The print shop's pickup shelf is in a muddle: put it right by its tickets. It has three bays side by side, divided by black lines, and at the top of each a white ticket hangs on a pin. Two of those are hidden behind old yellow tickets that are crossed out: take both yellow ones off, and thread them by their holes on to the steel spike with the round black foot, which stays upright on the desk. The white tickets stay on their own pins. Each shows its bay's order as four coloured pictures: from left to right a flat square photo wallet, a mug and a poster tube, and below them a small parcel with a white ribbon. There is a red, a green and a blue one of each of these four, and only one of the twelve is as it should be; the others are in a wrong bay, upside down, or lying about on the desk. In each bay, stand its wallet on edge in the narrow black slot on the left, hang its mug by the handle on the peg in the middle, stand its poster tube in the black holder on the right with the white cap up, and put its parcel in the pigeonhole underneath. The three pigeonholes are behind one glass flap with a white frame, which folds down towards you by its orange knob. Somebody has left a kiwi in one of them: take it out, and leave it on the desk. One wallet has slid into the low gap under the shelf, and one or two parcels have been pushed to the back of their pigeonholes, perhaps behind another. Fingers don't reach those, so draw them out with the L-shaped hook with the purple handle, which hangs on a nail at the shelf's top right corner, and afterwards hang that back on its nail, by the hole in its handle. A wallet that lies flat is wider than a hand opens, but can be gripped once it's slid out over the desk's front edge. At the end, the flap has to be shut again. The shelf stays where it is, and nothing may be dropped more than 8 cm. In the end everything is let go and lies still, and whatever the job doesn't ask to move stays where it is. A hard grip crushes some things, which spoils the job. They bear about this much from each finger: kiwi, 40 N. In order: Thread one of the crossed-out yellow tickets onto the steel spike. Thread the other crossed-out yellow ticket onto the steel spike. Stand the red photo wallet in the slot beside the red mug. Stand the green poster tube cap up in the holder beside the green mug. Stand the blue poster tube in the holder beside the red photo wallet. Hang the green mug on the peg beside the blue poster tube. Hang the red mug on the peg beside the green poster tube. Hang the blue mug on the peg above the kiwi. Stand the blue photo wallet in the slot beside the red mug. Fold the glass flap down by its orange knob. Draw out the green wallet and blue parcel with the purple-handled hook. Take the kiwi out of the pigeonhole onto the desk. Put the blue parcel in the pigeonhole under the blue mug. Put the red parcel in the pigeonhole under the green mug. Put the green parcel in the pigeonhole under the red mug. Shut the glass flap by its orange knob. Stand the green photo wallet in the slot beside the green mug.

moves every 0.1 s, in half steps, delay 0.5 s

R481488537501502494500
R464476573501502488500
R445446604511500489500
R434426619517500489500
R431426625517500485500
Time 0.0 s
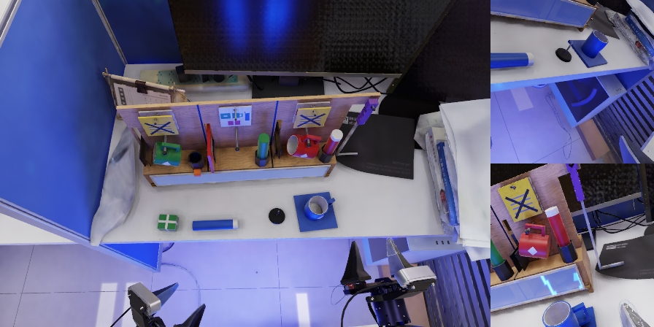C566 R563664282488500599594532512086 L470681256565531570573449455087

R433432625513500483500
R436442617510500481500
R438452611508500481500
R450460592505500482500
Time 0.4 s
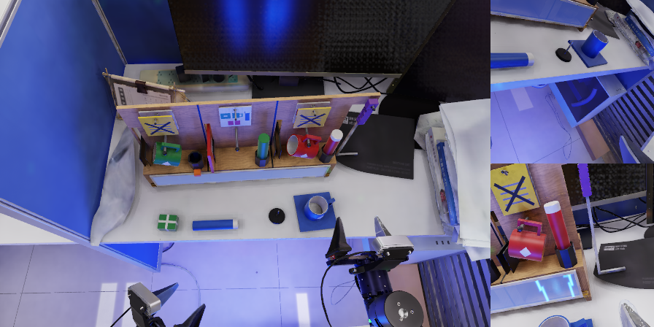C566 R556664298491506599597522508086 L470681256565531570573449455087

R459466577505500486500
R469476554503500490500
R477484538501500490500
R488490519
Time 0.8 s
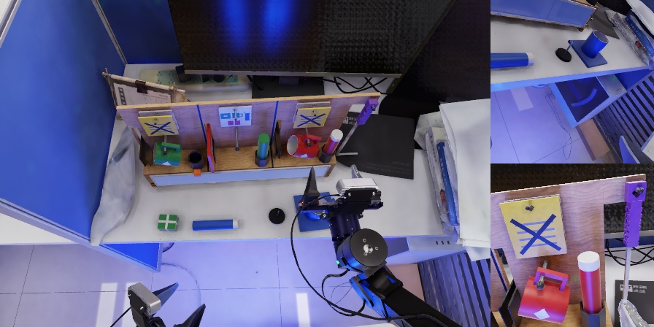C566 R542653325493502600599508507086 L470681256565531570573449455087

R495492508
R498494502
R498492502
R498494500
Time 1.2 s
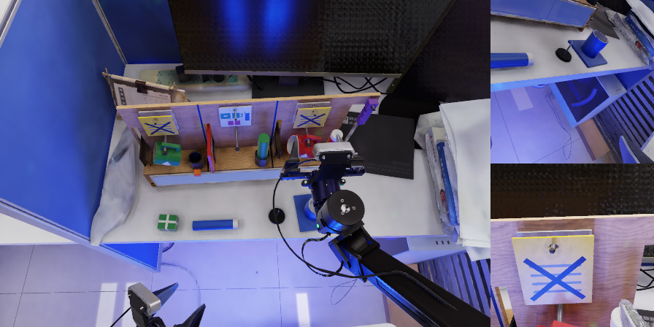C566 R536649336494501600600502506086 L470681256565531570573449455087

R500494500
R500494500
R498494500
R500496500
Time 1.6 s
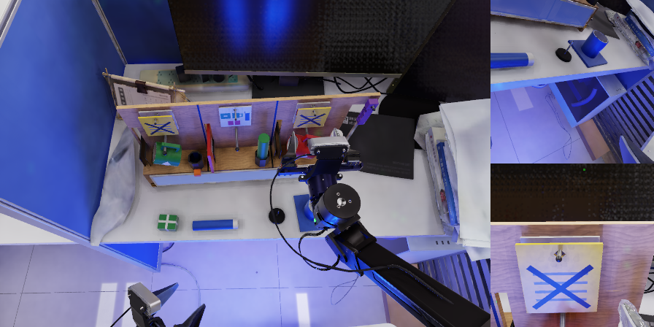C566 R536649338494502600600500506086 L470681256565531570573449455087

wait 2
R500496520
R500496542
R498502550
R498508546
R495506538500498500500
R495506534
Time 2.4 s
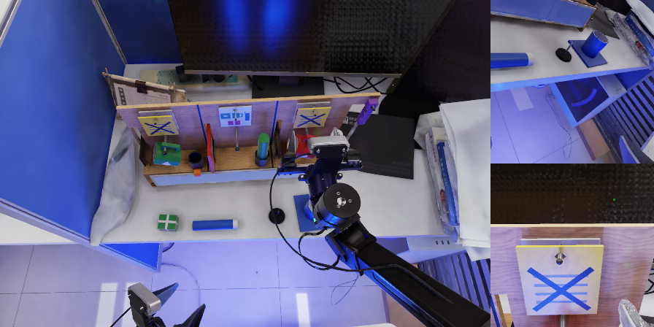C566 R535648338494501600600500506086 L470681256565531570573449455087

R496504520
R498500506
hold
hold
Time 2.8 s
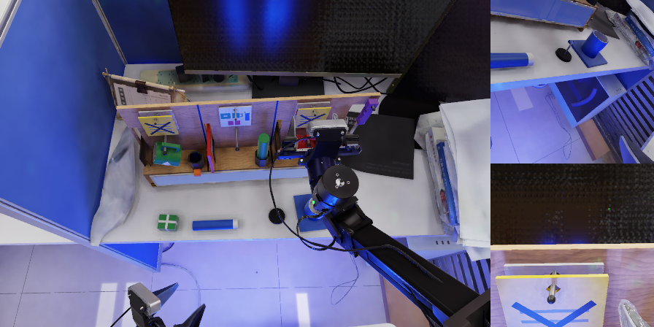C566 R536647347494500600600500506086 L470681256565531570573449455087

R498502502500500502477
R498502502500500502477
R498500500500500500487
R500500500500500500494
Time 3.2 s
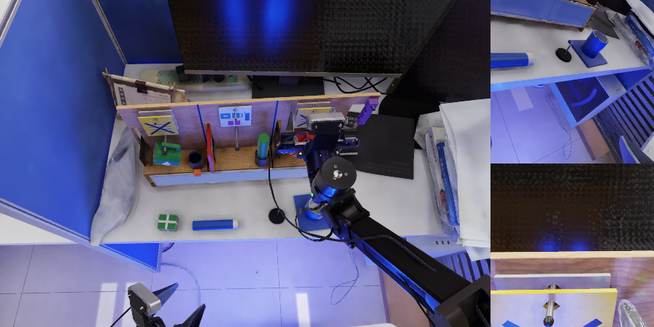C566 R535648350494500600600500506086 L470681256565531570573449455087

R500500500500500500494
R498500500500500500494
R500500500500500500504
hold
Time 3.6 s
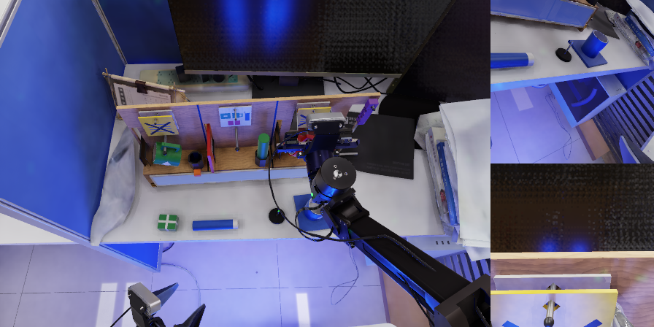C566 R535648350494500600600500506070 L470681256565531570573449455087

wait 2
R499500492
R497498486
R498498478
R498500474
R501502462
R502502452
R495520441480492502500
R491536435463488505500
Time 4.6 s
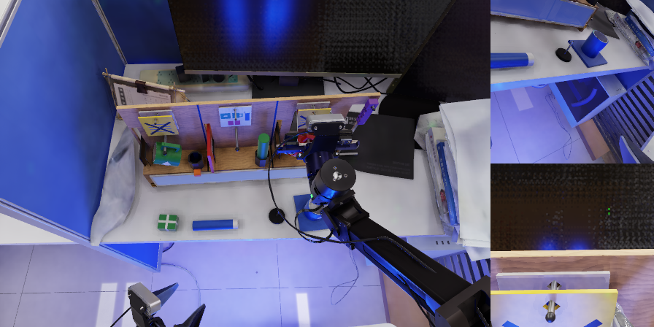C566 R535647348494500600600500506070 L470681256565531570573449455087

R483564438443486505500
R476584446431486506500
R476588448425490506500
R477582444425496506500
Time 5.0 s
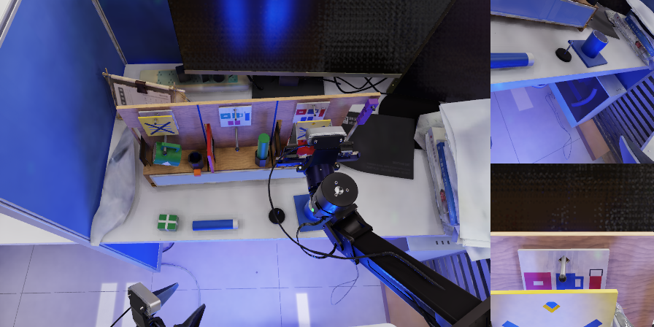C566 R534648341492502600600500508070 L470681256565531570573449455087

R479580442425502506500
R481584442423506504500
R485584441424512500500
R485580439426514498500
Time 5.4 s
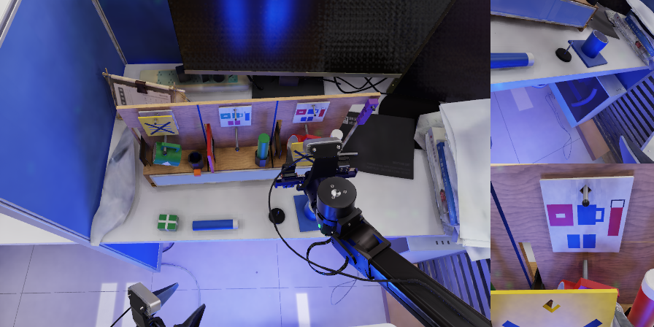C566 R531658331483534593599508515070 L470681256565531570573449455087

R487576437426520494500
R489572437429524490500
R491568439433526486500
R493562439435526484500
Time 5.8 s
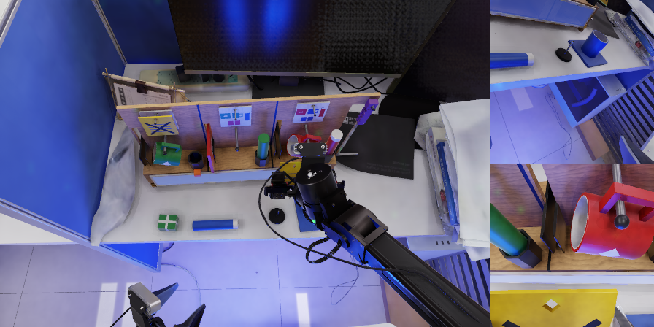C566 R525672321481570568598518509070 L470681256565531570573449455087

R498554448447524485500
R502546454457522486500
R505538470475514490500
R508536481487506493500
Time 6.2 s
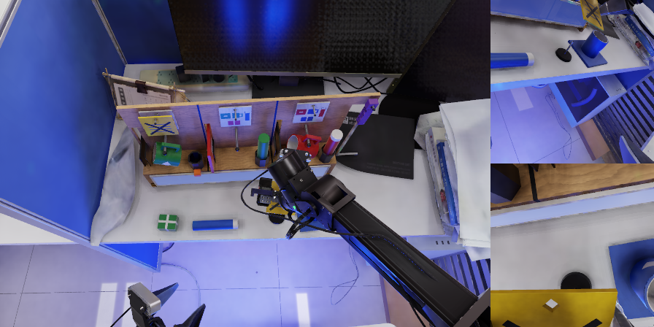C566 R520685311489594533598515491070 L470681256565531570573449455087

R509522489492502495500
R507510491
R507502493
R509502493
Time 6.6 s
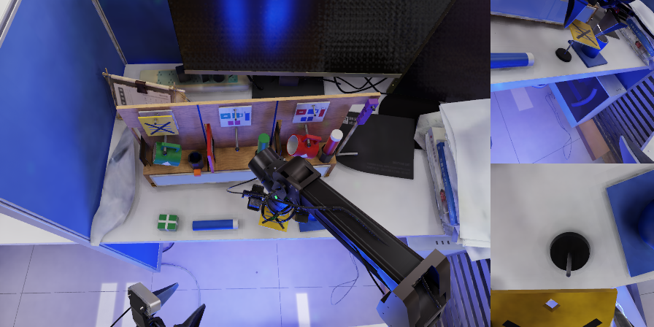C566 R518695304498600506597503475070 L470681256565531570573449455087

R509502493
R509502493
R509502493
R506502495
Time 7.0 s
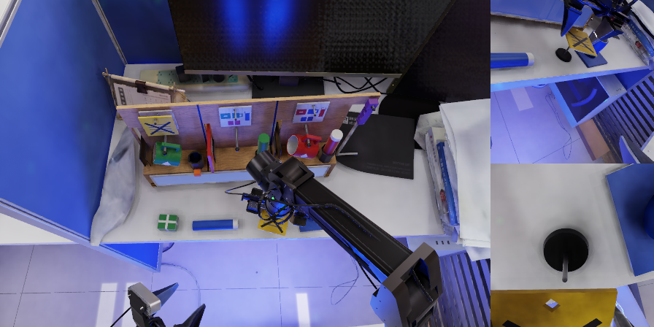C566 R518698303500600502596501474070 L470681256565531570573449455087

R504500496
hold
hold
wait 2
R502502500
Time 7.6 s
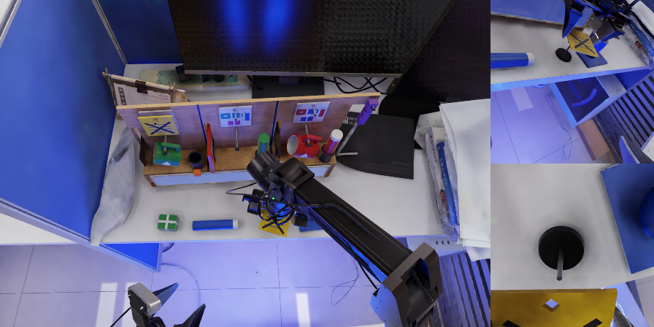C566 R519699302501600501596500473070 L470681256565531570573449455087

R504506500500502502500
R502504502
R498498504
R496494504
R496496504
R496496504
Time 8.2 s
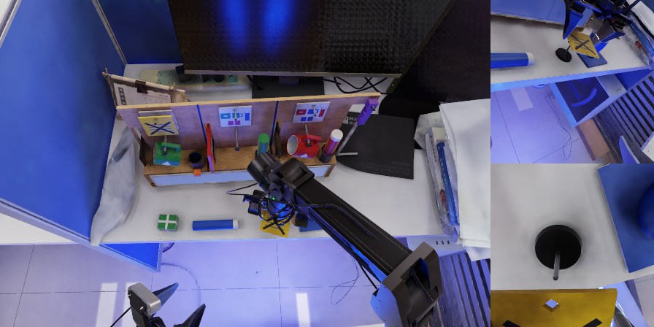C566 R520699301501600500596499473070 L470681256565531570573449455087

R496496504
R496496502
R498496502
hold
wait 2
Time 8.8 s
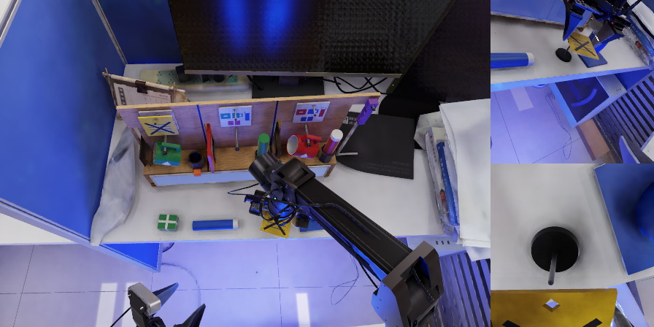C566 R520700302501600500596499472070 L470681256565531570573449455087

R498508500
R496516500
R498522498
R498524498
R500526498
R500528498
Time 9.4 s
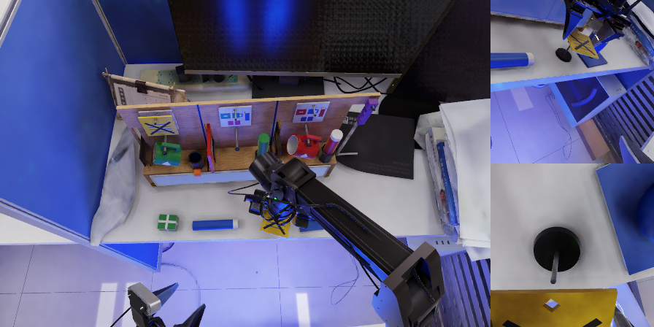C566 R520700302500600500596500472070 L470681256565531570573449455087

R502538496
R502546498
R500548500
R500546500
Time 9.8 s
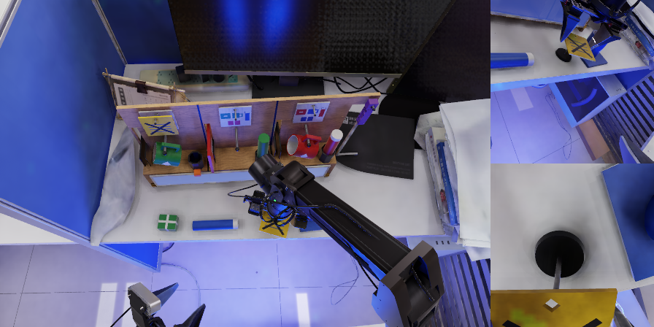C566 R519702302499600501596501472069 L470681256565531570573449455087

R502530498
R502516498
R502508498
R502508498
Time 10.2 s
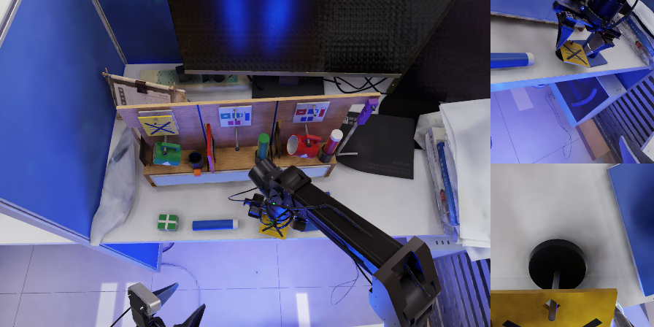C566 R519708302500600501596501472069 L470681256565531570573449455087

R502508498
R502506498
R502504498
hold
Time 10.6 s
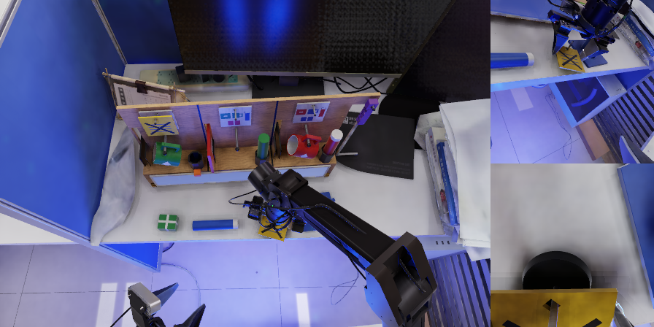C566 R519712302500600501596501472069 L470681256565531570573449455087

hold
hold
hold
R500500500500500498517 L491484533506490504500
R500500500500500498517 L484470567513482511500
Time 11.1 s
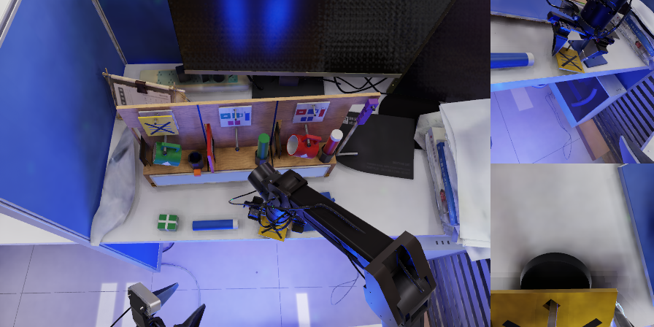C566 R519712302500600501596500472069 L470681256565531570573449455087

R500478500500500500511 L475444604525472516500
R500456502 L472428622533468517500
R500448500 L469424630535466519500
R500446500 L467426628534466521500
R502460498 L467428628532466521500
R500468496 L465428626530466521500
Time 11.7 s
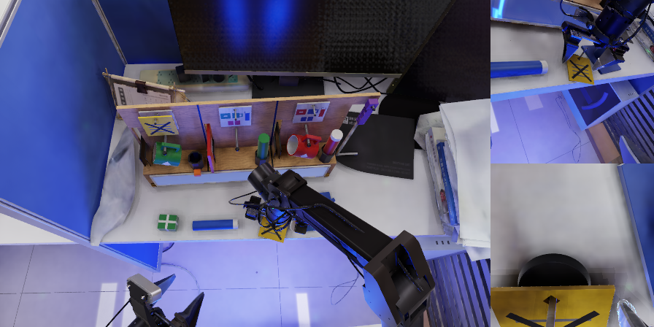C566 R519712302500600500596500472085 L469680263558534574579453460087

R500480498 L465430624530466521500
R500486500 L464432621530464523500
R498492500 L467438612528466520500
R498492500 L467440602525470518500
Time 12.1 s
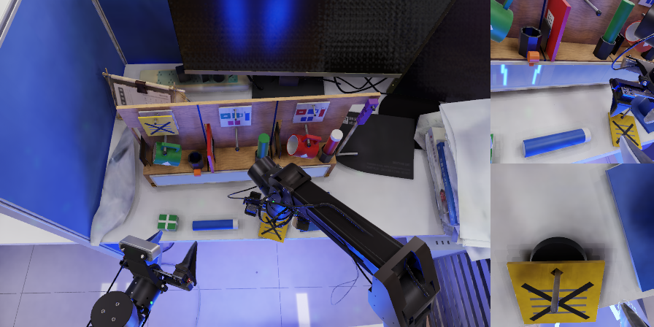C566 R519705302500600500596500472085 L463669287536527589591470472087

R498492500 L473450582521474516500
R498492500 L476456568517478515500
R498494500 L482468549513484511500
L485474535509488509500
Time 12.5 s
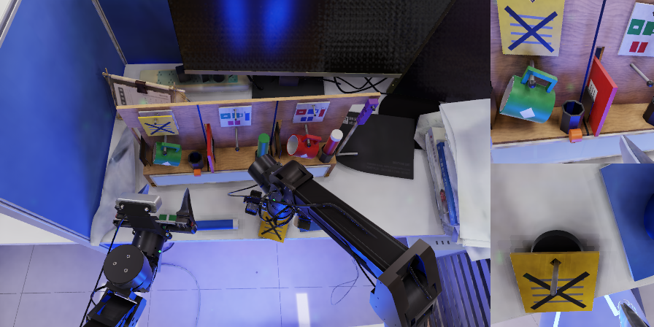C566 R519702302501600500596499472085 L457658311513514598598486489087

L491484517506492504500
L493490507
L496494502
L498494502
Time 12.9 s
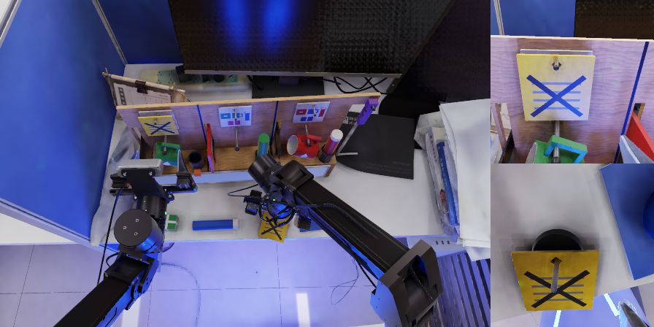C566 R519702302500600500596500472085 L453650327497503600600496503087

L498494500
L498494500
L498496500
hold
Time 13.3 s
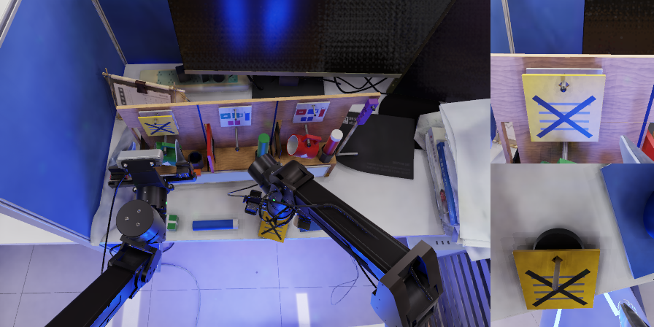C566 R519701302500600500596500472085 L452649330493501600600498507087

hold
L502498524
L506496547500502500500
L506502551
L504506545
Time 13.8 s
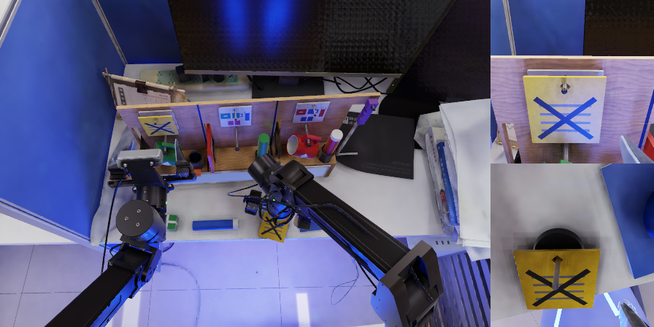C566 R519701302500600500596500472085 L452648330493500600600499507087

L503506538
L501506536
L502508520
L503508506
L504506500
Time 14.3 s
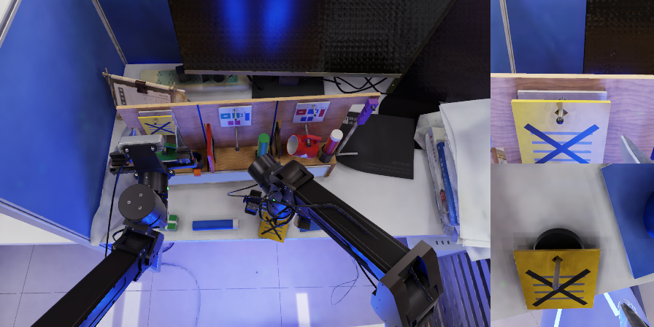C566 R519701302500600500596500472085 L452647338492499600600498508087

L504506500
L504506500498502500476
L504504500498502500476
L502504500500502500486
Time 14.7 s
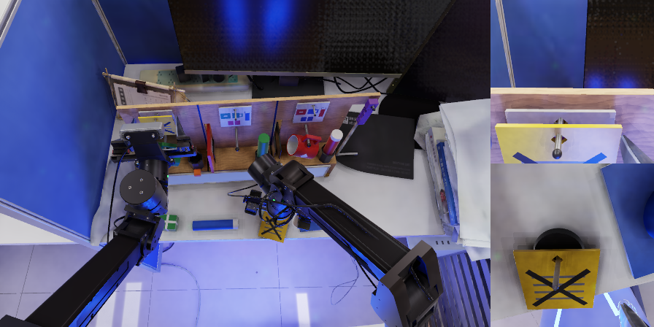C566 R519701302500600500596500472085 L451647344492499600600499508087

L502502500500500500493
L500500500500500500493
L500500500500500500493
hold
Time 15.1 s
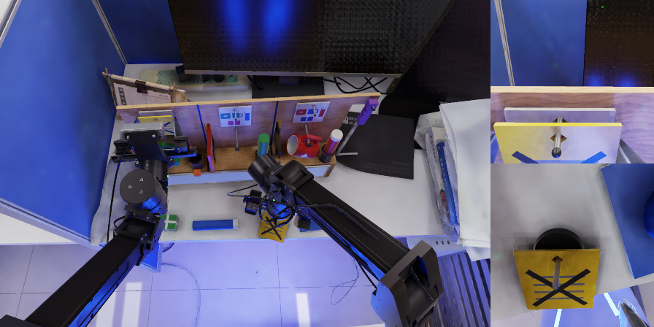C566 R519701302500600500596500472085 L452647344493500600600499507074

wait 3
R520482496515492509500 L502500494
R539464489531484519500 L503498486
R551442494552476526500 L504498478
R554438499564472527500 L504498474
R556434499570472524500 L505498468
R554432499573472518500 L505500460
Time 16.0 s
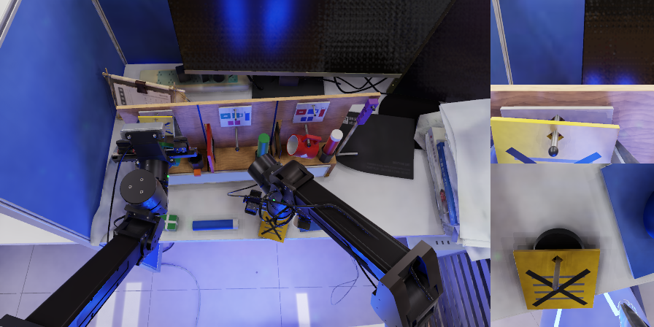C566 R520701301500600501596501473085 L452647344494500600600499506071

R554430499575474510500 L524514450488506497490
R554428499576478506500 L541522439478510494490
R556428497576482498500 L573544444461518491490
R557426495579486495500 L590566453445522489490
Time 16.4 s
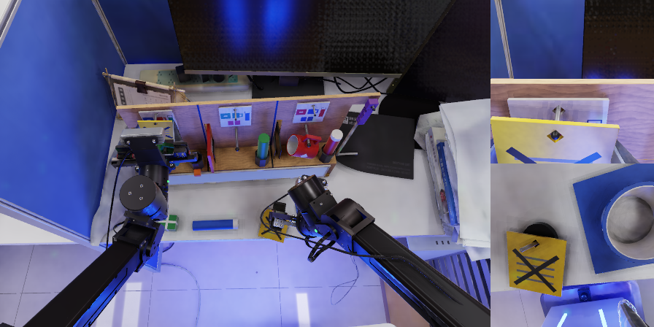C566 R531690297483594530597521489085 L452647340493500600600499507071

R553430494573490490500 L600578456437522489490
R547434496567492488500 L600580454433520490490
R539446495557496487500 L602582452430516494490
R531452495549496488500 L601588448428512498490
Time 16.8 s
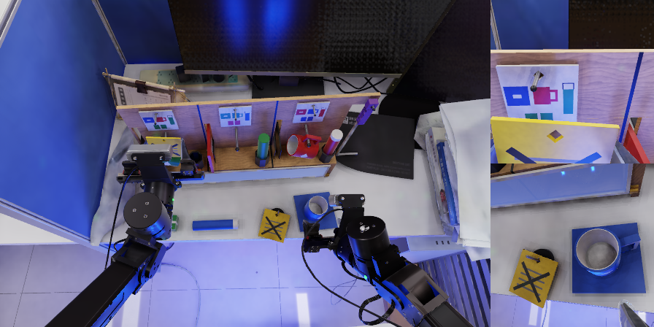C566 R543678295470569565595528515085 L459650330499509600600498501070

R518464498535496491500 L601588444430508502490
R512470499527496492500 L599586442429504506490
R502482500516498495500 L597584440429498512490
R498490502508498499500 L593582440430496516490
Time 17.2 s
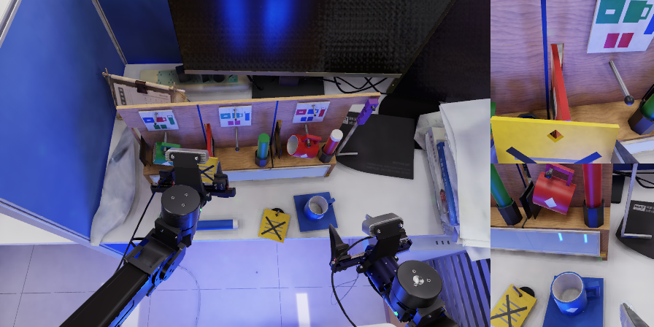C566 R554665293470537588595512528085 L479662323515545588599489489070

R498494504 L579576440438494521490
R498496504 L565566443446492524490
R498494504 L544554454458492523490
R498494504 L529546460466492519490
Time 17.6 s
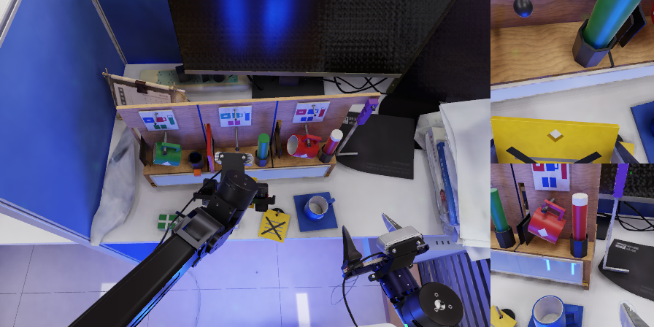C566 R559660291471520594596502529085 L500677314519578560598486488070

R498496504 L506538474479494512490
L492536481489496509490
L491516493
L496502498
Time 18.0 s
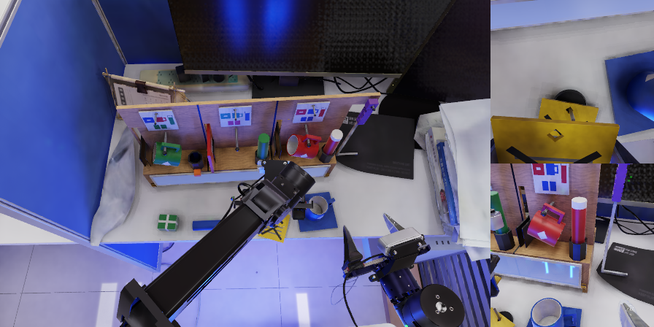C566 R559659291471519594596501529085 L518690306508595529600493494070

L496496500
L494494498
L494492498
L494492498
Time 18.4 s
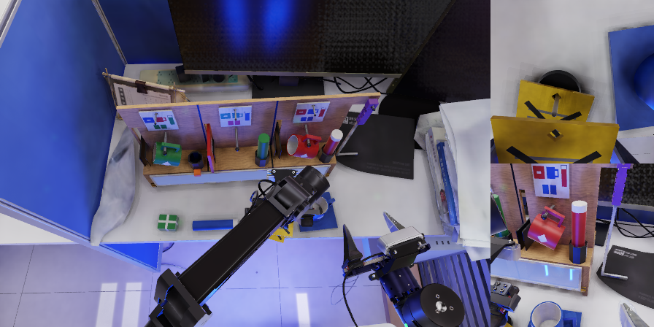C566 R559658292471518594596500530085 L521699302501598517600499497070

L496492498
L496494500
hold
hold
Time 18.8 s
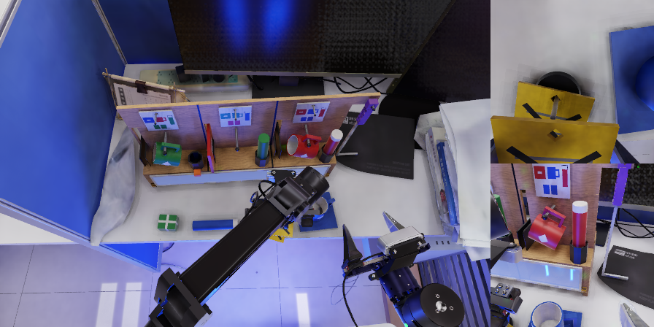C566 R558659292471518594595500530085 L521699302501598517600499497070

hold
hold
L500508500
L498516502
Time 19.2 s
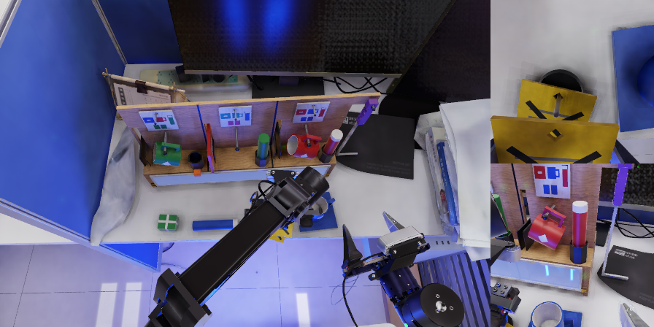C566 R558659292471518594595500530085 L521698302500598518600500498070

L500522502
L502522504
L501520506
L501520506
L500524504
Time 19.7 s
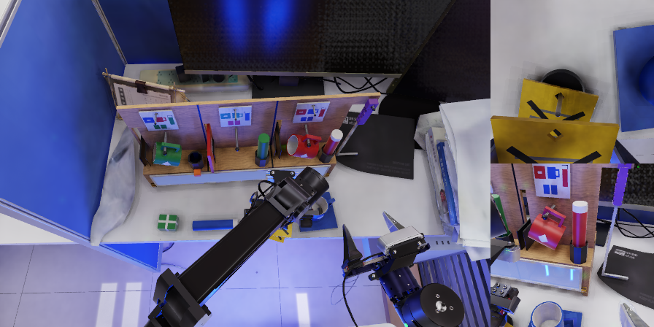C566 R558659292471518594595500530085 L521699302500598517600500498070

L500530504
L499534506
L499538506
L500524504
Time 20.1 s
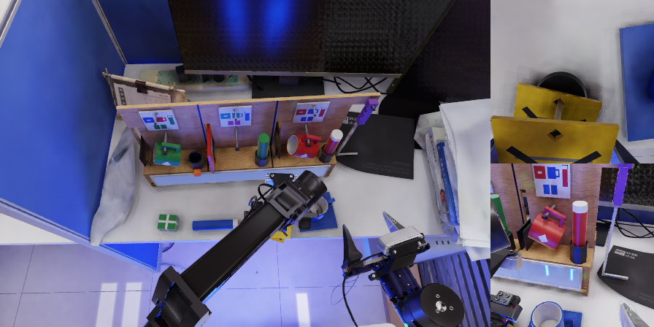C566 R558659292471518594595500530085 L521703302500598517600501498070

L502512504
L502506502
L500506502
L500506502
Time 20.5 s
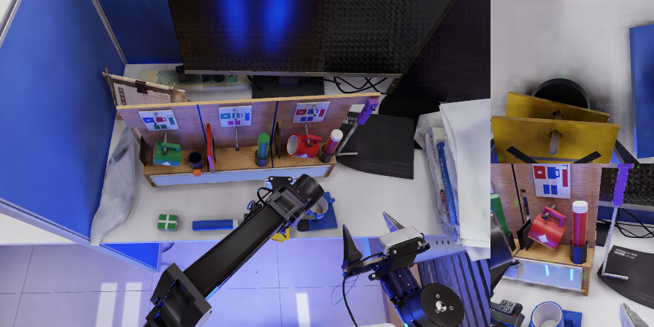C566 R558659292471518594595500530085 L520709302500598517600500498070

L500506502
L500506500
L498506500
L498504500
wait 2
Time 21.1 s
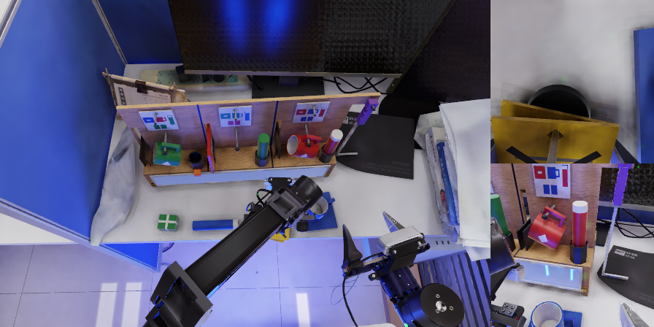C566 R558659292471518594595500530085 L521710302501598518600500498070

hold
hold
hold
hold
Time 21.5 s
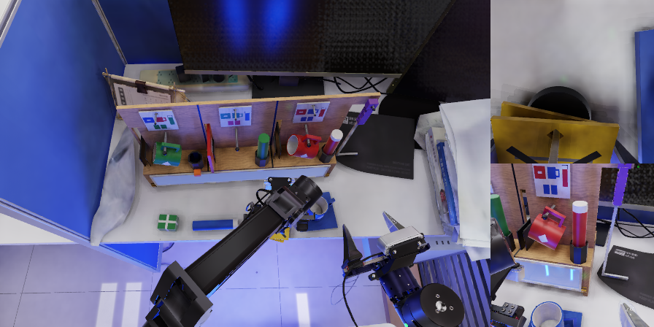C566 R558659292471518594595500530085 L520711302500598518600500498070

hold
R529504490496510500500 L500500500498500500516
R558510479492522497500 L500500500498500500516
R566516473486526497500 L500472498498500500512
R562518475484524497500 L500444496
R550514482488520499500 L488430503510504497460
R535512485490514499500 L473434506523506494460
R517506491494506499500 L453432528549510490460
R504502494 L440430547570512484472
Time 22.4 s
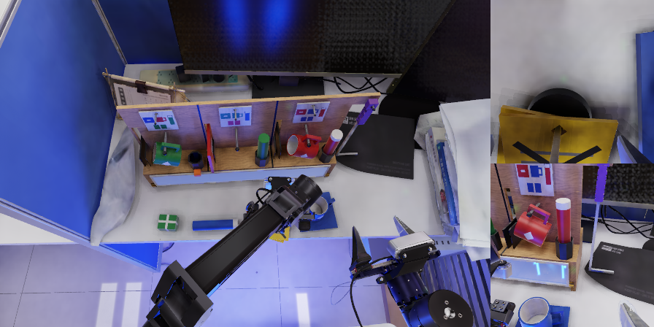C566 R565659290478519596598500522085 L520710303500598518600500498084

L433428559582508485484
L432424565585504487494
L433422561587498491500
L429418558587492493500
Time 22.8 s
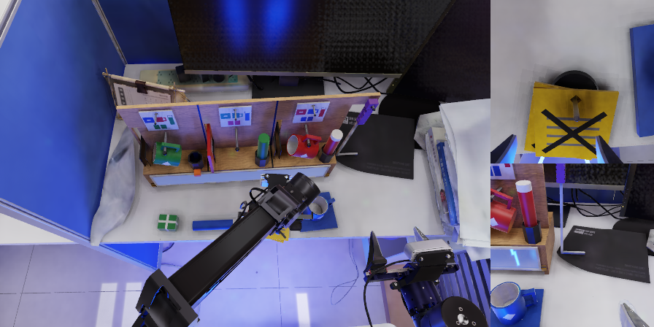C566 R574661287491526596600500510085 L516700302502597525600499495047

L429418554581484497500
L430418550575480496500
L438426541562480497500
L447434532552480496500
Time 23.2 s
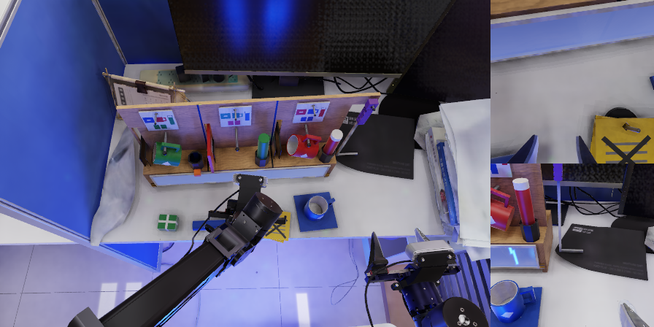C566 R575662286491526596600500509085 L501690309510576564599497489025

L462446523538484497500
L471464516528488498500
L485476509516494497500
L496486504508498497500
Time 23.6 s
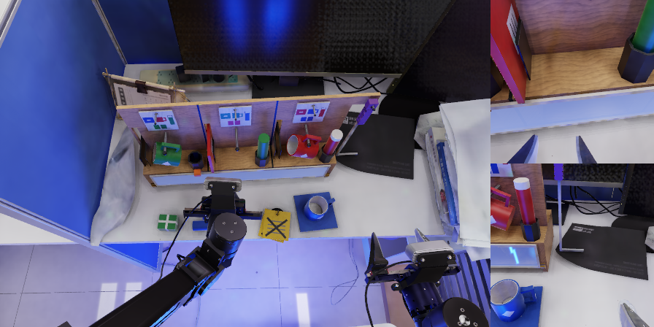C566 R574661286491527596600500510085 L486680317503540592600501497025

L500490502
L500492502
L502492502
L502492502
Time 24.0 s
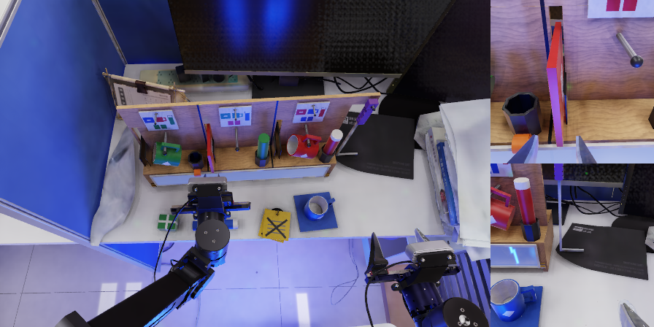C566 R574661286491527596600500510085 L479673321494520598600501506025

L500494500
hold
hold
hold
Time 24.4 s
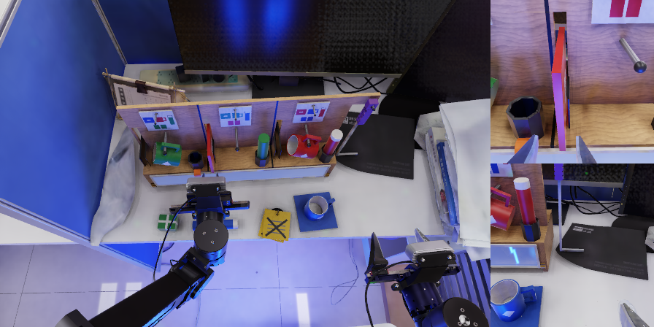C566 R574661286491527596600500510085 L479672321494518598600500506025

L500502524
L498506546
L499510556
L500510550
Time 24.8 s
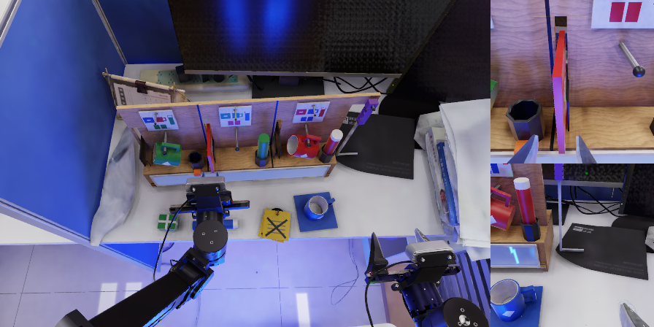C566 R574661286491527596600500510085 L479672321494517598600499506025

L503510540
L503510534
L504510520498502502474
L503506506498502502474
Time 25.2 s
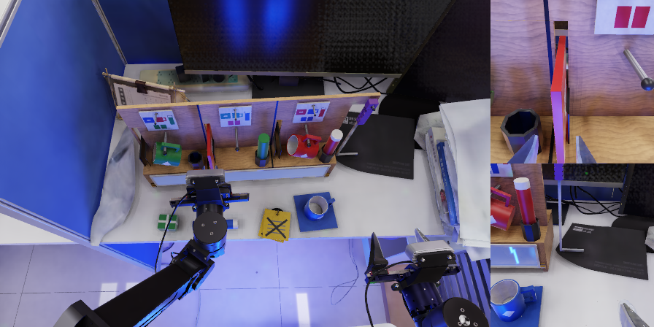C566 R574661286491527596600500510085 L478672327493517598600499507025

L504504500498502500488
L502504500498502500494
L502504500498502500494
L502504500498500500494
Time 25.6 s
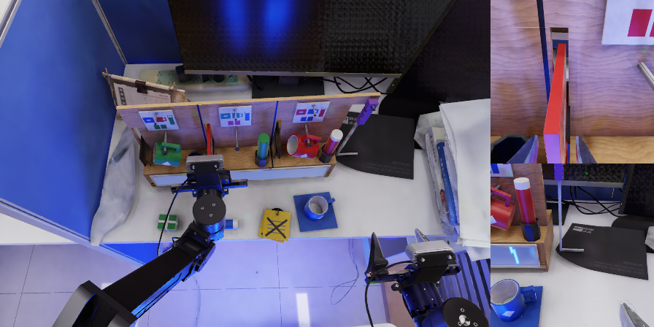C566 R574661286491527596600500510085 L478673335494516598600499507019

L504504500
L502504500
L502504498
L502504498
L502504498
hold
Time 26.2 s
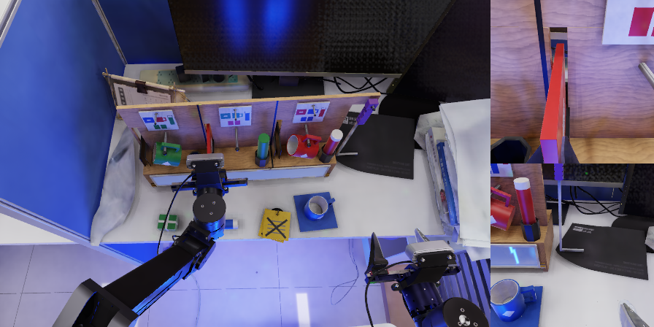C566 R574661286491527596600500510085 L478673335494517598600499507007

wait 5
L501496488
L504490476
L504490456
L505488442
L504486430
L504484424
L505480420
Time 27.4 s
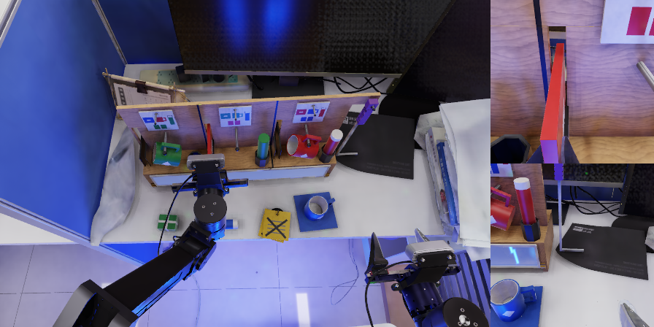C566 R574661286491527596600500510085 L478673334493517598600499507007

L505476420504500496494
L513472423506498497494
L518470427506496495494
L564476455504494494494
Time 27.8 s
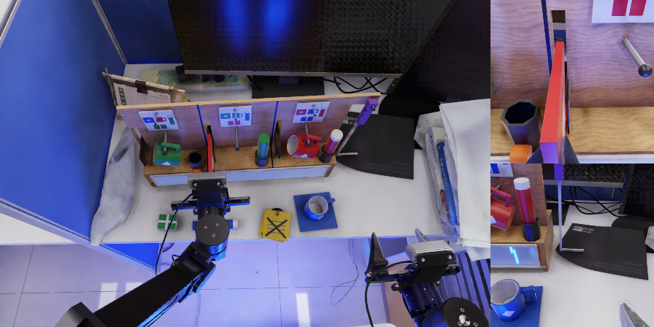C566 R574661286491527596600500510085 L479673322494519598600501506007

L602484484504494494494
L623492496504494496494
L619494496504494496494
L605490497504492496494
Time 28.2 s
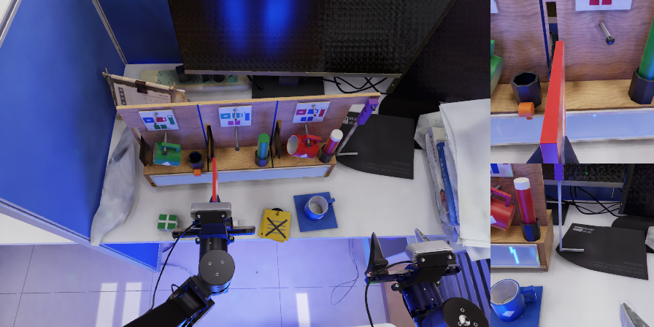C566 R574661286491527596600500510085 L483672306497519598600501503007

L591490498502492496494
L557490519502492496494
L531492539502494498494
L506490551504494498494
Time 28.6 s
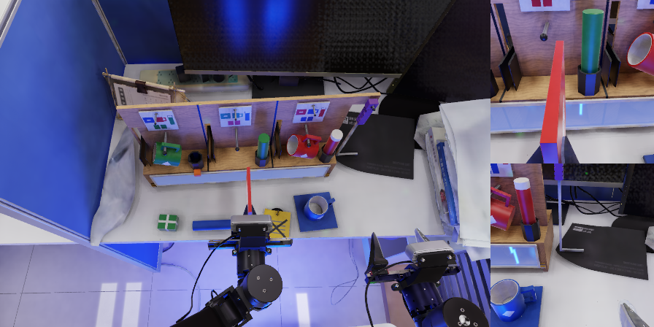C566 R574661286491527596600500510085 L505671301497518598600501503007

L496488550504496496494
L495484538504496496494
L498482526504498494494
L498482520
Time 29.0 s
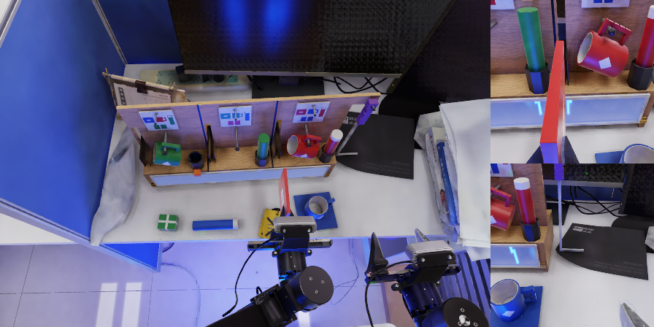C566 R574661286491527596600500510085 L522672302496518598600501504007

L496484522
L495484516504498496494
L495484510
L498484506504498496494
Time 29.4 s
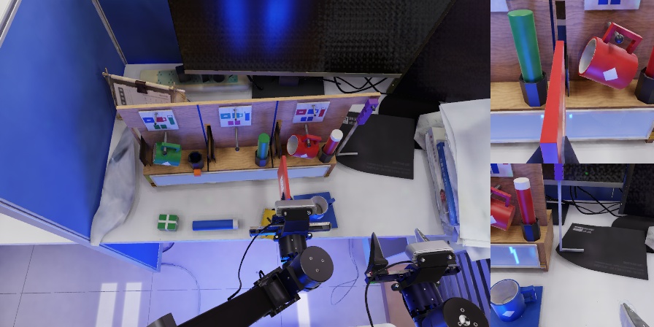C566 R574661286491527596600500510085 L522672310494518598600501505007

L498484506504498496494
L496484506504498496494
L496484506504498496494
L496486506
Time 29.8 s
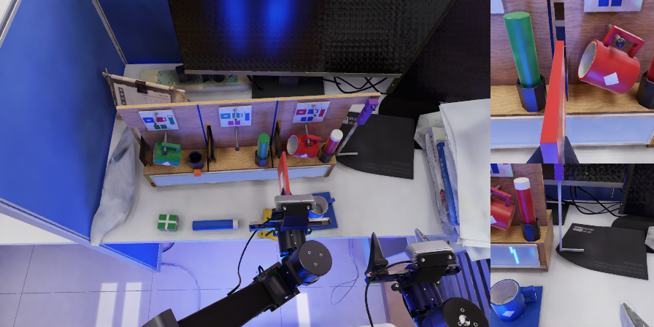C566 R574661286491527596600500510085 L522672312495518598600501505007

L498490502
L498492502
L498492500
L498494500
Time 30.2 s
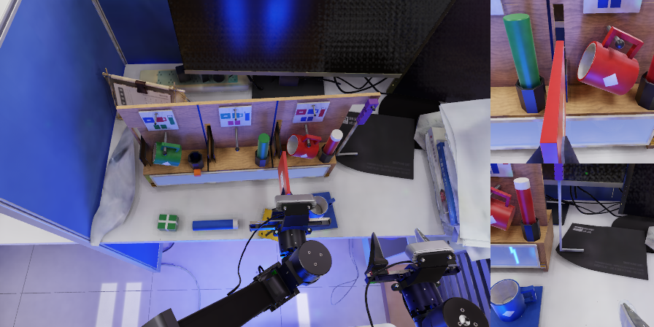C566 R574661286491527596600500510085 L522672312495518598600501505007

L498494500
hold
hold
hold
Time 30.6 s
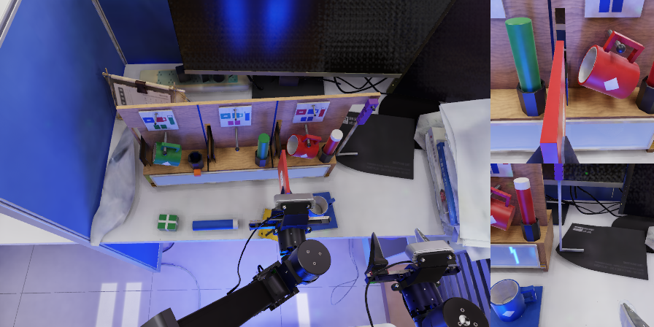C566 R574661286491527596600500510085 L522671312495517598600500505007

hold
hold
L499500512498498500494
L498502522496498500494
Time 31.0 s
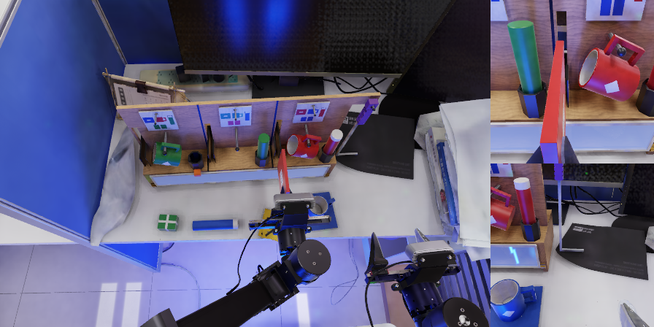C566 R574661286491527596600500510085 L522671312494517598600499506007

L498508528
L498516526492502501494
L502518522494504501494
L504516520
L504516520
L504514520
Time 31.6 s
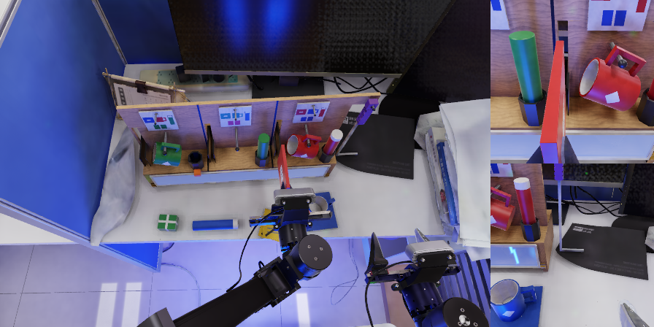C566 R574661286491527596600500510085 L521668315493517598600498507007

L502512526
L501512530
L500514546
L499514562
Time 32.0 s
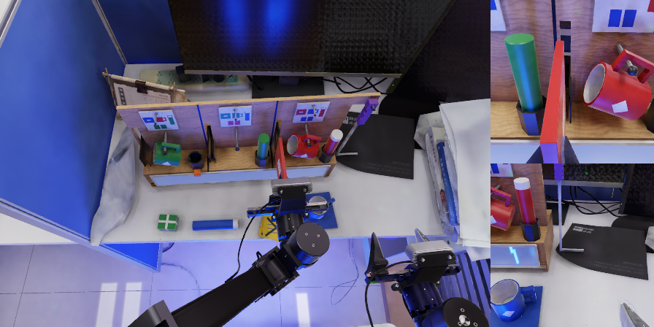C566 R574661286491527596600500510085 L521669319493519598600498507007

L499518558496502504494
L500520548496502504494
L501526530
L502530520
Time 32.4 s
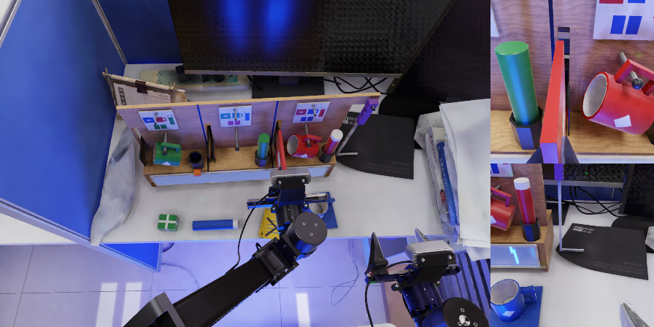C566 R574661286491527596600500510085 L521669325493518598600497507007

L501524508
L502516504
L502510502
L502510502
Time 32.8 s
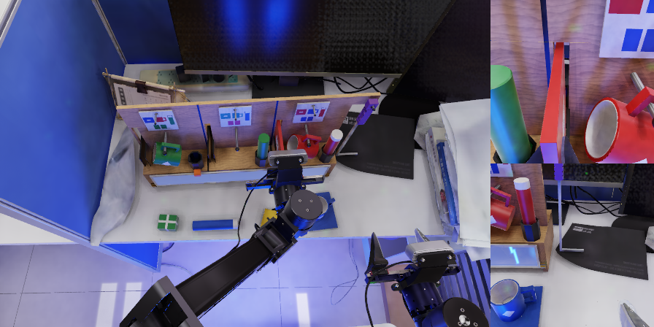C566 R574661286491527596600500510085 L520669335493519598600497507007

L502510502
L502510500
L502510500
L502508500
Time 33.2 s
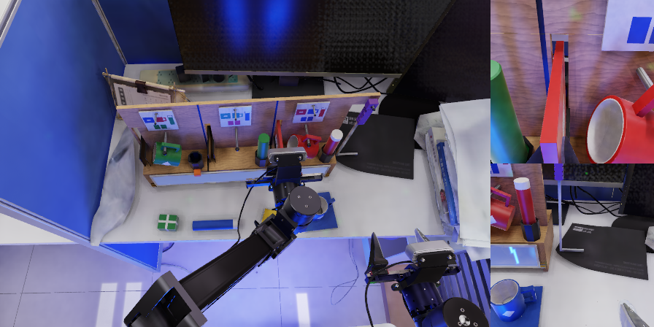C566 R574661286491527596600500510085 L520671337493519598600498507007

L502506500
hold
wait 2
L500500500500500500514
L500500500500500500511
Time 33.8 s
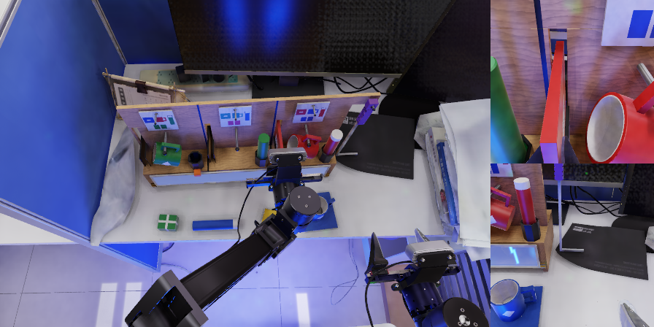C566 R574661286491527596600500510085 L520673337493520598600499507007

L500500500500500500508
hold
hold
hold
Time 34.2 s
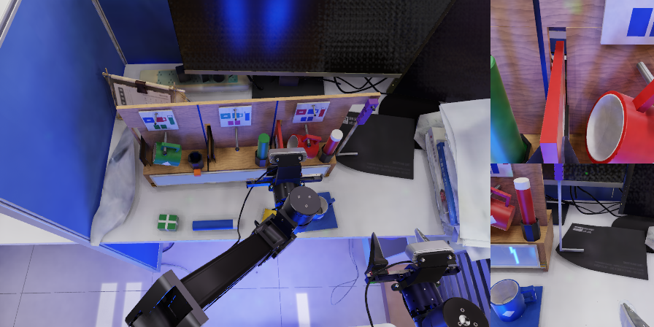C566 R574661286491527596600500510085 L520673337494520598600499507008

L503494468
L505488436
L506480430503498484527
L503474442507496466527
L488486473507490440516
L480492494507486422500
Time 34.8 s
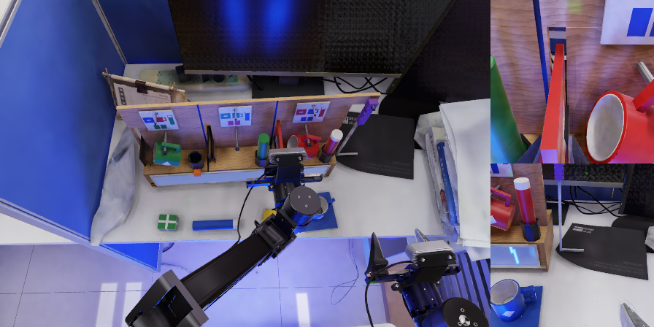C566 R574661286491527596600500510085 L520673336494520598600499507017

L482494502508488410500
L486492503508490408500
L488492503508490408500
L490492501506492408500
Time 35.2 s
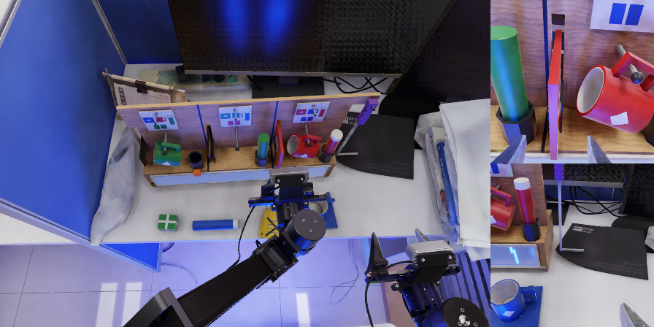C566 R574661286491527596600500510085 L521672325496520598598484507043

L490494501506494408500
L488494501504494406500
L490492501504494406500
L490492501504494408500
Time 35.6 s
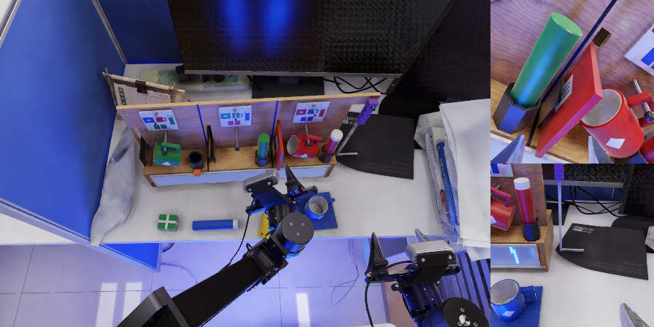C566 R574661286491527596600500510085 L519672325498518598580441512043

L488494501504494408500
L488494501502496408500
L488494501502498408500
L490496501500498408500
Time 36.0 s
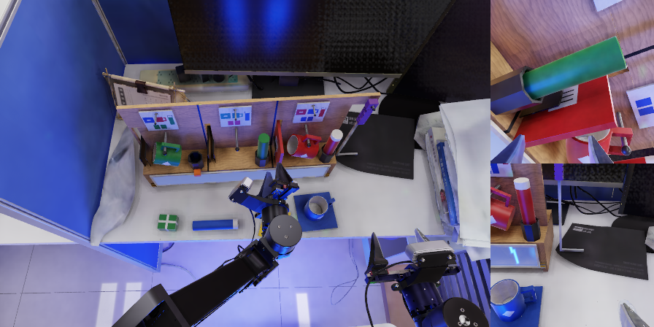C566 R574661286491527596600500510085 L517672325502515599535407513043

L490494501500498408500
L488496499500500408500
L488500499498502407500
L488500501498502407500
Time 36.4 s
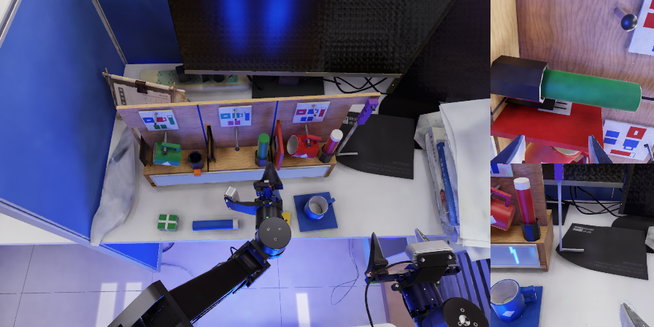C566 R574661286491527596600500510085 L514672326505512599481403513043

L490502501497502411500
L490504501497504415500
L492504499496504427500
L494502499497504438500
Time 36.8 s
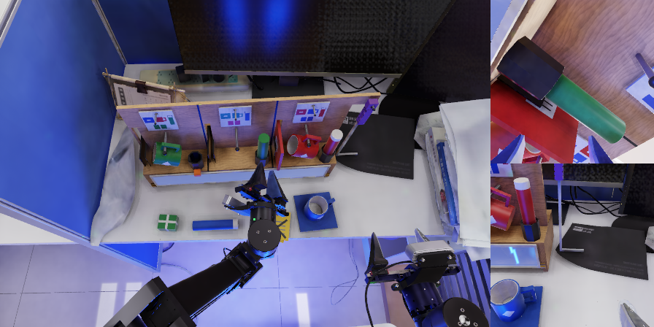C566 R574661286491527596600500510085 L512672326509508599431428512043

L496502498498504454500
L496504500497504466500
L498502500498502480500
L500502498499502490500
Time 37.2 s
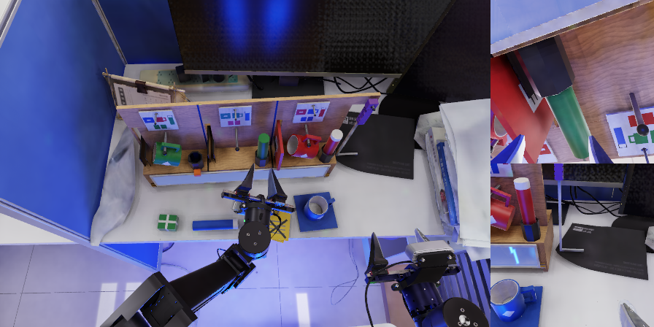C566 R574661286491527596600500510085 L509672327513503599405472513043

hold
hold
hold
hold
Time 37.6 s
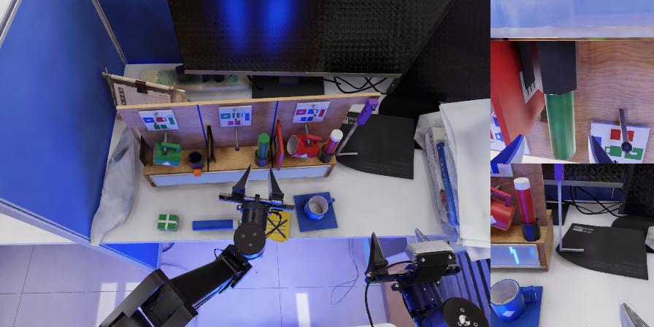C566 R574661286491527596600500510085 L508672327514501599401498514043

hold
hold
hold
L504498522498500500500
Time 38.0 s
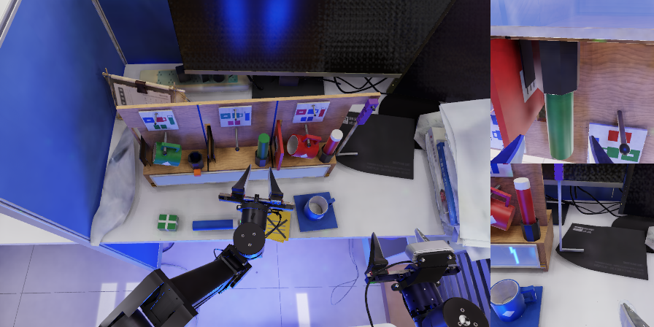C566 R574661286491527596600500510085 L508672327515501599401501514043

L506496547494500499500
L505500557494500501500
L504508552
L507512541
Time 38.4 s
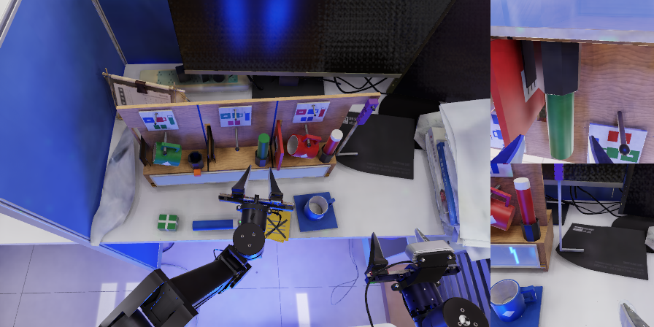C566 R574661286491527596600500510085 L508672326515501599401501515043

L507508535
L502504520
L499502510
hold
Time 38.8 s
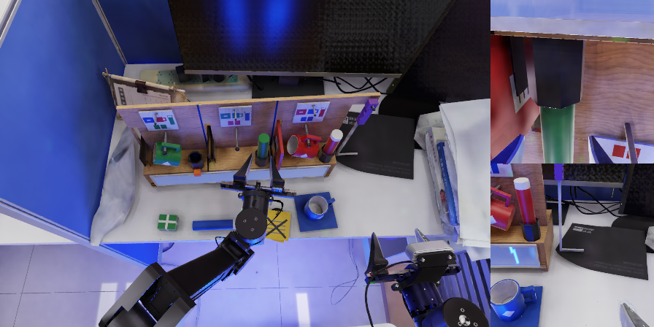C566 R574661286491527596600500510085 L509671334515502599401503515043

hold
hold
hold
L500502502500500500460
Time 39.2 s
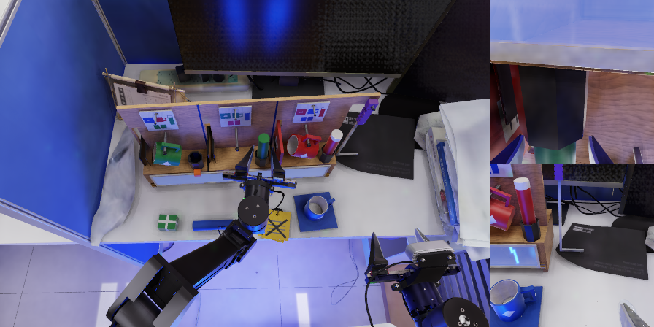C566 R574661286491527596600500510085 L510672340515503599401502515043

L500502500500500500460
L500500500500500500470
L500498500500500500475
L500500500500500500475
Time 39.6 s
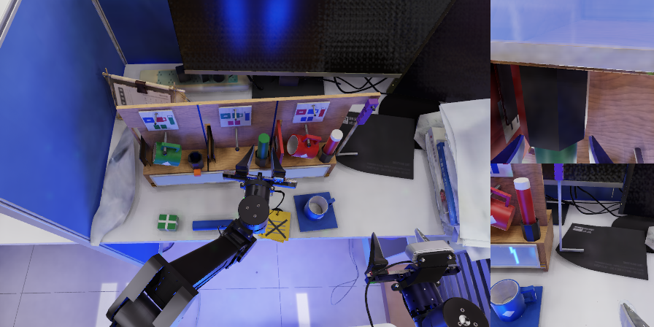C566 R574661286491527596600500510085 L510672340515503599401502515043

L500500500500500500475
hold
hold
hold
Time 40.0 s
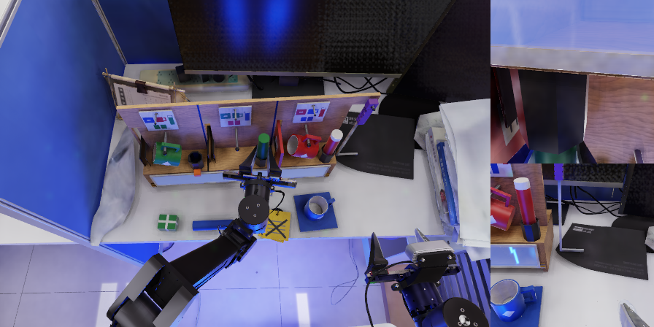C566 R574661286491527596600500510085 L510672340515503599401502515026

hold
L500488500
L500478502
L500460500
L498442500
L500428500
L500426500
L500440500
L500450498
L500472498
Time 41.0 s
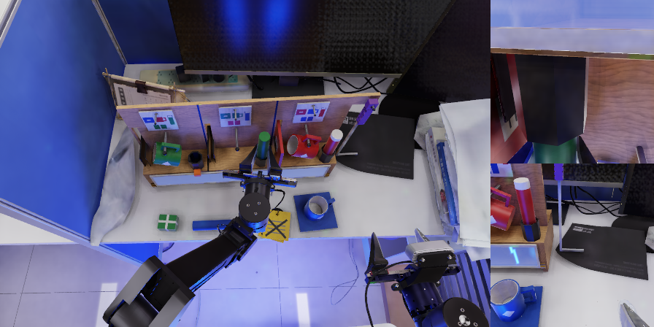C566 R574661286491527596600500510085 L510670340515505599401501515026

L500484498
L500486498
L500486498
L500486498
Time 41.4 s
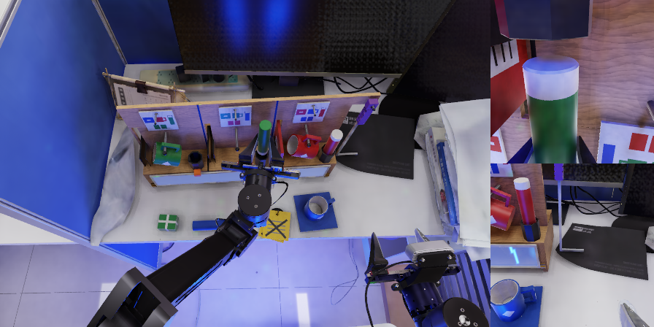C566 R574661286491527596600500510085 L510659341515504599401501515026

L500488498
L500490498
L500494500
hold
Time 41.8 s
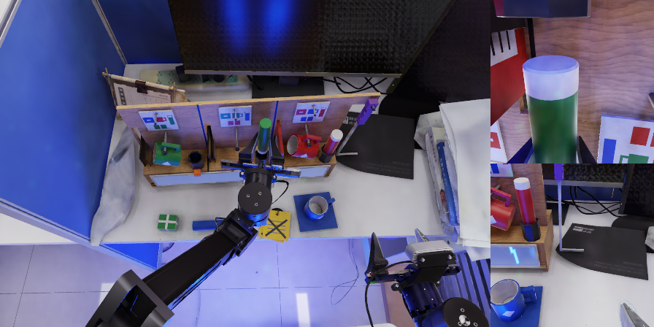C566 R574661286491527596600500510085 L510658341515505599401501515026

hold
hold
hold
hold
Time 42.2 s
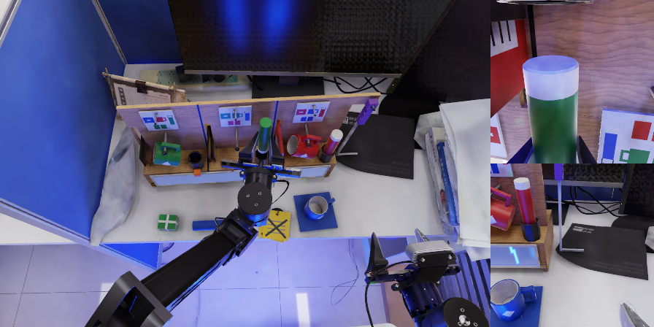C566 R574661286491527596600500510085 L510656340515504599401501515026

L482478474501498508490
L464454449503498516490
L445440437509494541490
L437448440513492561490
L441472457514488575490
L448482472513488579490
L453492484511486581490
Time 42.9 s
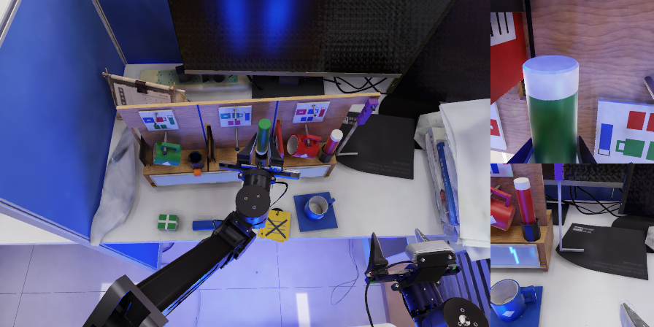C566 R574661286491527596600500510085 L507651336515503599401498515026

L457498490509486581490
L460504497509486581490
L462506499509484581490
L466510501507484581490
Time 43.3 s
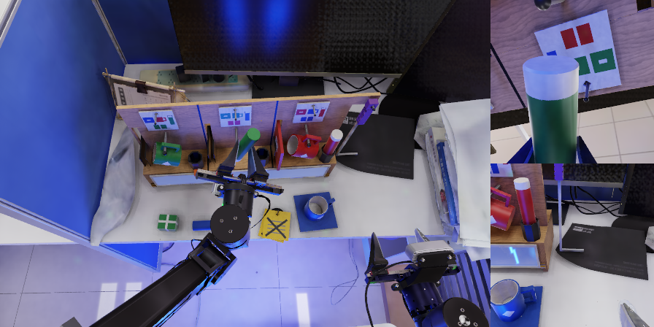C566 R574661286491527596600500510085 L498643327510499599407465509026

L465512505505482581490
L467514507503482581490
L469518509503482581490
L471526514499482582490
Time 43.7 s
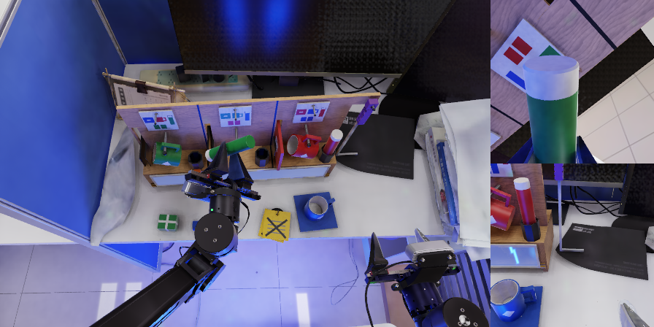C566 R574661286491527596600500510085 L490641325503495600438421498026

L471528516499480582490
L473530516497478582490
L473530516495478582490
L472530518493478582490
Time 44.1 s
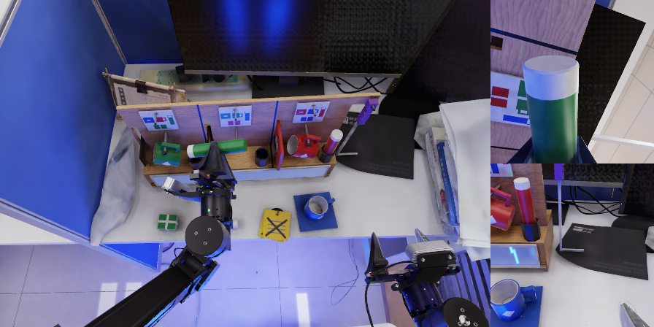C566 R574661286491527596600500510085 L484641325497490599475404490026

L474530520493478582490
L474534522491476580490
L476530522491476580490
L476530522489476579490
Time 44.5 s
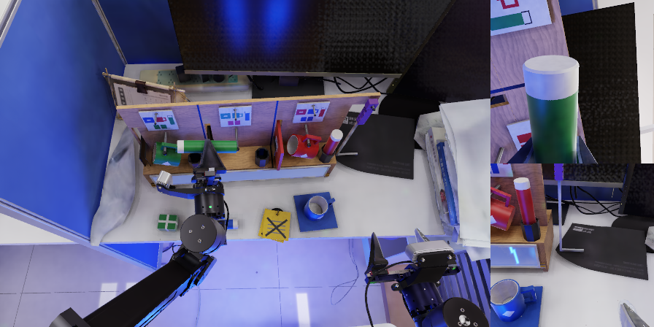C566 R574661286491527596600500510085 L479644328490487599524403489026

L476532524489476579490
L476534524487474577490
L478534524486474575490
L480528520486478565490
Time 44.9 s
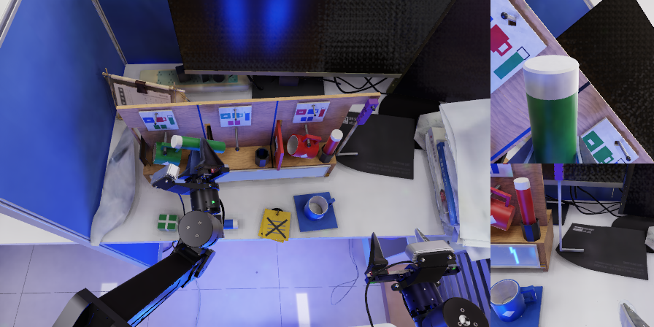C566 R574661286491527596600500510085 L474649332484484597566425499026

L485528517487482555490
L489528511490486541490
L492530505491490531490
L496530496495494518490
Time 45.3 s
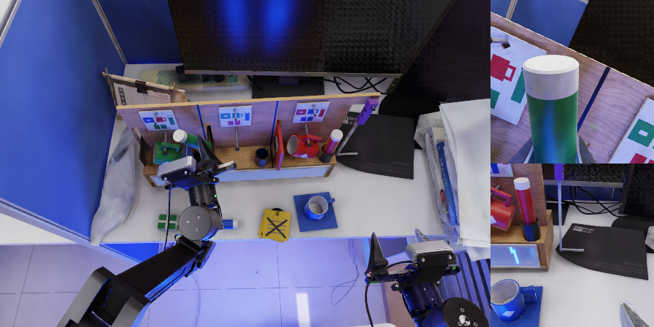C566 R574661286491527596600500510085 L470654336477480595593468516026

L501532490495496510490
L503526492496498506490
L502518498496500506490
L500514500
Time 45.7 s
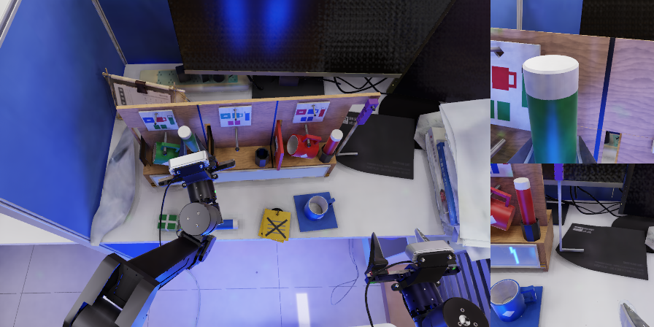C566 R574661286491527596600500510085 L468657338474478594597492525026

L500516500
L500516502
L500516502
L500512502
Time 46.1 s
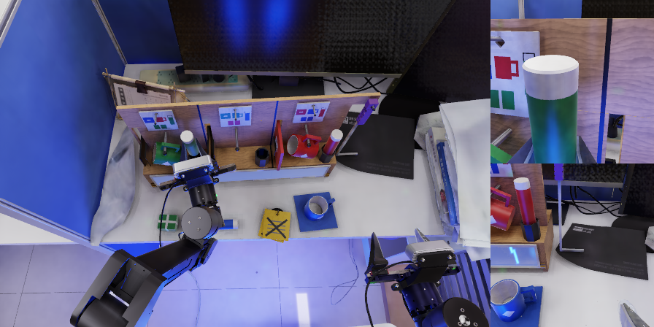C566 R574661286491527596600500510085 L468659337473477594596496527026

L500506500
L500504500
hold
hold
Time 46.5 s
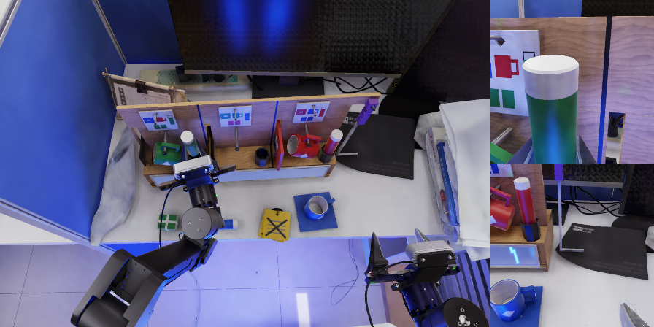C566 R574661286491527596600500510085 L468660337473478594596497527026

hold
L502504496500500498490
L505508492
L505512488
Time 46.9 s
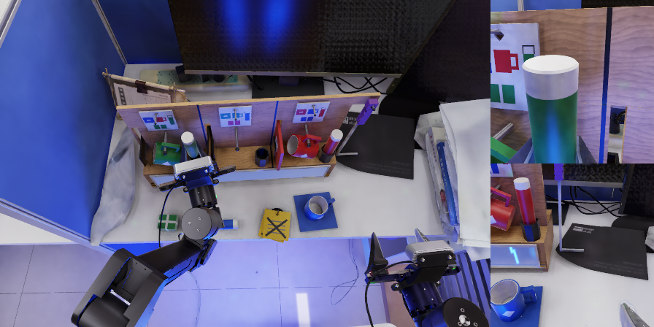C566 R574661286491527596600500510085 L467661337473478594596499527026

L503512486
L501510486
L501510486
L501512492
L500514498
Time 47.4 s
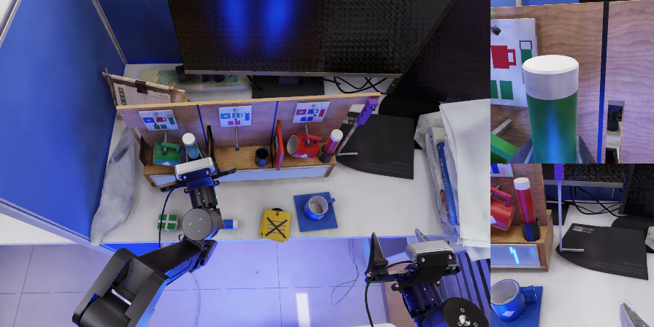C566 R574661286491527596600500510085 L468662337474479594597499526026

L500516502494500498490
L498516506488500497490
L497514508482500495490
L497510508483500493490
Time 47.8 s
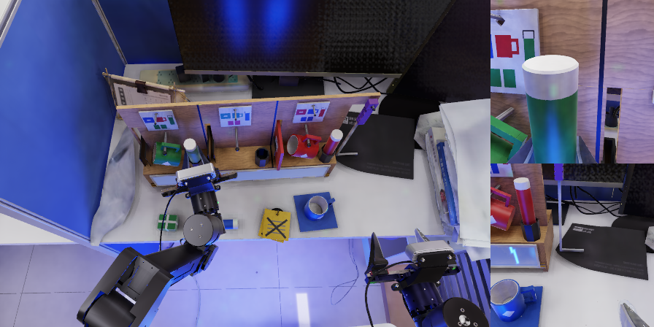C566 R574661286491527596600500510085 L468664335474478594596498526026

L497508508483498493490
L497508508483498493490
L497504508485498493490
L495500508487500493490
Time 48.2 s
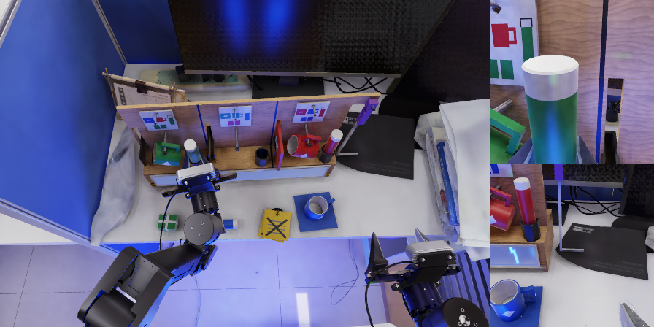C566 R574661286491527596600500510085 L468666335474482595597499526026

L496498504493498493490
L498494502
L498492500
L498490500
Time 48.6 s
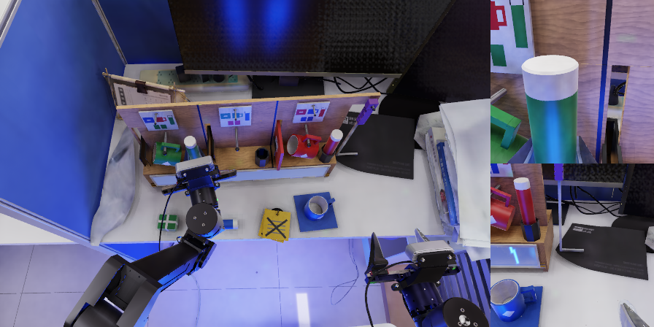C566 R574661286491527596600500510085 L468669337474494596597500526026

L498490500
L498490500
L498490498
L500494498
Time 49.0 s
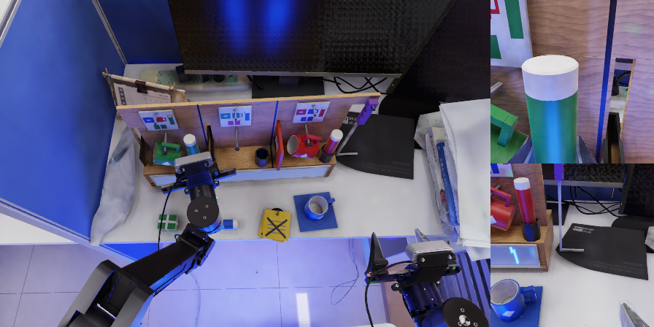C566 R574661286491527596600500510085 L468670338474500597597500526026

L500496500
hold
hold
hold
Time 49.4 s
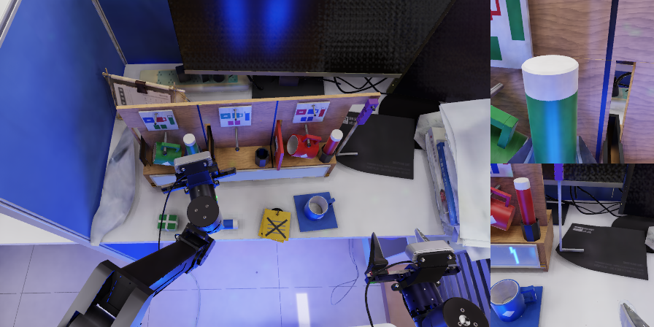C566 R574661286491527596600500510085 L468669338473500596596499526026

hold
L500510500
L500520500
L500526500
L500528500
L500520500
L500512500
L500508500500502502514
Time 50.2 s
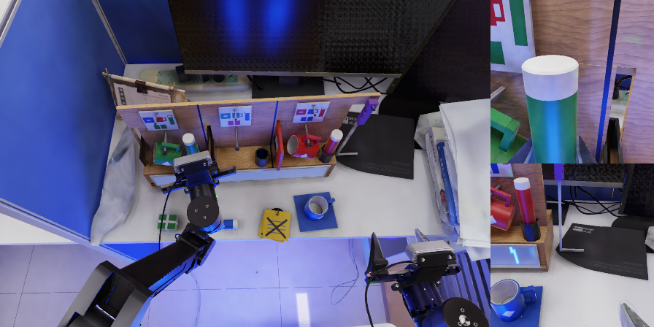C566 R574661286491527596600500510085 L467669338473499596596497527026

L502508500500502502512
L502510500498502502510
L502510500
L500508500
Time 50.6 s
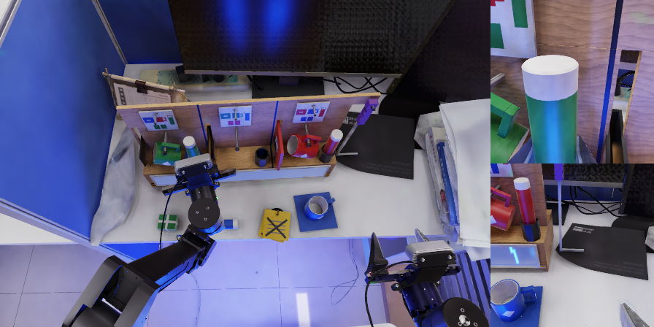C566 R574661286491527596600500510085 L467672338472499596596497528026

L500506500
L508504473
L517502445
L524496432495504508508
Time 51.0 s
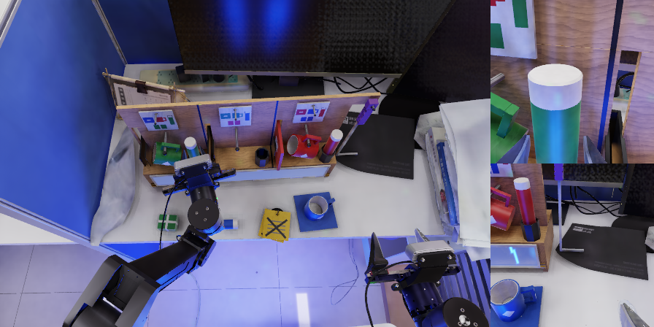C566 R574661286491527596600500510085 L467672338473498596596497527036

L519490435493506515508
L512504455477512532500
L510516471464520547500
L512524477453528556500
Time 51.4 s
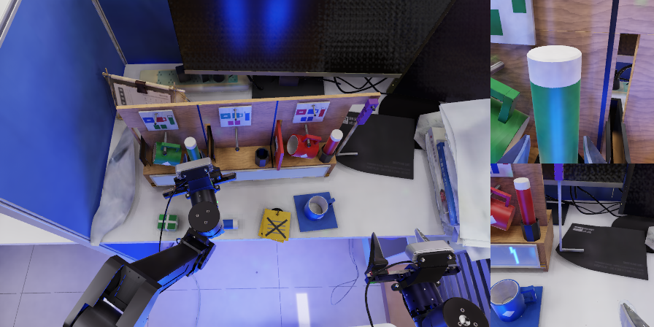C566 R574661286491527596600500510085 L469675333474501597597499526036

L512530477451530558500
L512534475449532556500
L512534473447534556500
L512532473445538552500
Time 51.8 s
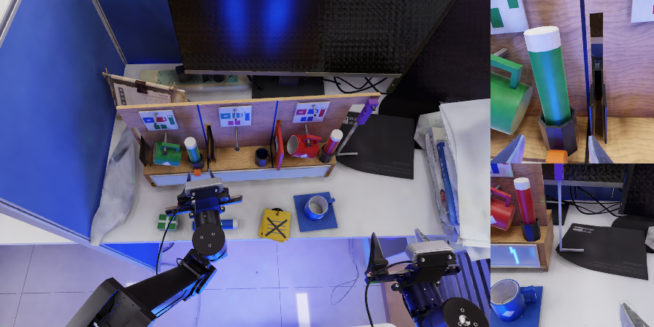C566 R574661286491527596600500510085 L472675323481509598597519517043

L510534471446538550500
L509536467444540545500
L509534465442542543500
L509532463441544539500
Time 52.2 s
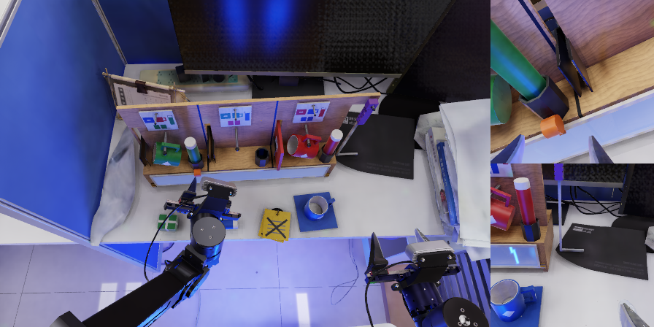C566 R574661286491527596600500510085 L474680319493533594587548490043

L507536462439544537500
L506542458437546533500
L506538456435546529500
L506534456436542523500
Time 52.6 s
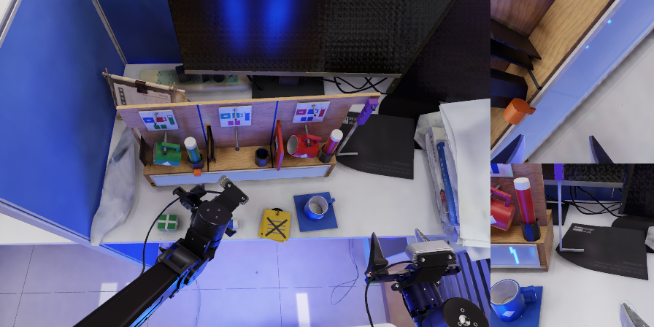C566 R574661286491527596600500510085 L477686314501562578563560452043

L504530456438540519500
L502526458447534514500
L501522462453528508500
L501514470465520505500
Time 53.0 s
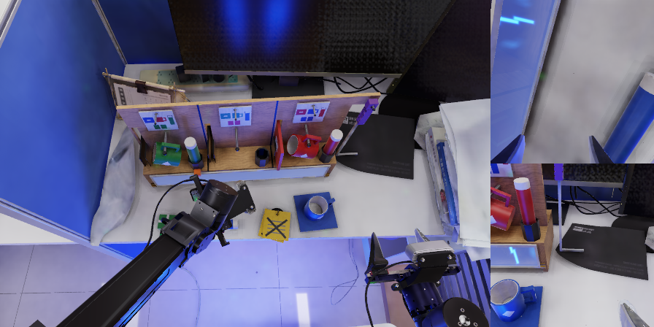C566 R574661286491527596600500510085 L480691309504587549534545417043

L498508476474516504500
L497502484484510503500
L497498488492504501500
L497498492
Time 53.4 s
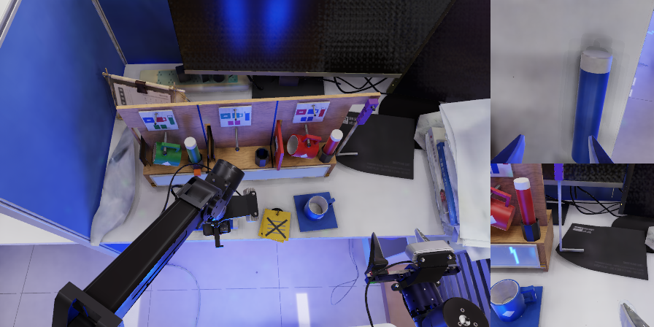C566 R574661286491527596600500510085 L481697303502599512508512401043

L499496494
L499496494
L499498494
L498498496
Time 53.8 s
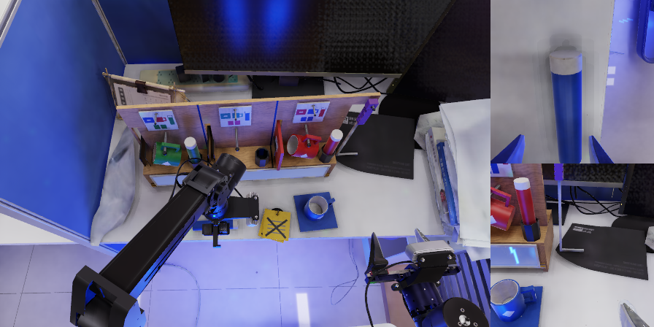C566 R574661286491527596600500510085 L481698301501600501502501400043

hold
hold
hold
hold
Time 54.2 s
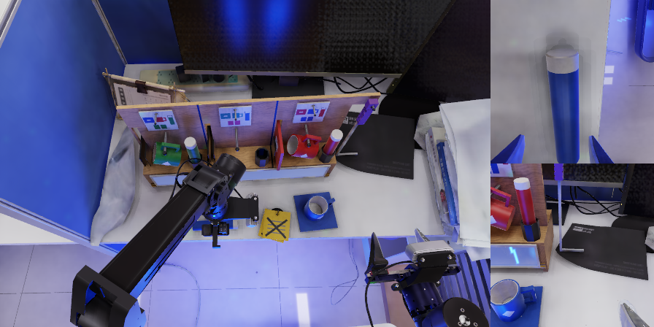C566 R574661286491527596600500510085 L481698301501600501502501400043

L500522498500496500500
L498546496500492500500
L500556498500494500500
L502554502
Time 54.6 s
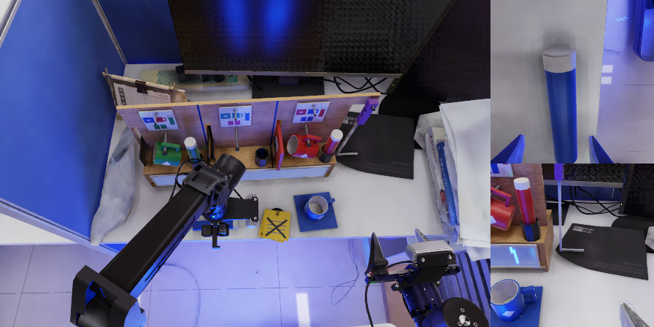C566 R574661286491527596600500510085 L481698300500600500501500400043

L502548504
L502542504
L502528504502496498460
L502514502502496498460
L500506502500498500470
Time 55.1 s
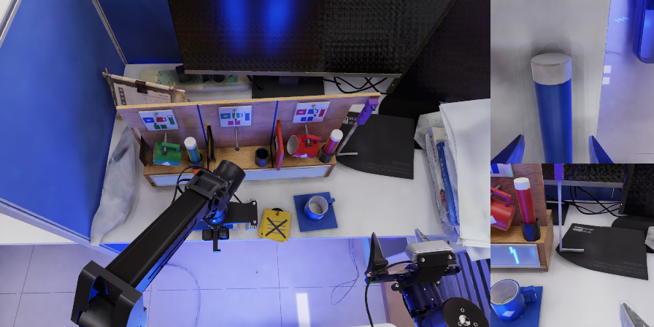C566 R574661286491527596600500510085 L481705299500600499503499400043

L500506502500498500475
L500504500500498500475
L500504500500498500475
L500504500
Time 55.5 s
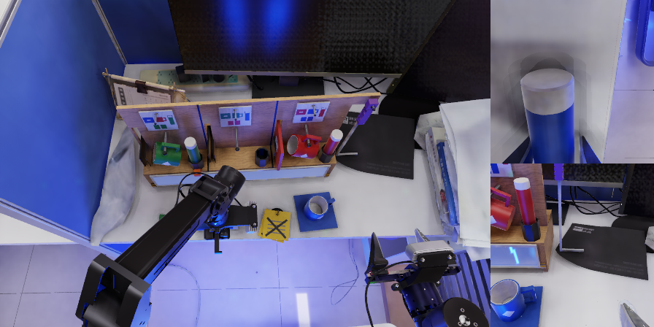C566 R574661286491527596600500510085 L481711299501600500504500400025

L500504500
L500504500
hold
hold
hold
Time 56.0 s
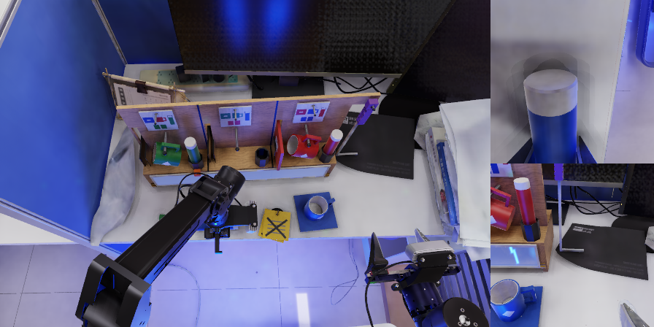C566 R574661286491527596600500510085 L481711299501600500504500400025

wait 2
L500476500
L500448500
L506420501510496497490
L510404503521492494490
L523388512539484487490
L531384519554476482490
L538382529562470475490
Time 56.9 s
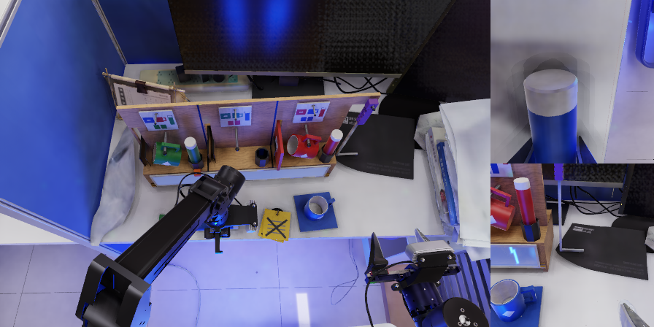C566 R574661286491527596600500510085 L481710300501600500505500400026

L539386537565466469490
L534396545561464465490
L534400549561466461490
L534406551560466455490
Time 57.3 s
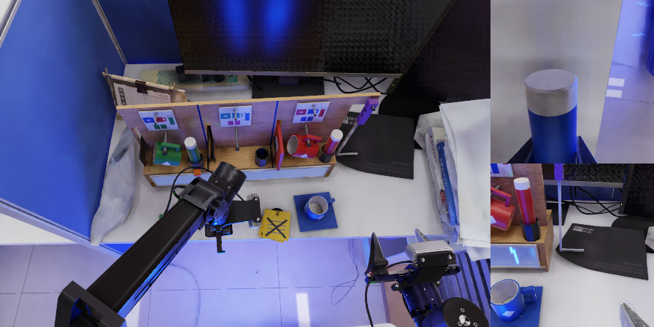C566 R574661286491527596600500510085 L484695300506599516512515402026

L536408553558466453490
L533414557557468449490
L531418559555470444490
L531424563553472440490
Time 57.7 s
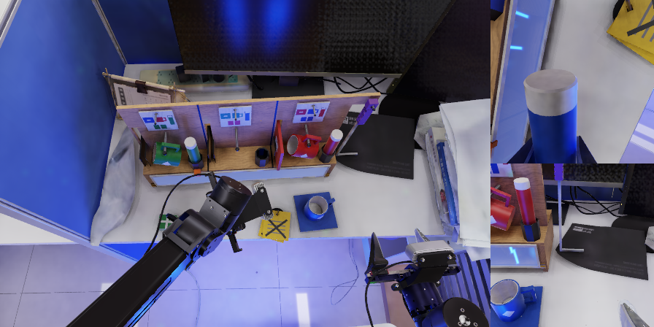C566 R574661286491527596600500510085 L491678306517584552534544417026

L531428565553472438490
L529442563550474436490
L527444562548478434490
L523450562546482434490
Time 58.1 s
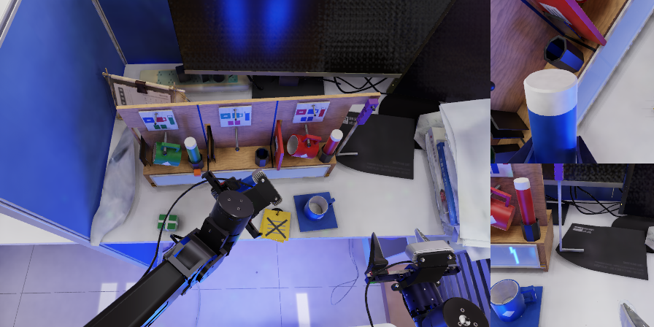C566 R574661286491527596600500510085 L498667314525556579561554442026

L519452562544482433490
L514456553539486441490
L508460545533488447490
L504468528525492460490
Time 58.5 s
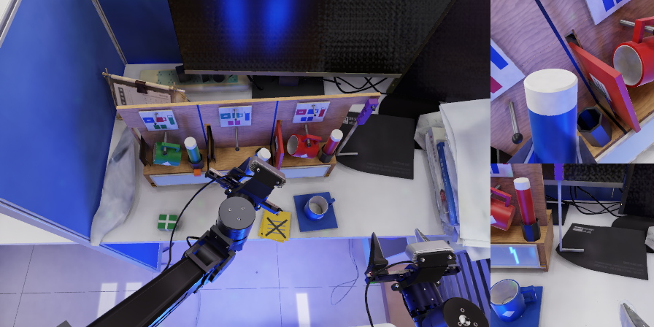C566 R574661286491527596600500510085 L506661327525518595588538470026

L501478516519494469490
L498484502514496481490
L497490492509498489490
L497486492507498493490
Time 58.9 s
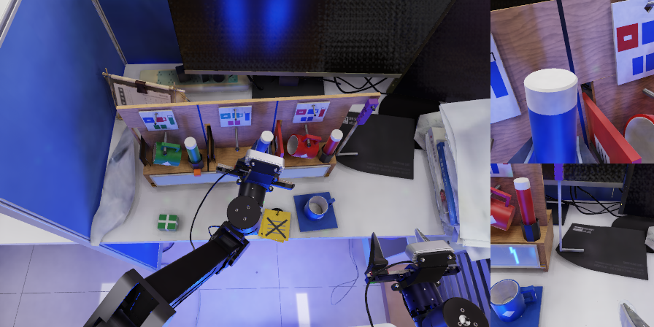C566 R574661286491527596600500510085 L510660338519490598598511482026

L499484494504498494490
L498484498
L498484498
L498484498
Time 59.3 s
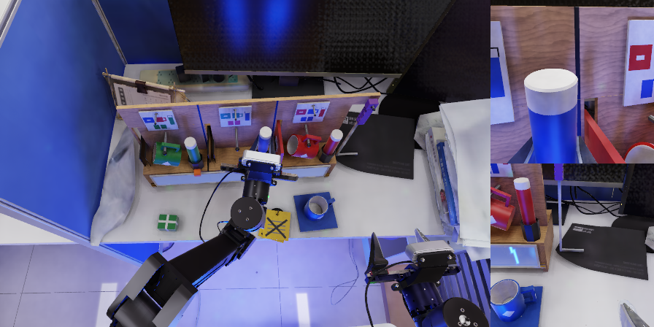C566 R574661286491527596600500510085 L511661340516481597599501484026

L498484500
L500484500
L500486500
L500488500
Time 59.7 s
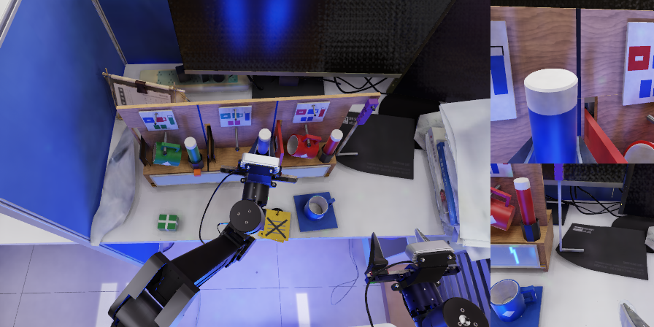C566 R574661286491527596600500510085 L511661339516481597599501484026

L500490500
L500492500
L500494500
hold
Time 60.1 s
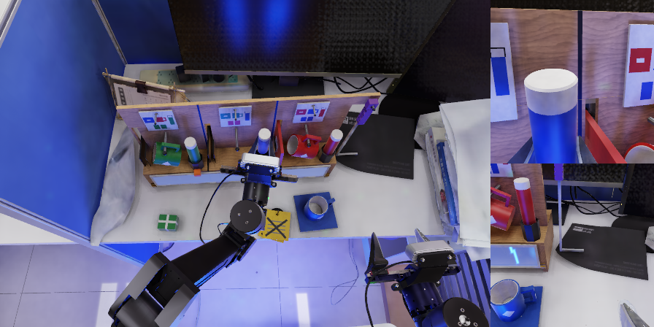C566 R574661286491527596600500510085 L511661339515480597599500485026

hold
hold
hold
hold
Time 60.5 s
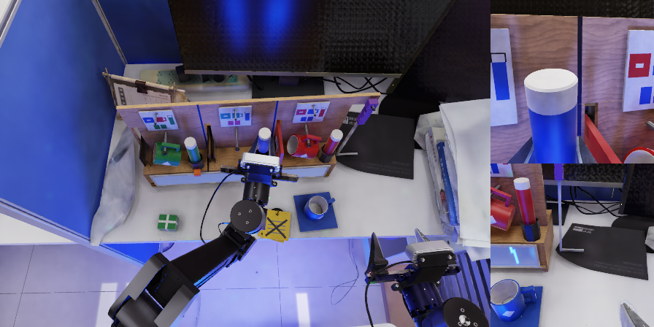C566 R574661286491527596600500510085 L511660339514480597599499485026

L499504494498500500490
L497508490496500500490
L497514488
L497518488
L497518488
L499518486
L499520494
L500522500
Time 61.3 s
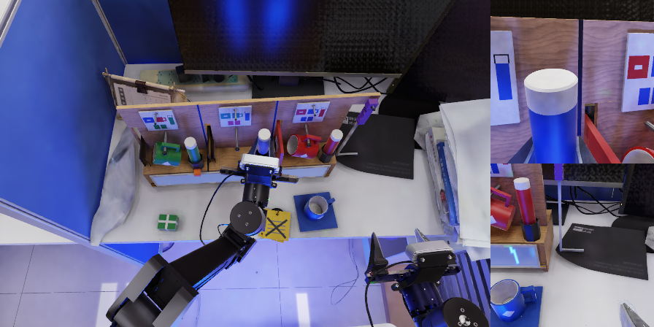C566 R574661286491527596600500510085 L510659338514480597599499485026

L502526504492500503490
L501526510486500505490
L503528512479500506490
L503524512477500506490
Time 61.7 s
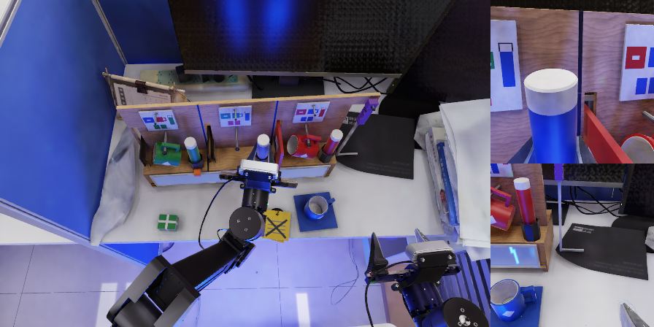C566 R574661286491527596600500510085 L510661336514480597599498485026

L501522512478500504490
L501522512480502504490
L501520512482502504490
L501516510482502504490
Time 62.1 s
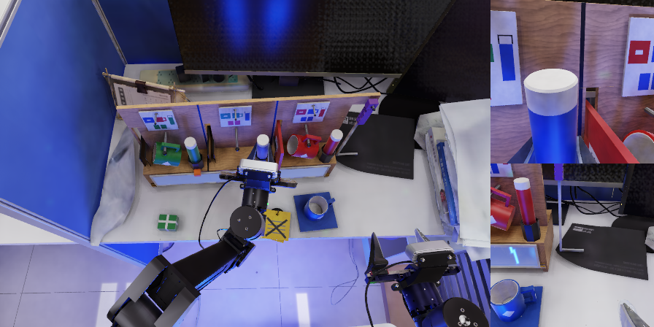C566 R574661286491527596600500510085 L510663337514483598599498485026

L501512506488500503490
L500510504494500503490
L498510502
L500508502
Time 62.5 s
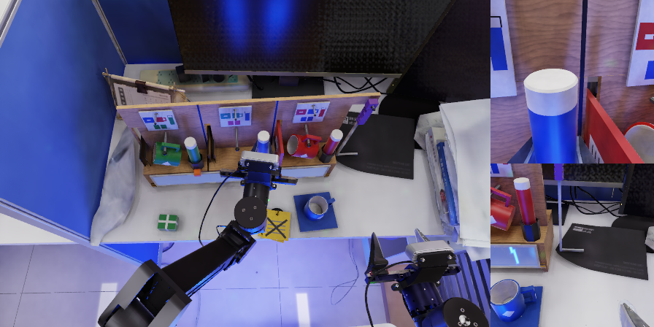C566 R574661286491527596600500510085 L510665339514495599599498486026

L498508502
L498506502
L498506502
L500504500
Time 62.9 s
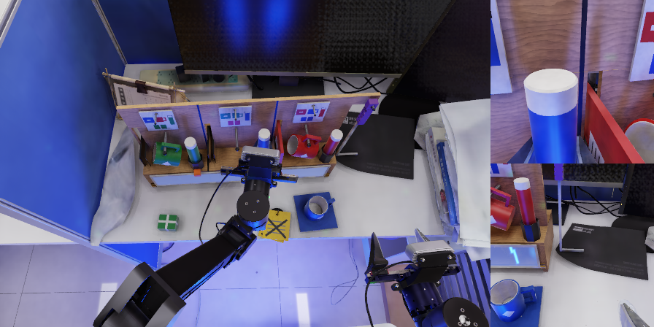C566 R574661286491527596600500510085 L511666340515501599599498485026

hold
hold
L500512500
L502522500
L502526500
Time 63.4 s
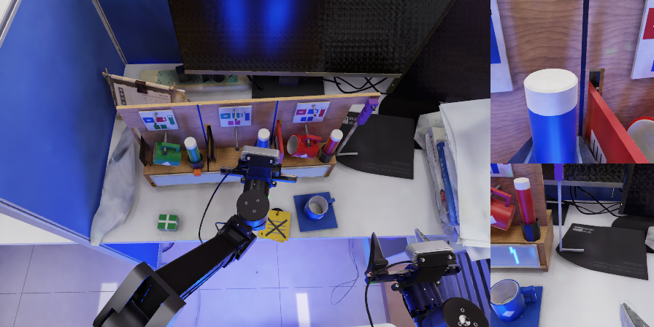C566 R574661286491527596600500510085 L510666340514502599599498486026

L500526500
L500512500
L500506500
L498502500502500498514
L500504500502500498512
L500506500500500500510
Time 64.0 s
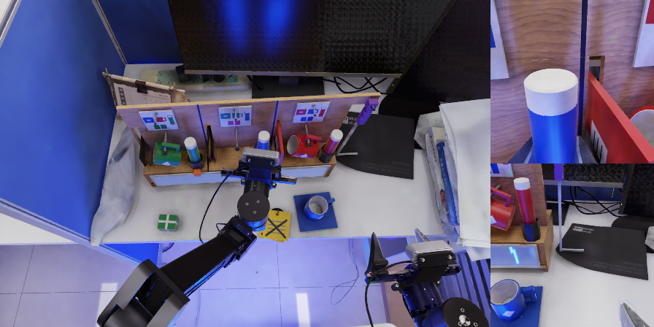C566 R574661286491527596600500510085 L510669340514502599599499486026

L500508500
L500506500
L500506500
L497504470
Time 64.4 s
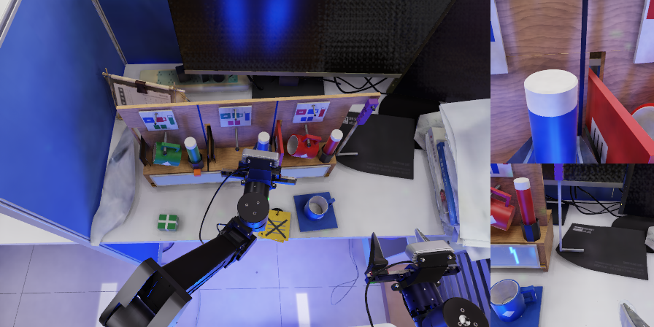C566 R574661286491527596600500510085 L510670340514501599599498486031

L491504439
L476490432502498502539
L457478440506496502539
L407488462507488515525
L371496479508484525506
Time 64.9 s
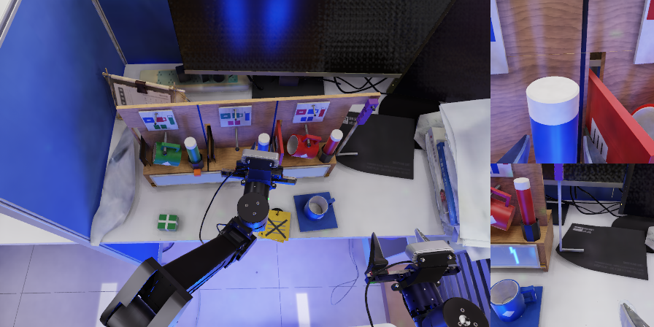C566 R574661286491527596600500510085 L510672338515503599599499485036

L352498490509482531500
L355496488509484533500
L369496485507486531500
L377496488508488529500
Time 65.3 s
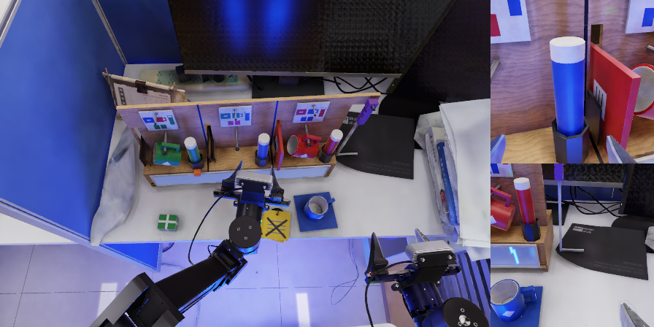C566 R574661286491527596600500510085 L504673327515504599599503485071

L399496489508490525500
L414494491506492523500
L441492491505496516500
L458490494505498510500
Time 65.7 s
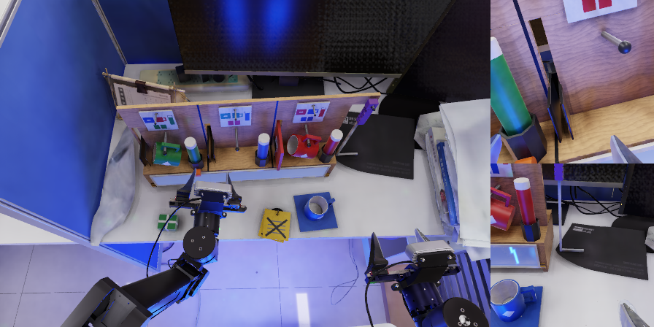C566 R574661286491527596600500510085 L472675324500503600597525499074

L480492496503500506500
L494490499
L500490500
L500492500
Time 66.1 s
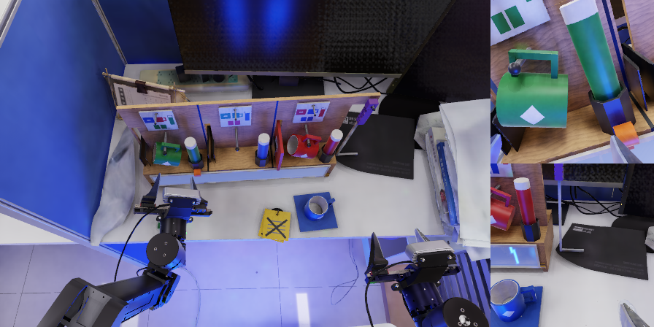C566 R574661286491527596600500510085 L454677322494501600592539505074

L500494500
L500494500
L500494500
L500494500
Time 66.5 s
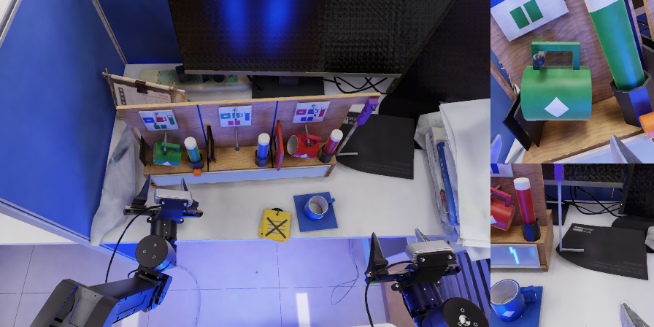C566 R574661286491527596600500510085 L452676321494501600591541505074

hold
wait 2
L498500522502500500500
L496500546502502498500
L495506554
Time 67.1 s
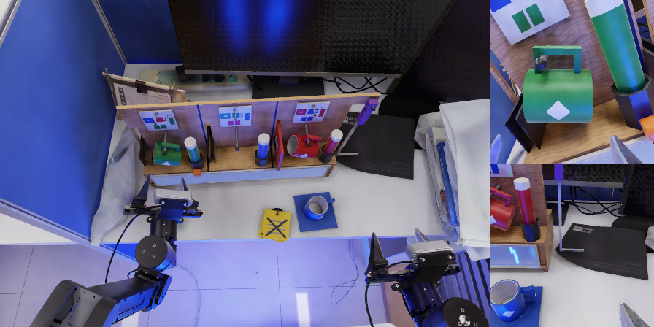C566 R574661286491527596600500510085 L452676321494500600591541505074

L498510550
L500514542
L501512536
L500512520496500500460
L499512506498500500460
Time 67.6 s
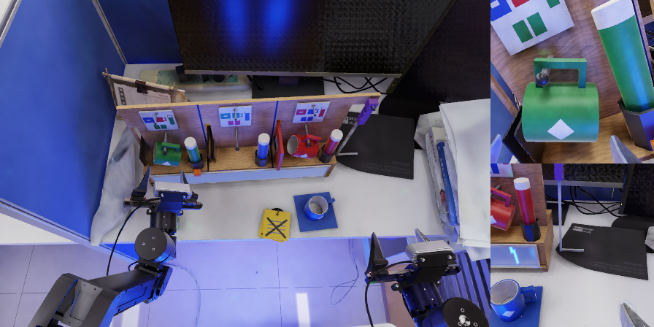C566 R574661286491527596600500510085 L451674327494497600591540506074

L500512500498500500460
L500510500496500500460
L500510500496500500460
L498512500496500500460
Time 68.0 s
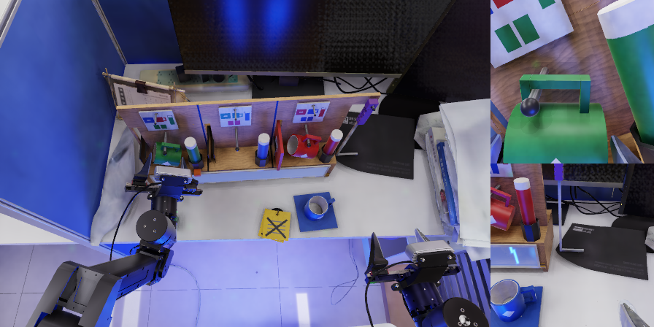C566 R574661286491527596600500510085 L451674335495497600591541506067

L498510500
L500510500
L500510500
L500510500
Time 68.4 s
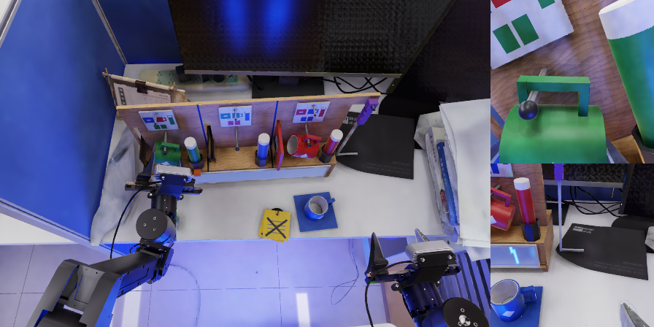C566 R574661286491527596600500510085 L452674335495497600591541506059

L498510500
L498508500
L500508500
L500508500
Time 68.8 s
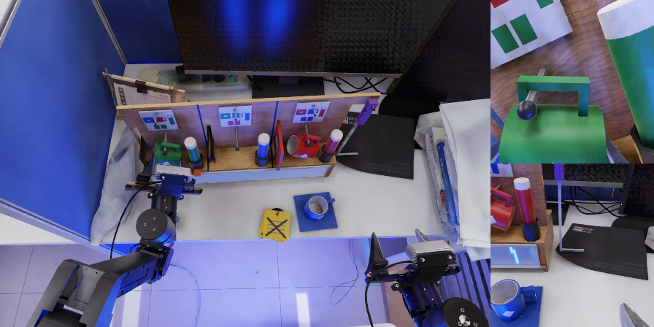C566 R574661286491527596600500510085 L452674335496497600591540505059

L500508500
L500508500
L500508500
L498506500
L500506500
L500506500
L498506500
L500506500
L500504500
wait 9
L496496498
L494488498
L495488492
L495486486
L496488476
L497488468
L498490458
L496488448506496499490
L508492432504494498490
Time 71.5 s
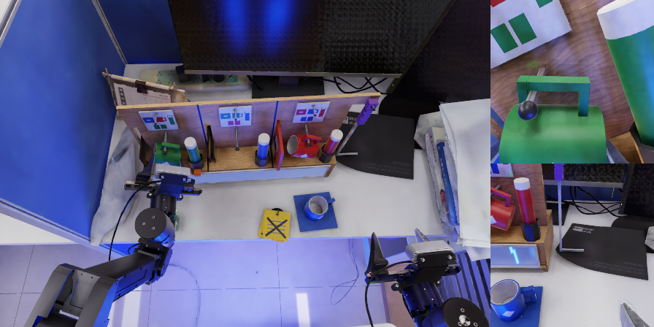C566 R574661286491527596600500510085 L452674334497499600591541503059

L520492427504494498490
L577446466521498494490
L619432498525500490490
L638434512523500488490
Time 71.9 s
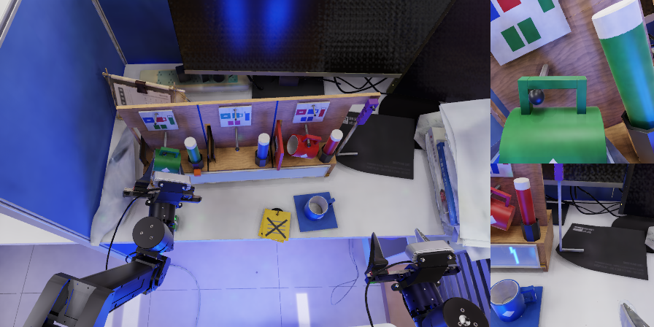C566 R574661286491527596600500510085 L452674328498499600591541502060

L630446511519496490490
L611448511517496489490
L597448510517498487490
L566448522517498485490
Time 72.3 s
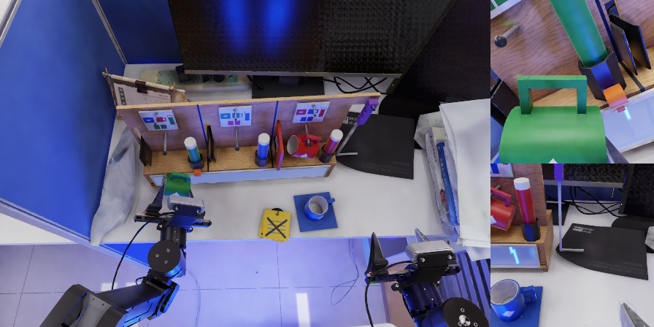C566 R574661286491527596600500510085 L461681318495508600589545501059

L545450534517498485490
L519448542517498483490
L505448541517498483490
L502446526517500483490
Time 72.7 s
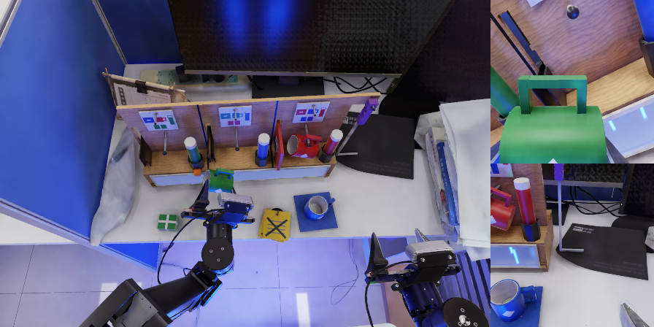C566 R574661286491527596600500510085 L485680319496506600588547501059

L507448513515502485490
L508452505515502485490
L508452505515502485490
L508452505515502485490
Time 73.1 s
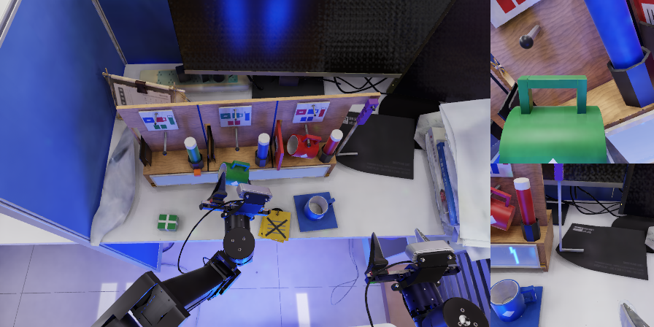C566 R574661286491527596600500510085 L492680326494506600588547503059

L508452505515502485490
L504456504515502487490
L502462502513502489490
L502472500509500493490
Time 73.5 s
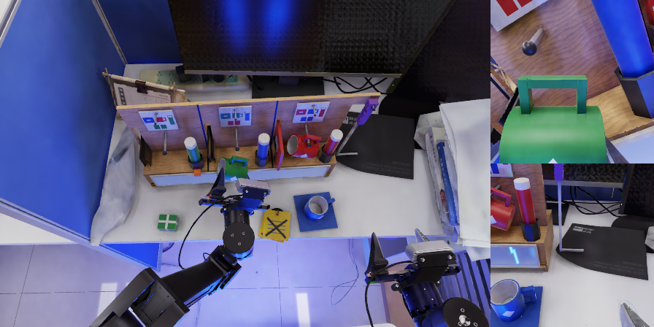C566 R574661286491527596600500510085 L492679326493506600588547503059

L502484500504500496490
L500494500
hold
hold
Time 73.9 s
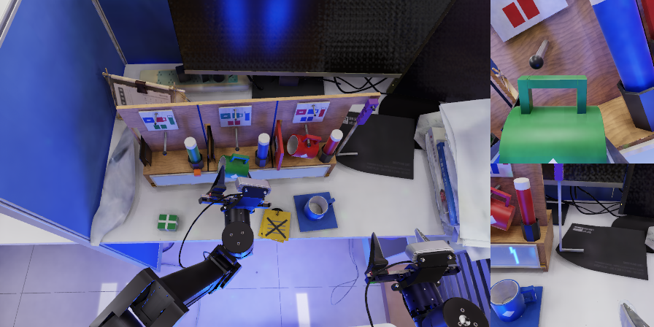C566 R574661286491527596600500510085 L493675327494501600590543505059

hold
hold
hold
L502498500506502501490
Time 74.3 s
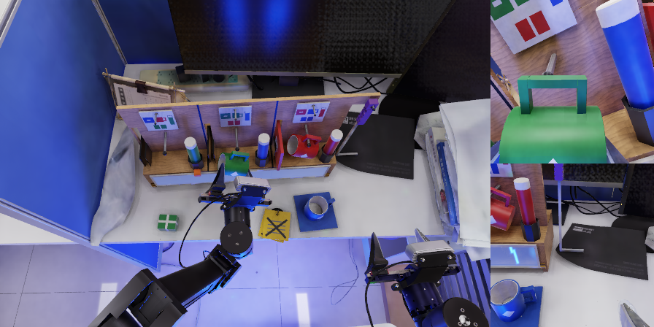C566 R574661286491527596600500510085 L493674327494500600591541505059

L502496500512502503490
L504500500512504503490
L504506500510504505490
L502504500506502504490
L502506500
L502508500
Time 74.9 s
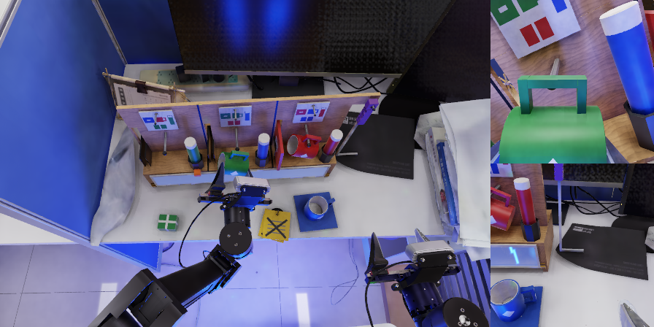C566 R574661286491527596600500510085 L493672327494497600591540506059

L502508502
L502510502
L502506500
L500504500
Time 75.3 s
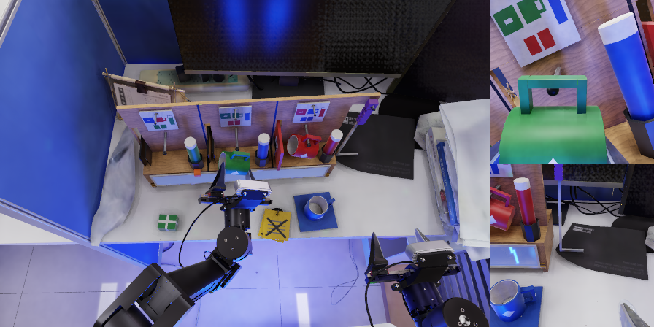C566 R574661286491527596600500510085 L493671327496491599591541508059

hold
hold
L499502512
L498502524
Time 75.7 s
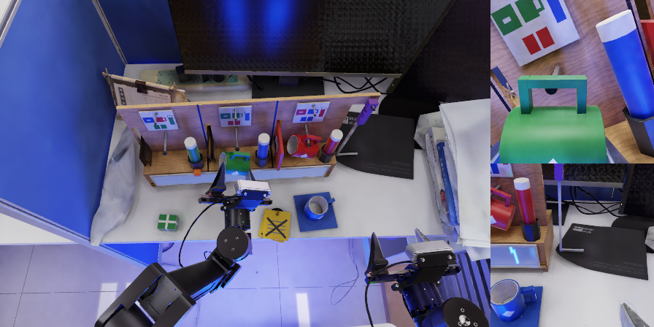C566 R574661286491527596600500510085 L493672327496491599591542508059

L497502530500502500490
L497502530
L499502532
L501500534
L504508522
L507514511
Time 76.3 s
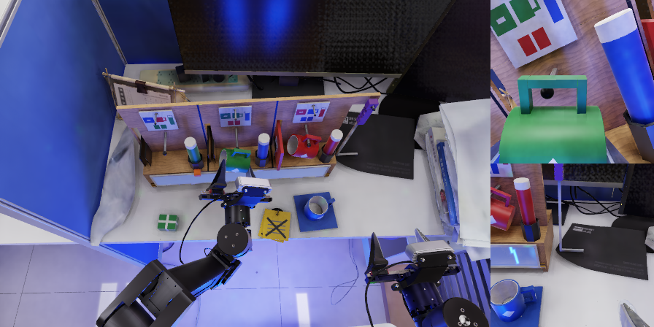C566 R574661286491527596600500510085 L493672330496491599590542507059

L508510503
L504500500
hold
hold
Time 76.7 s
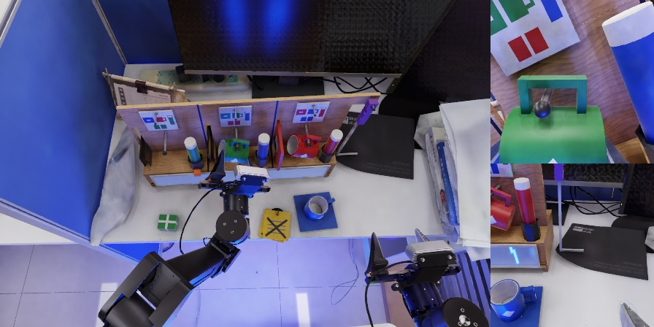C566 R574661286491527596600500510085 L493672336497490599590543507059

R515520485484506499500 L500500500500500496514
R533540471470514499500 L502500500500500496512
R537550461462518499500 L503502470500500498510
R531552461462514499500 L503508438
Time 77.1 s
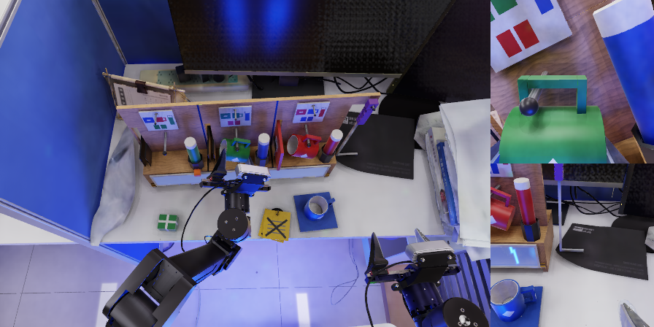C566 R574661286491527596600500510085 L493674337497491600590543507059

R525540470470512499500 L524500432498498498505
R516532477476508500500 L541488445496496496505
R507518487486502501500 L585488473486492497500
R502508494 L617494496478490498500
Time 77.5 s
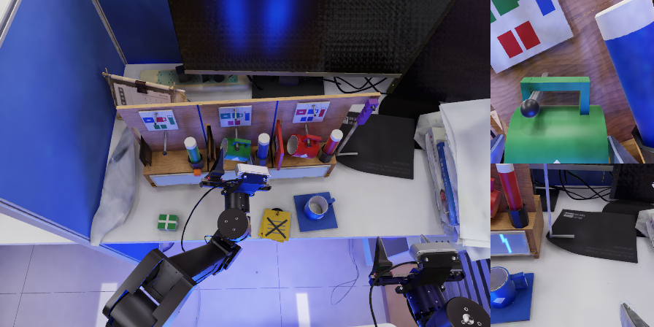C566 R579665283497537593600500503085 L494674336497491600591542506070

R498502498 L628502503474490500500
L618518502472490504500
R496502498 L594516502476490504500
L578514501480490504500
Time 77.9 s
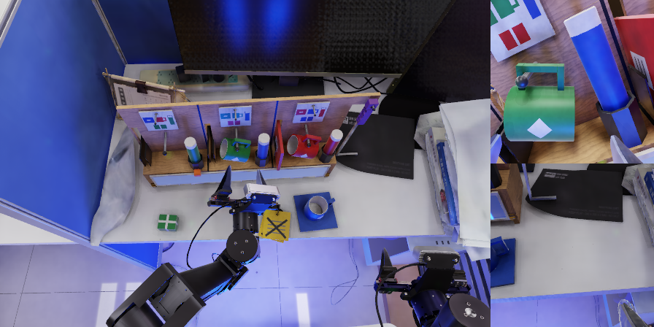C566 R583672278504552585600500496085 L501674326497493600591541506074

L554514501484492503500
L536512499488494503500
L514510499494494503500
L500506498496496504500
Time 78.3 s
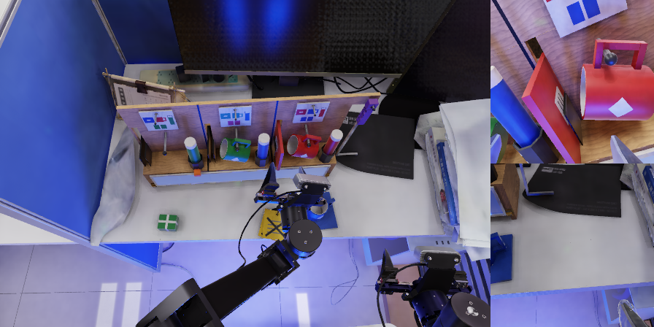C566 R584672277504553584600500495085 L526671326493506600592538504074

L494504499
L494500499
L496498500
L496498500
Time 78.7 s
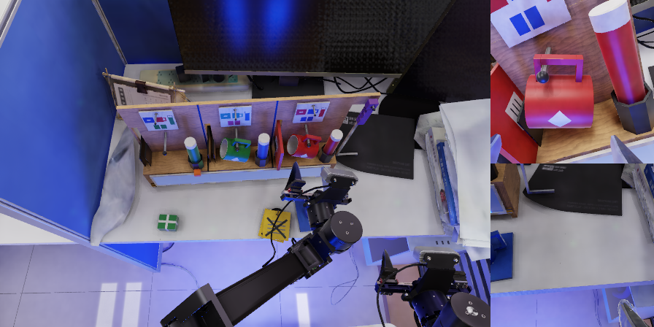C566 R583673277504554584600500496085 L537672327490514599592539504074

L496498500
hold
hold
hold
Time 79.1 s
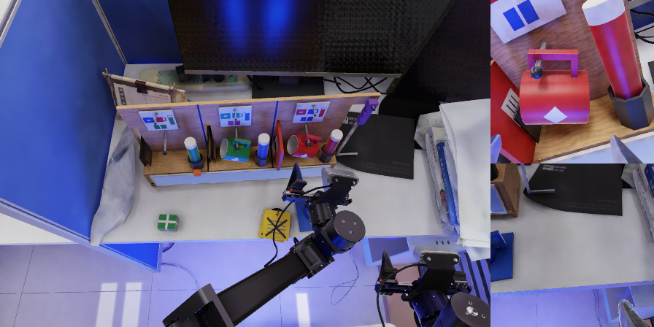C566 R583673277504554584600500496085 L537674326489515598591540503074

hold
L496502524
L492504547
L491512557
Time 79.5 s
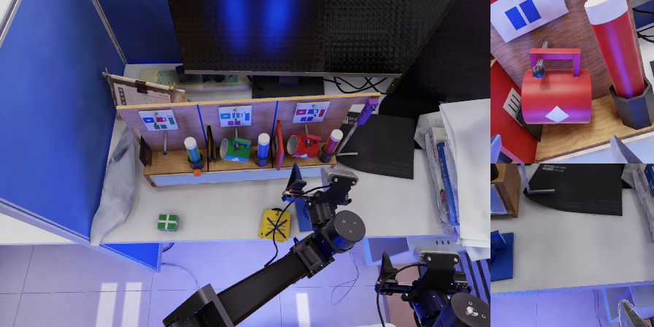C566 R583673277503554584600500496085 L537674326488515598591541504074

L491520553
L499516540
L503512532
L504510518500504502460
L503510508500504502460
L506508501500504502460
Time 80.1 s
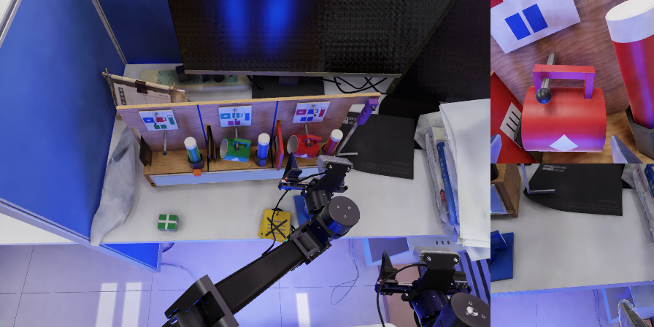C566 R583673277503554584600500496085 L535673335487515598592539507074

L506506501500502502460
L504506500500502502460
L504506500500502502460
L502504500
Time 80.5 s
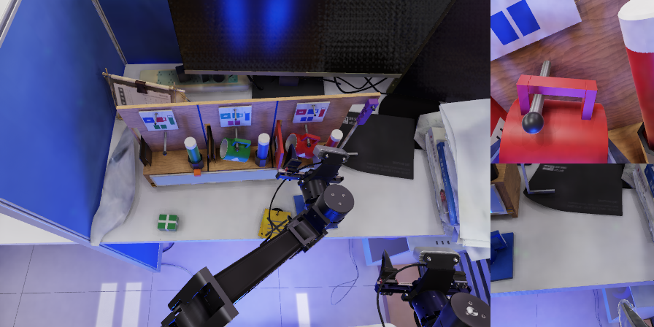C566 R583673277503554584600500496085 L534674340487515598592539506061

L502504500
L502504500
L502504498
L502504498
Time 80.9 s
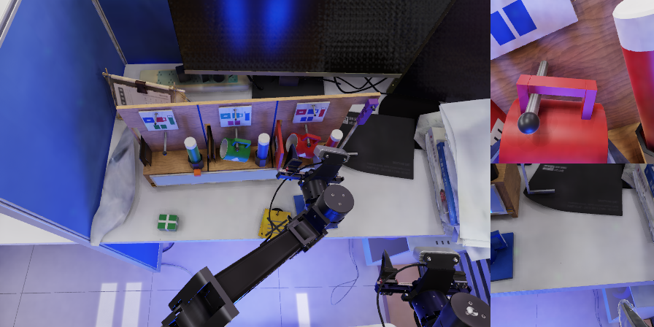C566 R583673277503554584600500496085 L535675340488515598592539505061

L502504500
L502504498
L502504498
L502504498
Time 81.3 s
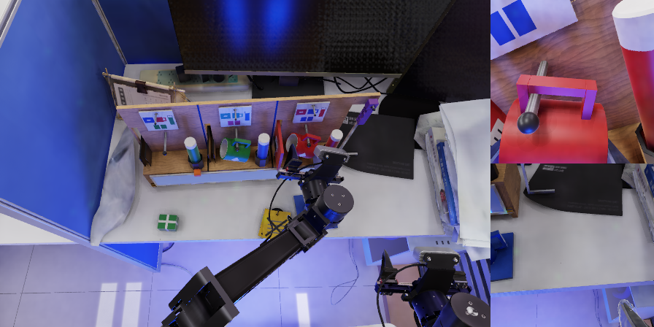C566 R583673277503554584600500496085 L535675340488514598592540505061

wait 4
L498496498
L496488498
L497488490
L497488484
L498488472
L499488466
L500490454
L499490440502496496490
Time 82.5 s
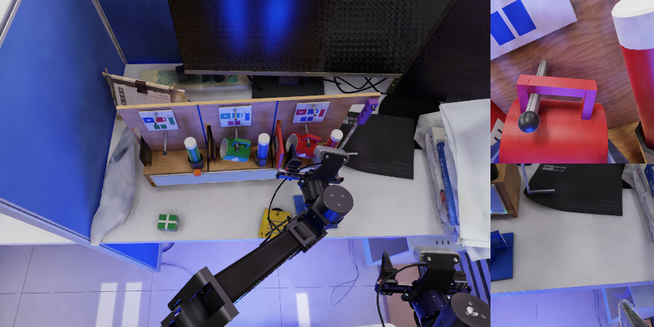C566 R583673277503554584600500496085 L535675340489515598592540504061

L481494418502490498490
L465502411500490500490
L415480439505492492490
L373456461511490485490
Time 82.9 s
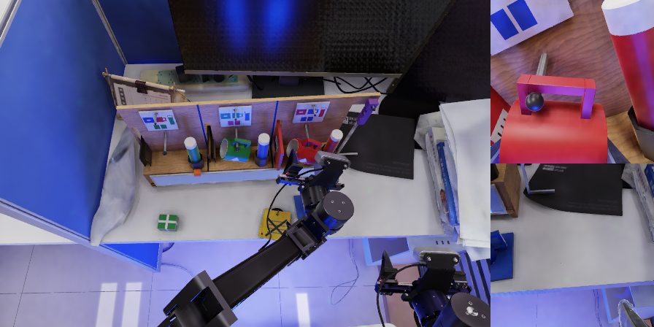C566 R583673277503554584600500496085 L535674336491516598591541501061

L349454477511488485490
L353466482509492489490
L357470486509494491490
L358470494509494491490
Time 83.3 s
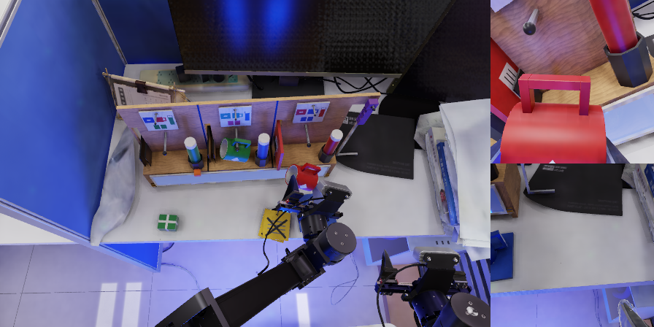C566 R583673277503554584600500496085 L532680319492519598588547498060

L355470504509494491490
L355472510509496491490
L360474516509496493490
L366472523511496493490
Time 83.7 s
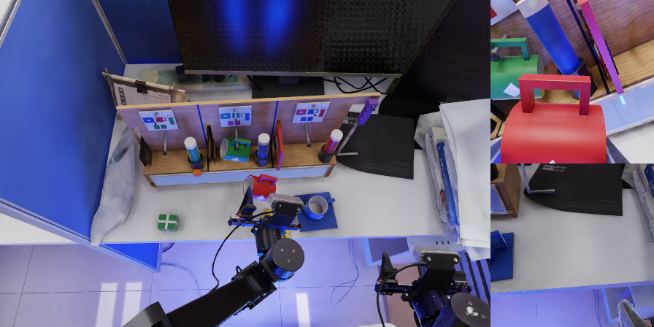C566 R583673277503554584600500496085 L501677312489518598589545501060

L385472526510498495490
L399474528510498495490
L431474534508500495490
L454474544508498495490
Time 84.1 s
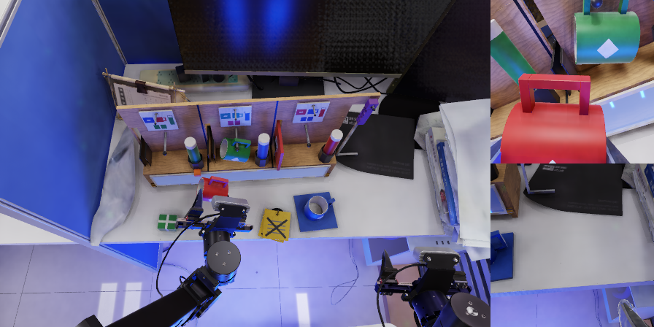C566 R583673277503554584600500496085 L477677312488519597590544503060

L478474546510498497490
L488480543508498499490
L492480525508498497490
L493478513508496497490
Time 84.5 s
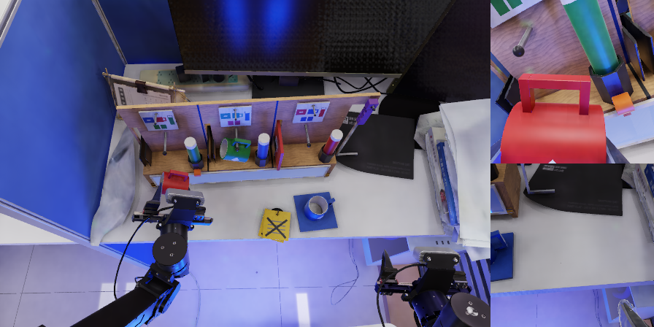C566 R583673277503554584600500496085 L455677316487519597590543504060

L492480505508496497490
L490478505508494497490
L490478505508494497490
L490478505508494497490
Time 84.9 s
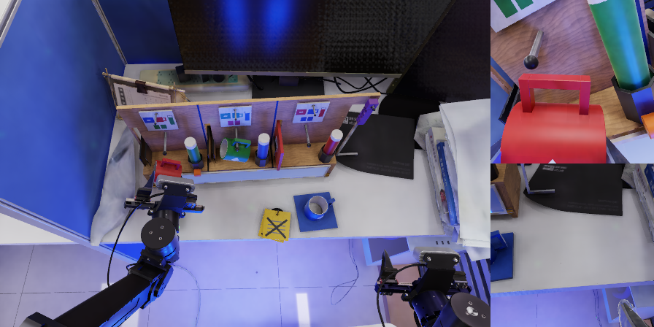C566 R583673277503554584600500496085 L452676323489518598590543502060

L492480505506496497490
L494486503
L498492502
L500494500
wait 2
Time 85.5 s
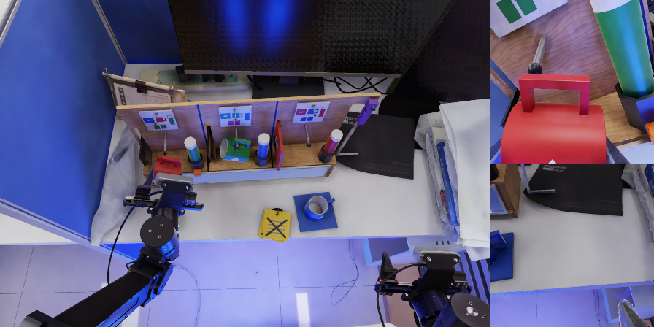C566 R583673277503554584600500496085 L452675324488517598591542504060

hold
hold
L500498500514502501490
L500496500526506502490
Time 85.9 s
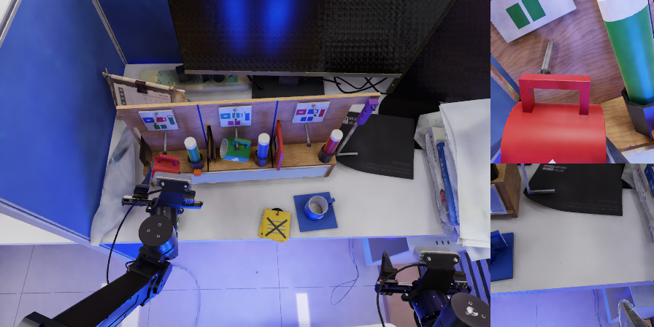C566 R583673277503554584600500496085 L451674325487516598591542505060

L500498498526508502490
L504492500522508502490
L504492500514506501490
L504500498506504502490
L504504498
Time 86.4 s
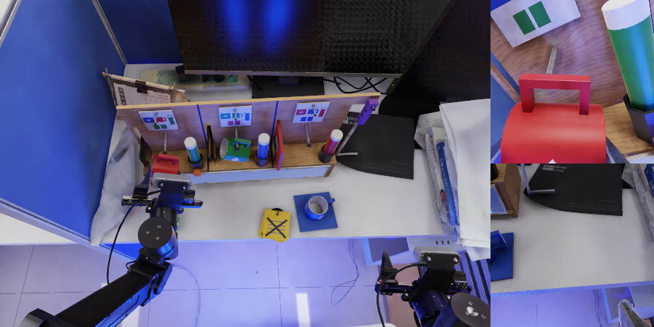C566 R583673277503554584600500496085 L451673325488511599591540507060

L504506498
L502508498
L502508498
L504506498
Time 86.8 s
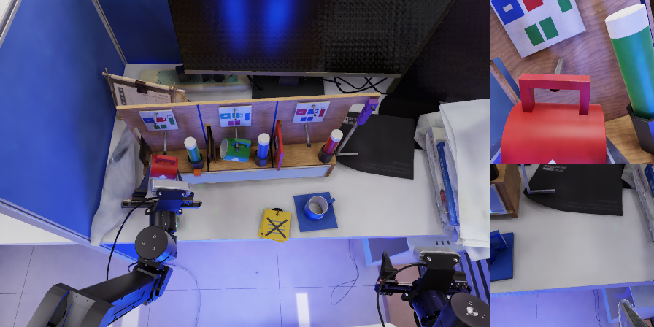C566 R583673277503554584600500496085 L451672325490498600592539510060

hold
hold
hold
hold
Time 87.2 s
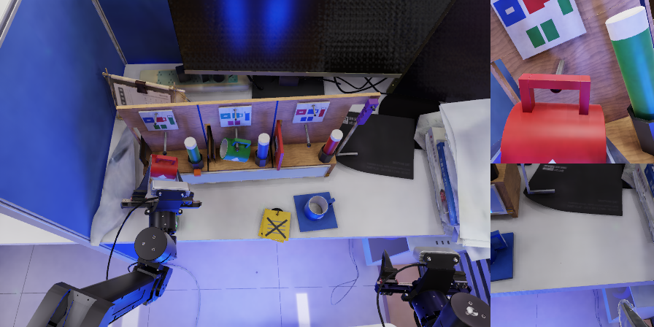C566 R583673277503554584600500496085 L451672325491498600591539509060

L499500512
L500500524502500500490
L499500530
L499502530502502500490
L499500534
L499500536
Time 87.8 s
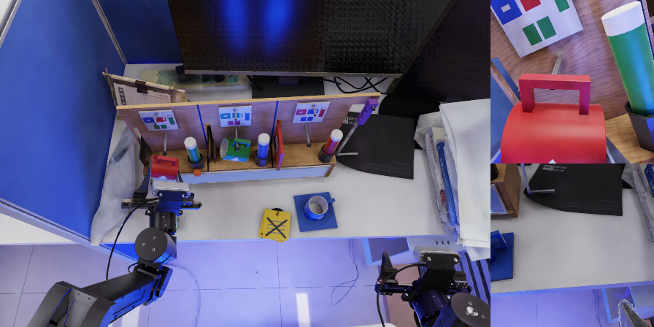C566 R583673277503554584600500496085 L451672325491498600591540509060

L502506524
L505514512
L506512504
L504500502
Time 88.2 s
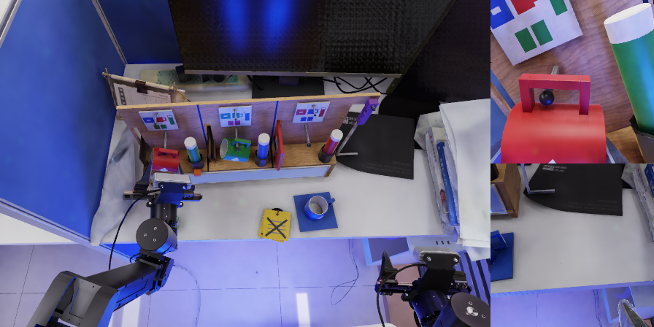C566 R583673277503554584600500496085 L451672330492497600591540509060

hold
hold
hold
R474524522506492501500 L500498502502500500514
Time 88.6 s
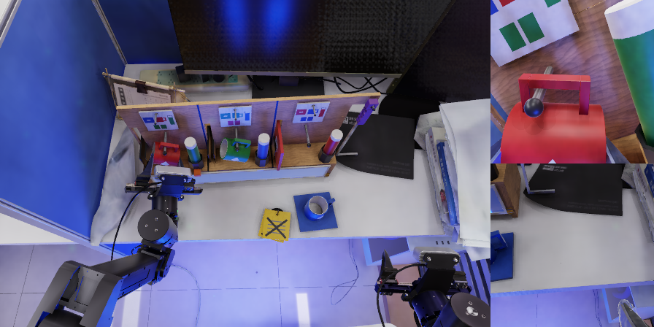C566 R583673277503554584600500496085 L451674334492497600591540509060

R446546542512482501500 L500500500500500500512
R427566562516476503500 L502500478500500500510
R417568575522474504500 L504502456
R415562577526472506500 L504498448
R419548575530472507500 L502496450
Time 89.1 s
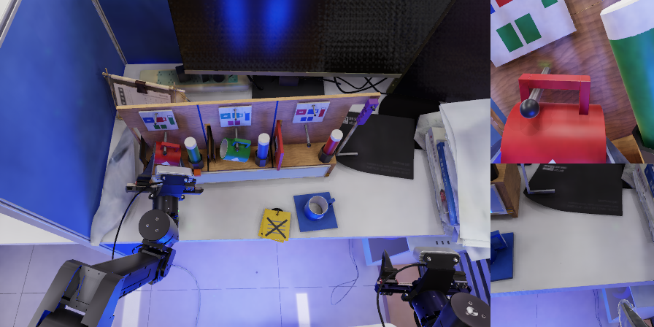C566 R582673278502553584600500497085 L451674335492497600591540508061

R430528568529476508500 L499496460
R435514559529478508500 L499496470
R452500544526484506500 L497498484
R465496531522488506500 L499498494
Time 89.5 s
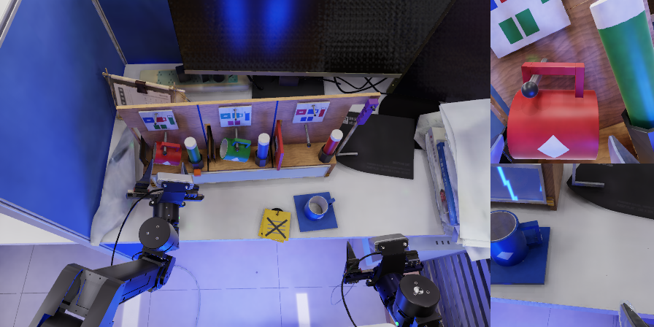C566 R565692289484550585598500518085 L452675328493497600591540507071

R482490519514494503500
R493488507508498503500
R498492500
R500496498
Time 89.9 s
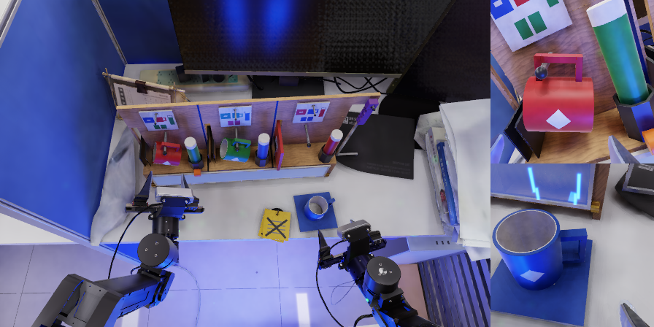C566 R555701299472542586595501531085 L453675323493497600591540508071

hold
hold
hold
hold
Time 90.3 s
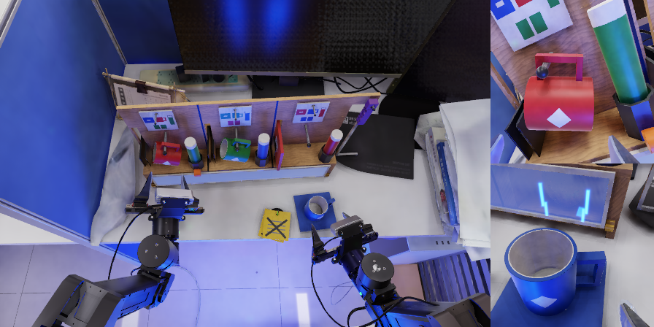C566 R551701302468536588594500534085 L453674322493496600591540508071

hold
hold
R496508520500496500500
R490516541500492500500
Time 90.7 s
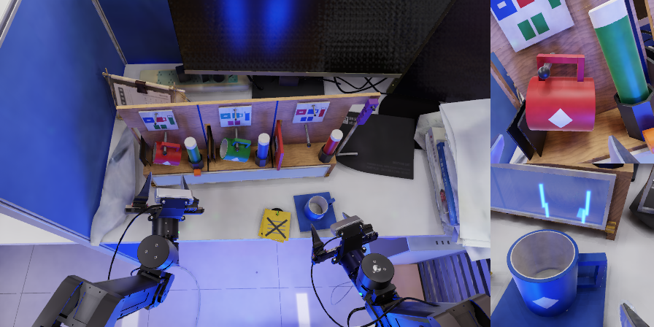C566 R551700302468535588594500535085 L452674322492496600591540508071

R482518549502492500500
R478516542502494500500
R481512535
R484510529
R489506515500498500460
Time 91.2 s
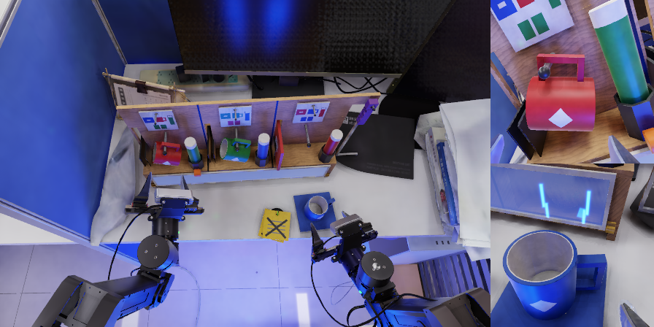C566 R551702304467536587594500535085 L452674322492496600591540508071

R494504503500498500460
R496504500498498500460
R496502500498498500460
R496504500498498500460
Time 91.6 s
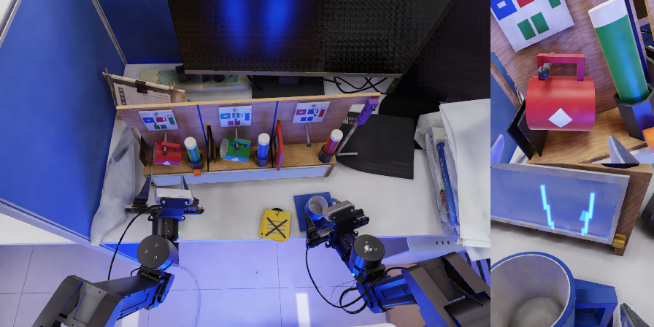C566 R548704313465535587593500537085 L452674322492496600591540508071

R498504498
R498502498
hold
hold
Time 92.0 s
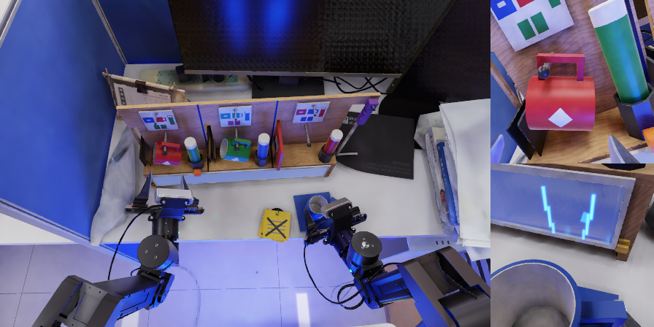C566 R548705314465535587593500537077 L452674322492497600591540508071

hold
hold
hold
hold
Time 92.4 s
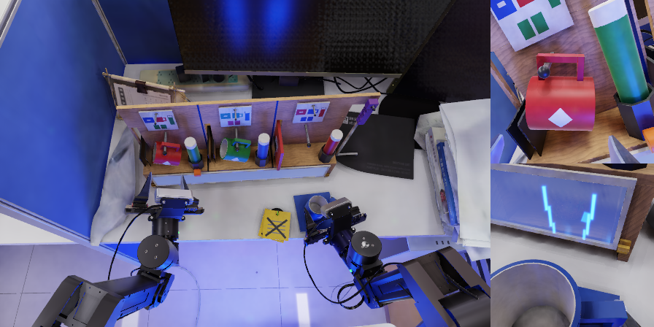C566 R547705314464535587593501538077 L452674322492497600591540508071

R500474500
R500446500
R495432510507504485490
R491440515511508469490
R486448523515512445490
R486448529520516431490
R485448533522518426490
R487444533524520426490
R487442533526518426490
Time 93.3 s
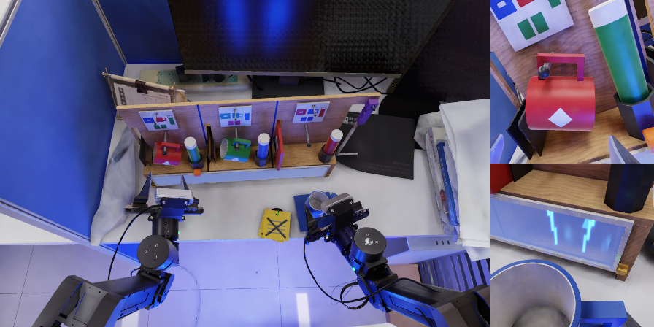C566 R545695314465535587592496539077 L452674322492497600591540508071

R487440531526518424490
R490444529524518432490
R490444527523516440490
R495452534520512457490
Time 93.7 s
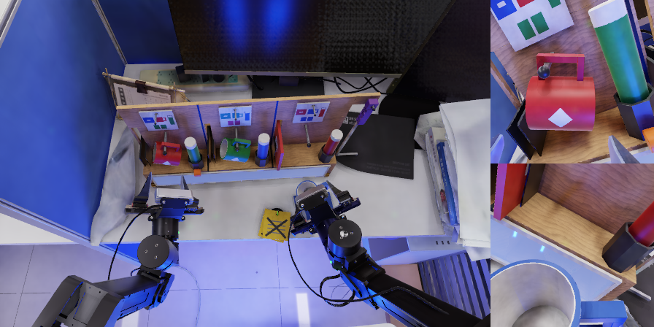C566 R540686319484535592584455531077 L452674322492497600591540508071

R498460542514510471490
R502472544511508487490
R505482541508508497490
R504486524506506501490
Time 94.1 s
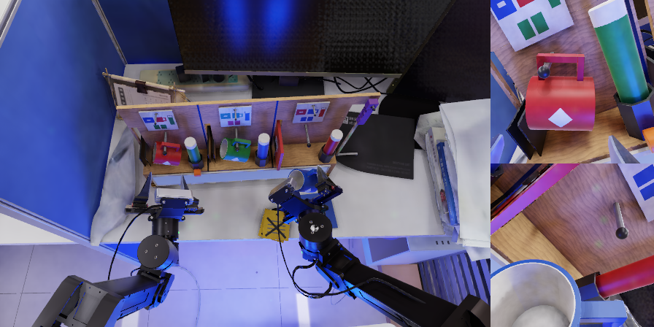C566 R536677324505525597556419518077 L452674322492497600591540508071

R503486512506504502490
R502486504506502502490
R504486504506504504490
R504486504506504504490
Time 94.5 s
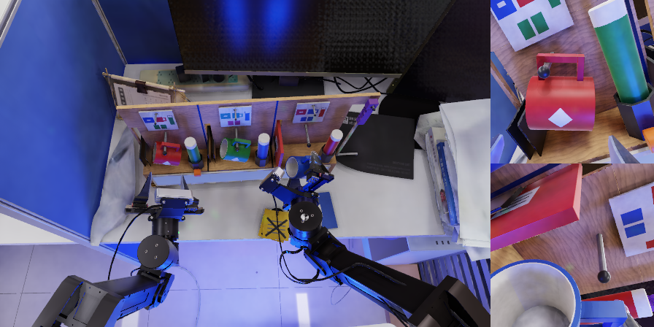C566 R535673332511518598540409512077 L452674322492497600591540508071

R504486504506504504490
R504490502504504504490
R504494502
hold
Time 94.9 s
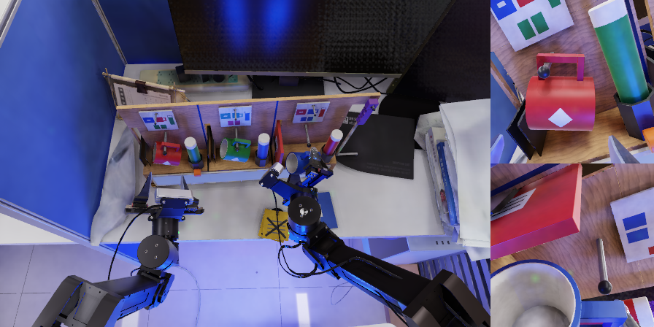C566 R535673333512518598540409512077 L452674322492497600591540508071

hold
hold
hold
R501500506
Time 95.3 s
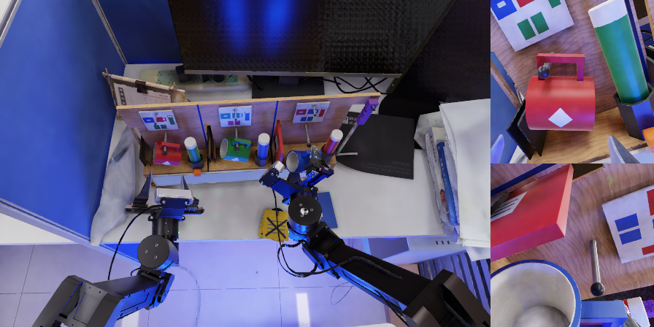C566 R535672334513516598541409510077 L452674322492497600591540508071

R501498514
R500500520
R498502522
R496504524
R496504526
R495506530
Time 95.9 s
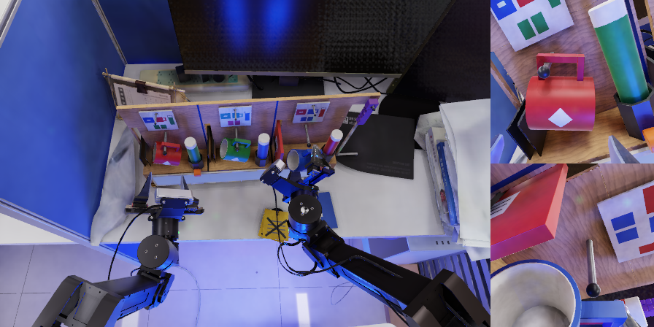C566 R536671335514515598542410508077 L452674322492497600591540508071

R495506532
R498512522
R499516510
R500512504
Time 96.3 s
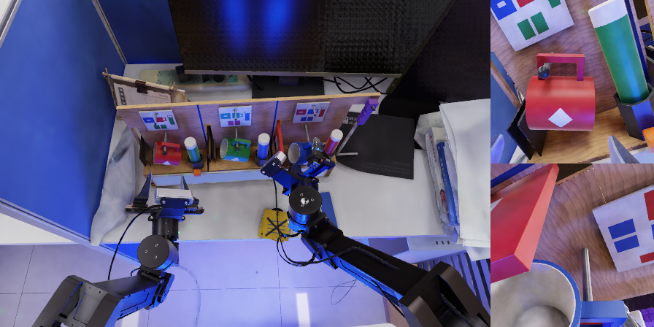C566 R536670340515515598543410507077 L452674322492497600591540508071

R498504500
hold
hold
hold
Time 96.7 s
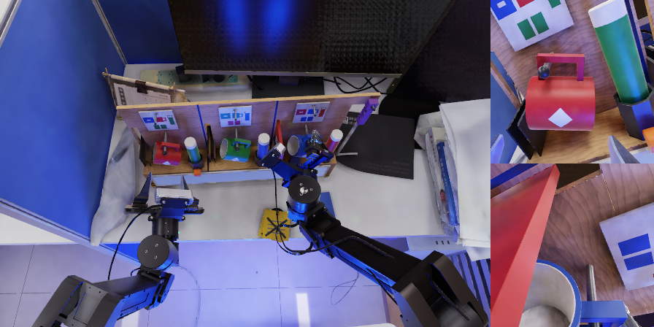C566 R537672344515516598542410508077 L452674322492497600591540508071

hold
hold
hold
hold
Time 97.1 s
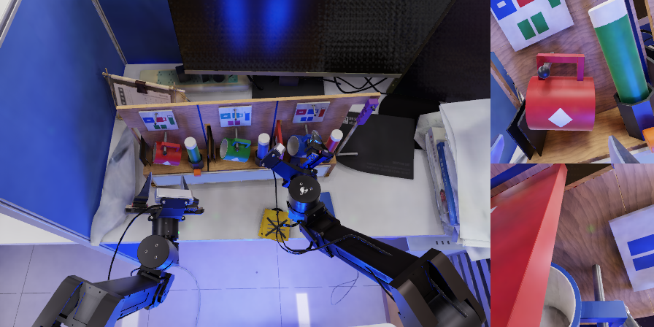C566 R537673345514516598542410508077 L452674322492497600591540508071

hold
R500498500502500502514
R500498500502500502510
R500500500500500500508
R500502500
hold
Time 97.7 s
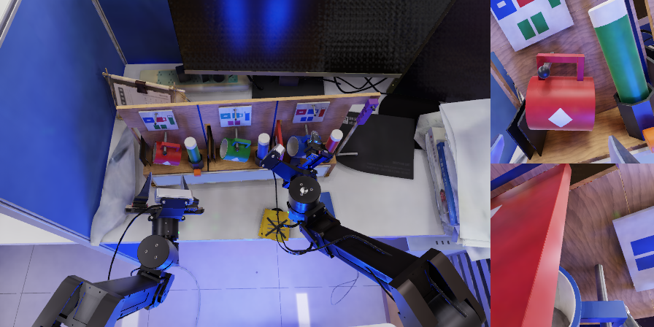C566 R537673344514516598542410509077 L452674322492497600591540508071

hold
R494498471
R489492443
R490494429497496492460
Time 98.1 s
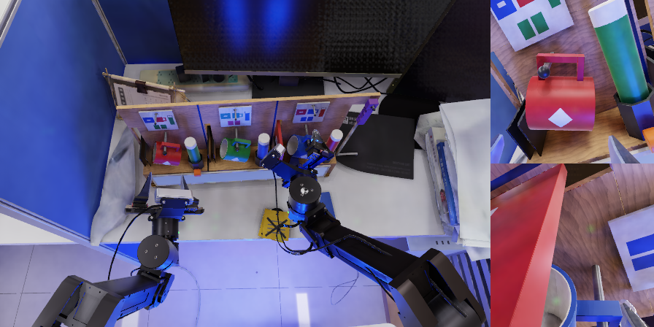C566 R537672344514515598542410508085 L452674322492497600591540508071

R498500432492496481460
R510516449480490456469
R515528463473482440488
R516538471468476429500
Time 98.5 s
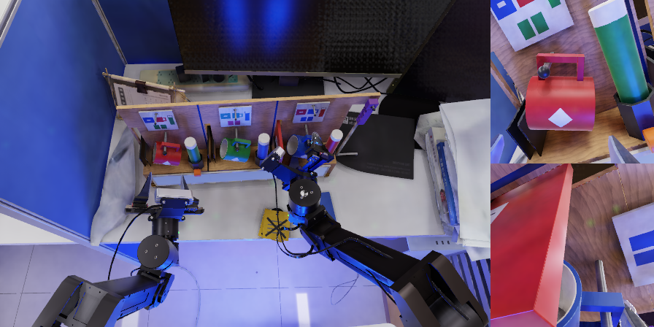C566 R536673341513516598541409509085 L452674322492497600591540508071

R514540473466472427500
R512540477464468429500
R514540479464466431500
R512542481464462433500
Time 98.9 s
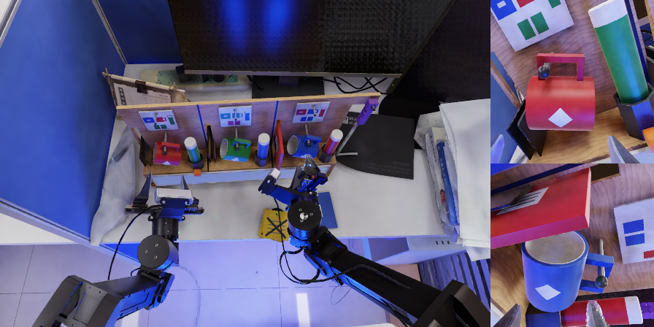C566 R535673330511521597525405518042 L452674322492497600591540508071

R511540483463460435500
R511540487461456437500
R513540489461454439500
R513542493461450441500
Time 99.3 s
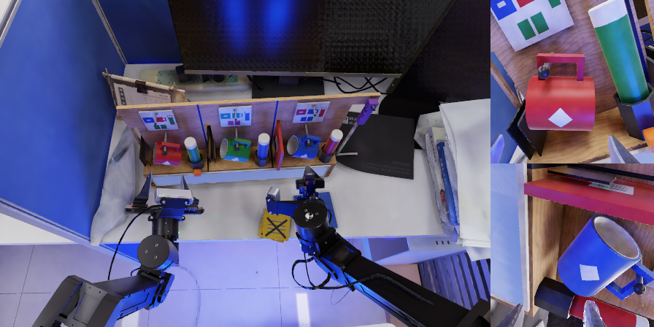C566 R538679325506538592479410538040 L452674322492497600591540508071

R512544495461446442500
R512548497458442448500
R514548499458440452500
R512546501459440458500
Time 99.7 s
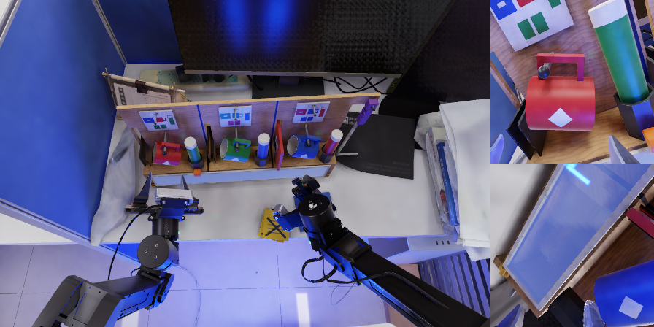C566 R540686323503557582438437546040 L452674322492497600591540508071

R512544503459440462500
R510538503464448471500
R510534503470454477500
R506526499477464484500
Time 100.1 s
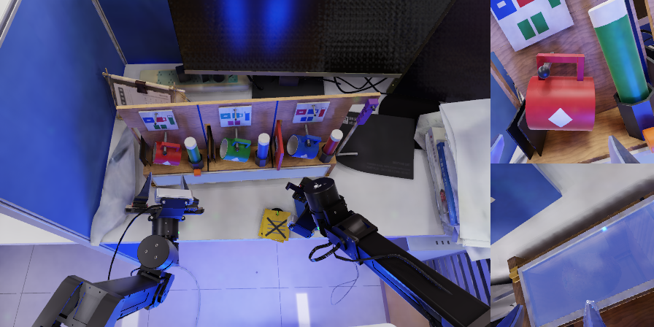C566 R542693323499574567410471531040 L452674322492497600591540508071

R504520498483474489500
R502514494489484493500
R503508492492492497500
R503506492494498498500
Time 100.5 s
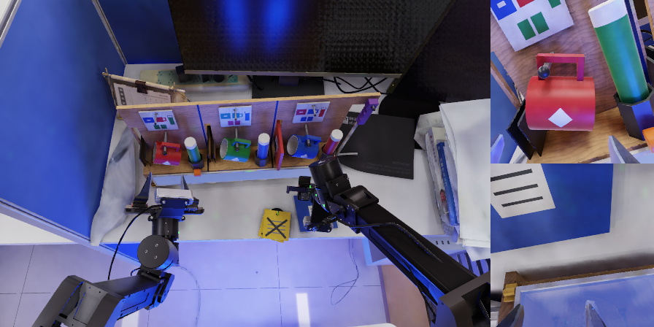C566 R544701326497588547400496500040 L452674322492497600591540508071

R502504494
R502506494
R502506494
R500504496
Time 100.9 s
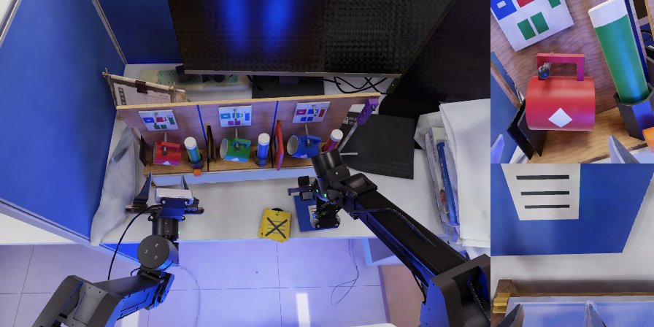C566 R545703326496591541401500490040 L452674322492497600591540508071

hold
hold
hold
hold
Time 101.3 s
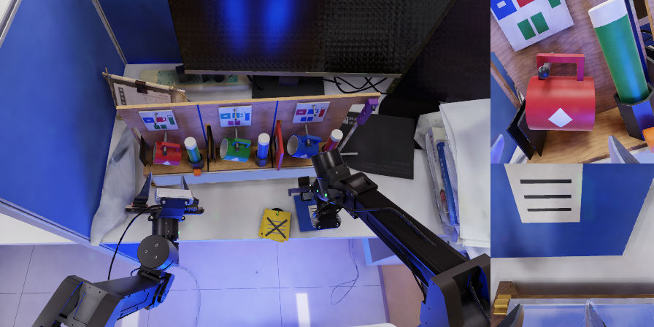C566 R545703326496592540401500489040 L452674322492497600591540508071

R500520504
R499540510
R499542510502498500500
R501532508
R501522508
R501520506
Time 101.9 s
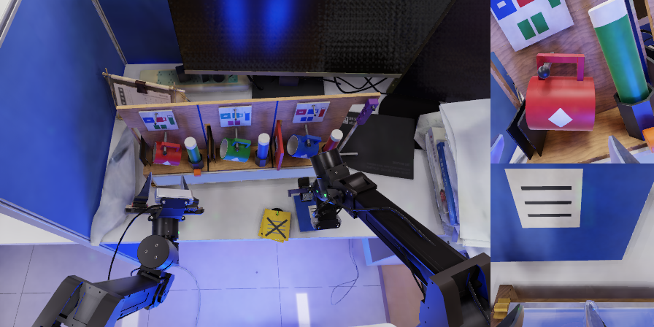C566 R545704326496592539401500489040 L452674322492497600591540508071

R503512490492500501500
R502504476482500500500
R503502466478500498500
R503504460476500498500
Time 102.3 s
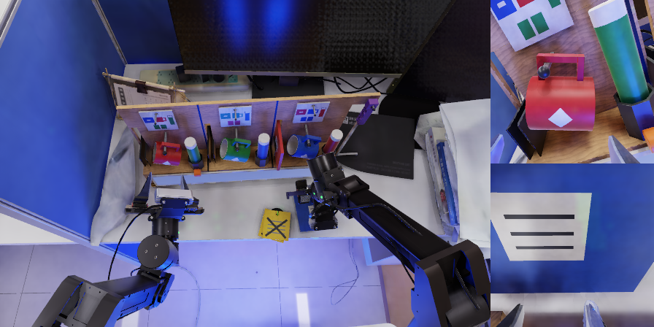C566 R545711327496592539401501488040 L452674322492497600591540508071

R504506454482500498500
R502508448488500499500
R502504452
R501500460
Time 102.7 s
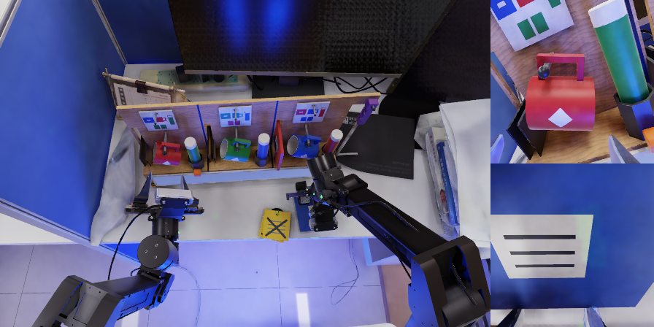C566 R545712325496594534401500488040 L452674322492497600591540508071

R503500468
R502500474
R501500486
R501500494
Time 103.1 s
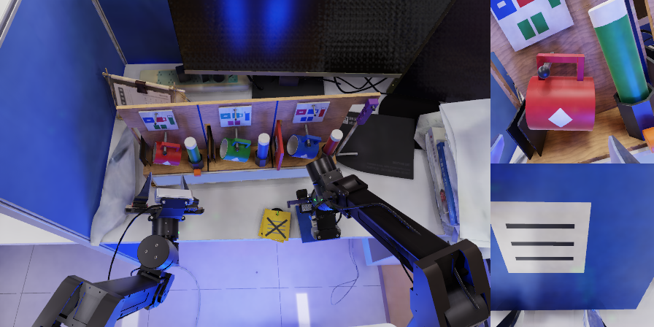C566 R545713317498597525401501487040 L452674322492497600591540508071

R501498506
R501498516
R501488516
R501480510
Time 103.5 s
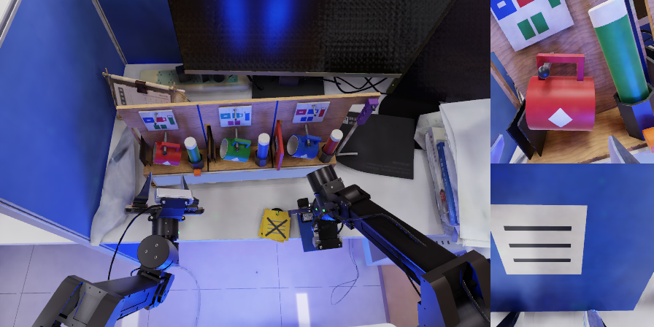C566 R546713312497597524401501487040 L452674322492497600591540508071

R502468500
R503460492
R503462488
R501468492
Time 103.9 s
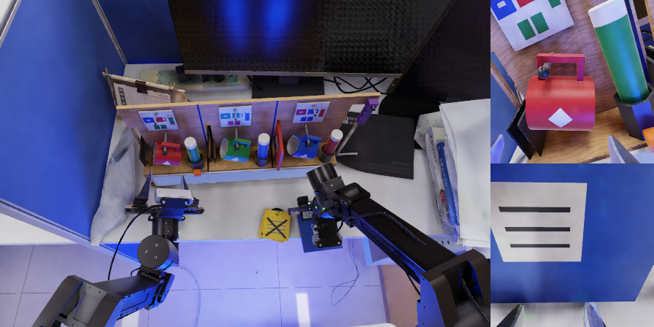C566 R546712314497597525401500488040 L452674322492497600591540508071

R499484494
R500492496
R500496496
R500496498
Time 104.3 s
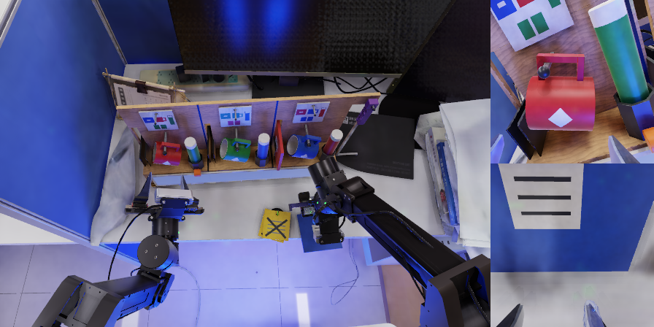C566 R546707314498597525401501488040 L452674322492497600591540508071

R500496498
R500496498
hold
hold
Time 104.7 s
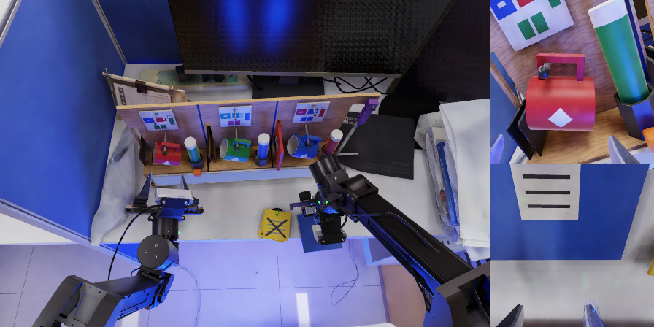C566 R546704314498597524401501487040 L452674322492497600591540508071

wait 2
R504490494507522511500 L521508484499514514460
R507480489512542519500 L541518467495528530460
R509468489519562532500 L566524453498542546471
R509464491523572538500 L579524446502550552489
R509460491522574544500 L587528443507554555500
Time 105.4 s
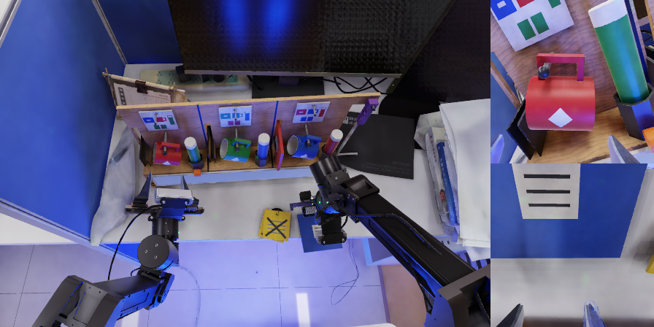C566 R546704314497597524401501487040 L452674322492497600591540508071

R509458493520574546500 L589534441509556557500
R509458491518572550500 L593536440515556555500
R507460491518570554500 L596538438518556554500
R507460491517568558500 L604542438524558550500
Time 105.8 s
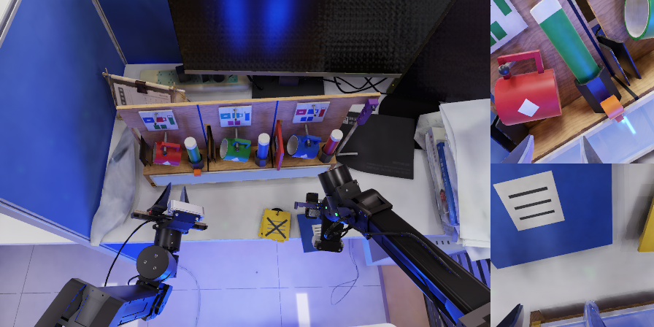C566 R547700310493594533402488514040 L460679316511500599581557491030

R507458491517566560500 L608544439526558546500
R507456493517564564500 L613548439529556543500
R509456493515562565500 L615548439531554539500
R509454491512558569500 L617552446529548533500
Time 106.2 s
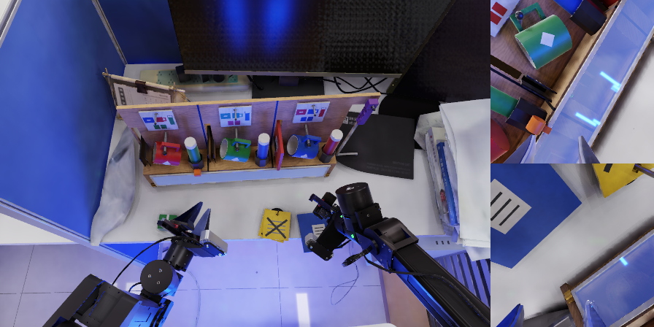C566 R550691306486585551429455554040 L479687303549506587544584469029

R509454491512556571500 L617554450528544526500
R507454489512552575500 L606556459520534520500
R507452489512550575500 L597554466515526515500
R507450489511546579500 L580544477509516511500
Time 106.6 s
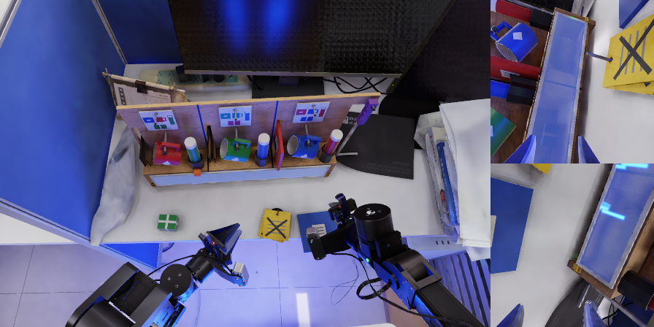C566 R552685303481574564469433568040 L498694293572510568513595473029

R509452489511542579500 L566540483505510508500
R511452489509538583500 L545532492504504504500
R509450489509534583500 L533526493
R507450489509530583500 L514516497
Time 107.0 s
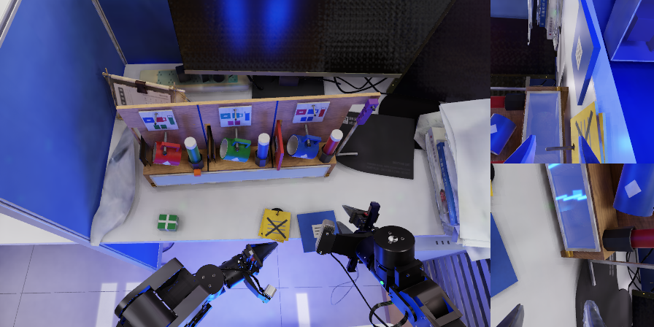C566 R554677299476560577523427564040 L521703285586512549493599488029

R509452489507526581500 L504508498
R509456491506520569500 L498508500
R505462492507514559500 L498508500
R502472494506510545500 L498508500
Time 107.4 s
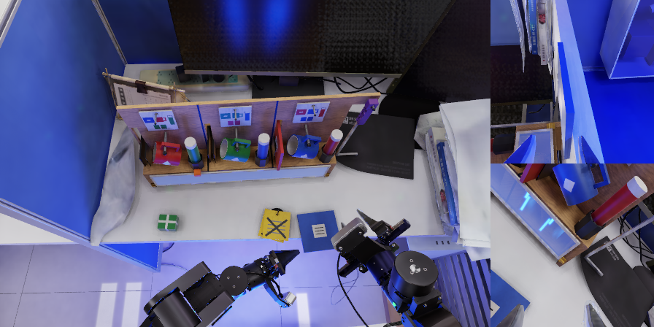C566 R557668295473540587574451546040 L534710282589513543489599494029

R502476498505506535500 L498508500
R502480502504504520500 L498504500
R500486504503502510500
R500488504
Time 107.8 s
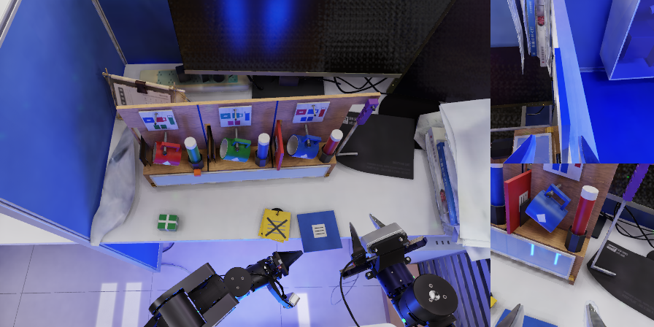C566 R558662292471526592593483534040 L534710282589513543489599494029

R500488504
R502488504
R502490504
R502490504
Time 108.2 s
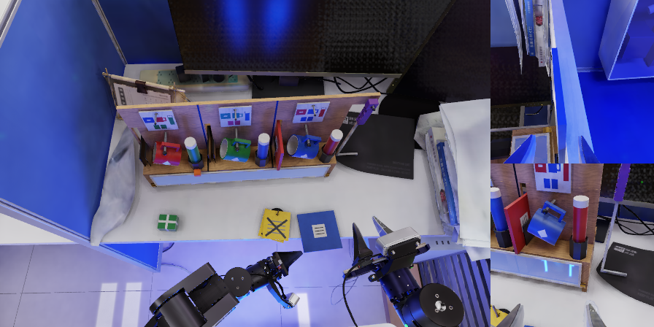C566 R559660291471520593595499530040 L534710282589513543488599493029

R502492502
R500494502
hold
hold
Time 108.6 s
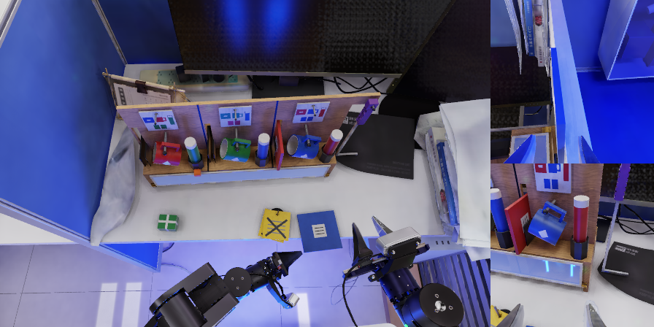C566 R559659292470519594595500530040 L534711282589514543488599493029

hold
hold
L517502515500504502500
L536504531498510502500
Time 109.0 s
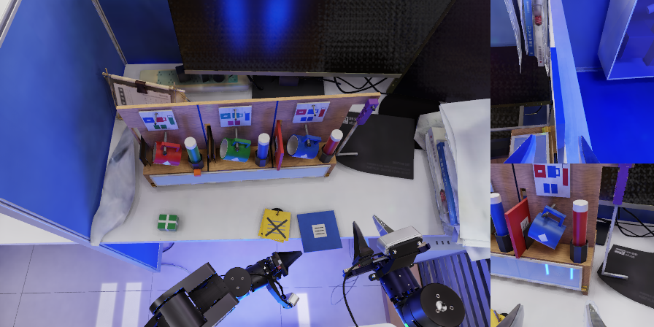C566 R558659292471518594595500530040 L534711282589514543488599493029

L542508530498510502500
L541514519498508502500
L537514509498506502500
L534510507
L520506500498504502471
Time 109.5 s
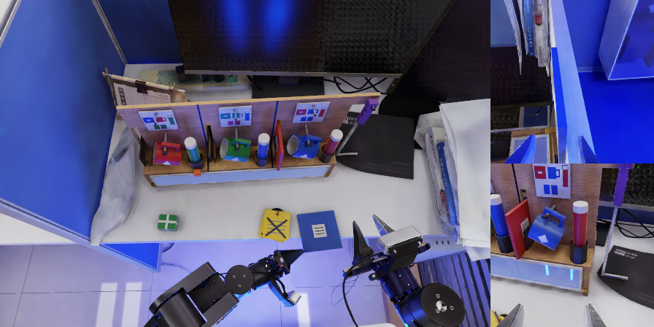C566 R558658292471518594595500530040 L536710284590513543488599494029

L508504497498502500471
L502502496500502500485
L502508496498502502492
L502508496498500502493
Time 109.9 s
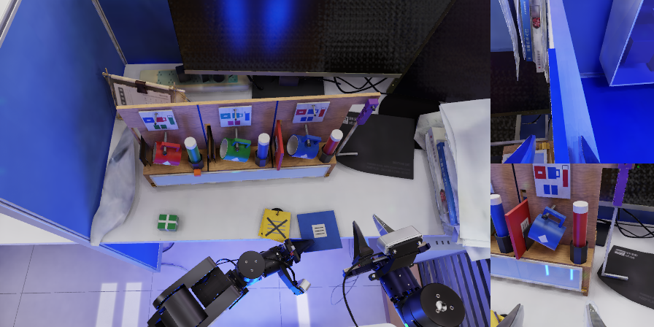C566 R558658292471518594595500530040 L543711289591514540488599493029

L501508494498500502493
L500508496
L500508496
L500508496
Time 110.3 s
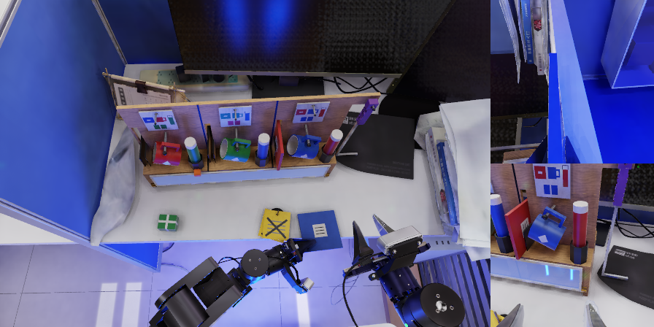C566 R558658292471518594595500530040 L545711290591513539488599494008

L500508496
L500508496
L500506496
L500506496
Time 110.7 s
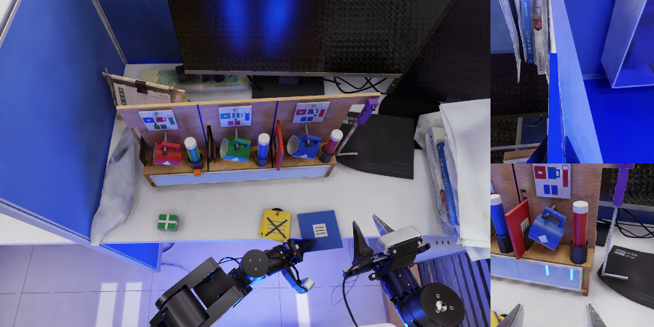C566 R558658292471518594595500530040 L545711290591513540488599494008

L500506496
L500506496
L500506498
L500506498
L500506498
L500506498
L500506498
L500506498
L500504498
L500504498
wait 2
L501492490
L500482482
L502460478
L502444482
L494424479
L486404475504496494493
L440402501503490488494
L399400532504484482494
L371404551498472478494
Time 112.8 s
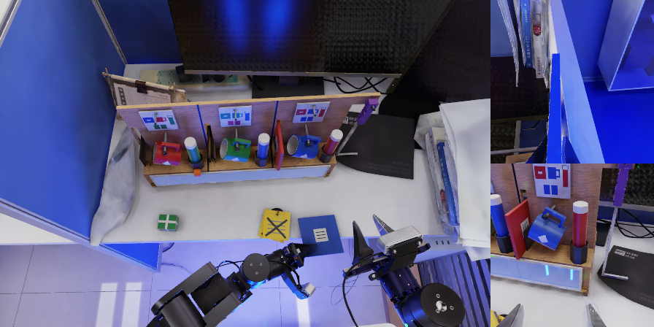C566 R558658292471518594595500530040 L545709286591516538486599492007

L371400549494468475494
L374398544488462471494
L370402545481456468494
L370410543475448464494
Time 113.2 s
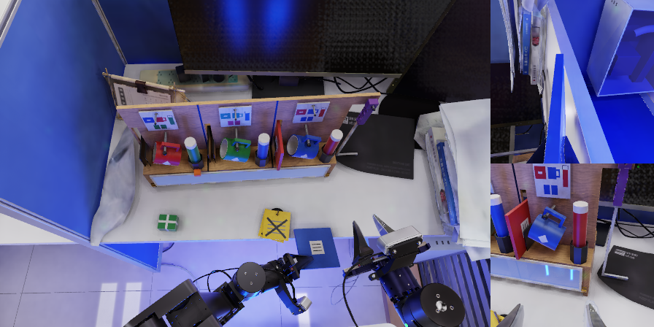C566 R558658292471518594595500530040 L534702279590525537481596481007

L372414545473444462494
L378418544473442460494
L382422542475440460494
L390428539477438458494
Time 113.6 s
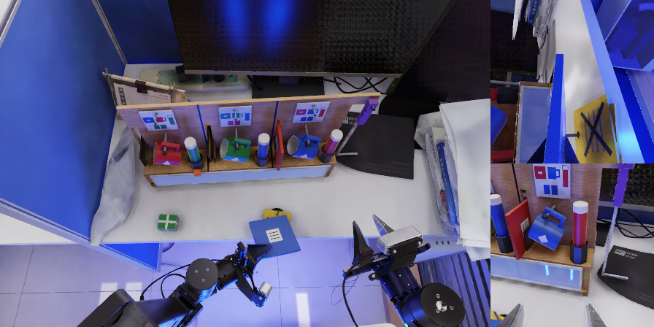C566 R558658292471518594595500530040 L508692284582525551496592462007

L393432537480438456494
L397432535484436454494
L399432534486436453494
L403434532490436451494
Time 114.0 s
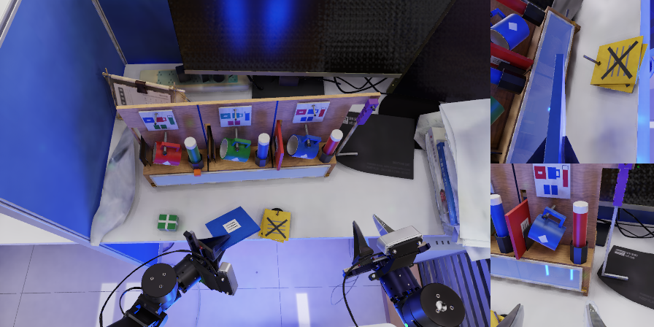C566 R558658292471518594595500530040 L487685288568527568524579444007

L405432534494436449494
L407428532500434450494
L407426532504434450494
L413428529508436453494
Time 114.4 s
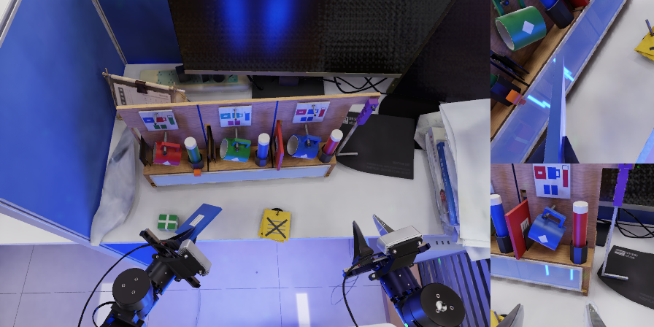C566 R558658292471518594595500530040 L469680291547531583562556444007

L419430527512440455494
L435434539517452465494
L447438552518462473494
L467442559521476486494
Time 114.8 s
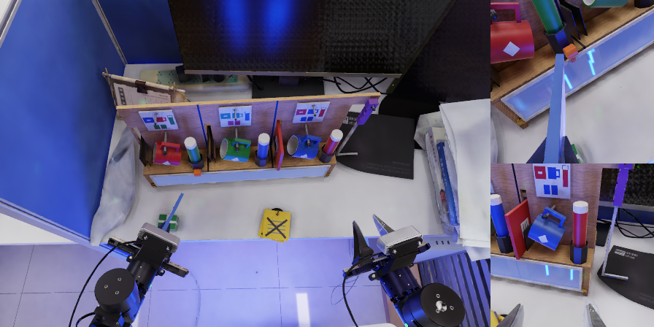C566 R558658292471518594595500530040 L451676294519535592593524472007

L477442562523486494494
L482440553524490498494
L486436543526492498494
L487438535524494498494
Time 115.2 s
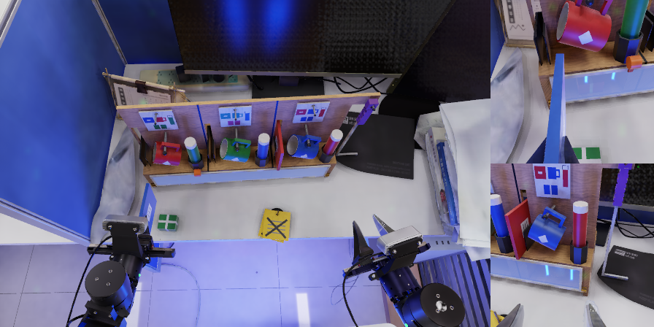C566 R558658292471518594595500530040 L442674297501538593600504497007

L487438535524494500494
L488438529524494500494
L488440523524494500494
L486440519524494500494
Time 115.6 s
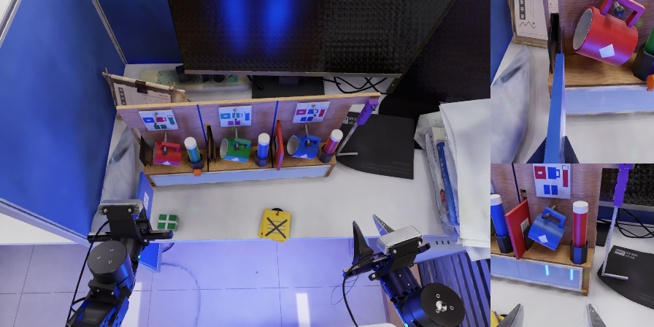C566 R558658292471518594595500530040 L440674304497539592600500503007

L486438519524494500494
L486438519524494502494
L488440519524494502494
L489450515522494502494
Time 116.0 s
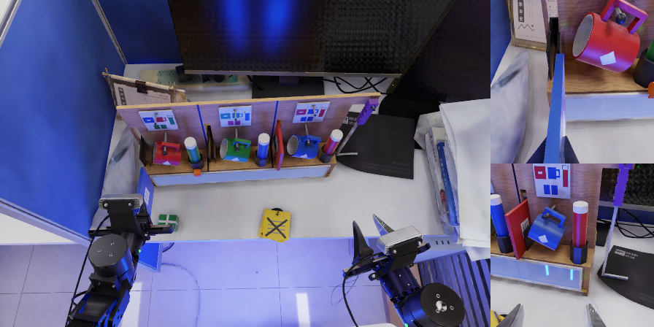C566 R558658292471518594595500530040 L440674307497539592600499503007

L491466509514496501494
L496480506508498501494
L500492504
L500496502
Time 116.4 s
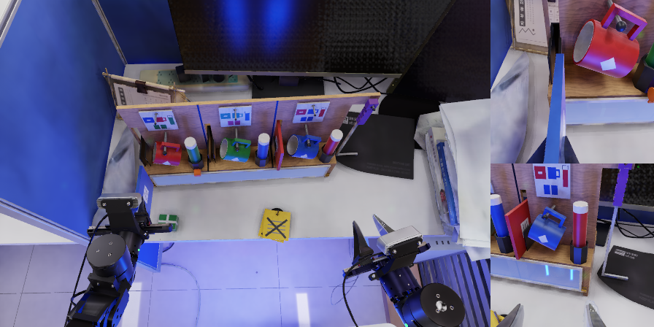C566 R558658292471518594595500530040 L439671308497535594600499504007

hold
hold
hold
L499502512
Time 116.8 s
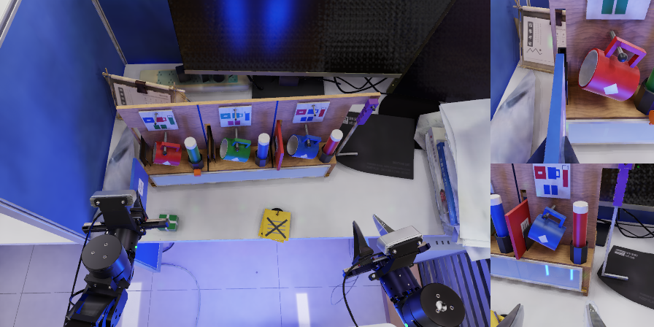C566 R558658292471518594595500530040 L438667309495530595600499506007

L496504522502500500494
L496502526
L500500526504502500494
L502496524
L502496522
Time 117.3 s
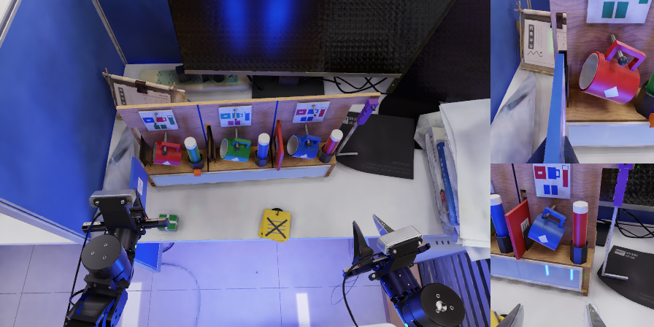C566 R558658292471518594595500530040 L438667310495529595600499506007

L502496520
L502500520
L500500524
L500500528
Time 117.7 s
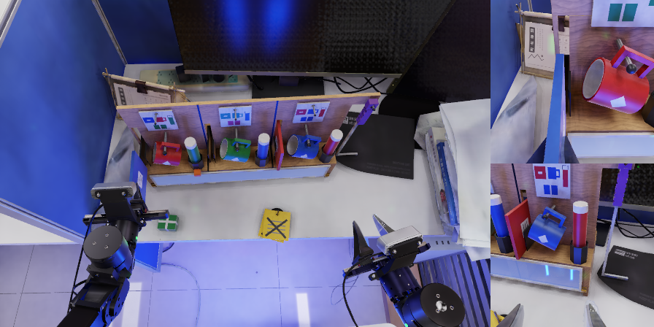C566 R558658292471518594595500530040 L437667314494528596600499507007

L500498546
L499500560
L499500556
L500504546
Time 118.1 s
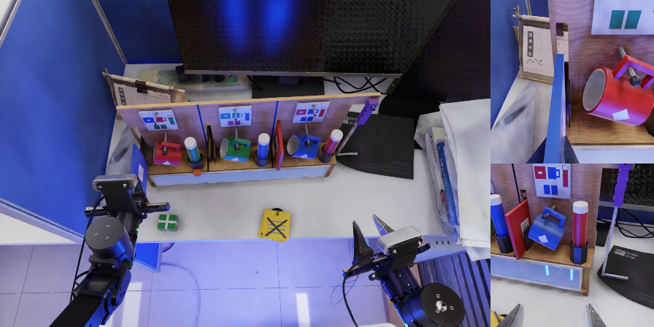C566 R558658292471518594595500530040 L437667318494528596600500506007

L501508530
L500512518
L501508508
L502500504
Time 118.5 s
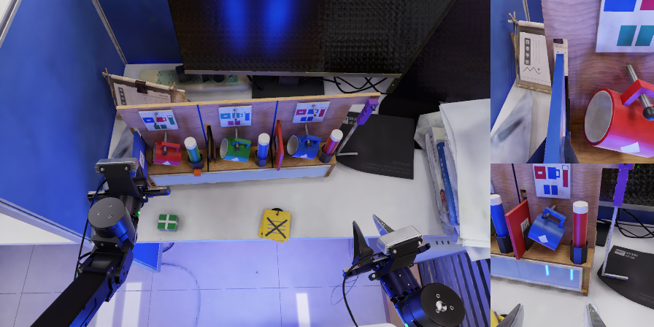C566 R558658292471518594595500530040 L436667328494528596600499506007

L502498502
hold
hold
hold
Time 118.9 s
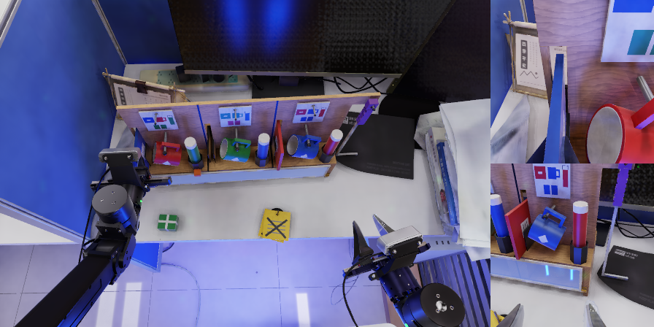C566 R558658292471518594595500530040 L436669333494528596600500506007

hold
L502498500500500500514
L502500500500500500511
L500500500500500500508
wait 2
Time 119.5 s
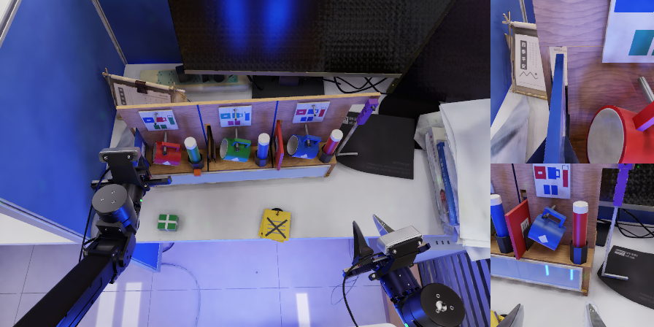C566 R558658292471518594595500530040 L436669333494528596600499506007

L500504498
L502496472
L505488444
L519488435498500500519
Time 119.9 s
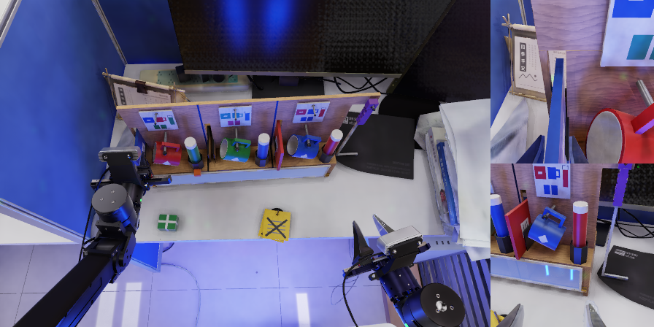C566 R558658292471518594595500530040 L436669334495527596600499506017

L531496440498498500519
L566530459492498499511
L594550476488496497500
L604560485488498497500
L593552488490496497500
L575538492494494498500
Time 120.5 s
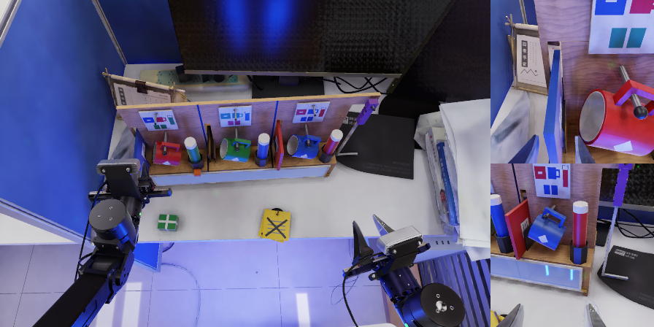C566 R558658292471518594595500530040 L440667323495527596600500505034

L565530493496494498500
L543524496496494498500
L531518495496494498500
L512510497
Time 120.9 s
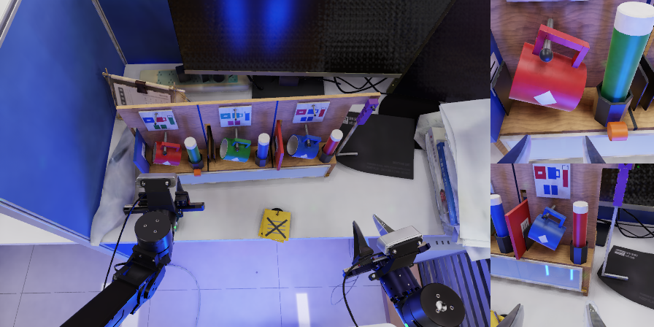C566 R558658292471518594595500530040 L457676319497534594600500503035

L502508498
L496506500
L496504500
L496502500
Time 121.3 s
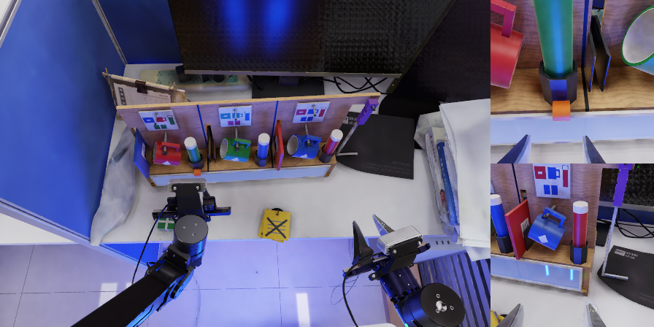C566 R558658292471518594595500530040 L470681318496536593600500504035

L496502498
hold
hold
hold
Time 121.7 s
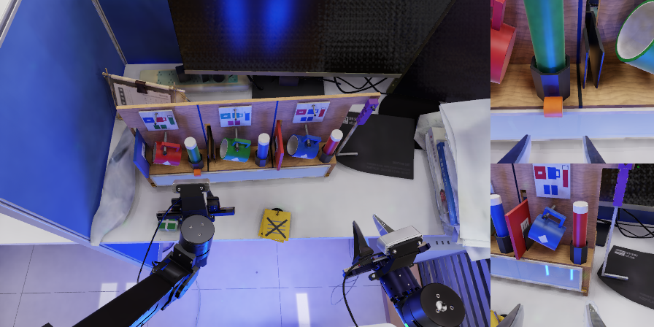C566 R558658292471518594595500530040 L471682318495537593600499505035

hold
L496510520
L490518541
L492518547
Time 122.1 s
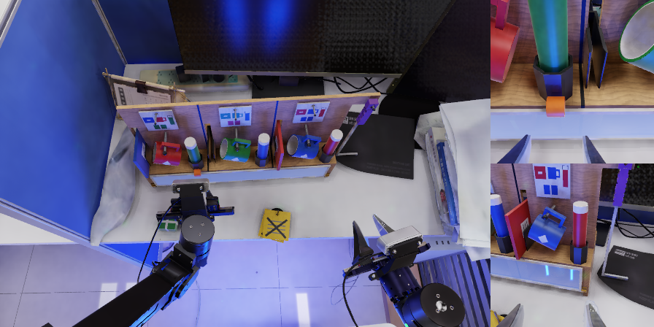C566 R558658292471518594595500530040 L471682318494537593600499506035

L498510544
L503506536
L501508532
L502504520502504500465
L503498508502504500465
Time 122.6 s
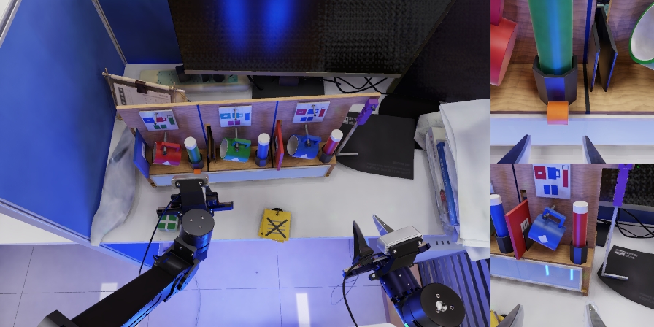C566 R558658292471518594595500530040 L469685322493538592600499508035

L504494504502504500479
L500494504502502500485
L502494502502502500485
L502494502502502500485
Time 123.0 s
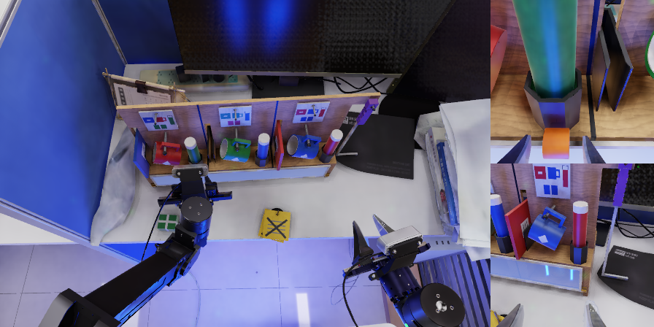C566 R558658292471518594595500530040 L469687329493538592600499508028

L502496502
L502496502
L502494502
L502496502
L502496502
L502496502
L502496502
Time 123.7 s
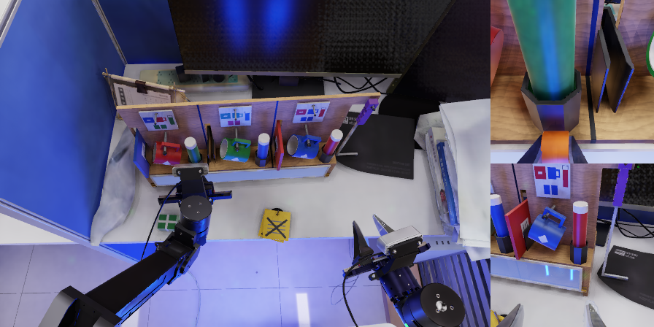C566 R558658292471518594595500530040 L469687329494538592600499507016

L502496502
L502496502
L502496502
L502496502
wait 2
L503498490498500500490
L504500476494500499490
L502512454488500499490
L503522438482500498490
L506538432478498498490
L506550432476498498490
L505568440474498498490
L505580446472500498490
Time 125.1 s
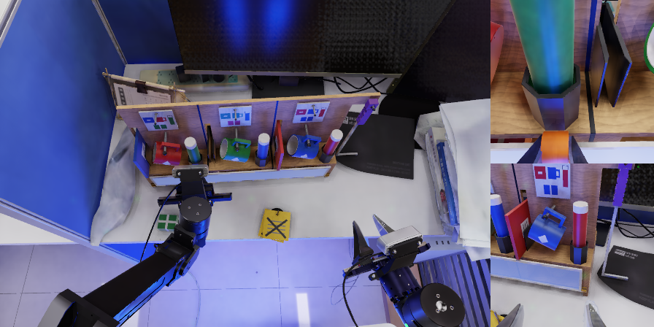C566 R558658292471518594595500530040 L469688327495540592600499506016

L504586458470500497490
L503594464468500497490
L504590472470502497490
L505574488476504496490
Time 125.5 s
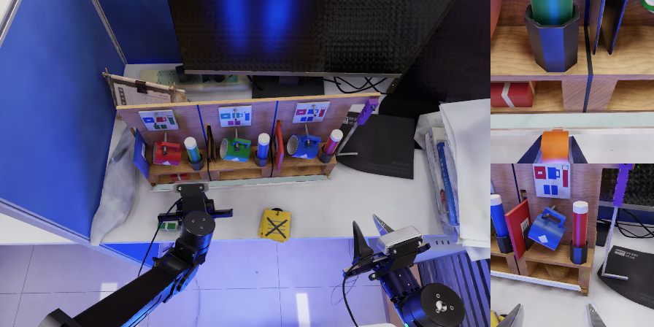C566 R558658292471518594595500530040 L470692317495549587600499506016

L502520502494500496490
L500502504
L502498504
L502498504
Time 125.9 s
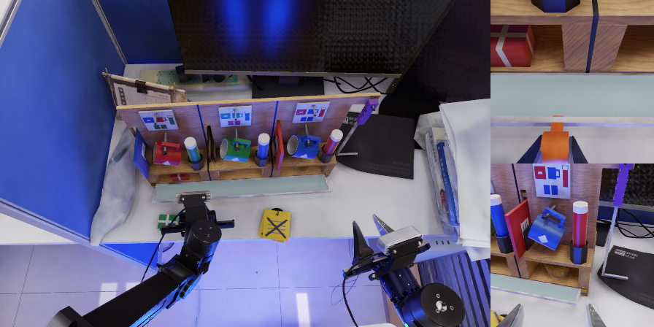C566 R558658292471518594595500530040 L470703310494559581600501507016

L502498502
L502498504
L502498504
L502498504
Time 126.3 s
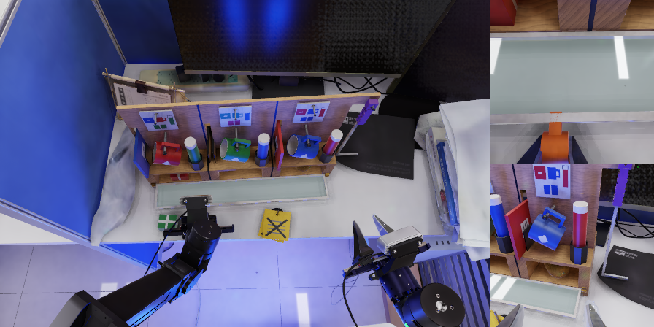C566 R558658292471518594595500530040 L470710309496565576600500505016

L502498502
L502498502
L502498504
L502498502
L502498502
R486524521500504500537 L502498502502498498521
R472548544498508500537 L502498504502498498521
R462568565498514500523 L499482486500498500516
R459568577502518502500 L491476459494498505500
R457566583504520502500 L490468451494496505500
R457560583506520504500 L490474449493496507500
R459550577507520507500 L486486457491496507500
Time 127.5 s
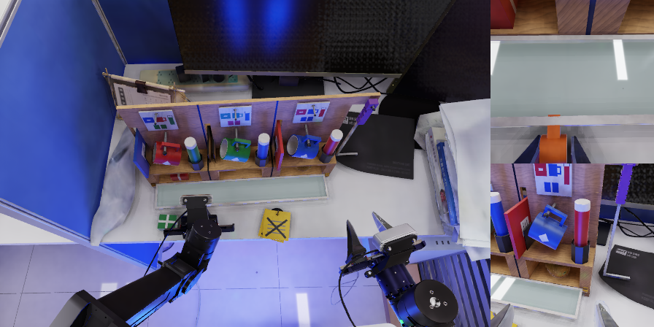C566 R556662294471520594596500529063 L471709310497563577600498505026

R462546569507518507500 L485494465491496507500
R471538556506514504500 L484506473493496507500
R476534546502512502500 L486512479493498507500
R483526533502510502500 L485514485493498507500
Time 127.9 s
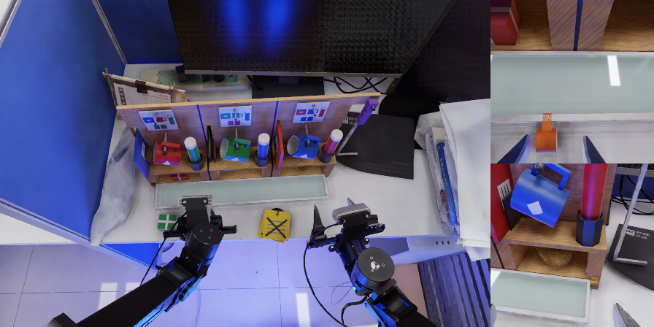C566 R548680309481527595598498520076 L473701307499561579600496505035

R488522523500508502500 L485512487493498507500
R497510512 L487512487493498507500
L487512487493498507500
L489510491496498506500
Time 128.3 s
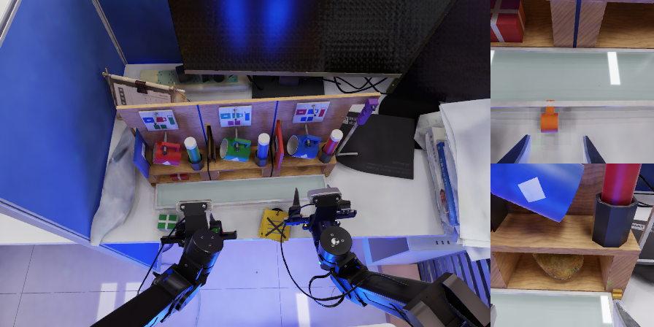C566 R540691321490525596599499511076 L473697303498562579600496505035

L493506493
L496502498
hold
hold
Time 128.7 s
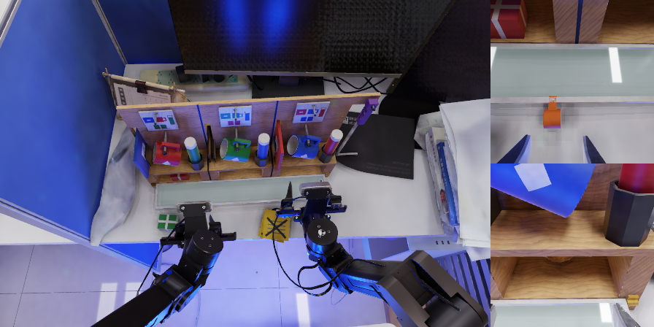C566 R538694326494525597600499507076 L472698302497563578600497505035

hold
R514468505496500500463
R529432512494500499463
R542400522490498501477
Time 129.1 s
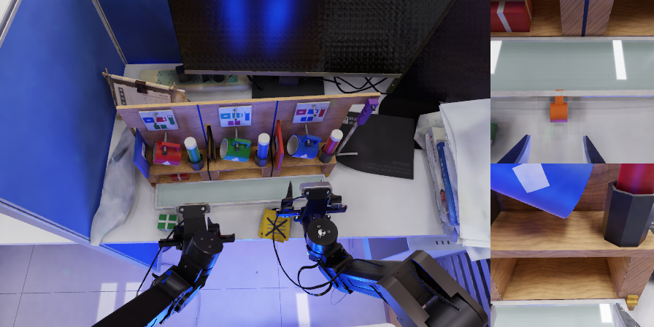C566 R538694326494525597600500506076 L471699301496564577600499506035

R548396524484496499500
R554398525480496496500
R558404523476496496500
R560418523476496496500
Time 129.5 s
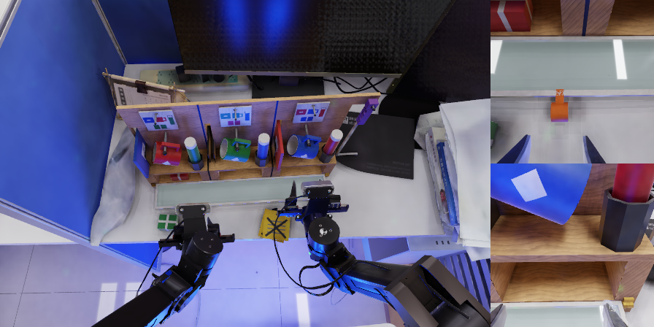C566 R540690326494525597600500506054 L471699301496564577600500506035

R560428521476494496500
R553448518478494496500
R547458516482494498500
R535474513486496499500
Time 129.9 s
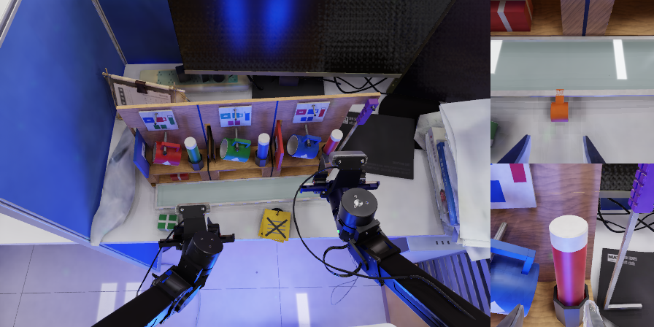C566 R551667333495530595600502504040 L471699301496564577600500506035

R527486510488496499500
R510496503492496499500
R500500500496496500500
R496500498
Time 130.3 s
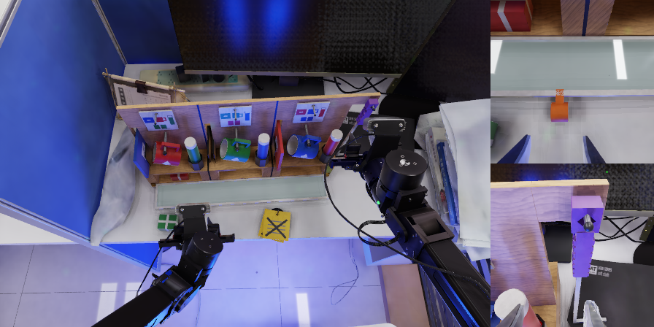C566 R563652338495540591600502504040 L471699301496564577600500506035

R496498498
R498498498
R498498500
R498496500
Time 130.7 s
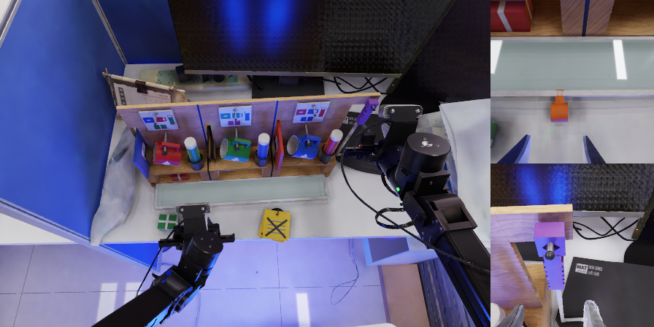C566 R568649340495545589600502504040 L471699301496564577600499506035

hold
hold
hold
R498508522
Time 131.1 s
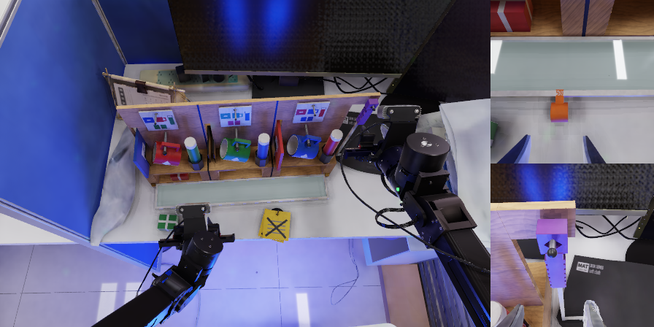C566 R568649340494546589600502505040 L471699301496564577600499506035

R496518542502498500500
R498526550
R496520550
R496510542
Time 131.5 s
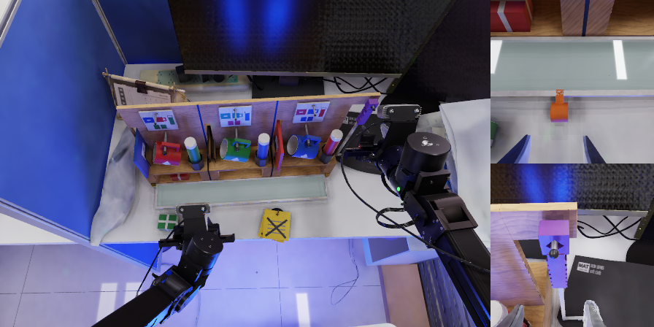C566 R567649340494546589600502506040 L471699301496564577600499506035

R497508536
R498502520502500500460
R499498510502500500460
R500494504502500500475
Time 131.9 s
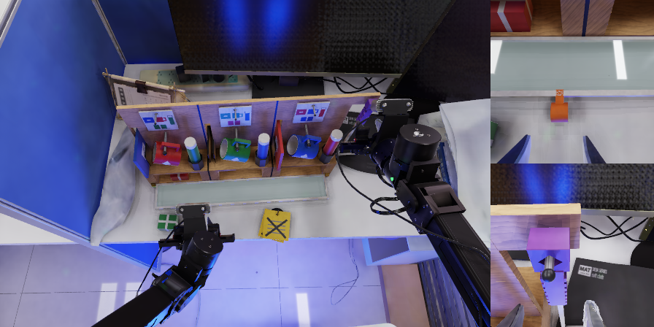C566 R567654346493547588600502506040 L471699301496564577600499506035

R500496502502500500485
R500496502502500500485
R500496502502500500485
R500496502
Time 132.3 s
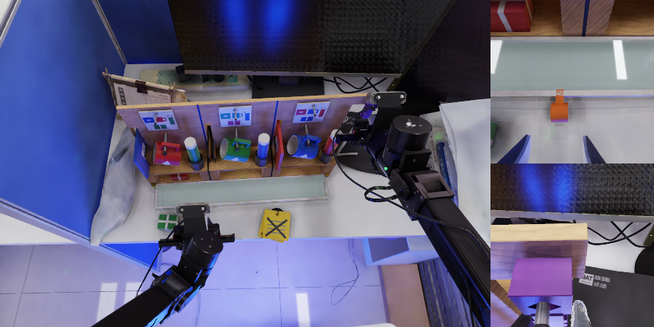C566 R566656352493546588600502507021 L471699301496564577600499506035

hold
hold
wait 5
R501500492
R501500486
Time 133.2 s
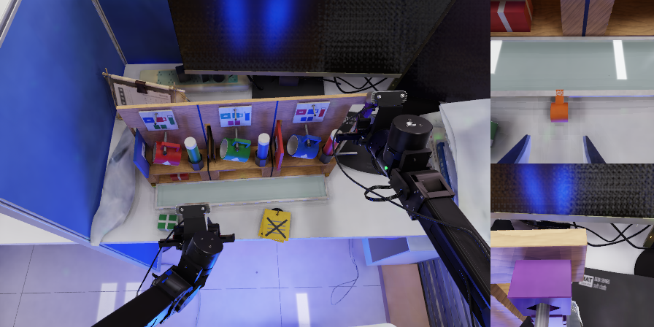C566 R566655352493546589600502507016 L471699301496564577600499506035

R502500478
R502498474
R500498472
R501502470
R501500470
R501500470
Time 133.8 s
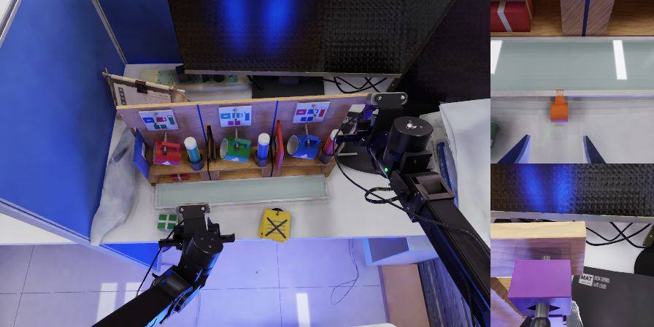C566 R567655351493546589600502507016 L471699301496564577600499506035

R502504448499496494490
R502506428497490488490
R497512415493472463490
R490522409489454445490
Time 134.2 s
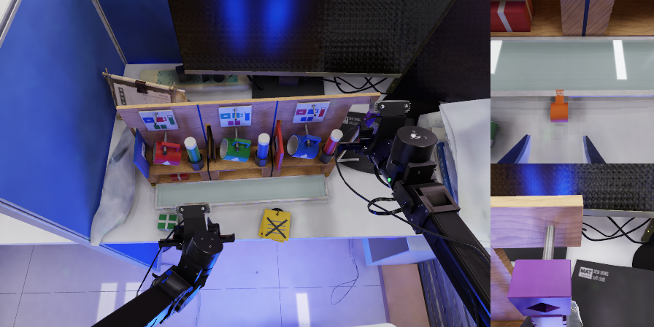C566 R567655346493545589600502507016 L471699301496564577600499506035

R488534405487444435490
R488540405490438433490
R488542409494434433490
R486546408495432435490
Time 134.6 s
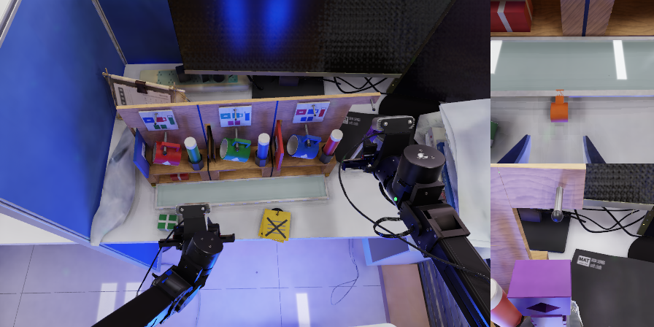C566 R567655335491546589599496512016 L471699301496564577600499506035

R485550410499430438490
R485552412501428440490
R483556414505424444490
R483558416508422449490
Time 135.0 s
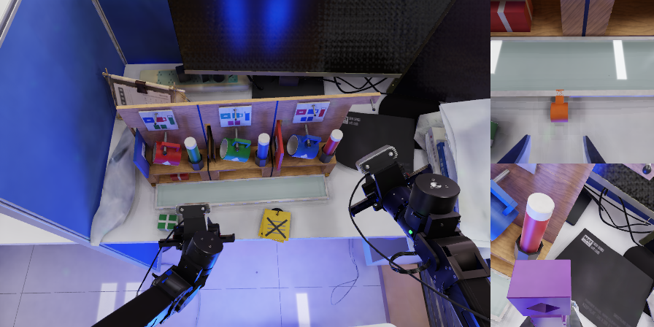C566 R565658318481555582581462544016 L471699301496564577600499506035

R481564418512420453490
R481566420516420455490
R480570424521418460490
R478572426523418462490
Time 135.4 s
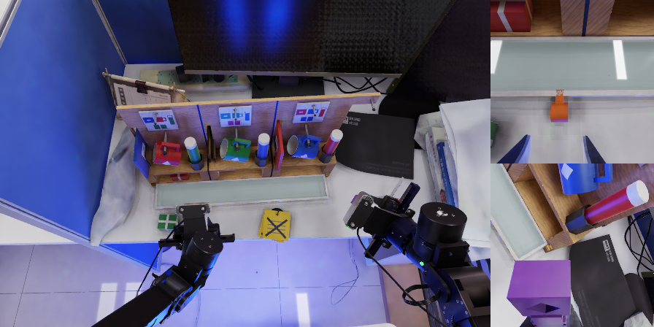C566 R562667301469563571529435571016 L471699301496564577600499506035

R476574432529418468490
R477574434532420473490
R479568444532428479490
R478560454533436485490
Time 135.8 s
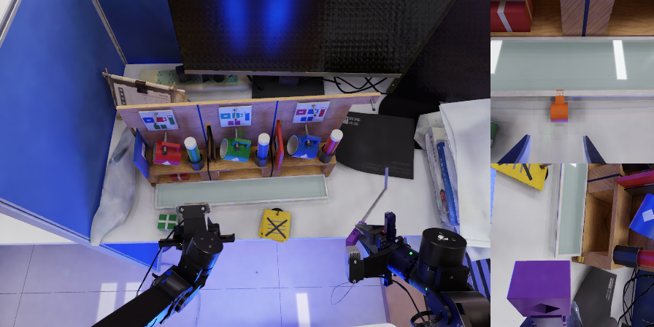C566 R560676289458567561481427566016 L471699301496564577600499506035

R480548472527450490490
R483540483523460494490
R487526509512476499490
R488520525504488502490
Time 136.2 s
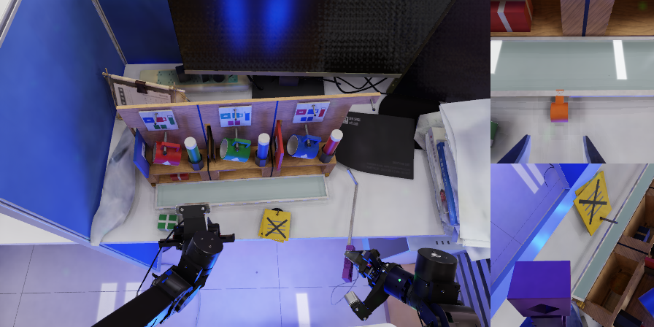C566 R557690277445567550440427532016 L471699301496564577600499506035

R489512531502494504490
R491506531
R493504515
R494502499
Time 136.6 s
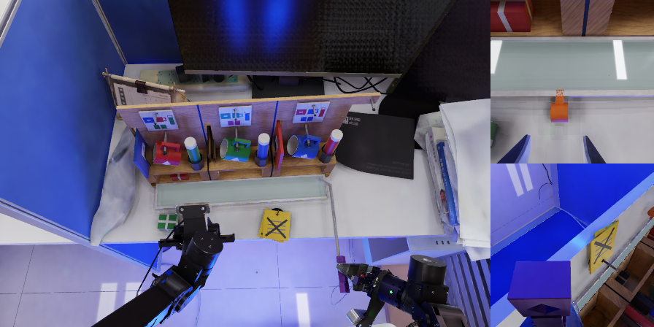C566 R554700274437564543429430500016 L471699301496564577600499506035

R495504492494500503490
R495504490492500503490
R497504490492500503490
R497506490494500501490
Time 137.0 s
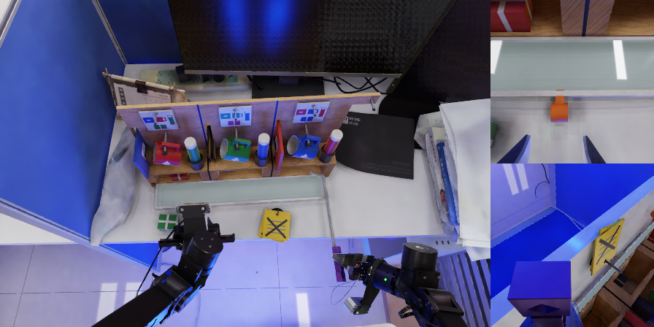C566 R554702280436563543429430497016 L471699301496564577600499506035

R497504492494500501490
R497502494
R498502496
hold
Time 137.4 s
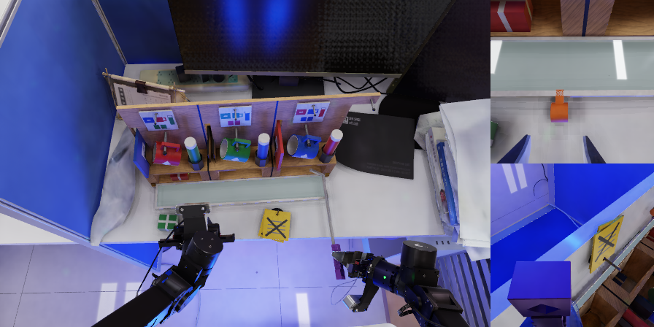C566 R553701281435563543429430497016 L471699301496564577600499506035

hold
hold
R498504504
R493506509
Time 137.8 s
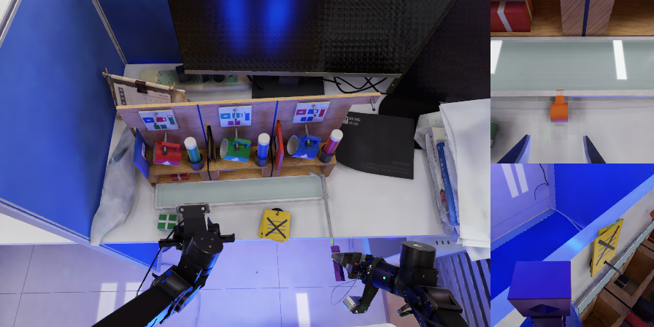C566 R553702280435564542430429498016 L471699301496564577600499506035

R494502524
R499500534
R502498542
R500498544
R500498548
R500498552
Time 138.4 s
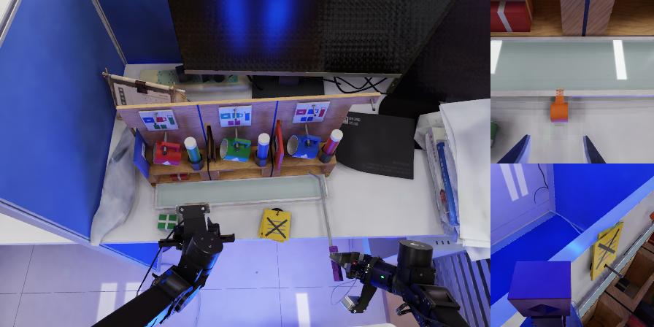C566 R552703280434564540430429499016 L471699301496564577600499506035

R499498554
R499498554
R500498552
R500498552
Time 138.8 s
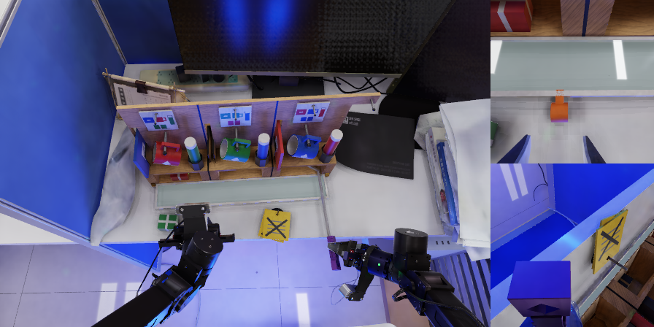C566 R551703288434564540430428499016 L471699301496564577600499506035

R498498552
R498498552
R498498550
R500498546
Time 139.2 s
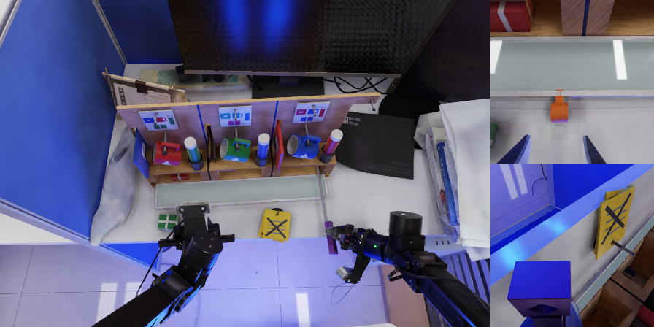C566 R551703297434564540430429499016 L471699301496564577600499506035

R499496536503500492490
R500494528503500486490
R500496522504500482490
R502498518502500482490
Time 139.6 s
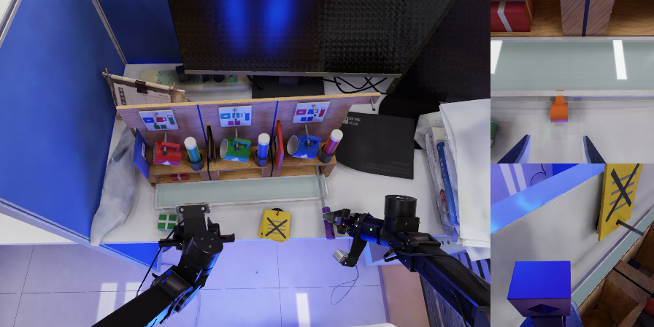C566 R550703306434564540430429499016 L471699301496564577600499506035

R503500510501500488490
R504502504501500494490
hold
hold
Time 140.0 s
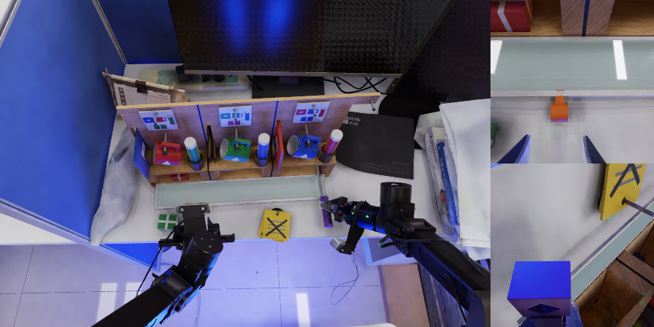C566 R550702312437566541427432498016 L471699301496564577600499506035

R502500504
R502500504
hold
hold
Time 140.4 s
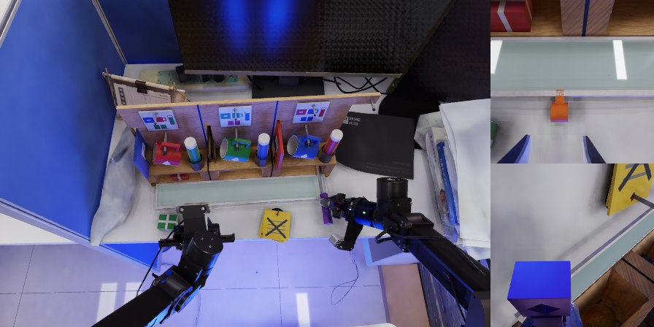C566 R550702314441569541423436498016 L471699301496564577600499506035

hold
R497496508504500480490
R493492513505498462490
R491492511506498450490
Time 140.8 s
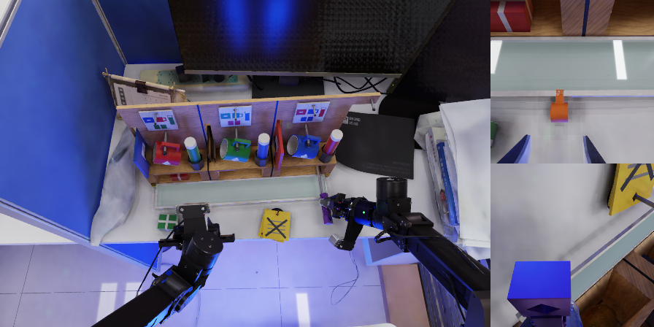C566 R550702314441570541423436498016 L471699301496564577600499506035

R495496508505500446490
R498502500503500446490
R500502500503500446490
R504506496502496448490
R508510495500492452490
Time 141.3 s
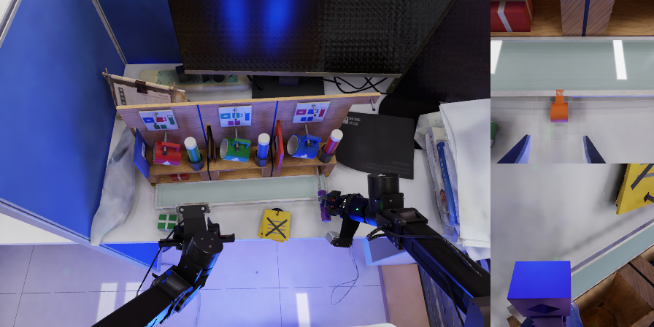C566 R548701316452577542414449496016 L471699301496564577600499506035

R523512494499484466490
R530508497500478480490
R526504496501482490490
R517504489499488494490
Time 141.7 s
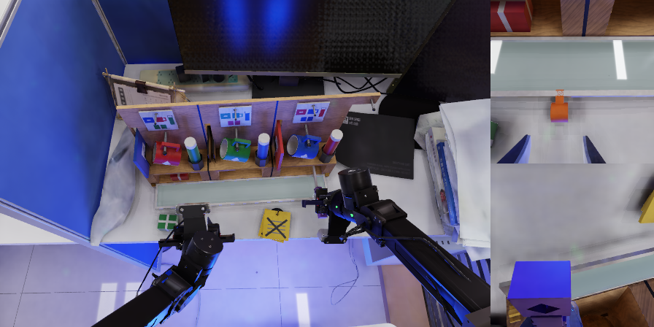C566 R546700318478586545402480492016 L471699301496564577600499506035

R507502483498492498490
R506502478
R506502478
R506502480
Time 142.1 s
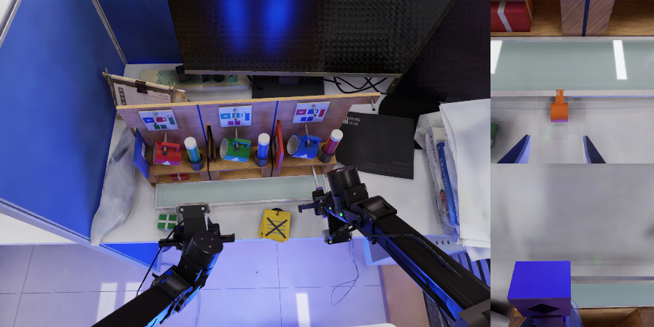C566 R549701318490589545402498482016 L471699301496564577600499506035

R506500480
R506500480
R505500482
R507502483
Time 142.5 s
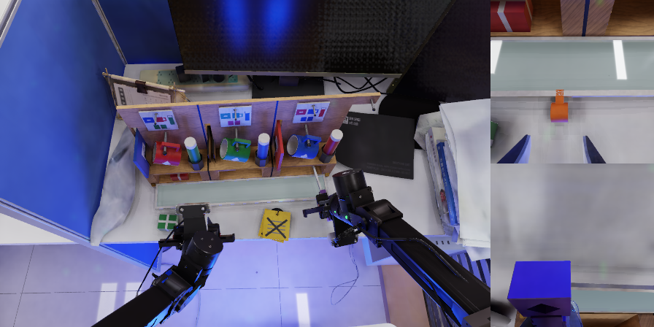C566 R551702316489589544402499478016 L471699301496564577600499506035

R507502487
R505502492
R502500494
R502500496
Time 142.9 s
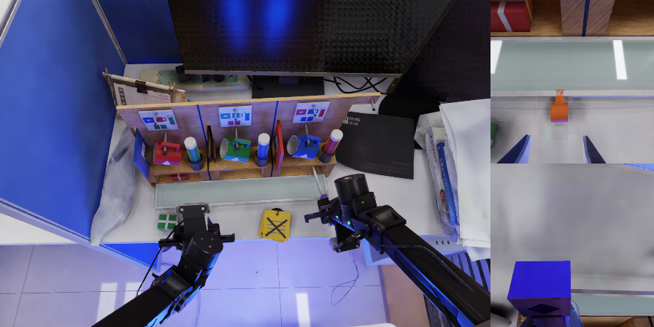C566 R551702313489589544403499477016 L471699301496564577600499506035

R504500496
R504500496
R504500496
R504502498
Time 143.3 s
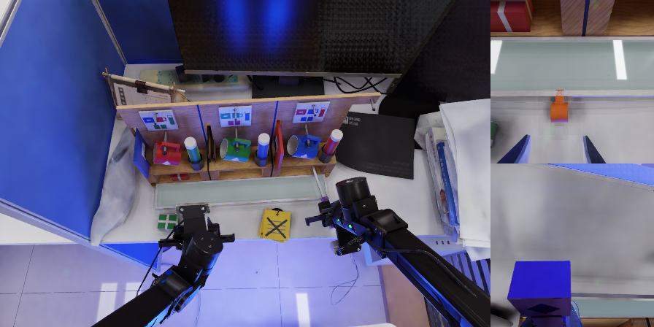C566 R552702311488589544403499477016 L471699301496564577600499506035

hold
hold
R500500502
R499500506
R499500508
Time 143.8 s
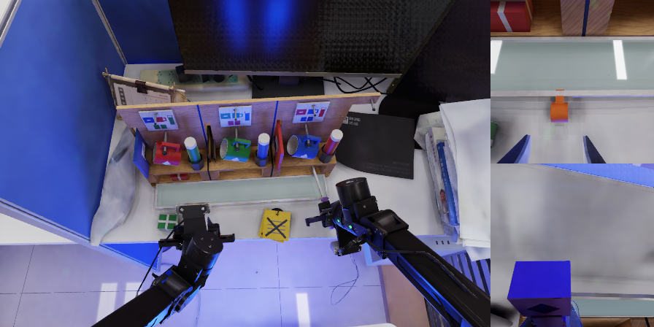C566 R552702311488589544403499477016 L471699301496564577600499506035

R499500512
R499498510
R497496508
R498496506
R498498506
R498498506
R498498506
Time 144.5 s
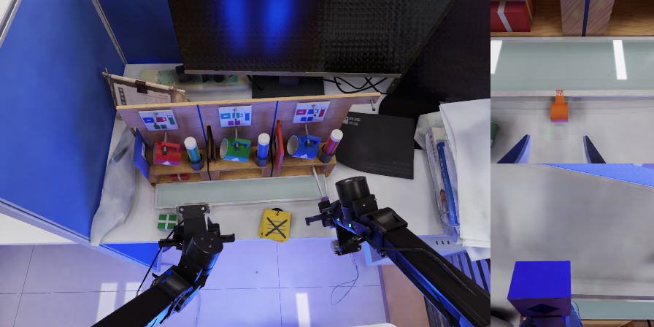C566 R552702311489590543403499478016 L471699301496564577600499506035

R498498506
R498498504
R500498504
hold
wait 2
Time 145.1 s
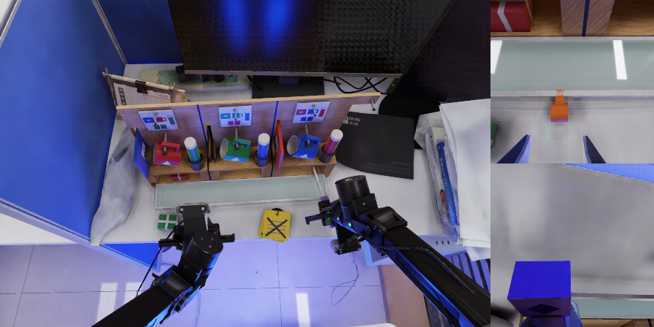C566 R552702312489590543403499478016 L471699301496564577600499506035

hold
R501504494497500516490
R503508488491500531490
R501508486489500535490
R495504488491498531490
R491502485496496522490
R496502480497496512490
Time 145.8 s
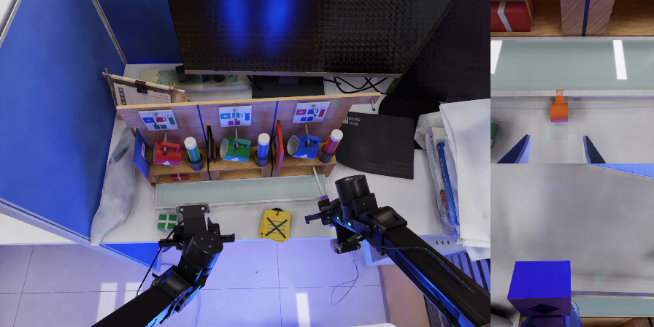C566 R552702312488589543403498478016 L471699301496564577600499506035

R496500478498496506490
R496500476498496504490
R496502474
R496504472
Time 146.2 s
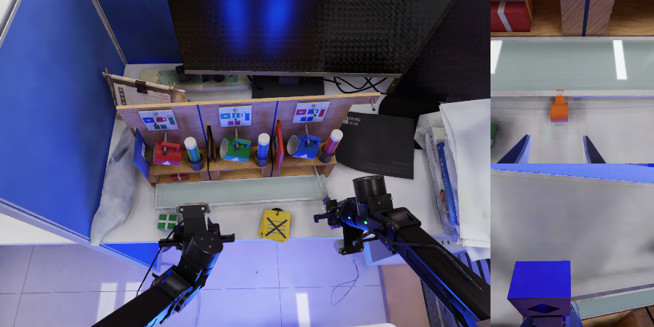C566 R553703310472588539405478480016 L471699301496564577600499506035

R496504472
R496504472
R496504472
R496504472
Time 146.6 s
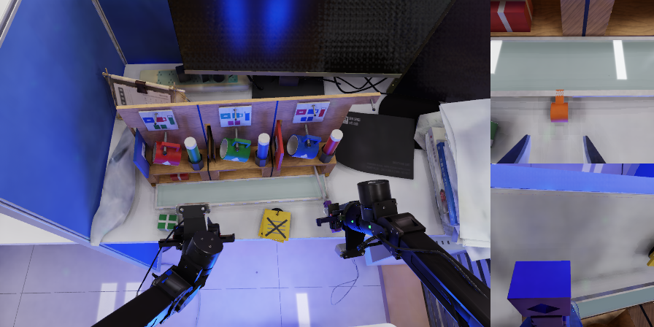C566 R553703308470587540405477480016 L471699301496564577600499506035

R496504476
R496504478
R496506478496498504490
R496506478496498504490
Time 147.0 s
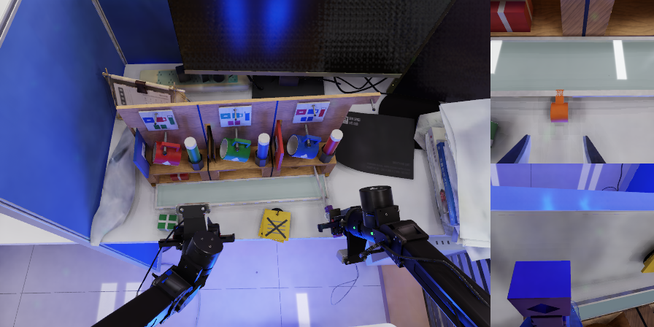C566 R554703305470587540405477479016 L471699301496564577600499506035

R496506478496498504490
R496504478496498504490
R496504482496498504490
R495504486496498504490
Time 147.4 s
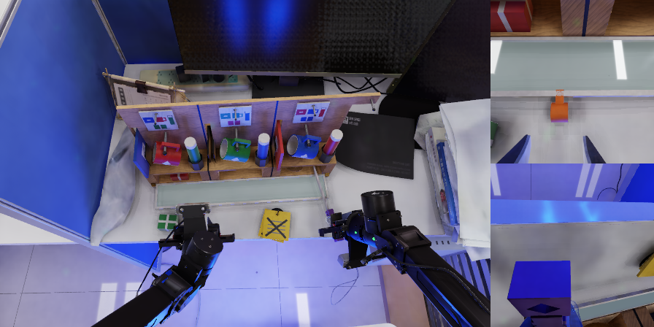C566 R554703303470587540405477479016 L471699301496564577600499506035

R495504488496498502490
R495504488496498502490
R495504490496498502490
R497504492
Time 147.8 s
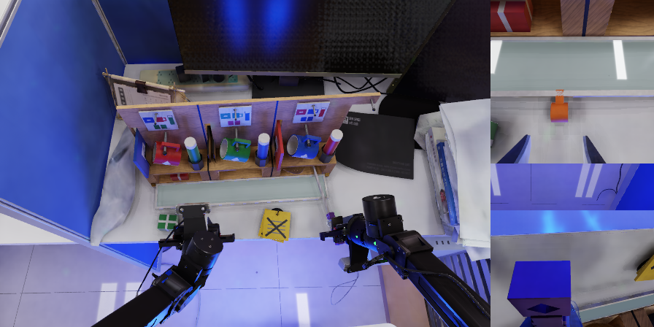C566 R554703301470587540405477479016 L471699301496564577600499506035

R499502494
hold
hold
hold
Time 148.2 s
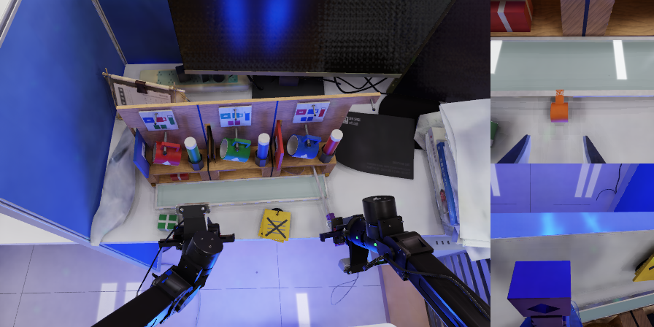C566 R554703300470587540405476479016 L471699301496564577600499506035

hold
R500498504
R500498504
R500498504
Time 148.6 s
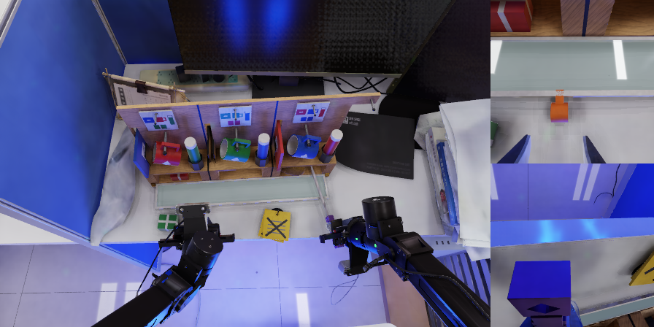C566 R554704299469587538405475479016 L471699301496564577600499506035

R502498504
R502498504
R500498504 L537494517506504501540
L573490536510510499540
L608482553514516499537
L621478562516518499518
L627476563518520500507
L627478563518520500500
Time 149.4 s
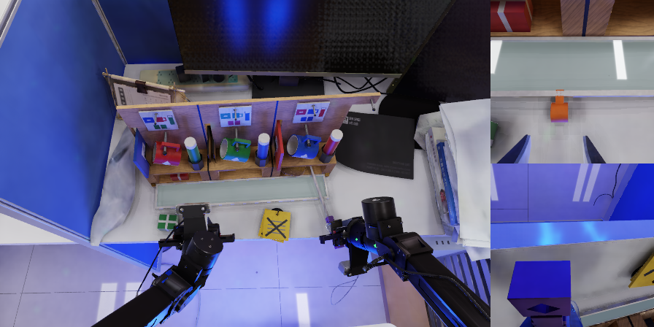C566 R554704299469587538405475479016 L472699302496564577600500506048

R502500498 L616480558518518500500
R502500494 L604480551516516501500
R503500492 L587492537512512501500
R503502490 L574504528508508501500
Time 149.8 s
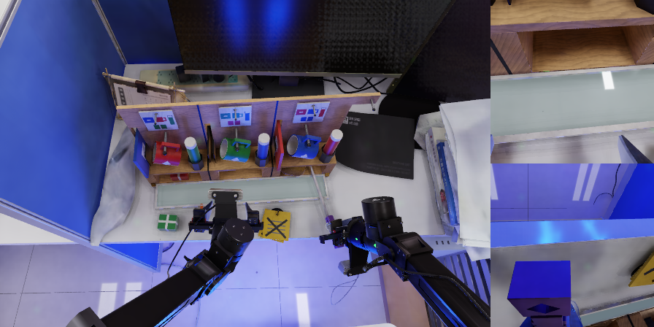C566 R553704299469587538405475479016 L492696312505557582600498496084

R503504488 L563518519
R503504486 L559524515
R503504486 L547524510
R503504486 L536522507
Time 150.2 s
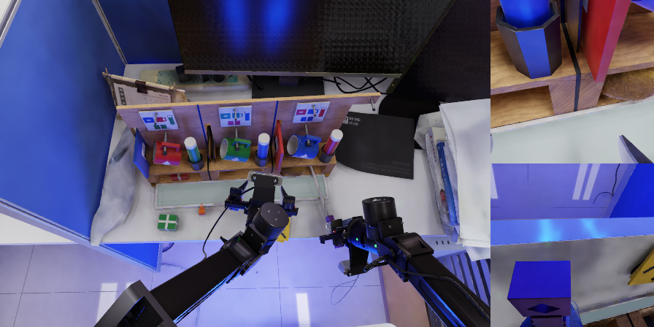C566 R554703299469587539405475479016 L514693323514549586599498485085

R503506488 L523516508
R501506490 L519512508
R501506492 L512506503
R501506492 L506502499
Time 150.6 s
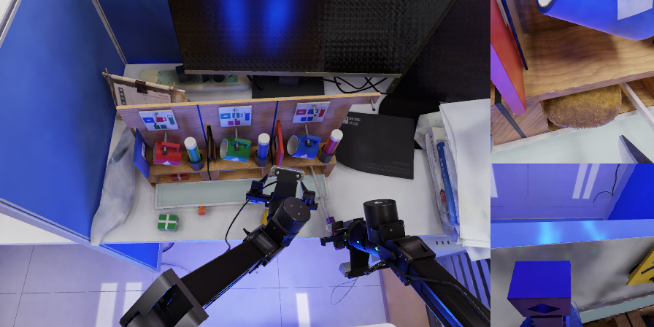C566 R554703298469586539405475479016 L526696327517546587598499481085

R503506492 L504500498
R503506492
R502506494
R501504494
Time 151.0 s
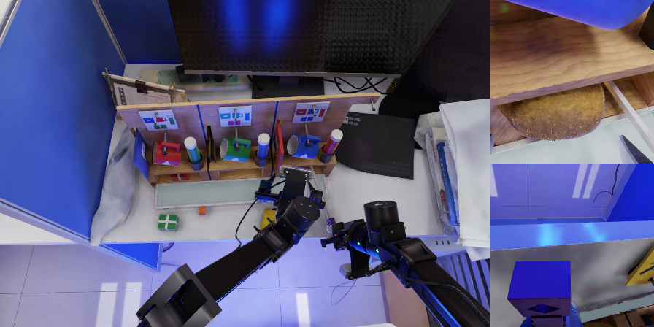C566 R554703297469586539405475478016 L531699329516547587598500482085

R500502496
hold
hold
hold
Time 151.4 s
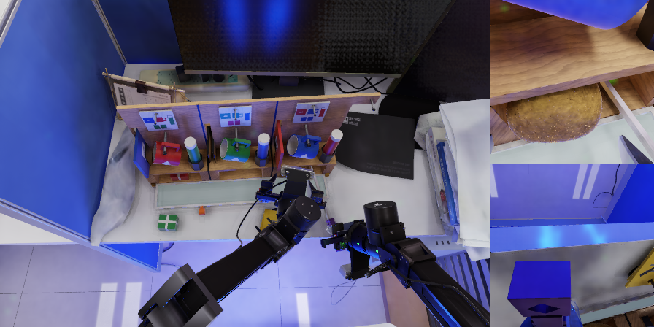C566 R554703297469587539405475479016 L531699329516547587598500482085

hold
hold
hold
R500500496
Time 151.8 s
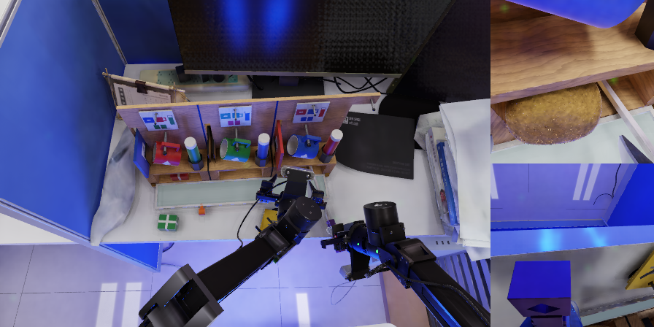C566 R554703296469587538405475479016 L531699329516547587598500482085

R503500490
R503500486
R501498488
R503498488
R503500488
R503498488
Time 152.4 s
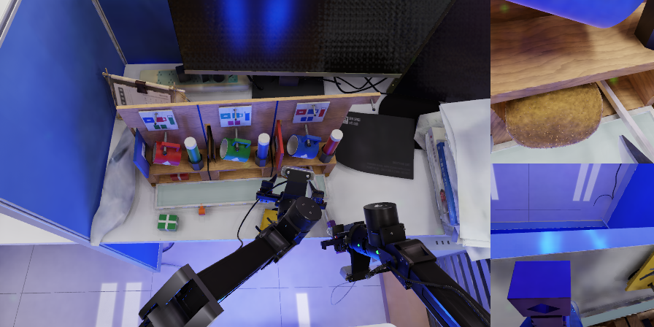C566 R554704295469587538405475479016 L531699329516547587598500482085

R503498488
R503500486
R503500486
R501500494
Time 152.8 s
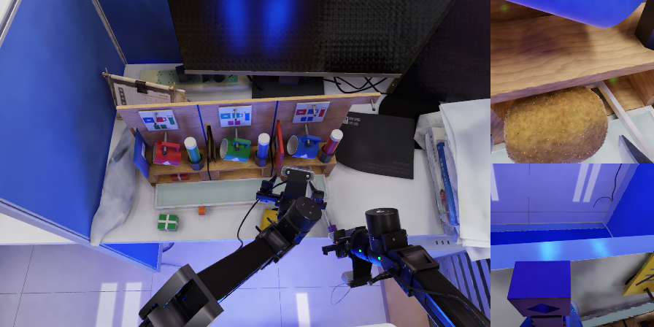C566 R555704292469587538405475479016 L531699329516547587598500482085

hold
hold
hold
L500500502500490500500
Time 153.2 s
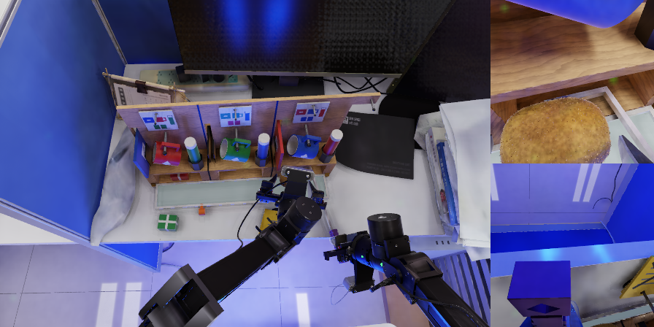C566 R555704290469587538405475479016 L531699329516547587598500482085

L499502506500482500500
L500504504500480500500
L498504504498480500500
L496504504498486500460
L494502499500494500460
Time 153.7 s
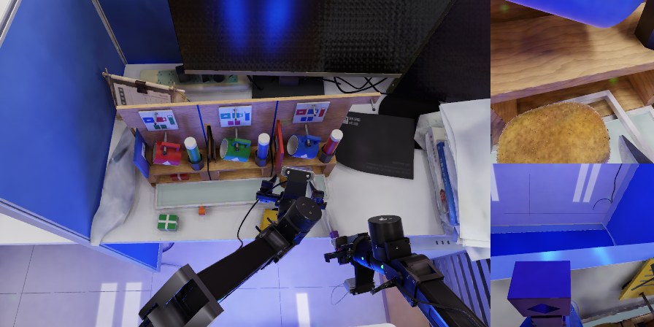C566 R555704289469587538405475479016 L532699329516546587598500483085

L496502500500498500460
L498502500500500500460
L498502500498500500460
L498502500498500500460
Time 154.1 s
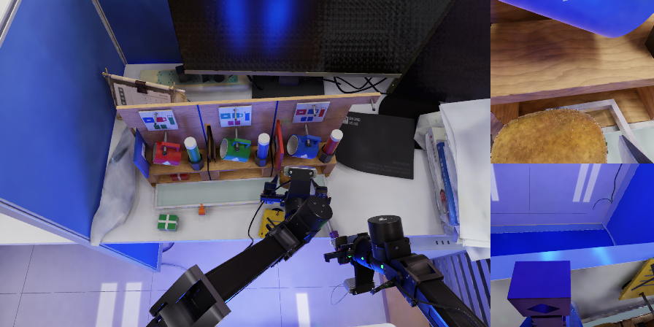C566 R555704289469587538405475479016 L532699330506546588600499494078

L498502500500500500460
hold
hold
hold
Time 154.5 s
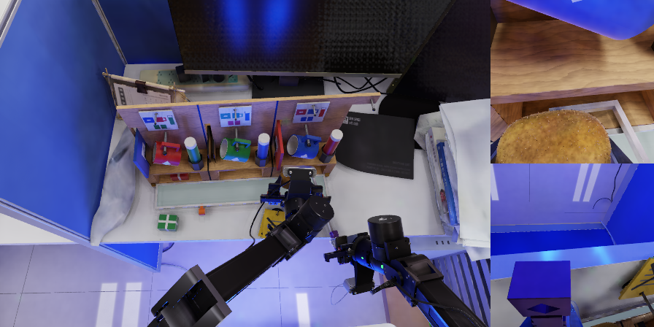C566 R555704289469587538405475479016 L532700330504546589600499496064

hold
R506496497498502502490 L497494490
R512494495498506506490 L496486482
R513494493498506506490 L496478478
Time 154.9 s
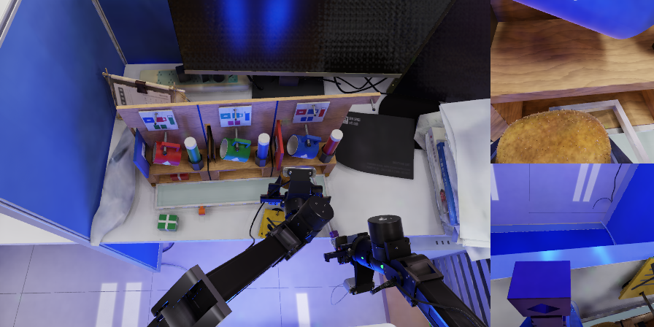C566 R555704289469587538405475479016 L532700330504546589600499496063

R511496491498506506490 L496470476
R505498490498504506490 L494450479
R501500492 L491432485
R494496471498502504490 L493430491504498494490
R492494449498506502490 L493444493504496496490
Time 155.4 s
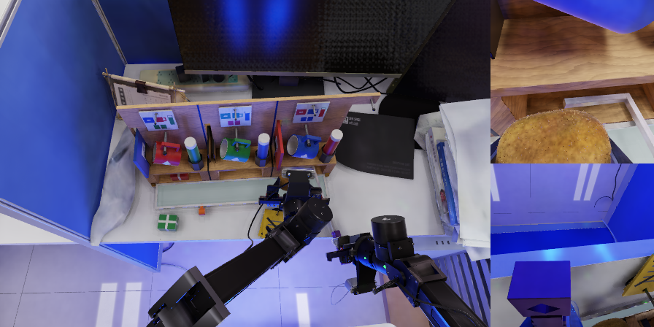C566 R557703289469587539405474481016 L531699328504547588600500496063

R503488438498514500490 L496466496
R519486437496520500490 L500478498
R545454446498530500490 L502480502506498497490
R564426449498536500490 L502478504506498497490
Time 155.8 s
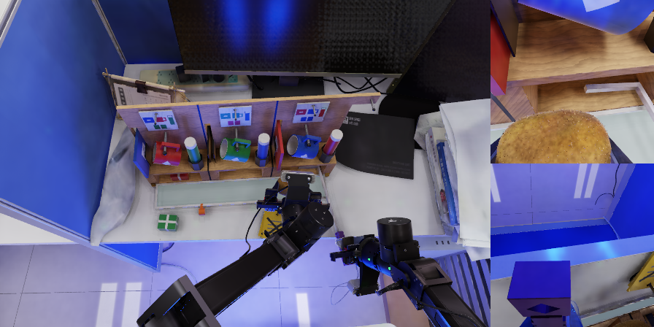C566 R558702288468586540405473484016 L529694324505548587600501494063

R567394468498536498490 L539482491506514497490
R560380479496530498490 L576486478506532495490
R553378486496524498490 L620496462504552494490
R549386486496522498490 L640510454502562496490
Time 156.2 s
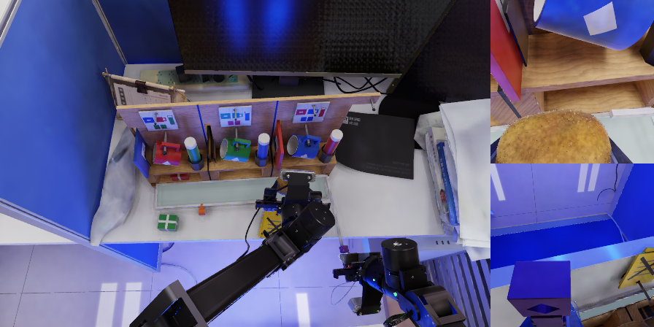C566 R559698278471585544404472492016 L528691323504549587600501495063

R535408485496516500490 L642516454502564500490
R527424486498512500490 L638510455504564498490
R519446488498508502490 L620504460504556496490
R513460491498506502490 L605502465504548496490
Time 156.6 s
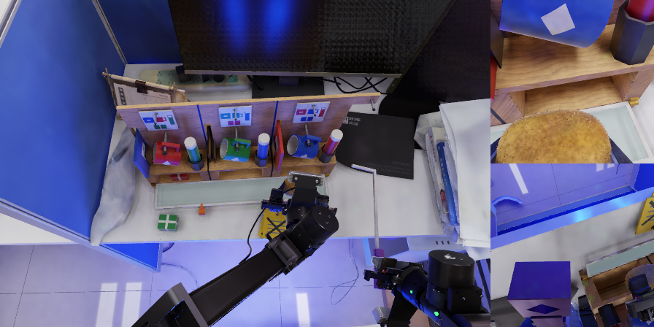C566 R572676275483584552405472514016 L536690320515548587599500483063

R504482494 L576512474504534496490
R498494496 L552526480502526498490
R496500496 L527530492502514498490
R496498498 L516524499504506496490
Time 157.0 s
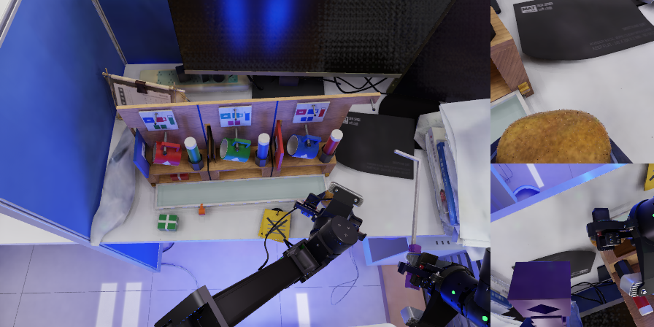C566 R580658273491584554407473525016 L560694311546549574585500447063

R496498498 L512504503504502494490
L510492503504502494490
L508488503504502494490
L508488503504502494490
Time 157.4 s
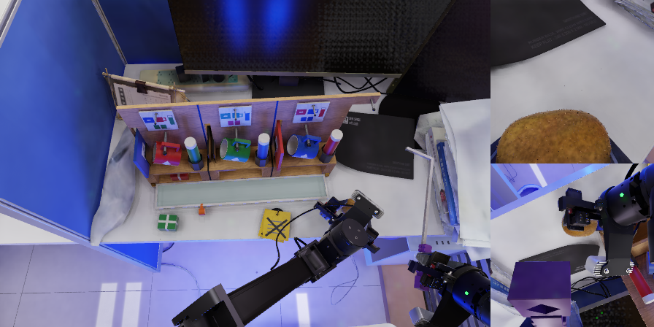C566 R582654273492584553408474528016 L572700306560549563573500432063

L508488503502502494490
L508488501
L506492501
L504494500
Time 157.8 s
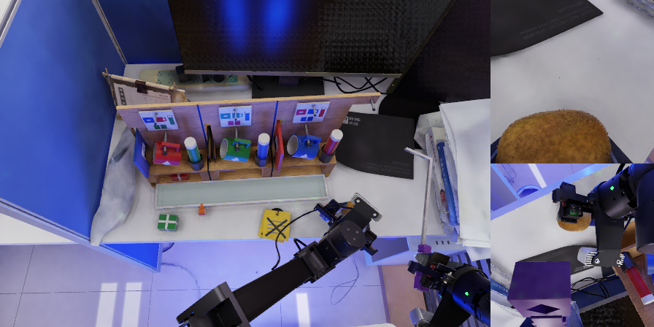C566 R581654272491584553408473528016 L573703306560549563572500431063

L502496500
hold
hold
L502512500
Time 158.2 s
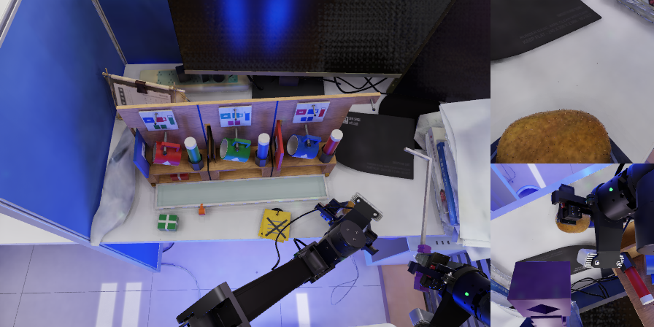C566 R581654272491584553408473527016 L574702306562547563572499430063

L502524500
L500530500
L498524500
L500512500500500500519
L500506500500500500519
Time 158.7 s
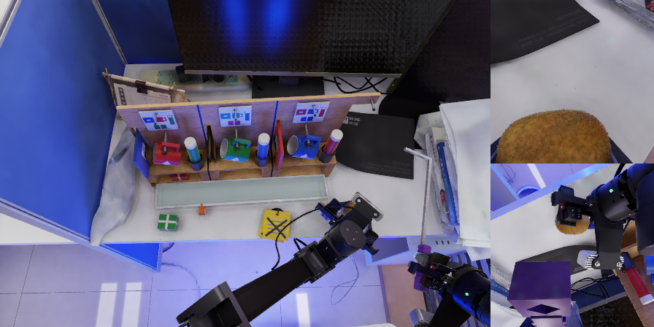C566 R581654272491584553408473527016 L574702307562547563572499430063

L500506500500500502516
L498510498
L496512498
L494516498
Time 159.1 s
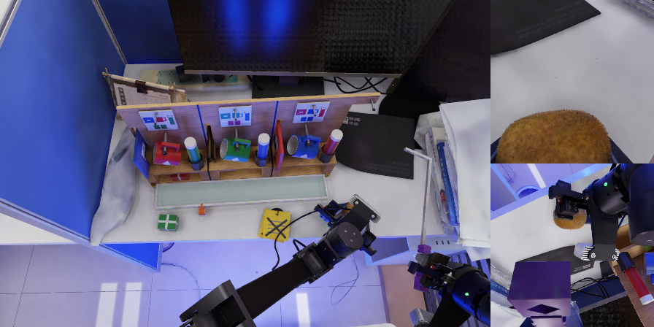C566 R581654272491584553408473527016 L574706307562546563572499430065

L496514498
L496512498
L498506498
hold
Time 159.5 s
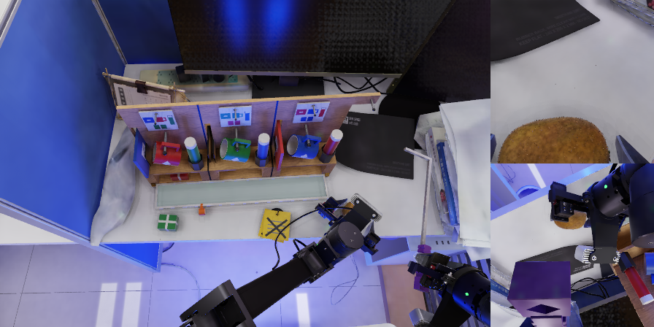C566 R581654272491584553408473527016 L575704307563545563572499430081

hold
L493472493
L487444487
L484408481
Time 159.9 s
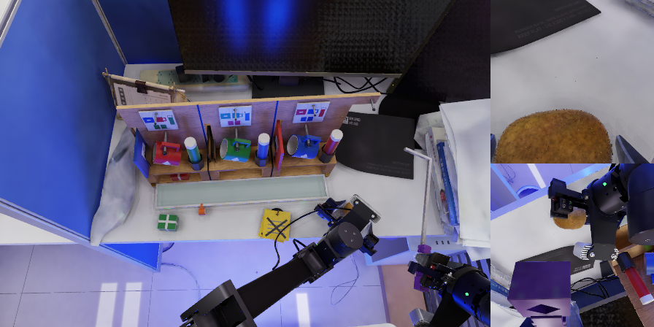C566 R581654272491584553408473527016 L574706307562547563571499430081

L482388478
L442410475504494494500
L402436472504488496500
L379450478509482493500
L371448483511480489500
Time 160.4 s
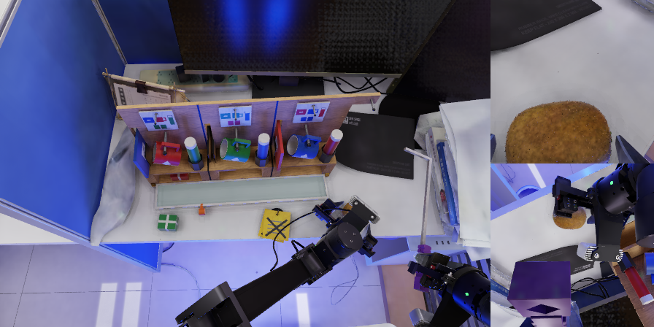C566 R581654272491584553408473527016 L572702305561549562572500430081

L369448485513478487500
L369448483513478489500
R466520497500494496490 L369450481511480489500
R432540496499490492490 L369452481511480489500
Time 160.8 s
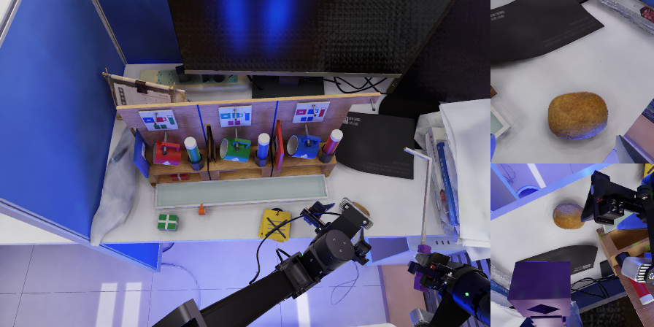C566 R581654272491584553408473527016 L558689299559547566574502433081

R408560494499492490490 L367456481511480489500
R400566500501496488490 L367458481511480491500
R394566501503498488490 L367460479511480491500
R391566503505498488490 L367460479511480493500
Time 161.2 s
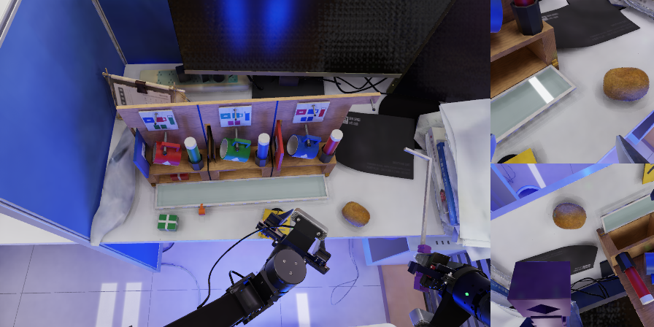C566 R580655272490584553407474526016 L532681294551541575582503443081

R389566503507496489490 L365462477511480493500
R387566503507494489490 L365466477510480495500
R385564502507492491490 L366472475508482497500
R383564502507490491490 L366474473508484499500
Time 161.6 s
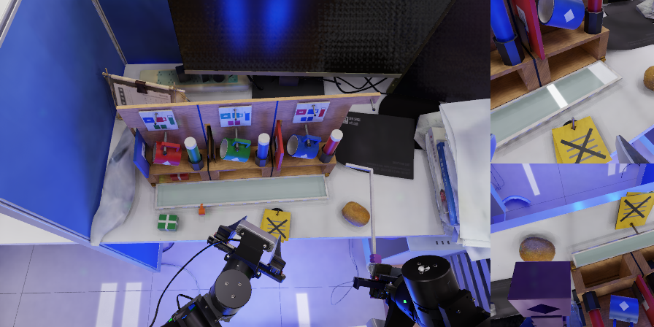C566 R560667269489587548403481512016 L506674290543534584588502453081

R389558503507490491490 L378480474506486499500
R393550505507490493490 L388484474504488498500
R418538517506492495490 L410490476502492500500
R440530527506494495490 L427494480500494500500
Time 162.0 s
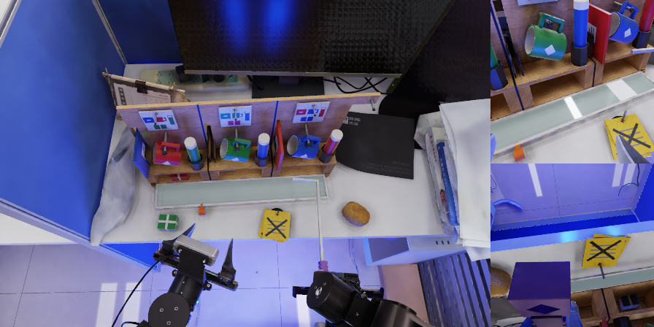C566 R537681268493588546400491503016 L479665285533524591594500466081

R469516538506496497490 L453500486498498500500
R488504541506498499490 L467502489498500500500
R499496530506500499490 L487502493
R501496514
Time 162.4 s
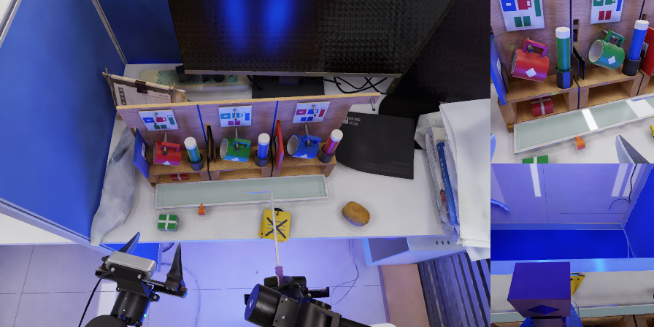C566 R516694267495589545400497494016 L454659281521517596598499479081

R502498504 L504502500
R502498504
R504498504
R504498504
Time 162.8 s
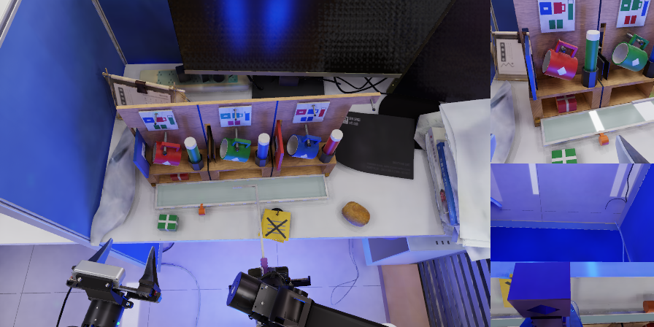C566 R510697272495589546400498492016 L444658279517516597599499483081

R502498504
hold
hold
hold
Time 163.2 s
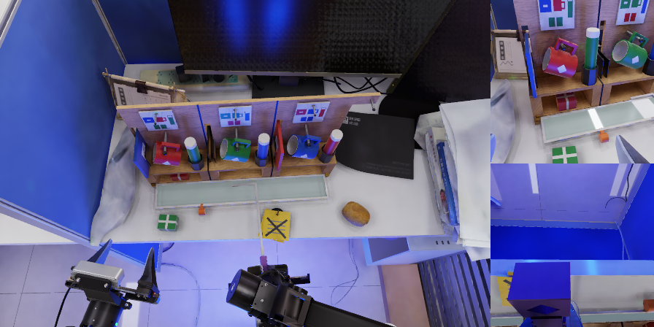C566 R510697273495589546400499492016 L444658278518517597598499482081

R497500532
R495500564
R493500584
R489500583
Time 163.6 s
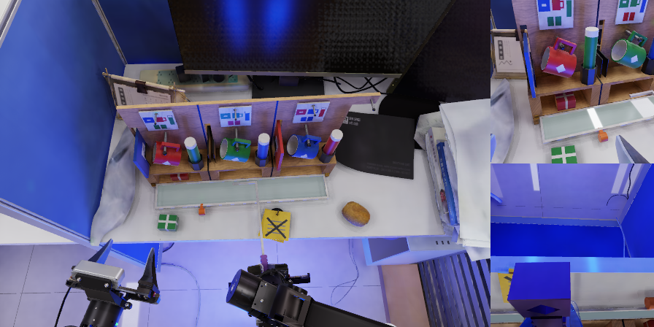C566 R510697273495588548400499492016 L444658278519517597598499481081

R487502581
R487502583
R489500581
R489500579
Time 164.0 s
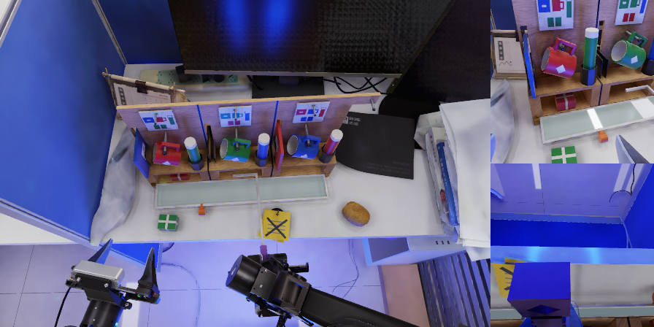C566 R510697281497588548400500493016 L444658278519517597598499481081

R491500561
R492502546
R491502531
R494502528
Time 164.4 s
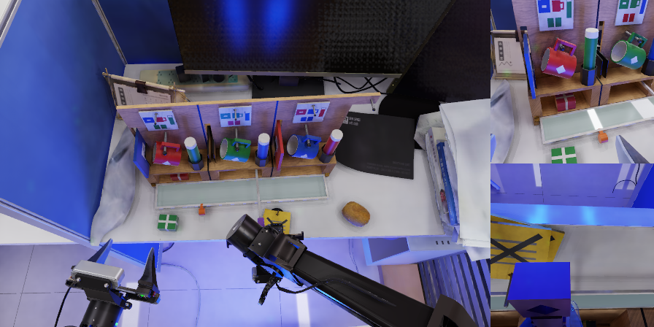C566 R508697298497588548400500493016 L444658278519517597598499481081

R496502522
R496504520
R497516510
R500528502494498501490
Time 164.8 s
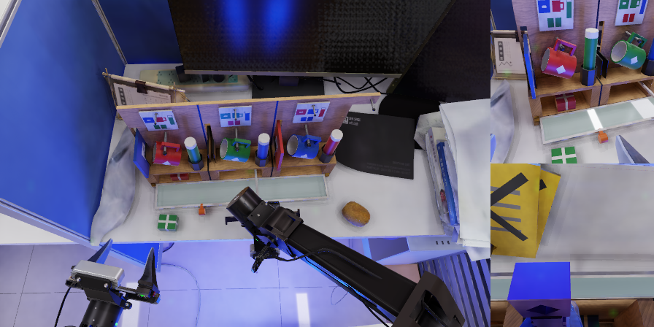C566 R507698310497588548400500493016 L444658278519517597598499481081

R499528492492498503490
R497524484492500503490
R497514462
R499508442
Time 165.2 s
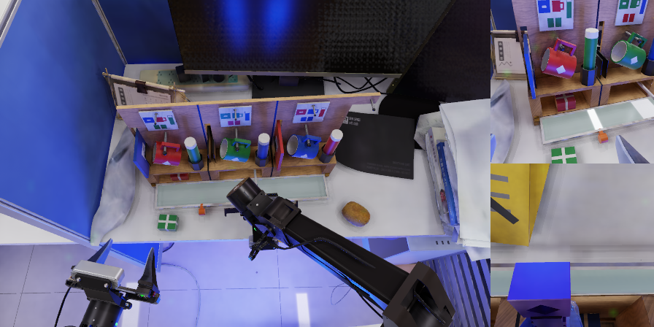C566 R507698314497588548400500492016 L444658278519517597598499481081

R502498432
R501492436
R502496448
R502496458
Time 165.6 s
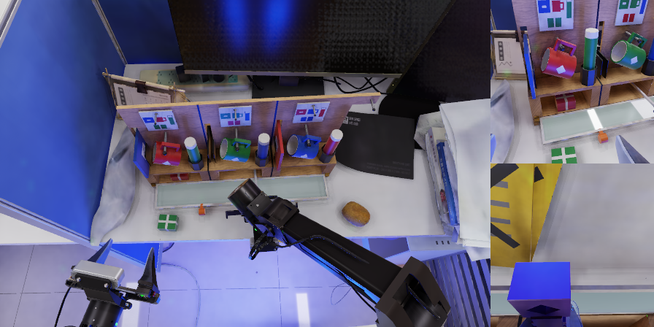C566 R507703312497589545400501492016 L444658278519517597598499481081

R503496470
R502496474
R501488490
R500482502
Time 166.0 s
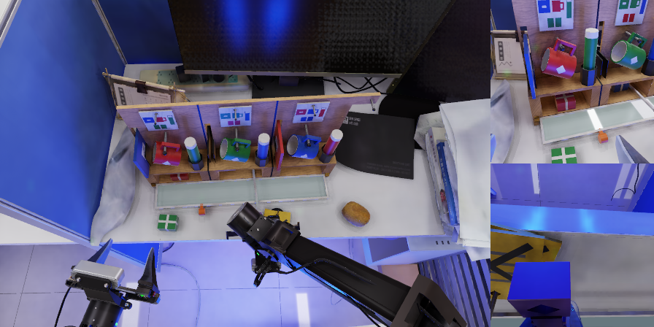C566 R508704300496590544400500491016 L444658278519517597598499481081

R500466498504502502490
R503456486508502501490
R505468446506500501490
R509486412
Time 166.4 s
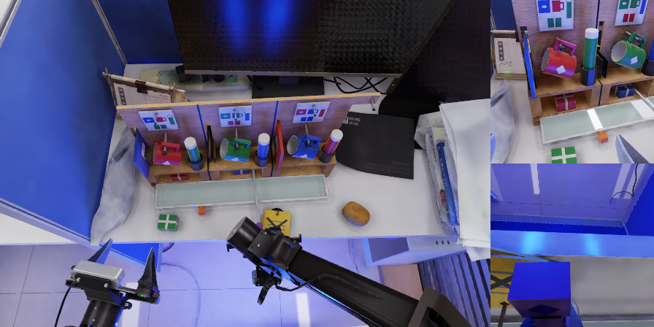C566 R508704294496590544400500491016 L444658278519517597598499481081

R512498401
R513498413
R511496439500506502490
R510498455
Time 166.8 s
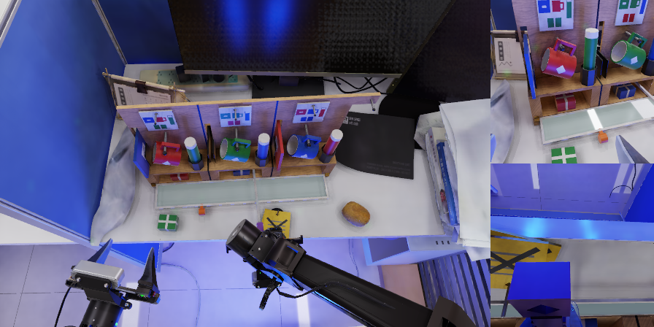C566 R508698292495588548400500491016 L444658278519517597598499481081

R508498477
R507500491
R506500501
R506500501
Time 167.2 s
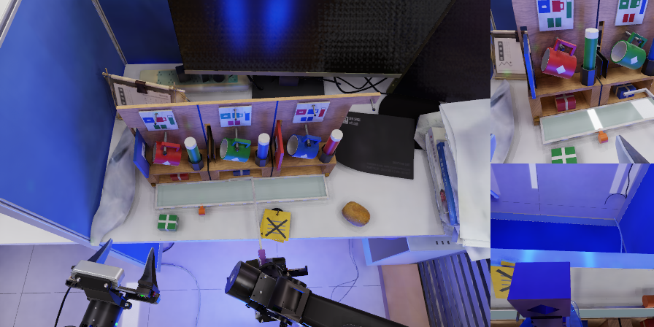C566 R509697274494588548401500489016 L444658278519517597598499481081

R506500501
R506500501
R504500500
hold
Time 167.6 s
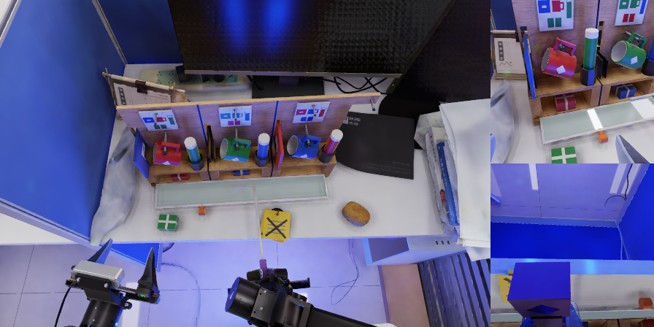C566 R509697271495588548400499491016 L444658278519517597598499481081

hold
hold
R532474505500504498490 L530520521498496500485
R561448509500510498490 L559538543496492500485
R591424512500514498490 L579554561494484499491
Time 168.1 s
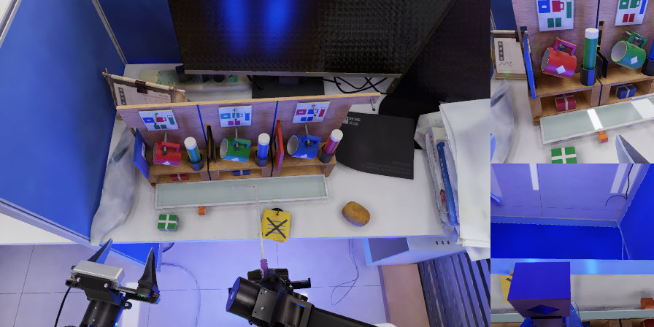C566 R510697271495588548400499491016 L444658278519517597598499481081

R605418511498514498490 L584552571498480496500
R614414510498514498490 L592550576501478494500
R612414509496514496490 L594542578501478492500
R608414509496514498490 L594546576499480494500
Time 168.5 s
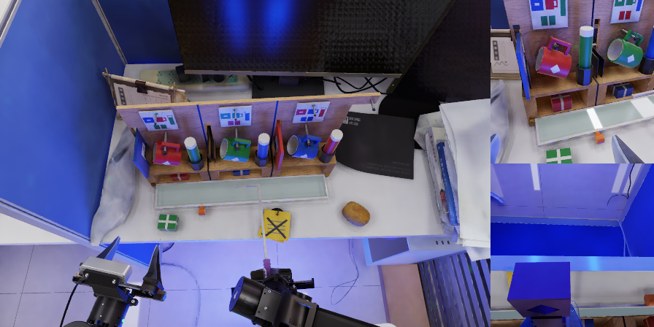C566 R513693271496588548400499493016 L449661281519519596598500480072

R606414507496512498490 L592554574497480494500
R606414505496512498490 L587556568496482496500
R606414507494512498490 L581554563494484498500
R598420506494510498490 L566546552494486498500
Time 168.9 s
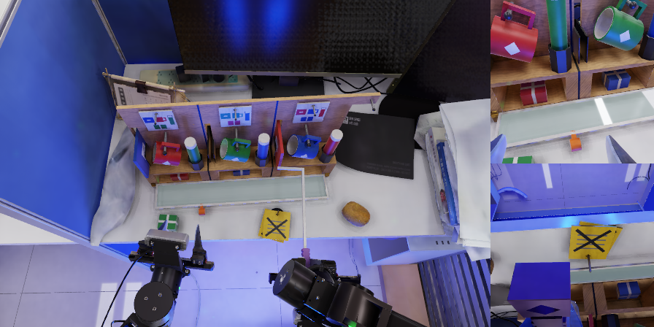C566 R537674275502587549400498508016 L470676296509526596599501490067

R590426506496506498490 L553544539494488499500
R572440504496504500490 L534534525494490501500
R558448505496502500490 L523526518496492502500
R538464505 L507514509498492502500
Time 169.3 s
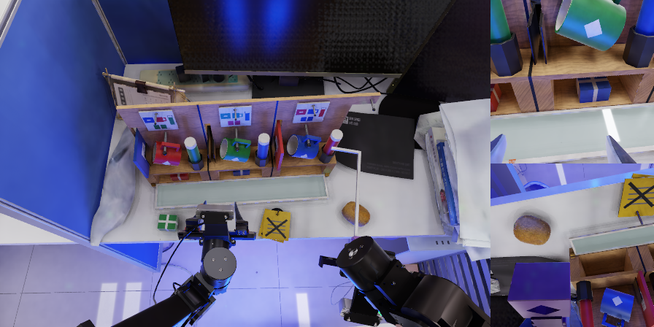C566 R556658278507587549402498519016 L487685309502529596600499498067

R526476506496498502490 L498510500498494502500
R508490505 L494504496
R496498504 L494502496
R492500503 L494504496
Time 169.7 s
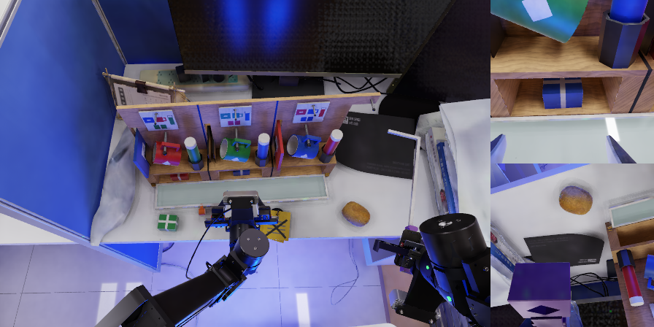C566 R575642279514587548404499529016 L498692318497531595600498504067

R492500505 L494502496
R492500505 L496502496
R492500505 L498502498
R494500503
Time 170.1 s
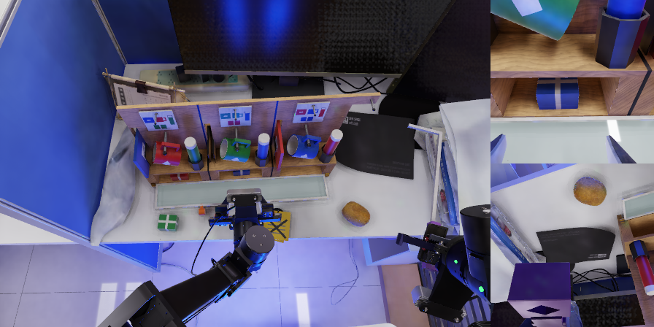C566 R580639279514588546405500530016 L499693318496532595600498505067

R496500504
hold
hold
hold
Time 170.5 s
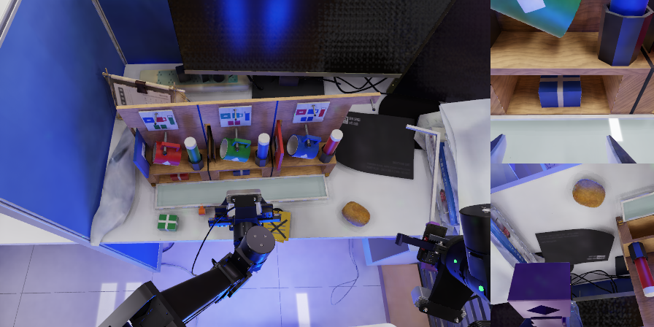C566 R579639279514588546404500529016 L498694318495532595600499506067

hold
hold
L498506522
L496514544500498502500
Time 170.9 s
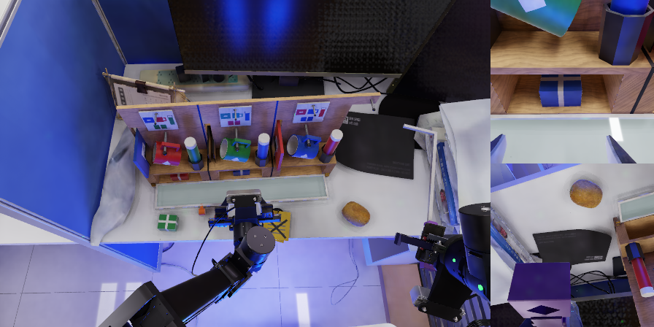C566 R578639280513588546404499529016 L498694318494532595600499506067

L495520556
L498520552
L502516546
L504514547
L502512546
L502514544
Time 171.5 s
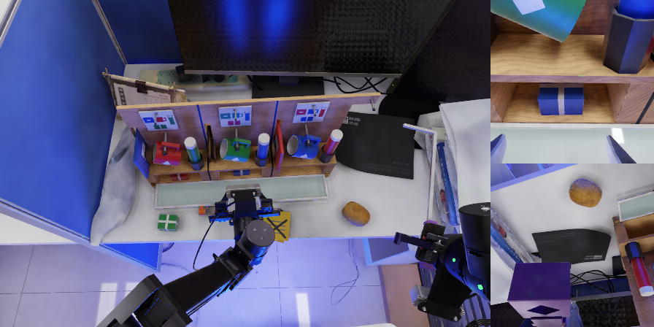C566 R578639280513588546404499528016 L497695323493532594600499508067

L501512538
L501512532
L502508518500502500460
L503504508500502500460
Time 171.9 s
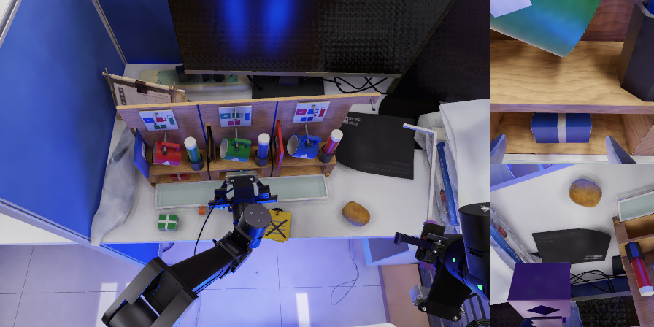C566 R578639280513588546404499528016 L496699333492532594600499509067

L506502502500502500460
L504500502500502500460
L504500502500502500460
L504500502500502500460
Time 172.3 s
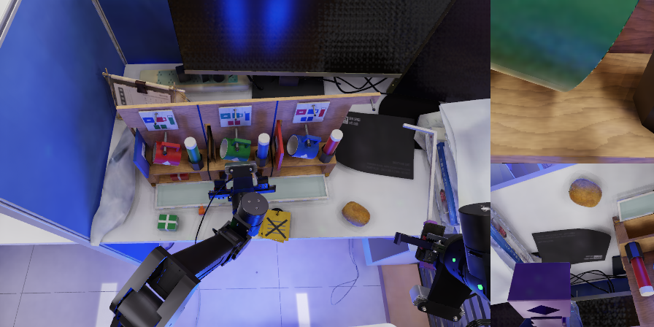C566 R578639280513588546404499528016 L496701338492532594600499509060

hold
hold
hold
hold
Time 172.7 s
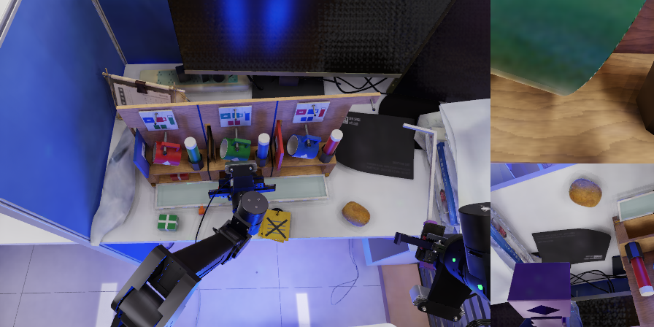C566 R578639280513588546404499528016 L496701339492532594600499509045

hold
hold
L501494492
L501486486
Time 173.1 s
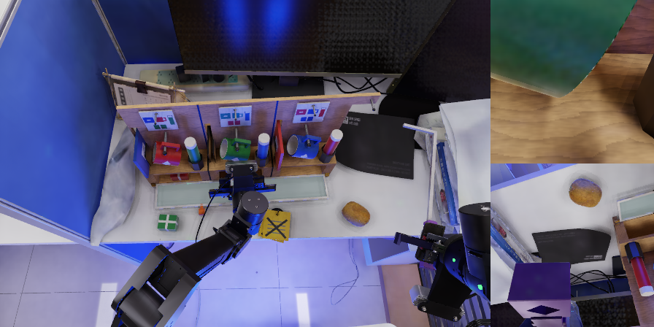C566 R578639280513588546404499528016 L496701339493532594600499508045

L503480462
L505474444
L504464434
L500458434
L523456446502496496490
L548458458
L588472475
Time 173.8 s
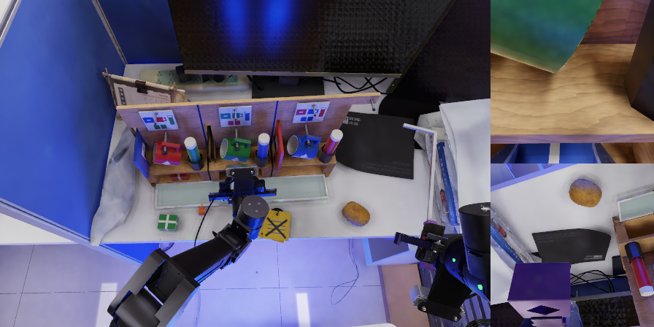C566 R578639280513588546404499528016 L497700334494533594600501506045

L611484489
L615498494
L607508493
L589502495500496502490
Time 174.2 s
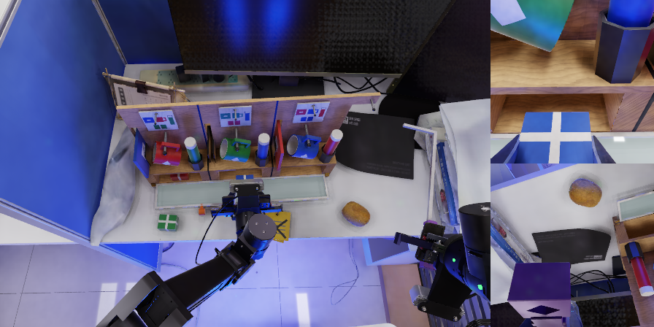C566 R578639280513588546404499528016 L501694323495533594600500506046

L575500496
L547510510
L526518520
L504522524
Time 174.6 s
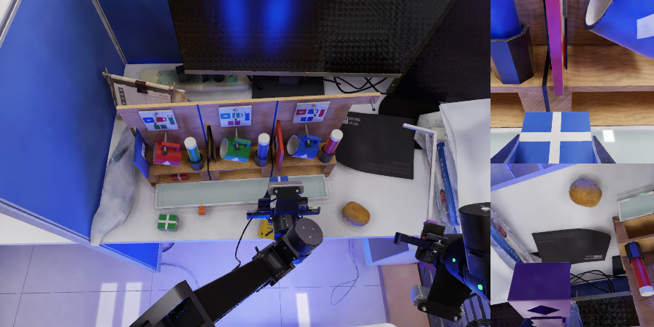C566 R578639280513588546404499528016 L524691321496532595600498505046

L494520526
L493508517
L497498508
L502492500
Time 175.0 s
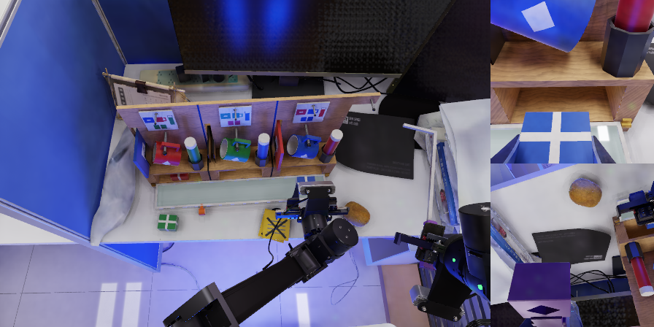C566 R578639280513588546404499528016 L539692322497532595600499504046

L502492498
L502494498
L502494498
L500494500
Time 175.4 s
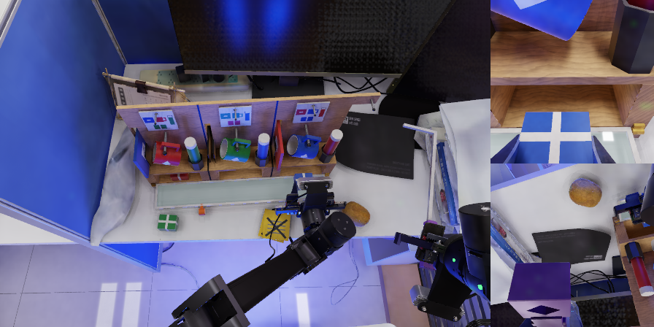C566 R578639280513588546404499528016 L538697326494533594600500506046

L500496500
L498496500
L498496500
hold
hold
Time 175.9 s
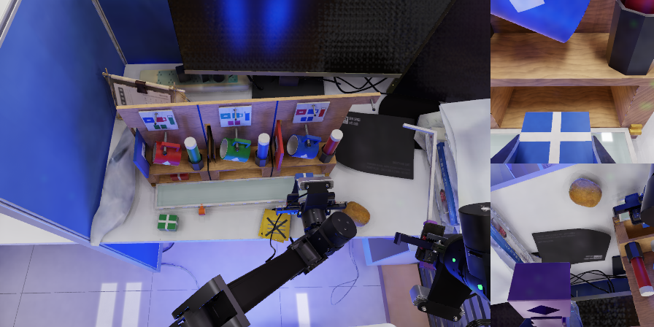C566 R578639280513588546404499528016 L539696326494532594600499506046

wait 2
L498504520
L498510542
L497518554
L493526556
L496526546496504504490
L501522534496504504490
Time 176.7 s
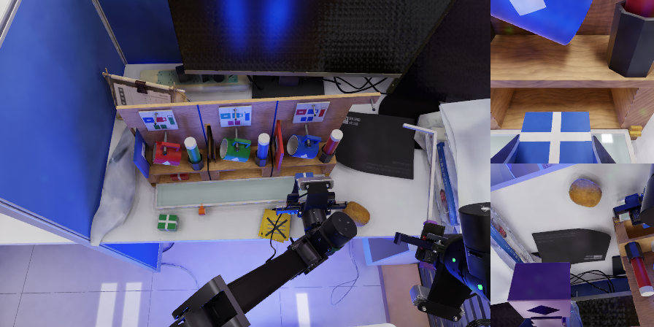C566 R578639280513588546404499528016 L539696326494532595600499507046

L502522522
L501524514
L501518508
L502512504
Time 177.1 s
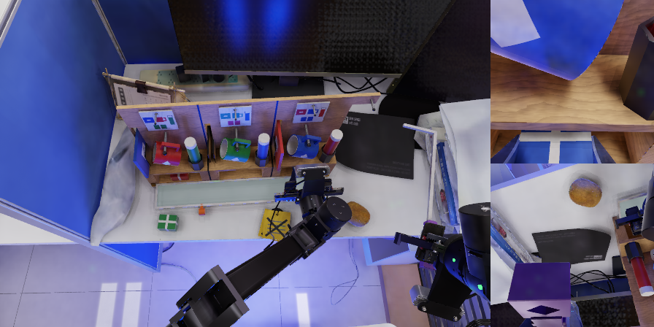C566 R578639280513588546404499528016 L538697336493531595600498508046

L502508502
L502508502
L502508502
L500508502
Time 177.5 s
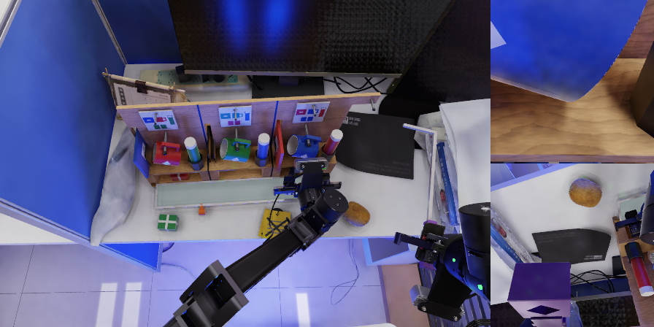C566 R578639280513588546404499528016 L538700340493532595600499508046

L500506500
hold
hold
hold
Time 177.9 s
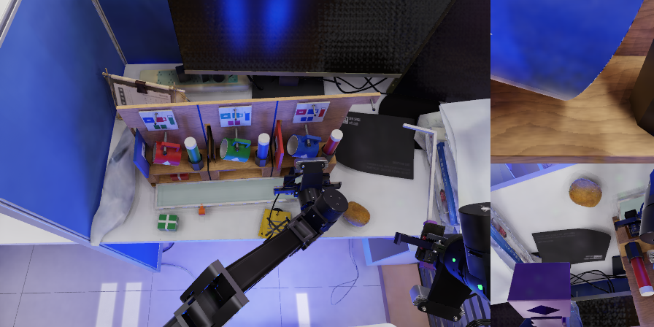C566 R578639280513588546404499528016 L538700340494532595600499507046

L500502500500500500514
L500502500500500500512
L500500500500500500510
hold
hold
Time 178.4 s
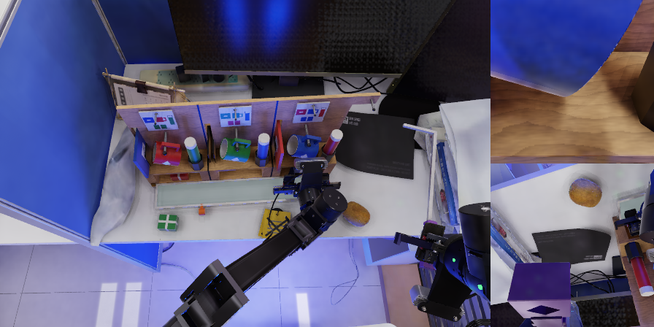C566 R578639280513588546404499528016 L538701340494533594600500507046

hold
L503488470
L505476442
L492454431502500496510
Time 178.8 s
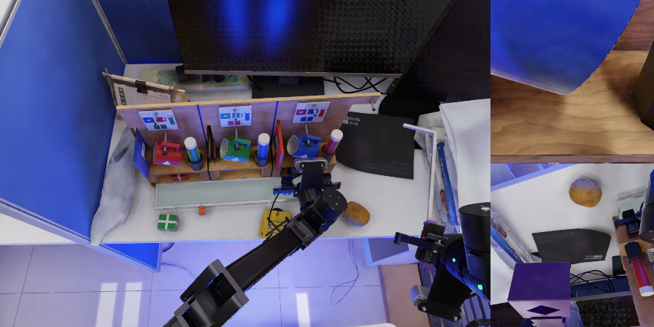C566 R578639280513588546404499528016 L538701340494533594600500507056

L475440440507500493510
L421440463507496493506
L377446478504496496500
L359450486504496496500
L359456484504500494500
L363470478504502494500
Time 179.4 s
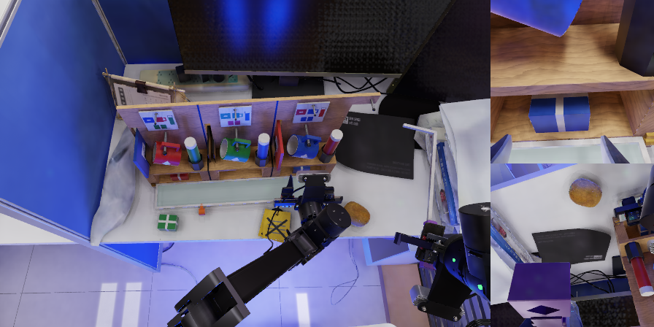C566 R578639280513588546404499528016 L537699329496534594600502504062

L363478478
L363488480
L361496480
L371506479
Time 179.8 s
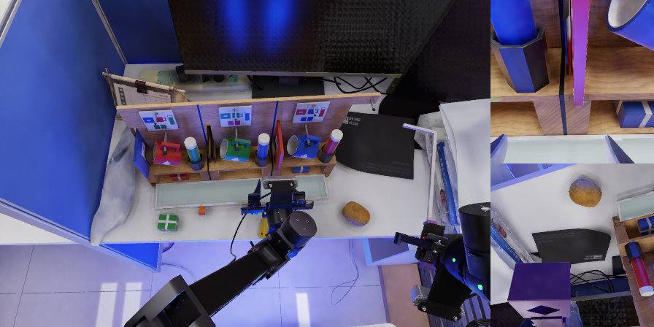C566 R578639280513588546404499528016 L514691324493534594600501507065

L379510480
L401512484
L419512487504504500500
L445508491504504500500
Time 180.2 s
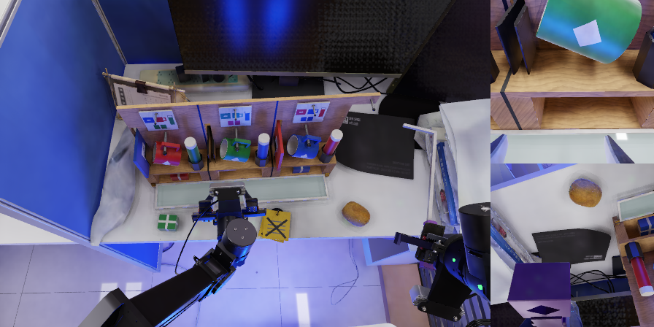C566 R578639280513588546404499528016 L485689319494534594600500507065

L460504495
L482498496
L496496500
L502494500
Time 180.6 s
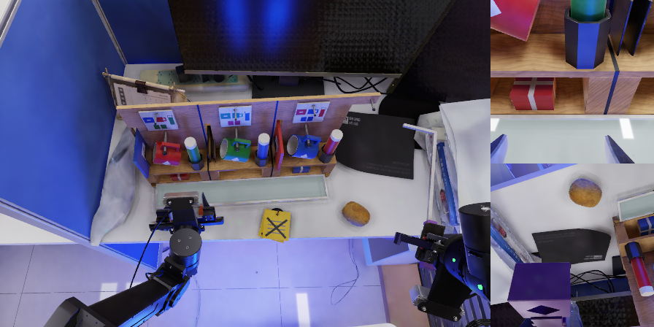C566 R578639280513588546404499528016 L462693315493534594600500507065

L502496500
L502496500
L500496498
hold
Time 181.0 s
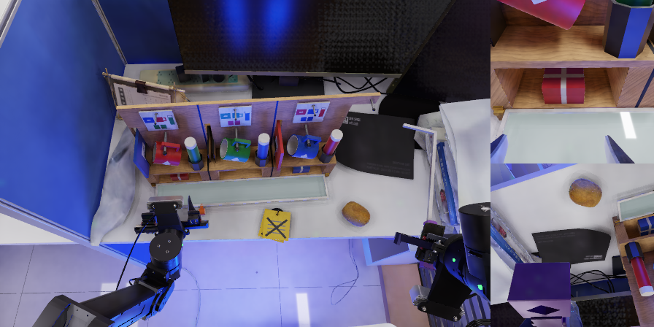C566 R578639280513588546404499528016 L455694314494533594600500506065

hold
hold
hold
L500508522
L498516546
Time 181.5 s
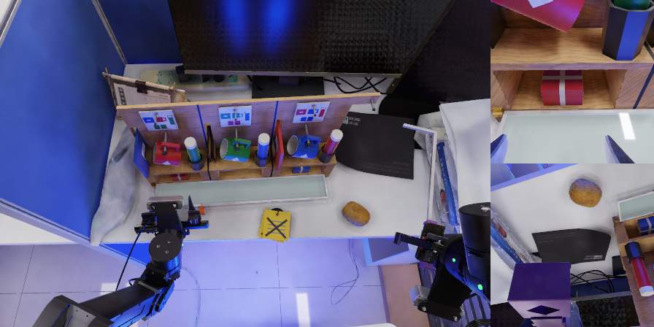C566 R578639280513588546404499528016 L455694314495532594600500506065

L497522554500498500500
L498522550
L498518546
L498518544
L496520544
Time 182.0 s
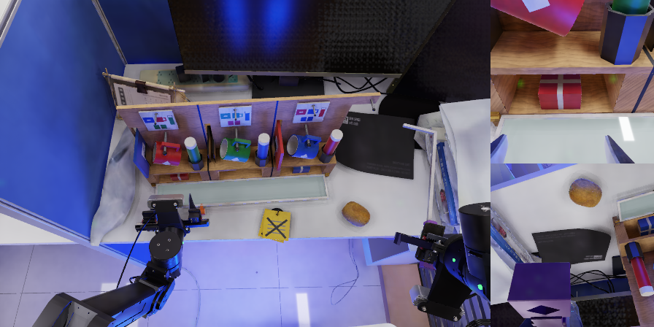C566 R578639280513588546404499528016 L455694317495532595600499505065

L496522542
L497520536
L498518528
L499514516496498502460
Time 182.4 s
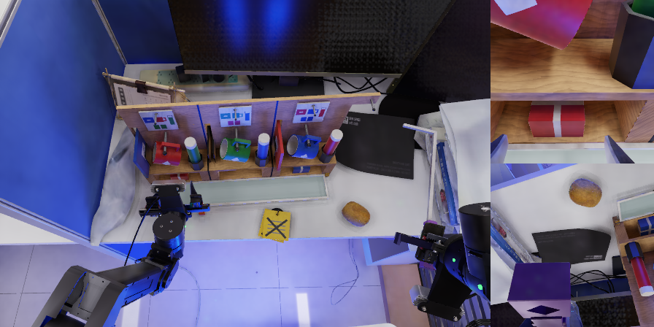C566 R578639280513588546404499528016 L455697327494531595600499506065

L500510504496498502460
L498508500498498502460
L498508498498500500460
L498508498498500500460
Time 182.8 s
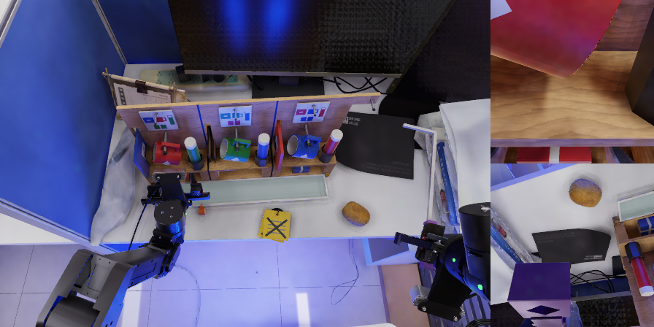C566 R578639280513588546404499528016 L454700334494531595600499506065

L498508498498500500460
L498508498
L500508498
L500508498
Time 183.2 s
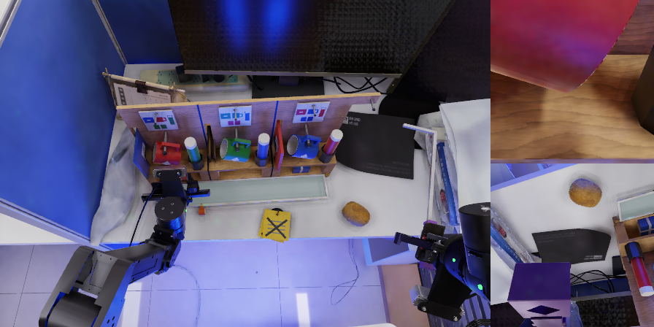C566 R578639280513588546404499528016 L454700336494531595600499507046

L498508498
L498508498
L500506498
L500506498
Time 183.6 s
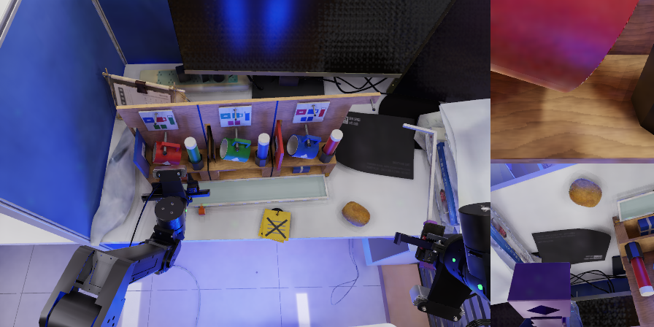C566 R578639280513588546404499528016 L454700336494531595600499507046

L500506498
L500506498
L500506498
L500506498
L500506498
L500506498
L501498490
L502490482
L502482456
L503474436
L508454428
L512434433506498499490
L561432465512496495490
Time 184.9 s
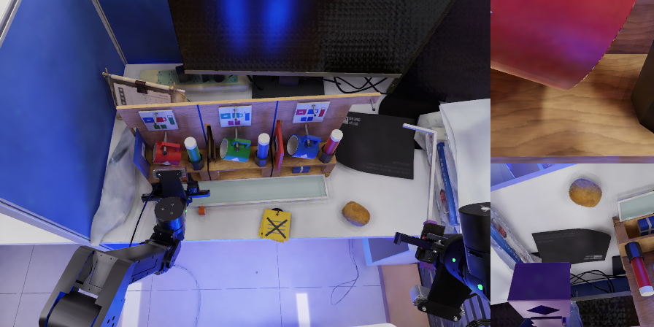C566 R578639280513588546404499528016 L454700335494531595600499506046

L609444493515496493490
L638462504513498493490
L636466507511494493490
L618468508511494493490
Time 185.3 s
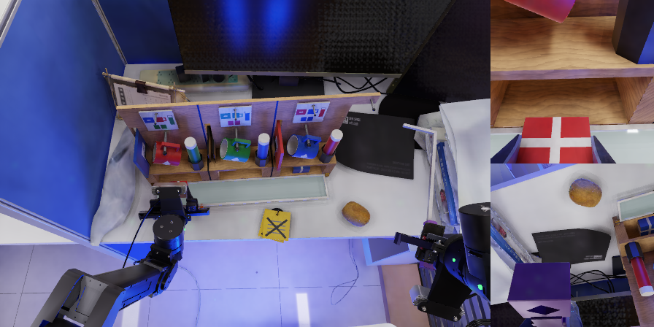C566 R578639280513588546404499528016 L455699321495537593600502505046

L604468507511494493490
L573478516511492493490
L552486526511494493490
L523494534509494493490
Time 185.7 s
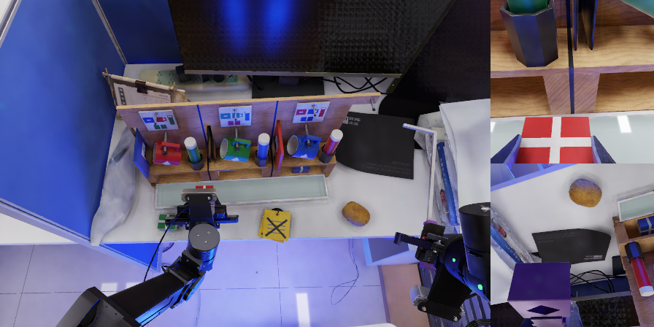C566 R578639280513588546404499528016 L476694318496536593600502503046

L505492537511494491490
L500482526511496491490
L505470516511498491490
L511462513513498489490
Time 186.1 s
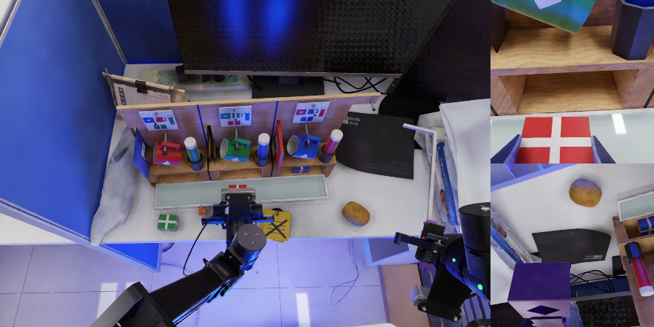C566 R578639280513588546404499528016 L495695319496535594600503503046

L511464511513498489490
L509464511513498491490
L507464511511498491490
L505472508509498493490
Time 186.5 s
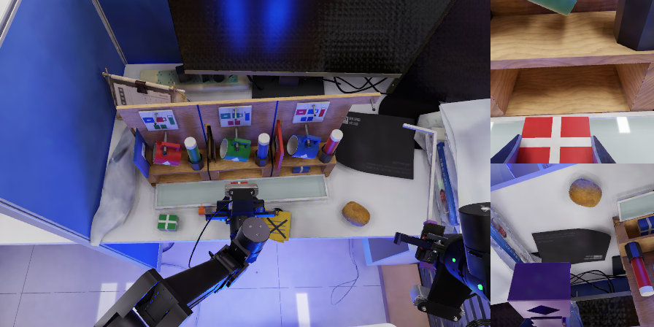C566 R578639280513588546404499528016 L496700322494536593600504505046

L502480504506498495490
L500486502
L500490502
hold
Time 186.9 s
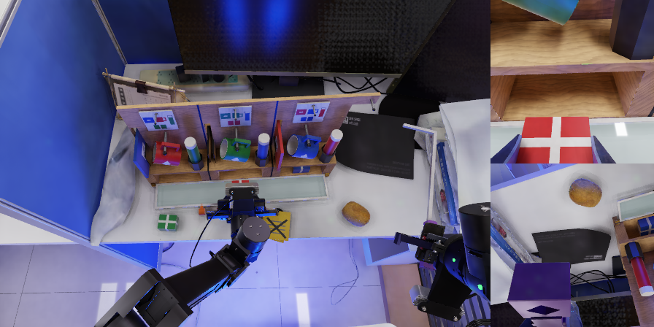C566 R578639280513588546404499528016 L497698323495534594600501505046

hold
hold
L498506520
L496510542
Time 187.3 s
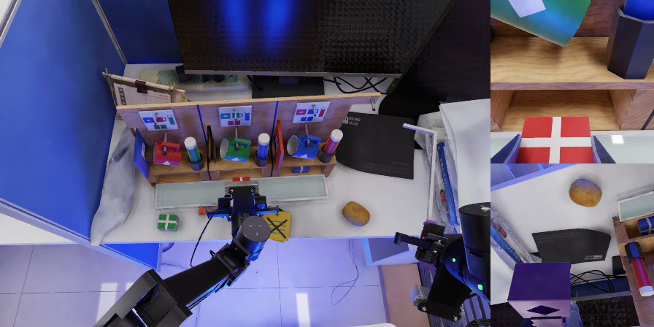C566 R578639280513588546404499528016 L497695324495531595600499506046

L495520554
L495526554
L500524544496504504490
L501524536496504504490
L502524522496504504490
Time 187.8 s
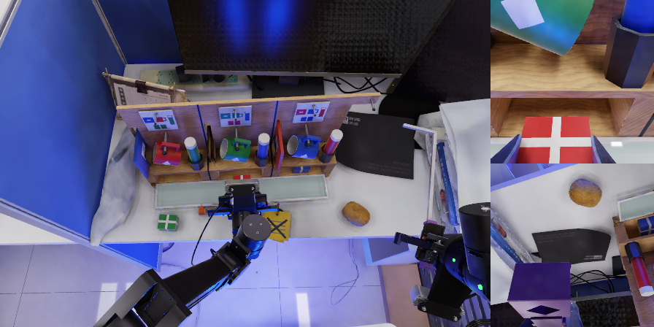C566 R578639280513588546404499528016 L497694326495530595600497506046

L501526514496504502490
L503520506
L502516502
L502510500
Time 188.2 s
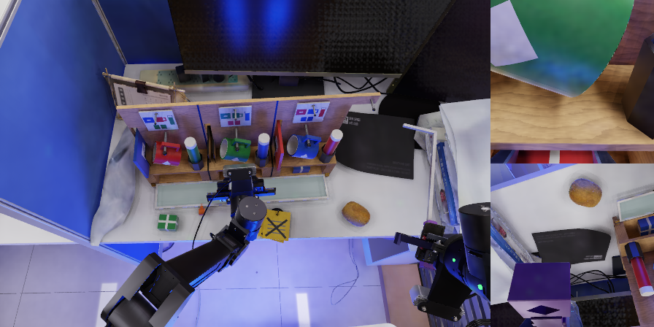C566 R578639280513588546404499528016 L496696336494530595600497507046

L502510500
L502510500
L502510500
L502508500
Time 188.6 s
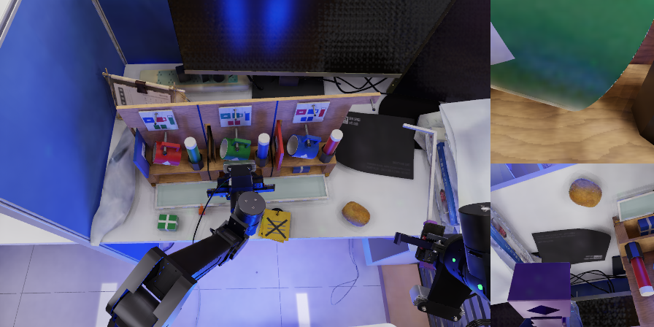C566 R578639280513588546404499528016 L496699338494531595600498507046

L500506500
hold
hold
hold
hold
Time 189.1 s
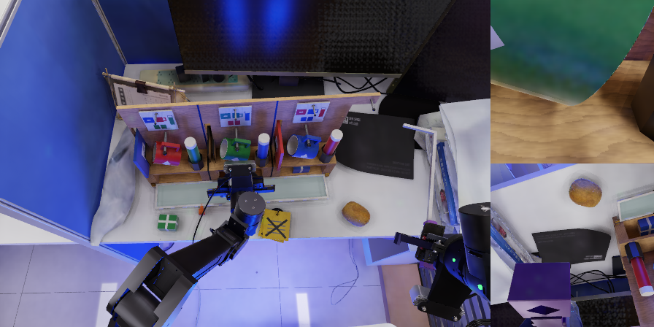C566 R578639280513588546404499528016 L496699338495532595600498506046

L500500500500500500514
L500500500500500500512
L500500500500500500510
hold
hold
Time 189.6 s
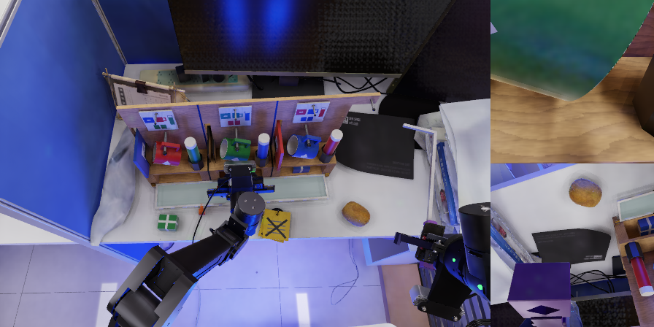C566 R578639280513588546404499528016 L496700338495532595600498506046

hold
L502490472
L505478446
L498462432500498500510
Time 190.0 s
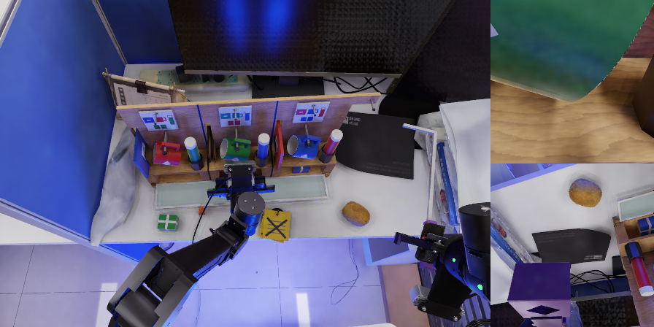C566 R578639280513588546404499528016 L496700338495532595600498506056

L486458431502498498510
L442466429500500498506
L412470426498504500500
L396476427498506498500
L394488423500508498500
L394508421498510500500
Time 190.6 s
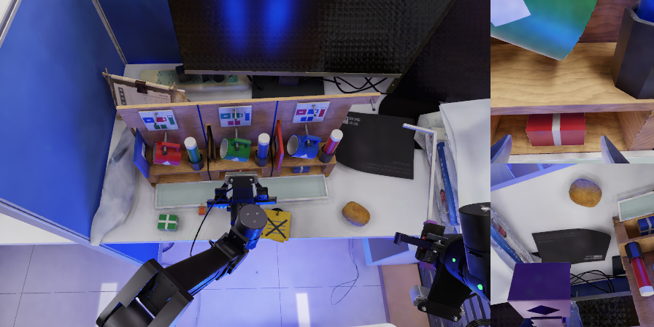C566 R578639280513588546404499528016 L496696328496533595600500504062

L398516421498510500500
L408526428500510498500
L415532435500508498500
L434530448502508498500
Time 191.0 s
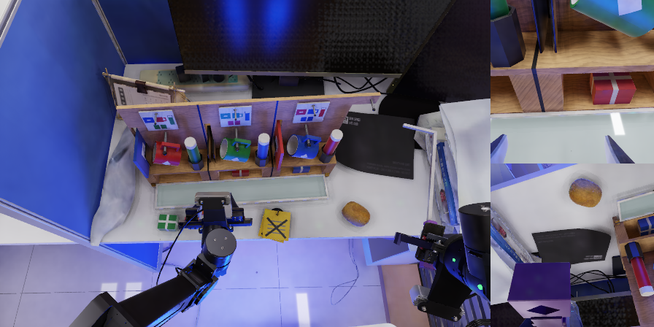C566 R578639280513588546404499528016 L479692313498535594600500502065

L447526459502508498500
L464520471502506498500
L476514480
L491504489
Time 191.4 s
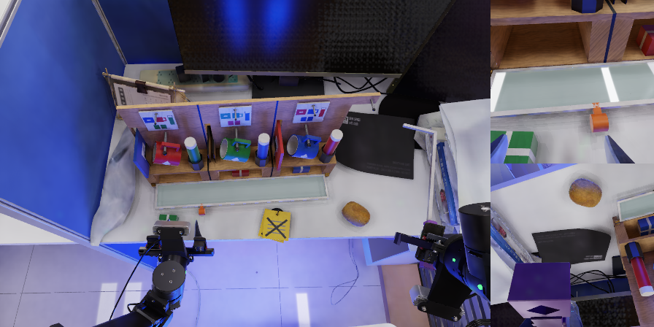C566 R578639280513588546404499528016 L456699296503538592600500497065

L498498496
hold
hold
hold
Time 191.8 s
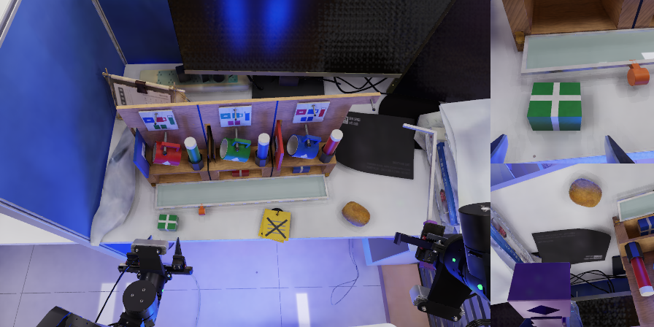C566 R578639280513588546404499528016 L448704290506538592600499494065

hold
hold
hold
hold
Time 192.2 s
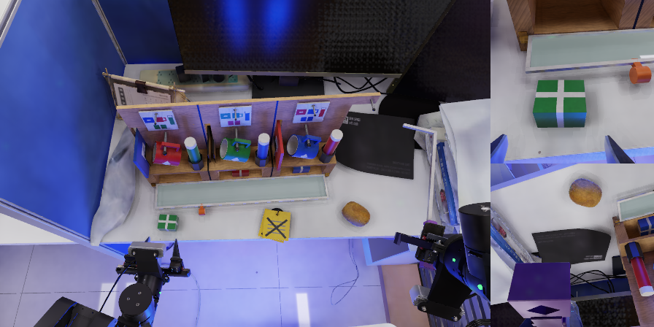C566 R578639280513588546404499528016 L447704289506537593600499494065

L502510522
L504518545
L502520550
L502518546
L501514538
L501512532
L499510516498500502460
L500508504498500502460
L498506498498500502460
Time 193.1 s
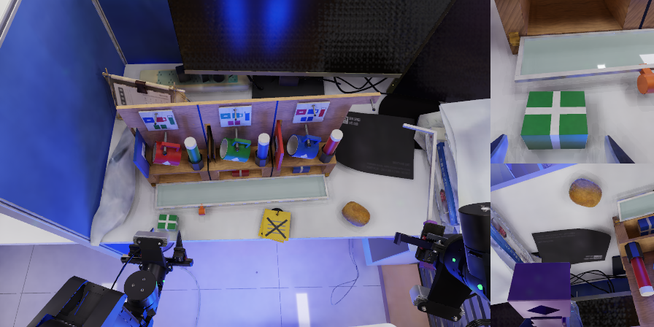C566 R578639280513588546404499528016 L448707297507537593600499493065

L498504498498498500460
L498504498498498500460
L496506498498498500460
L496504498
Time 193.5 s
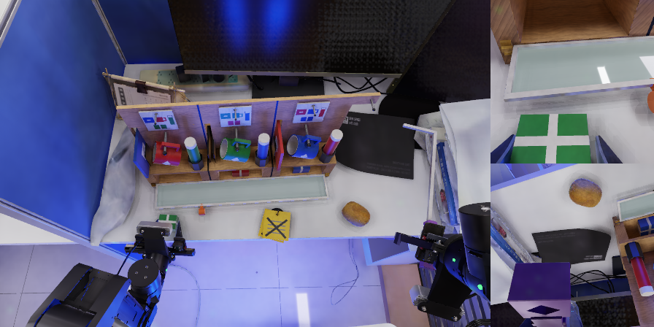C566 R578639280513588546404499528016 L448708302507536593600499493049

L496504498
L498504498
L498504498
L496504500
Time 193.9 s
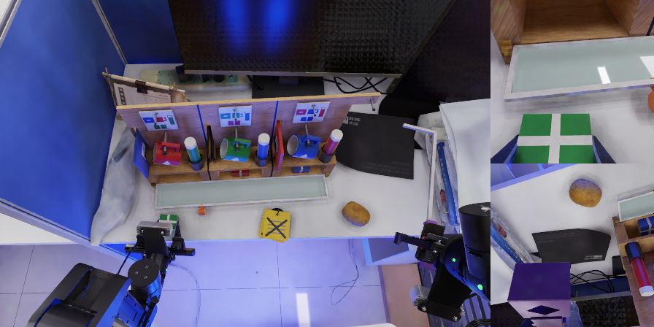C566 R578639280513588546404499528016 L448708302507536593600499493046

L496504500
L498504498
L498504498
L498504498
L498504498
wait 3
L500474500
L500446500
L514428523506496499490
L528422549514494497490
L539432565516490497490
L540436576520486496490
L532458569518488496490
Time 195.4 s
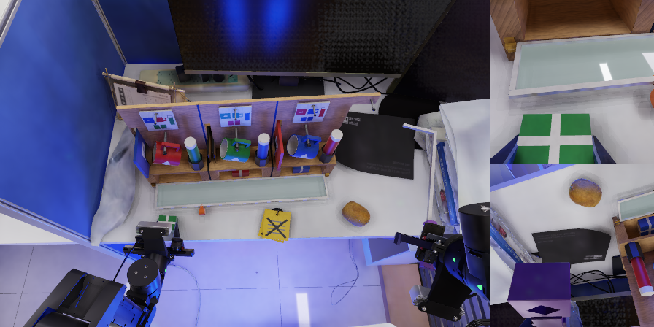C566 R578639280513588546404499528016 L447707301505539592600500495046

L523478560514492495490
L512492547512498495490
L511496541512502495490
L510486527512502495490
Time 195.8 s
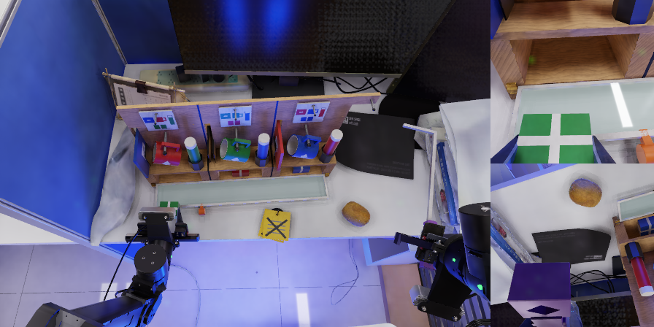C566 R578639280513588546404499528016 L451697310499535594600501501046

L512472519512504495490
L511466515513504493490
L511468513512504495490
L513470511512504495490
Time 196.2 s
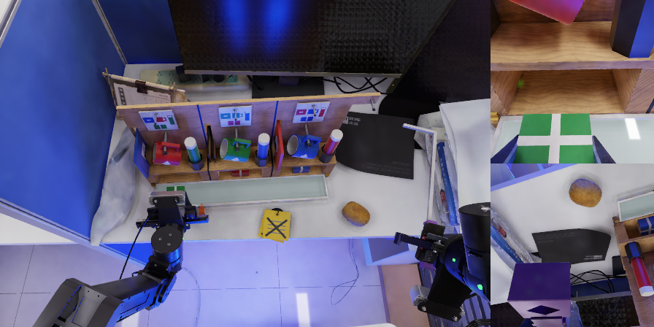C566 R578639280513588546404499528016 L454698319493533594600502507046

L513470511512504495490
L509474509510504495490
L507484507506504497490
L504490502
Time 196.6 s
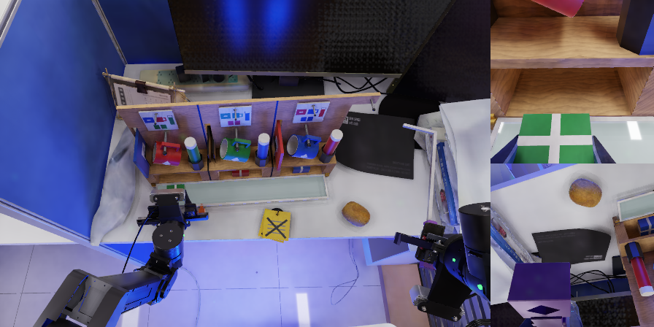C566 R578639280513588546404499528016 L454700320492533594600502508046

L502496500
hold
hold
hold
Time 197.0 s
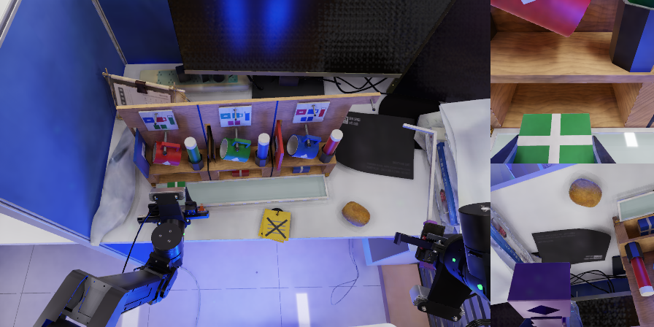C566 R578639280513588546404499528016 L455697321494529595600499506046

hold
L498506522
L496510542
L496518552
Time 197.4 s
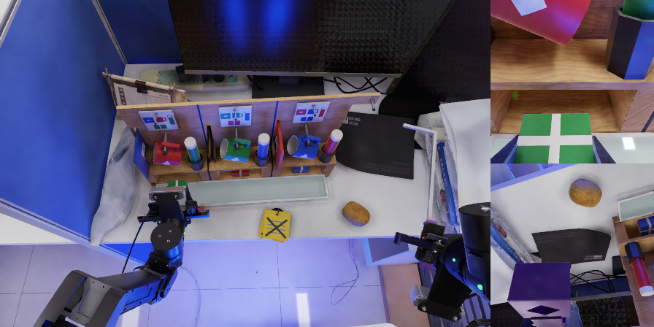C566 R578639280513588546404499528016 L455696322495528596600498506046

L496524550
L498522542
L499520536
L498520524
L499522514
L499518506
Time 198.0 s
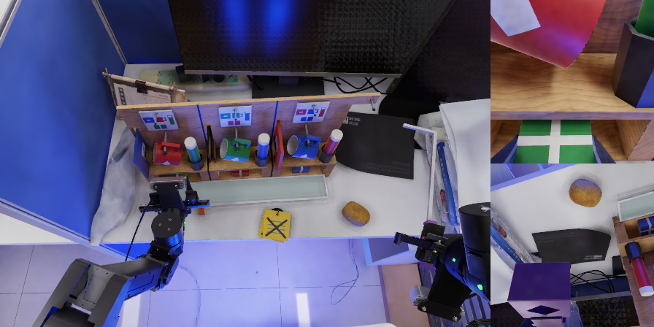C566 R578639280513588546404499528016 L455696330495527596600498506046

L500510502
L500504500
L500504500
L500504500
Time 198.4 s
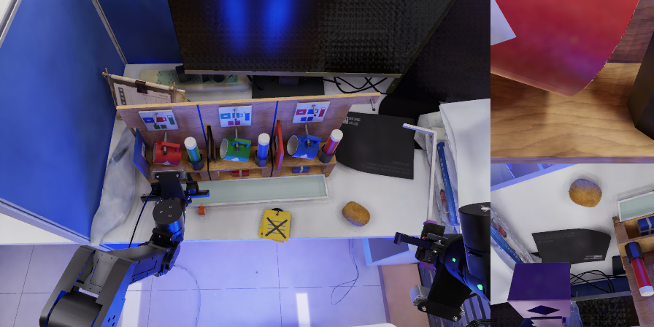C566 R578639280513588546404499528016 L454699336495527596600498506046

L500504502
L500504500
L502504500
hold
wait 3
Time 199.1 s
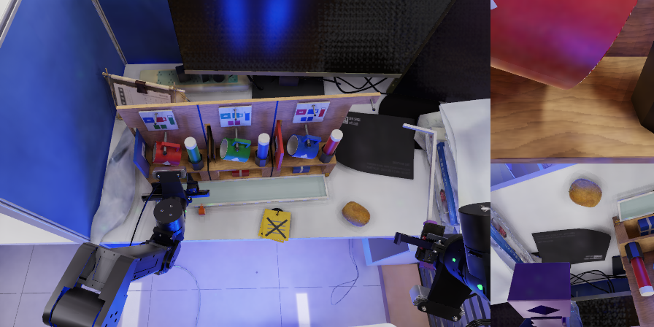C566 R578639280513588546404499528016 L454700336495528596600498506046

hold
L498502500498500500514
L500500500498500500512
L500498500500500500510
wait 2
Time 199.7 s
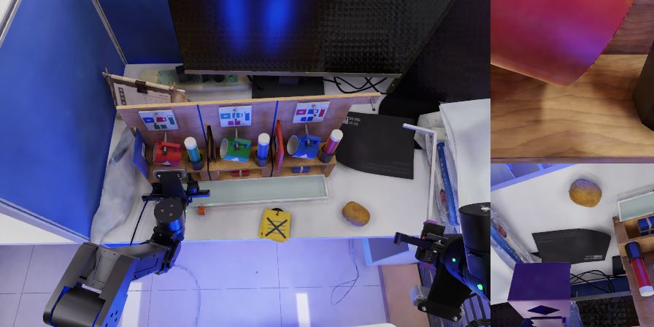C566 R578639280513588546404499528016 L454701336495528596600498506046

hold
L503486470
L503476442
L514474427494498499480
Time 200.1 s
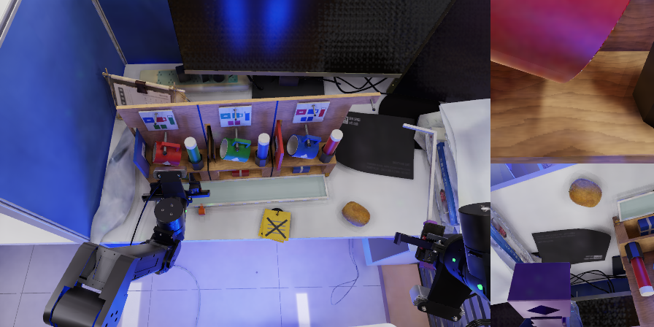C566 R578639280513588546404499528016 L454701336495529596600499506056

L522480424486498499480
L542502411462498497488
L559524399442498497500
L556534402440498499500
L544538409444496501500
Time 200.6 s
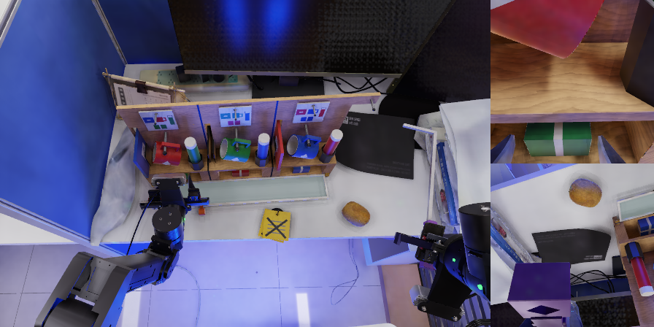C566 R578639280513588546404499528016 L455698329495530595600499505052

L524530432458494500500
L516522449468494501500
L506514472482496500500
L501508486492498501500
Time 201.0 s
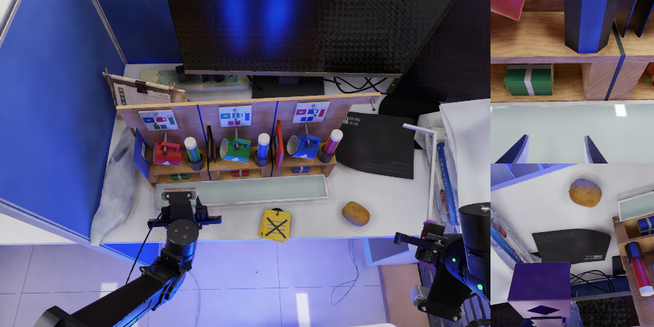C566 R578639280513588546404499528016 L465696313498550587600498504037

L499504494
hold
hold
hold
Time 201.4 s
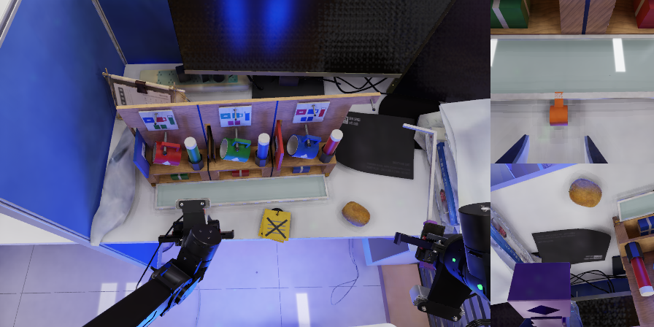C566 R578639280513588546404499528016 L471700302497569572600499505037

hold
hold
hold
hold
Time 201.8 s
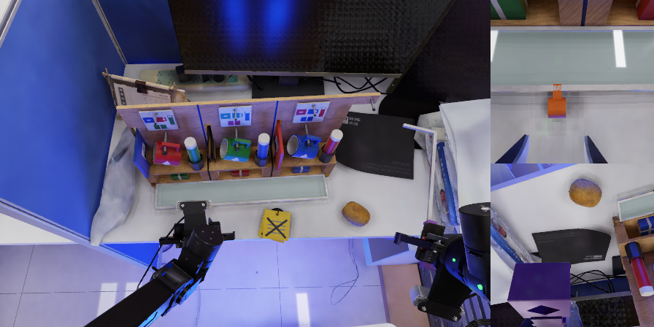C566 R578639280513588546404499528016 L471700301497570571600499506037

L496514518
L495532534
L495538538
L501532534
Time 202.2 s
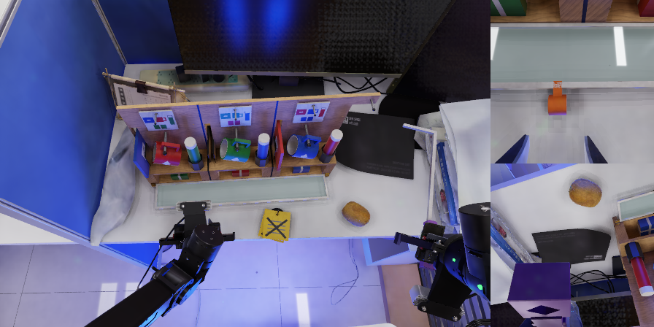C566 R578639280513588546404499528016 L471701301496571571600499506037

L505524531
L504524524
L503516514500502500463
L503508506500502500463
L504502502500502500477
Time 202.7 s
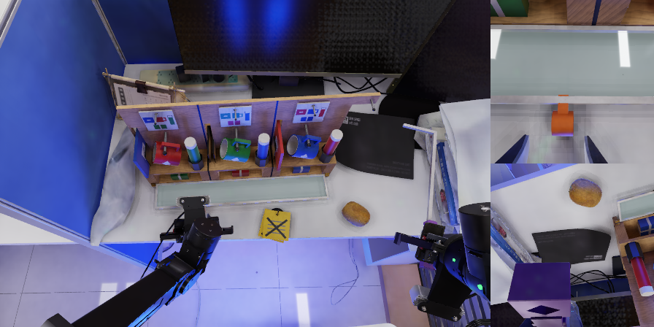C566 R578639280513588546404499528016 L470706306494571570600500508037

L500502502500502500485
L500502502500502500485
L500502502500502500485
hold
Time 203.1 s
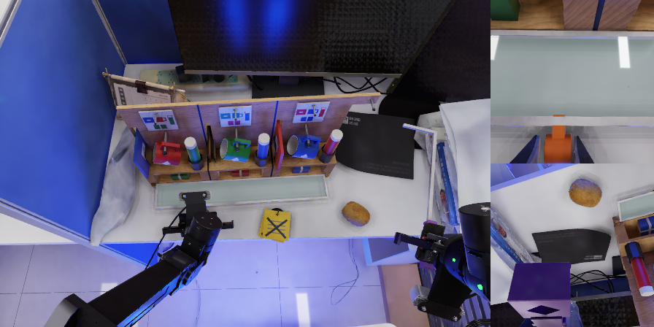C566 R578639280513588546404499528016 L470709309495571571600499507016

hold
hold
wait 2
L502490502504502498490
L502480502
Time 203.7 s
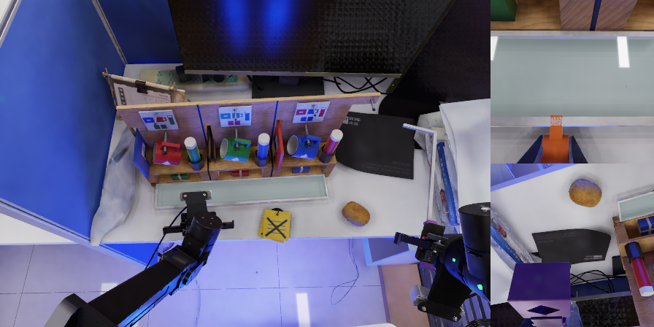C566 R578639280513588546404499528016 L470709309495571571600500507016

L501462506510500501490
L501444510514500501490
L498430522518500502490
L497422532520500502490
L498424546522500502490
L497424560524500502490
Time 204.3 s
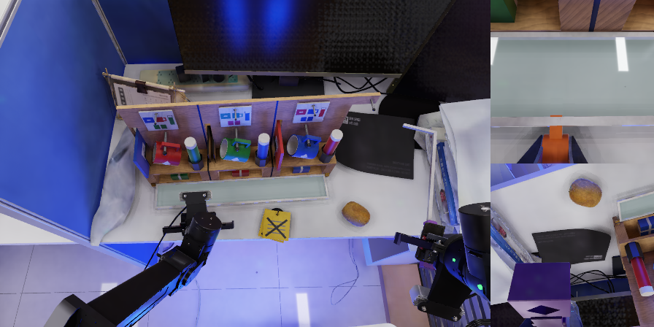C566 R578639280513588546404499528016 L470707309496570571600499506016

L496430574528500502490
L497438584528500500490
L499474560516502499490
L501490538508502501490
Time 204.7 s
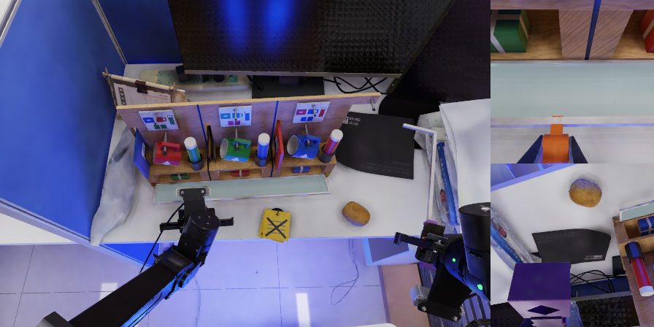C566 R578639280513588546404499528016 L470700311496566575600499506016

L500496528506502499490
L500498522504502498490
L501500512
L502500504
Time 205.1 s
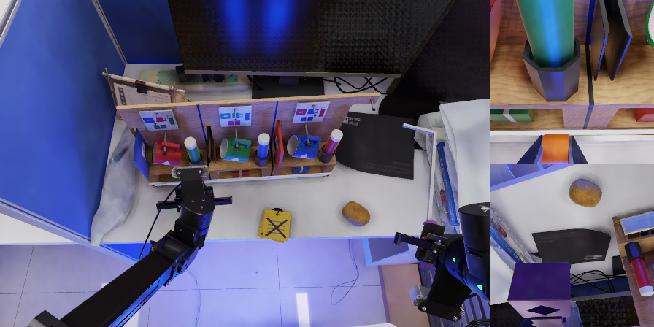C566 R578639280513588546404499528016 L469688324495553585600500507016

L502500504
L502500504
L502500504
L502500504
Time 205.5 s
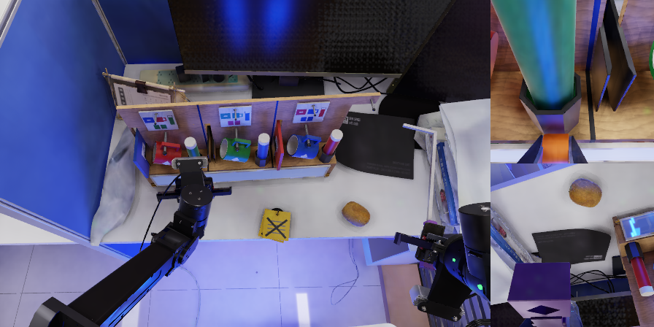C566 R578639280513588546404499528016 L469687329495550587600499506016

L502500504
L502500504
L502500504
L502500504
L502500504
L502500504
L502500504
R470526495500496500490 L502500504500500500521
R441552489500494500490 L502500504500500500521
R415574487502494500490 L503488486500500498516
R405582490504496500490 L503476464
R399586489504496502490 L504470454
R398586491504498504490 L502474456
R396586491504498504490 L497482466
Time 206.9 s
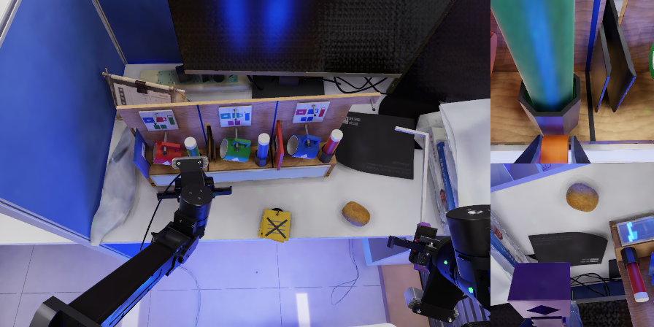C566 R574643279512588545403500525016 L469687329495550587600500506026

R394588491506496504490 L496488472
R395588489506496504490 L496494482
R395586489504496504490 L497498490
R392586491504494502490 L497500494
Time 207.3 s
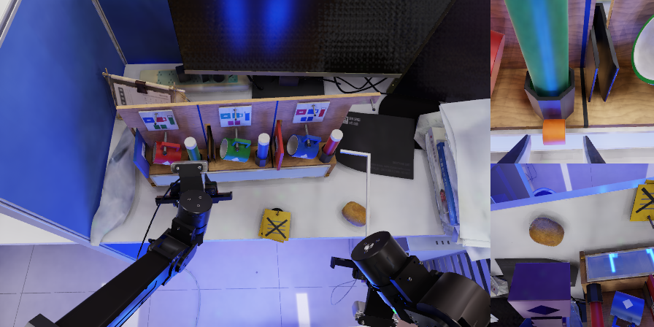C566 R555660275509589545401501517016 L470683324497549587600499505035

R392588491504494502490 L496500496
R397584489504494504490 L496500496
R399580489504494504490 L496500496
R408566492504494504490 L496500496
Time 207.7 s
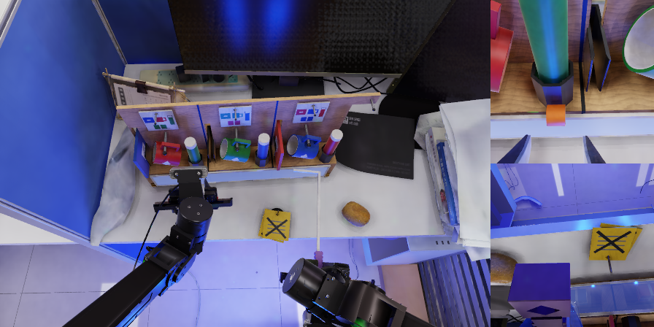C566 R535679272506589545401501511016 L470681321496549587600499505035

R420556495504494504490
R447542510
R464532523502498502490
R481520533
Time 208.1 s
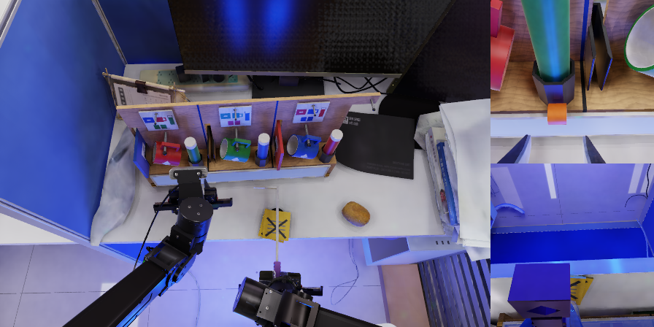C566 R515697269503589545400501505016 L470681320496549587600499506035

R491514533
R496506520
R497500508
hold
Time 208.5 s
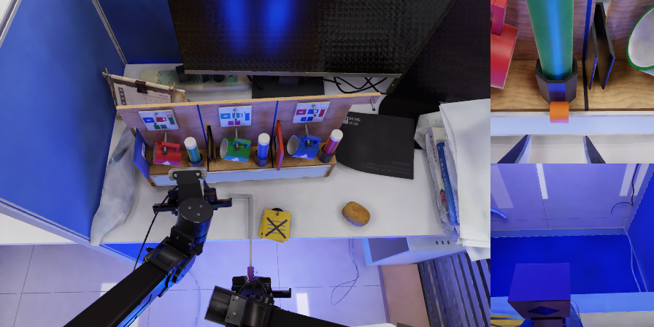C566 R501709268500589545400500501016 L470681320495549587600499506035

hold
hold
hold
hold
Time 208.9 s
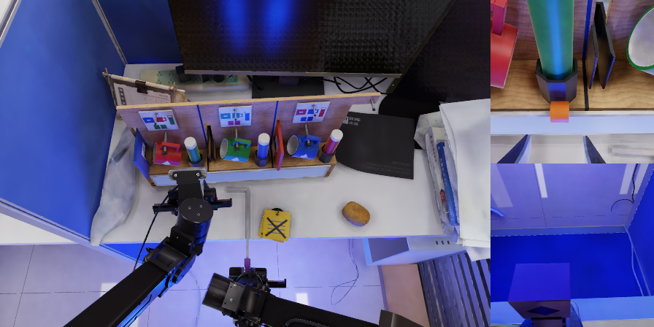C566 R500711273500589546400499501016 L469681320495549587600499506035

hold
L480490474504500500500
L458480448508502501500
L438464429514502501500
L427458418516502501500
R501502514 L425458411516504501500
R500504526498500500490 L427460412516506501500
R499506534 L427464410514506503500
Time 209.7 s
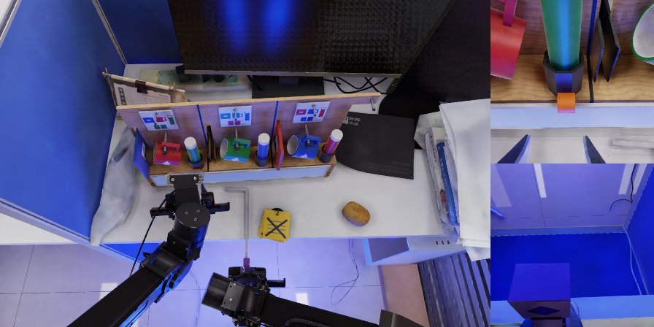C566 R499711273500589546400499501016 L467680316495549587600499506035

R497506536 L428468408512506503500
R493504536 L433474414510506505500
R493502536 L440480421508506505500
R496500552 L455488434504506504500
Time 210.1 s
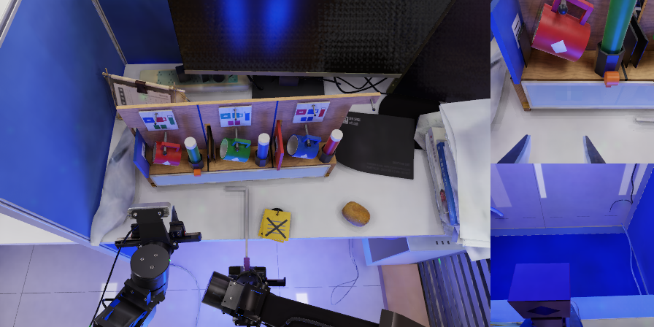C566 R500711275500589545400500501016 L452672299495539592600498506035

R496500568500496502490 L465494443502506504500
R495500582 L477500460498508504500
R495500586 L486502471498508504500
R493502584 L499502486498508504500
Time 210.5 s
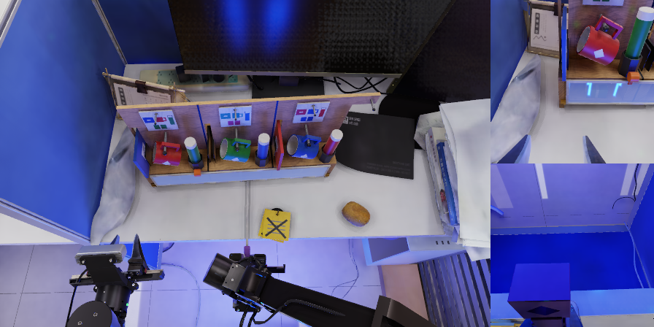C566 R500712282500589545400500501016 L437663282496528596600497506035

R493502582500494500490 L504498496500506502500
R497500582500494500490 L506498501
R497500582500494500490 L504496500
R483502563 L504496502
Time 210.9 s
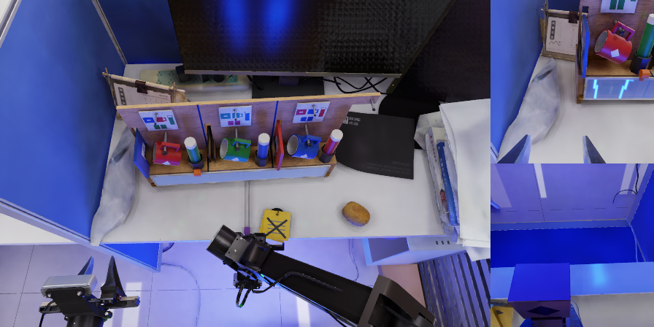C566 R500712295500590544400499501016 L429661272495525597600498505035

R468502541498494498490 L504496502
R451504512496494500490 L504496502
R442502497 L502496500
R439502489
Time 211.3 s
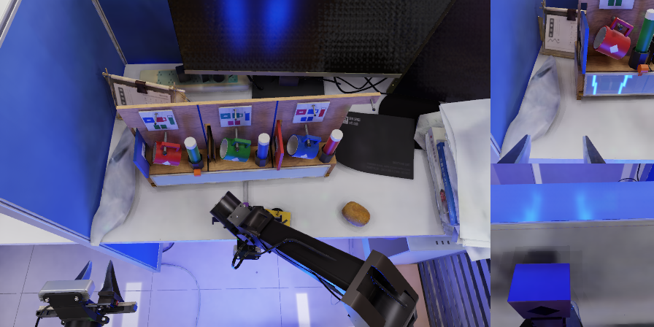C566 R499711312499589545400499499016 L429661271497525597600498504035

R443502489498498500490
R463504485
R482504478
R495502469498500498490
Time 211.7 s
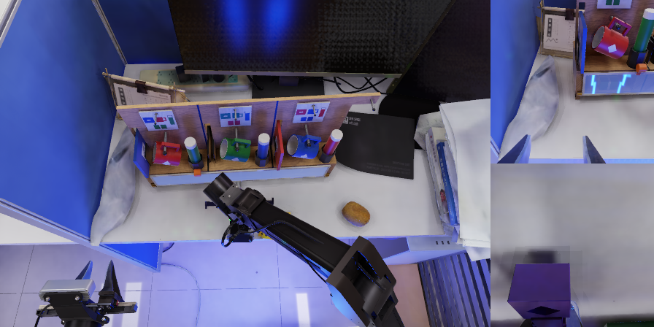C566 R493711320498590544400499497016 L429661271498525597600499503035

R499504466498498500490
R506502456498492502490
R510500453498488502490
R513498445498484502490
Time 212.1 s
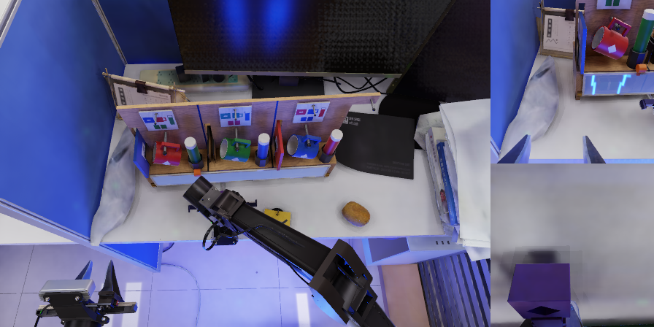C566 R483712318497590543400499495016 L429661271498525597600499503035

R513498439498480502490
R508498432498484504490
R500498430498490504490
R494500427
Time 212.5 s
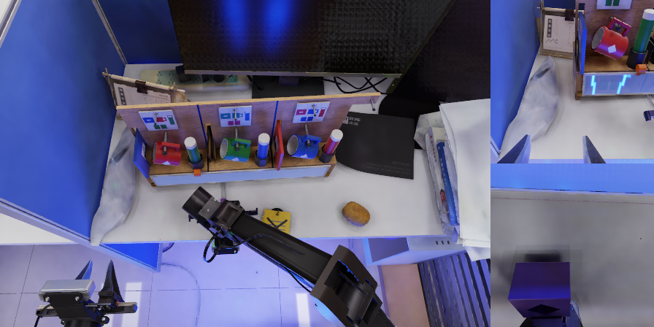C566 R485712312498590544400501493016 L429661271498525597600499503035

R494500425
R498500426
R500498428
R500498428
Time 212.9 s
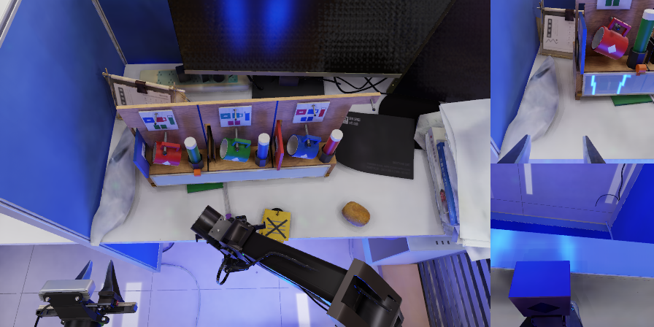C566 R488712301494590542401501483016 L429661271498525597600499503035

R500498428
R502498434
R503498440
R505498444
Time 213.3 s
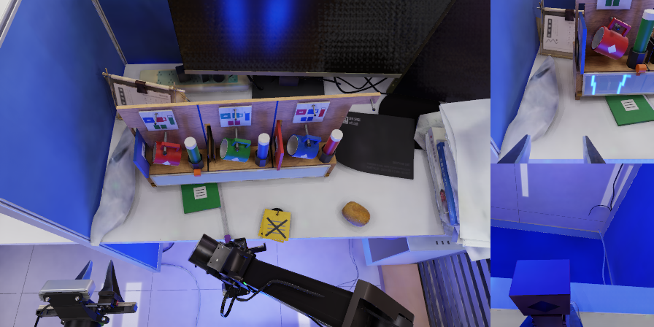C566 R488713286492591541402501481016 L429661271498525597600499503035

R505498446500504500490
R504498456
R503498466
R504498472
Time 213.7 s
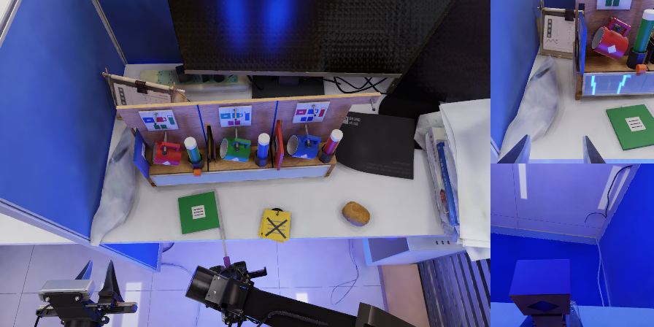C566 R488713273492591541402500481016 L429661271498525597600499503035

R504498474
R509494489
R514488503
R513464509
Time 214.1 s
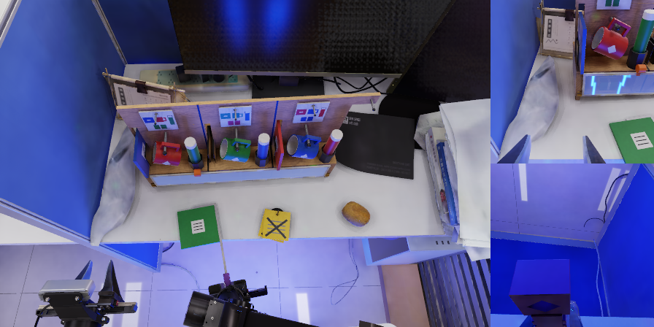C566 R488712263492591541402500481016 L429661271498525597600499503035

R507444507
R504442504504500500490
R504454502
R506476501
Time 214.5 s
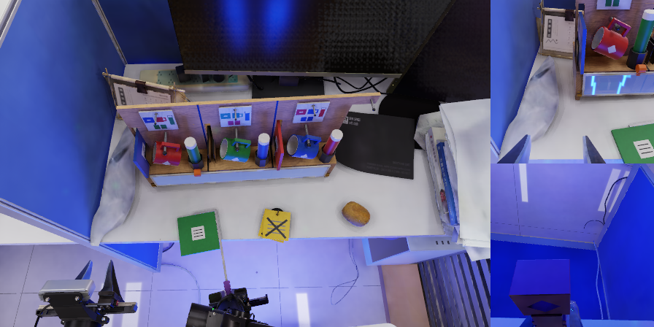C566 R488712260492591541402500482016 L429661271498525597600499503035

R502490500
R502496500
R500496502
hold
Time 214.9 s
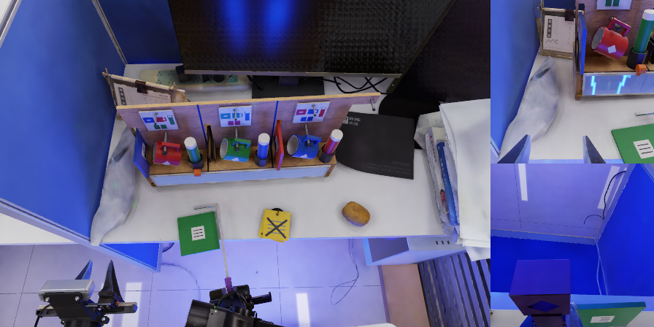C566 R489703261492591541402499483016 L429661271498525597600499503035

R500496502
hold
hold
hold
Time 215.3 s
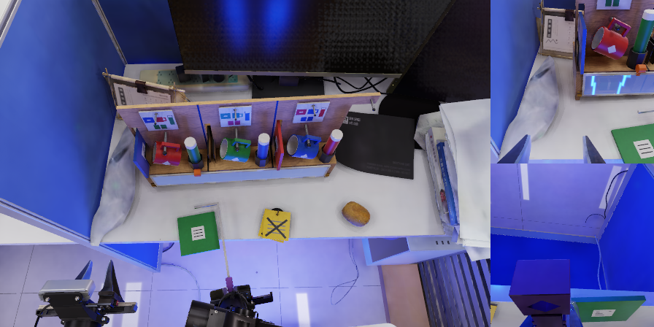C566 R490701261492591542402500483016 L429661271498525597600499503035

hold
hold
R511482509497520514490
R521464518496540526490
R532446529493562538490
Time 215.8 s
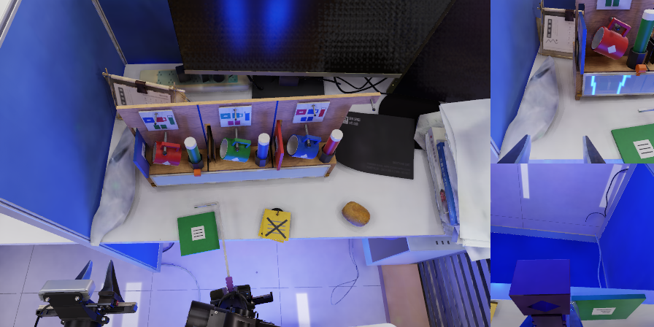C566 R490701261492590542402500483016 L429661271498525597600499503035

R537442533490574543490
R541440534488580547490
R541442534488580549490
R543444536490580549490
R543444538492580551490
R545444540491578553490
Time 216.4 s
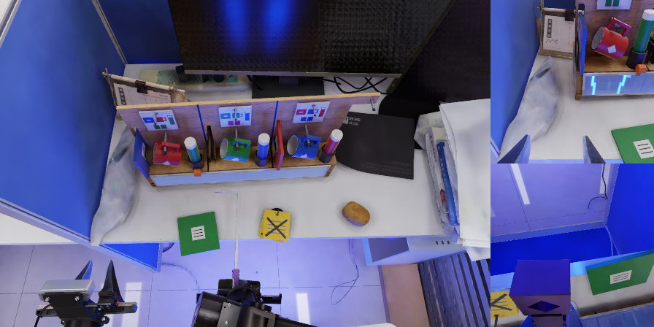C566 R494692266488589544402482509016 L429661271498525597600499503035

R547444542493578554490
R546446546493576556490
R548446548495576556490
R550446552497576558490
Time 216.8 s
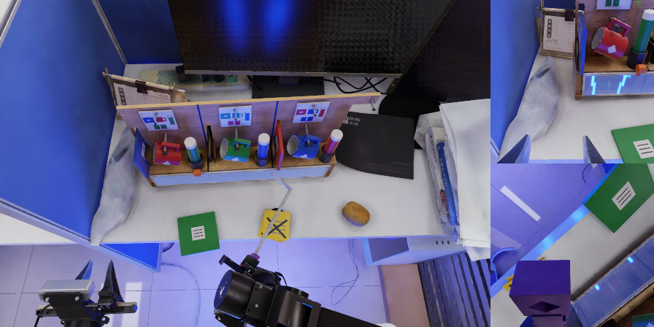C566 R502679273483586548428456554016 L429661271498525597600499503035

R548446554499574560490
R551446561503574562490
R555448563505572563490
R560452569507570565490
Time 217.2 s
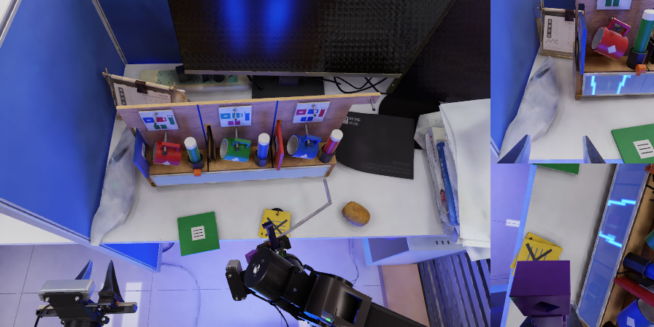C566 R512667282480581555480442579016 L429661271498525597600499503035

R564456574509570565490
R571462582512566569490
R577466591514564569490
R586478600517558566490
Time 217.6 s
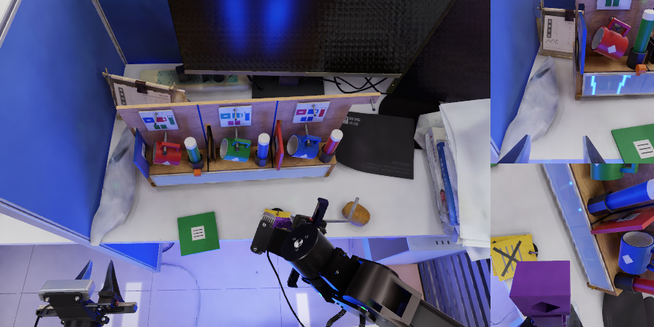C566 R523657292481573565538444574016 L429661271498525597600499503035

R591490606519550564490
R586508602518536550490
R576516597517524538490
R557520581512510525490
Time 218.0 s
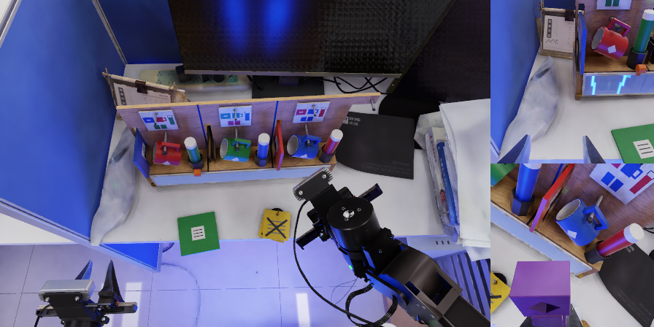C566 R539650306487563577583465543016 L429661271498525597600499503035

R544518568511504517490
R519506562509498511490
R503498560507496507490
R493488556508496505490
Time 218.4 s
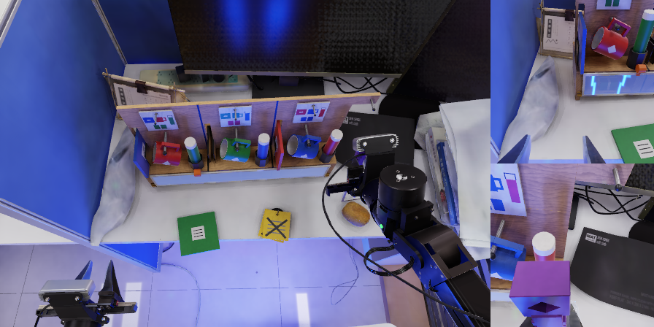C566 R559651324497553585599492509016 L429661271498525597600499503035

R494484550510496503490
R493486532508496503490
R495488518506496502490
R493488511506496502490
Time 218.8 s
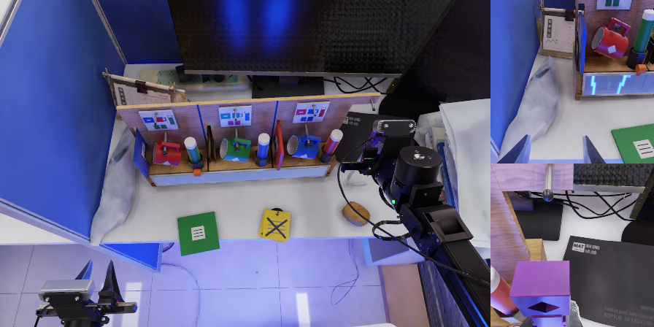C566 R568656335497551586600500503016 L429661271498525597600499503035

R493492509506498502490
R493492507506498502490
R495492508506496502490
R495494508
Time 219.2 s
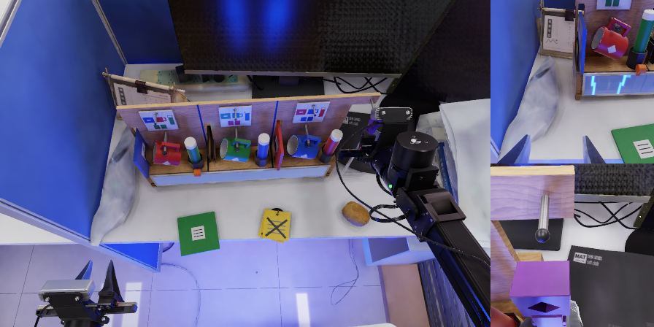C566 R568656341497550586600501504016 L429661271498525597600499503035

R498498504
hold
hold
hold
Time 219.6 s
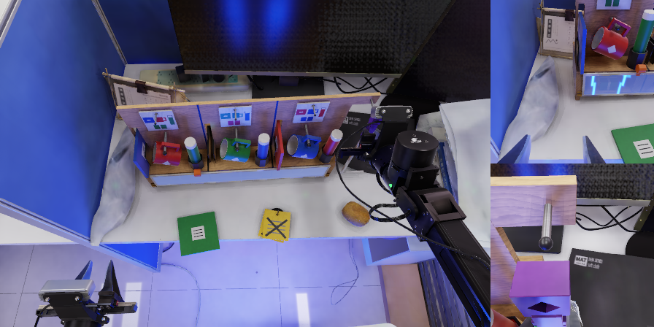C566 R567655342496549587600501504016 L429661271498525597600499503035

hold
R499500506504500500490
R501500514508500501490
R500500518508500501490
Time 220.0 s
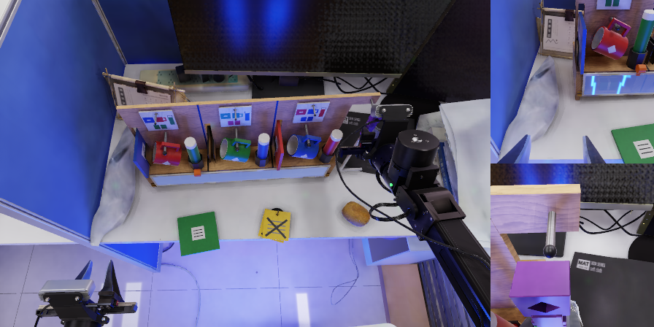C566 R567654343495548588600502505016 L429661271498525597600499503035

R499500516
R499498514
R499498516
R499496512
R499498506
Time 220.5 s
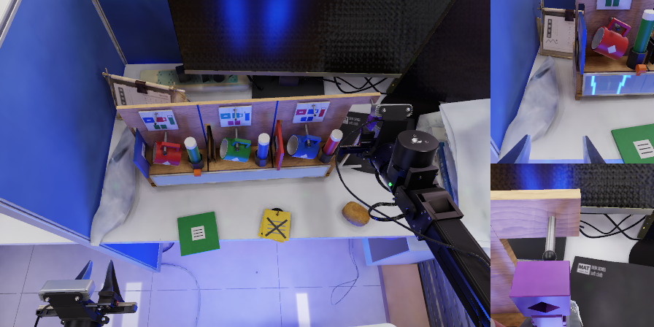C566 R567654345495545589600502505016 L429661271498525597600499503035

hold
hold
R499498512
R498496524
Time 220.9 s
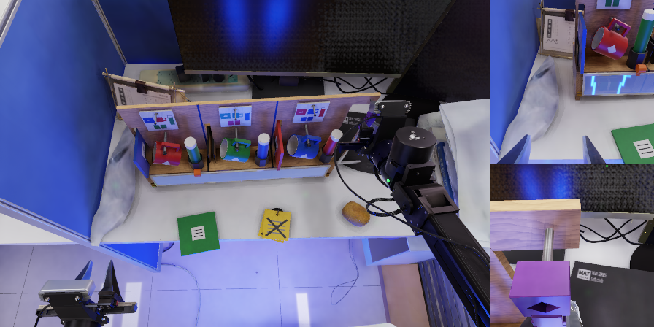C566 R567654347495544590600502505016 L429661271498525597600499503035

R498500524
R498504518
R499502510
R500498504
hold
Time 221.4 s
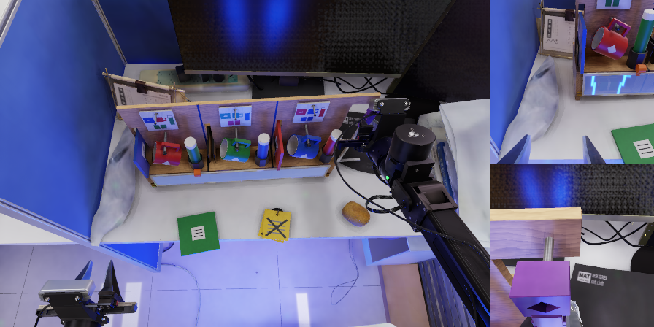C566 R567654349495544590600502505016 L429661271498525597600499503035

hold
hold
R500500500500500500525 L526530504483500513500
R500500500500500500525 L549558508468498523500
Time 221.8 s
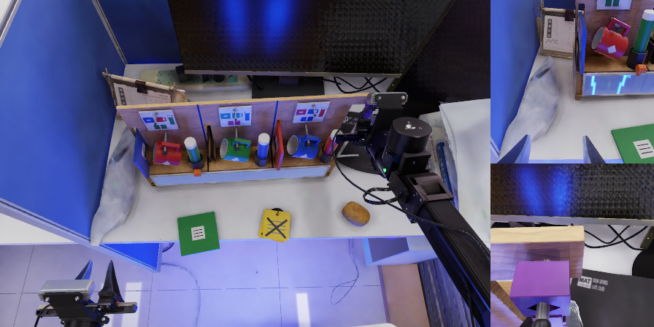C566 R567655351495544590600502505016 L429661271498525597600499503035

R503498470498500500519 L559586511456494542500
R503496442 L559594511455494556500
R503494422 L559590509462498565500
R503498420 L559580511472502568500
R496512403504494500500 L557572513482506571500
R487522389512488501500 L557568513488510571500
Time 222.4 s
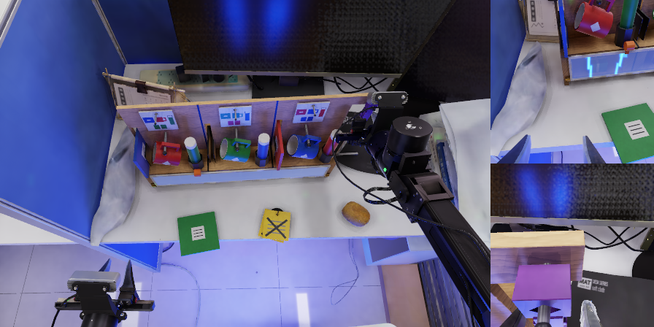C566 R567654351495544590600502505038 L438668272499538592599510497035

R480522386518484502500 L553564513496514572500
R475516388522480502500 L551562510502518574500
R478516402520482502500 L547554510508520571500
R481516418516484501500 L543546512512520567500
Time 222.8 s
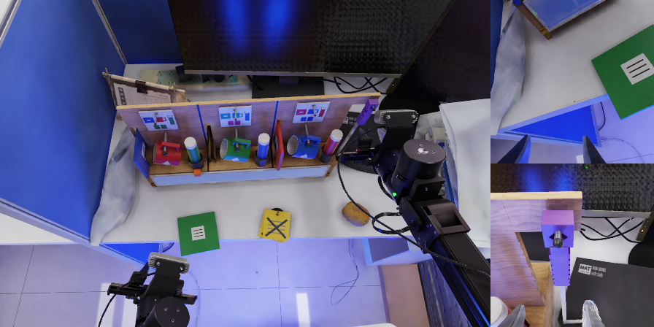C566 R567652337493542590600502507039 L451686274481557580586549485035

R487514441510490501500 L533534511513518555500
R490514457506492501500 L527526508514516547500
R496514478 L518514505513512537500
R499512492 L512508503512510529500
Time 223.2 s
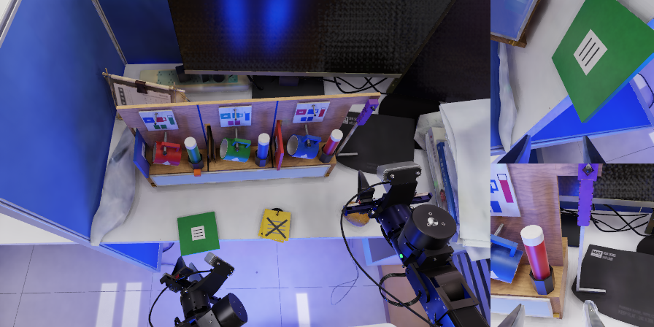C566 R563655315483532593599502517039 L463701276466549580553581473035

R498510498 L502498502508504519500
R500512500 L494494499505500510500
R500512500 L490492499503498508500
R500510500 L488494497503498508500
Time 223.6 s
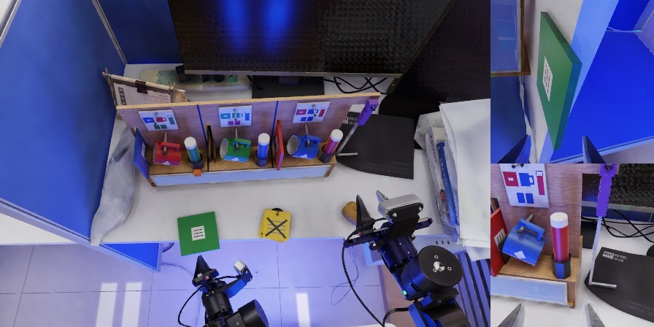C566 R561656304477524594597501524039 L471709277464533587521594473035

R500508500 L488494497503498508500
R500506500 L488494497501498508500
L490496497
L494498499
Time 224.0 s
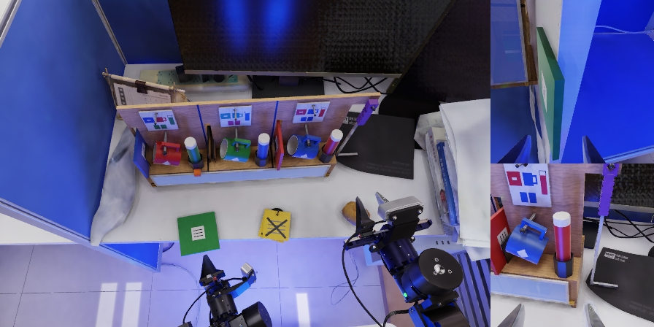C566 R561656303476524594597501524039 L474710278465528589514596475035

L498496500
hold
hold
hold
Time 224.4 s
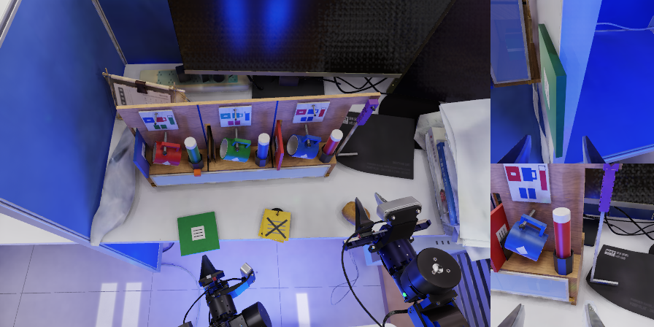C566 R561657303476525594597501524039 L473710278464527589511596476035

hold
hold
L493504517
L485510535
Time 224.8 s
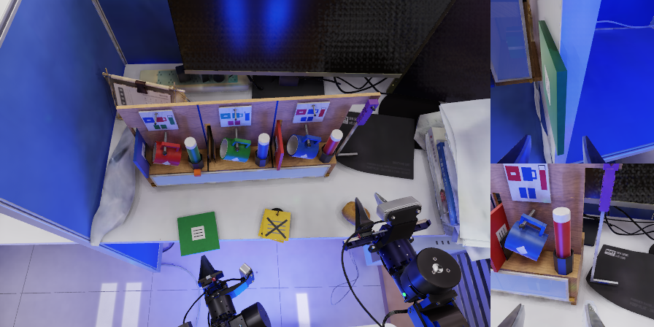C566 R561657303476525594597501524039 L472710278463526589510597476035

L486512543
L492516542
L497514534498506500500
L500512528498506500500
L505508516498506498465
L507506507498506498465
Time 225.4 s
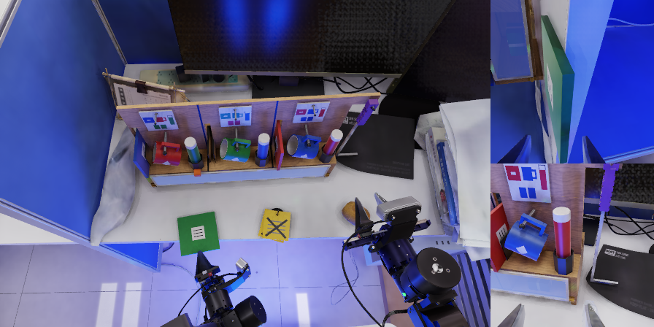C566 R561657303476525594597501524039 L469710282461525589511597477035

L506508502496504500479
L506512501496504500490
L506514501494506499491
L506514501494506499491
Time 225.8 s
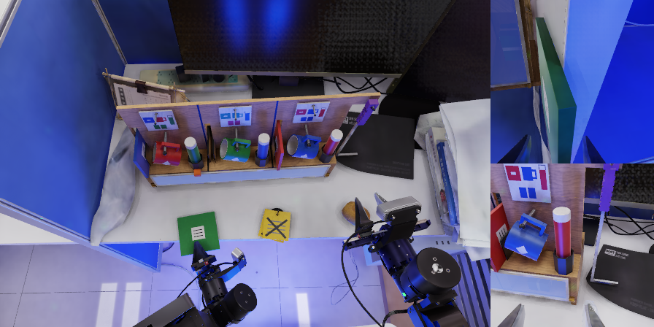C566 R561657303476525594597501524039 L467711288462525589511597478022

L506514499494506499491
L506514499494506499491
L506512501494506499491
L506512501494506499491
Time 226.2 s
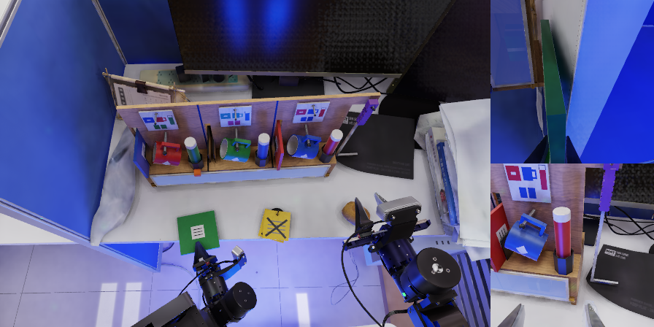C566 R561657303476525594597501524039 L467710288461523589511597480009

L508512501494506498491
L508512501494506498491
L508512501494506498491
L508510501494506498491
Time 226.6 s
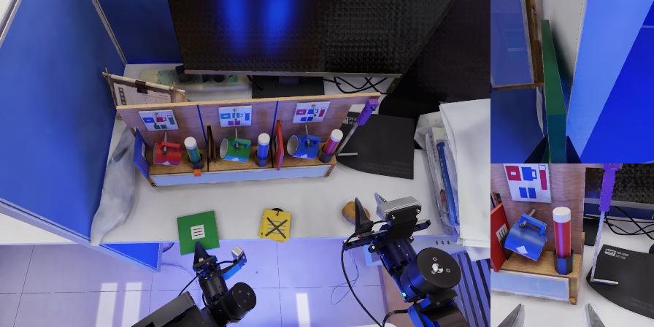C566 R561657303476525594597501524039 L467711288461523589511597480009

L508510501494506498491
L508512501494506498491
L508510501494506498491
L508510501494506498491
L508510501494506498491
L508486497496506496491
L508462495496506496491
L507440485
L506424476
L502414478511490485492
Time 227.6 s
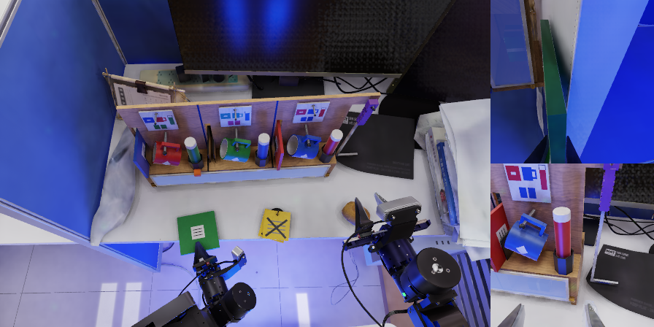C566 R561657303476525594597501524039 L467711288461523589510597479009

L497410484518484471494
L501416506526480448494
L504426522530478434494
L509430533532478424494
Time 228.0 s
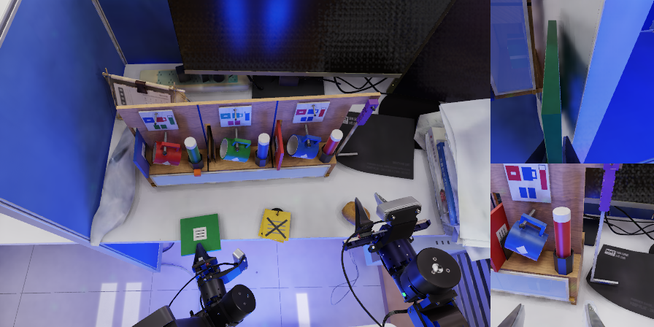C566 R561657303476525594597501524039 L469706286467530590510595472007

L509426535535476423494
L509426537535478421494
L509424537535478421494
L509424537533478420494
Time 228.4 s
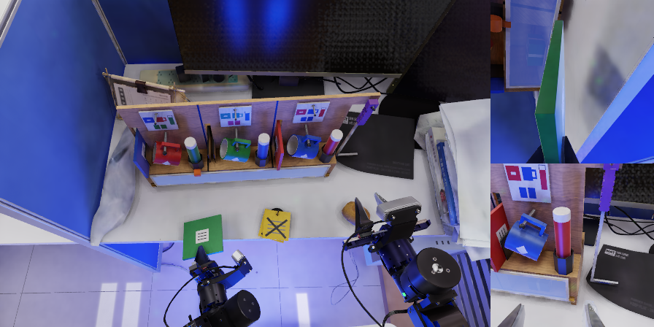C566 R561657303476525594597501524039 L472696284472535589533591474007

L507426537533478420494
L507426537533480420494
L505424537533482422494
L498432542527482438494
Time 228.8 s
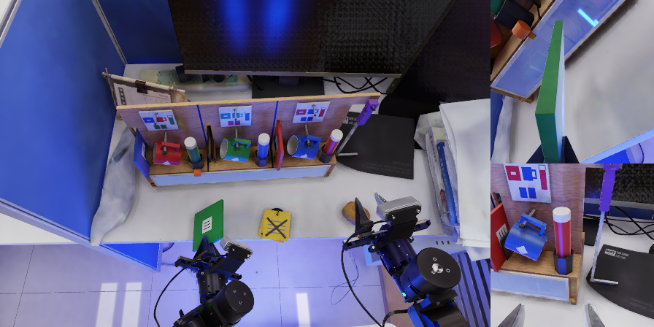C566 R561657303476525594597501524039 L476690289483537591573567487007

L492440549524482452494
L487454555518484471494
L483462557515486485494
L482464547513486493494
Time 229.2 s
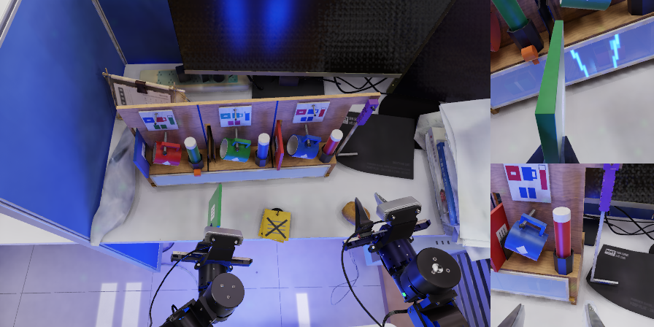C566 R561657303476525594597501524039 L481683295495533594596526496007

L481464533512486495494
L482464525512486497494
L480464524512484499494
L480462518512484499494
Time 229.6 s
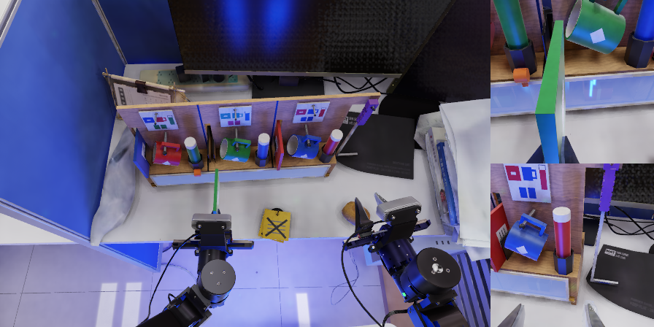C566 R561657303476525594597501524039 L482679304501528596600501499007

L481464512512486499494
L479468508512486499494
L479468508512484499494
L479466508512484499494
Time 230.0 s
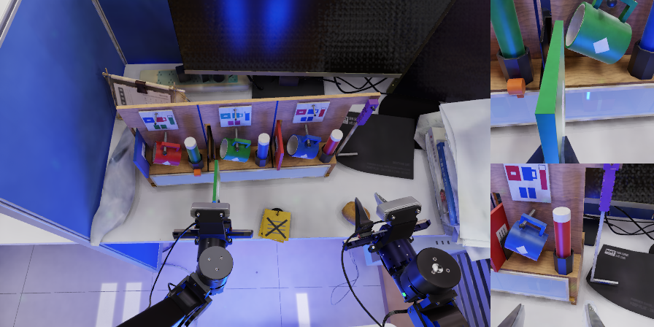C566 R561657303476525594597501524039 L482679308501528596600500499007

L479466508512484499494
L481470506510486499494
L486478503508490499494
L492488501504494500494
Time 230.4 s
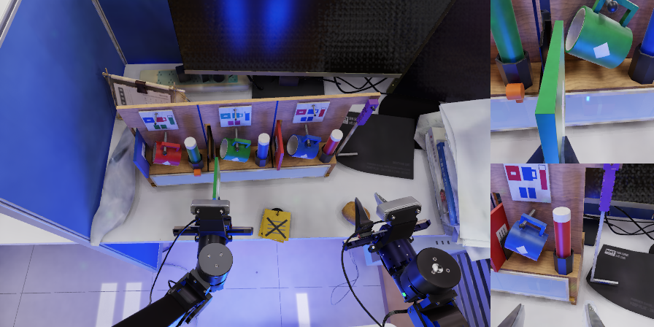C566 R561657303476525594597501524039 L482679309501528596600499499007

L496494500
hold
hold
hold
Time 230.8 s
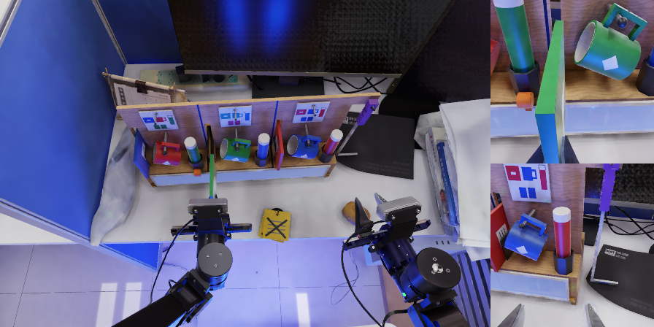C566 R561657303476525594597501524039 L480676310496524597600499504007

hold
hold
hold
hold
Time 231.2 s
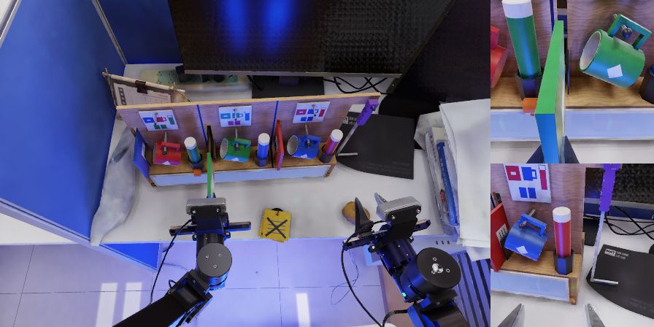C566 R561657303476525594597501524039 L480675310495522597600499506007

L499500512
L498500522502500500494
L498502528
L500504526502502500494
L502500524
L502502522
L502502522
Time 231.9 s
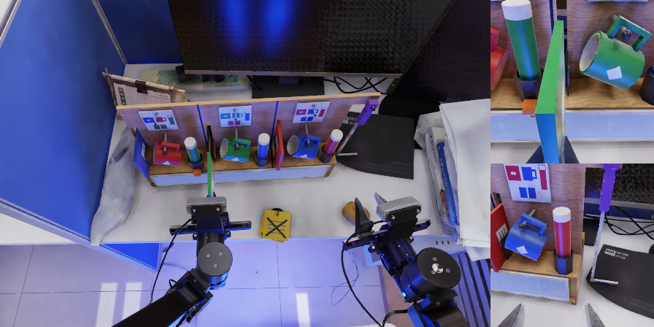C566 R561657303476525594597501524039 L480674311494522597600499506007

L502504522
L502504526
L499504532
L500504548
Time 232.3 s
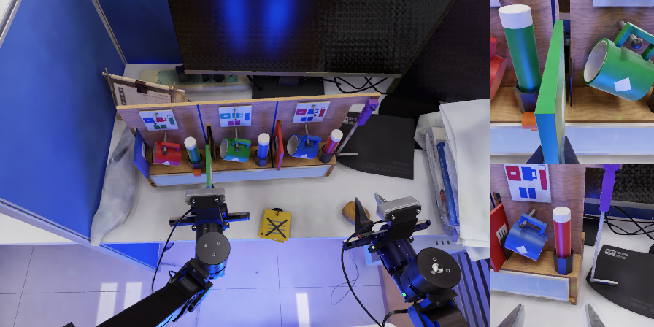C566 R561657303476525594597501524039 L479674315493521597600500507007

L499506562
L499510556
L498512546
L499516532
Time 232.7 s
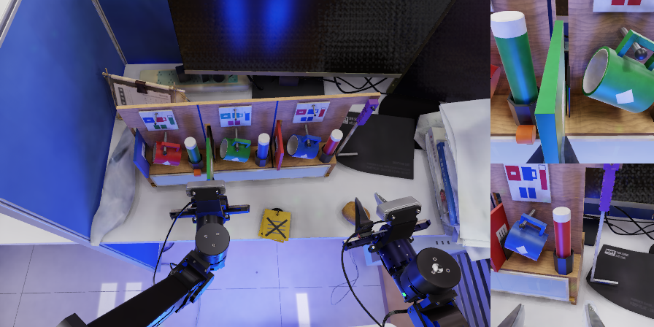C566 R561657303476525594597501524039 L479674320494521598600499507007

L500520520
L499516510
L499506506
L502500504
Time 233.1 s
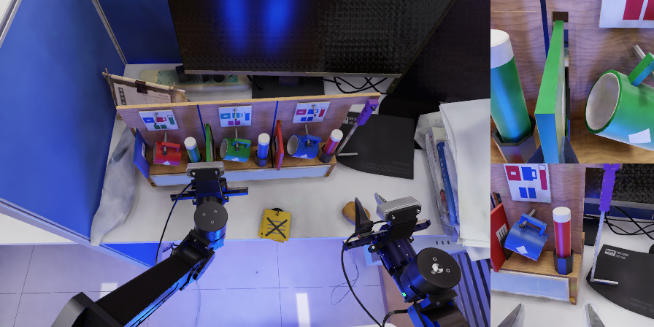C566 R561657303476525594597501524039 L478674330494521598600499507007

hold
hold
hold
hold
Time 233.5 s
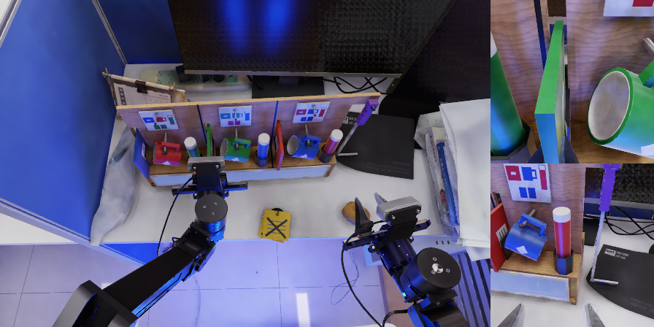C566 R561657303476525594597501524039 L478677333494522597600500506007

hold
hold
hold
L500500500500500500514
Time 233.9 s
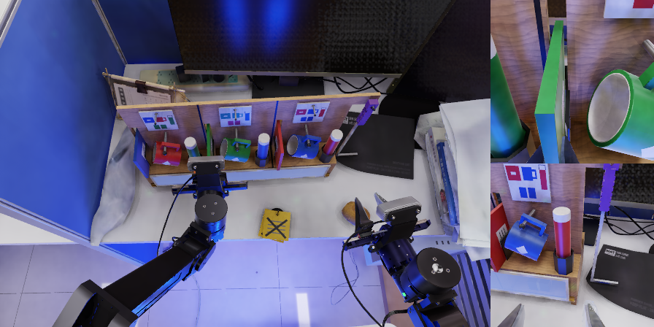C566 R561657303476525594597501524039 L478677334494522597600500506007

L500500500500500500511
L500500500500500500508
hold
hold
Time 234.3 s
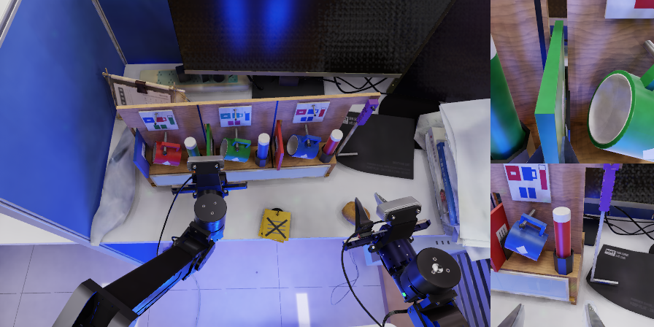C566 R561657303476525594597501524039 L478677334494522597600499506007

hold
L502498472
L503492444
L500480428
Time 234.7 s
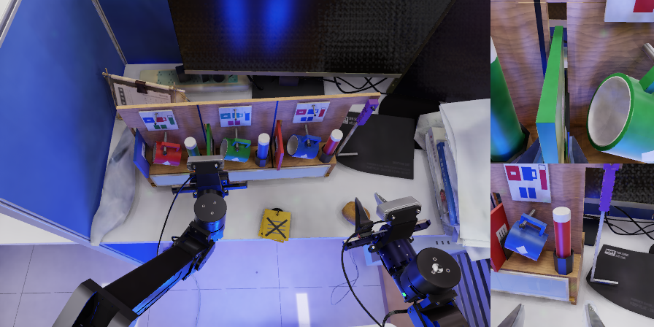C566 R561657303476525594597501524039 L478676334494521598600499506017

L492474429502500496500
L462472423504504496500
L439468415504510498500
L429460410504514498500
L428460408504516498500
L433470412502516500500
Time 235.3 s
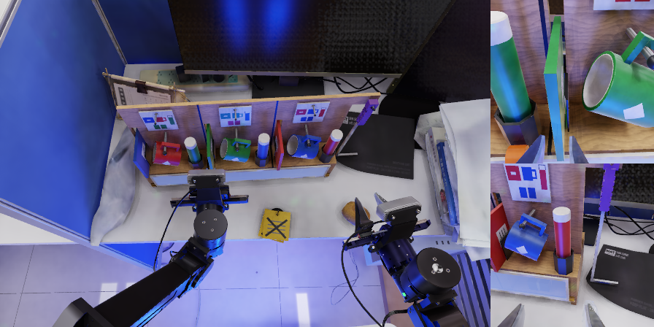C566 R561657303476525594597501524039 L478675324496522597600500504017

L439478419500516502500
L450486432498514504500
L459492442498512504500
L471502457496508504500
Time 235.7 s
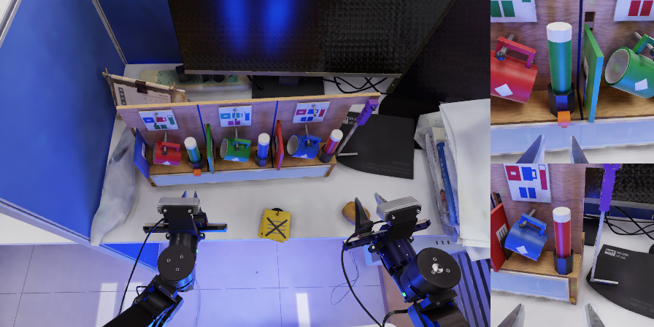C566 R561657303476525594597501524039 L467668307502519598600498498017

L481504468496508504500
L491508483496504504500
L499510494
L502510498
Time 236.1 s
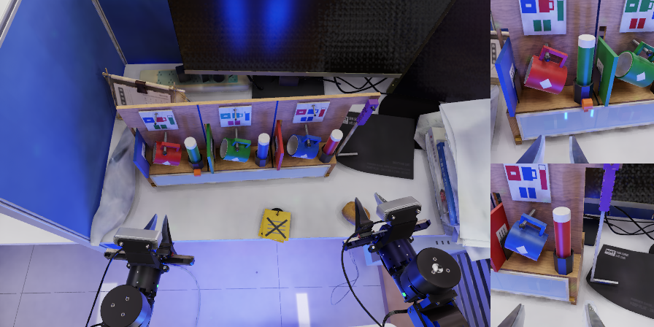C566 R561657303476525594597501524039 L454661292510516598599497490017

L502508498
L500508498
L500506498
L500504500
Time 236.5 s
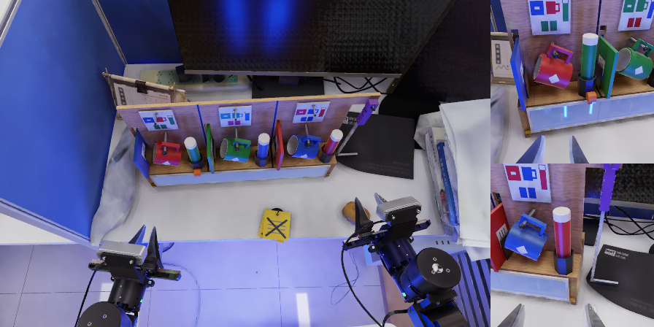C566 R561657303476525594597501524039 L451660287513516598599498487017

hold
hold
hold
hold
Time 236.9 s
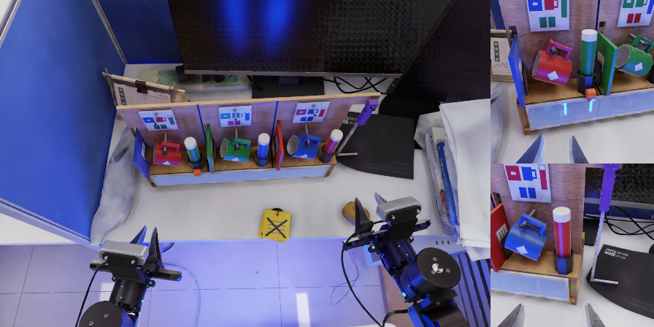C566 R561657303476525594597501524039 L451661287513517598599499487017

hold
hold
hold
hold
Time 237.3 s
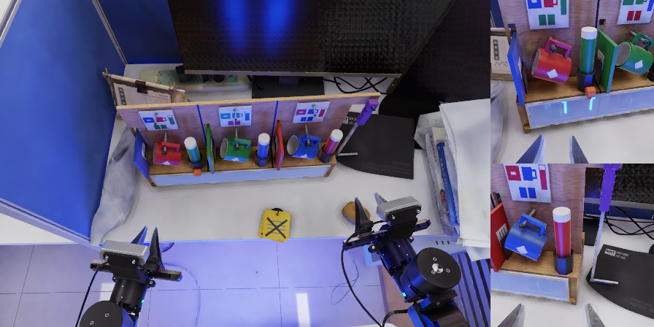C566 R561657303476525594597501524039 L451661287513518598599499487017

hold
hold
hold
hold
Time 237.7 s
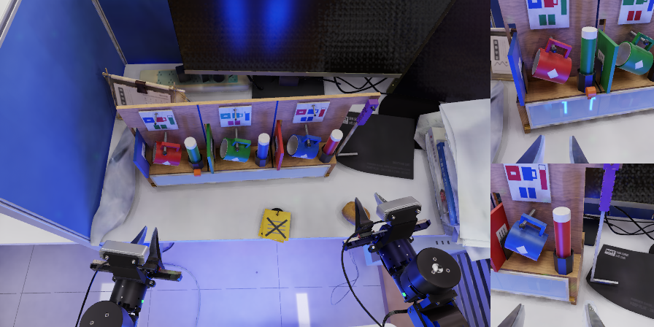C566 R561657303476525594597501524039 L451661287513518598599499487017

hold
hold
hold
hold
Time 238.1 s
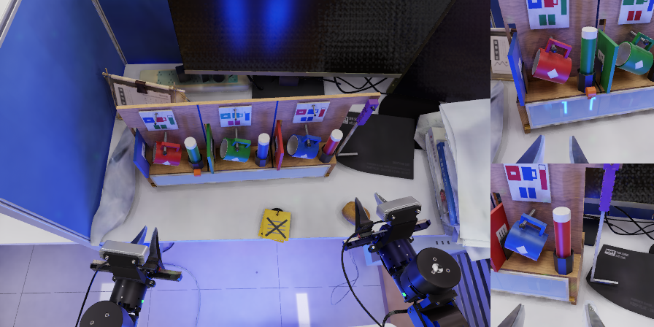C566 R561657303476525594597501524039 L451661287513518598599499487017

done
